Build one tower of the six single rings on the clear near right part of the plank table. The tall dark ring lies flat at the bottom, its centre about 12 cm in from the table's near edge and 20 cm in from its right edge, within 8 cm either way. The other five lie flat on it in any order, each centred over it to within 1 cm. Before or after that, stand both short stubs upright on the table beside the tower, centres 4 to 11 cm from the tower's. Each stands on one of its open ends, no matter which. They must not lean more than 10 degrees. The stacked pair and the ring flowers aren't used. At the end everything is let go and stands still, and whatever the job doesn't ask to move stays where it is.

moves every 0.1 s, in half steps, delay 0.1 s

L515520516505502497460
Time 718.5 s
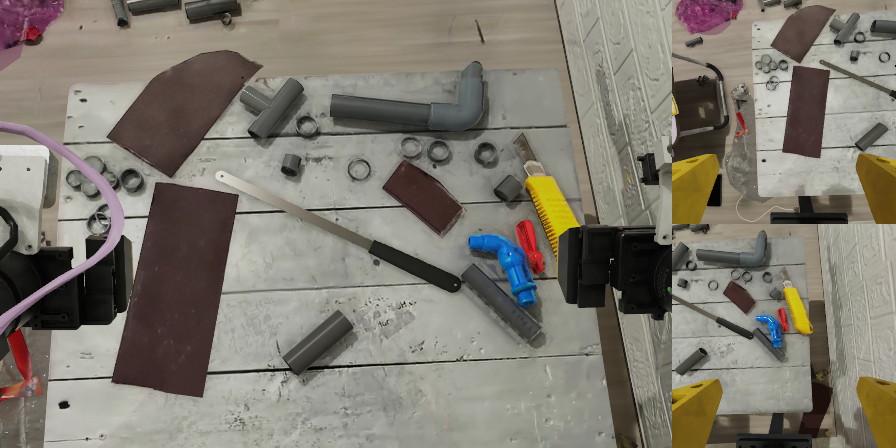C572 R563663299498587548600500504094 L440665295498588548600500503094

L530542532511506496460
L528540529511504496461
L534534541517504498481
L535528551523504497490
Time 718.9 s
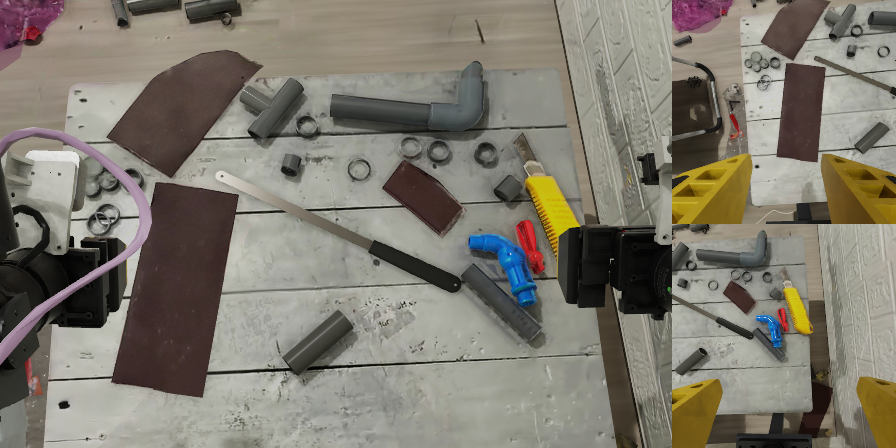C572 R563663299498587548600500504094 L443672297501588547600499500047

L539538552523504497500
L538542556525504498500
L539540563527504498500
L539534563529504499500
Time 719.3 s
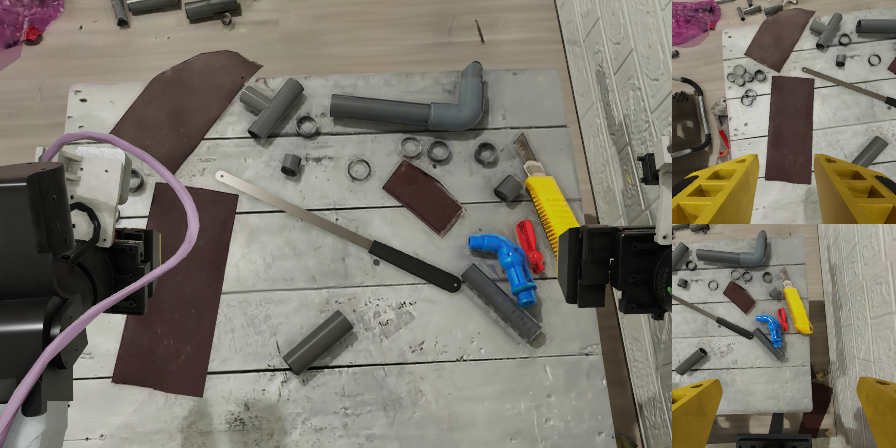C572 R563663299498587548600500504094 L450682304505585553600498495037

L538532564529504499500
L538532564529502499500
L538532564529502499500
L540536565528502496500
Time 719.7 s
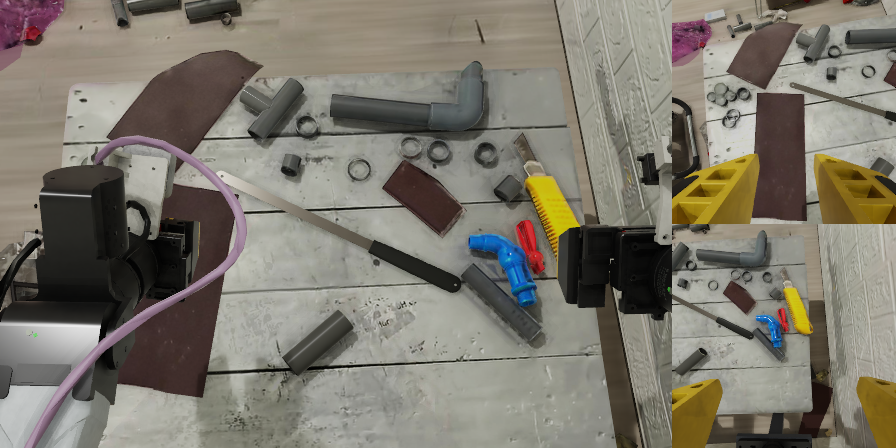C572 R563663299498587548600500504094 L457691311508580560600498490037

L539542569528504496500
L538542566526504496500
L540542567526504496500
L544540568528504496500
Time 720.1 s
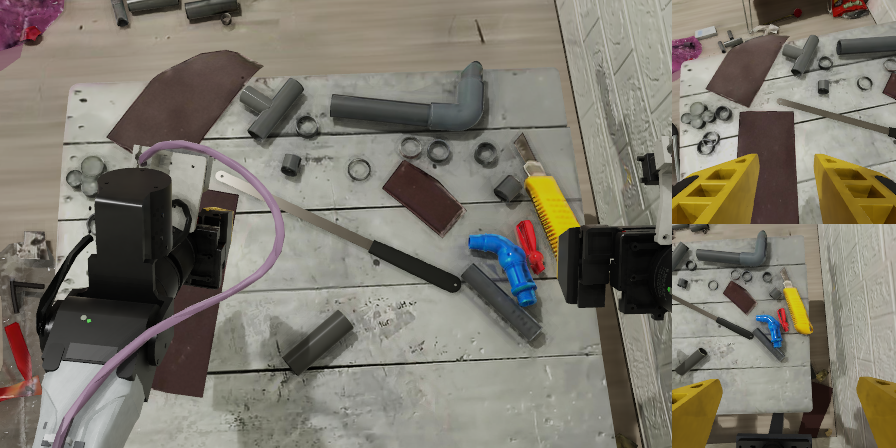C572 R563663299498587548600500504094 L463701318511575566599498486037

L544536566528504494500
L544538566528504494500
L544538568528504494500
L544536566528504494500
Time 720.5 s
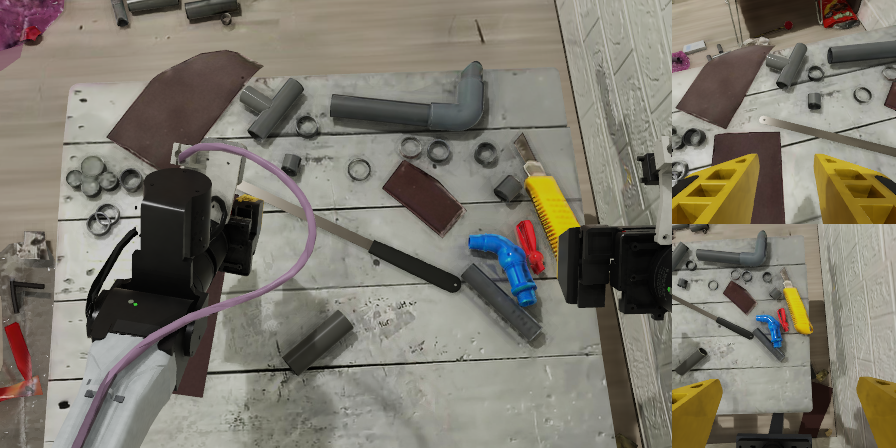C572 R563663299498587548600500504094 L470711326515569571598498482037

L545536564528504494500
L542530559529504492500
L536524556526504494500
L530516546524502493500
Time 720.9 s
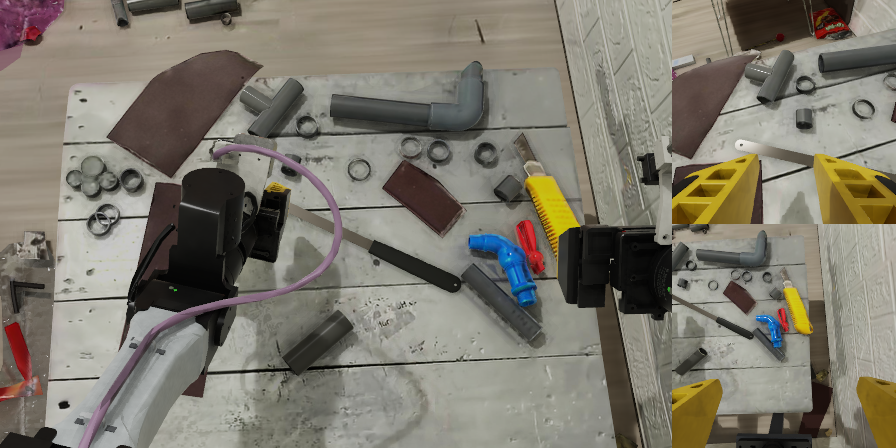C572 R563663299498587548600500504094 L477721334518563575598498478037

L526508539520502494500
L523506532518502494500
L520508527514502495500
L517508523511502496500
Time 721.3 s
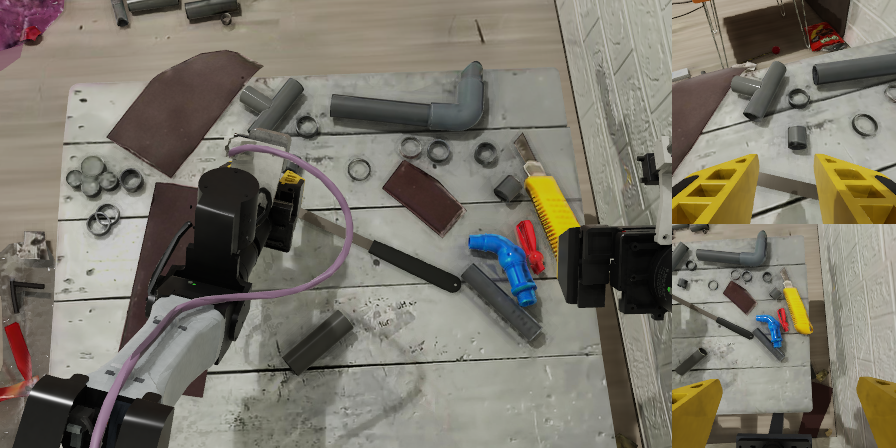C572 R563663299498587548600500504094 L480724339521558579597498476037

L516506518511502496500
L516504518509502496500
L516506518509502496500
L517508516507502497500
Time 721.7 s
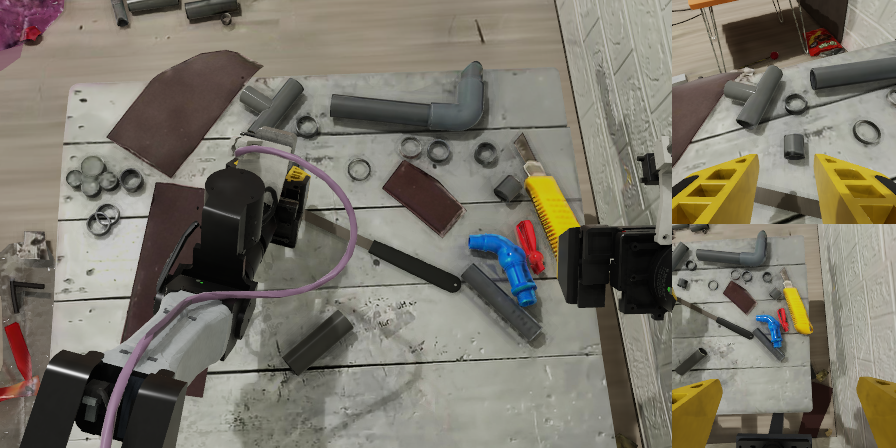C572 R563663299498587548600500504094 L482726341522555581597498475037

L515504514507502497500
L511498513507500497500
L509492512507500497500
L508494510505500497500
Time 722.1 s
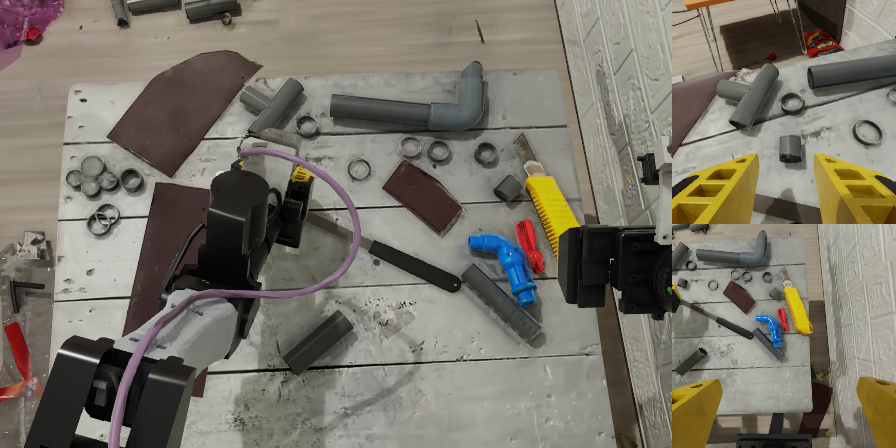C572 R563663299498587548600500504094 L483728342523553581597498475037

L506496508
L506496508
L506496508
L504496507
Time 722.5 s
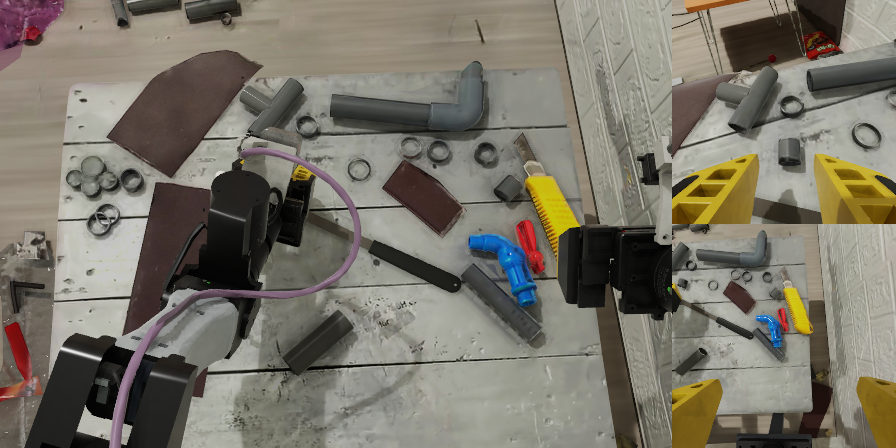C572 R563663299498587548600500504094 L483728342523553582597497475037

L503494507
L501494504
hold
hold
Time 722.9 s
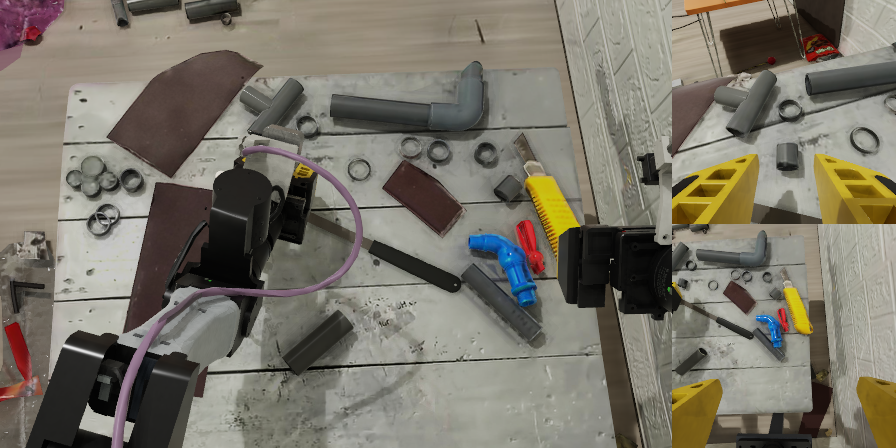C572 R563663299498587548600500504094 L484728343523552582597497475037

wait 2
L502514509
L505526515500498502500
L506534520
L505532515
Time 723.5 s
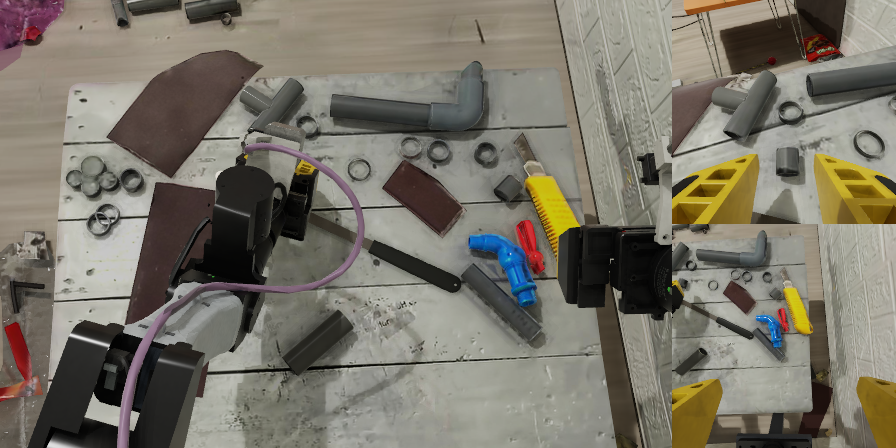C572 R563663299498587548600500504094 L484730345523552582597497475037

L502522511
L500514508
L501512504
L500514502
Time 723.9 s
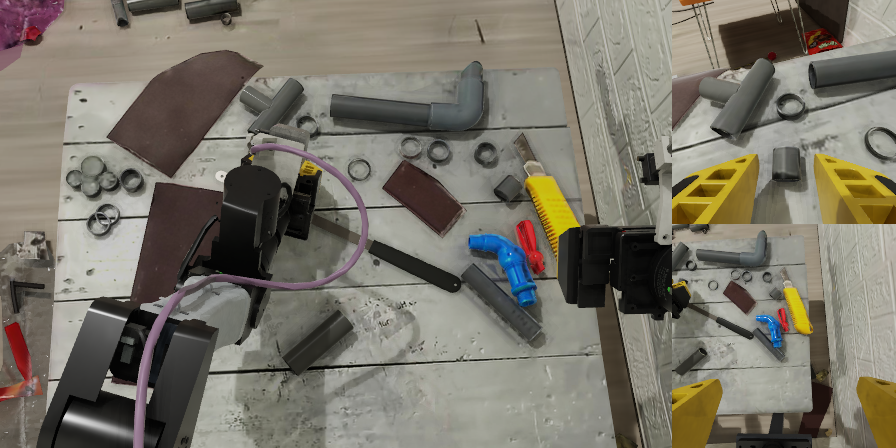C572 R563663299498587548600500504094 L485734346522553582597498475037

L500516502
L500518500
L499514498
L499510498
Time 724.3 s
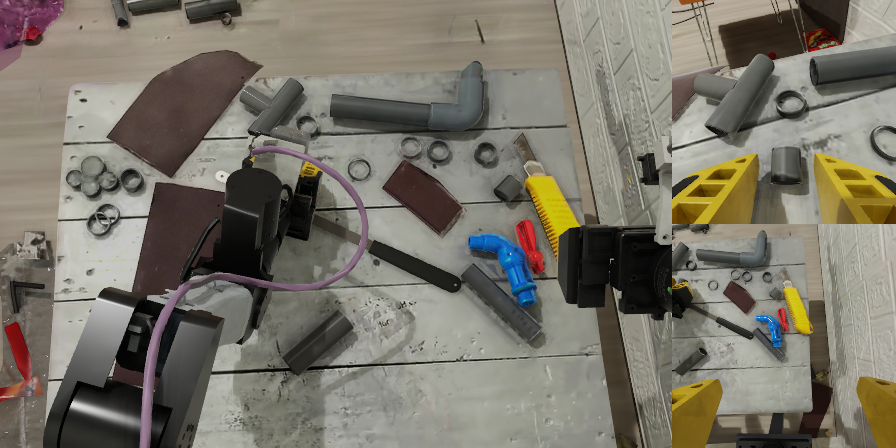C572 R563663299498587548600500504094 L485737347522552582597498475037

L499504498
L499506498
L499508496
L497508495
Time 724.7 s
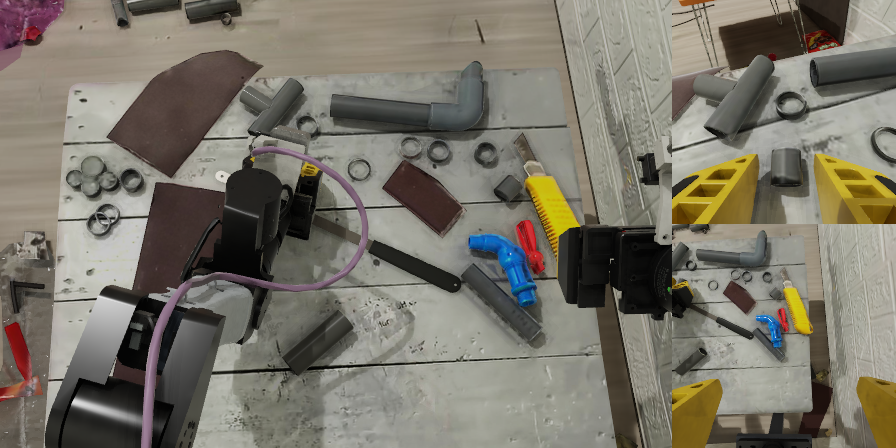C572 R563663299498587548600500504094 L485737347522551583597498475037

L497508495
L499508496
L499506496
L497506495
L499504496
L499504496
L499504496
L499504496498498500495
L499502498500498500495
L500500498500498500490
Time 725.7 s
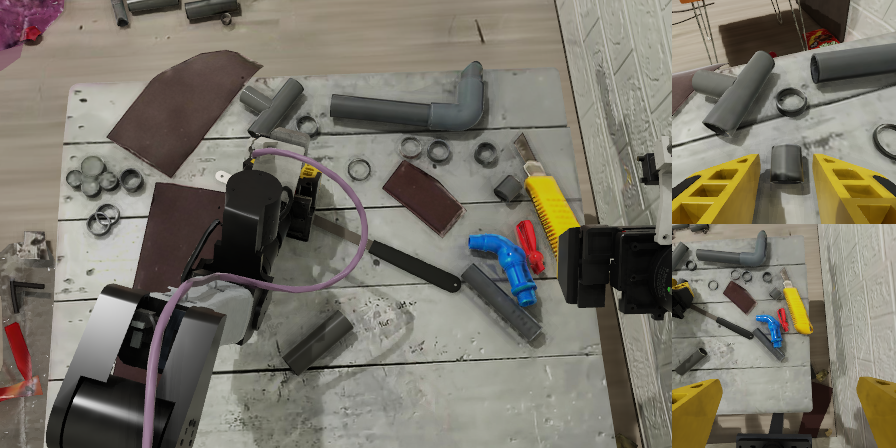C572 R563663299498587548600500504094 L485737347522552583597498476034

L500500500500500500490
L500498500500500500490
L500498500500500500490
L500498500500500500490
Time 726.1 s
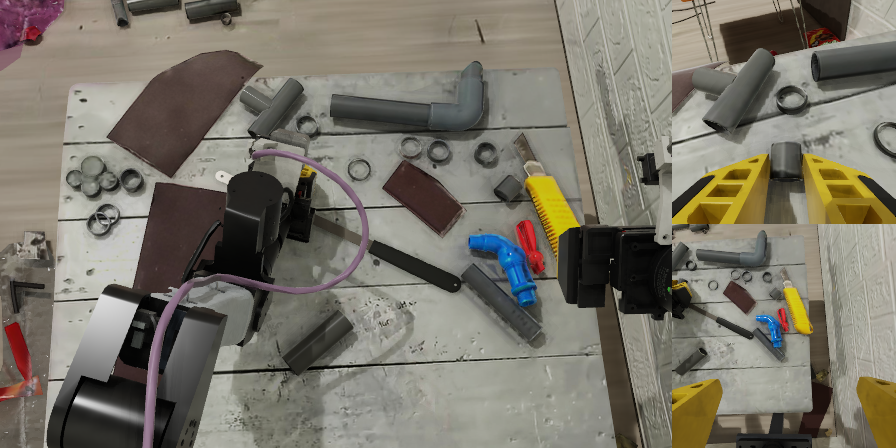C572 R563663299498587548600500504094 L485738346521552583597498476022

L500498500500500500490
L500498500500500500495
L500498500500500500495
L500484500500500500495
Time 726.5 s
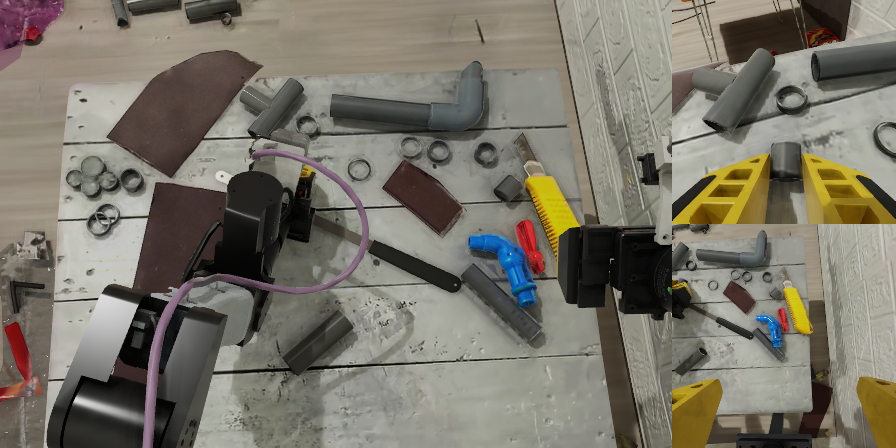C572 R563663299498587548600500504094 L485738346521552583597498476021

L500468502500500500505
L500456502
L500444502
L507428487489498502500
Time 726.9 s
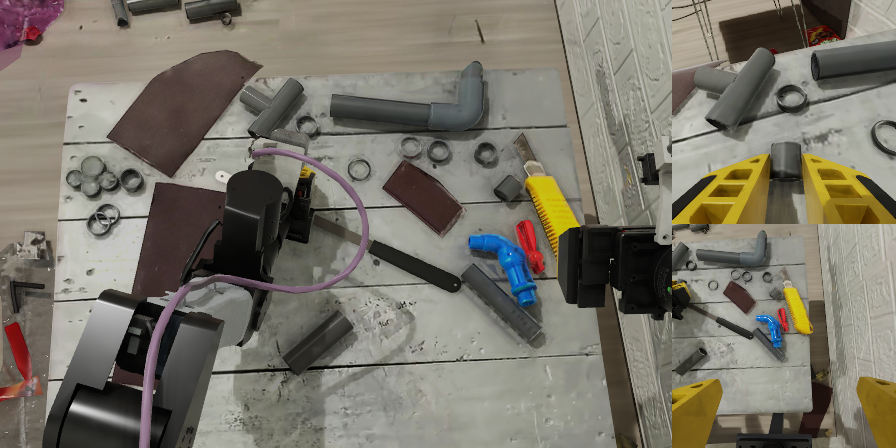C572 R563663299498587548600500504094 L485736346521553582597498476021

L515420471476496507500
L526420451463494508500
L528430435455494510500
L520464414445492514500
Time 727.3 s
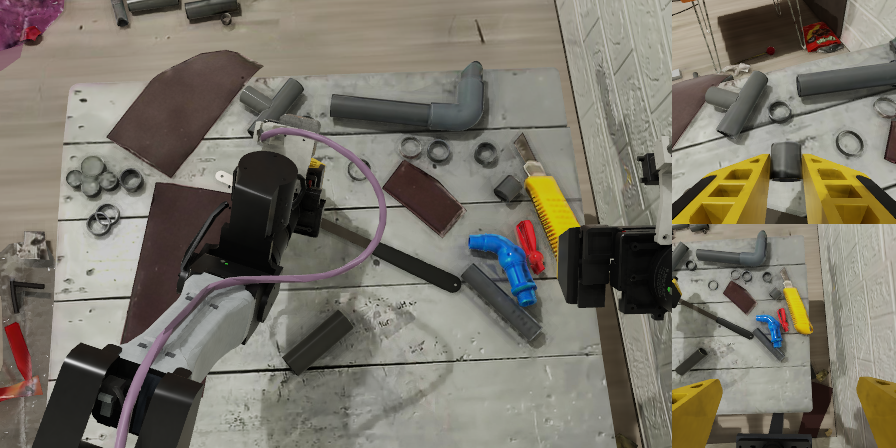C572 R563663299498587548600500504094 L489723342520560577597497477021

L513492400439490516500
L511508390436488518500
L512506388439488516500
L510500387441488515500
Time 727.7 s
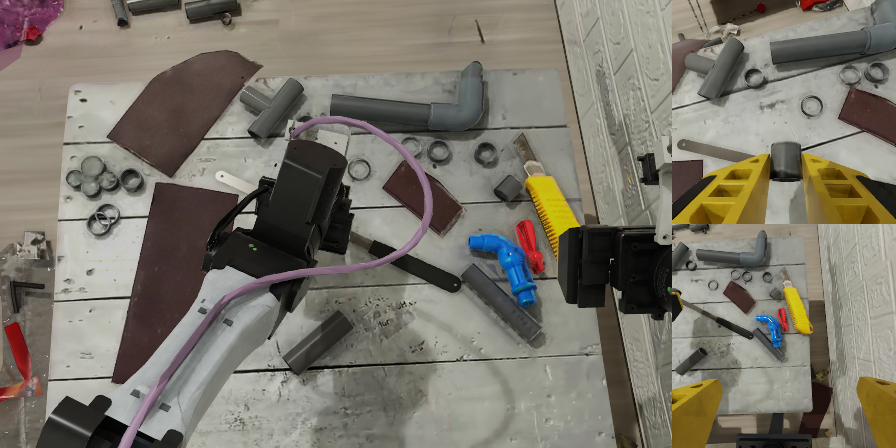C572 R563663299498587548600500504094 L495720330515579560598497479021

L510496389443488513500
L511494392443486513500
L513496390443488513500
L514502388441488513500
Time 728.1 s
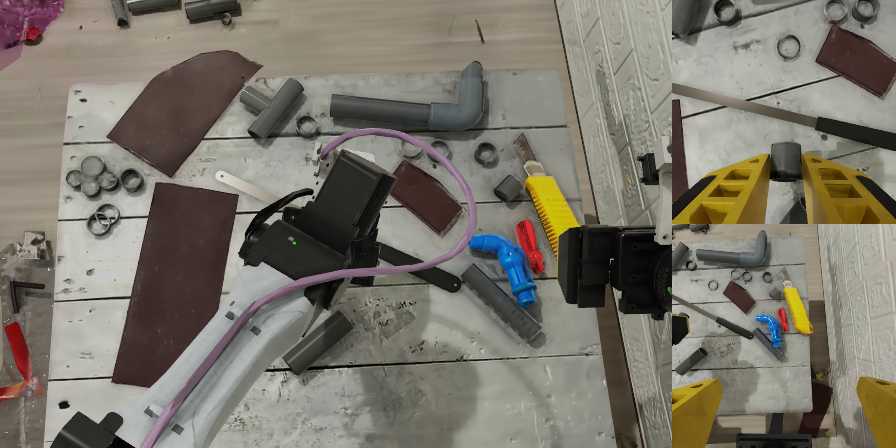C572 R563663299498587548600500504094 L499720317510590541598497483021

L513512382437488514500
L514512380435488514500
L516508380436490512500
L518506381436490512500
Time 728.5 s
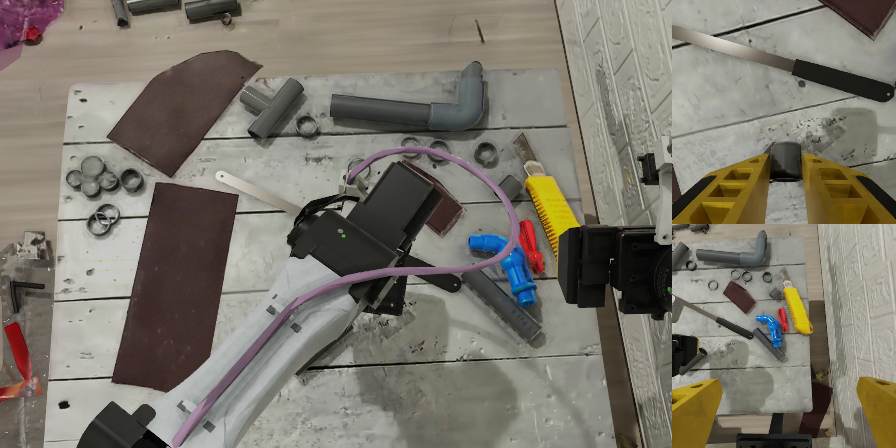C572 R563663299498587548600500504094 L505720302504599516599498487021

L516508378436490512500
L505504407451490509500
L505510409451490509500
L509514410449490509500
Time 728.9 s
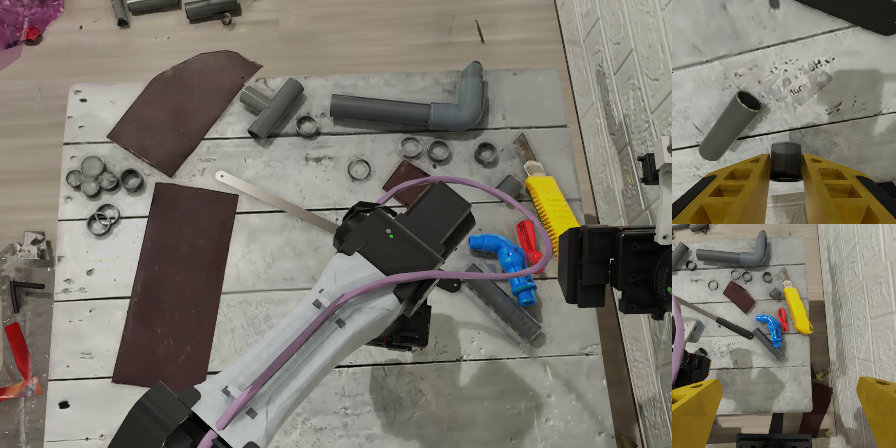C572 R563663299498587548600500504094 L510722288501600493600499490021

L516530407442490509500
L518536408442492509500
L510526424451492507500
L506516438458492504500
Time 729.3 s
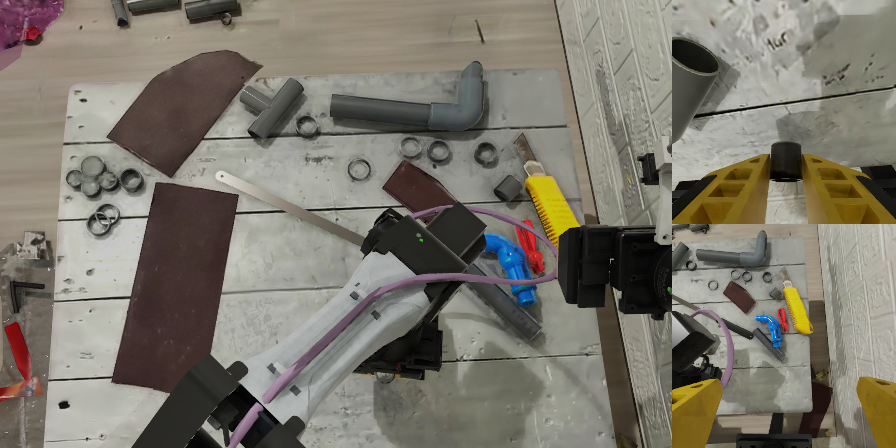C572 R563663299498587548600500504094 L513729278498596471600500493021

L504512448462492503500
L501512451464494506500
L499510452468494507500
L498504456470496507500
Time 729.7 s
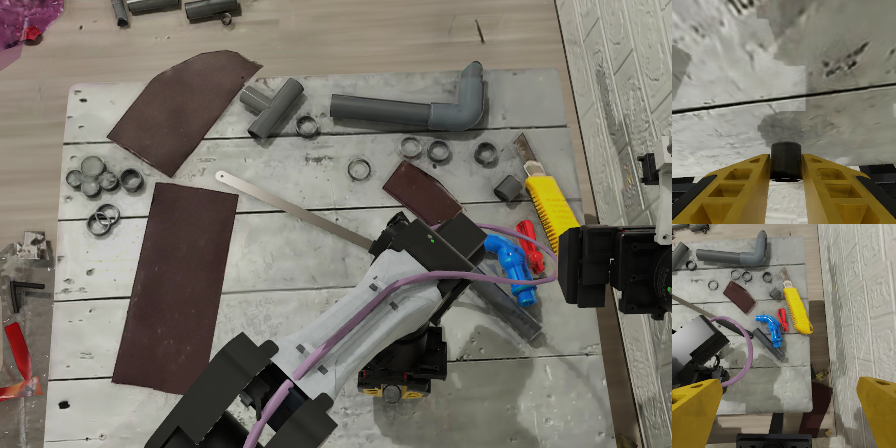C572 R563663299498587548600500504094 L515734273499591460600499496021

L497496462474496506500
L495498468478496505500
L492498473482498506500
L491500475484498507500
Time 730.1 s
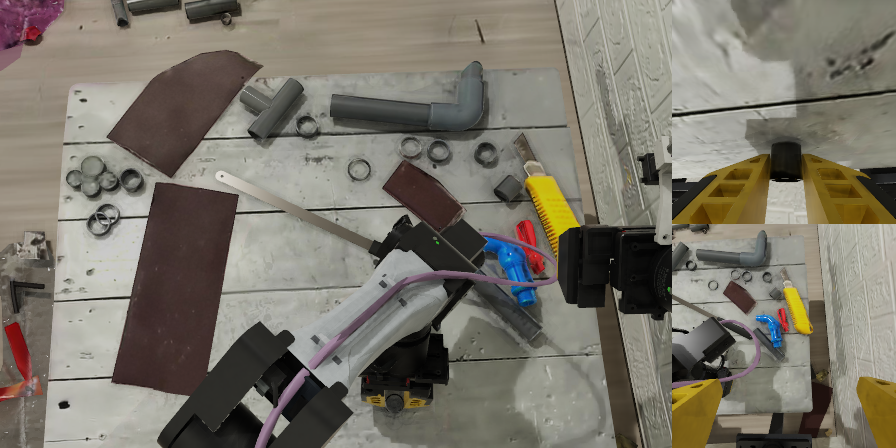C572 R563663299498587548600500504094 L516736271500589455600499496021

L491506477484498507500
L491506477484498507500
L491506477486498507500
L491506477486498507500
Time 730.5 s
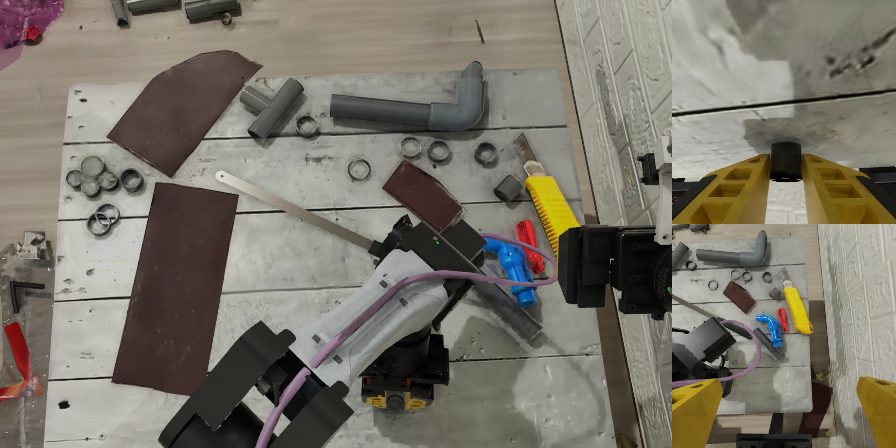C572 R563663299498587548600500504094 L516736270500589454600498497021

L490506479486498507500
L490504479486498507500
L490506479486498507500
L490504481488500507500
L489504485492500506500
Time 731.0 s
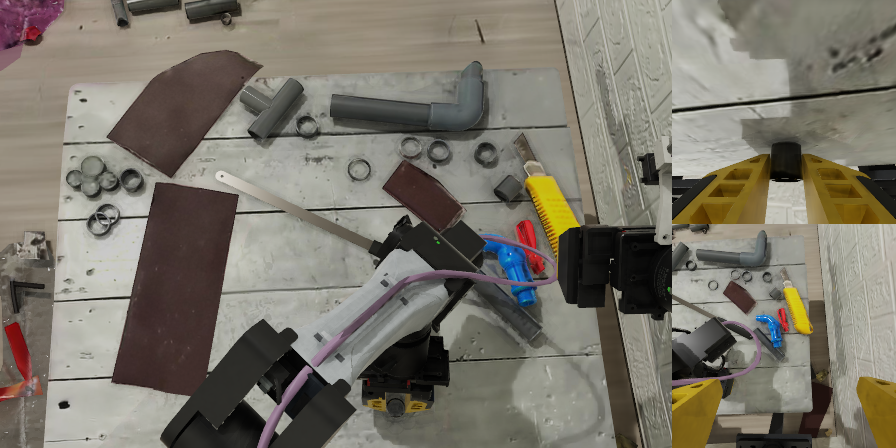C572 R563663299498587548600500504094 L516736269500587451600498498021

L490504491495500505500
L491504494
L491504494
L493504496
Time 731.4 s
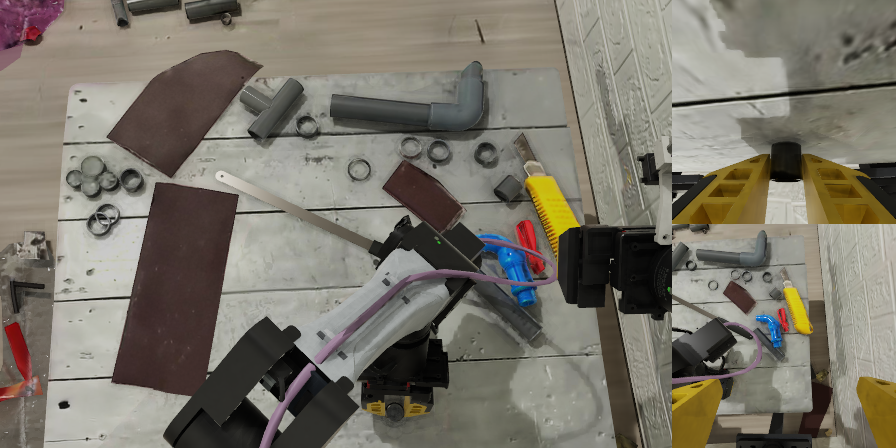C572 R563663299498587548600500504094 L516736268500586449600499498021

L493504496
L494504499
L494504499
L494504499
L494504499
L494502499
L494502499
L494504499
L494504499
L496502499
L496502499
L496502499500502502522
L496502499500502502522
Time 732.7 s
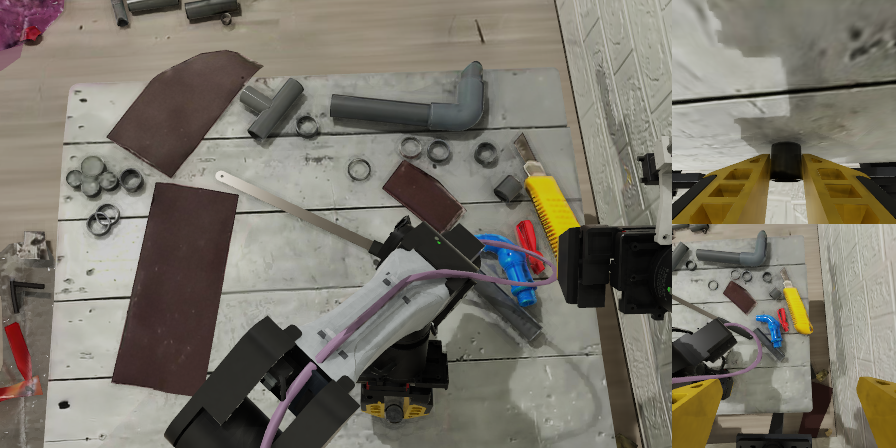C572 R563663299498587548600500504094 L515736268499585448600500498025

L498500500502502500515
L505490505
L505490505
L505490505
L505466505
L505442505
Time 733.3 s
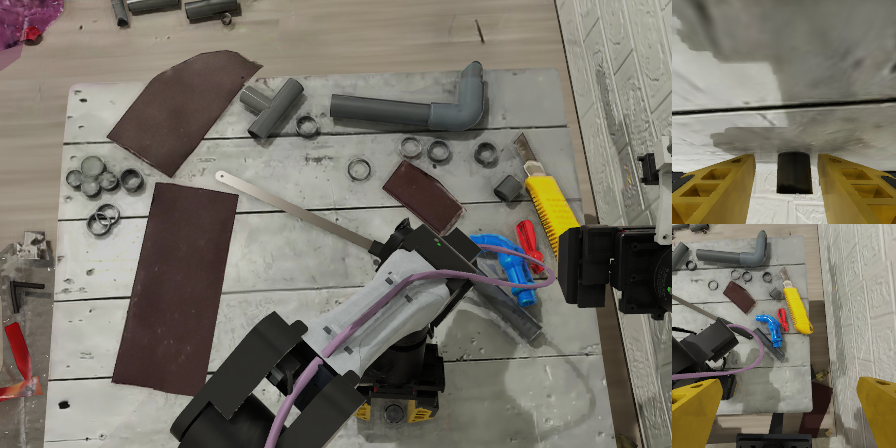C572 R563663299498587548600500504094 L514738267497585447600502498042

L505422503
L505408503
L483414519507484497500
L459424534510470500500
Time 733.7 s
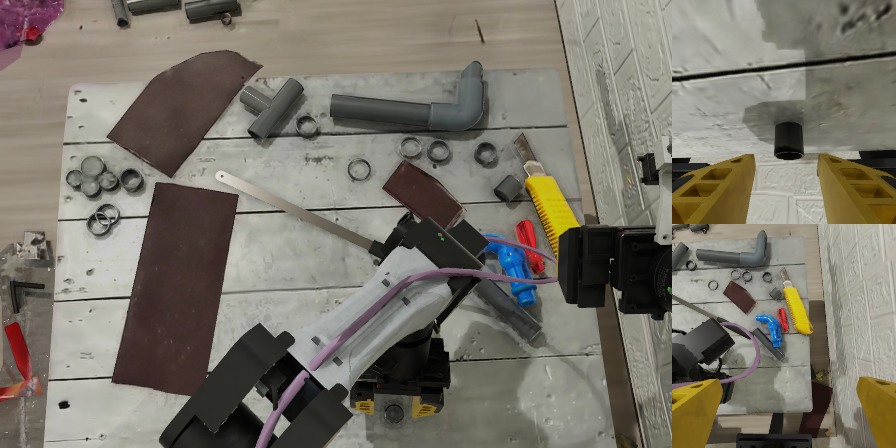C572 R563663299498587548600500504094 L515732268497586449600501497042

L438442547512458503500
L425460558513452505500
L444476538509464504500
L452488540511466505500
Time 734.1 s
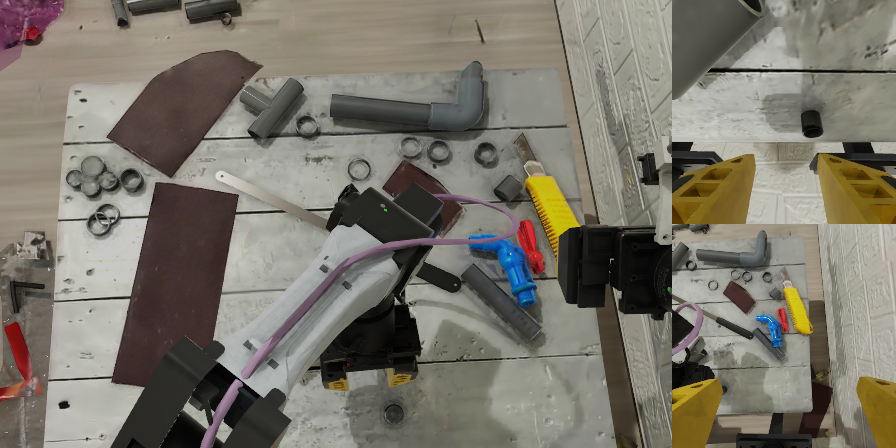C572 R563663299498587548600500504094 L507724275506589456599500515042

L452492548516462504500
L463490543514470501500
L455490553516464502500
L449490560520462503500
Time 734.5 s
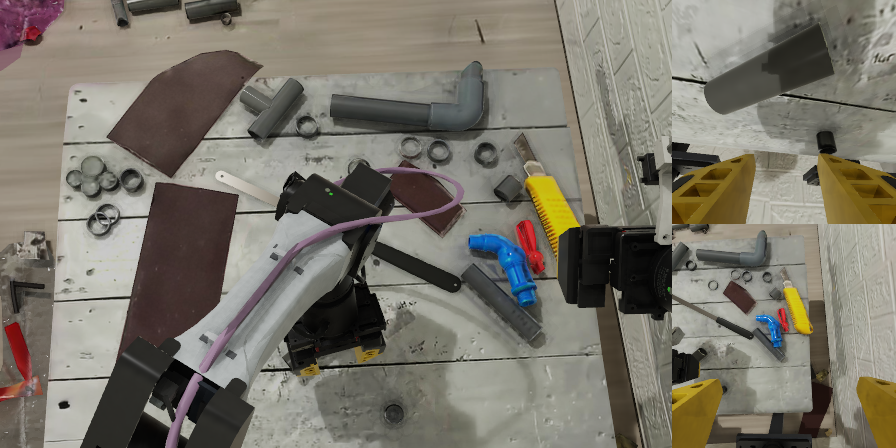C572 R563663299498587548600500504094 L500724280510591460596502529042

L460492546516468502500
L453490553518464504500
L449492558519462505500
L460490546516470504500
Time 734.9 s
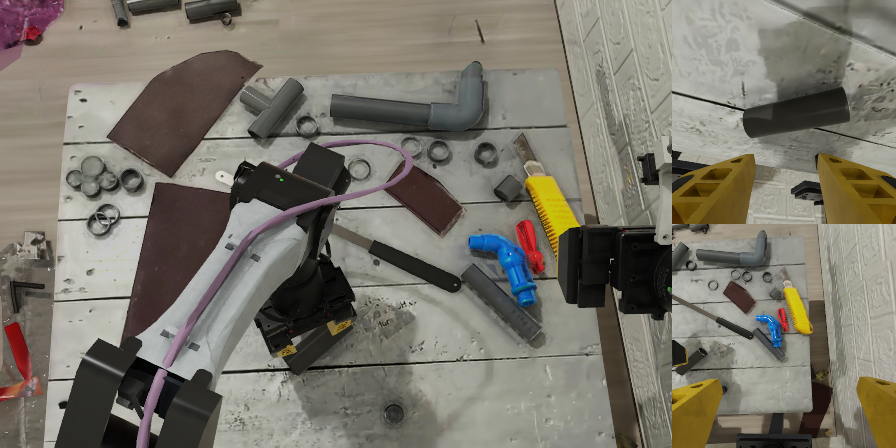C572 R563663299498587548600500504094 L493725287514594469589502546042

L452490555517464506500
L447490559519462507500
L458490550515468506500
L448490556517464506500
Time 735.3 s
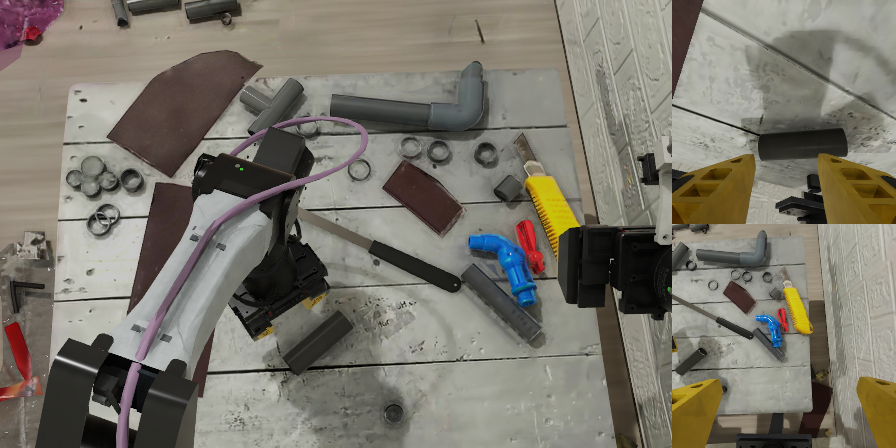C572 R563663299498587548600500504094 L486726294515596477580502560042

L445490561519460508500
L457488552517468508500
L449488560516464510500
L444488565518462510500
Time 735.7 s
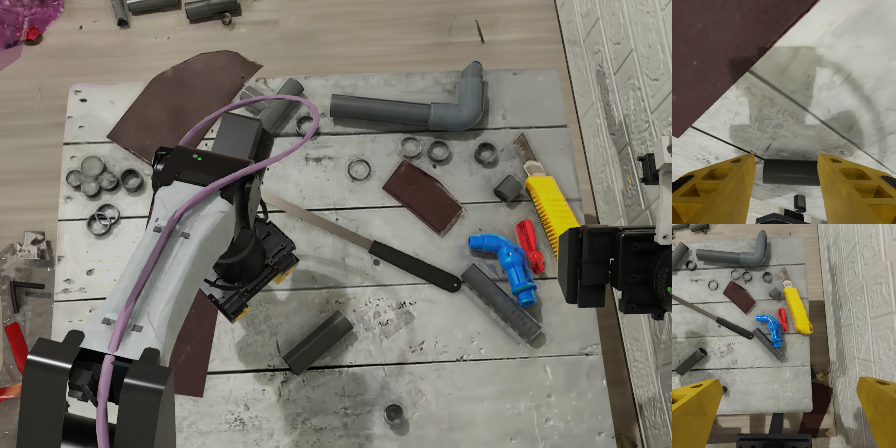C572 R563663299498587548600500504094 L478727300514598484569502572042

L455488559517468508500
L446492565516464510500
L442496571513460513500
L453496561512466511500
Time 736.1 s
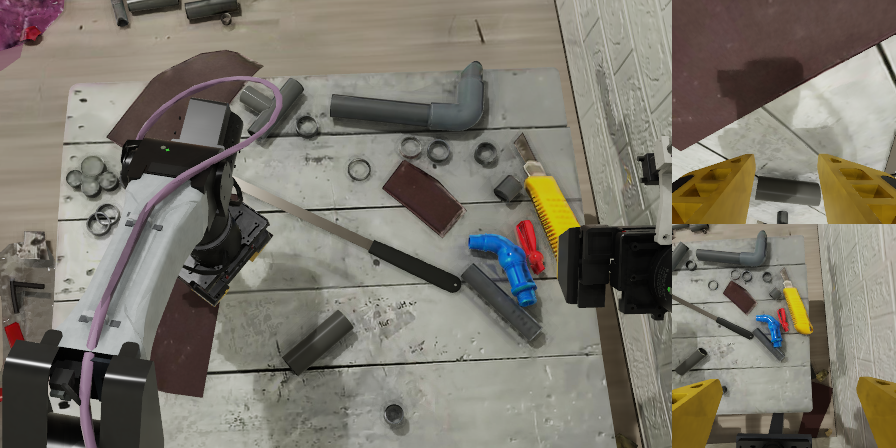C572 R563663299498587548600500504094 L472727307511599491557501582042

L444500563511462513500
L438500563511460515500
L449498558509466512500
L440498562511462515500
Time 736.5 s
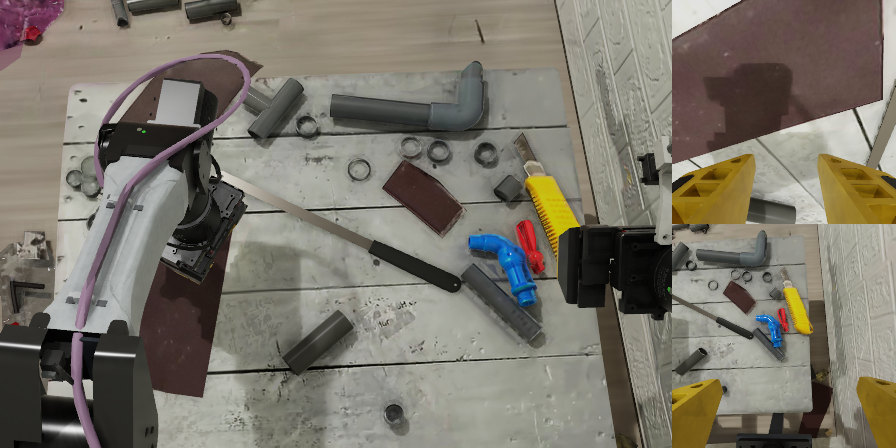C572 R563663299498587548600500504094 L465727314506600496542501591042

L436500563508460516500
L446498553507466512500
L438500555507462514500
L432500554507458516500
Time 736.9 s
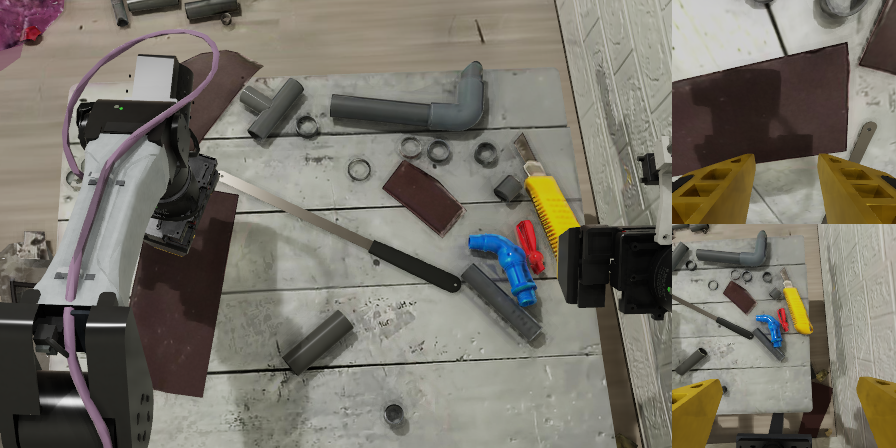C572 R563663299498587548600500504094 L457728322500600500527500596042

L445498549505466514500
L442500544503466515500
L444500536501466515500
L444500538501466515500
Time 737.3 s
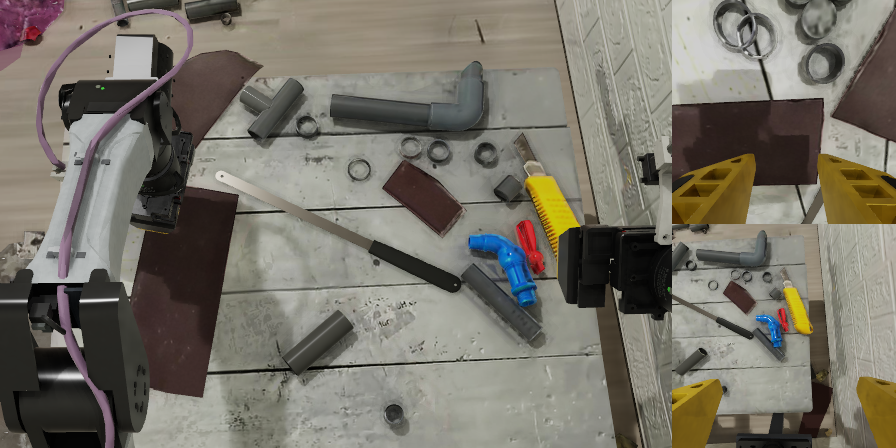C572 R563663299498587548600500504094 L451729329495600503514498599042

L453500526499472512500
L459498519498476510500
L464498514496478509500
L463498516498480508500
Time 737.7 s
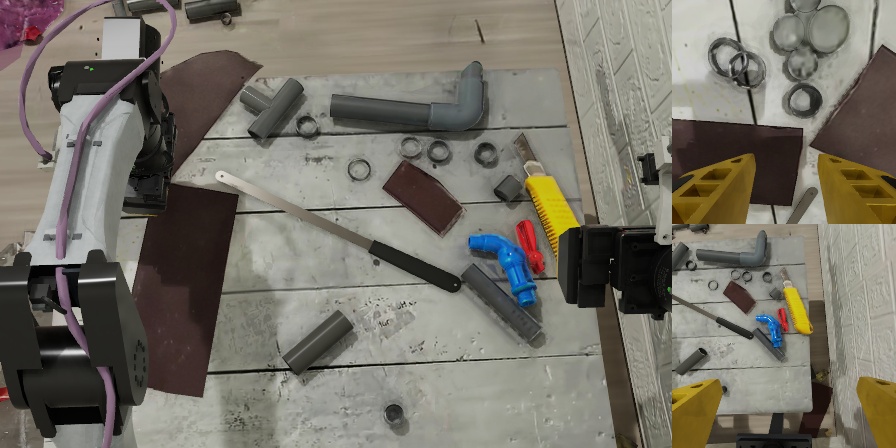C572 R563663299498587548600500504094 L446729335489599502500498600042

L464500512498482508500
L465500508496482507500
L469500511496484507500
L470500514499484506500
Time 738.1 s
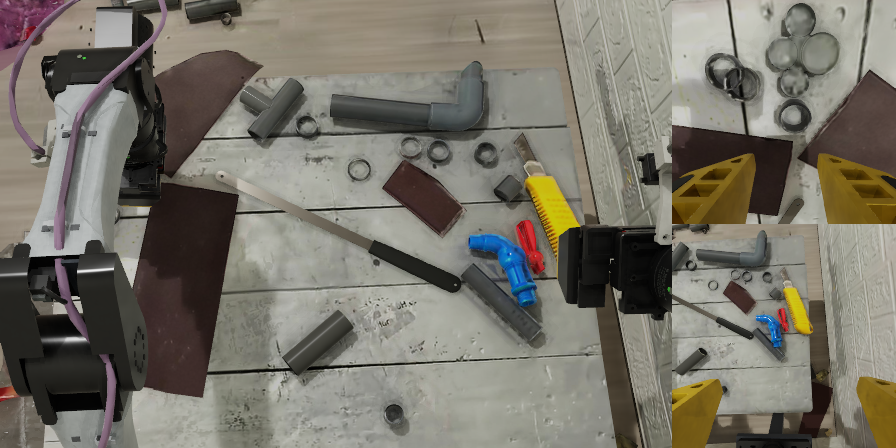C572 R563663299498587548600500504094 L443729338486599501494498600042

L469502509497484505500
L472500504497488505500
L477500503497490505500
L482500498497492503500
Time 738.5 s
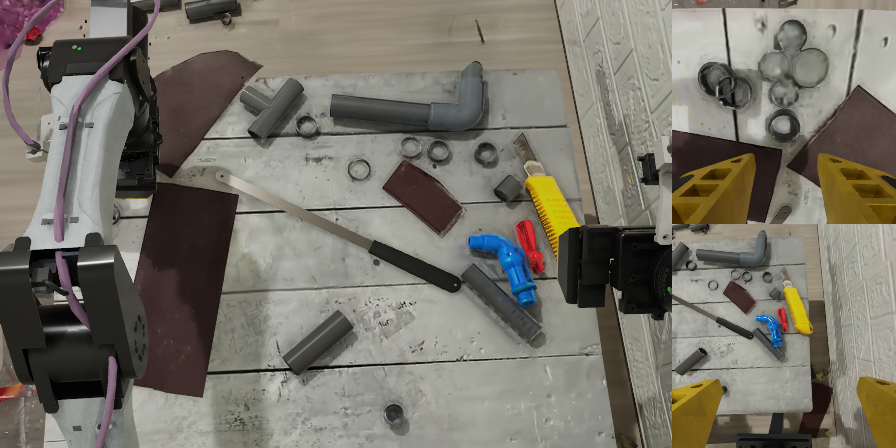C572 R563663299498587548600500504094 L441729339484599501489498599042

L484500500497494503500
L484500500
L485500501
L485500501
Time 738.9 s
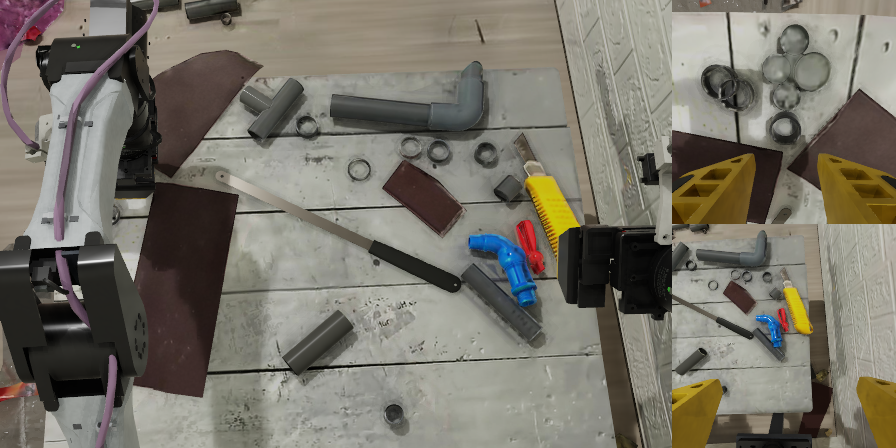C572 R563663299498587548600500504094 L440729339484599500488498599042

L490500498
L496500499
hold
hold
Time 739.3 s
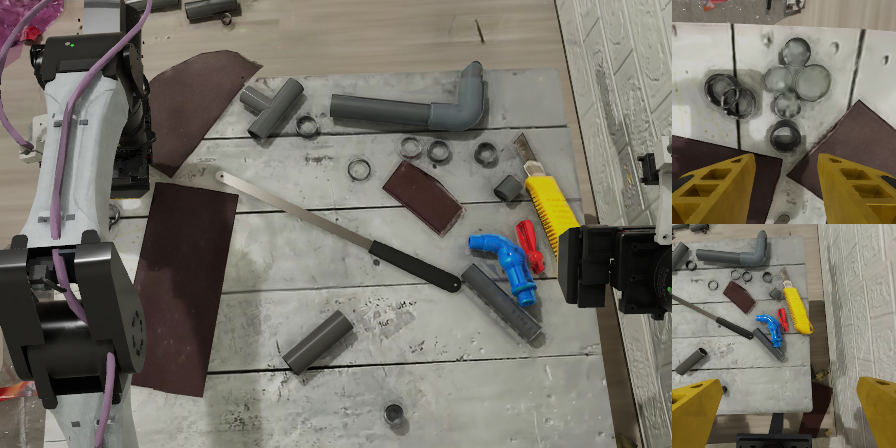C572 R563663299498587548600500504094 L438729339483598499486499599042

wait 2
L500514500
L498526500
L498534500
L498534500
L498530501
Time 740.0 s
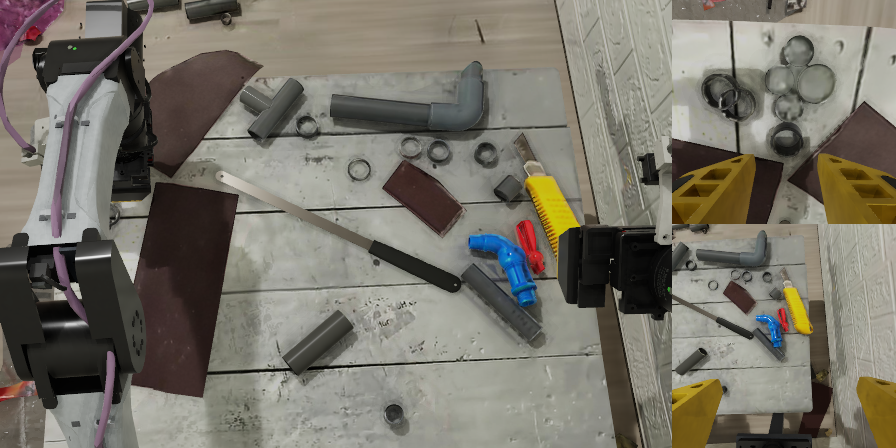C572 R563663299498587548600500504094 L438732339483598498486499599042

L498528501
L498530500
L498530500
L498530501
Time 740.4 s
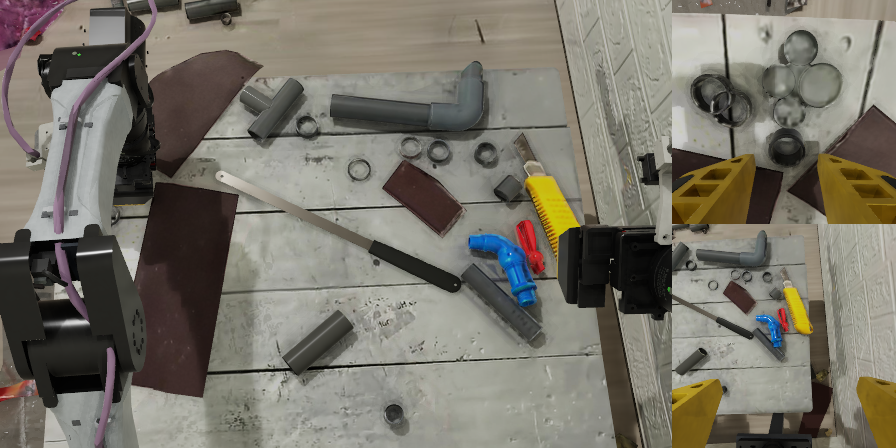C572 R563663299498587548600500504094 L438734339483598498486499599043

L498528501
L498524500
L498518500
L499514498
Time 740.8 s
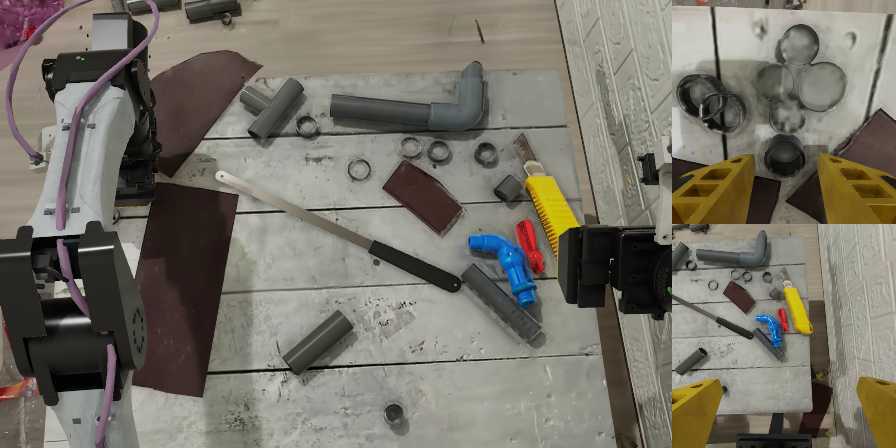C572 R563663299498587548600500504094 L438737339483598499486499599043

L499512498
L499512498
L499512496
L499508498
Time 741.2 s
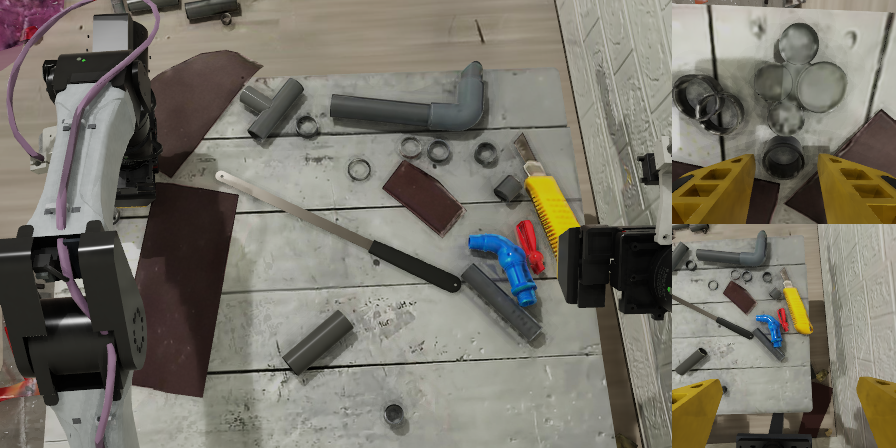C572 R563663299498587548600500504094 L438738339483598499486499599043

L499504498
hold
hold
hold
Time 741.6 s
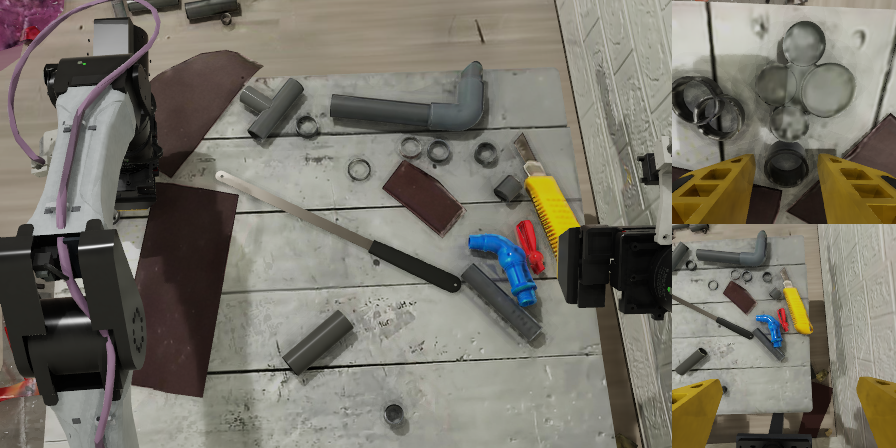C572 R563663299498587548600500504094 L438739339483598498486499599043

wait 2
L500496500500500500495
L500498500500500500495
L500498500500500500492
L500496500500500500492
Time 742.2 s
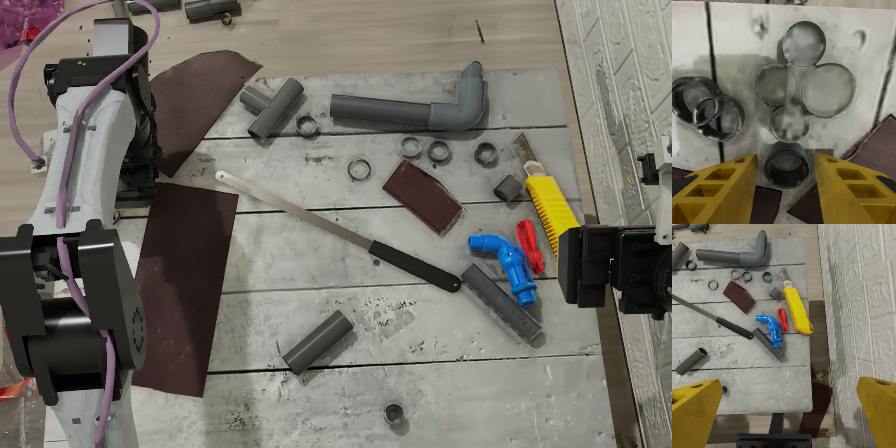C572 R563663299498587548600500504094 L438739339483598498486499599037

L500498500500500500492
L500498500500500500492
L500498500500500500492
L500498500500500500492
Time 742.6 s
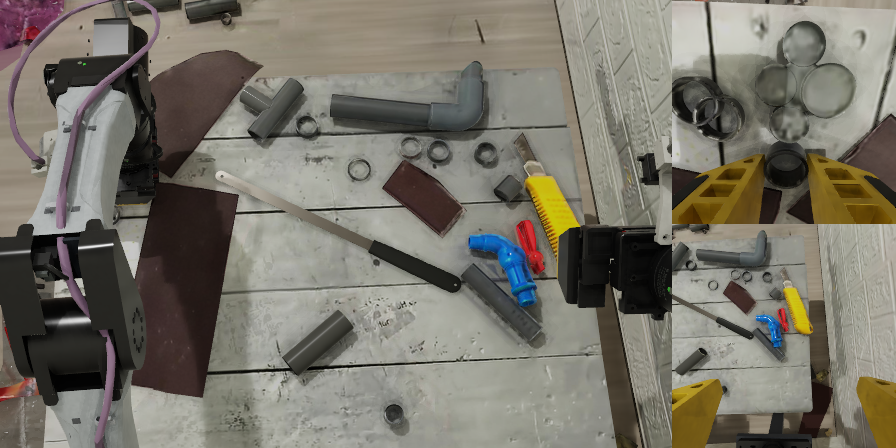C572 R563663299498587548600500504094 L438739339483598498486499599028

L500498500500500500492
L500498500500500500495
L500498500500500500506
L506482501
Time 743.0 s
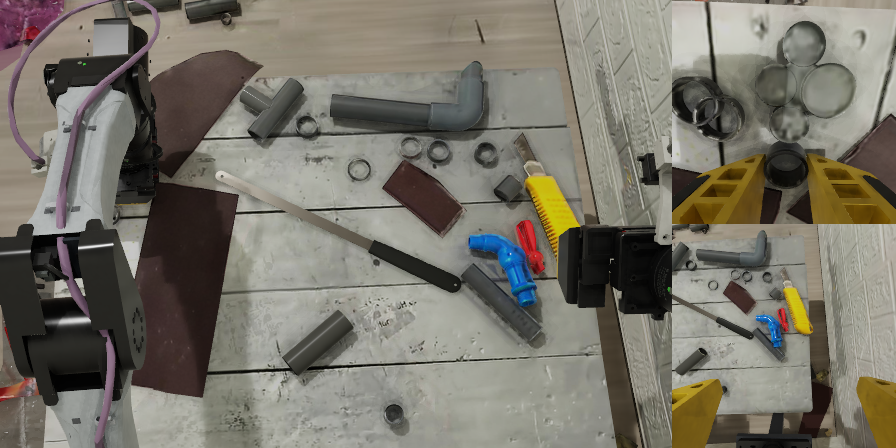C572 R563663299498587548600500504094 L438739339483598498486499599027

L510466500
L514454501
L516450504
L536440486502508500500
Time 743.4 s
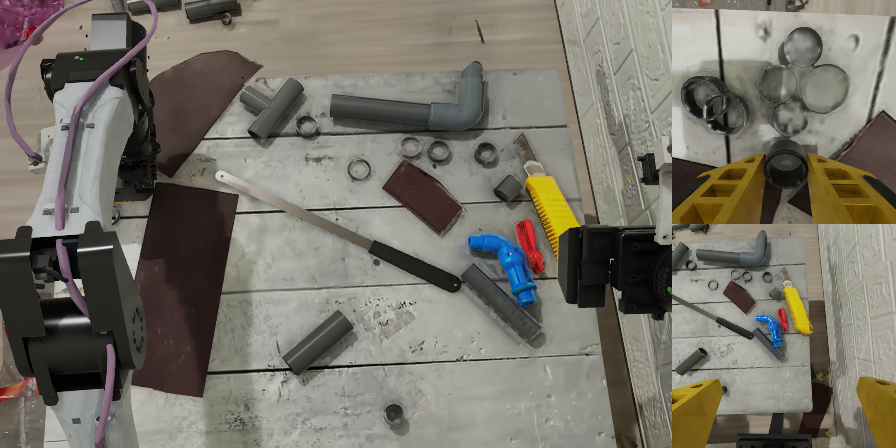C572 R563663299498587548600500504094 L438737339483598498486500599027

L561430469502518500500
L580434455502524499500
L588440451504526499500
L585456452504526499500
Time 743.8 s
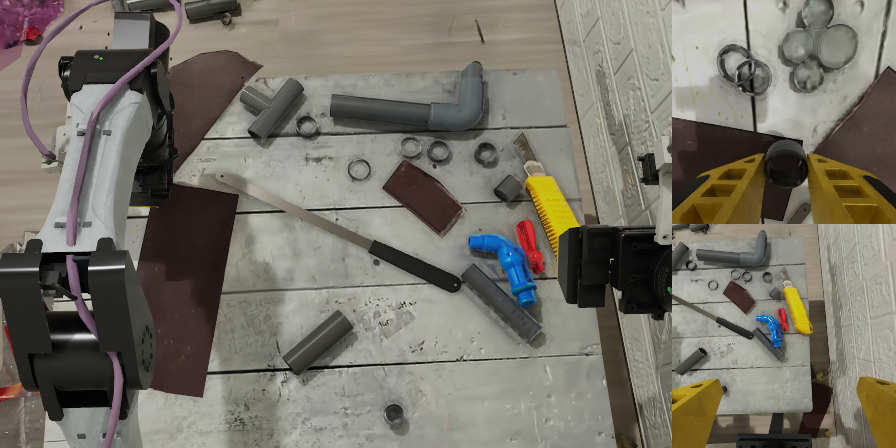C572 R563663299498587548600500504094 L446729334483598498494501600027

L559474469504518499500
L557484474506518499500
L564486474509518498500
L574484464509522498500
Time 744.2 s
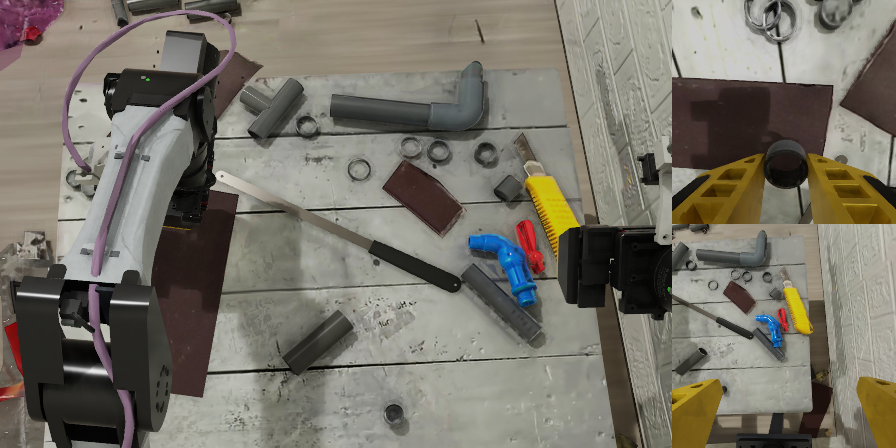C572 R563663299498587548600500504094 L456727326482598498505503600027

L563478478511518498500
L564478480511518498500
L565482476509518498500
L575486462507520497500
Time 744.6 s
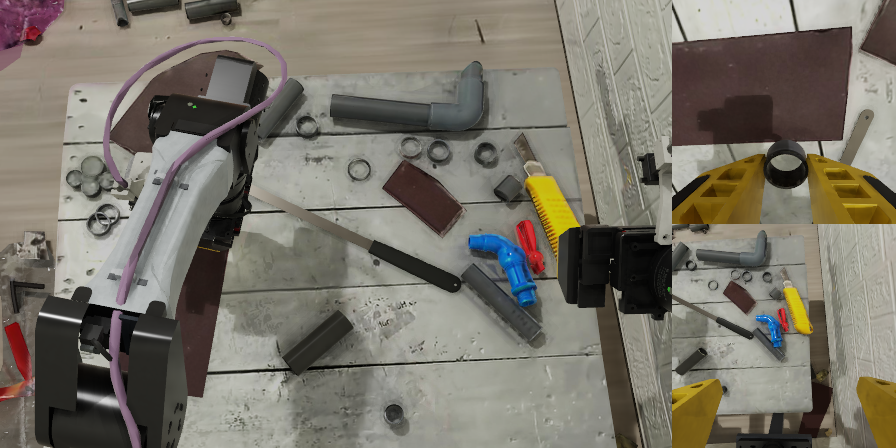C572 R563663299498587548600500504094 L466726320482598500516503599027

L560486473509516498500
L564484474509516496500
L566484472509514496500
L575486462509518496500
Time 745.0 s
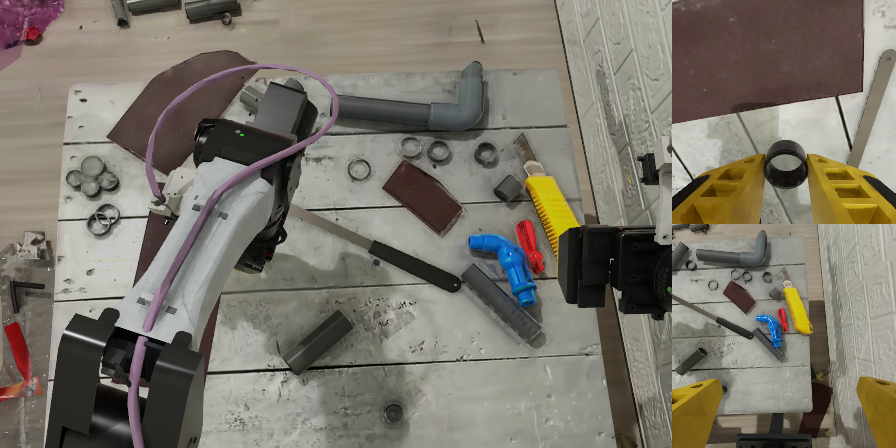C572 R563663299498587548600500504094 L476726314482598502527503596027

L562486471507514496500
L563486469507514496500
L567486468507514496500
L576488458507516496500
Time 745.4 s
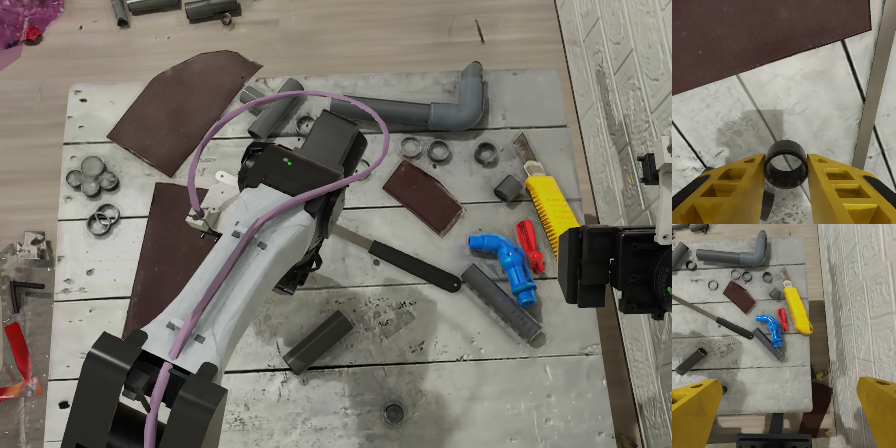C572 R563663299498587548600500504094 L485726309483598504537503593027

L564486466507512496500
L561486467507512496500
L564486466507512496500
L572488457505516495500
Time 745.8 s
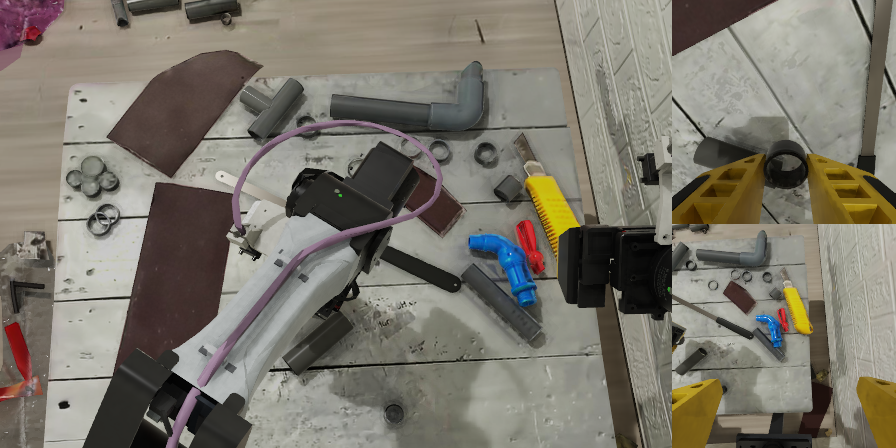C572 R563663299498587548600500504094 L495725303483598506546502589027

L560488463505512495500
L560488463505512495500
L563486461505512495500
L572486455503516495500
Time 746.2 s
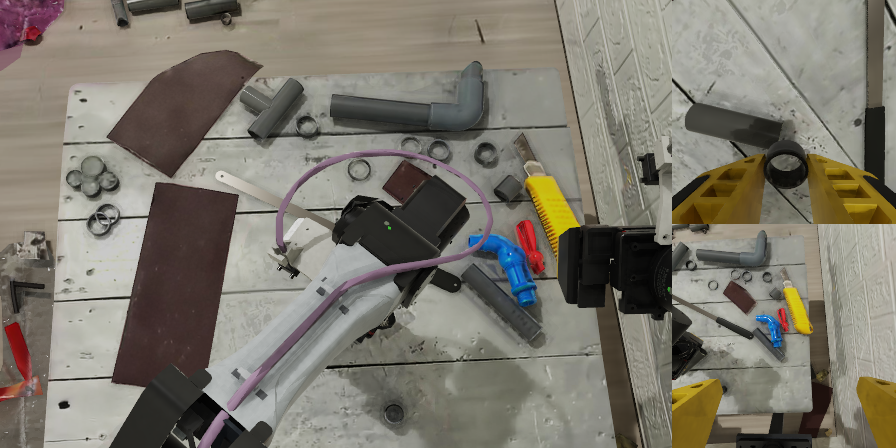C572 R563663299498587548600500504094 L504725297484598508554502584027

L560486463503512495500
L562488465503512495500
L568490463503514497500
L578494457501516496500
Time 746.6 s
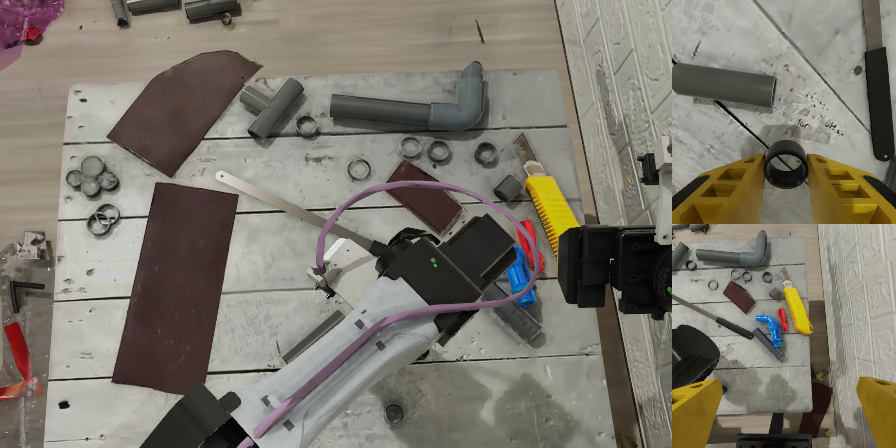C572 R563663299498587548600500504094 L514725290486598511562500578027

L564500464500514498500
L556518464498512500500
L551528465498512501500
L552528469498512500500
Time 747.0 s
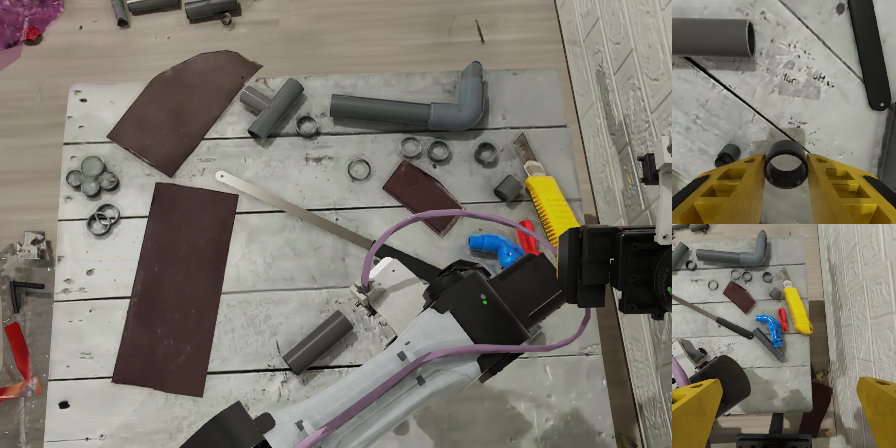C572 R563663299498587548600500504094 L523724285488598513570499572027

L544536478500508498500
L531538491
L518540500503498495500
L510542500
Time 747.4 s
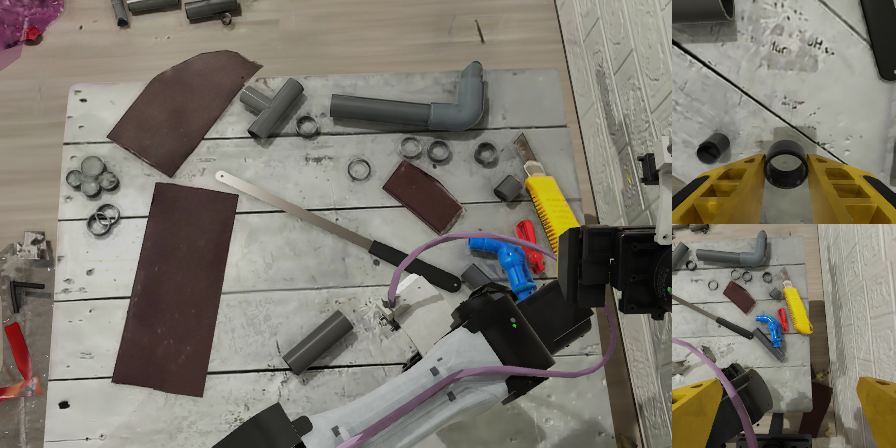C572 R563663299498587548600500504094 L528729281488598513574500567027

L507540497
L508534500
L507532497
L507532497
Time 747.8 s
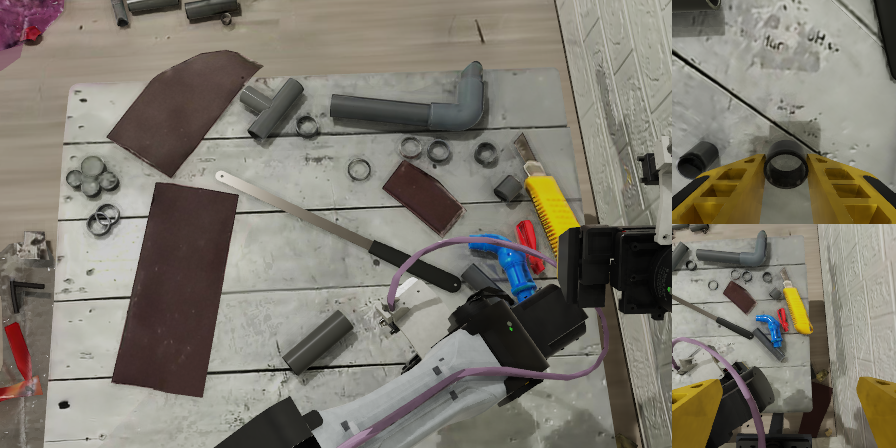C572 R563663299498587548600500504094 L529734281489598513574499567027

L505532497
L505530497
L503524497
L503518497
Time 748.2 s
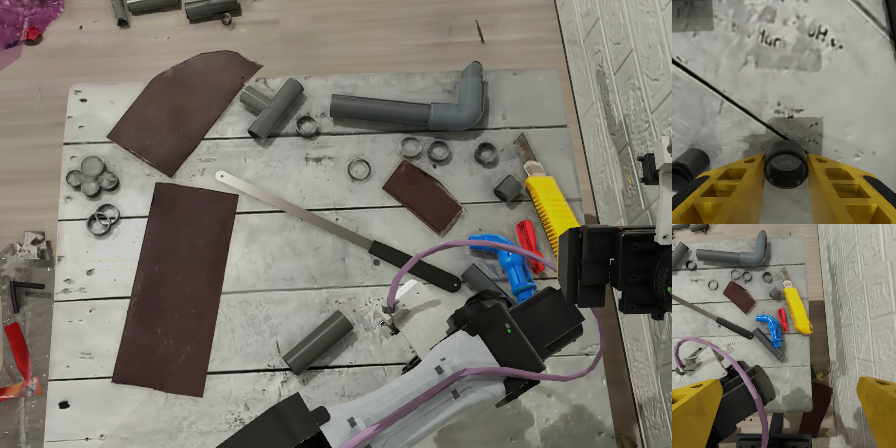C572 R563663299498587548600500504094 L529736281489598514574499567027

L503514497
L503514495
L501514494
L501514494
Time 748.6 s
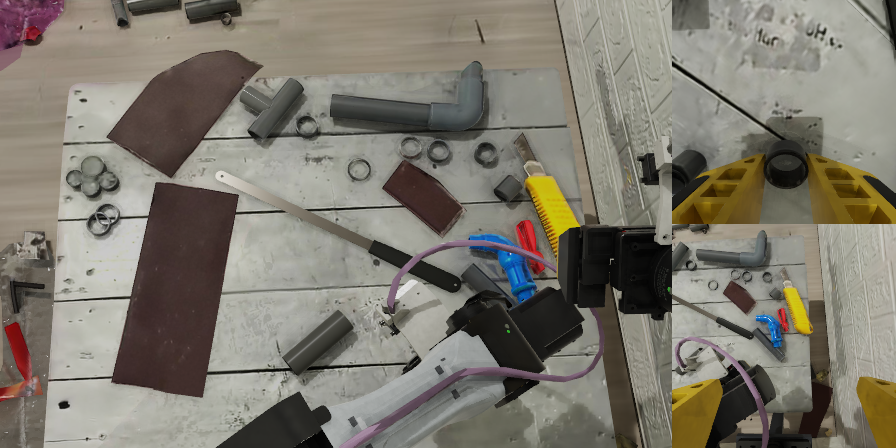C572 R563663299498587548600500504094 L529737281489598514574498567027

L499512496
L500508498
hold
hold
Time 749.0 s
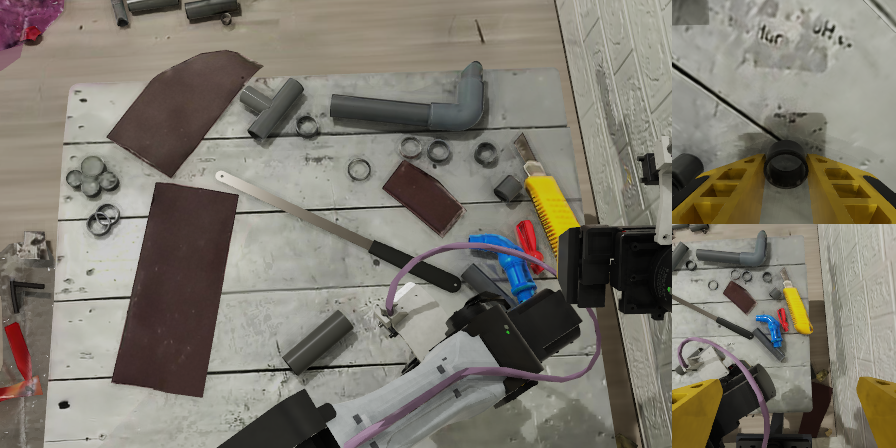C572 R563663299498587548600500504094 L529739281489598513573499569027

hold
hold
L500500498498500500518
L500500498498500500518
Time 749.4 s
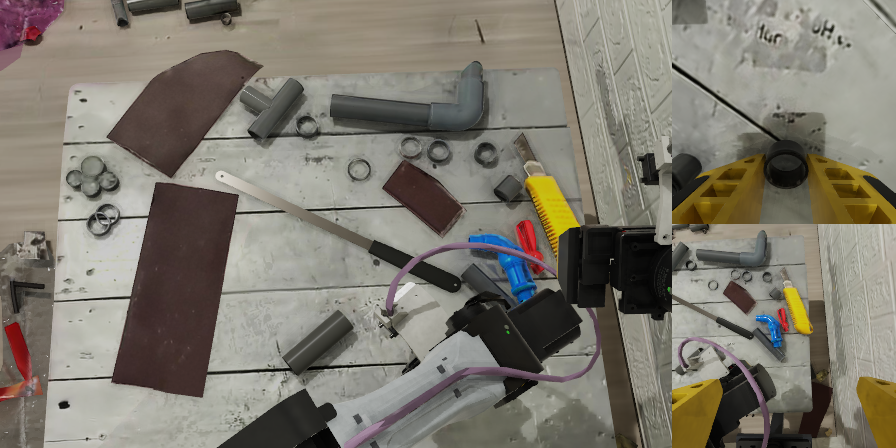C572 R563663299498587548600500504094 L529739281489598514573499569027

L500500498498500500512
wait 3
L500476498
L501452496
L501434496
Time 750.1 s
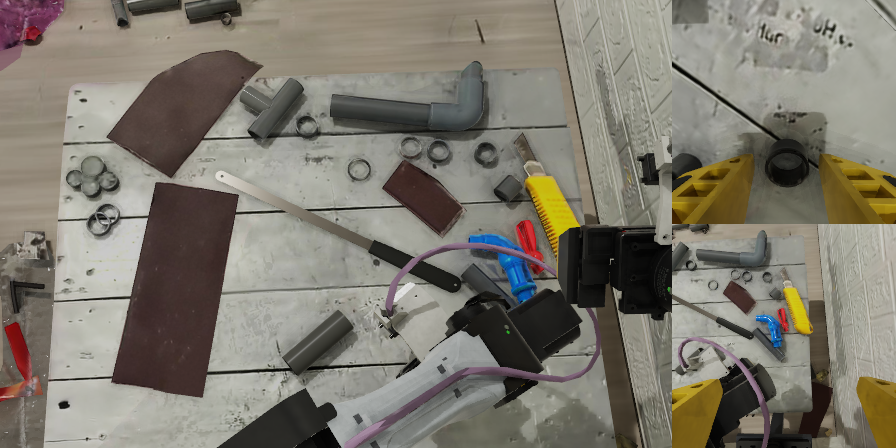C572 R563663299498587548600500504094 L529738281488598513573500569044

L504422499
L488422524504508499495
L474424547506516499495
L472434551508518500495
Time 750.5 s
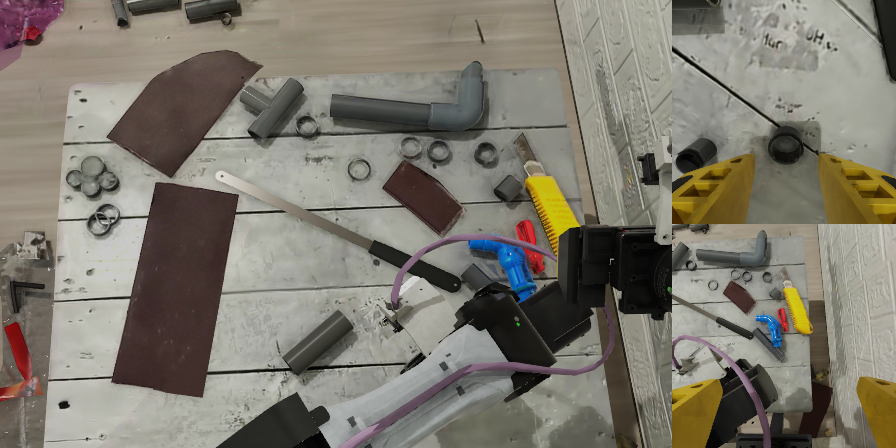C572 R563663299498587548600500504094 L529733281487598512573501568043

L464446567510520502500
L464456576512524503500
L461462587514528503500
L471466569514524501500
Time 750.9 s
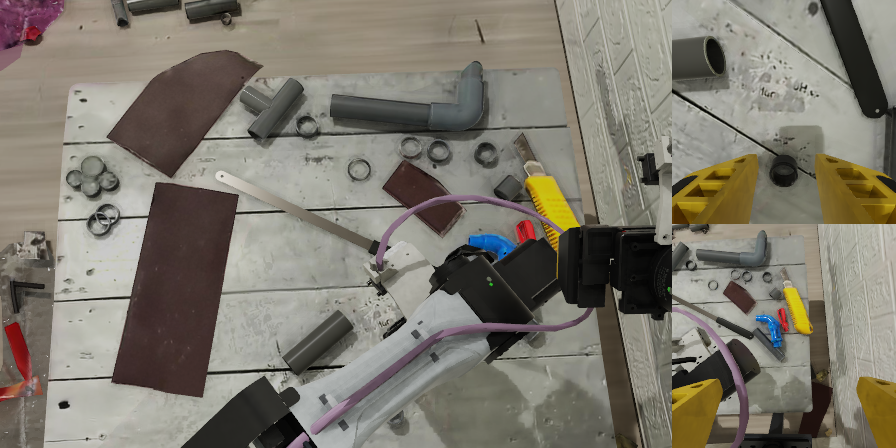C572 R563663299498587548600500504094 L523729291487598513578502563039

L474470574516524502500
L477474581518528500500
L474476594518530500500
L479478579516522500500
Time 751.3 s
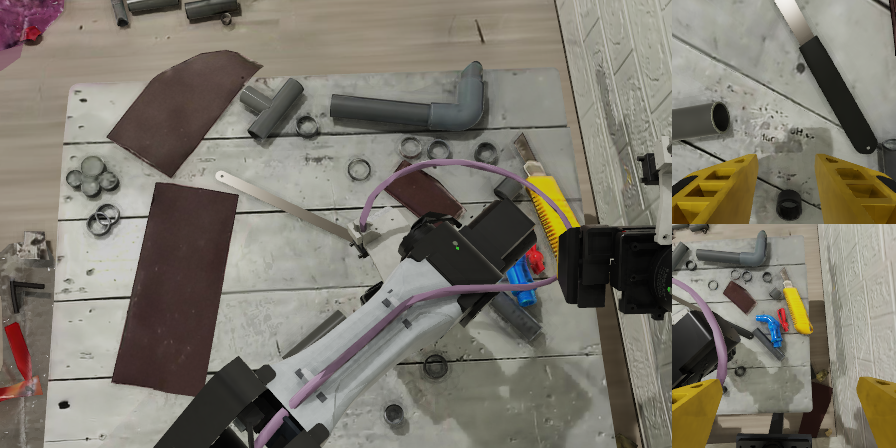C572 R563663299498587548600500504094 L517728300486598517584502555039

L478480583518524500500
L480486586518526502500
L473490596518530502500
L479490581516522504500
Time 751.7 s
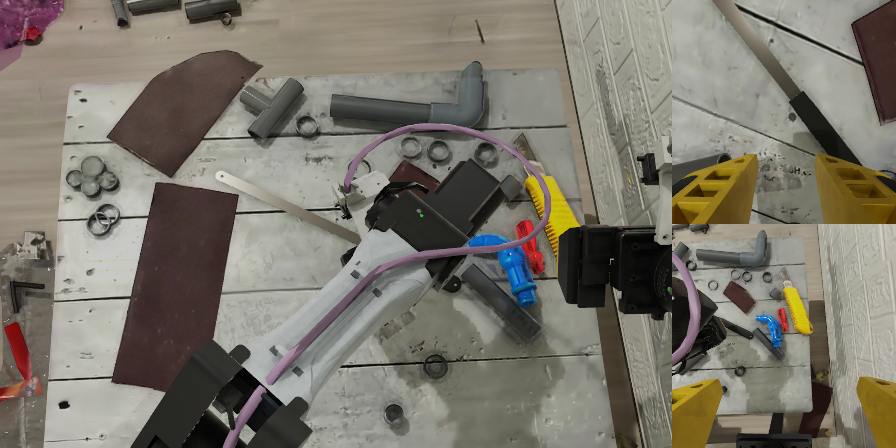C572 R563663299498587548600500504094 L512728310488597522589500547039

L476488585518522504500
L479486590518526502500
L474486601520528503500
L478486583518522502500
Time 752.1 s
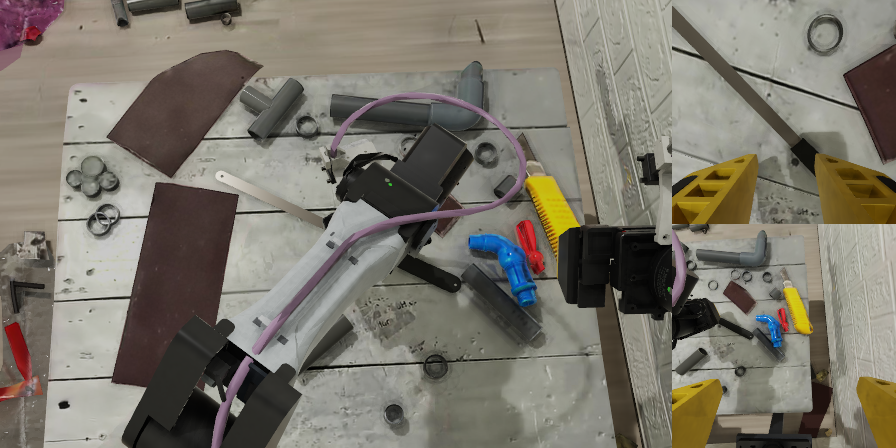C572 R563663299498587548600500504094 L507729319489596525592501539039

L476486585518522502500
L479486590518526502500
L476486601518528500500
L482486584516522500500
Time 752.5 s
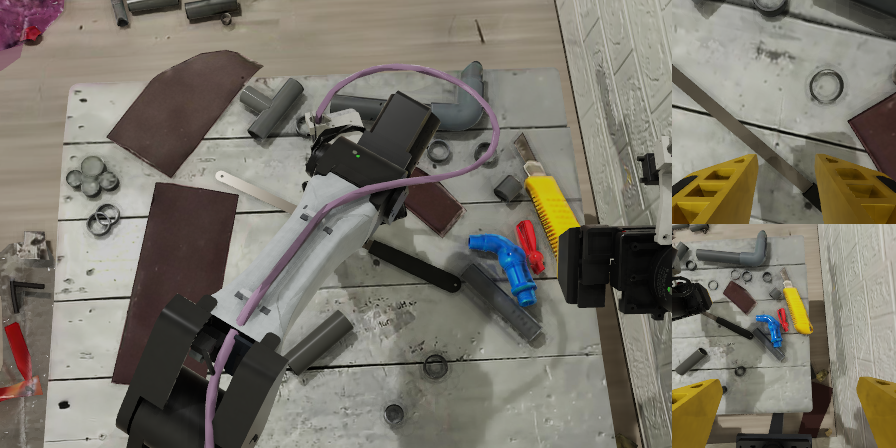C572 R563663299498587548600500504094 L501730331490595530596501530039

L478486583517524498500
L485484583517526498500
L485484589517526496500
L486484585517524496500
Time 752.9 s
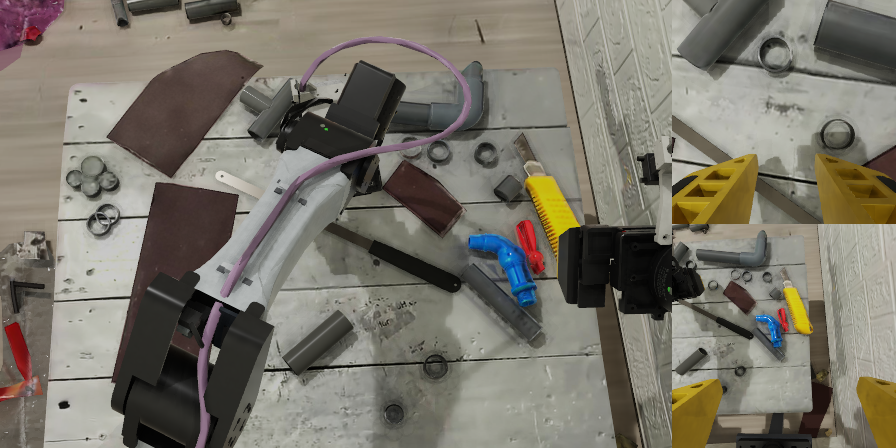C572 R563663299498587548600500504094 L495731341492594534598501521039

L489482573517522498500
L493482564515520497500
L501480558515518497500
L502480552515514495500
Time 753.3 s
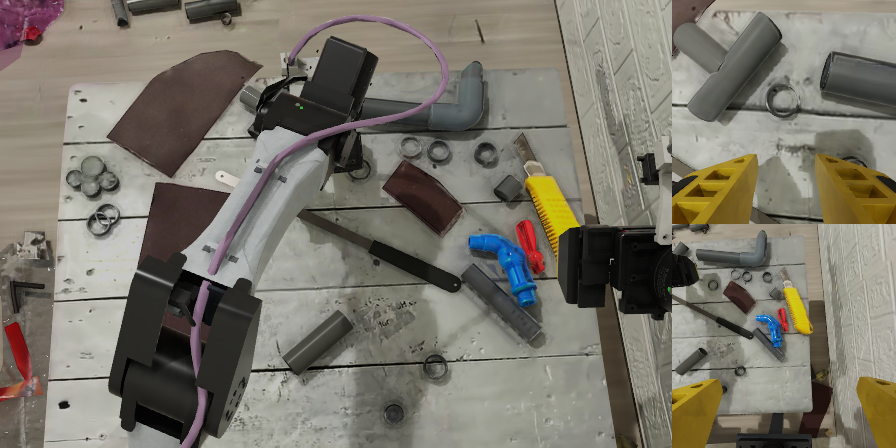C572 R563663299498587548600500504094 L492732349494593537599501513039

L499480547514512495500
L500480545513510497500
L499480547513510497500
L500480545513508497500
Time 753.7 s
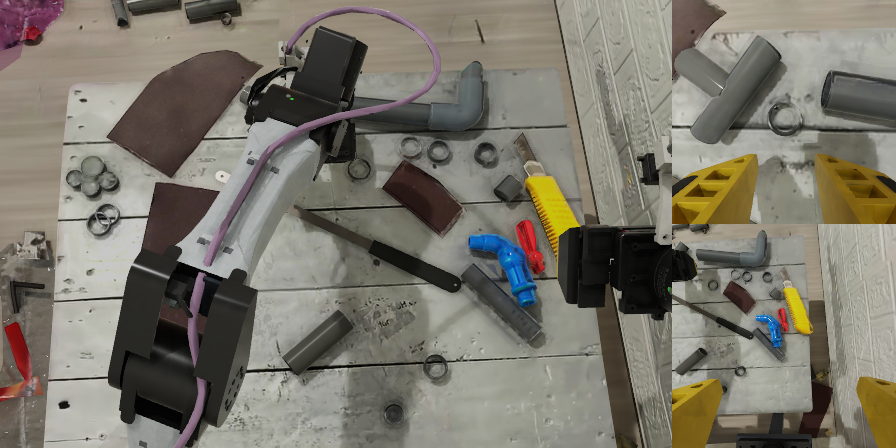C572 R563663299498587548600500504094 L490732352496592538600501509039

L501480541514508495500
L502480535514506495500
L505478532514506495500
L505480530511504496500
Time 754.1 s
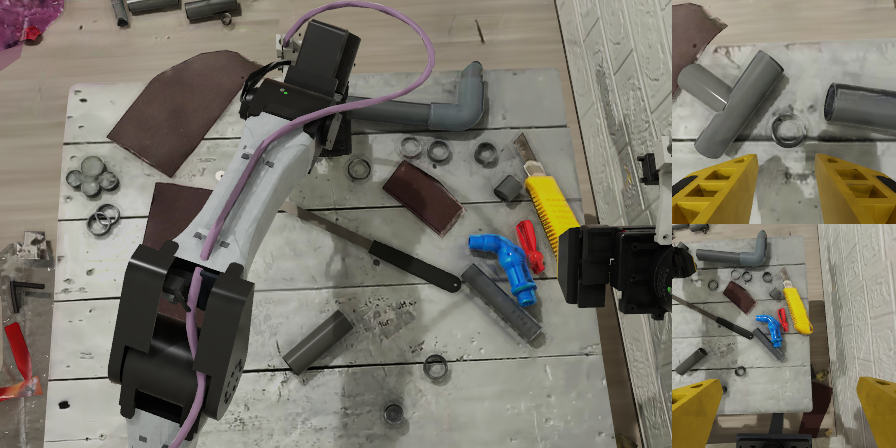C572 R563663299498587548600500504094 L489733354497592539600501507039

L506480528511504496500
L506480528511502496500
L505480524511502496500
L505482524511502496500
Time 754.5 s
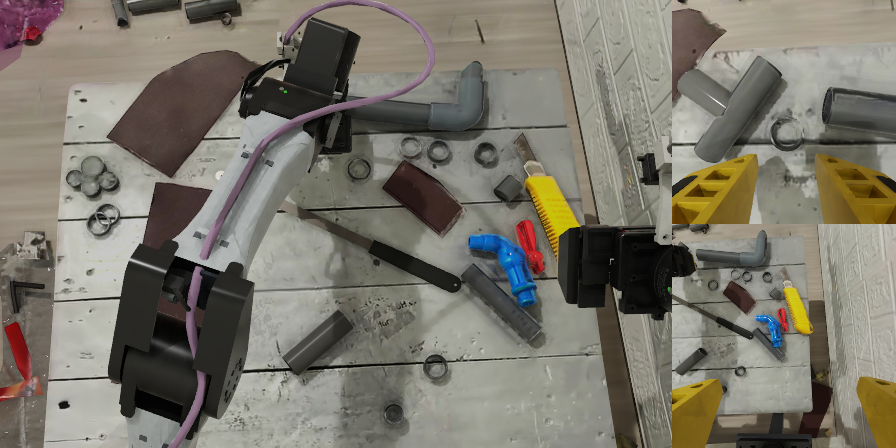C572 R563663299498587548600500504094 L490732355497592539600500506039

L504486517507502497500
L502490511
L503494507
hold
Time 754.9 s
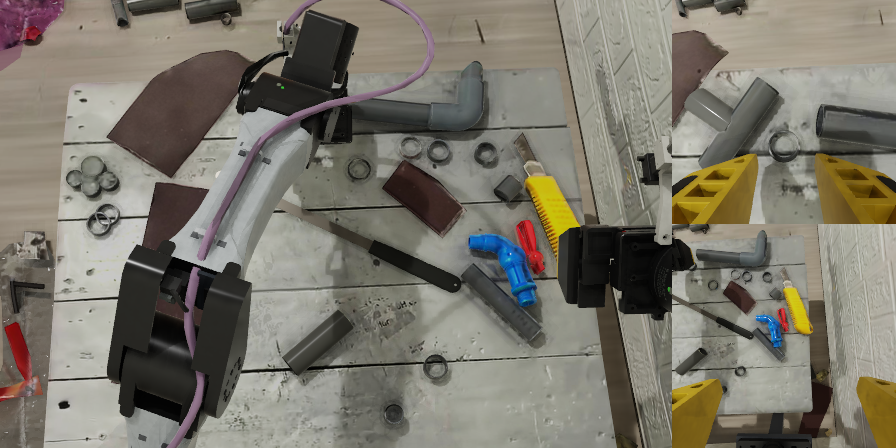C572 R563663299498587548600500504094 L490730358499590544600499505039

L499504496
L499504496
L499504498
L499504498
L499504498
L499502498
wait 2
L499516498
L496528499
L494536499
L494534499
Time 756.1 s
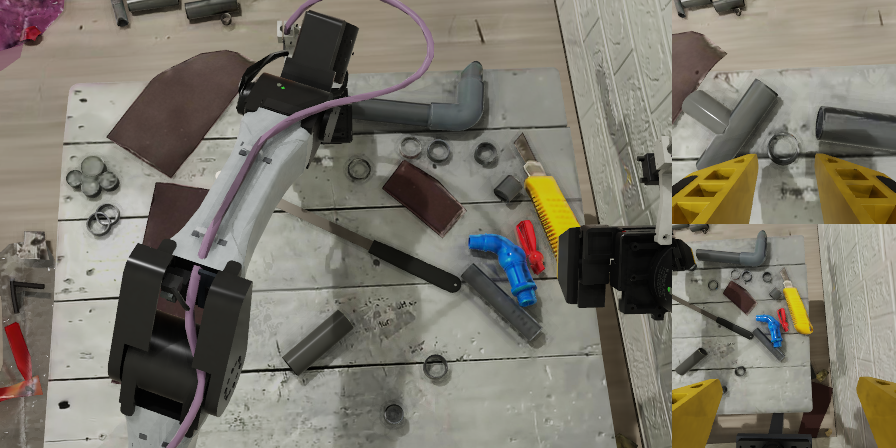C572 R563663299498587548600500504094 L490731359499590544600498505039

L497532497
L500526500
L500526498
L500528498
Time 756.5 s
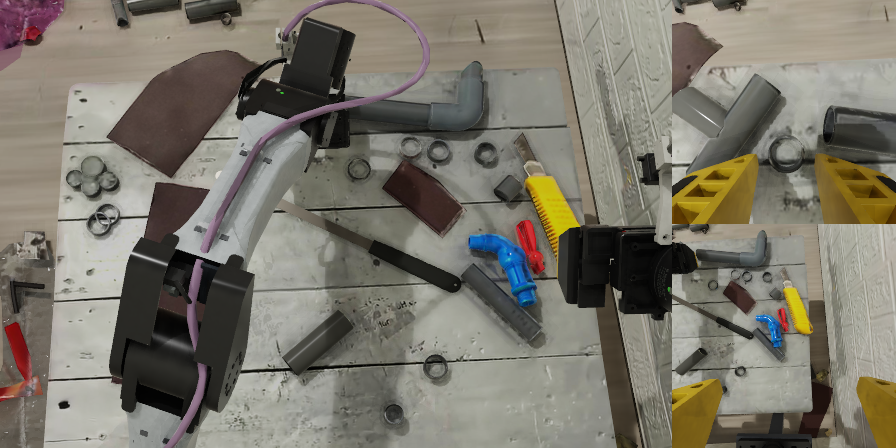C572 R563663299498587548600500504094 L490735359499590543600499505039

L501530496
L501528496
L501522496
L501516496
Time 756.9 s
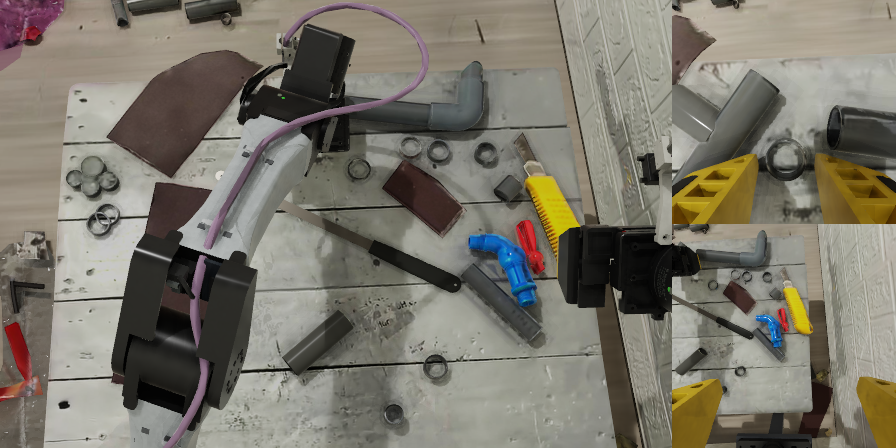C572 R563663299498587548600500504094 L490737359499590543600499505039

L501512496
L499512496
L499512496
L499512494
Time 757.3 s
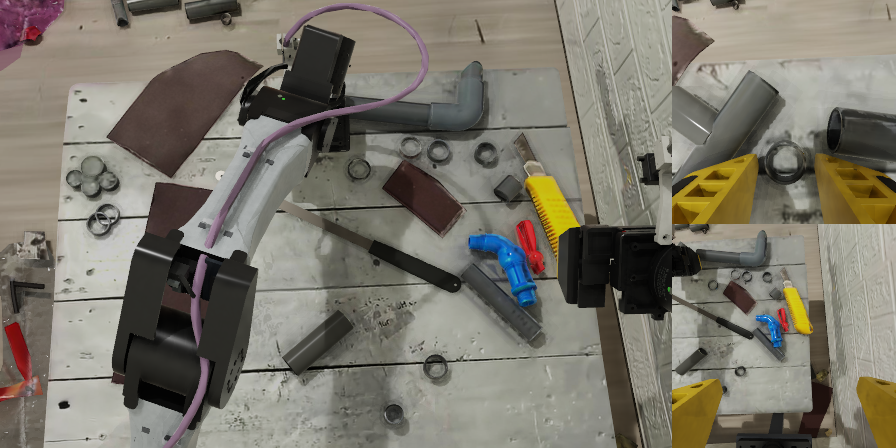C572 R563663299498587548600500504094 L490738359499590544600498505039

L499510496
L500504498
hold
hold
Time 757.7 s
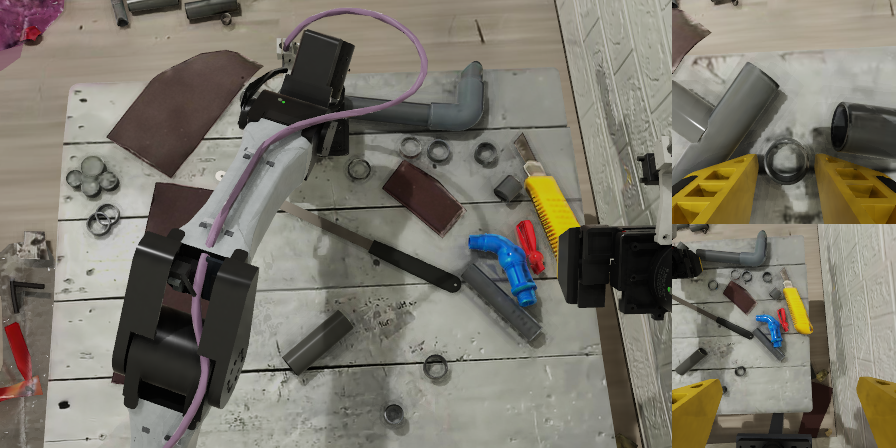C572 R563663299498587548600500504094 L489739358499590543600499505039

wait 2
L500500498500500500495
L500500498500500500495
L500500498500500500492
L500498500500500500492
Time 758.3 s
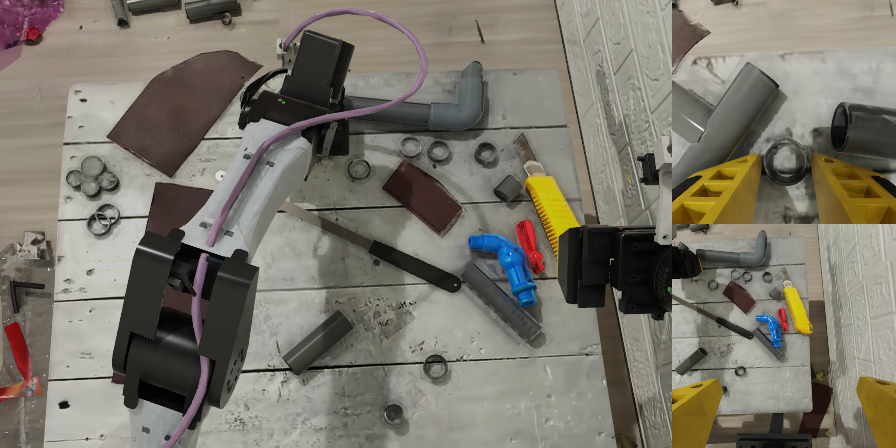C572 R563663299498587548600500504094 L489739358499590543600499505033

L500498500500500500492
L500498500500500500492
L500498500500500500495
L500498500500500500495
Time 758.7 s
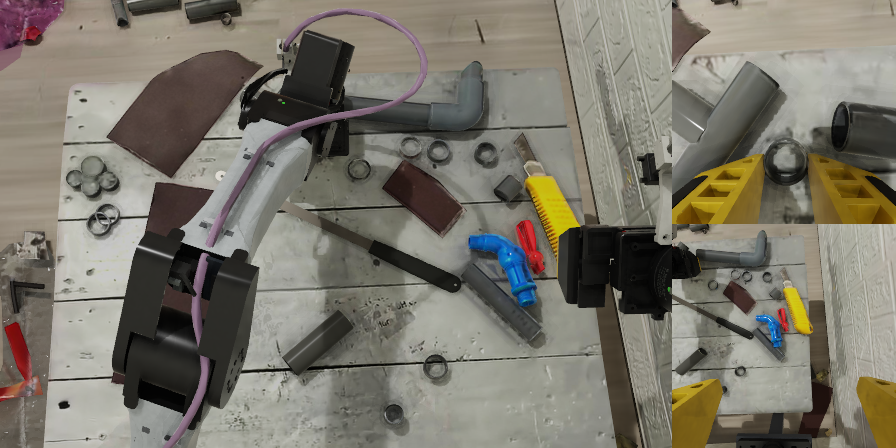C572 R563663299498587548600500504094 L489739358499590543600499505029

L502482500500500500506
L504466499
L504454499
L502442500
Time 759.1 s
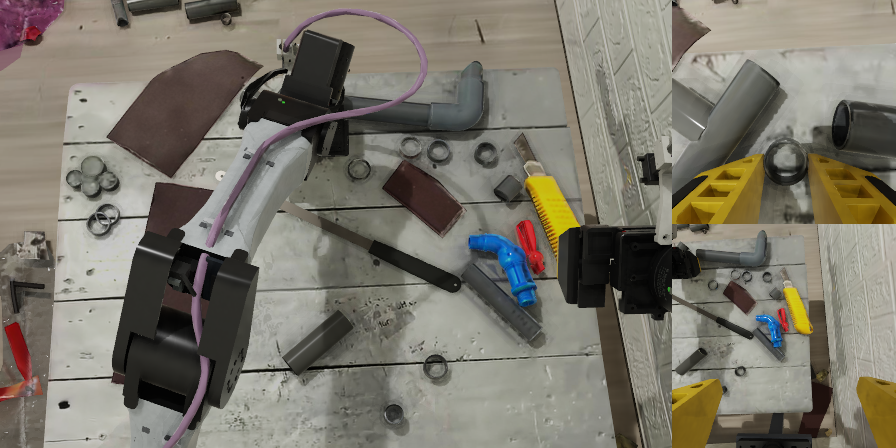C572 R563663299498587548600500504094 L489739358499591542600499505029

L515426479504502499500
L528412451504506499500
L539414429507508497500
L548420419507508497500
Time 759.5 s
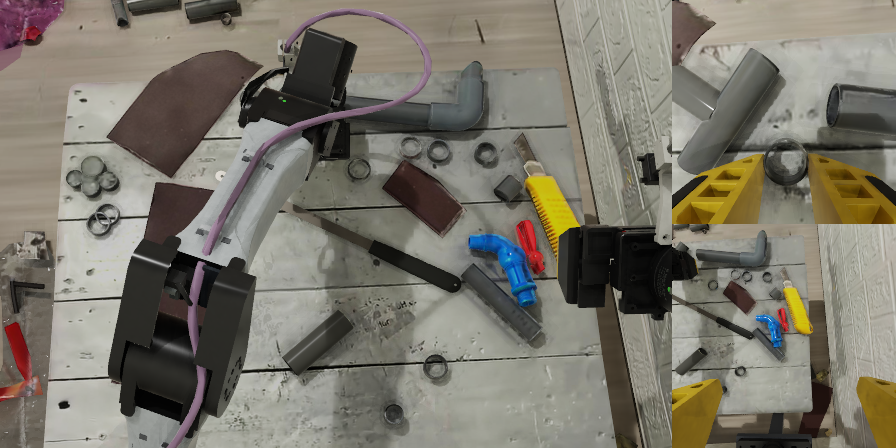C572 R563663299498587548600500504094 L490735354499592540600500503029

L547436421507506497500
L530454450507502497500
L526466453509500498500
L529468447511500498500
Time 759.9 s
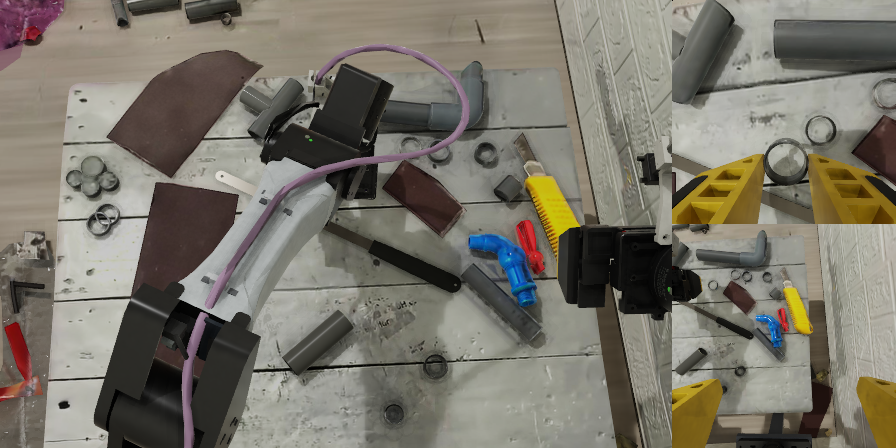C572 R563663299498587548600500504094 L498729341502592539600499496029

L534466434511500498500
L533458454511500496500
L535456457514500495500
L530460452513498497500
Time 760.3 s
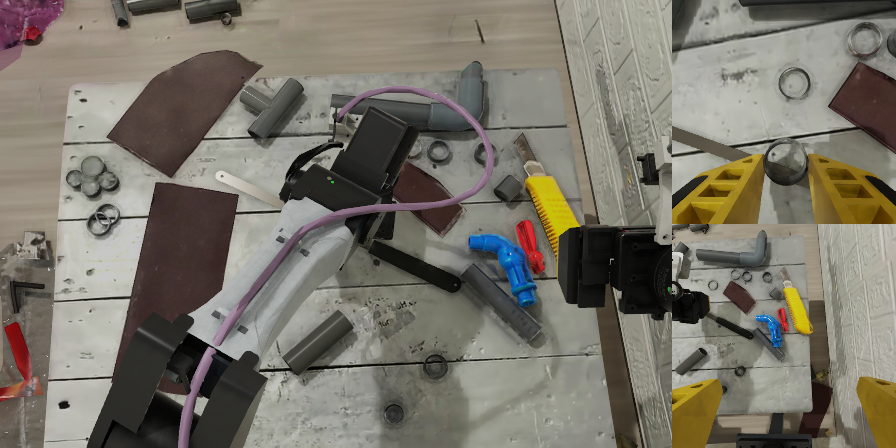C572 R563663299498587548600500504094 L503730330503593538600500493029

L530468435511498498500
L527466453511498498500
L531466454511500496500
L528466451511498496500
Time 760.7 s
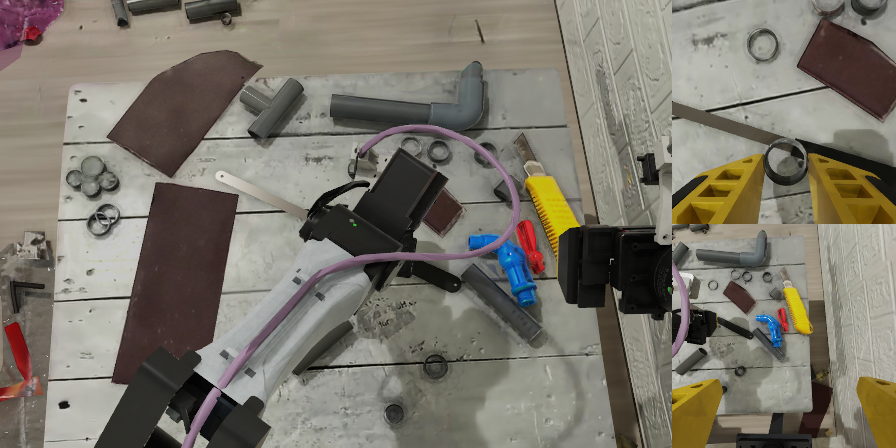C572 R563663299498587548600500504094 L509729319505592538599499488029

L530470435511498498500
L526468451511498496500
L528468451511498496500
L526470449509498496500
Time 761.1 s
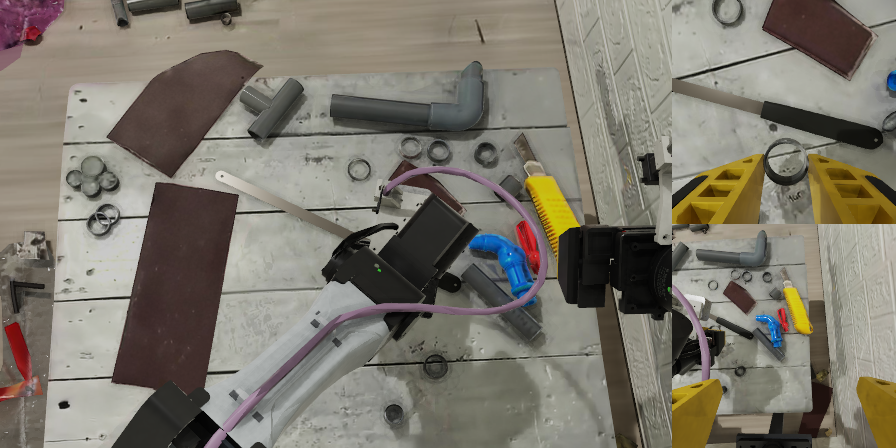C572 R563663299498587548600500504094 L515729309507592539599499485029

L529474437509498498500
L524474450509498498500
L523480448509498498500
L519486447509496498500
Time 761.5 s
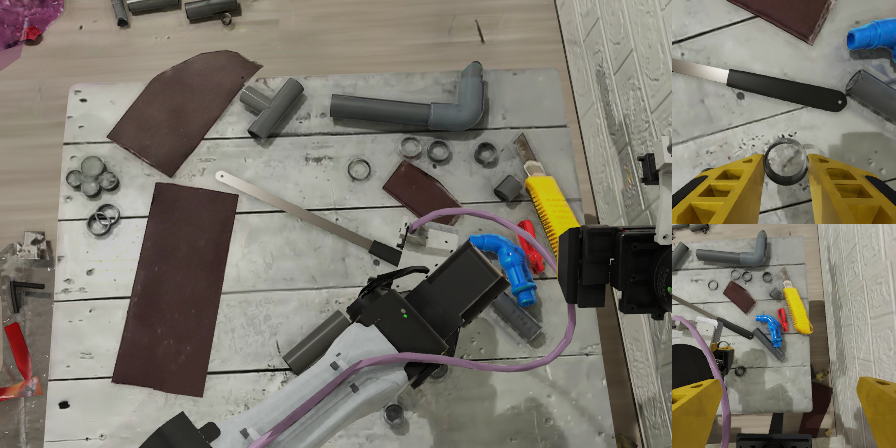C572 R563663299498587548600500504094 L520728300508592539598499481029

L520490443509496498500
L522486450509496496500
L518488465509496496500
L511488478509494496500
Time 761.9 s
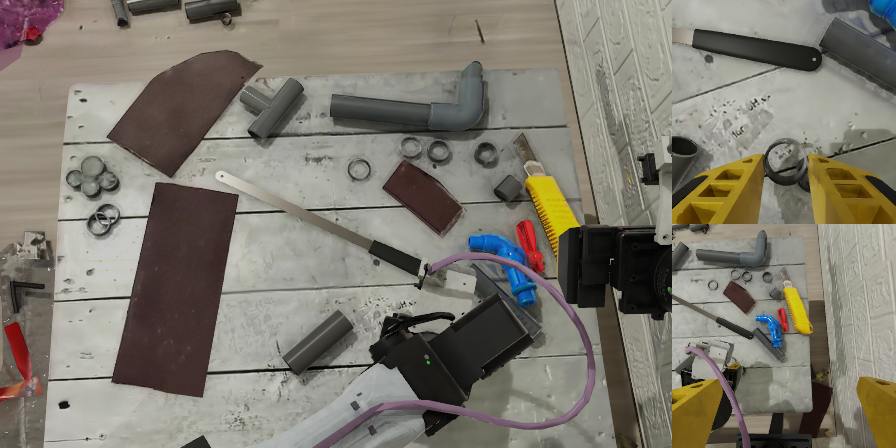C572 R563663299498587548600500504094 L524731289509592538598500478029

L508490485509494496500
L507490487509494496500
L507490489509494496500
L506490491509496496500
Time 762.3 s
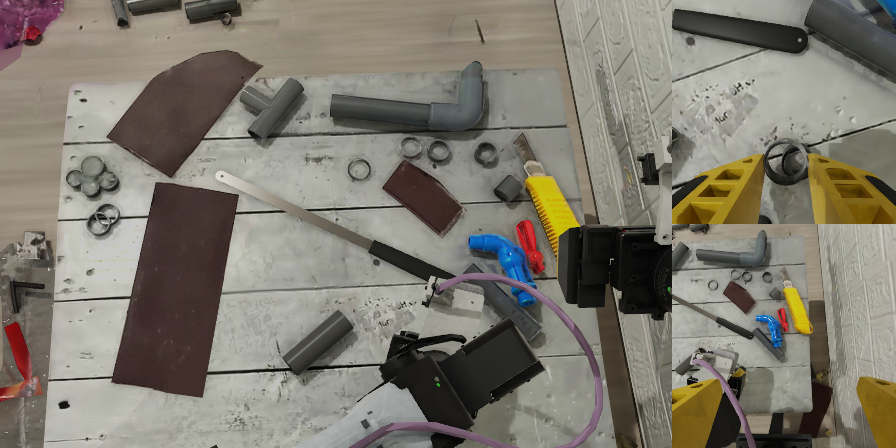C572 R563663299498587548600500504094 L526732285509592539598499478029

L504490493507496497500
L502492492507496497500
L504492493507496497500
L501492496506496499500
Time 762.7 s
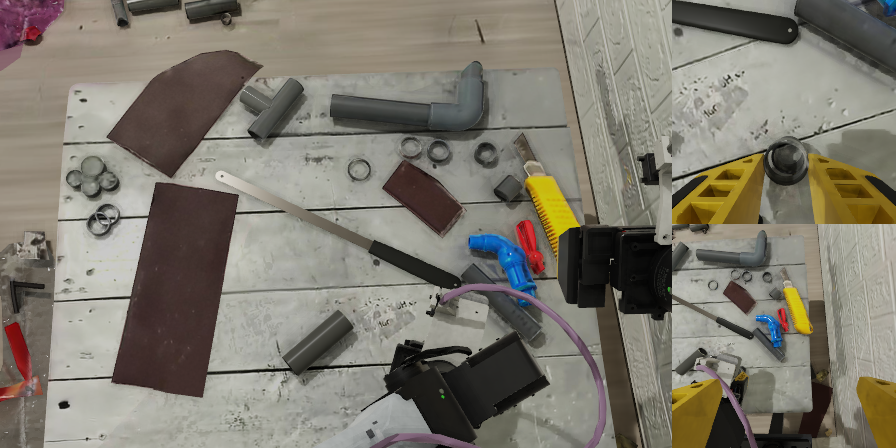C572 R563663299498587548600500504094 L527733283510591539597498478029

L500488500506496499500
L497488505508494500500
L497488505508494500500
L497488505506496499500
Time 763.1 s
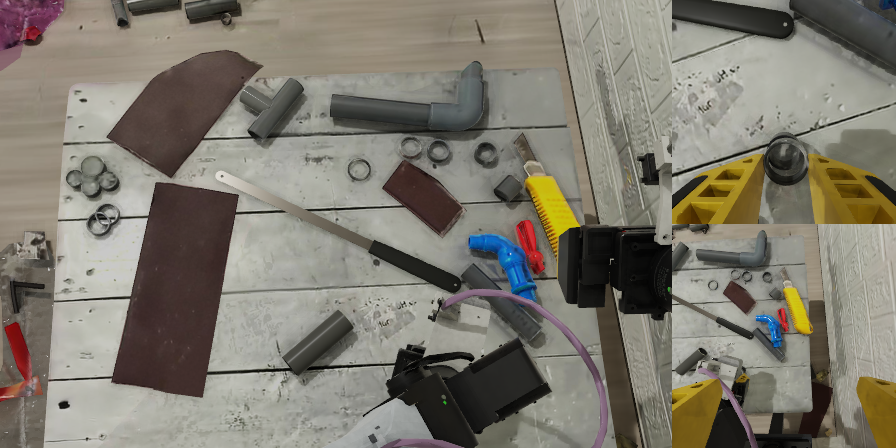C572 R563663299498587548600500504094 L528733282511591539597498477029

L495488505506496499500
L495488503506496501500
L497490503
L498490501
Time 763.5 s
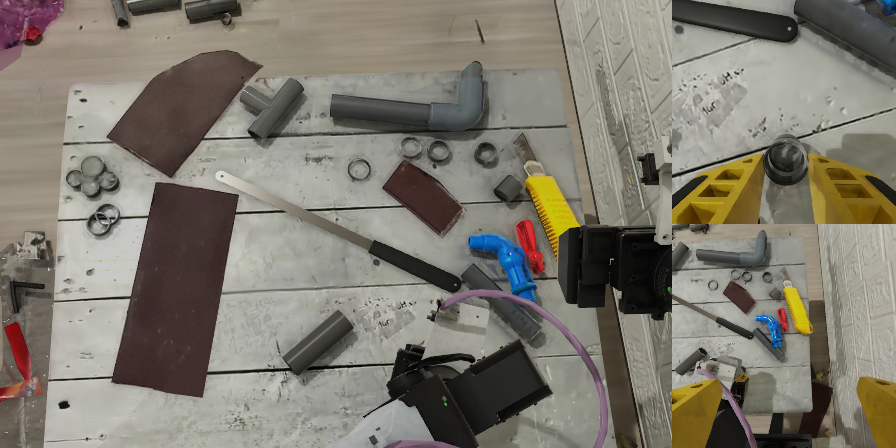C572 R563663299498587548600500504094 L528733283510591541598499479029

L498490501
L498492500
L500496500
hold
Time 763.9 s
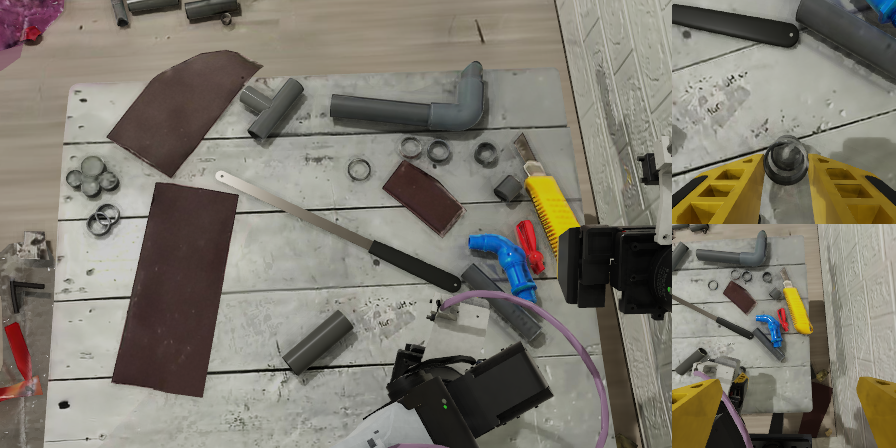C572 R563663299498587548600500504094 L528732283510590543598499480029

hold
hold
hold
hold
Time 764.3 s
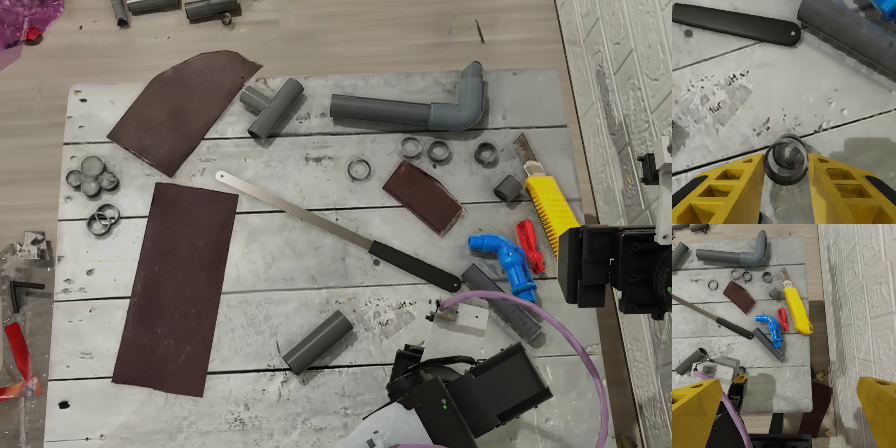C572 R563663299498587548600500504094 L527732283509590543598499480029

L504506501
L504512499
L504516499
L504520499
L502524499
L499526496
L495528495
L495526495
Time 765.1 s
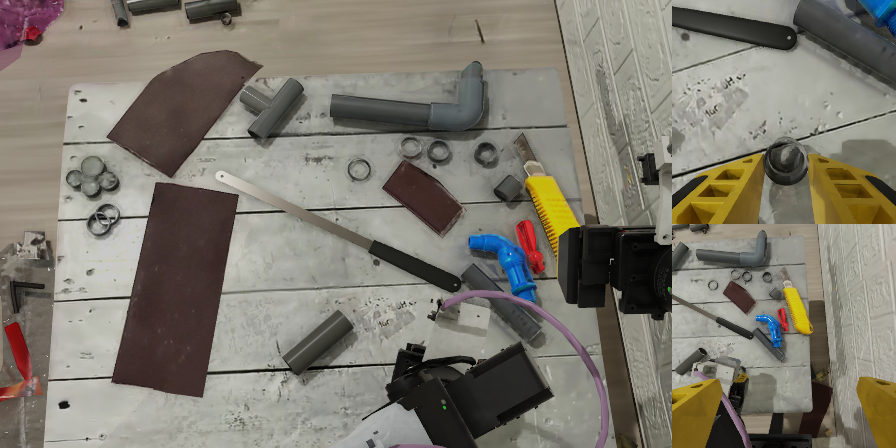C572 R563663299498587548600500504094 L528732283511590543598498480029

L495524495
L497522495
L497524495
L497520495
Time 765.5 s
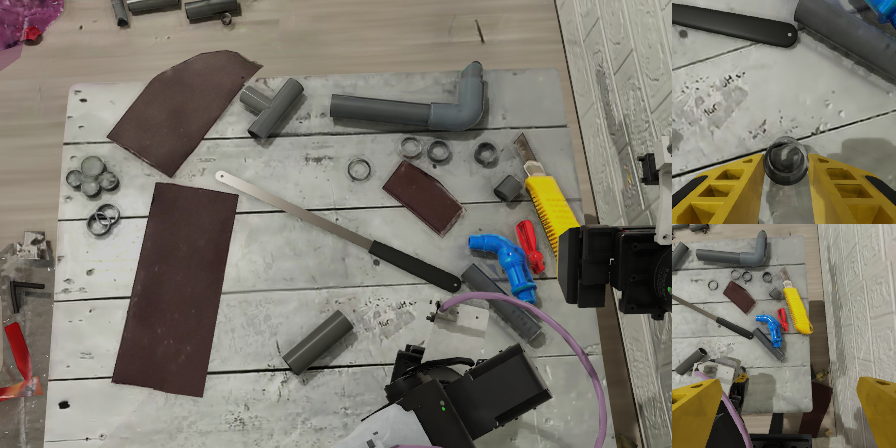C572 R563663299498587548600500504094 L528733283511589543598498480029

L497514497
L500504500
hold
hold
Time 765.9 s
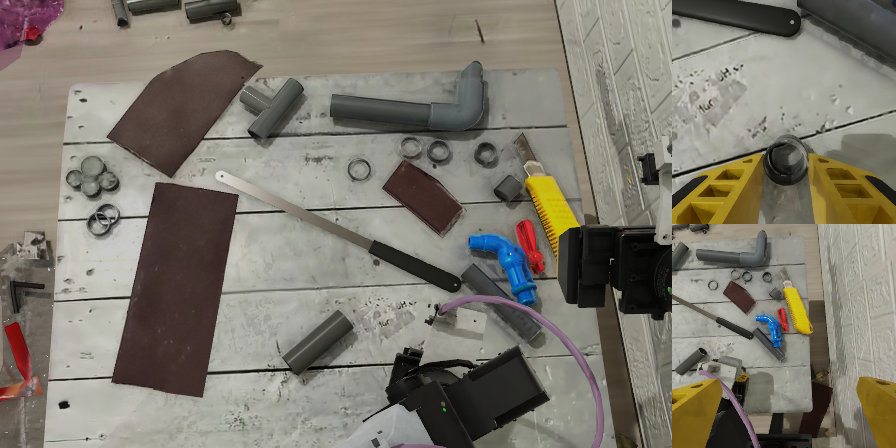C572 R563663299498587548600500504094 L527735283509590543598499480029

hold
hold
R496516509492486498460 L500500500498500500518
R493532519486470497460 L500500500498500500518
R489544528481458495470 L500480500498500500512
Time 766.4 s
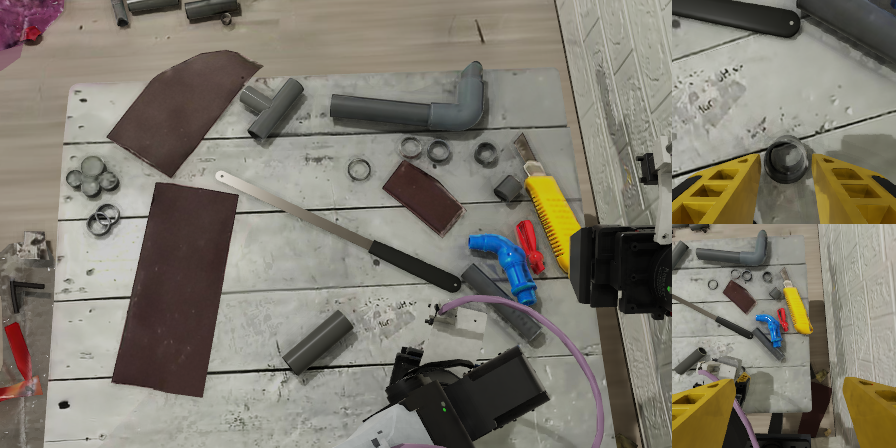C572 R563664299498588547600499506065 L528735283510590543598499480040

R487548530479450495490 L500460500
R483544527481446493495 L500444500
R482538525481444493500 L504430501
R480536522483444494500 L479422503501498494500
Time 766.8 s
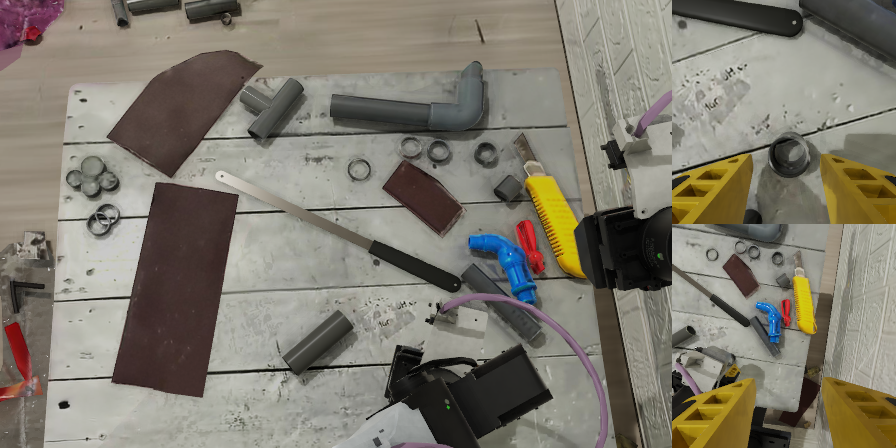C572 R563672304493593537597499523046 L527734282508591541598501480046

R478536522481444493500 L452420505501494494500
R483528512487456495500 L452436505501494496500
R484524508487460495500 L433456505498494500500
R486522507487462495500 L420474500497494503500
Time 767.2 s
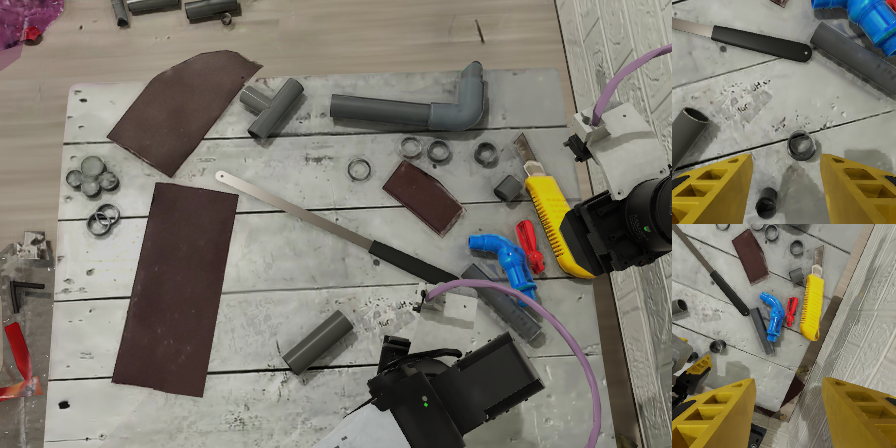C572 R561679309488596525588498548046 L523723284510589544599497483046

R486524509487462493500 L408478499495494503500
R487530511486462491500 L407470501498494501500
R489532510484462490500 L411468502498496500500
R493530511484462488500 L414474500498498500500
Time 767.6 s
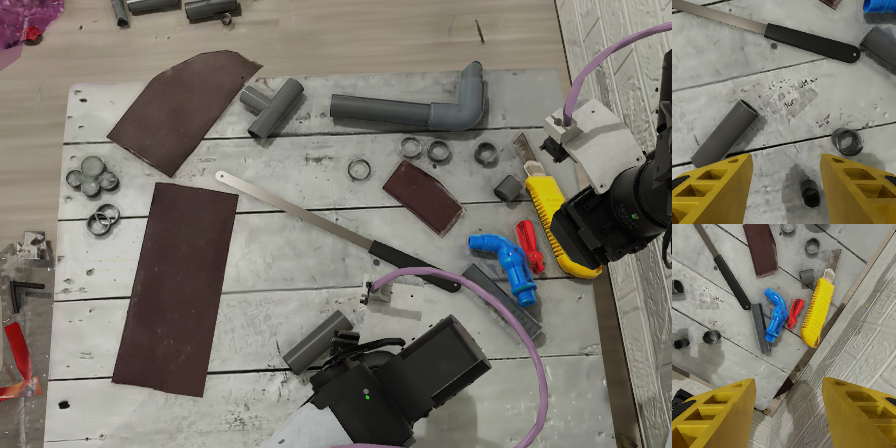C572 R559682311487597520580498560046 L511720285506590544599499489046

R493532511484462488500 L412478500498498500500
R494532509485460486500 L412480498498498500500
R494530509485462486500 L414480498498498500500
R494530509485462484500 L416480499496498499500
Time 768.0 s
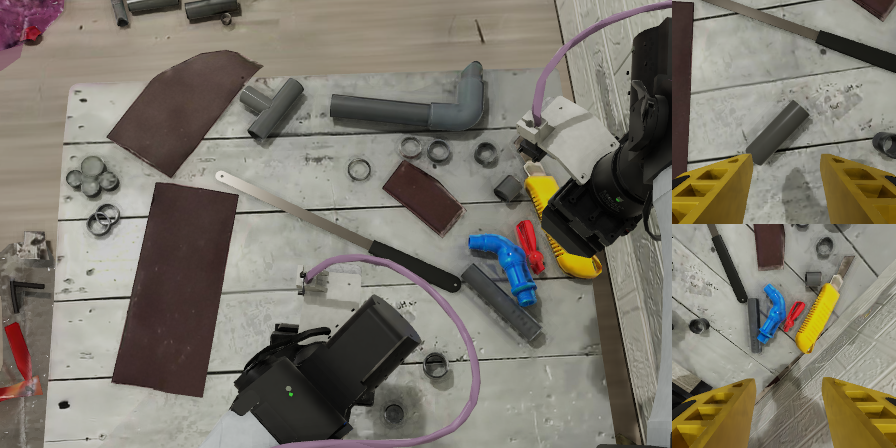C572 R558687315490599513568498573046 L497717287504589545600499495046

R496532507485462484500 L416480499496500501500
R496532507485462484500 L418482497496500501500
R498532510487462485500 L417482493496502501500
R497532512487462485500 L417482493496502499500
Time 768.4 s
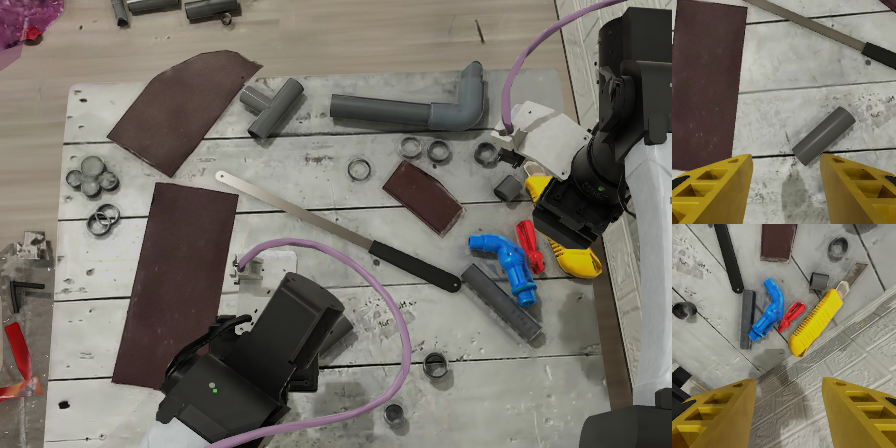C572 R557693318496600506553497585046 L480714289500589545600499502046

R497530514489462485500 L421484494496502499500
R495534519490458481500 L423484494498504500500
R495538521490454479500 L425484495498504500500
R498530516492462482500 L448488492498508500500
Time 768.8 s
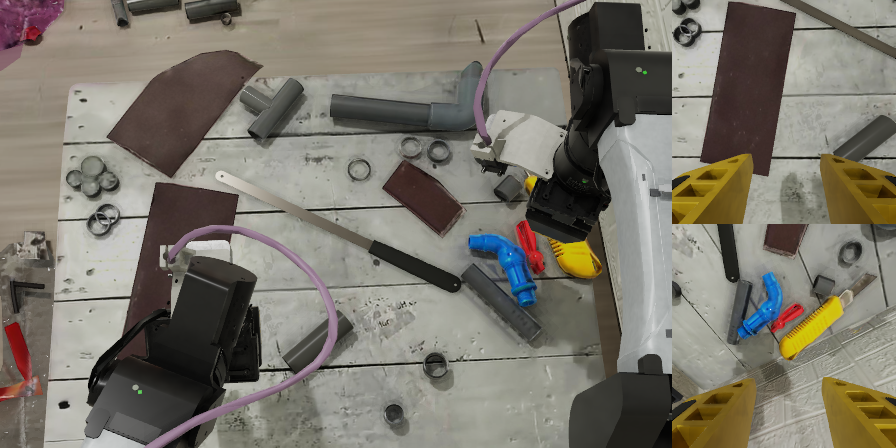C572 R556697320501600502540498592046 L468711290497590544600499508046

R500534518492460482500 L478492491499510498500
R501538521490456479500 L502494492499514498500
R496548526491450475500 L508494494501512496500
R496556528490448473500 L508492494501508496500
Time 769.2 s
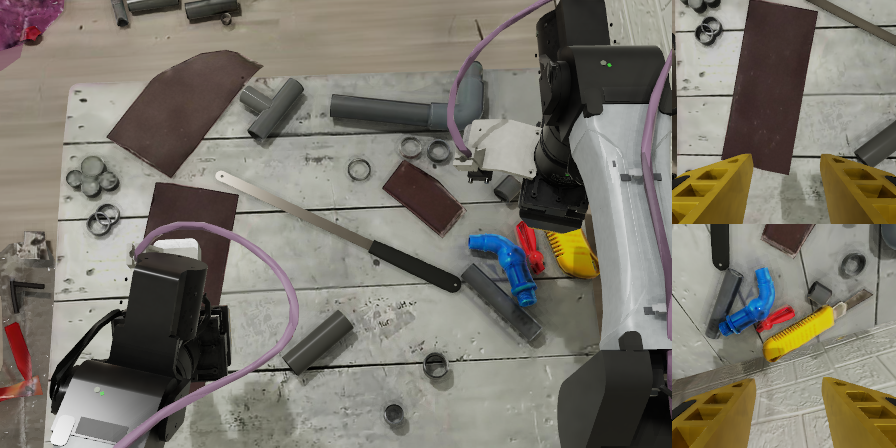C572 R555702324510599502518496598046 L460711289496590543600500508046

R496558526492446471500 L507492496501506496500
R500558527492446471500 L505492495503506497500
R502558527495446470500 L505492497
R501556531497446470500 L502494499
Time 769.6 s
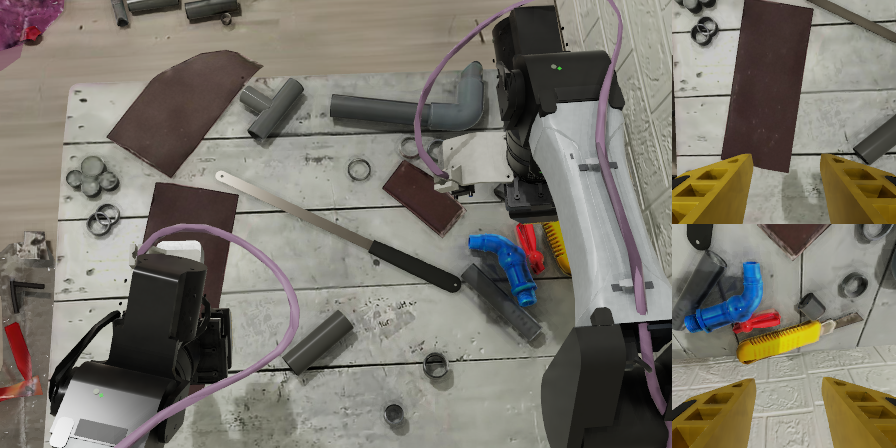C572 R553710329520598506493495600046 L461710289498590543600500506046

R499558531499446471500
R499556533501446471500
R501544523499460477500
R503536523501464480500
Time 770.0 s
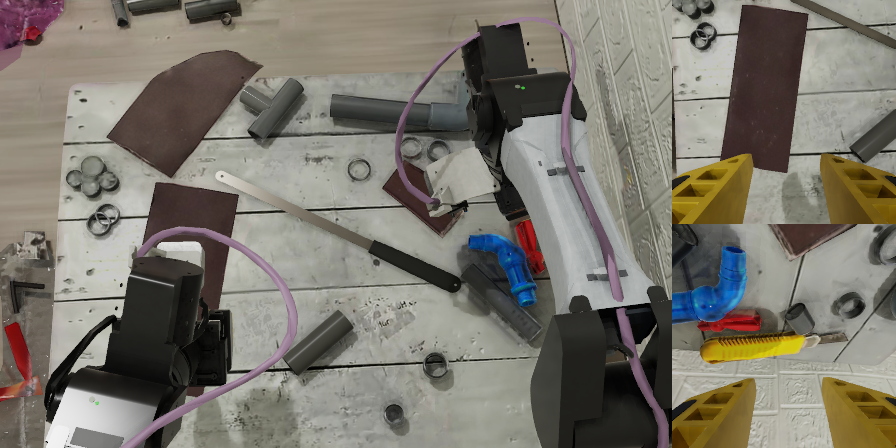C572 R552716332528595513471495596046 L461709289499590544600499504046

R503532523501466480500
R500536516499468479500
R499530512498472483500
R501528506497482487500
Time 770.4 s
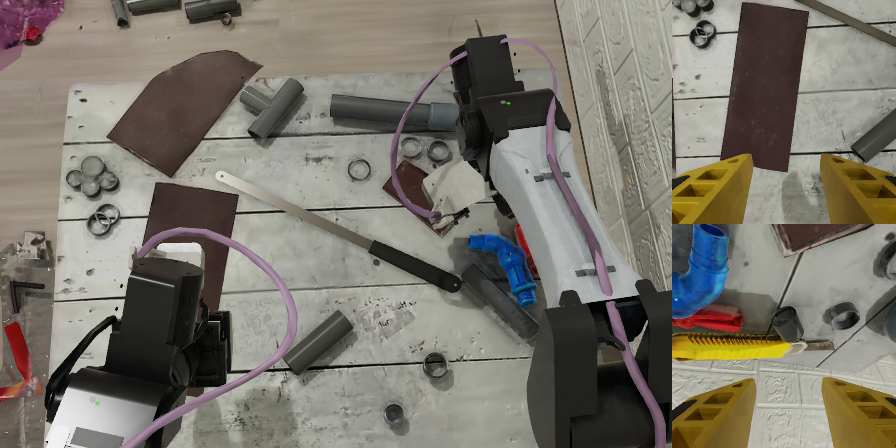C572 R552721336532592521455495589046 L461710289499590544600499504046

R502526500496488491500
R503530495494492490500
R504534491492494492500
R503534488492496492500
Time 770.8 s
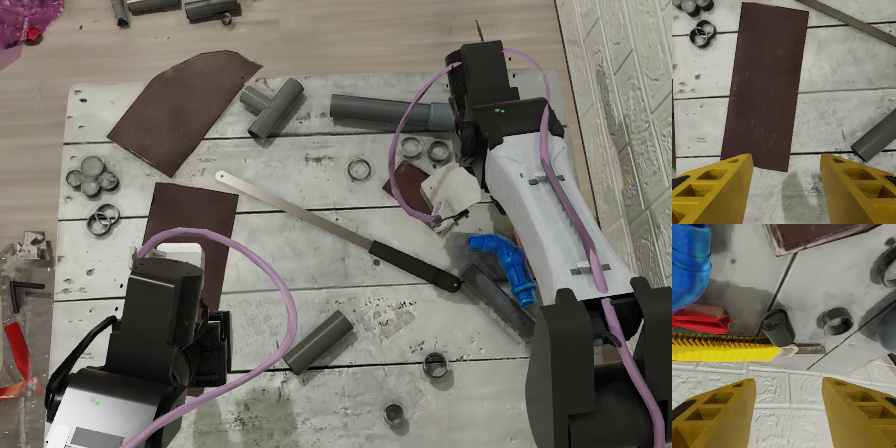C572 R552723338533591525450494586046 L461710289499590544600499504046

R503532488491496494500
R503528486491496494500
R503522486489498493500
R503520486489498493500
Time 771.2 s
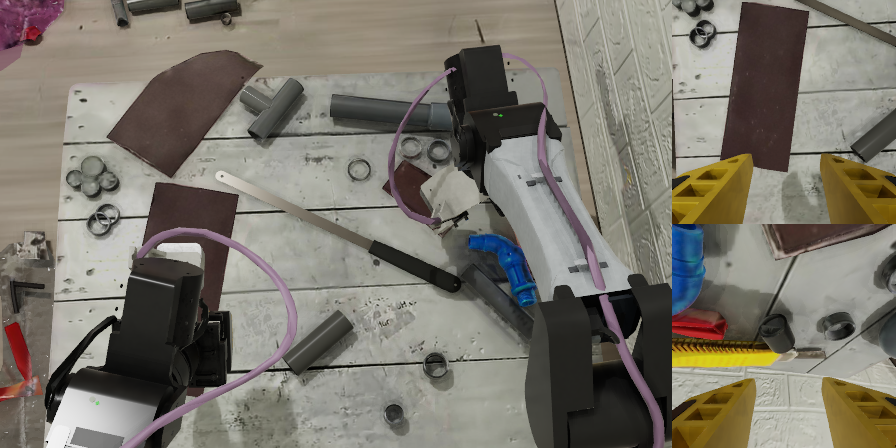C572 R552725338533591526450494586046 L461710289499590544600499504046

R503520486489498493500
R503518486491498494500
R503514488491498494500
R500508490493498494500
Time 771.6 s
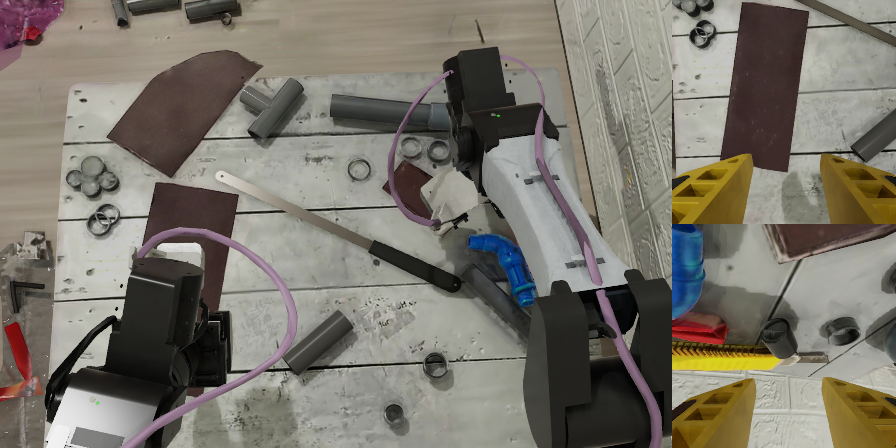C572 R552726338534591525450496586046 L461710289499590544600499504046

R502506490495498497500
R502504492
R501500496
R501500496
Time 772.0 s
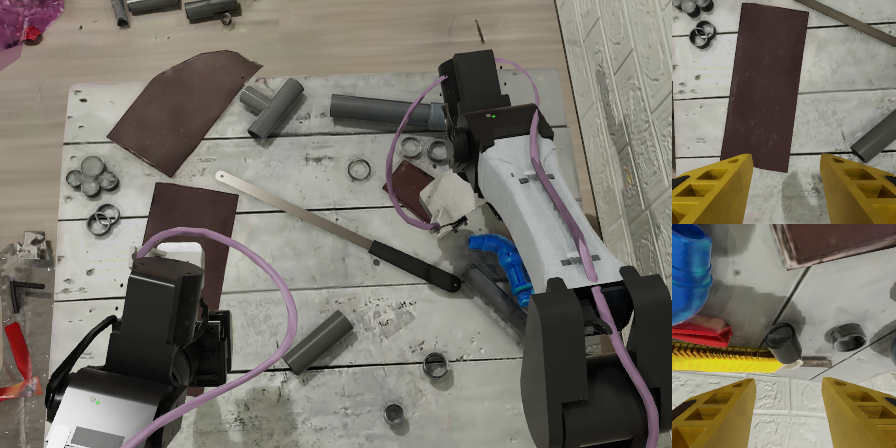C572 R552727337535591523449498586046 L461710289499590544600499504046

hold
hold
hold
R500514498
R500524500
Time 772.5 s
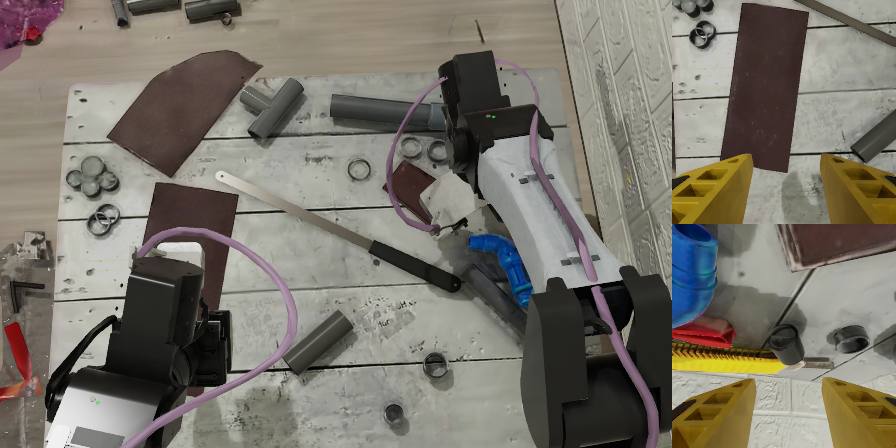C572 R553728337535591522449499586046 L461710289499590544600499504046

R500530502
R498522508
R497520512
R497520512
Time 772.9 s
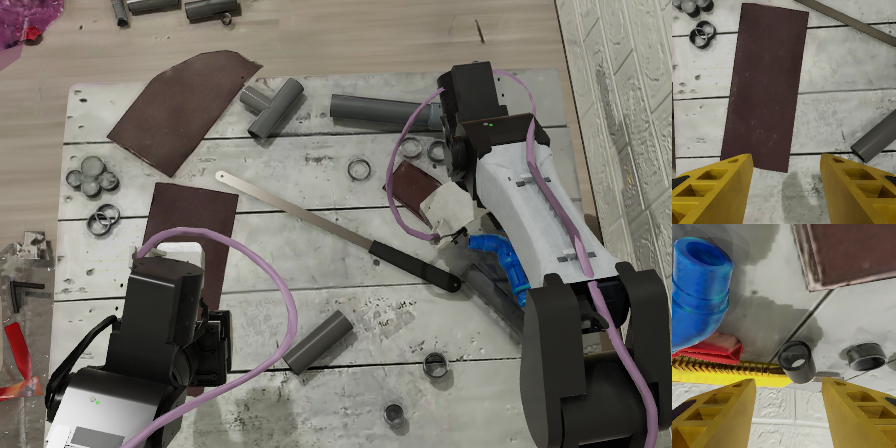C572 R553731335536591520449501586046 L461710289499590544600499504046

R497522512
R497524512
R497522512
R497520512
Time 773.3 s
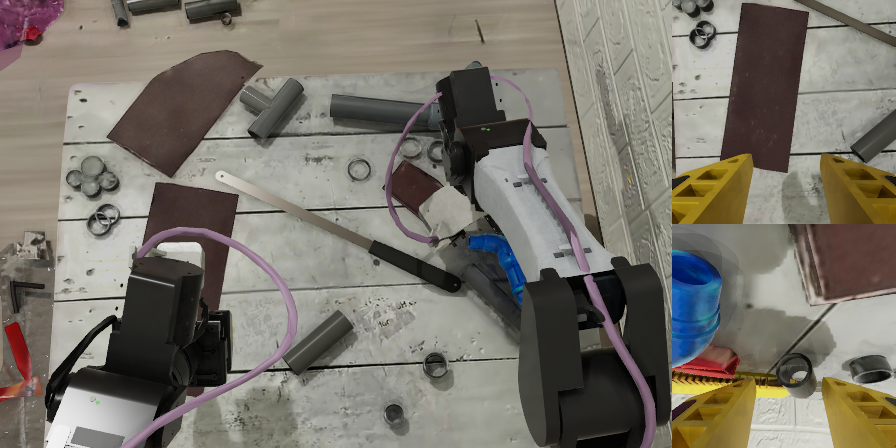C572 R553734335536591520449501586046 L461710289499590544600499504046

R498514510
R498510510
R498506510
R498504510
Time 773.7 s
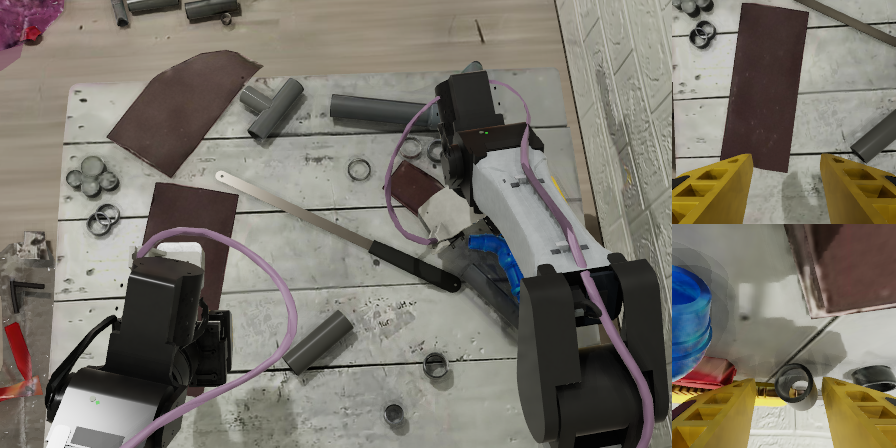C572 R553736335536591521449501586046 L461710289499590544600499504046

R498504508
R498504508
R498504508
R499502504
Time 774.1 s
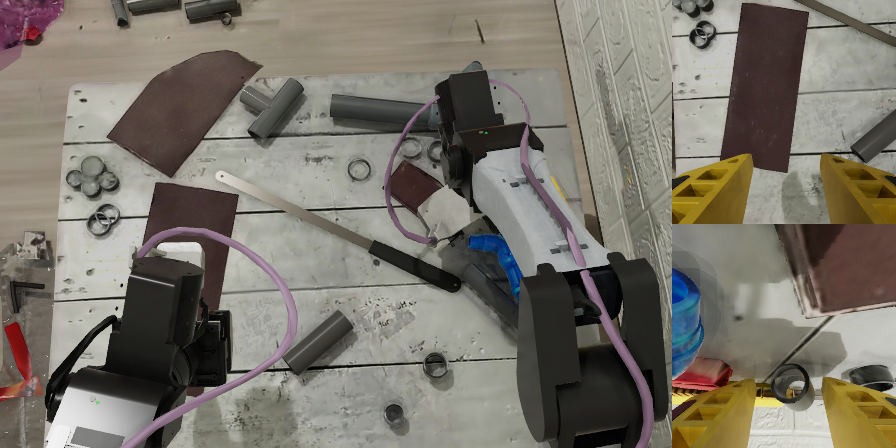C572 R553736336536591522449500586046 L461710289499590544600499504046

hold
hold
hold
hold
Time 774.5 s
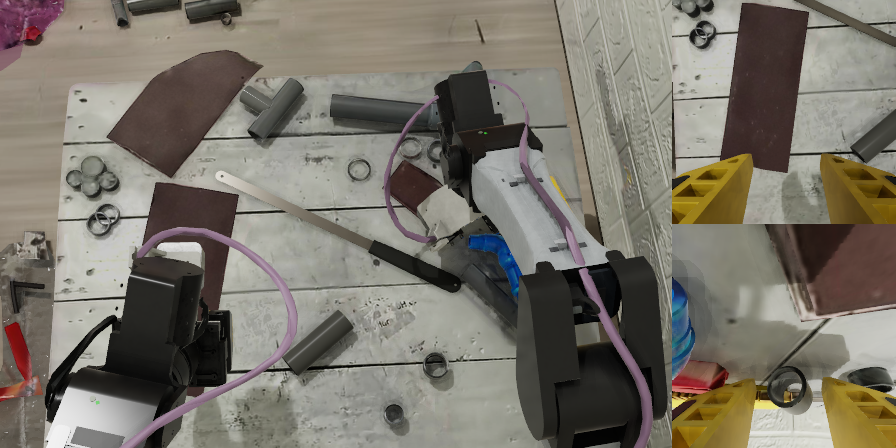C572 R553737336536591522449499586046 L461710289499590544600499504046

hold
R500498500500500500495
R500498500500500500495
R500498500500500500490
R500498500500500500490
R500498500500500500490
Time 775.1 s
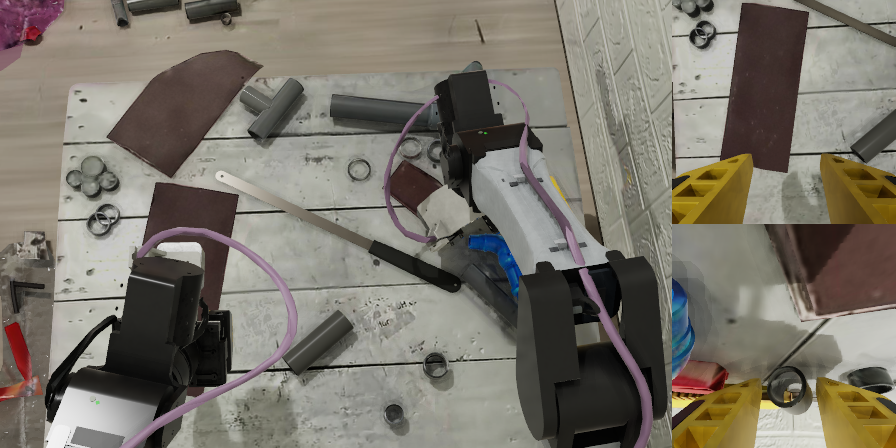C572 R553737336536591522449499586038 L461710289499590544600499504046

R500498500500500500490
R500498502500500500490
R500498502500500500490
R500498502500500500490
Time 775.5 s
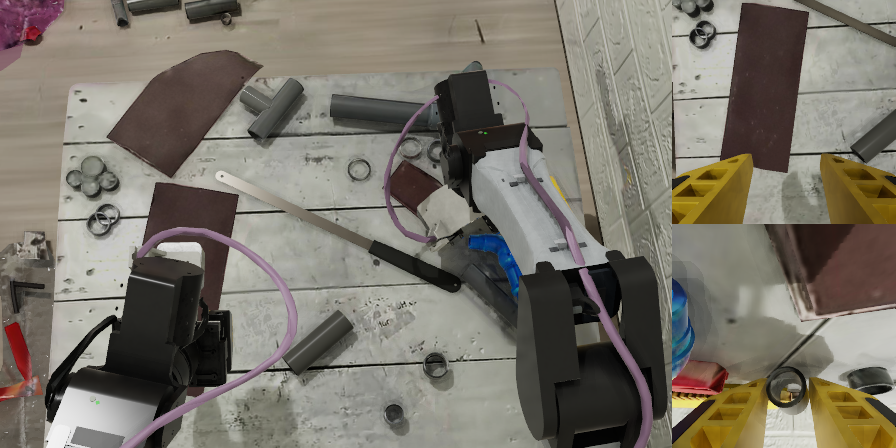C572 R553737336536591522449499586027 L461710289499590544600499504046

R500498502500500500495
R500498502500500500495
R500484502500500500495
R500468502500500500505
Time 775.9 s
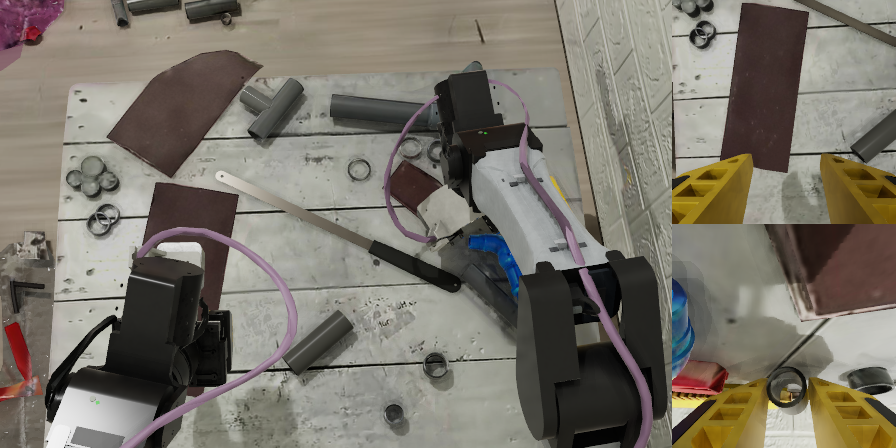C572 R553736336536591522449499586027 L461710289499590544600499504046

R500456502
R500448502
R499440485497510512500
R499430471490518524500
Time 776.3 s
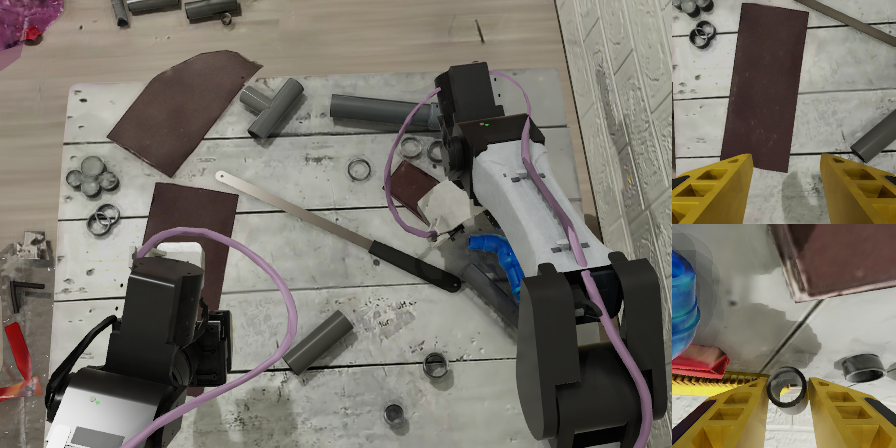C572 R553734337536591521449501586027 L461710289499590544600499504046

R495422460488528534500
R493418451486532542500
R494426439486536544500
R488432429483536547500
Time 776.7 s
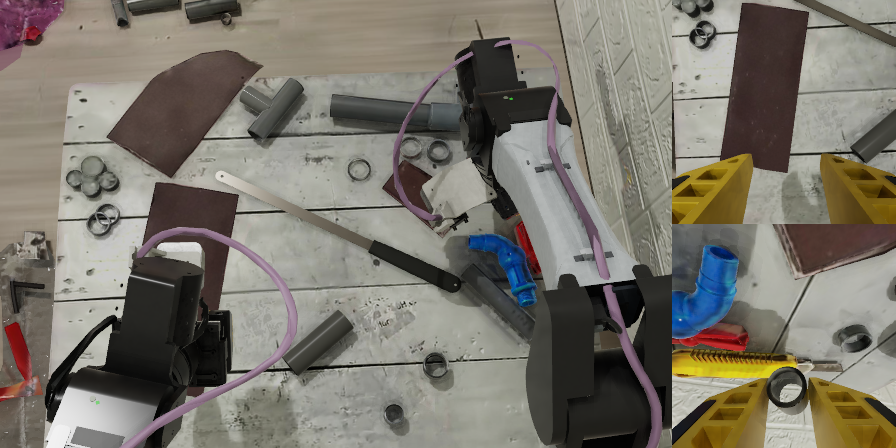C572 R552724334525596513457499590027 L461710289499590544600499504046

R483438424485536548500
R481440424486536550500
R479446423488536551500
R478452419490536551500
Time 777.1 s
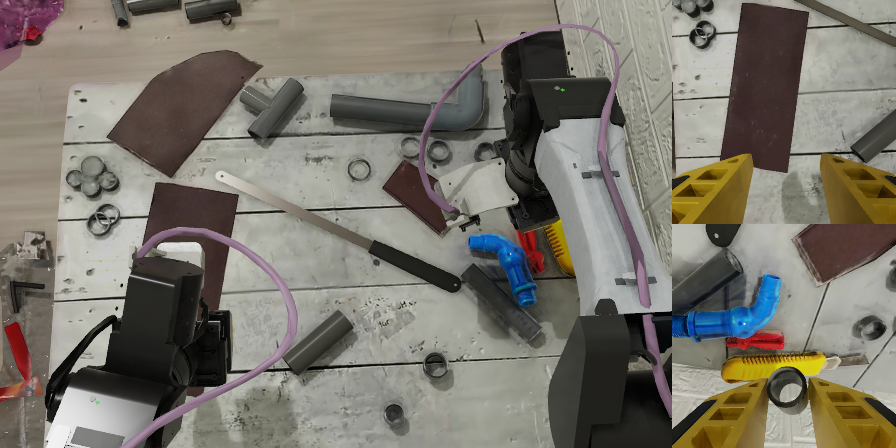C572 R552717325507600503473499596027 L461710289499590544600499504046

R475466414490534553500
R472474411490534553500
R470480417494534554500
R471482423497536555500
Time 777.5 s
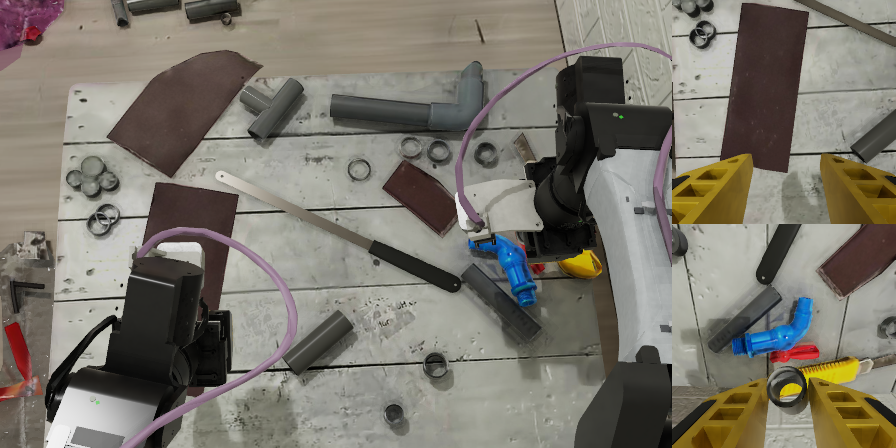C572 R552713314486599500490499599027 L461710289499590544600499504046

R470486427502536554500
R469488437506536555500
R470494444510534554500
R471498450514534555500
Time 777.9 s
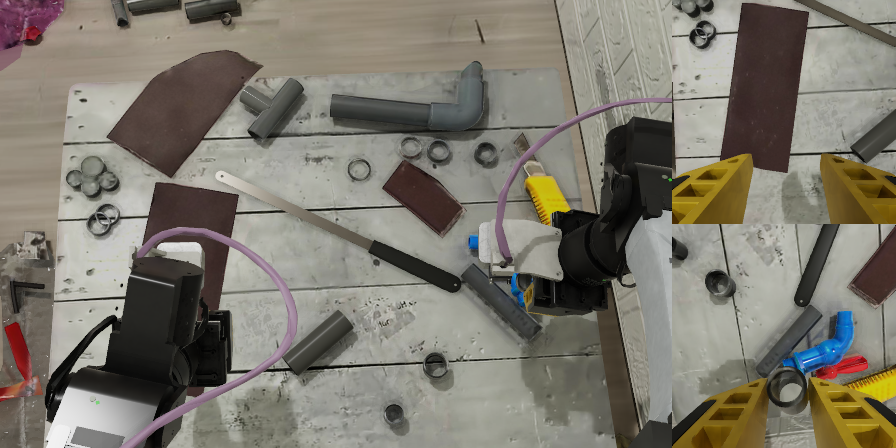C572 R551713302467594500505501600027 L461710289499590544600499504046

R472504454516534553500
R473508459518534554500
R473514465521534552500
R476518470523534551500
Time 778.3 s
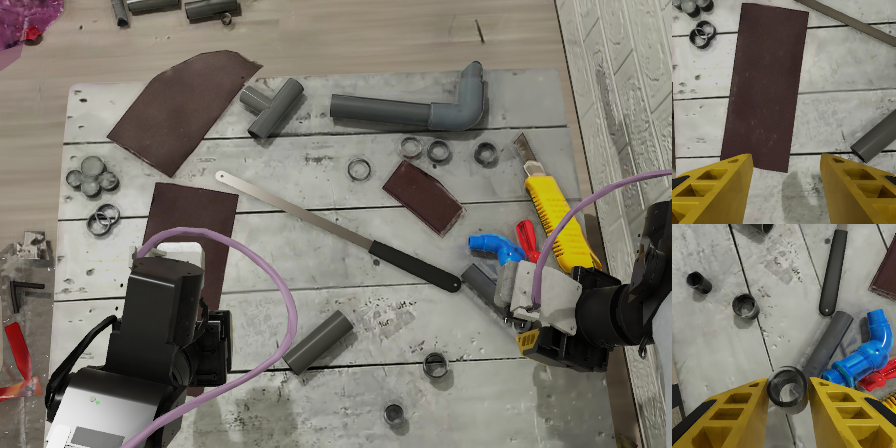C572 R550716291448585510522502597027 L461710289499590544600499504046

R477522476527532550500
R479522483530532548500
R483524486534530547500
R486522491537528544500
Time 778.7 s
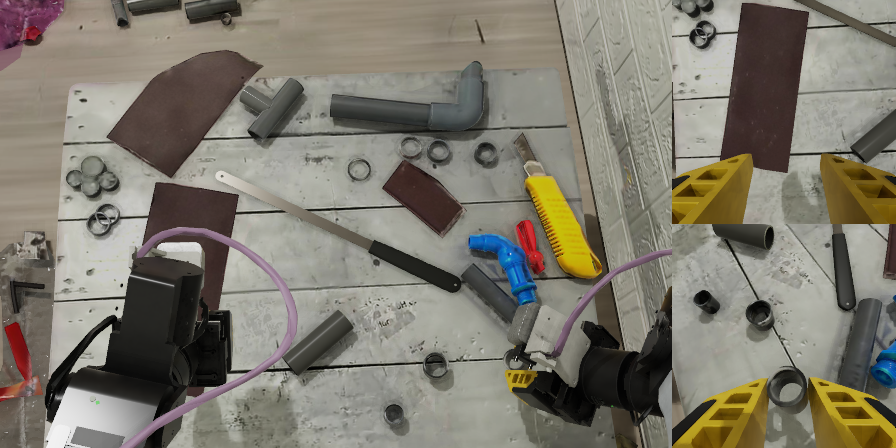C572 R548723283435571525540505591027 L461710289499590544600499504046

R489508502533520533500
R489504504532516528500
R492502506531516526500
R490504498527516525500
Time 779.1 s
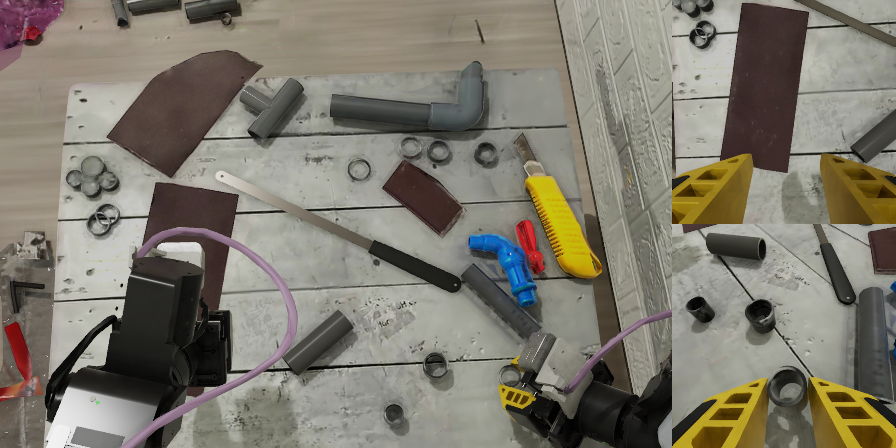C572 R548729280429558541551503586027 L461710289499590544600499504046

R492502498524514522500
R493496503523510518500
R493496504517508514500
R493498504514506511500
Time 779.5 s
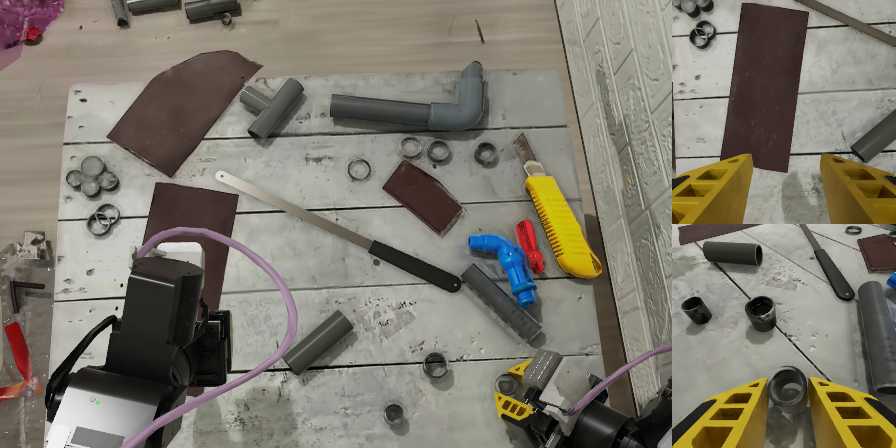C572 R547732278428549549557502582027 L461710289499590544600499504046

R493500504512504509500
R493504504510504511500
R493500504508504508500
R494500501505504505500
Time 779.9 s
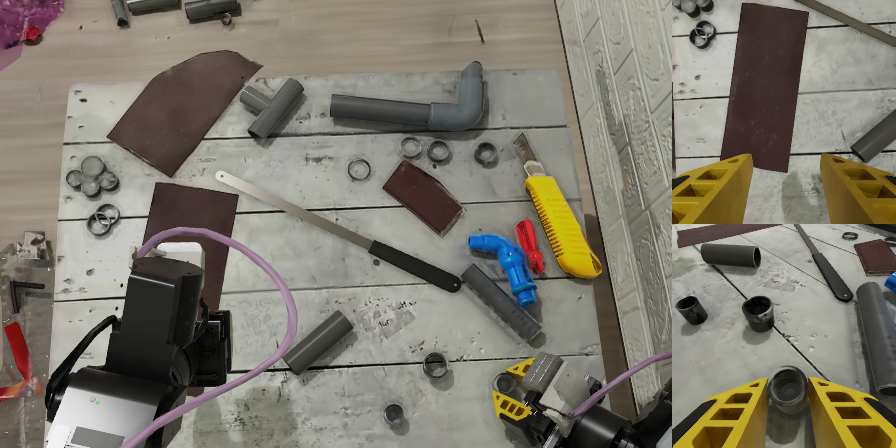C572 R547734278427545552558500582026 L461710289499590544600499504046

R496498499
R497498497
R497498497
R497498497
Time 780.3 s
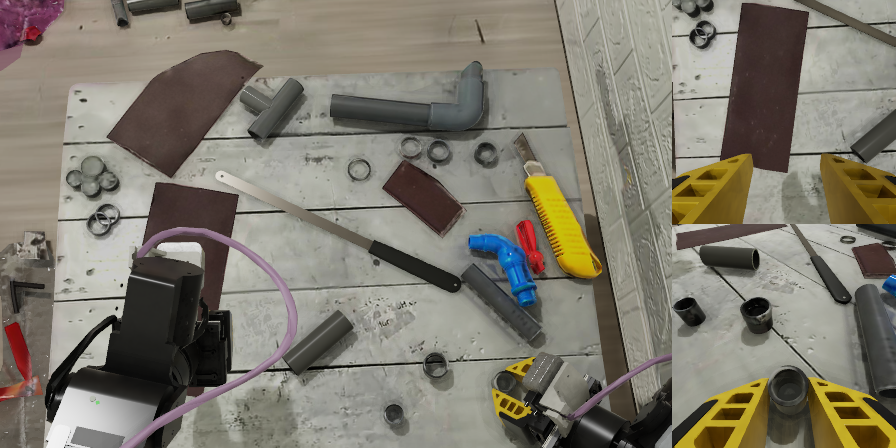C572 R547734279427543553558499581025 L461710289499590544600499504046

R497498497
R497498497501502502505
R497498497
R497498497
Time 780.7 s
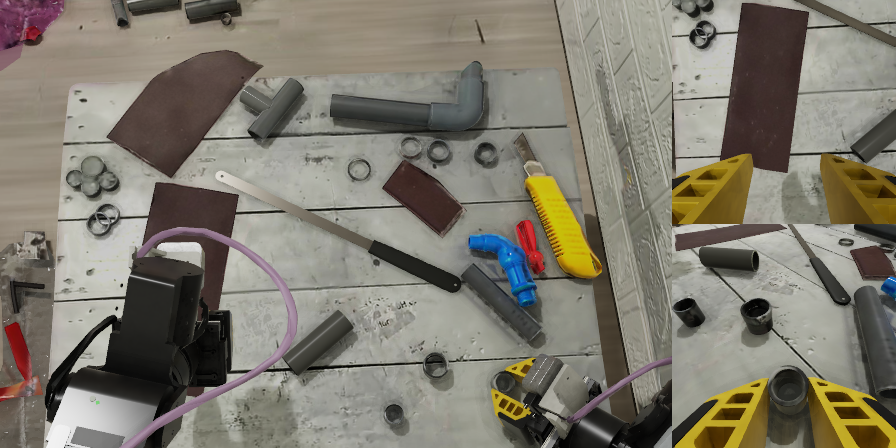C572 R547734279427542554559498581025 L461710289499590544600499504046

hold
hold
hold
hold
R500498500500500502520
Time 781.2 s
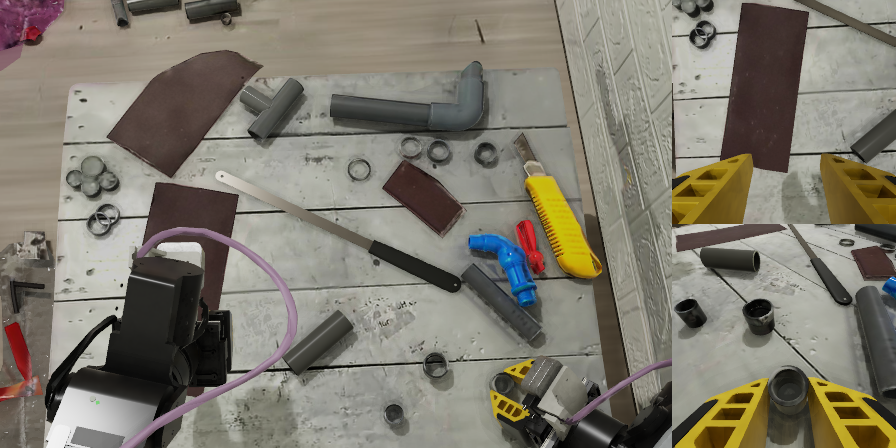C572 R546734278427542554559498581025 L461710289499590544600499504046

R500498500500500502520
R500498500500500502513
hold
hold
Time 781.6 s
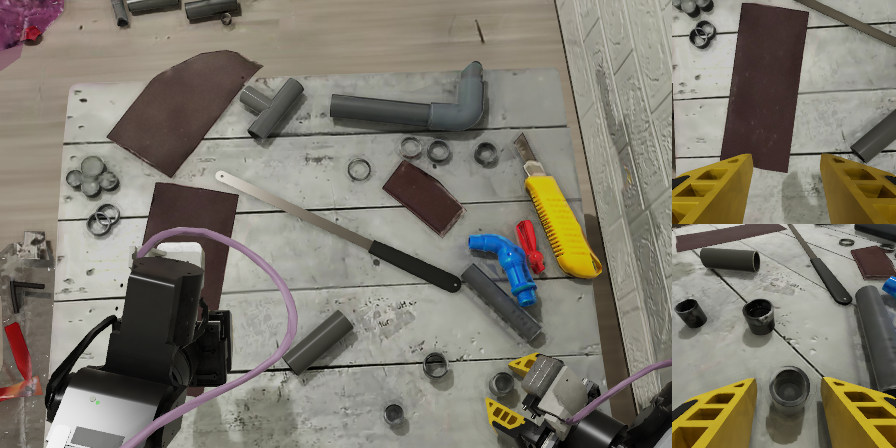C572 R546734278427542554559499581044 L461710289499590544600499504046

hold
R501474502
R503450505
R505434505
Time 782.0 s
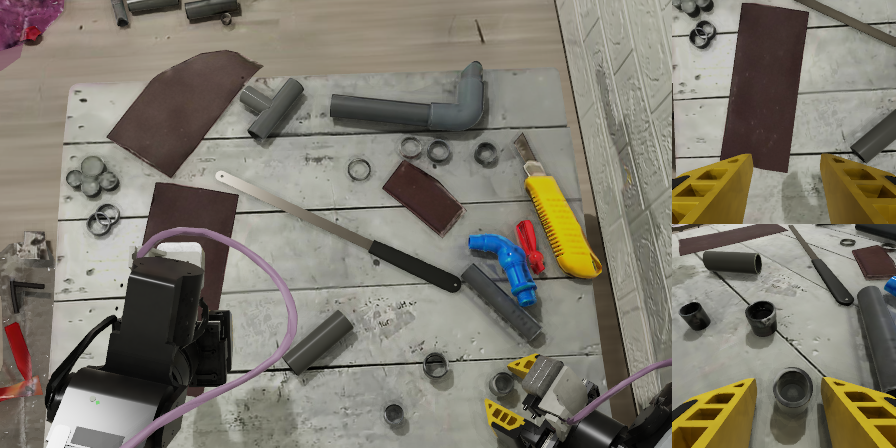C572 R546732278427542554559500581044 L461710289499590544600499504046

R501430502
R483440519491500496500
R466448539484500488500
R470464542484502488500
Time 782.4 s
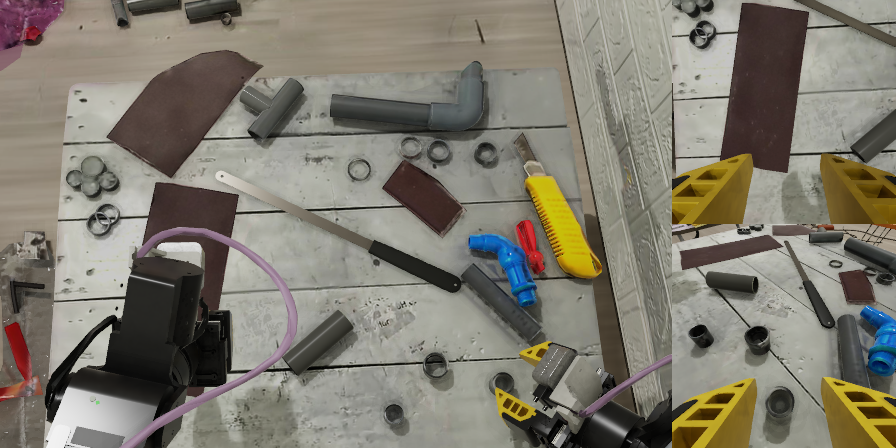C572 R546722280428544554558496581044 L461710289499590544600499504046

R480480561481510483500
R484496578477516482500
R474494593481514475500
R479490606486518470500
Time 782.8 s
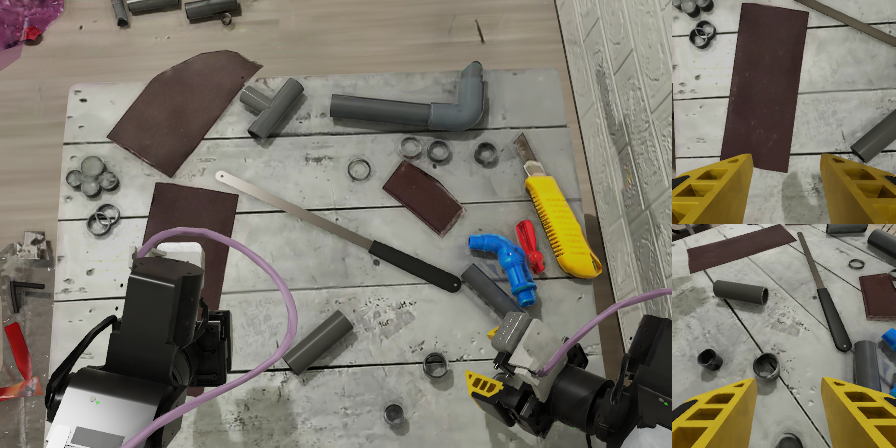C572 R539719284428553545554501584044 L461710289499590544600499504046

R484490613489520469500
R482494613491520469500
R478494612491520469500
R476492609493518470500
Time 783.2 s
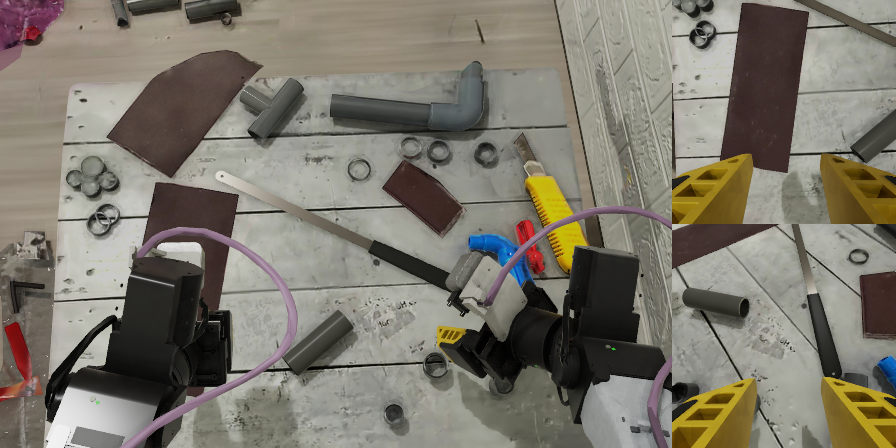C572 R531720296436567538554504584045 L461710289499590544600499504046

R474490609495516470500
R473492605495516470500
R469496597491514469500
R468496593490512471500
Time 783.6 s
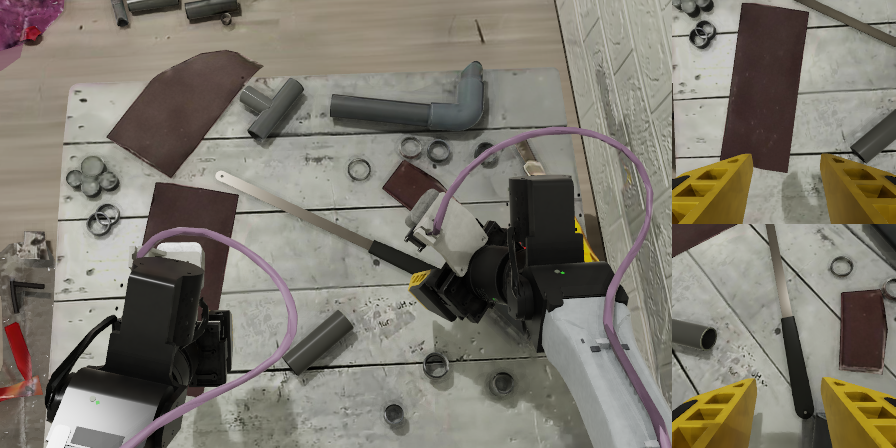C572 R524720312449579533557503582045 L461710289499590544600499504046

R466498591488512471500
R467500589488510471500
R466504582486510470500
R467512581486510470500
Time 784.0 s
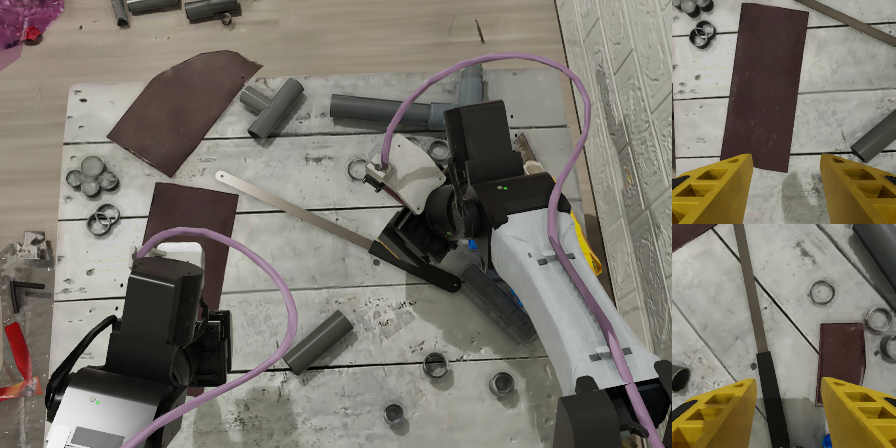C572 R517720326461588527559502581045 L461710289499590544600499504046

R469520571486508470500
R473522562488508473500
R481520547489506477500
R487520536492506480500
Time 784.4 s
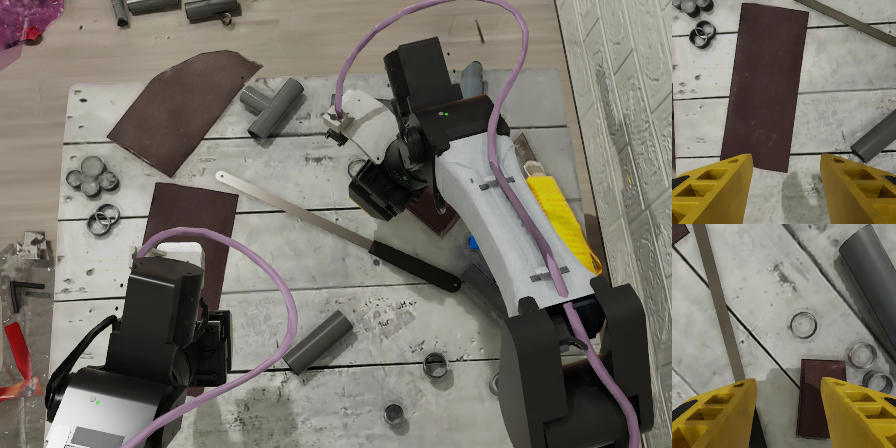C572 R511723337472594519560501580045 L461710289499590544600499504046

R488518532493506484500
R489518528497504485500
R487516528499504487500
R488514524500502490500
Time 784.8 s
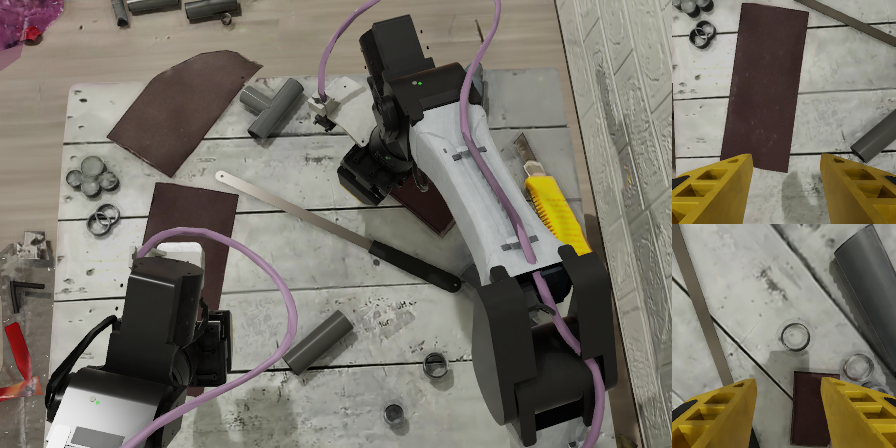C572 R509725340479597514561502579045 L461710289499590544600499504046

R487512528502502490500
R487512528502502492500
R485514527502502492500
R486514523504502493500
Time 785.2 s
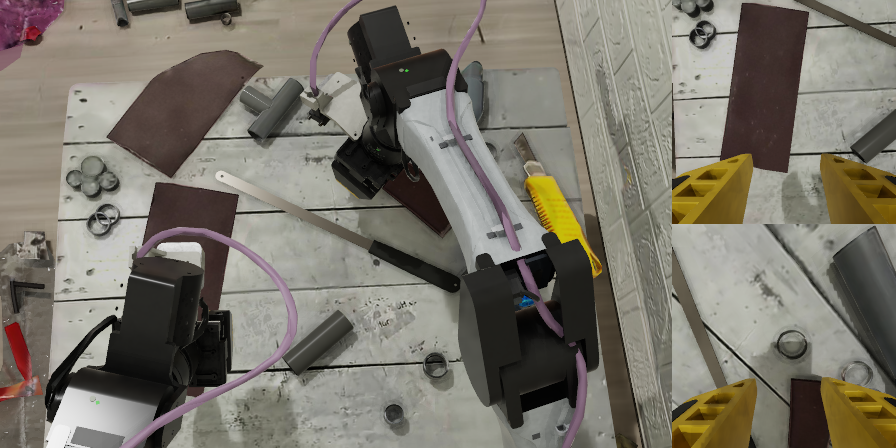C572 R508727343483598511561502579045 L461710289499590544600499504046

R489510520506502493500
R492506517505502495500
R492502519507502497500
R491504521509502498500
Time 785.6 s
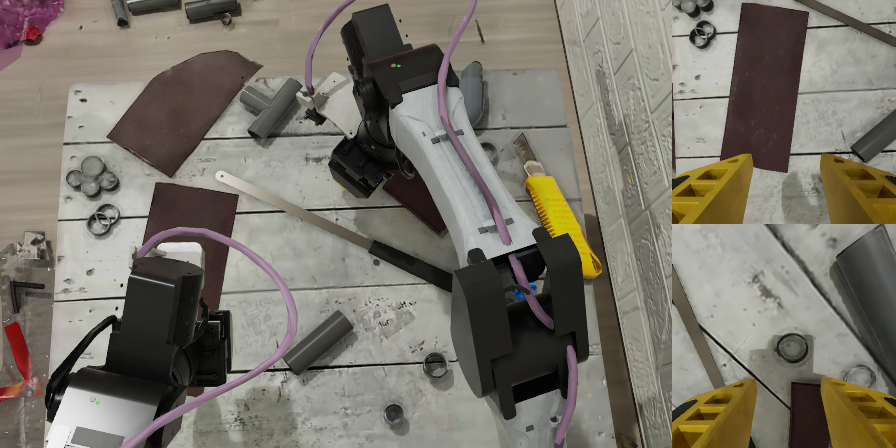C572 R508728343485598509562502579045 L461710289499590544600499504046

R491506521509500498500
R492506519509500498500
R492502517506500499500
R495498513
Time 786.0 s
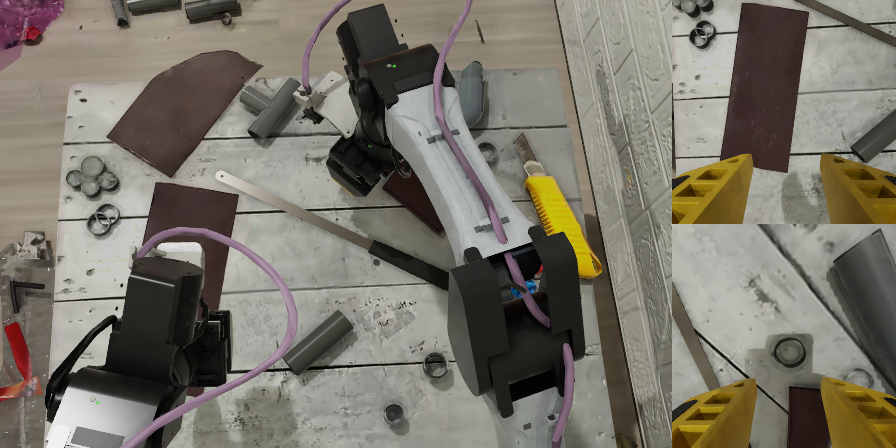C572 R508728344486598510562501579045 L461710289499590544600499504046

R498496510
R499498504
hold
hold
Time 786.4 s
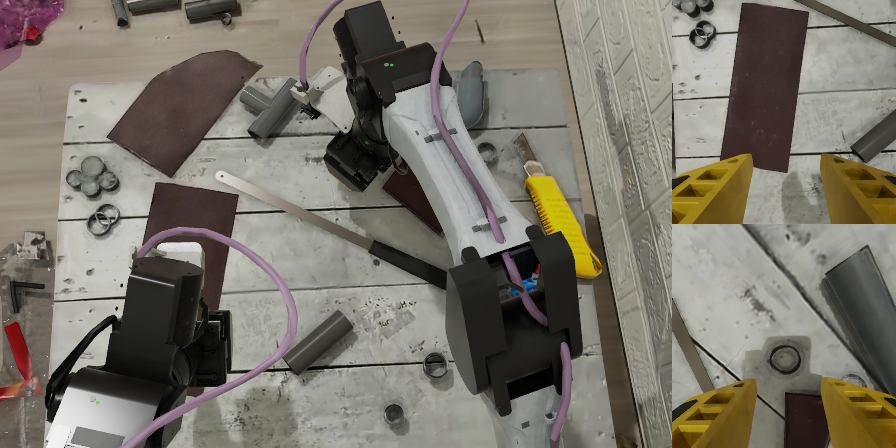C572 R507728345486598513562499578045 L461710289499590544600499504046

hold
R499514498
R497526497
R497536497
R498536491
R498536491
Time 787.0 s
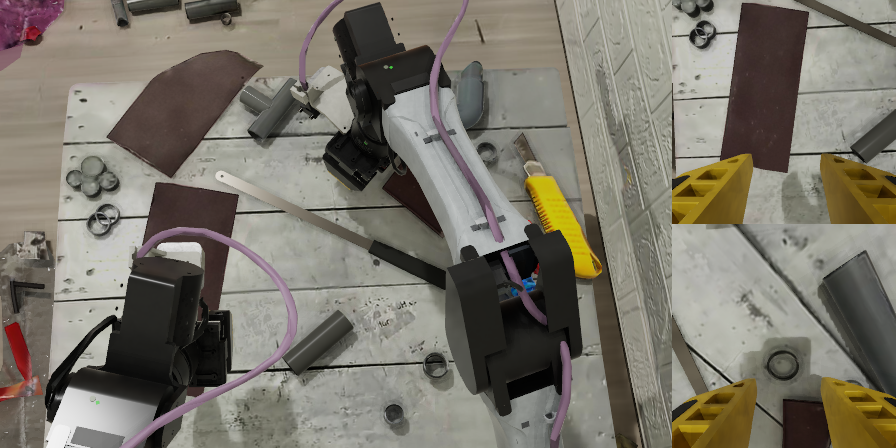C572 R507730346485598514562498578045 L461710289499590544600499504046

R500532492
R500530492
R500532490
R500532492
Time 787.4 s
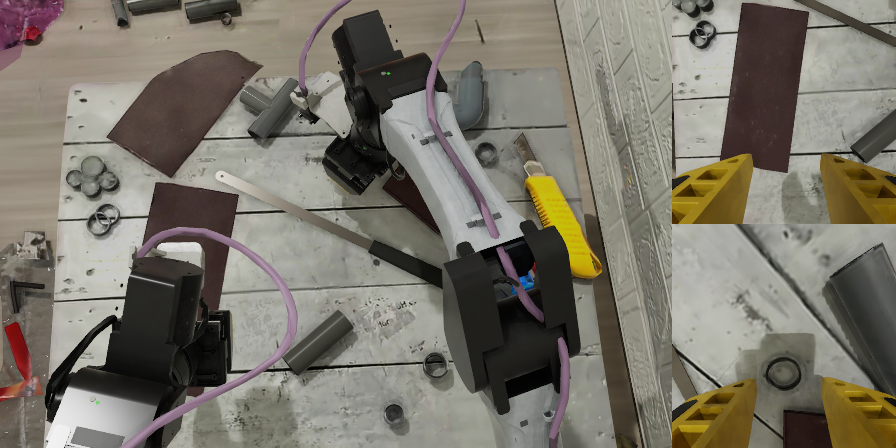C572 R506733346485598514562498578045 L461710289499590544600499504046

R500532492
R500528490
R501522488
R501516488
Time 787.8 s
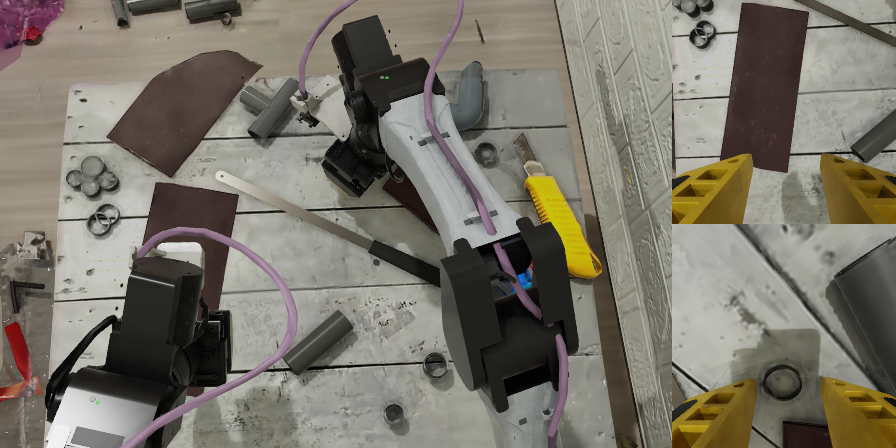C572 R506735346485598514562498578045 L461710289499590544600499504046

R500514490
R501514488
R500512490
R502508492
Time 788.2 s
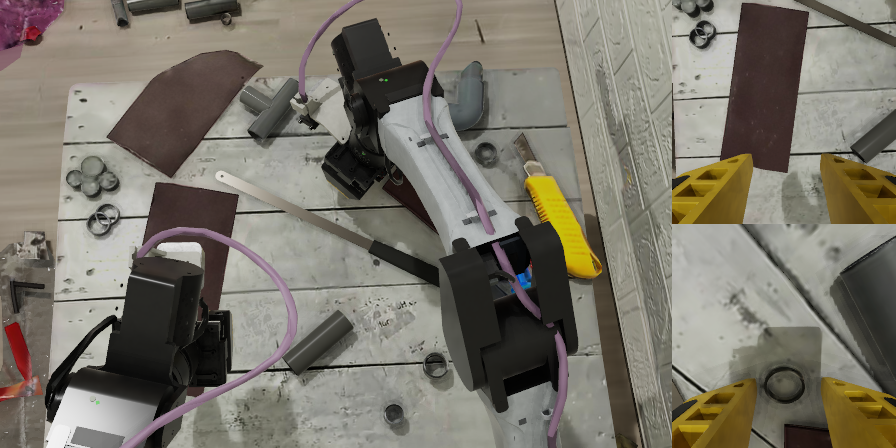C572 R506737346485598513562498578045 L461710289499590544600499504046

R501504496
hold
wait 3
R500500498500500500495
R500500498500500500495
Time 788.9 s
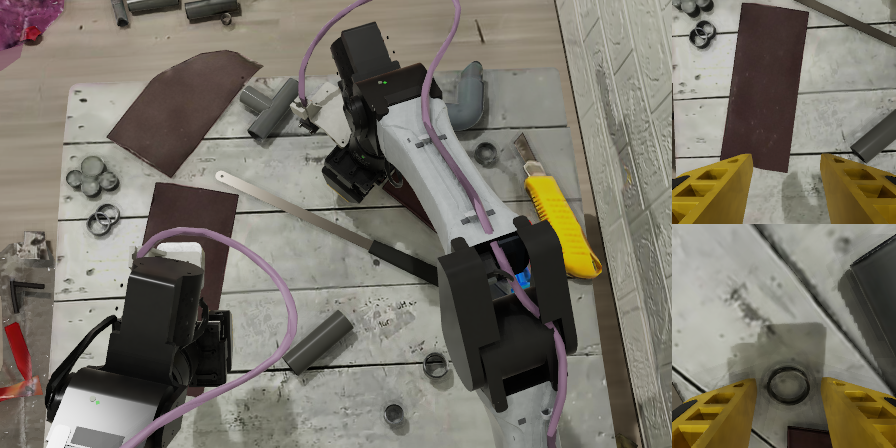C572 R506737345486598513562499578044 L461710289499590544600499504046

R500500498500500500492
R500500498500500500492
R500500498500500500492
R500500498500500500492
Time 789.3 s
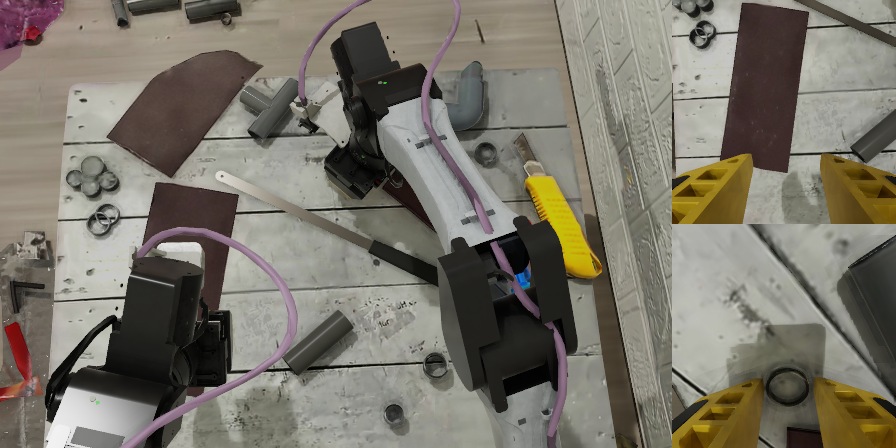C572 R506737345486598513562499578034 L461710289499590544600499504046

R503500497498500500492
R503500497498500500492
R503500497498500500492
R503500497498500500495
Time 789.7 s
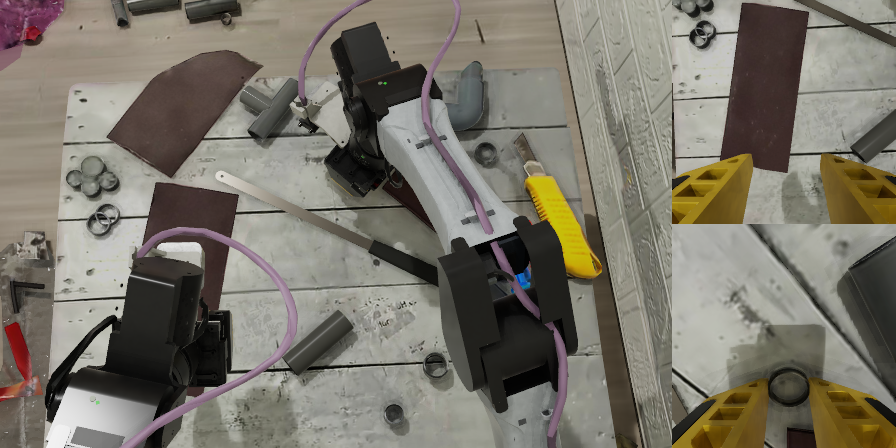C572 R506737345485598513562499578027 L461710289499590544600499504046

R503500497498500500495
R503478497498500500506
R503456497
R502438499
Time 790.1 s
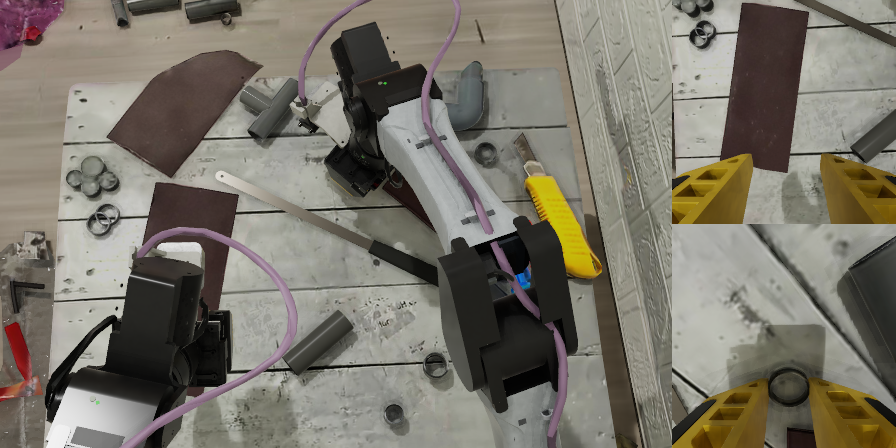C572 R506737345486598513562499578027 L461710289499590544600499504046

R501422504
R506410491508504502500
R514406466508506502500
R524412440508510502500
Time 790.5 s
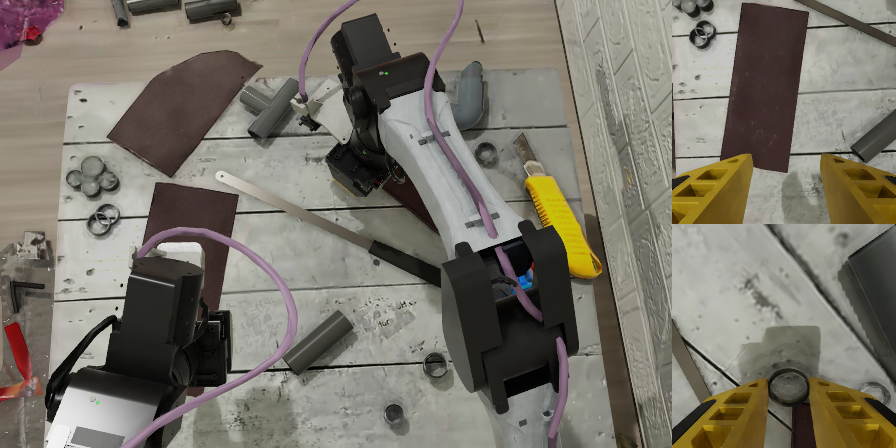C572 R507733343487599509562501578027 L461710289499590544600499504046

R526418432511512505500
R522432441513512505500
R518448449515512506500
R517460455518512504500
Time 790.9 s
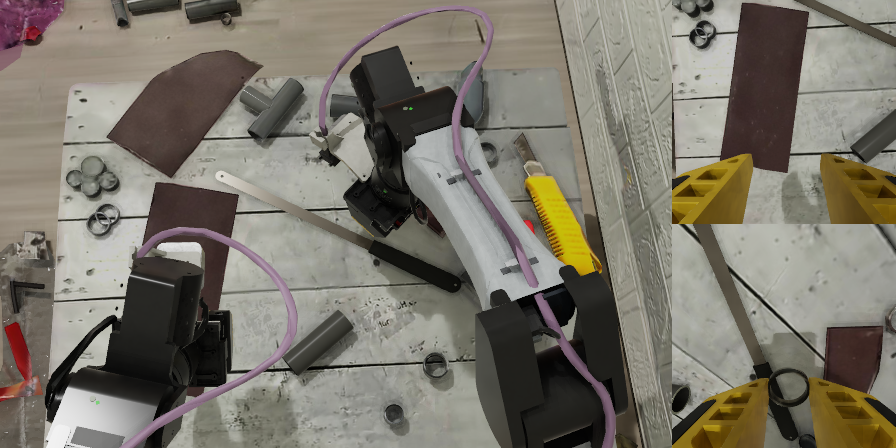C572 R513725327488599506566503575027 L461710289499590544600499504046

R517466453518510504500
R515464452519510505500
R515462454519512507500
R514464456519512507500
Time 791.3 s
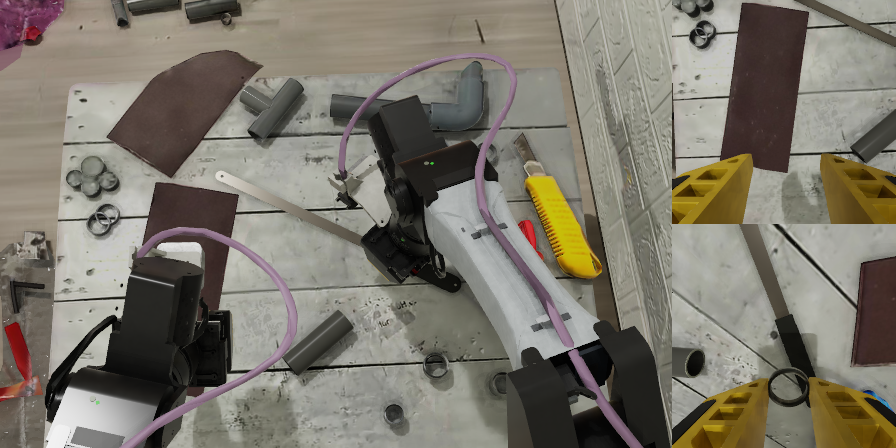C572 R517725315490599506570503572027 L461710289499590544600499504046

R517468455518512504500
R517472453518512504500
R517476453516512504500
R517484453516512504500
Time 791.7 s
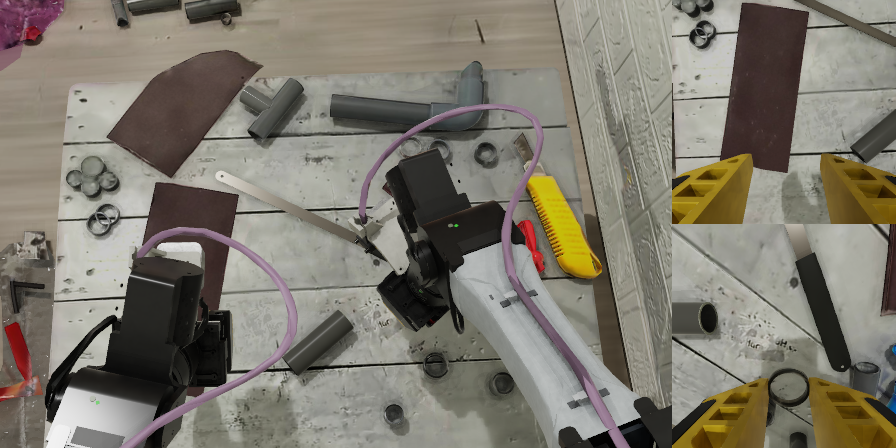C572 R522724300490599508574502567027 L461710289499590544600499504046

R514490458516510504500
R513494464516510504500
R507490479515508506500
R504492493517508506500
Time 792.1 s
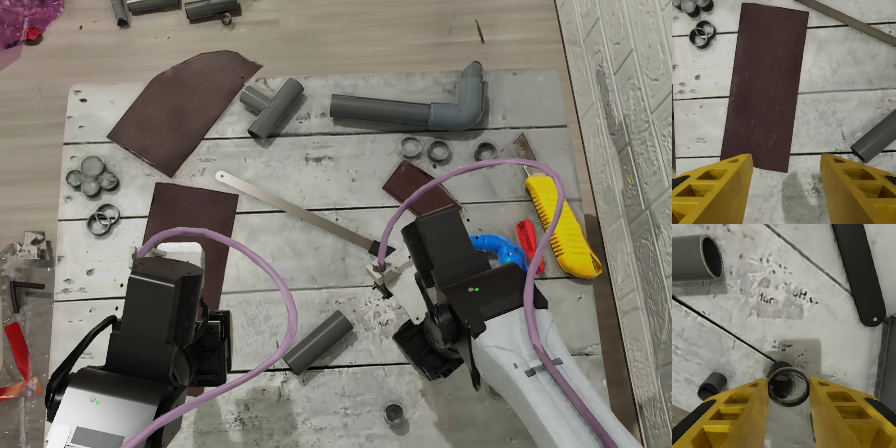C572 R526726289491599508577502564027 L461710289499590544600499504046

R500492502515506506500
R499494504516506504500
R496492509516504504500
R496490509516504504500
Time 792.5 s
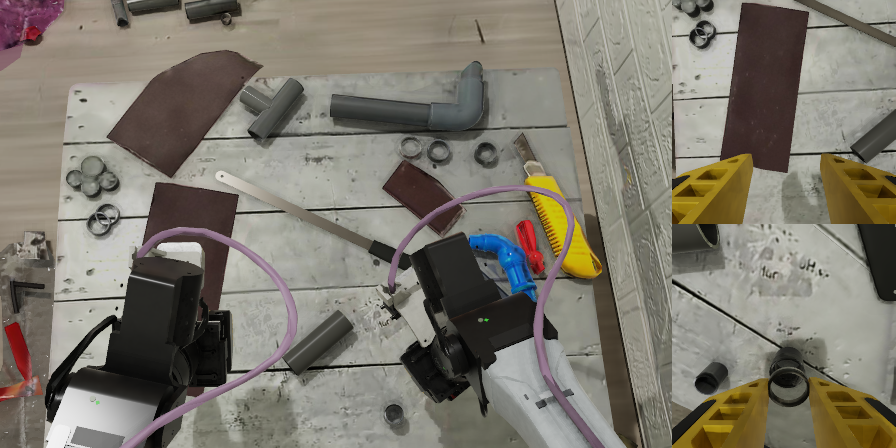C572 R528728284490599509579502562027 L461710289499590544600499504046

R497488514516504504500
R497488514514504503500
R497488512514502503500
R495486513513502505500
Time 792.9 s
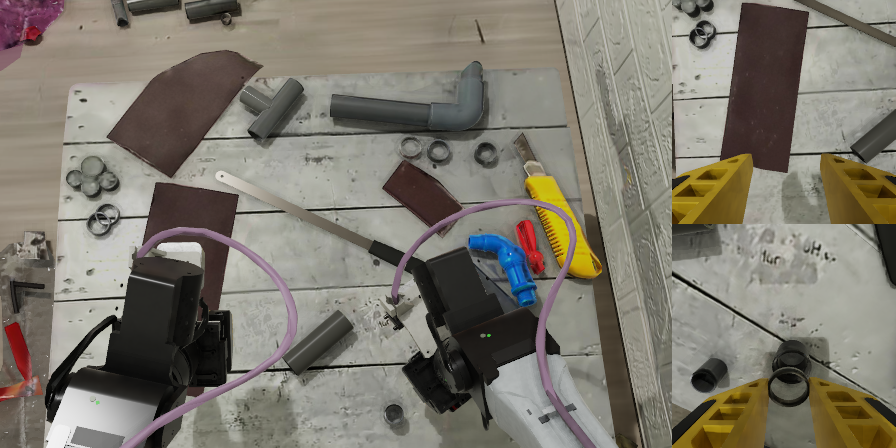C572 R529730282491599510580502560027 L461710289499590544600499504046

R494484517513502505500
R491482522513502505500
R490482524514500503500
R492482525514500503500
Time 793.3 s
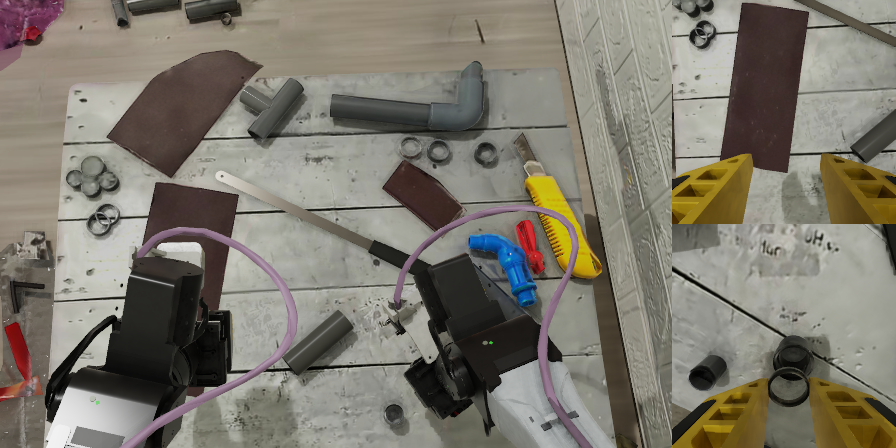C572 R529730281491599510580502560027 L461710289499590544600499504046

R493482523514500503500
R493482521512500503500
R494486517510500502500
R495490511
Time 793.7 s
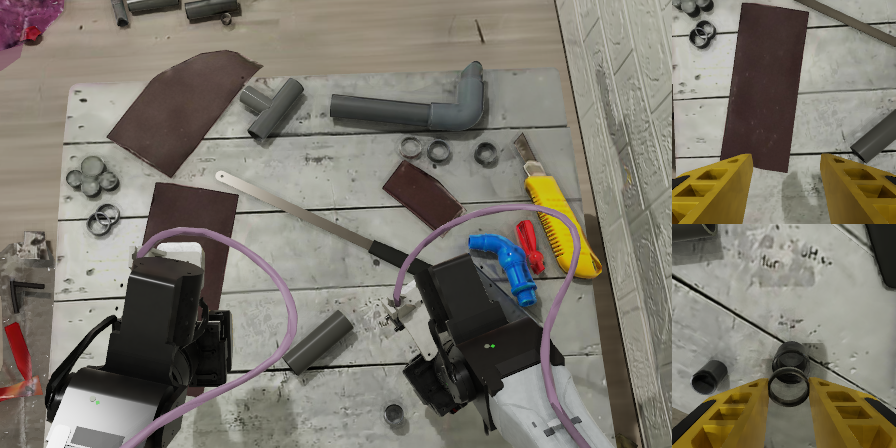C572 R528729282490599514580500560027 L461710289499590544600499504046

R496492509
R498494508
R499494506
R499494506
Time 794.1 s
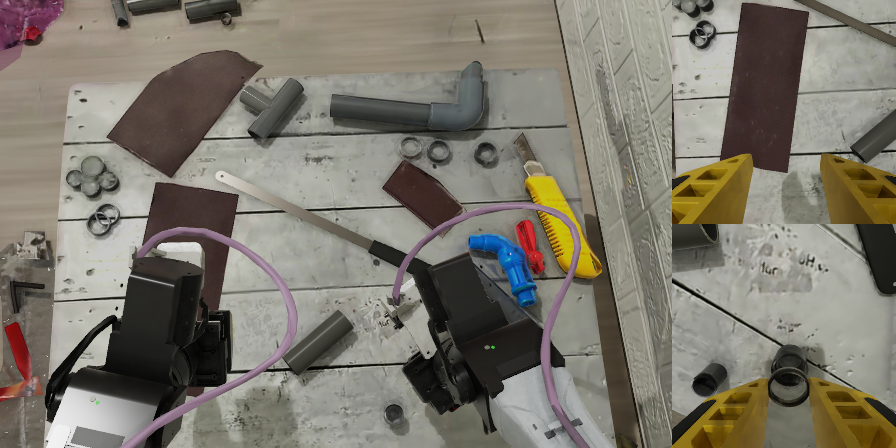C572 R528728283489598515580499560027 L461710289499590544600499504046

R500496502
hold
hold
hold
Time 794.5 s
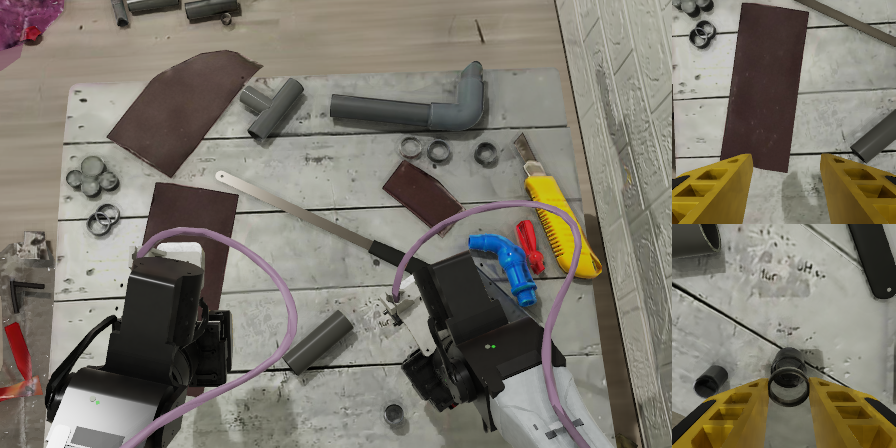C572 R528728284489598516580499560027 L461710289499590544600499504046

hold
R500508500
R500514502
R499518504
R500520502
R501524496
R504526493
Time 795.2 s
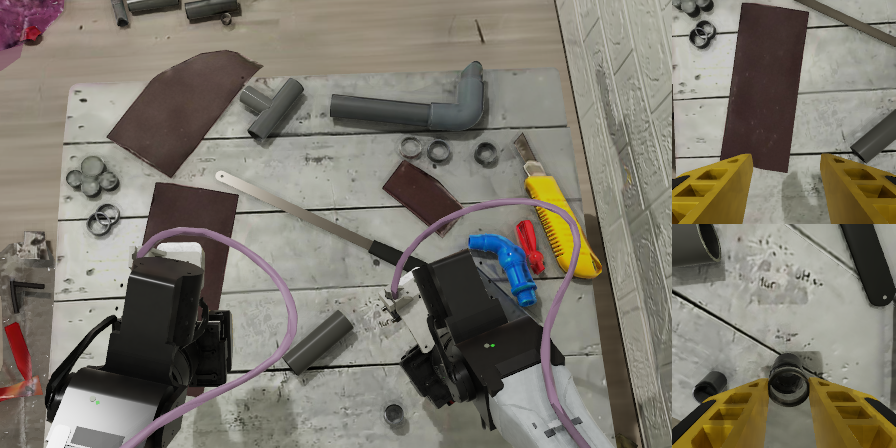C572 R527728285488598518580499560027 L461710289499590544600499504046

R505528489495500497500
R506528485493500496500
R506526485493500496500
R506524485492500498500
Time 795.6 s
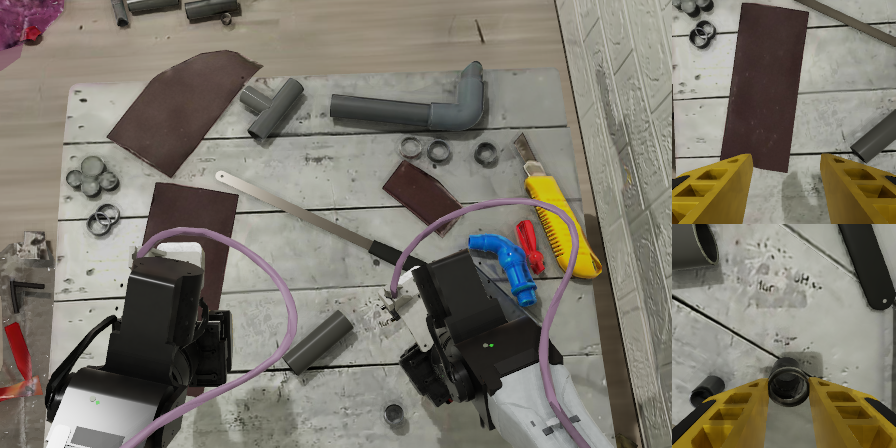C572 R527728286488597519580498560027 L461710289499590544600499504046

R506524485492500498500
R506524485492500498500
R506522485493500496500
R505518487493500496500
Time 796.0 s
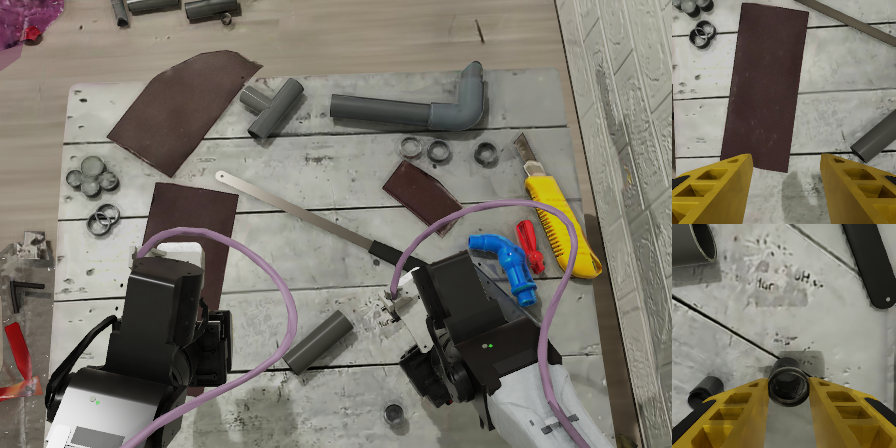C572 R527730285489598518580498560027 L461710289499590544600499504046

R504510493
R501504496
hold
hold
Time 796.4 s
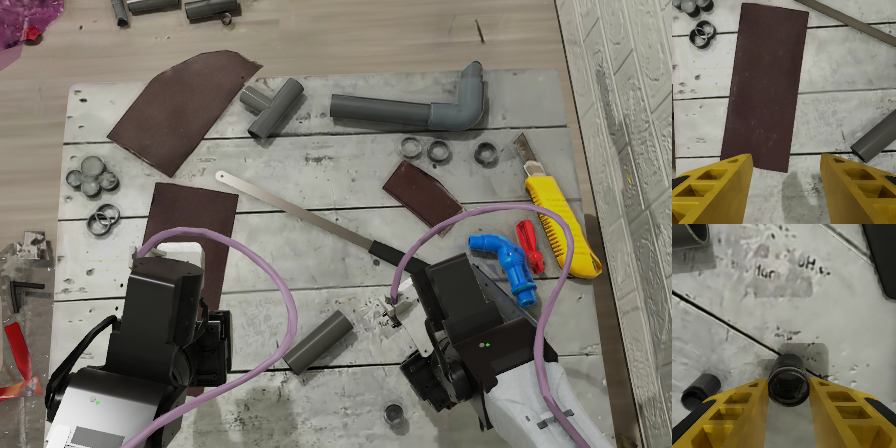C572 R528731284489598516580499560027 L461710289499590544600499504046

hold
R500500500500500500520
R500500500500500500520
R500500500500500500512
hold
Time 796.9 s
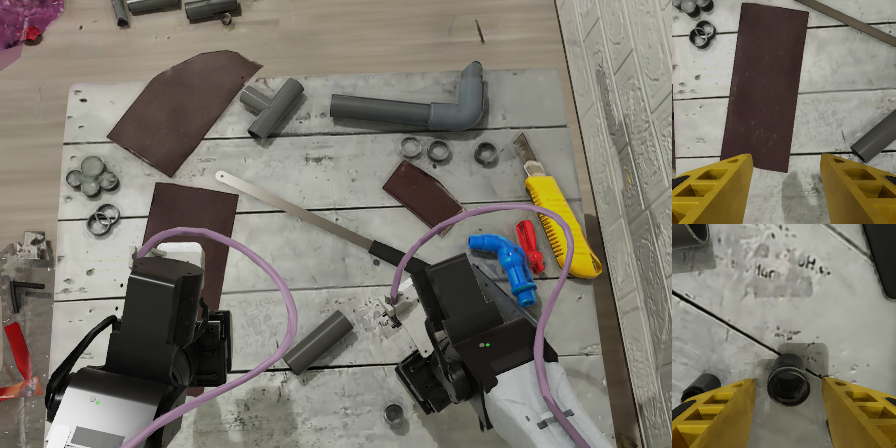C572 R528731284489598516580499560046 L461710289499590544600499504046

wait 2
R500482500
R500464500
R500450500
R497438503
R499436533507504504495
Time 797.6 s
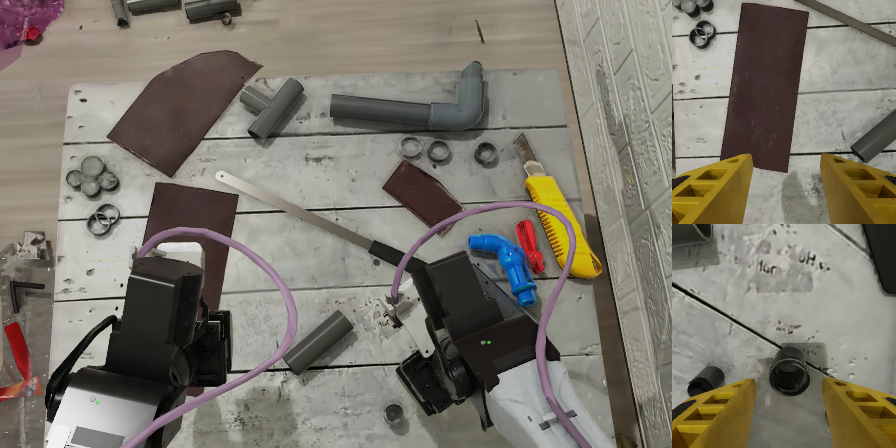C572 R528729283490598514580499560046 L461710289499590544600499504046

R503442556507508506495
R504458552507508506492
R506478561505508505494
R505490567507506506500
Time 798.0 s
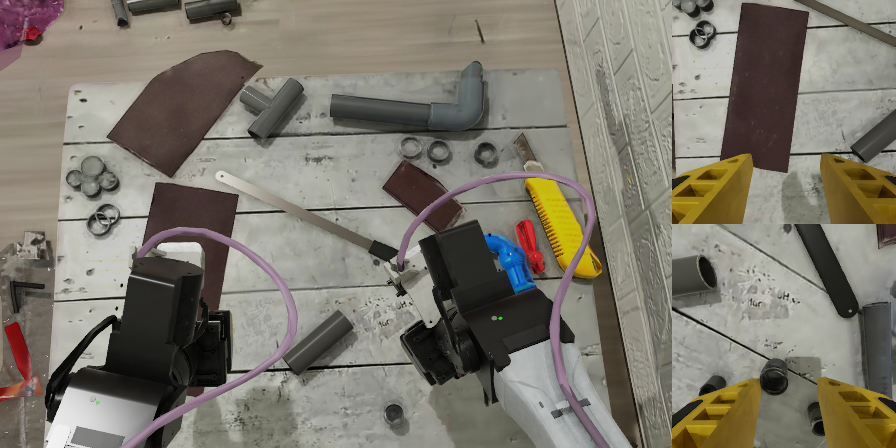C572 R528722291489598519583498556038 L461710289499590544600499504046

R501490584509506506500
R499490600514506509500
R498488606518504510500
R496490604518504510500
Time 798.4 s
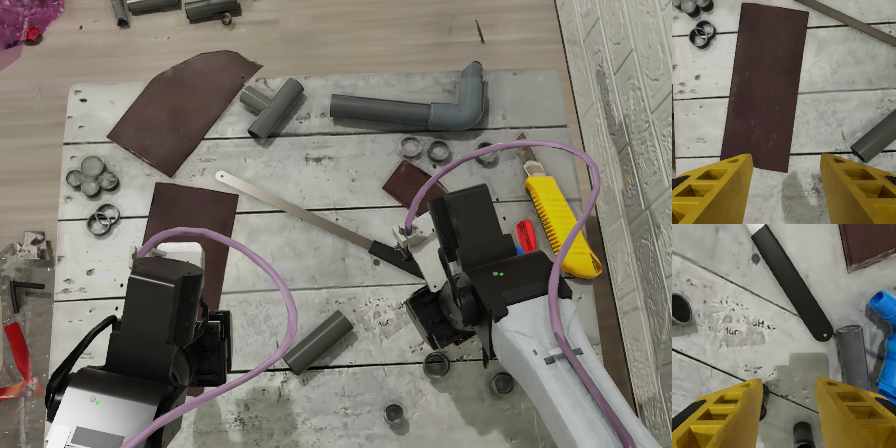C572 R530723301490598520586499552036 L461710289499590544600499504046

R496492606518504510500
R495490610520504511500
R497490608520504511500
R497490608520506511500
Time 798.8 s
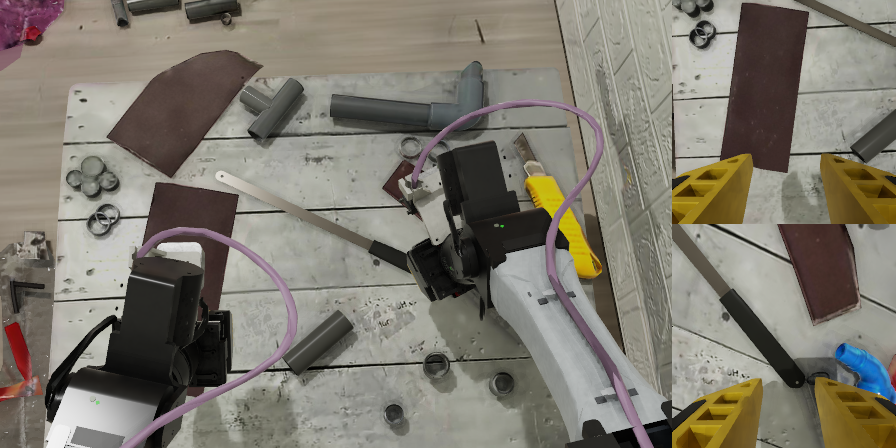C572 R530725315488596525588498547036 L461710289499590544600499504046

R499490609518506510500
R498492606518506510500
R500492607518508510500
R499490600518508510500
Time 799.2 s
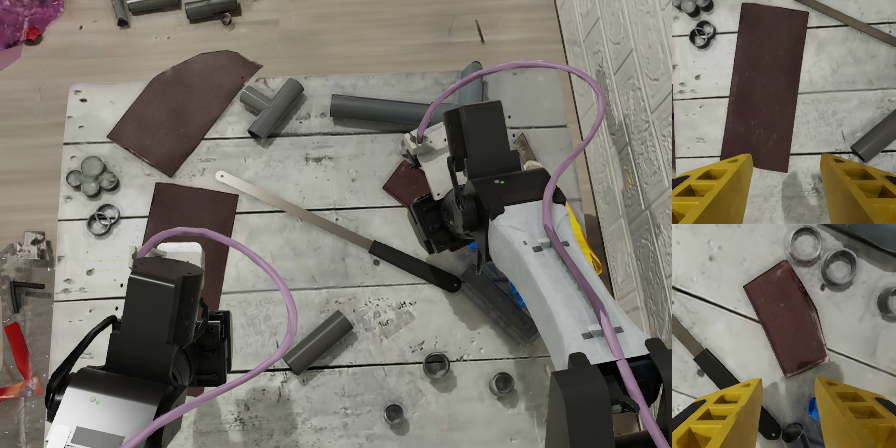C572 R531727329487594531590498544036 L461710289499590544600499504046

R501488593516508510500
R500488580514506509500
R501488568512506509500
R501488558513504507500
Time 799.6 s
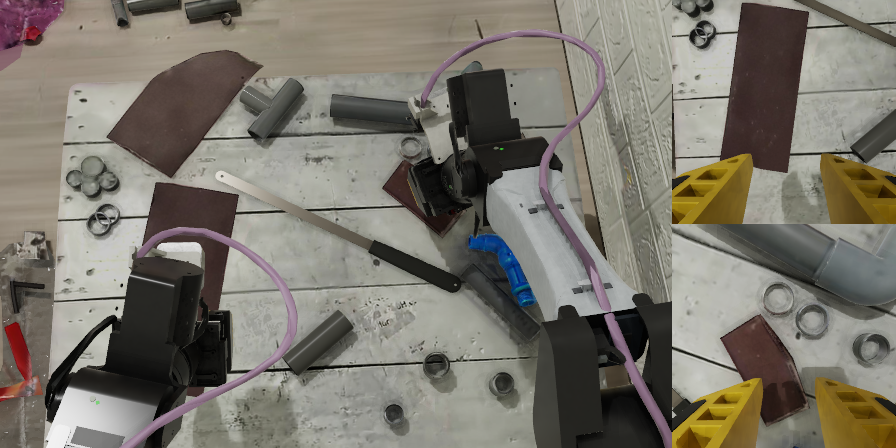C572 R531728340486592536591498541036 L461710289499590544600499504046

R500488551511504507500
R501486548511504507500
R502486546511504507500
R503486542509504506500
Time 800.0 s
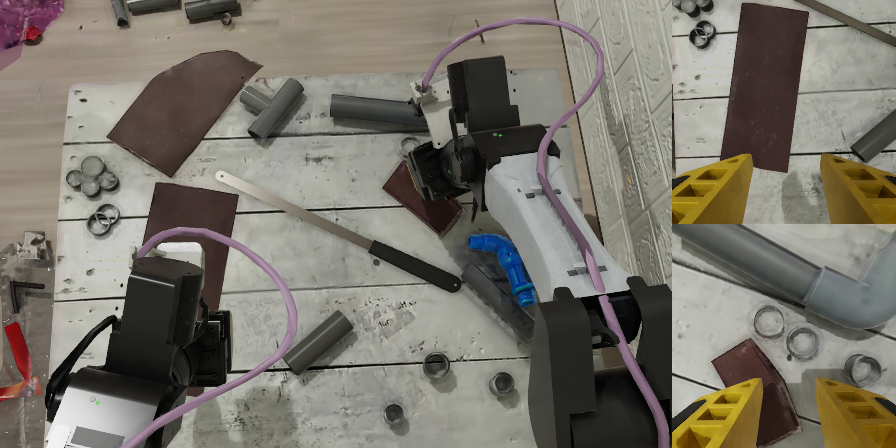C572 R531729344486592538592498540036 L461710289499590544600499504046

R501488541509504506500
R501488541509504506500
R502488535509502506500
R501488529507502506500
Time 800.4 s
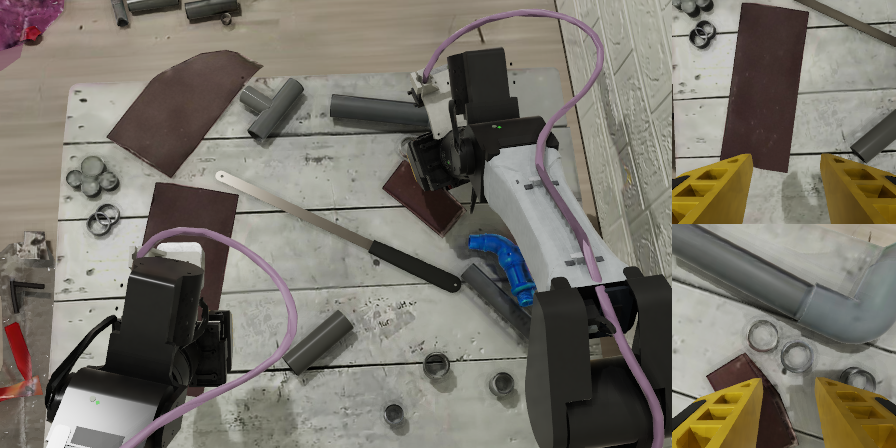C572 R531729348486591539592498538036 L461710289499590544600499504046

R502486527507502506500
R500484525507502506500
R501486523507502506500
R501486521507500506500
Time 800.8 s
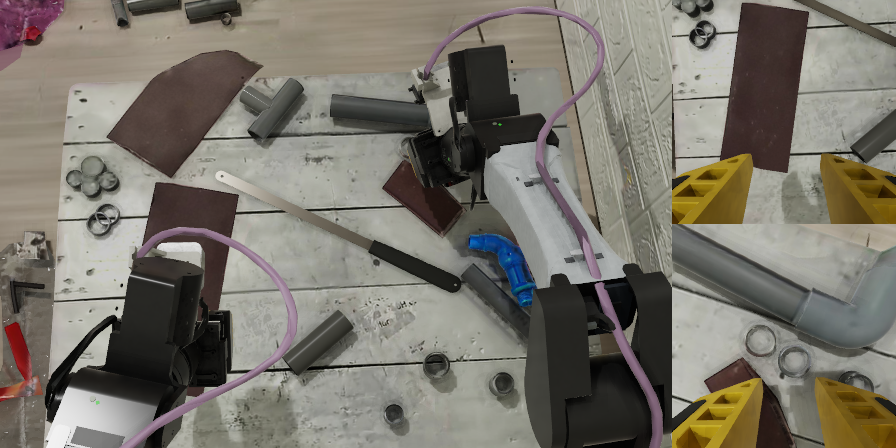C572 R531729349486591540593498538036 L461710289499590544600499504046

R502488519505500503500
R499492514
R498498508
R498500501
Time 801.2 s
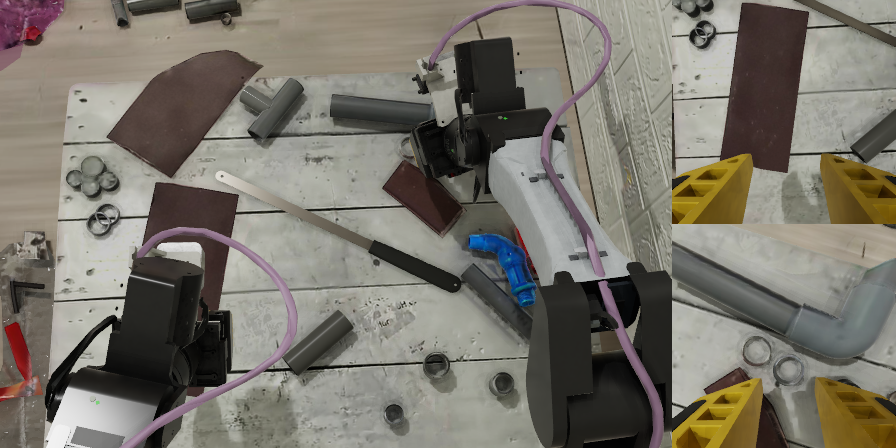C572 R532727351485589542593499537036 L461710289499590544600499504046

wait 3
R500516500
R500526500
R502534500
R503530497
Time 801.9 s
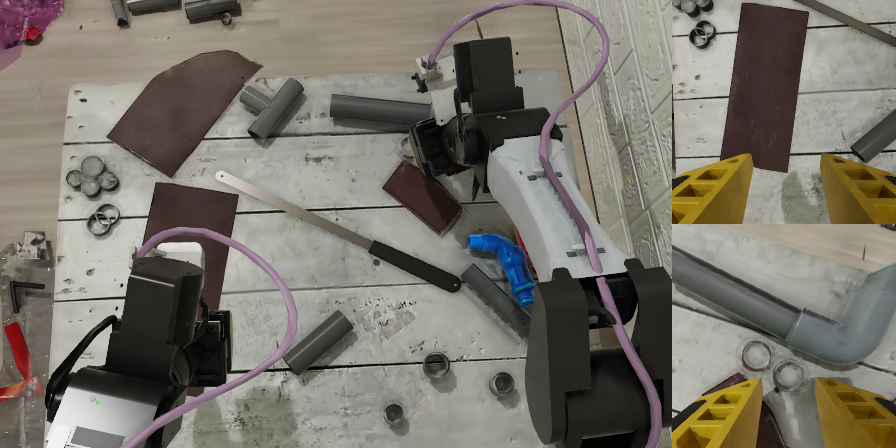C572 R531728352484589543593499537036 L461710289499590544600499504046

R502530492
R500530490
R503534488
R503536488
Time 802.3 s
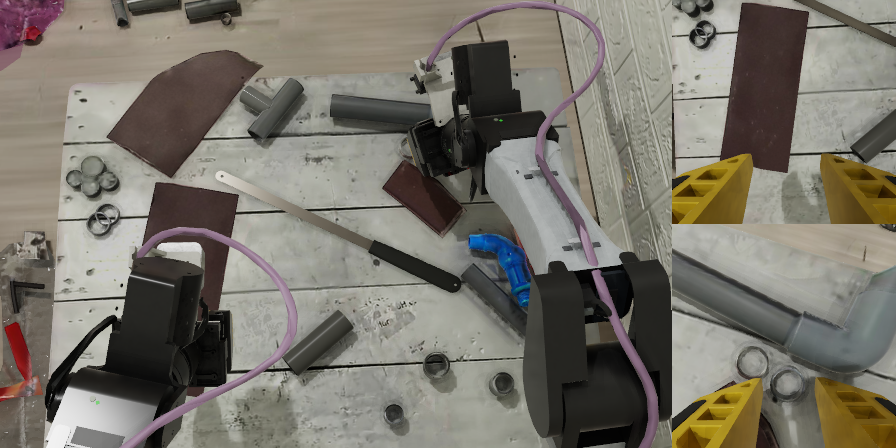C572 R531731353484589544593498537036 L461710289499590544600499504046

R503536488
R503534488
R501526488
R501520488
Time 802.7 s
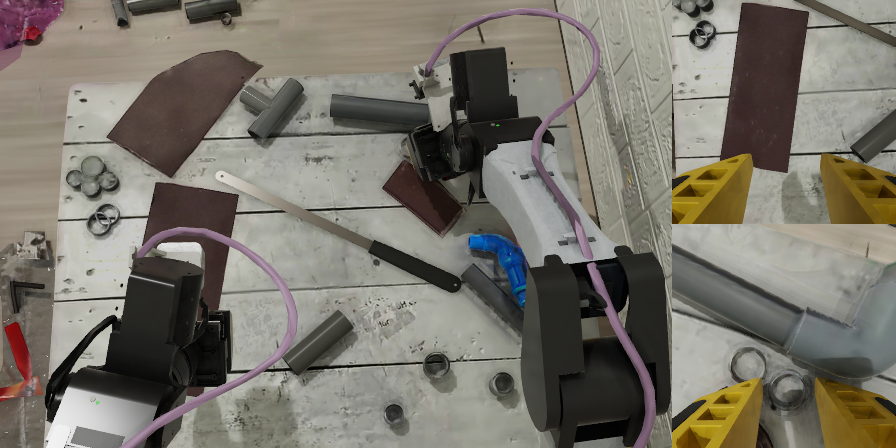C572 R531734353484589543593498537036 L461710289499590544600499504046

R503516488
R503516488
R503516486
R501516486
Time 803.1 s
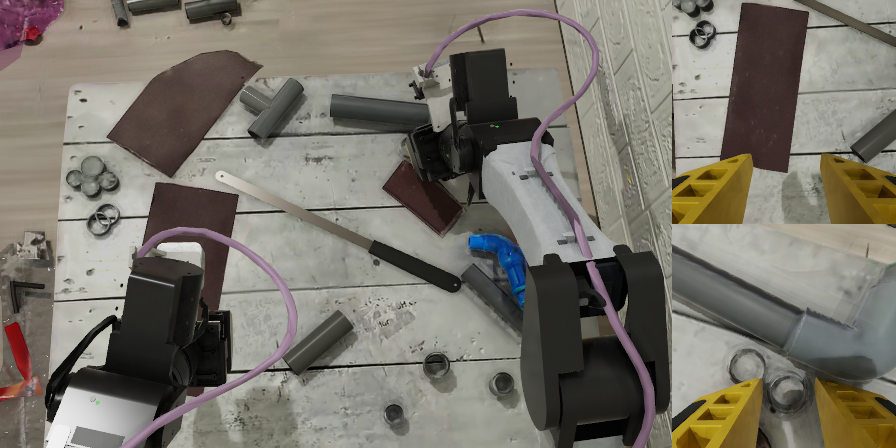C572 R531734353484588544593498537036 L461710289499590544600499504046

R503514486
R502508492
R501502496
hold
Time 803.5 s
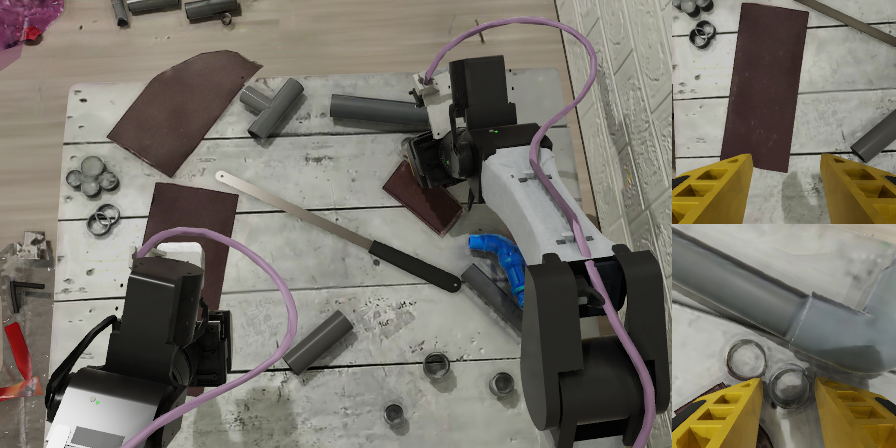C572 R531736352484589542593499537036 L461710289499590544600499504046

hold
R502500500502502500495
R500498500502500500495
R500498500502500500492
R500496500500500500492
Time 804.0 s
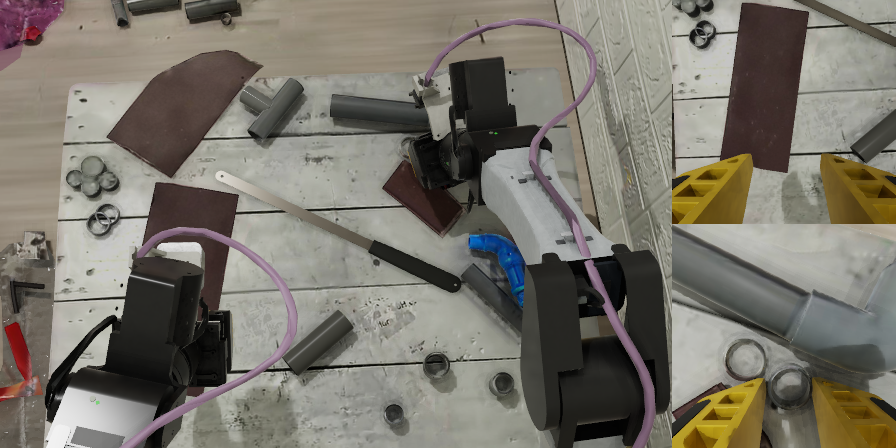C572 R531737351484589542593499537030 L461710289499590544600499504046

R500496500500500500492
R500496500500500500492
R500496500500500500495
R500496500500500500495
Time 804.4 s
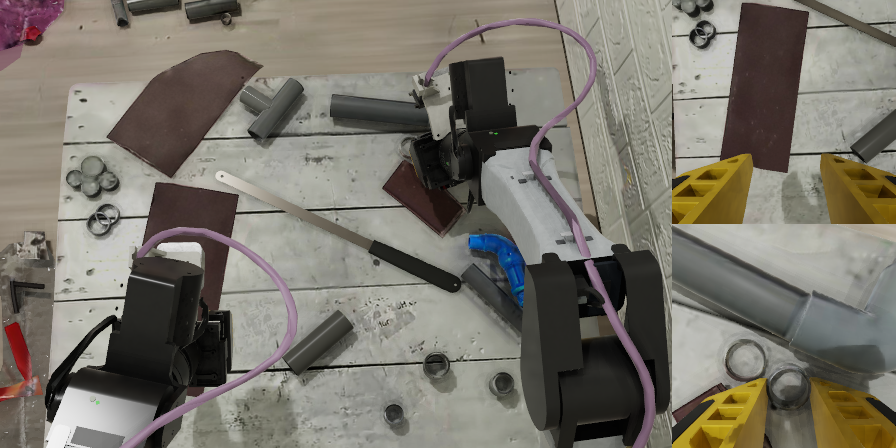C572 R531737352484589542593499537028 L461710289499590544600499504046

R500482500500500500506
R498466500
R498454500
R500442500
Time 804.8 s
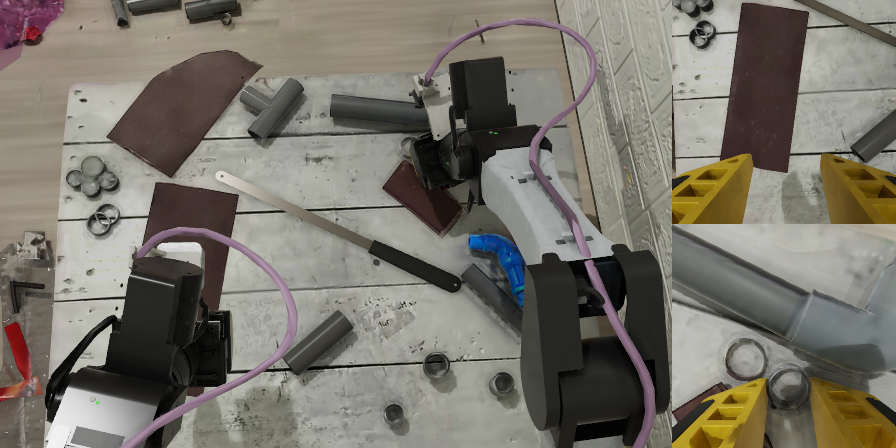C572 R531737351484589542593499537028 L461710289499590544600499504046

R499420479504504501500
R497402458506506501500
R497406436506508501500
R497428417504508501500
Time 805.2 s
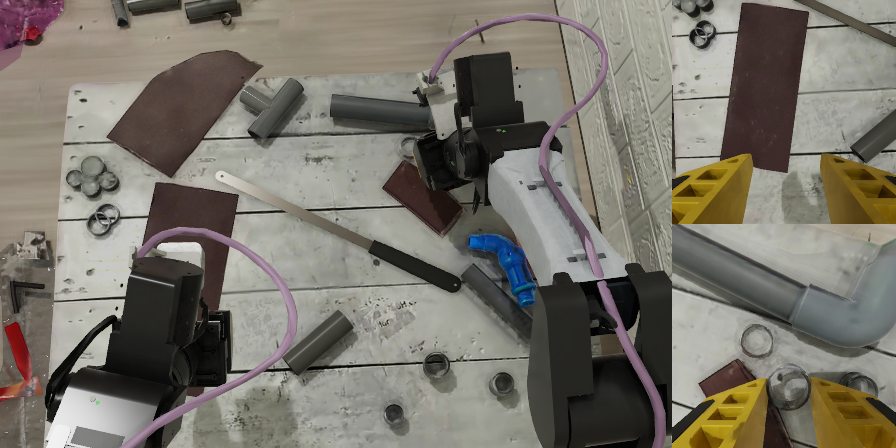C572 R532728347484589542593499536028 L461710289499590544600499504046

R494456410500508500500
R495478406499510498500
R496484411499510498500
R498484413502512499500
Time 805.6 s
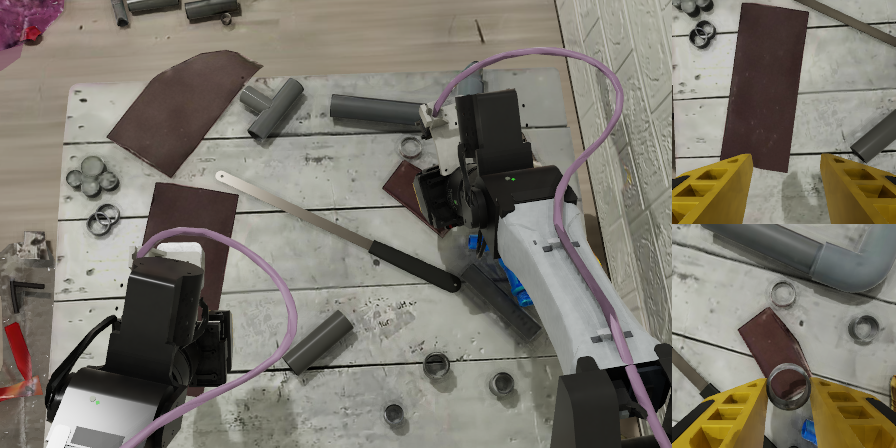C572 R531722333485590542594500534028 L461710289499590544600499504046

R496482419504512499500
R498484421506512499500
R497484425506512499500
R497486423506512499500
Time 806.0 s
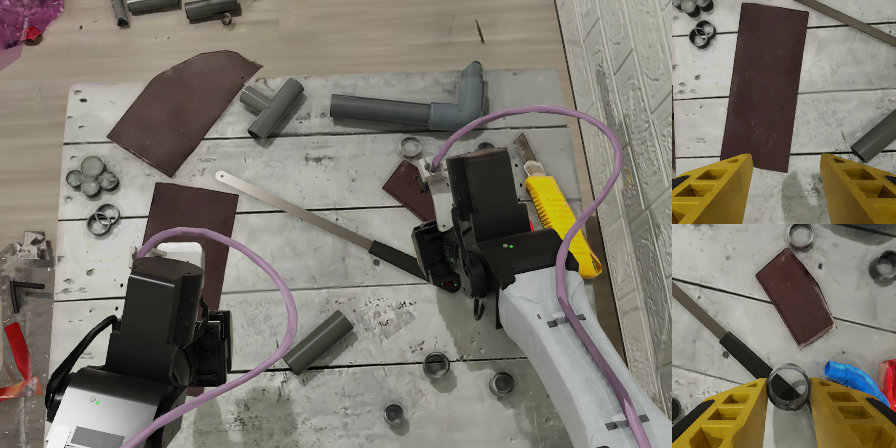C572 R530722317486590540595501531028 L461710289499590544600499504046

R497486423506512499500
R498488419506514499500
R501496418504514499500
R502504420502514499500
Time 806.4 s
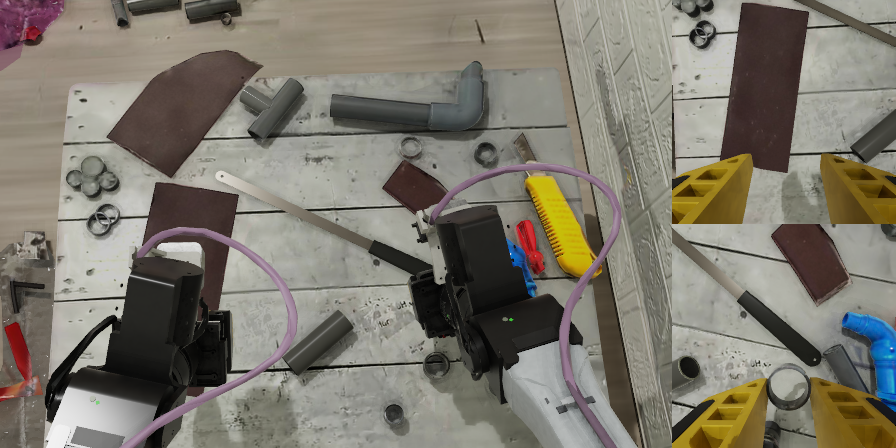C572 R529721305487589543596501529028 L461710289499590544600499504046

R507510428500514498500
R507510442501514496500
R509510455501512496500
R508512465501512496500
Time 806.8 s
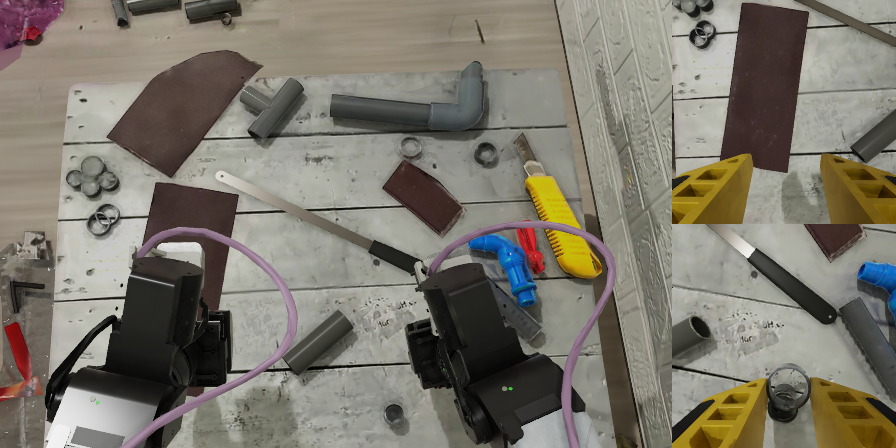C572 R528722292488589544597501526028 L461710289499590544600499504046

R509512471501510496500
R509510478501510496500
R508508481501508496500
R508506483503508497500
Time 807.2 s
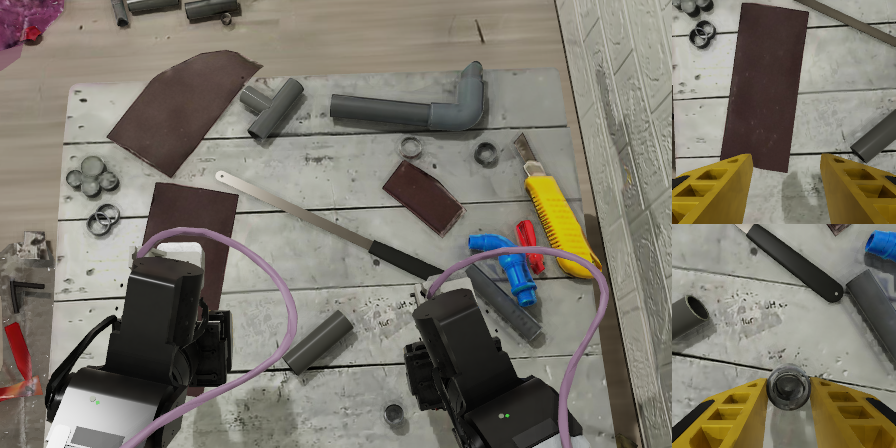C572 R528724287489589543597501523028 L461710289499590544600499504046

R508506483503506497500
R508506483503506497500
R507504487503506497500
R506502493503506497500
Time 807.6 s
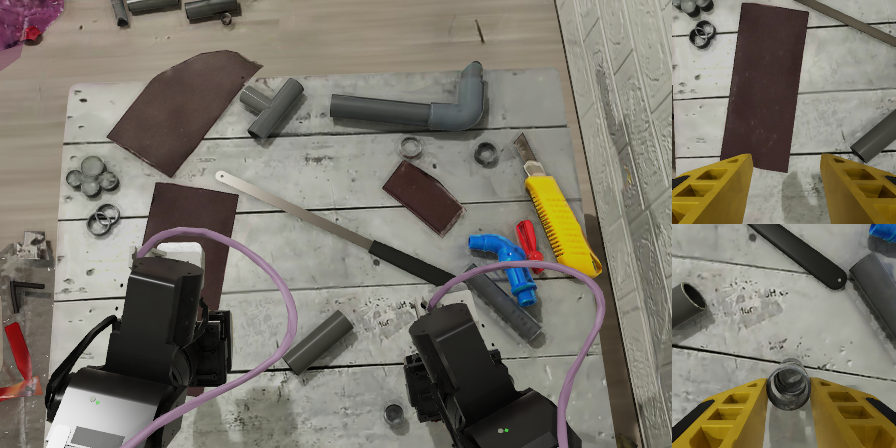C572 R528726284490590543597501522028 L461710289499590544600499504046

R507498497503506497500
R508498500503506497500
R508496500503504497500
R508496500
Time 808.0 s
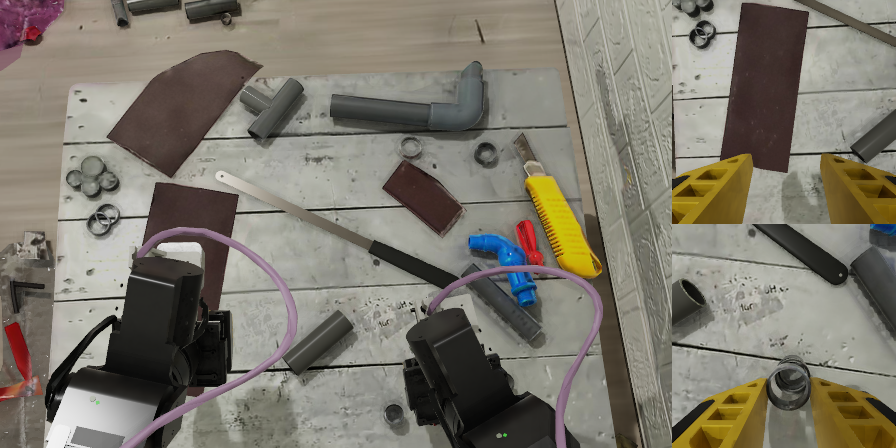C572 R528726284490589543598500521028 L461710289499590544600499504046

R506498499
R504500499
hold
hold
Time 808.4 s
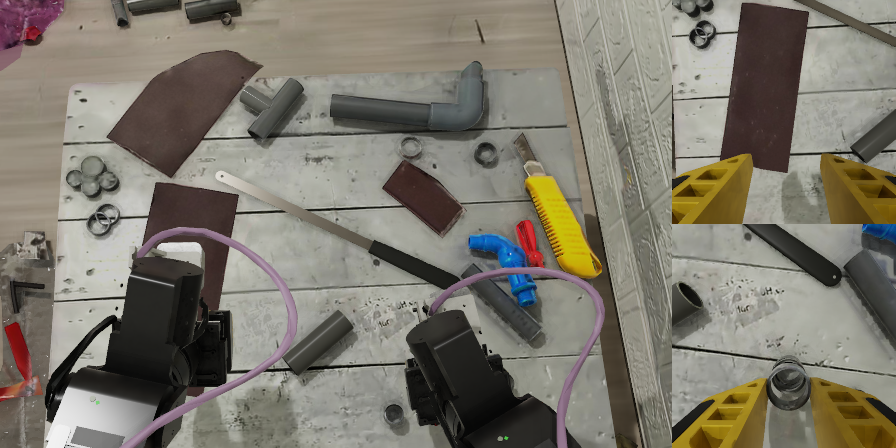C572 R529725284492589545598499520028 L461710289499590544600499504046

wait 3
R500506502
R499512504
R497516505
R496514509
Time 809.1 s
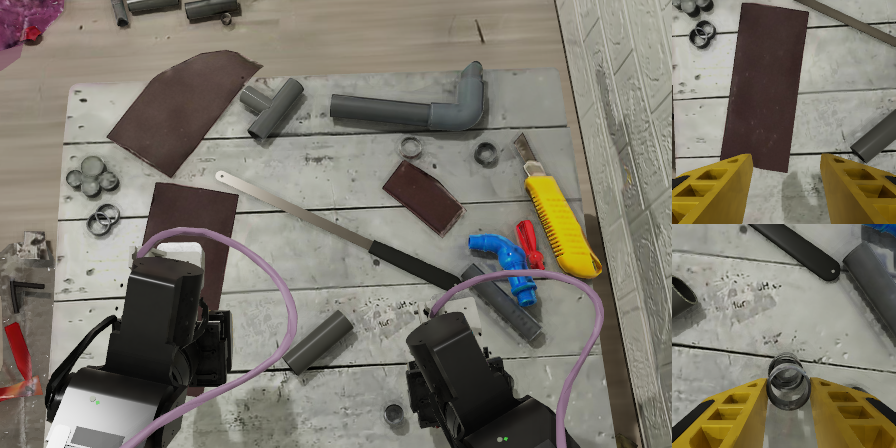C572 R529727283493590544598498520028 L461710289499590544600499504046

R495510511
R496506509
R496504509
R496502509
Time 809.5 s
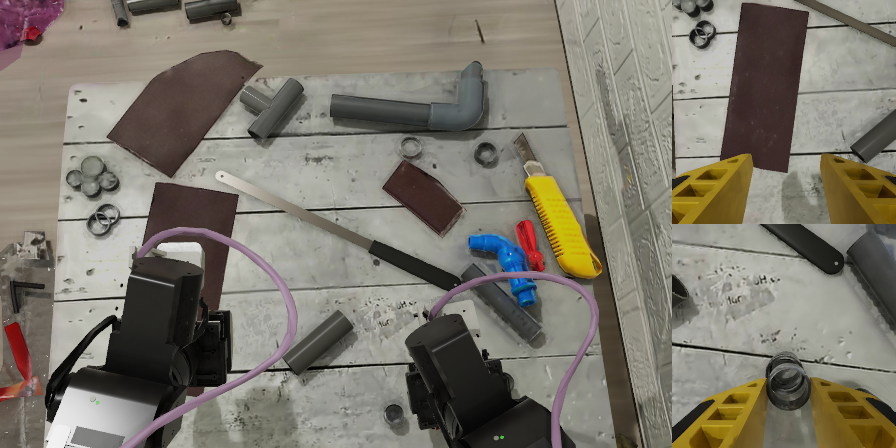C572 R529729283493590543598498520028 L461710289499590544600499504046

R493498511
R493498511
R496498509
R496498507
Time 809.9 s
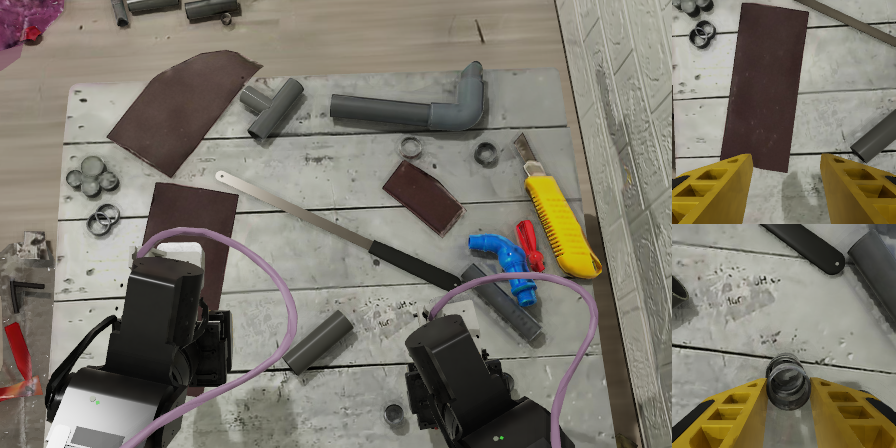C572 R529729283493590544598498520028 L461710289499590544600499504046

R497498505
hold
hold
hold
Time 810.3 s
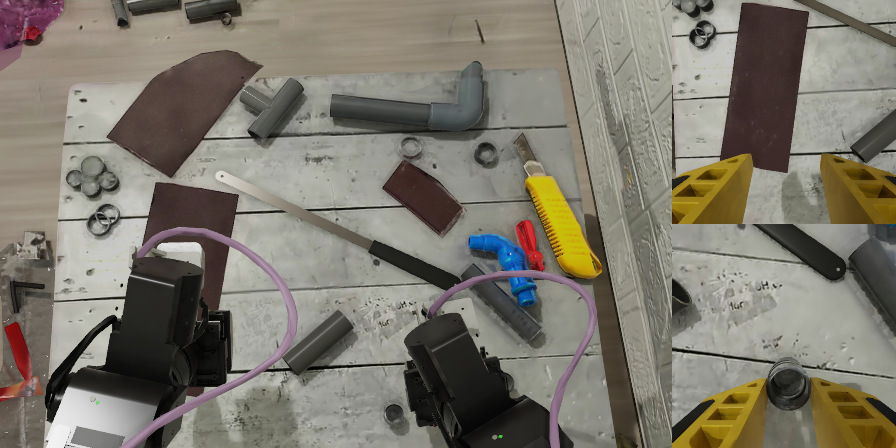C572 R529729284492589545598499520028 L461710289499590544600499504046

hold
R500500500500500500517
R500500500500500500517
R500500500500500500511
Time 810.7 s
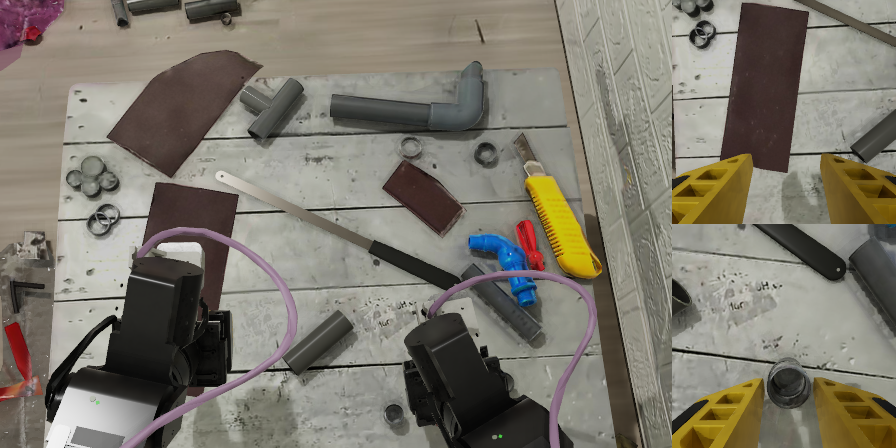C572 R529729284492589545598499520034 L461710289499590544600499504046

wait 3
R500478500
R500458500
R500442500
R498434501
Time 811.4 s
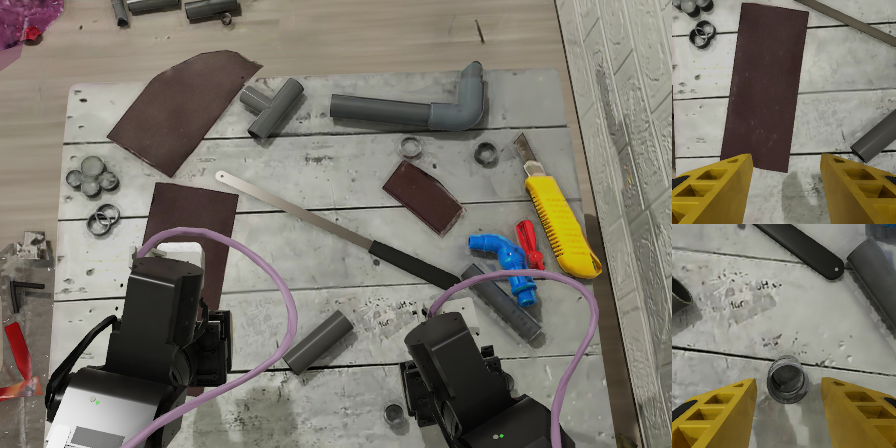C572 R529727284492589544598499520044 L461710289499590544600499504046

R501444523496504499500
R502458546488510497500
R502474544488508497500
R497488555488508497500
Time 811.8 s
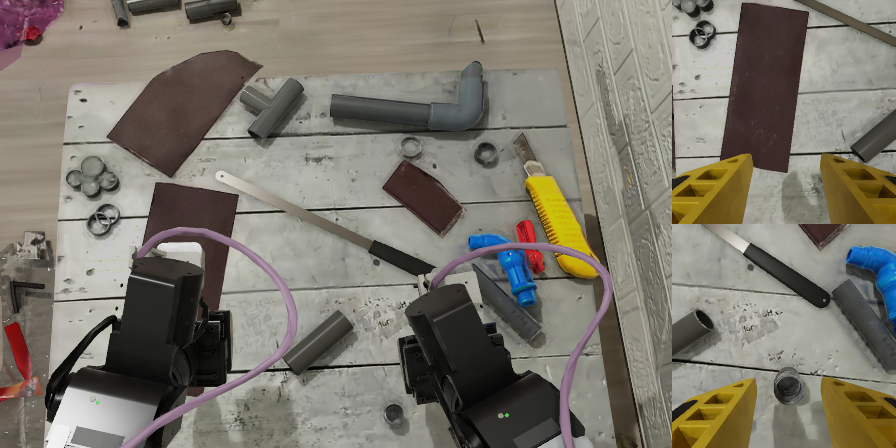C572 R528719288493589545598499518044 L461710289499590544600499504046

R495498558488506499500
R492500576488508499500
R491502584490508500500
R488502586491508502500
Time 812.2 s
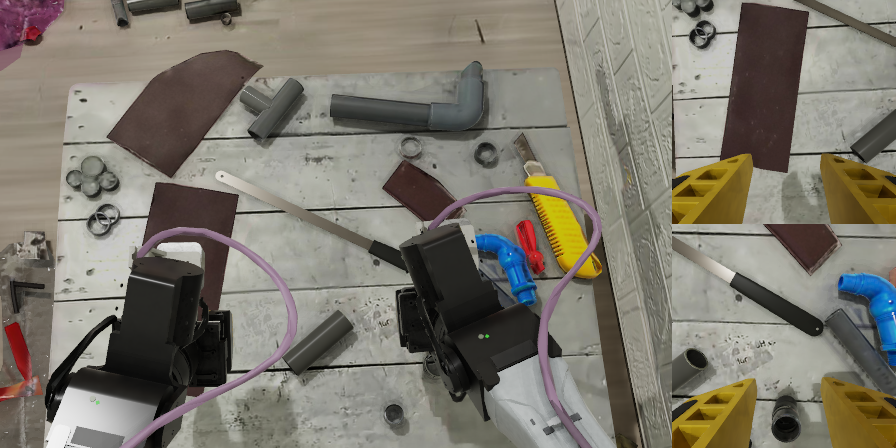C572 R528720299497592539599498511044 L461710289499590544600499504046

R488502586493510503500
R490504586491510502500
R491506584491512502500
R491508582489512502500
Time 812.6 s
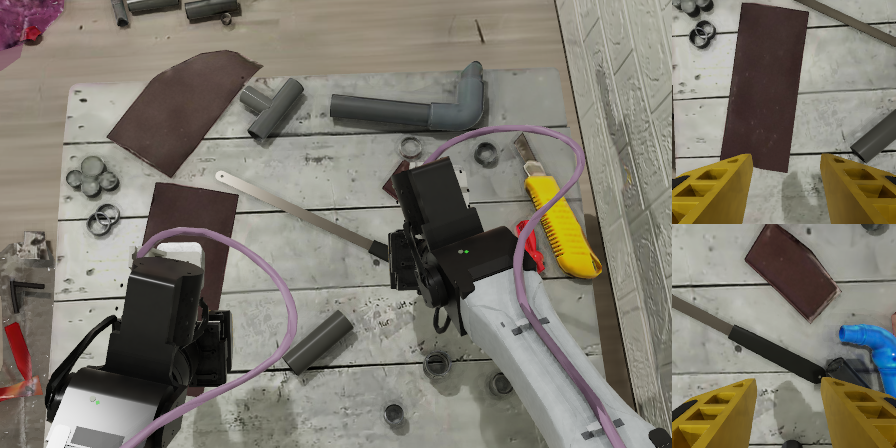C572 R526722315500594535600498505044 L461710289499590544600499504046

R492512576487514501500
R493514574485514501500
R496514571483514502500
R496516569483516502500
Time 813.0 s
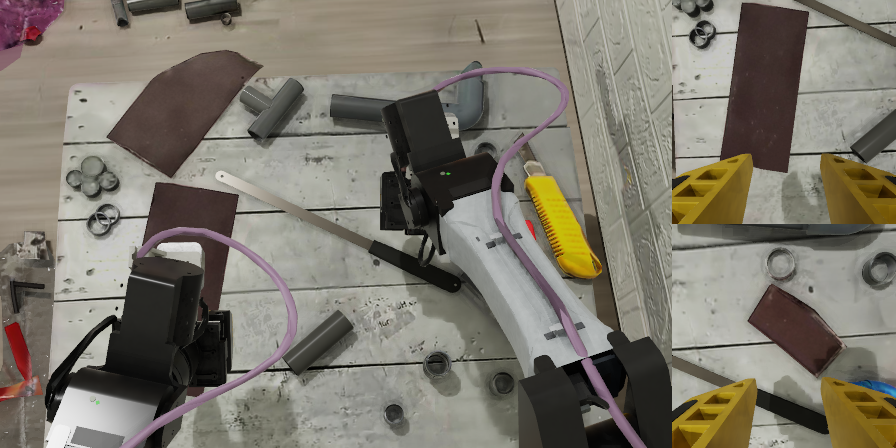C572 R524724331501595532600499499044 L461710289499590544600499504046

R498516563481516502500
R498516551481514502500
R500514533482512500500
R502514519484510500500
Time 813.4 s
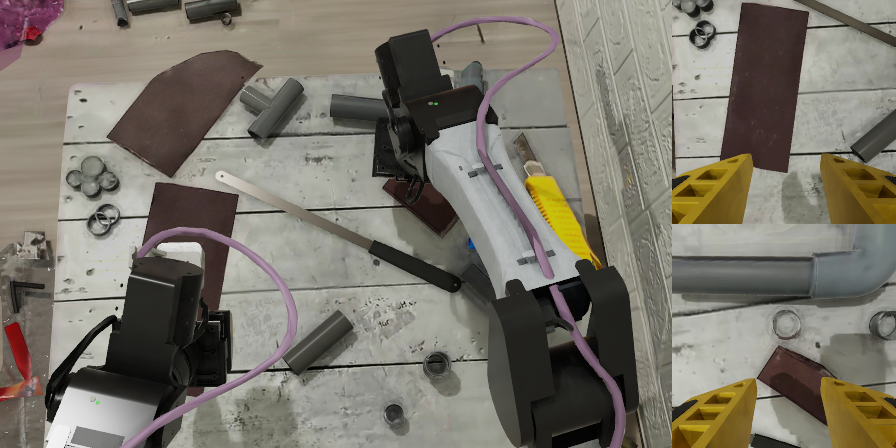C572 R523726345502596528600500493044 L461710289499590544600499504046

R503512513484508500500
R502512511485508501500
R503512507485508501500
R503512503485506501500
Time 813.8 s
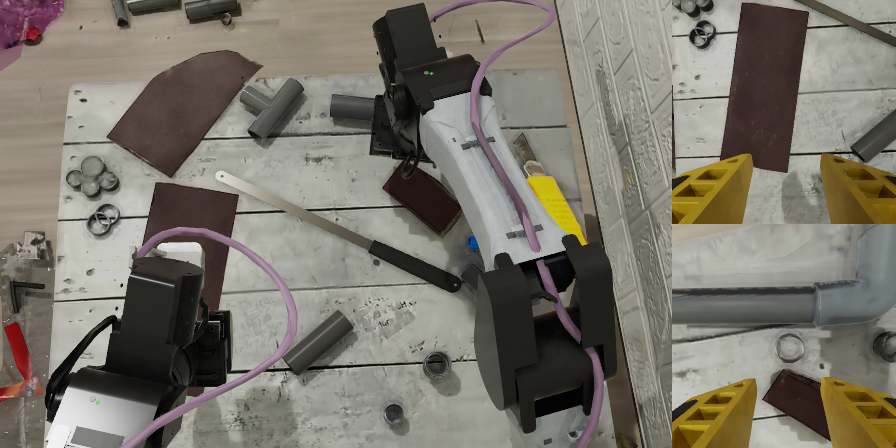C572 R523726351503597525599500490044 L461710289499590544600499504046

R502512500488506499500
R503512503488506499500
R504512501488506499500
R504512501490506500500
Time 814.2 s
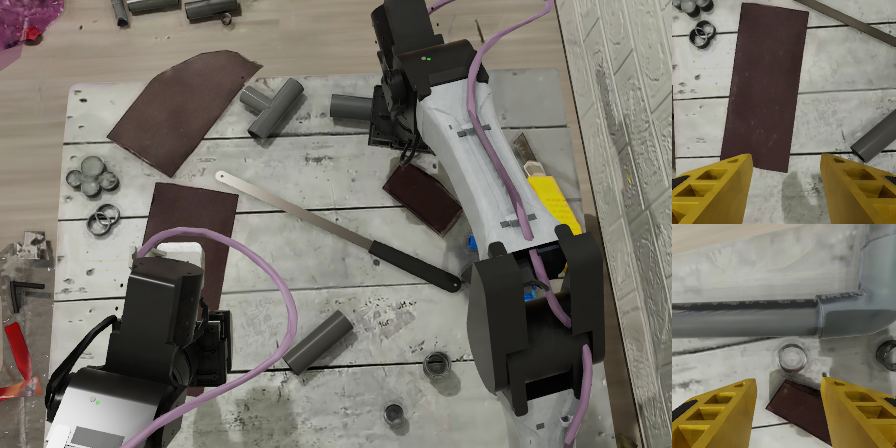C572 R522727353503597523599500488044 L461710289499590544600499504046

R506510493490504500500
R505510489490504500500
R503508488492502500500
R502508490492502500500
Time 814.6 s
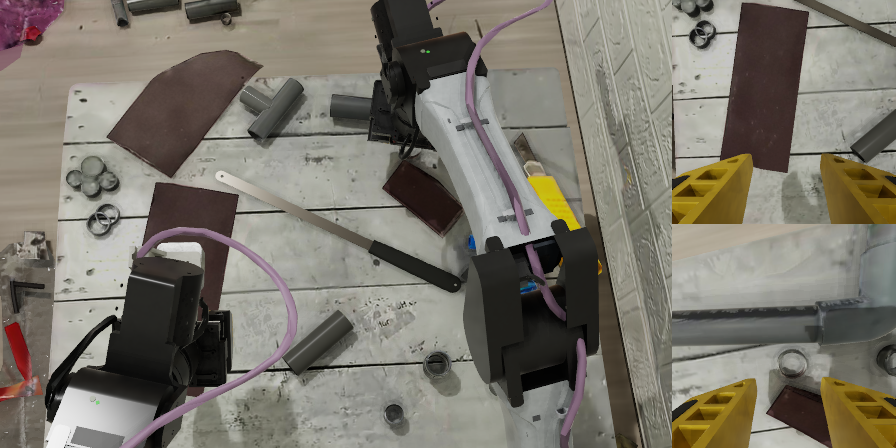C572 R523727354504597522599499487044 L461710289499590544600499504046

R502508490492502500500
R502508490492502500500
R502508492494502501500
R504506493
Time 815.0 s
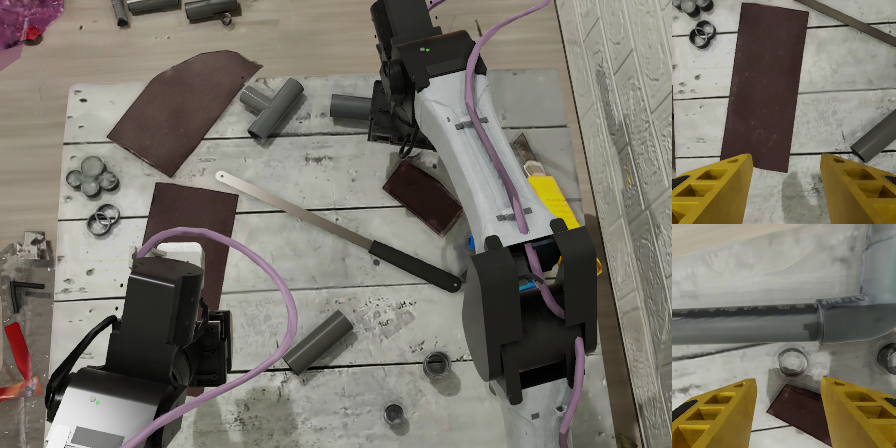C572 R523728354504598520599499487044 L461710289499590544600499504046

R503502497
hold
hold
hold
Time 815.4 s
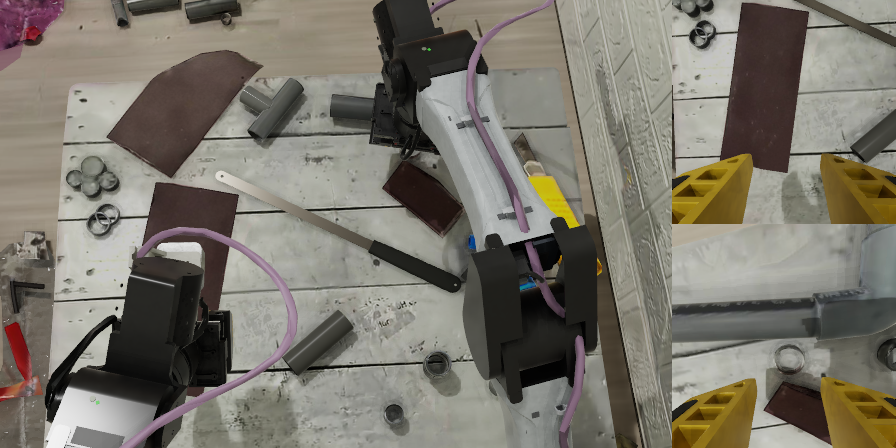C572 R523728353504598518599499486044 L461710289499590544600499504046

hold
R500514502
R501526502
R501534502
R502534500
R501532502
R501528502
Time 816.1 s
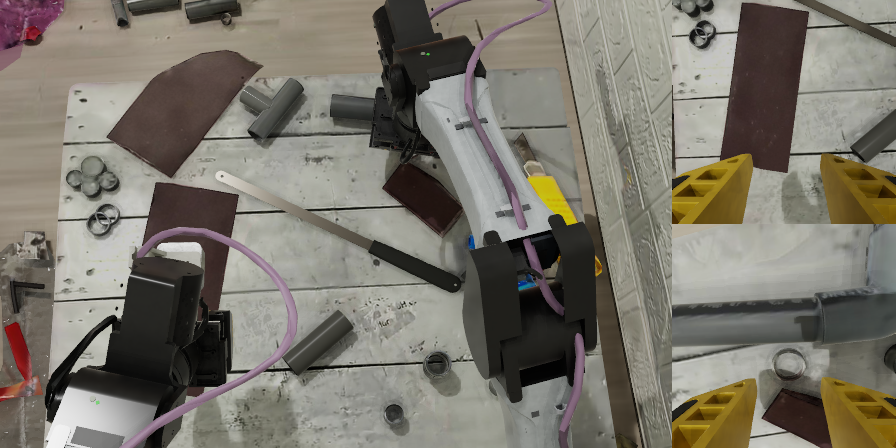C572 R523731353504598518599499486044 L461710289499590544600499504046

R500530502
R500532500
R500532500
R500530500
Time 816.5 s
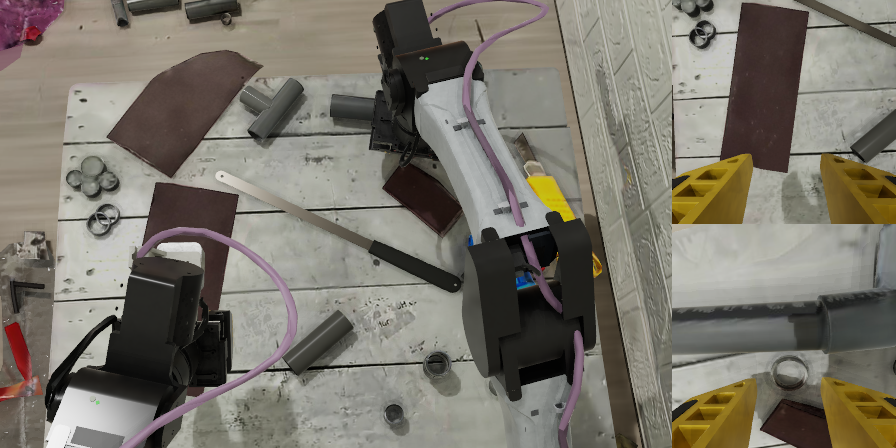C572 R523734353504598519599499486044 L461710289499590544600499504046

R500524500
R500518500
R500514498
R500514498
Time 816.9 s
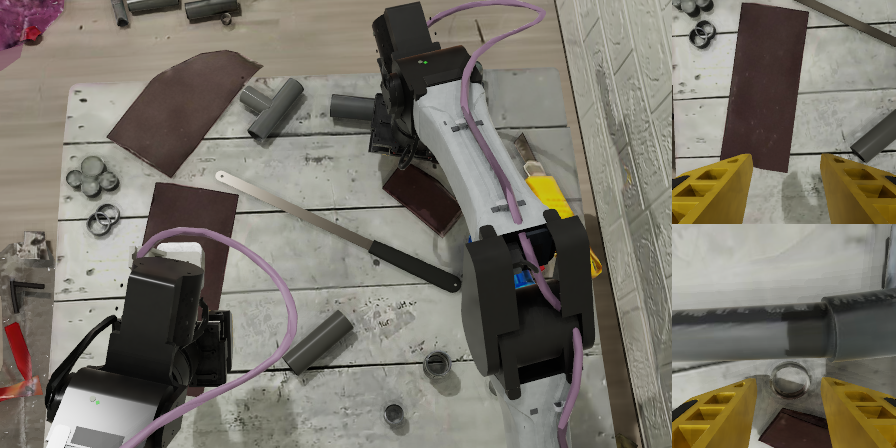C572 R523736353503598519599499486044 L461710289499590544600499504046

R501512496
R501512496
R500510498
R500504500
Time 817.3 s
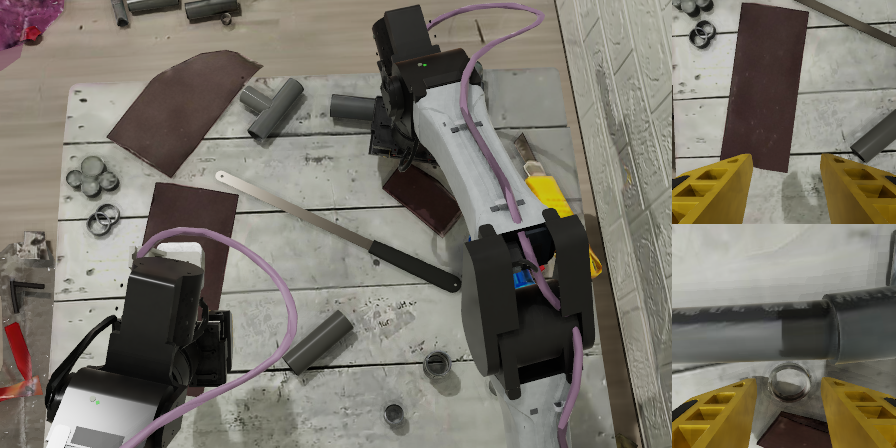C572 R523737353504598518599499486044 L461710289499590544600499504046

hold
hold
hold
hold
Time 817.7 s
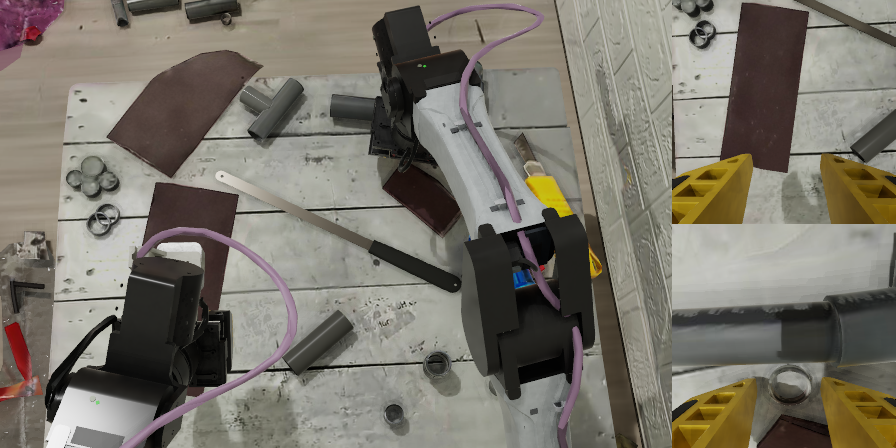C572 R523737353503598519599499486044 L461710289499590544600499504046

R500500498500500500495
R500500498500502500495
R500500498500502500492
R498500500500500500492
R498500500500500500492
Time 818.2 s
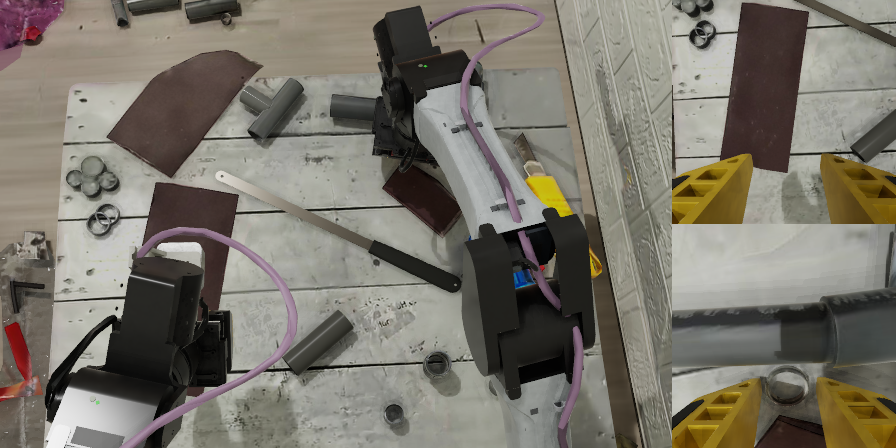C572 R524737353504598519599499486036 L461710289499590544600499504046

R500500498500500500492
R500500498498500500492
R500500498498500500492
R499500498498500500492
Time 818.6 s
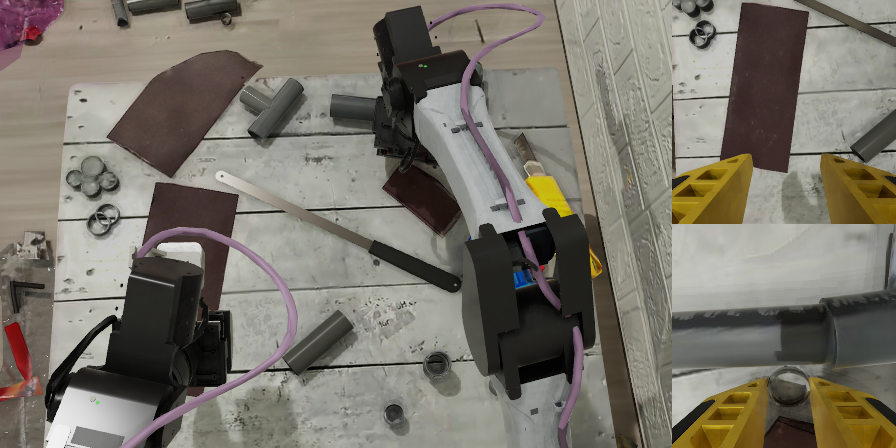C572 R524737354504598519599499486028 L461710289499590544600499504046

R500500498498500500495
R500500498498500500495
R500478502498500500506
R499456504
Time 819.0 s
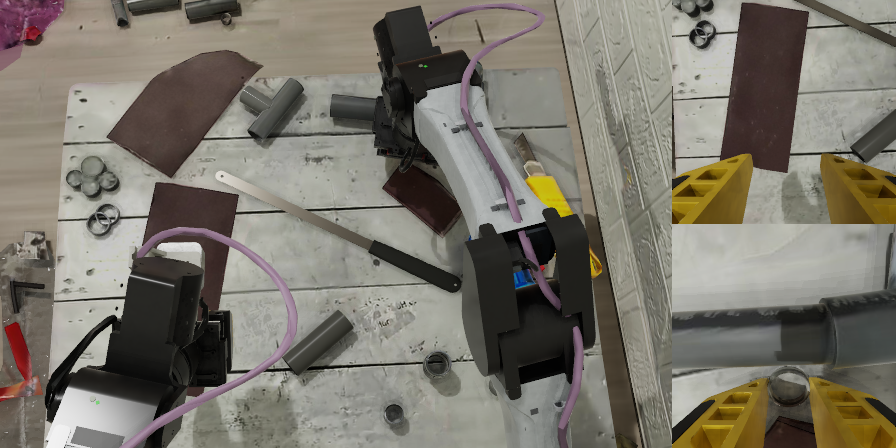C572 R524737353504598519599499486027 L461710289499590544600499504046

R498440510
R499430512
R503428478
R507430444498498500500
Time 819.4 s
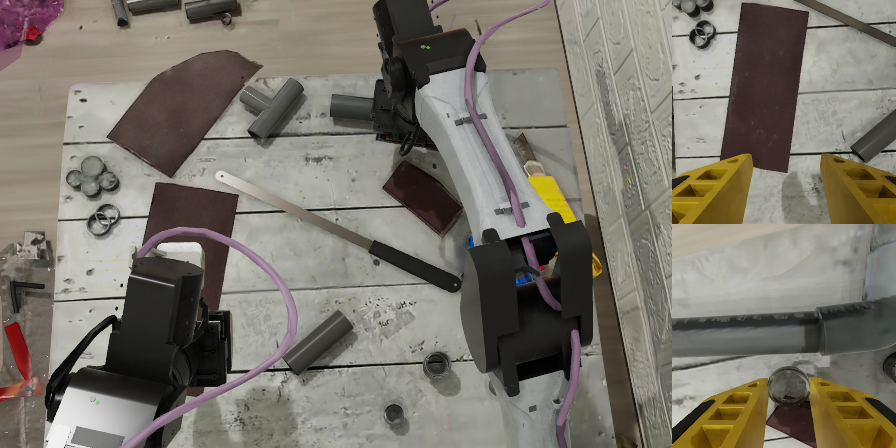C572 R523730355503598520599499486027 L461710289499590544600499504046

R510438414
R510420414506496501500
R501414426514496503500
R493430461518496504500
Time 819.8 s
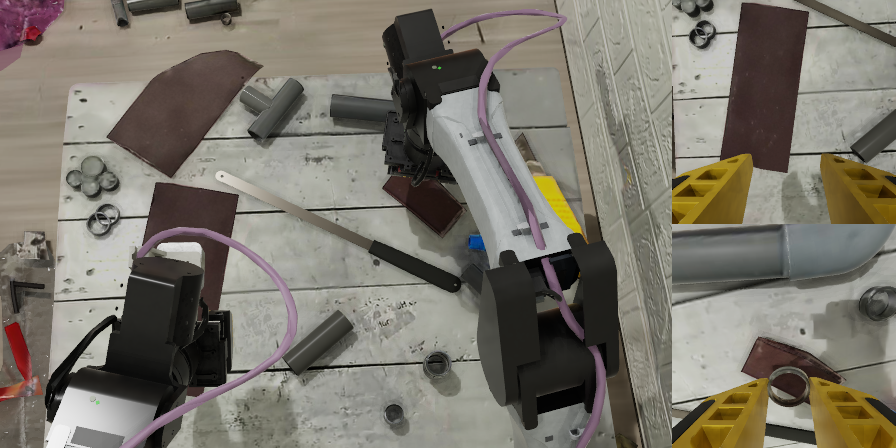C572 R527726340505599511599496486027 L461710289499590544600499504046

R491452461516496504500
R493470449514496503500
R498474428512496503500
R494464454516496504500
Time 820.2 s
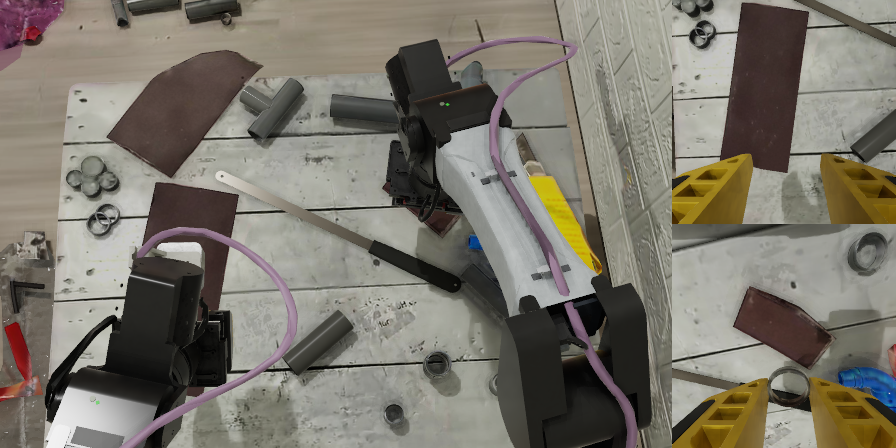C572 R527723329505599511599496488027 L461710289499590544600499504046

R493458461519498505500
R494464457519498505500
R498474432514498503500
R496472454514498503500
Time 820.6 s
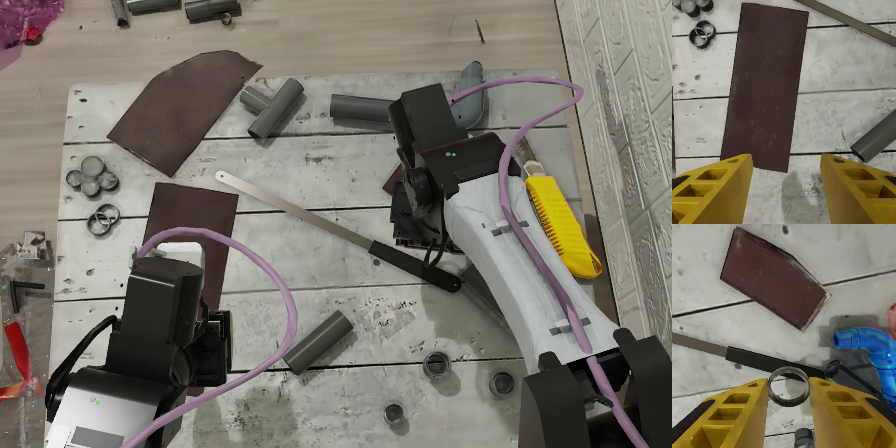C572 R528722320504599513599497489027 L461710289499590544600499504046

R496470456516498504500
R497474452516498504500
R500480428512496503500
R499476451512498503500
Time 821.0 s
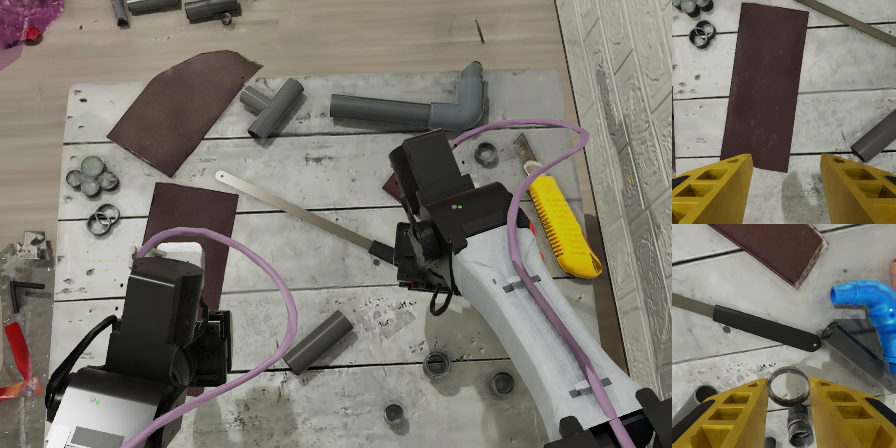C572 R528721307504599513600497491027 L461710289499590544600499504046

R498482454514498503500
R499492451512498503500
R500498438510498502500
R500492449510498502500
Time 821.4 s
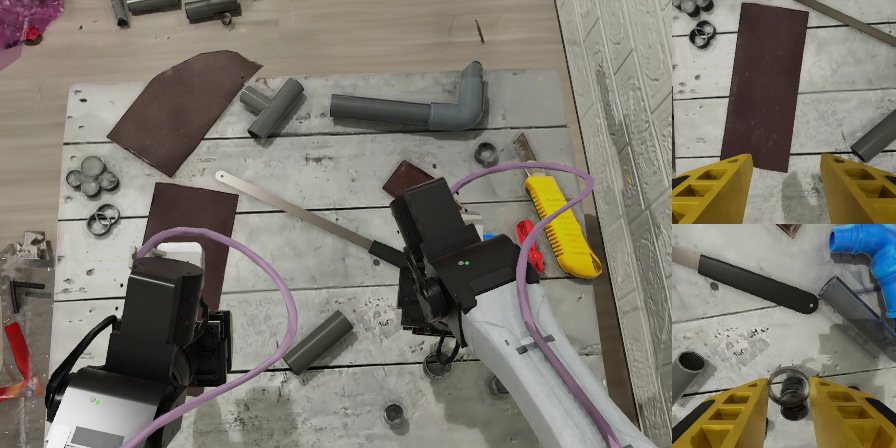C572 R529722296503599514600498493027 L461710289499590544600499504046

R498494467512500503500
R499498477512500501500
R500502482512500501500
R499500487512500501500
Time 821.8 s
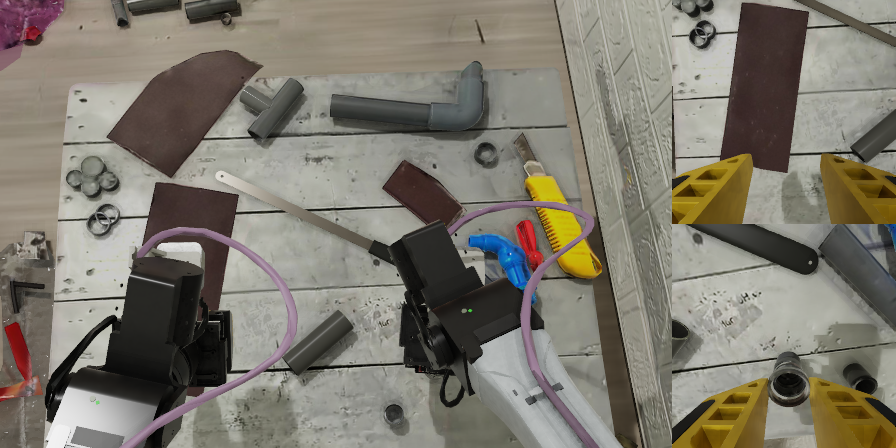C572 R529723288503599513600498494027 L461710289499590544600499504046

R499496496512500501500
R499494498512500501500
R499494498512500501500
R499494496512500501500
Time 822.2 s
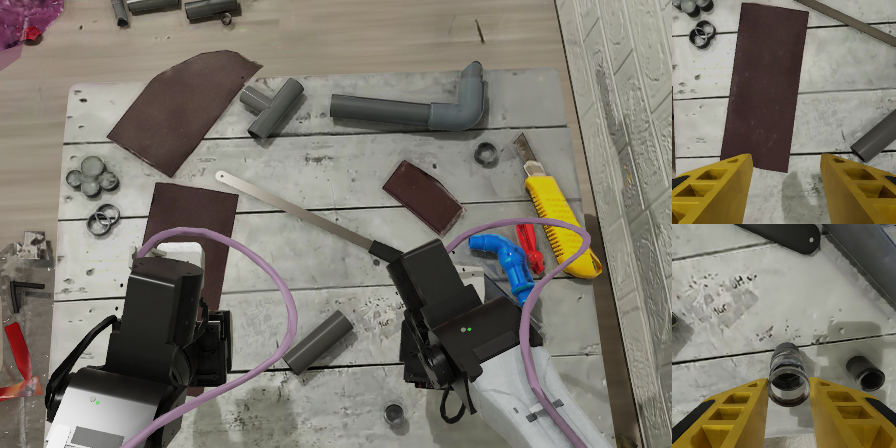C572 R529725284503599513600498494027 L461710289499590544600499504046

R500494498512500501500
R500492502512500501500
R500488508512500501500
R500486510512500501500
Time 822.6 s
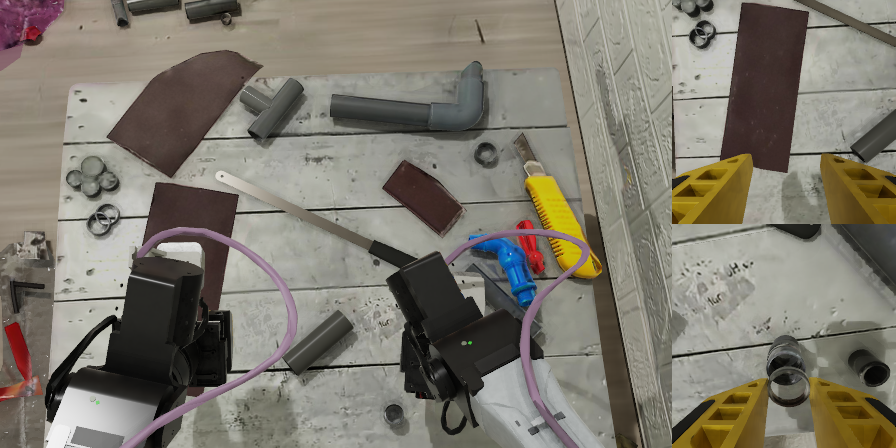C572 R529726282502599513600498494027 L461710289499590544600499504046

R499486512512500501500
R500486510512500501500
R500488510512500501500
R500490508510500500500
R501494506506500499500
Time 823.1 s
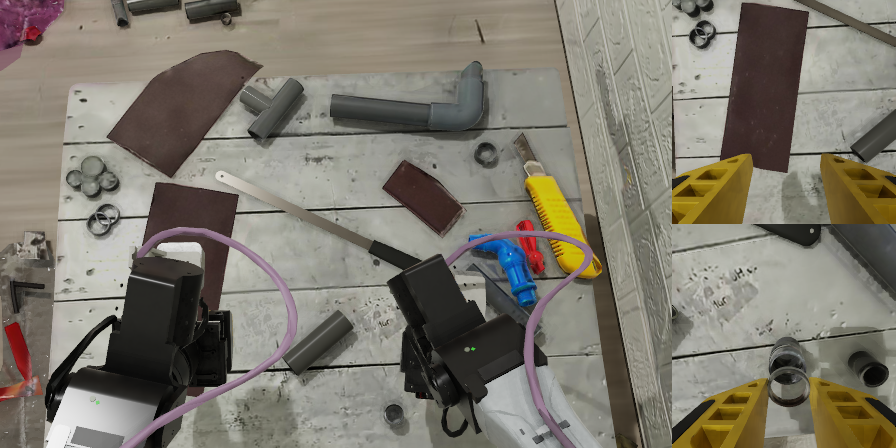C572 R529725283502599516600499494027 L461710289499590544600499504046

R501498504
hold
hold
hold
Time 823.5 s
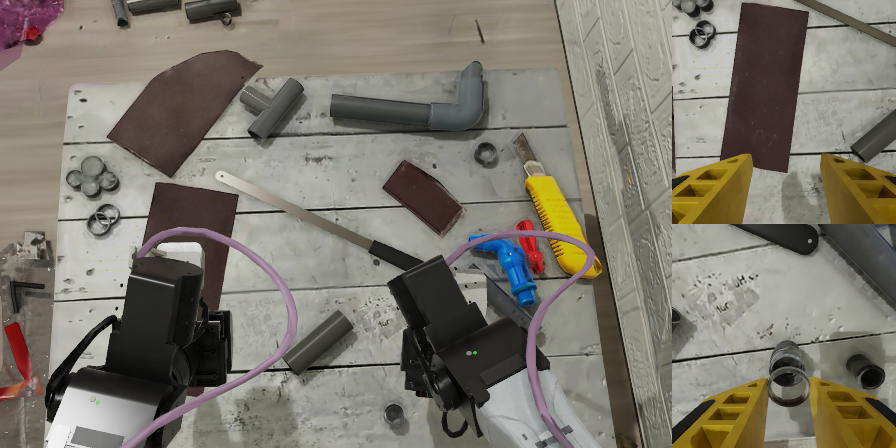C572 R529724284502598519600499494027 L461710289499590544600499504046

hold
R500506502
R499512504
R499518506
R499516504
R500516502
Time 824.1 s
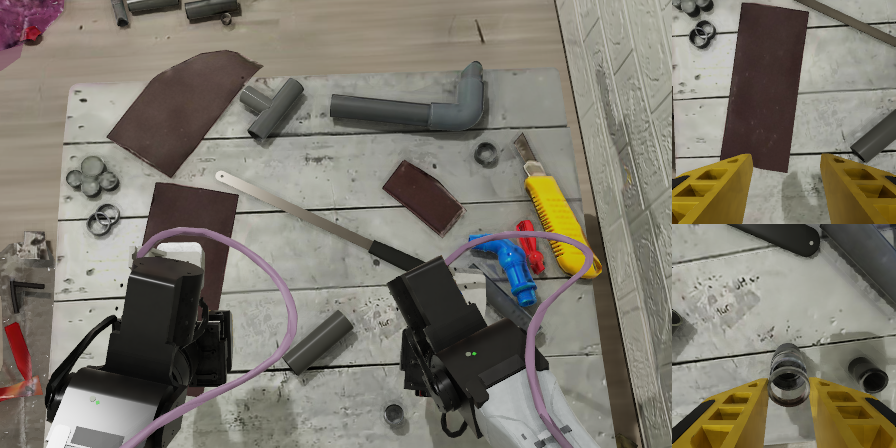C572 R529725284502598520600500494027 L461710289499590544600499504046

R500516500
R500514498
R501514496
R500510498
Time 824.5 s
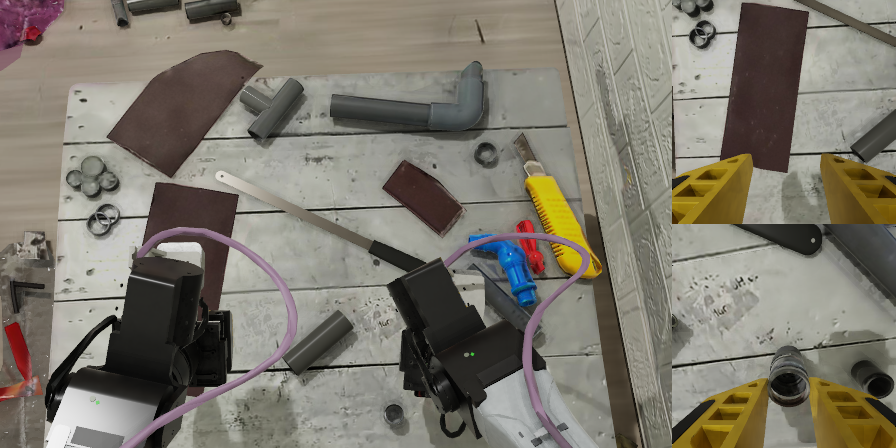C572 R529727284502598520600500494027 L461710289499590544600499504046

R500508498
R500506500
R500506500
R500506498
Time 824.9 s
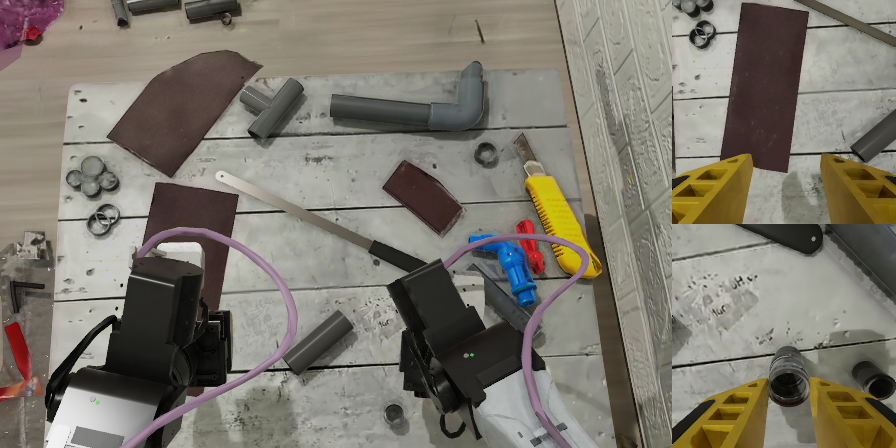C572 R529727284502598520600500494027 L461710289499590544600499504046

hold
hold
hold
R500502500498498500516
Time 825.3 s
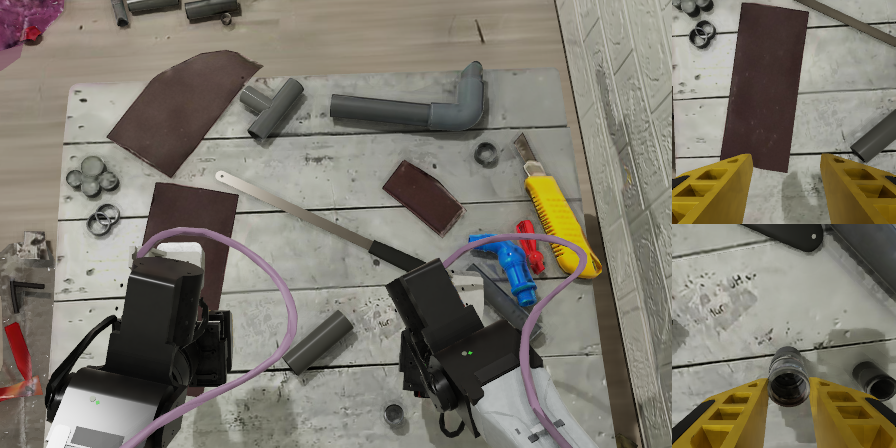C572 R529728284502598519600499494027 L461710289499590544600499504046

R500502500498500500516
R500500500500500500510
hold
hold
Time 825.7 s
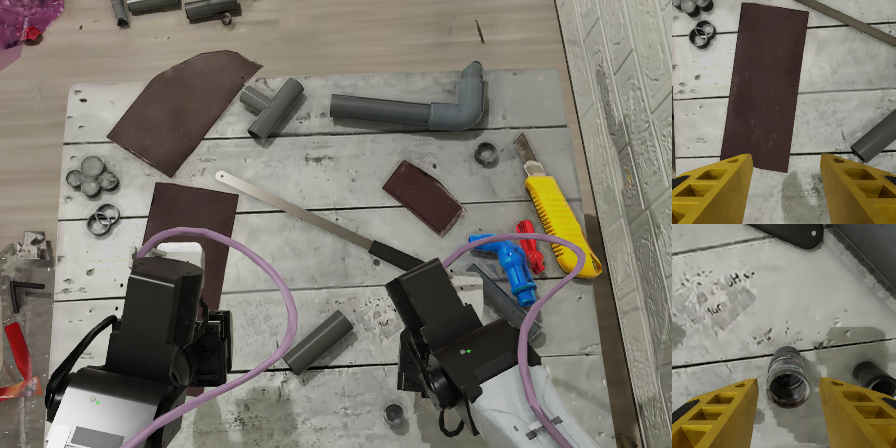C572 R529728284502598518600499494042 L461710289499590544600499504046

hold
R500478500
R500460500
R500446500
R499438504
R508444529
R519454550
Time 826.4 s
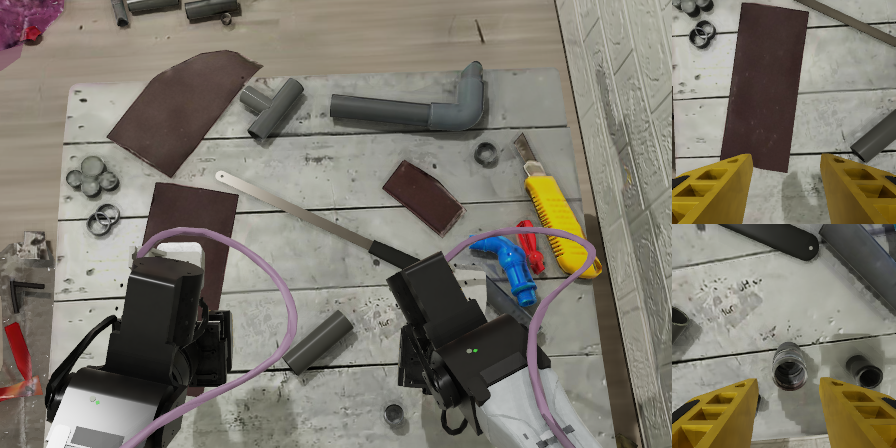C572 R529722285502598520600500494042 L461710289499590544600499504046

R518468547
R518488556497496497500
R517500559494492499500
R517502576496492499500
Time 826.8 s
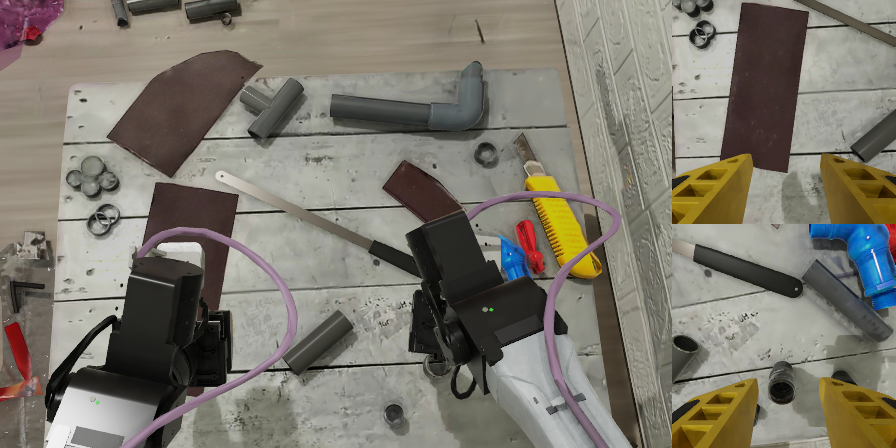C572 R532718293503598520600499492042 L461710289499590544600499504046

R519504587500494502500
R515504592501492502500
R513504593503492505500
R513506595503492505500
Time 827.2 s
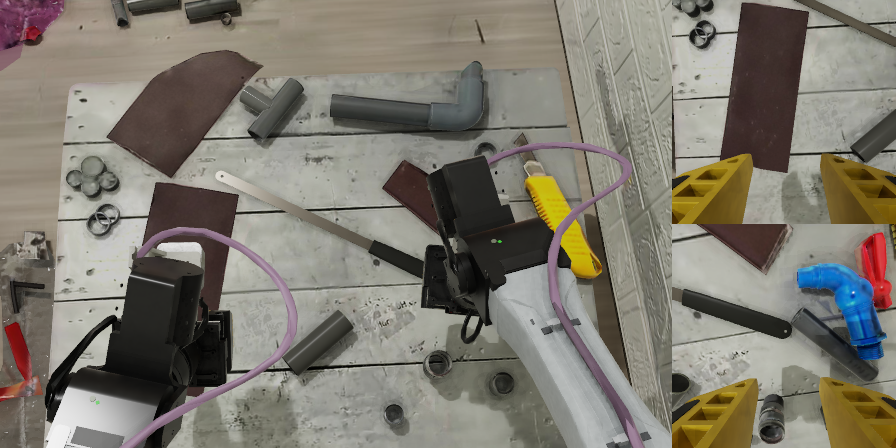C572 R536720306505598517600497492042 L461710289499590544600499504046

R515508594503494505500
R513508593503494503500
R515510594503494503500
R515510594503494503500
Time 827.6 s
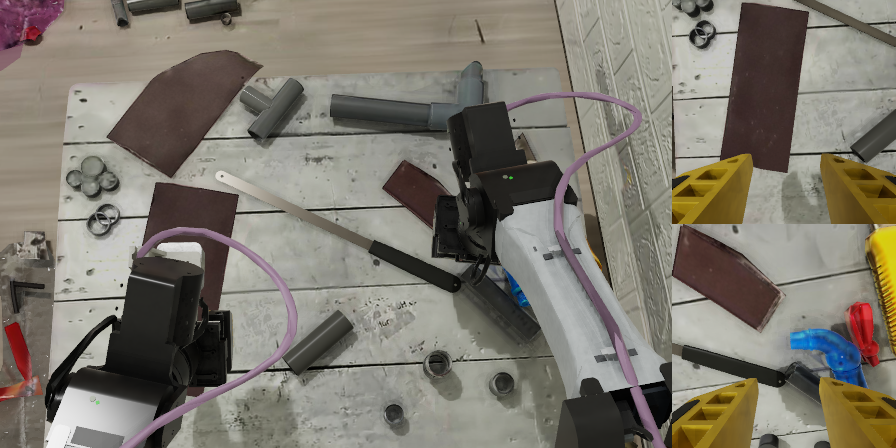C572 R539723320504598517600497492042 L461710289499590544600499504046

R518510590503494505500
R518510590501494504500
R518512582501494504500
R514512571499494504500
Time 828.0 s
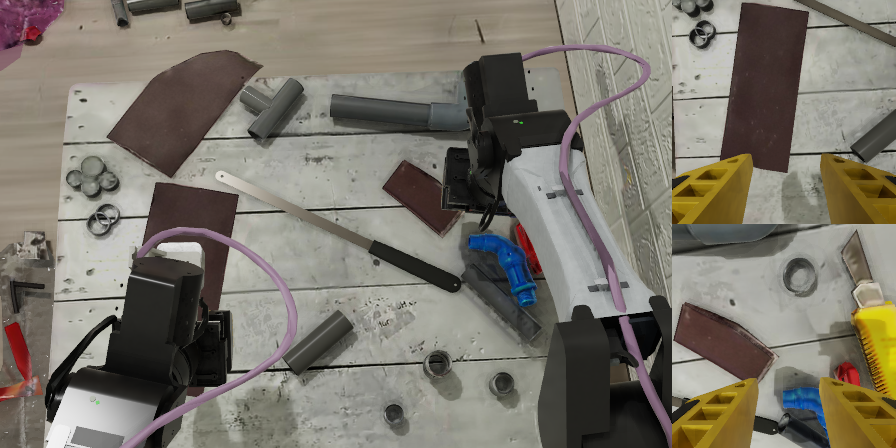C572 R543725335505598520600497492042 L461710289499590544600499504046

R511512550497494503500
R509510539495496503500
R507510530495496503500
R506510526495496503500
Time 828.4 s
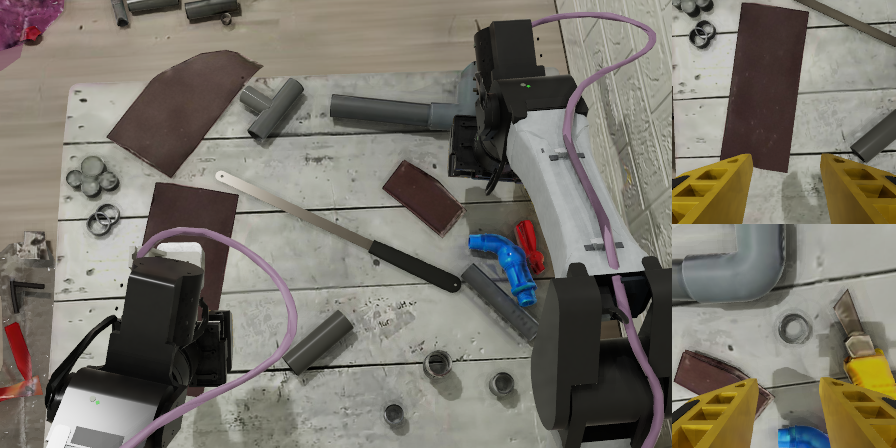C572 R545726344504598521600497493042 L461710289499590544600499504046

R508510520495496503500
R506508518495498503500
R504508517495498503500
R504508517495498503500
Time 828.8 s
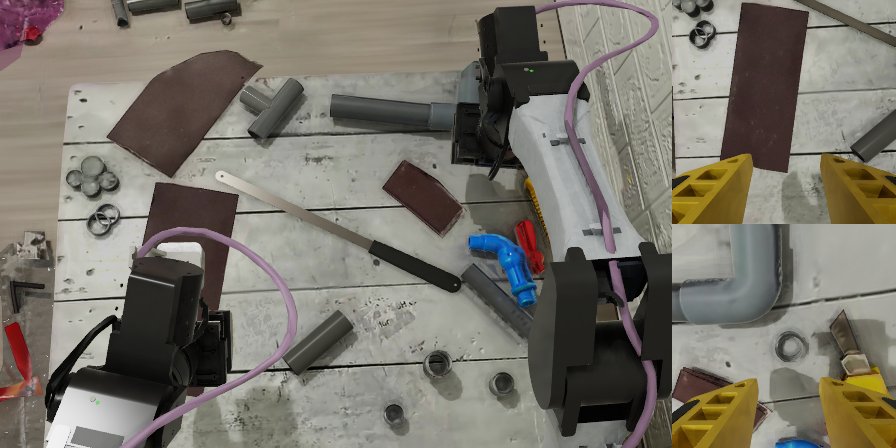C572 R546727348504598521600497493042 L461710289499590544600499504046

R504510517495498503500
R505510514495498503500
R504508507495498503500
R502508500495496503500
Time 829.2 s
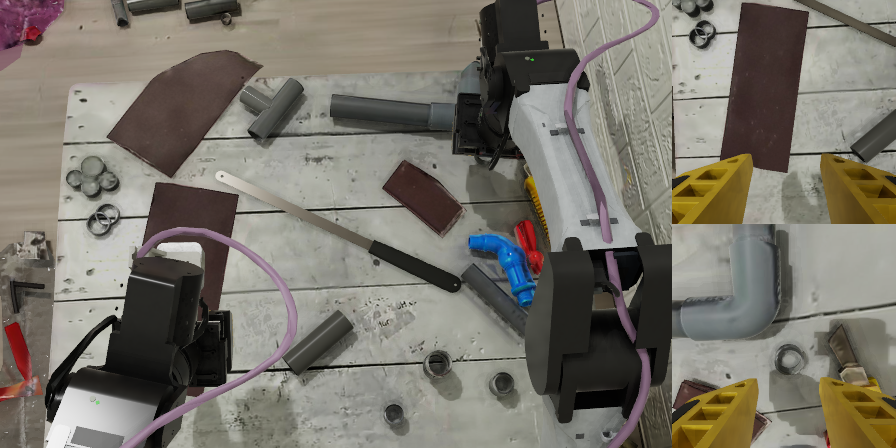C572 R546727351505598521600497493042 L461710289499590544600499504046

R500506500495496503500
R500506502
R500506502
R500506500
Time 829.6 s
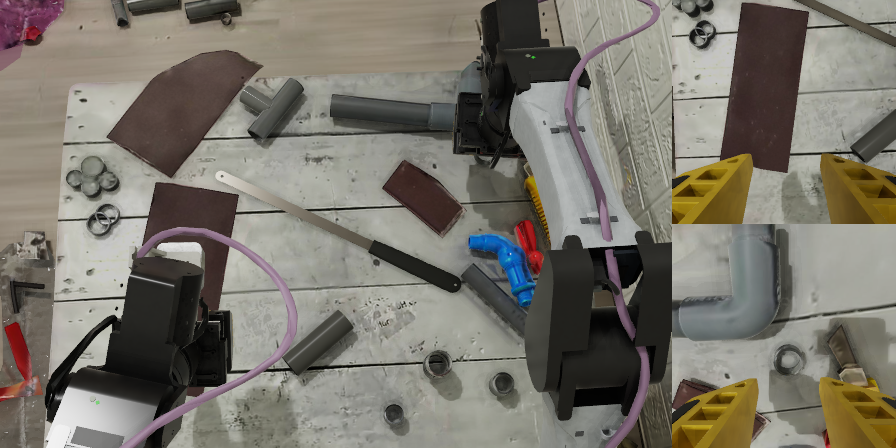C572 R547727351504598520600497494042 L461710289499590544600499504046

R500506498
hold
hold
hold
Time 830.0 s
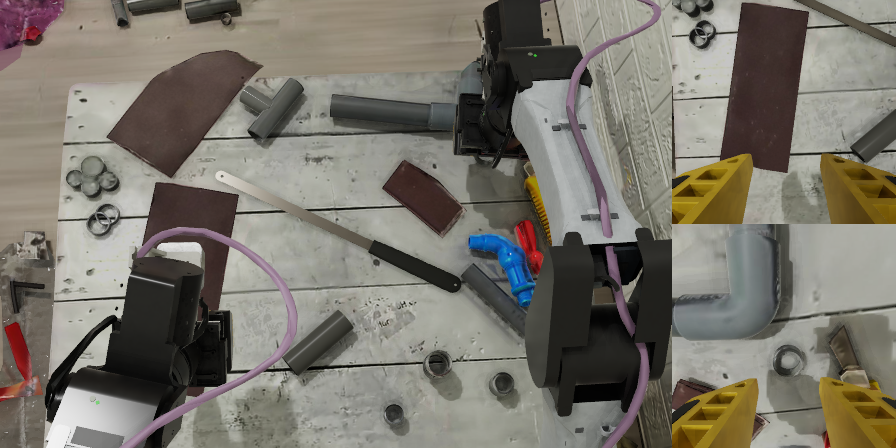C572 R547728351503598519600498495042 L461710289499590544600499504046

hold
R501514502
R501524502
R501534504
R501530502
R502532499
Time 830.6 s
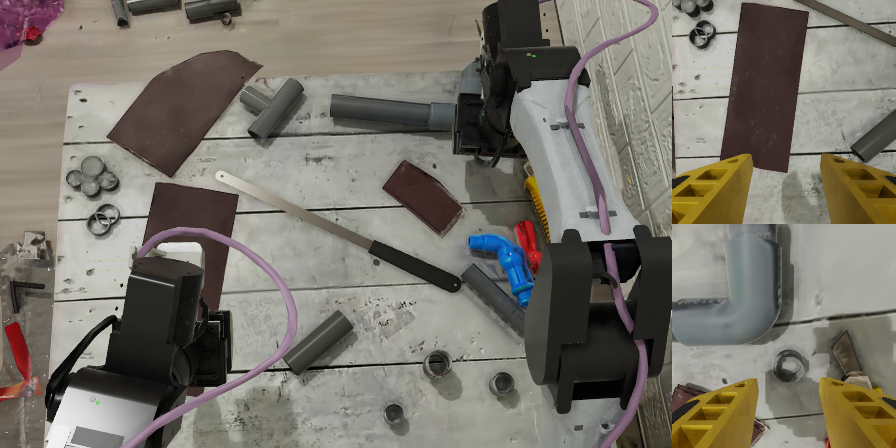C572 R547729351503598519600498495042 L461710289499590544600499504046

R502530499
R502530499
R500532498
R501534496
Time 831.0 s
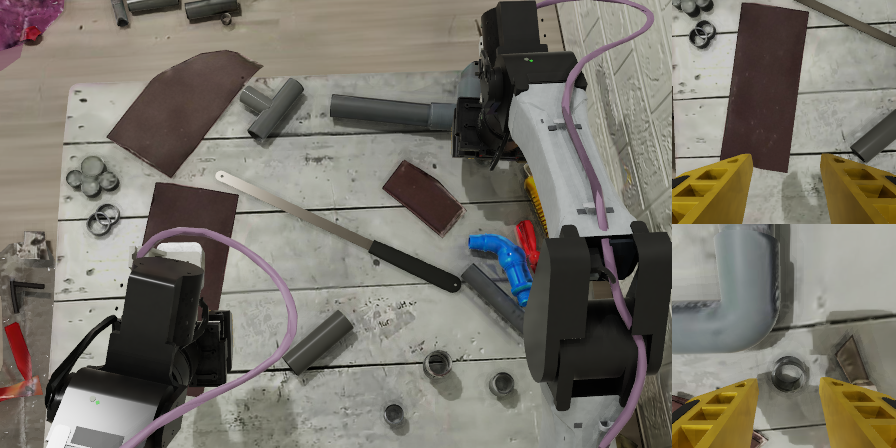C572 R547732352503598519600498495042 L461710289499590544600499504046

R501532496
R500526498
R500518498
R500514498
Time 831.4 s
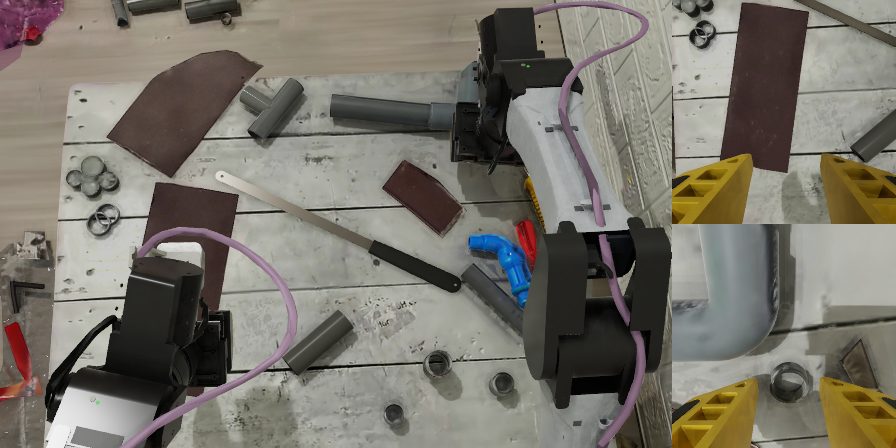C572 R547735352503598519600498495042 L461710289499590544600499504046

R501512496
R501512496
R501512496
R501510496
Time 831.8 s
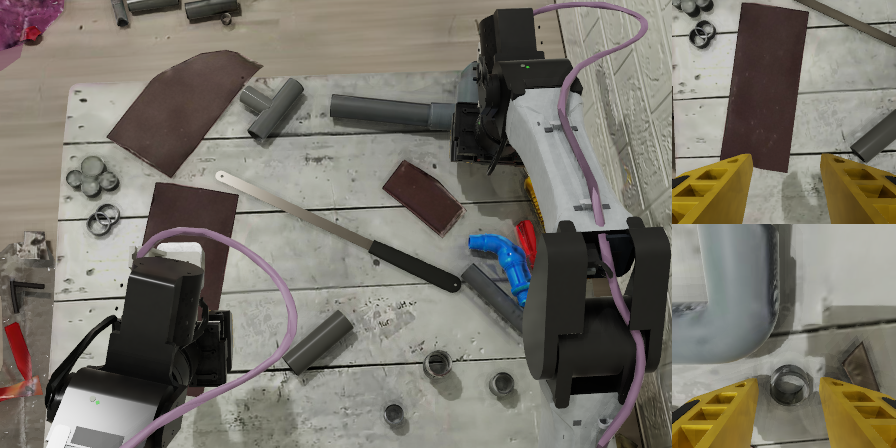C572 R547736352503598519600498495042 L461710289499590544600499504046

R500508498
R500504498
hold
hold
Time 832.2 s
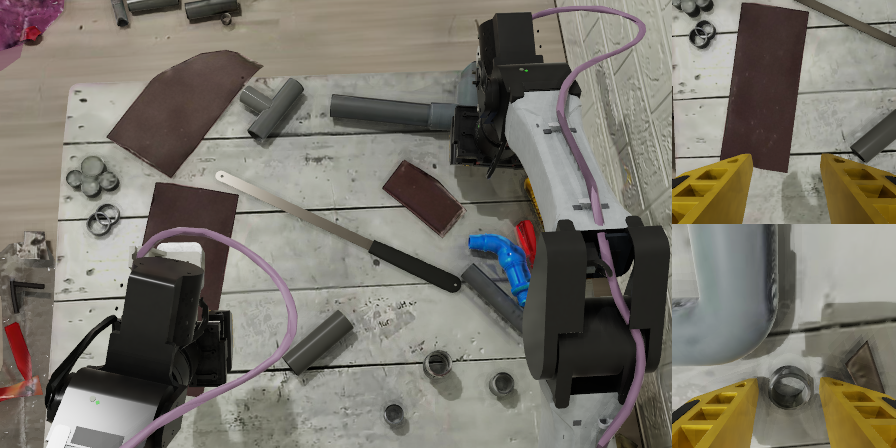C572 R547737351503598519600498495042 L461710289499590544600499504046

hold
hold
R500498500500502500495
R500498500500502500495
R500498500500502500492
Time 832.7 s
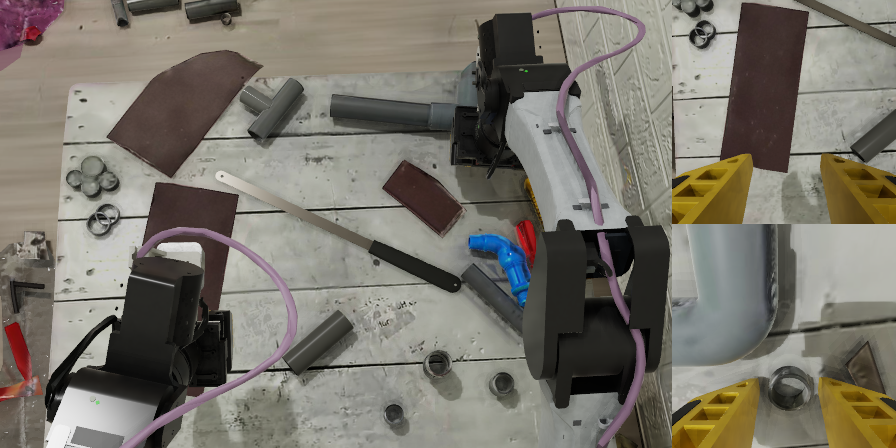C572 R547737351503598519600498495040 L461710289499590544600499504046

R500498500500502500492
R500498500500502500492
R500498500500500500492
R500498500500500500492
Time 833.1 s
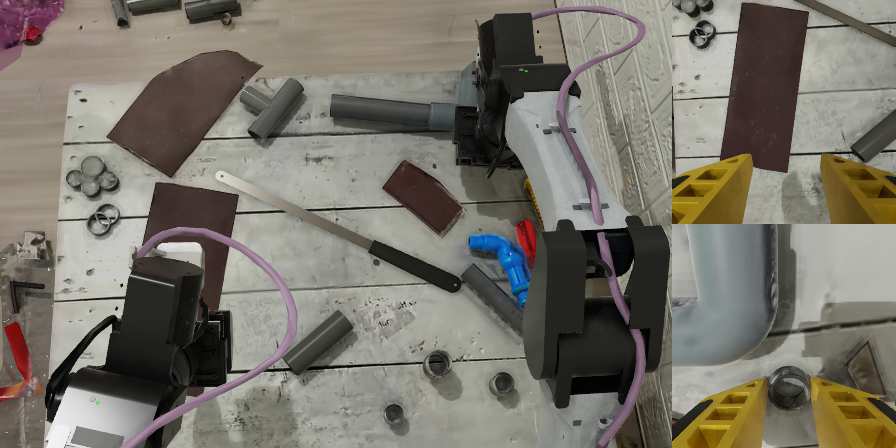C572 R547737351503598519600498495028 L461710289499590544600499504046

R500498500500500500492
R500498500500500500492
R500498500500500500495
R500498500500500500506
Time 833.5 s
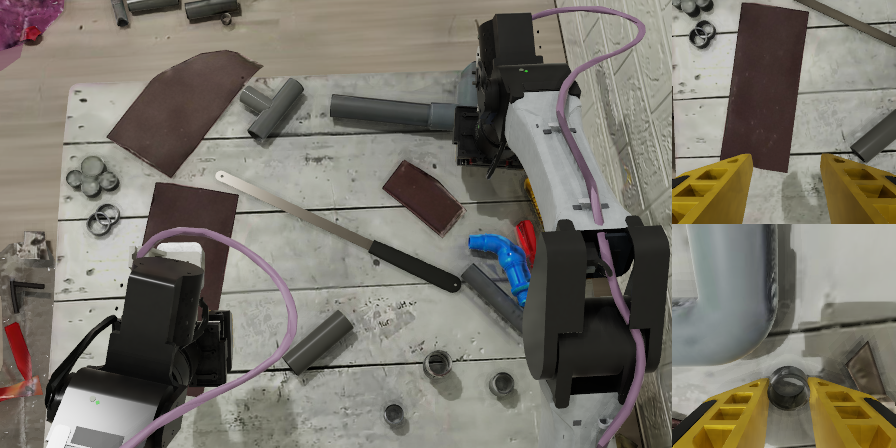C572 R547737351503598519600498495026 L461710289499590544600499504046

R500484500
R498468500
R498456500
R498446501
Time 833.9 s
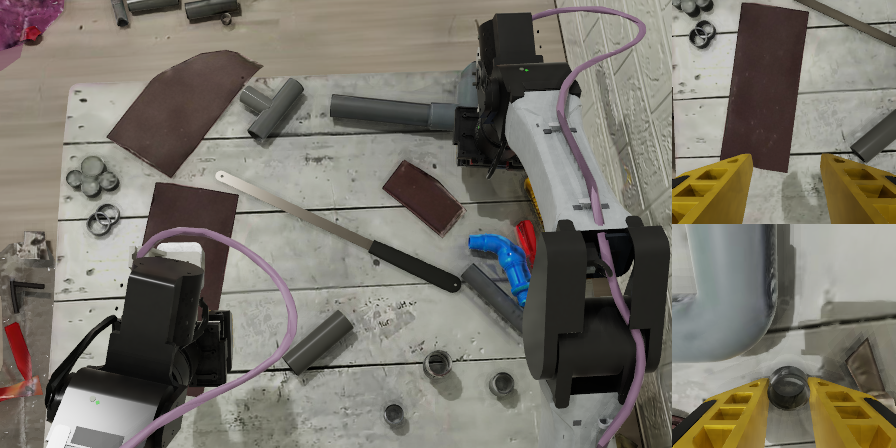C572 R547736351503598518600498495026 L461710289499590544600499504046

R492428480504498501500
R486412454504496501500
R481406432504494501500
R477406423506494501500
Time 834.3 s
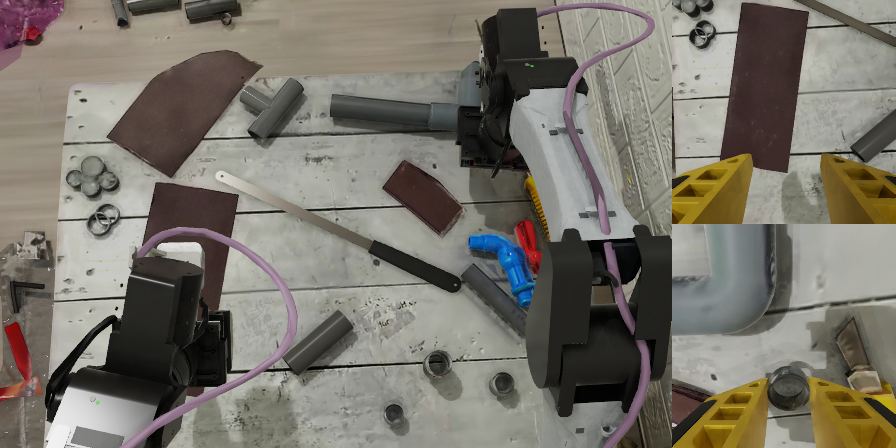C572 R547731347503599516600498495026 L461710289499590544600499504046

R471422421506492501500
R476452443504494501500
R477470441502494500500
R477480433504494501500
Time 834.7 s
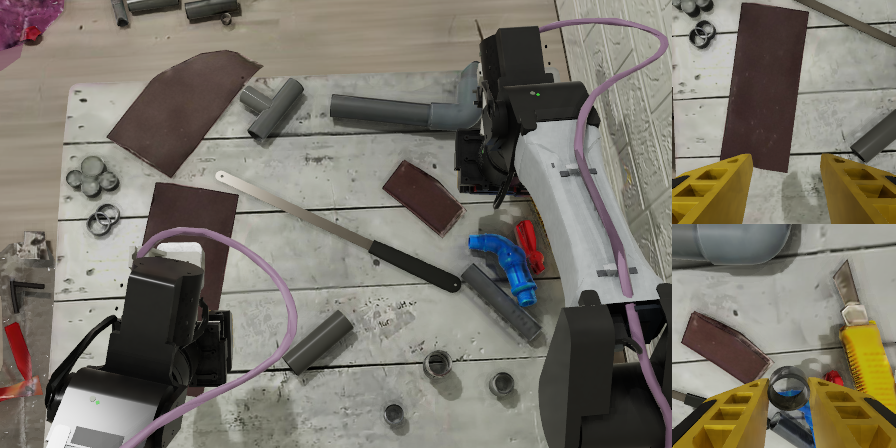C572 R544721336502598518600498498026 L461710289499590544600499504046

R471480415504494501500
R474470447508494502500
R475466457512496503500
R476476451512496503500
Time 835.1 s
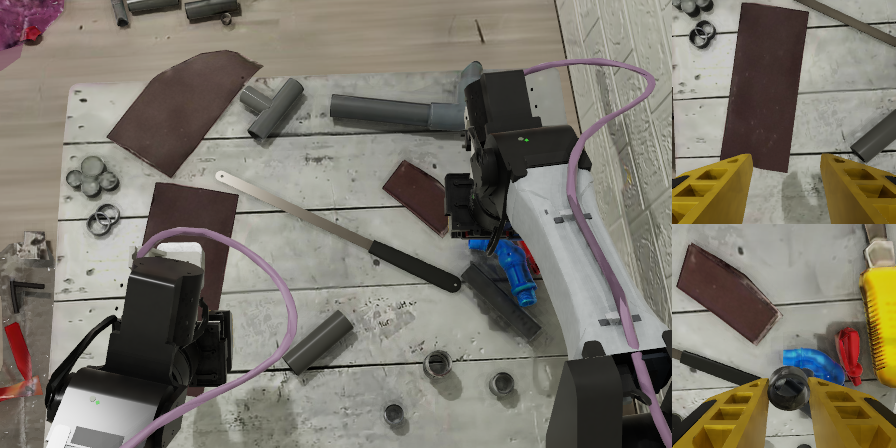C572 R541720323502599515600498502026 L461710289499590544600499504046

R473486422508494502500
R476482445508496502500
R476478451512496503500
R475482449510496502500
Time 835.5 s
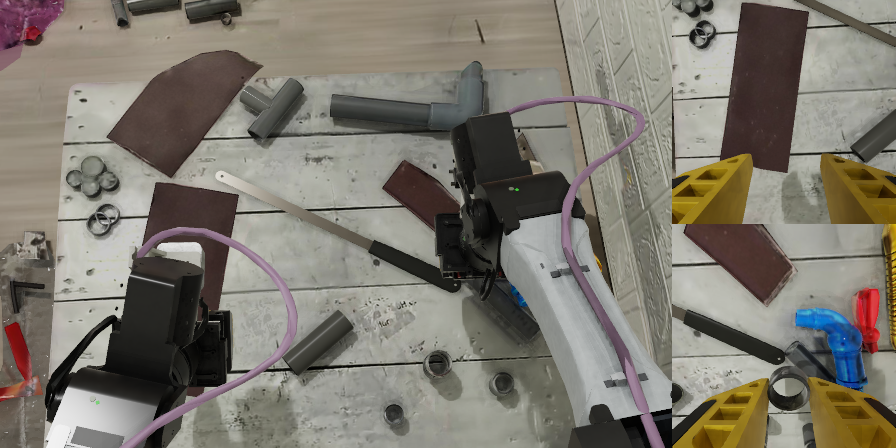C572 R538720313501599515600498505026 L461710289499590544600499504046

R473490424506494501500
R478486446508496502500
R480488446508498502500
R482494444508498502500
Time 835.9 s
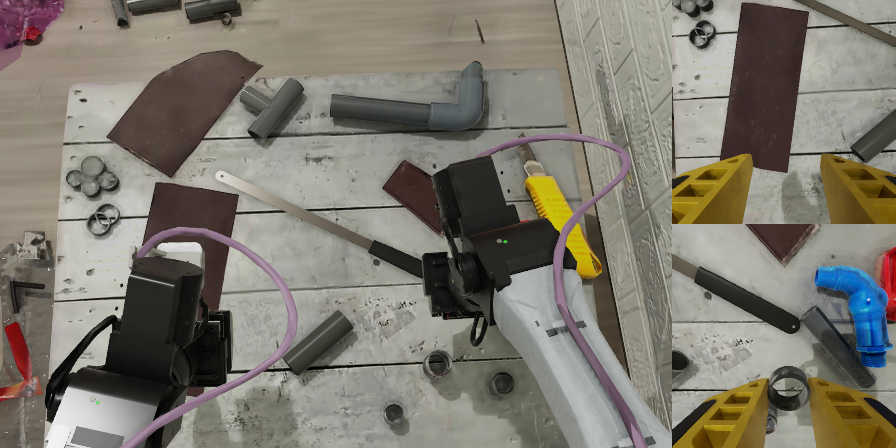C572 R534719302500599516600499508026 L461710289499590544600499504046

R480500436506498499500
R482496444506498499500
R487498460508500500500
R493502470506500499500
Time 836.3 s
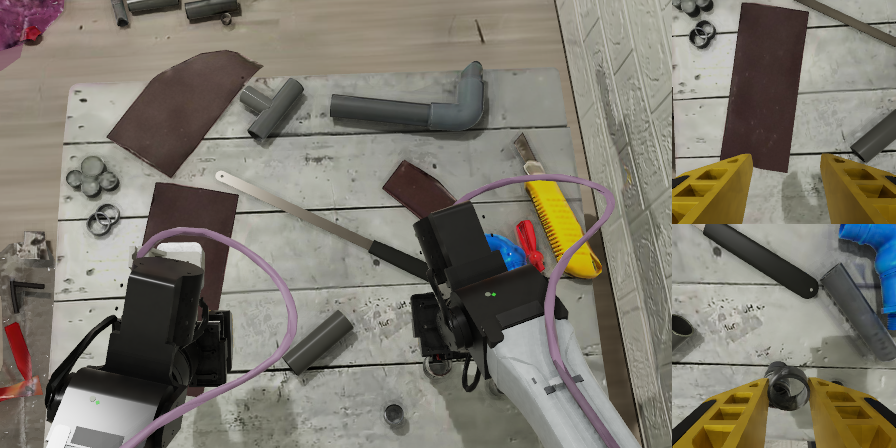C572 R531720292499599516599500511026 L461710289499590544600499504046

R496506474506500499500
R496504483506500499500
R495502486508500500500
R494500490508500500500
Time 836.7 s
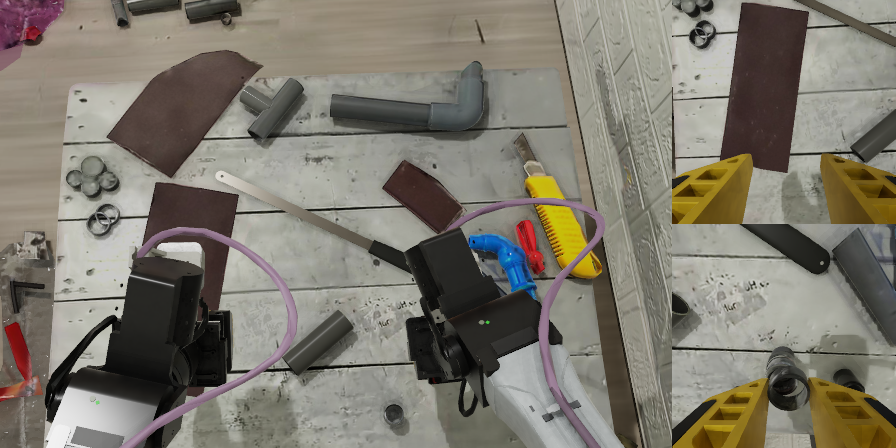C572 R530722287499599515599500511026 L461710289499590544600499504046

R494498490508500500500
R494498490508500500500
R496498491509500498500
R499496496509500498500
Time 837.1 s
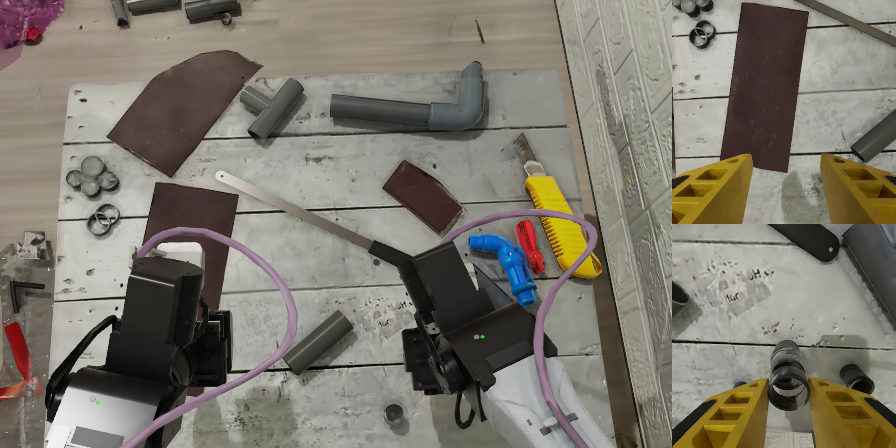C572 R529723285498599515599500512026 L461710289499590544600499504046

R500494502508500500500
R501494504508502500500
R501494504508502500500
R503494505506502499500
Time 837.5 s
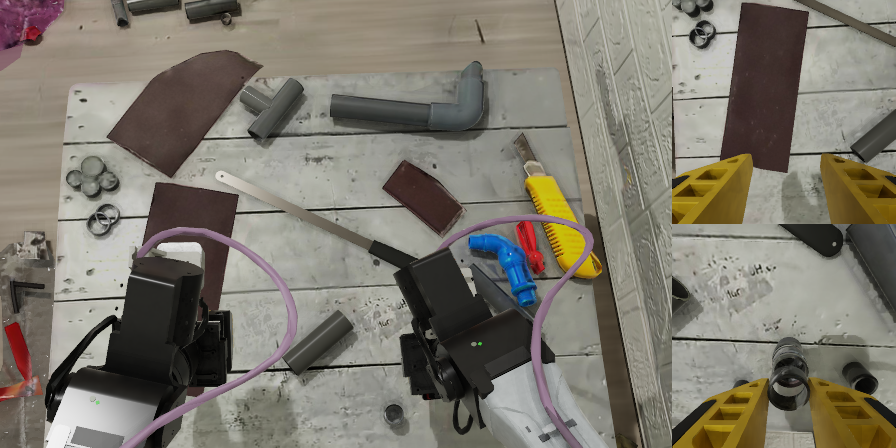C572 R529724284498599516599500512026 L461710289499590544600499504046

R503492505508500500500
R501494504506500499500
R501496502
hold
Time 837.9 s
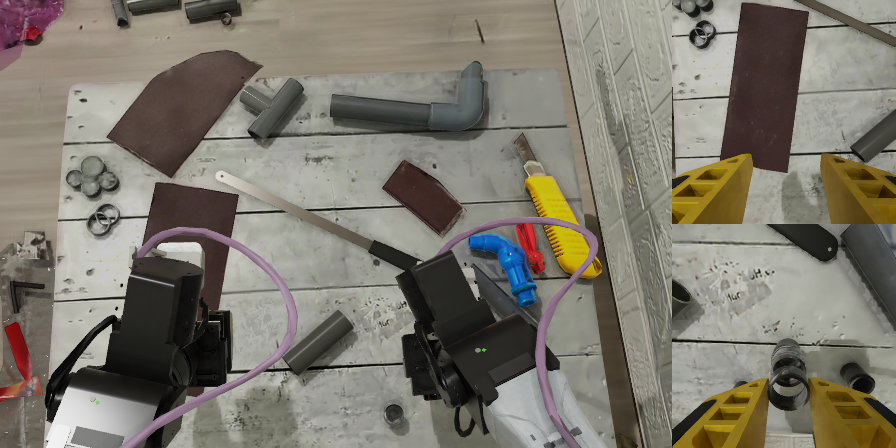C572 R529723284498598518599500511026 L461710289499590544600499504046

hold
hold
R498508500
R498514501
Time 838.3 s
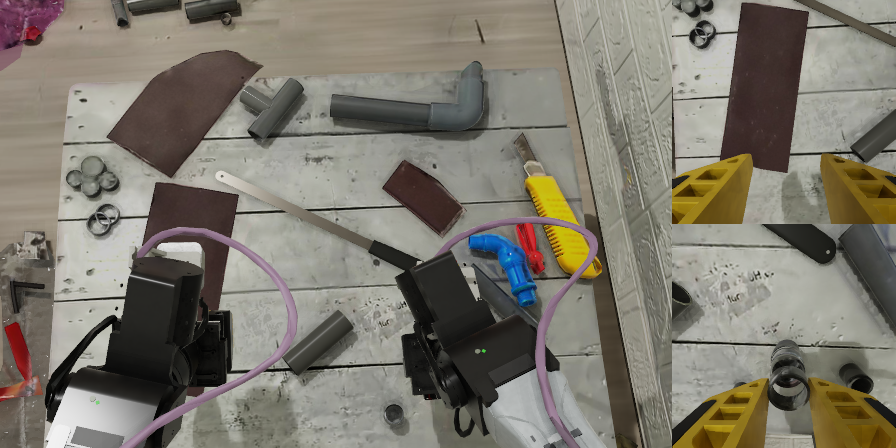C572 R529723284499598519599499511026 L461710289499590544600499504046

R498518501
R497514503
R500514502
R500514500
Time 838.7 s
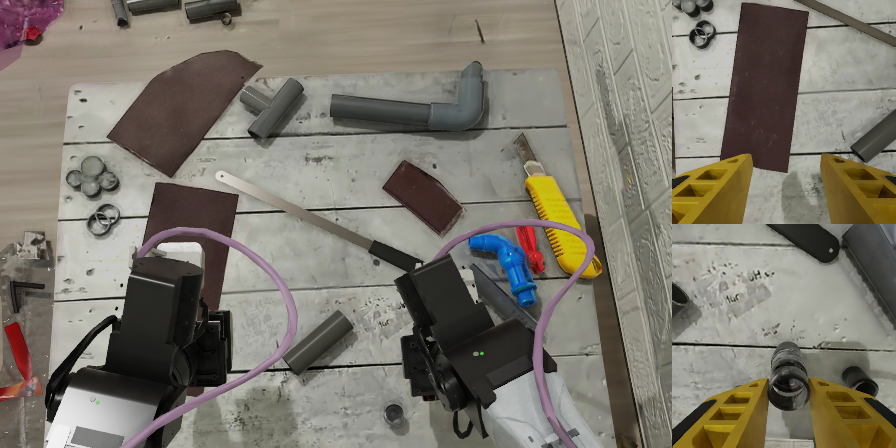C572 R529724284498598520599499511026 L461710289499590544600499504046

R500514498
R500512498
R500510498
R500508498
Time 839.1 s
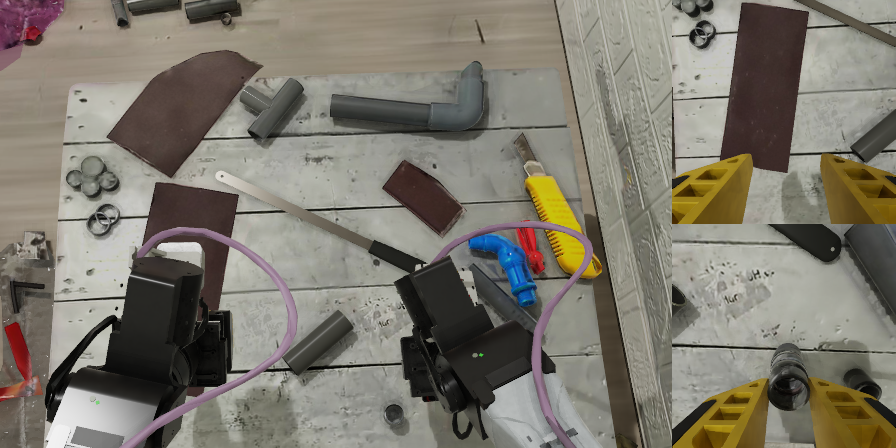C572 R529725284498598520599499511026 L461710289499590544600499504046

R500508498
R500506500
R500506498
R500506498
hold
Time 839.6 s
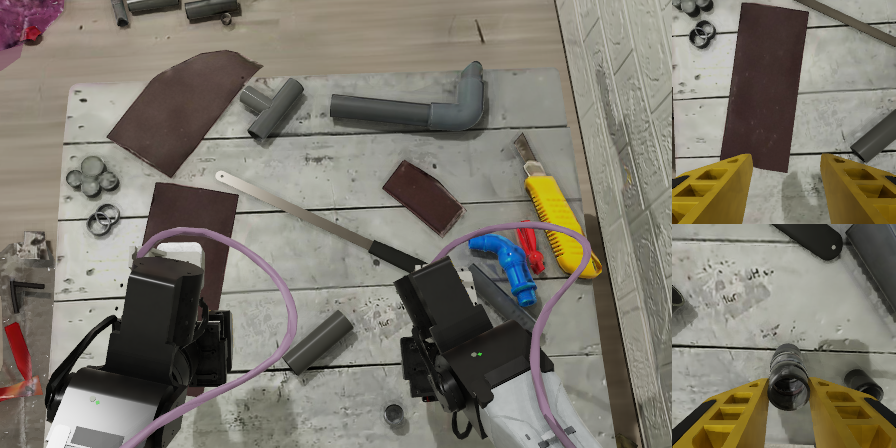C572 R529726284499598519599499511026 L461710289499590544600499504046

hold
hold
hold
hold
R500500500500500500519
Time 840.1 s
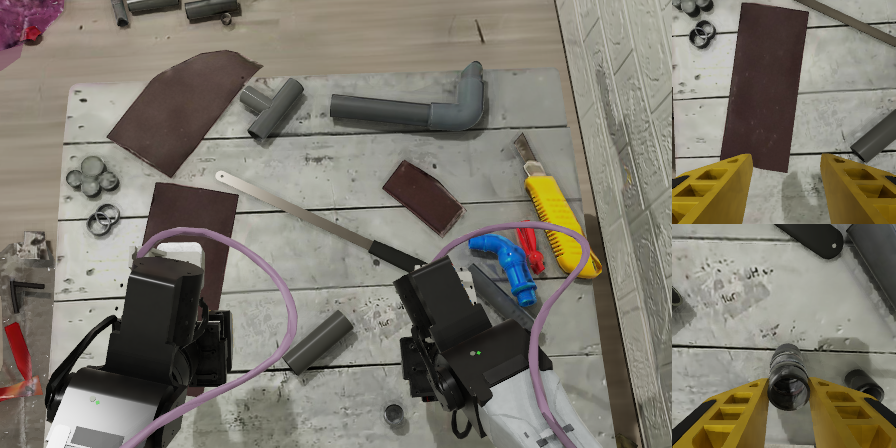C572 R529726284499598519599499511026 L461710289499590544600499504046

R500500500500500500519
R500500500500500500512
hold
hold
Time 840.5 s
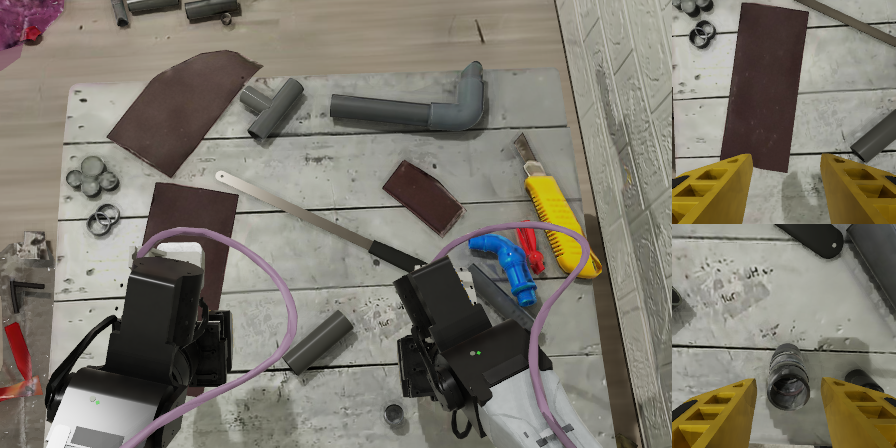C572 R529726284499598519599499511045 L461710289499590544600499504046

hold
R500472500
R500444500
R500422500
R500408502
R502414517
R505426530
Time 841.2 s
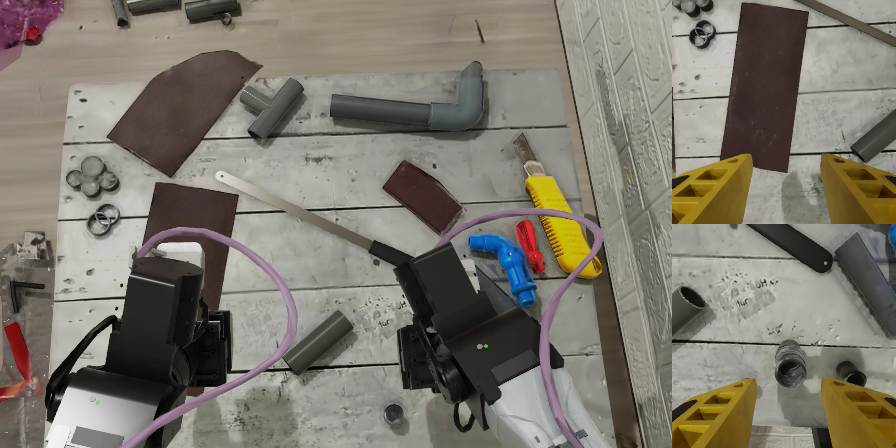C572 R528717286498598520599499511045 L461710289499590544600499504046

R507450524
R508476510
R508490492495496497500
R506490493496496499500
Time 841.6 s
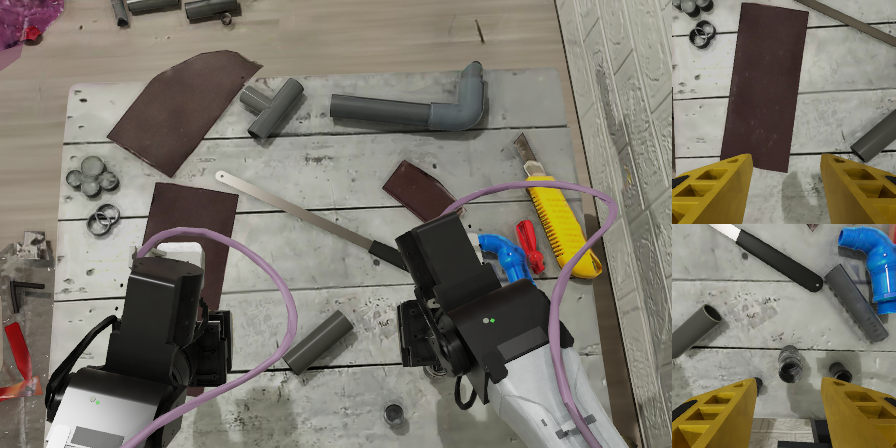C572 R528710289499598520599499510045 L461710289499590544600499504046

R505490497
R502490500
R501488502
R499490504
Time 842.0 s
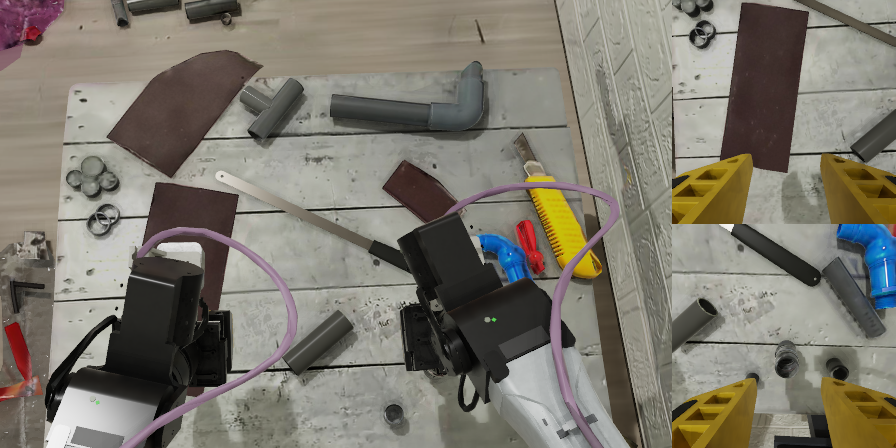C572 R529710288499598519599498511045 L461710289499590544600499504046

R498494501
hold
hold
hold
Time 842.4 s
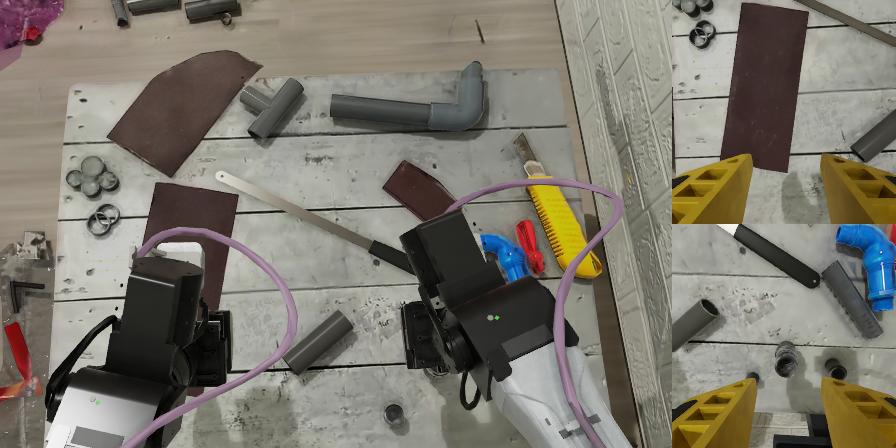C572 R529709289499598519599499512045 L461710289499590544600499504046

hold
hold
hold
hold
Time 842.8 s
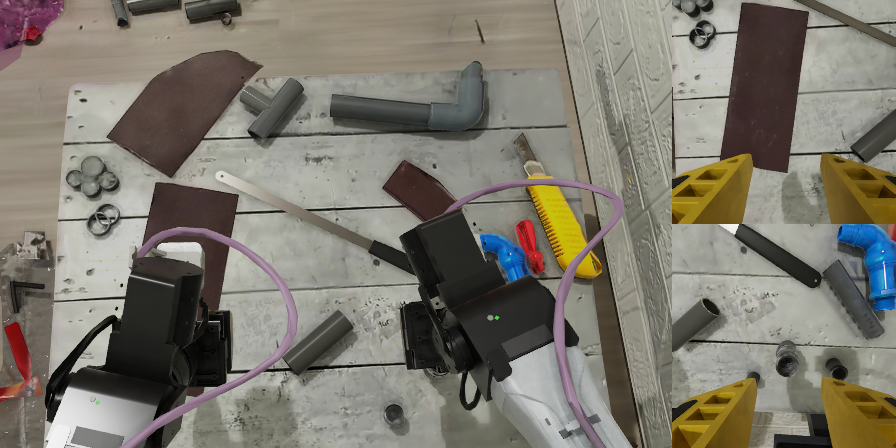C572 R528709289499598519599499512045 L461710289499590544600499504046

hold
hold
hold
hold
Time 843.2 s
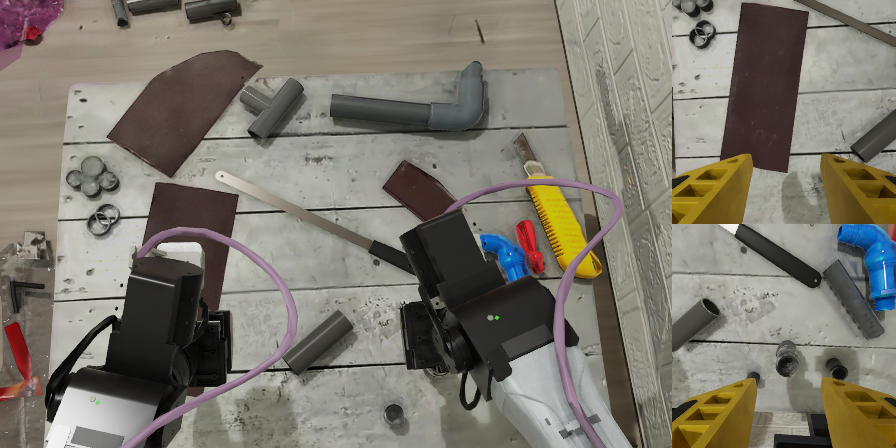C572 R528709289499598519599499512045 L461710289499590544600499504046

hold
hold
hold
hold
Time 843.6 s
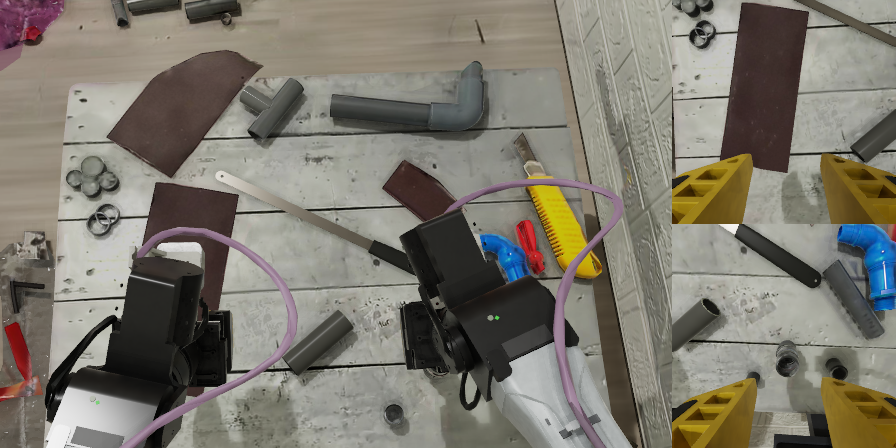C572 R528709289499598519599499512045 L461710289499590544600499504046

done
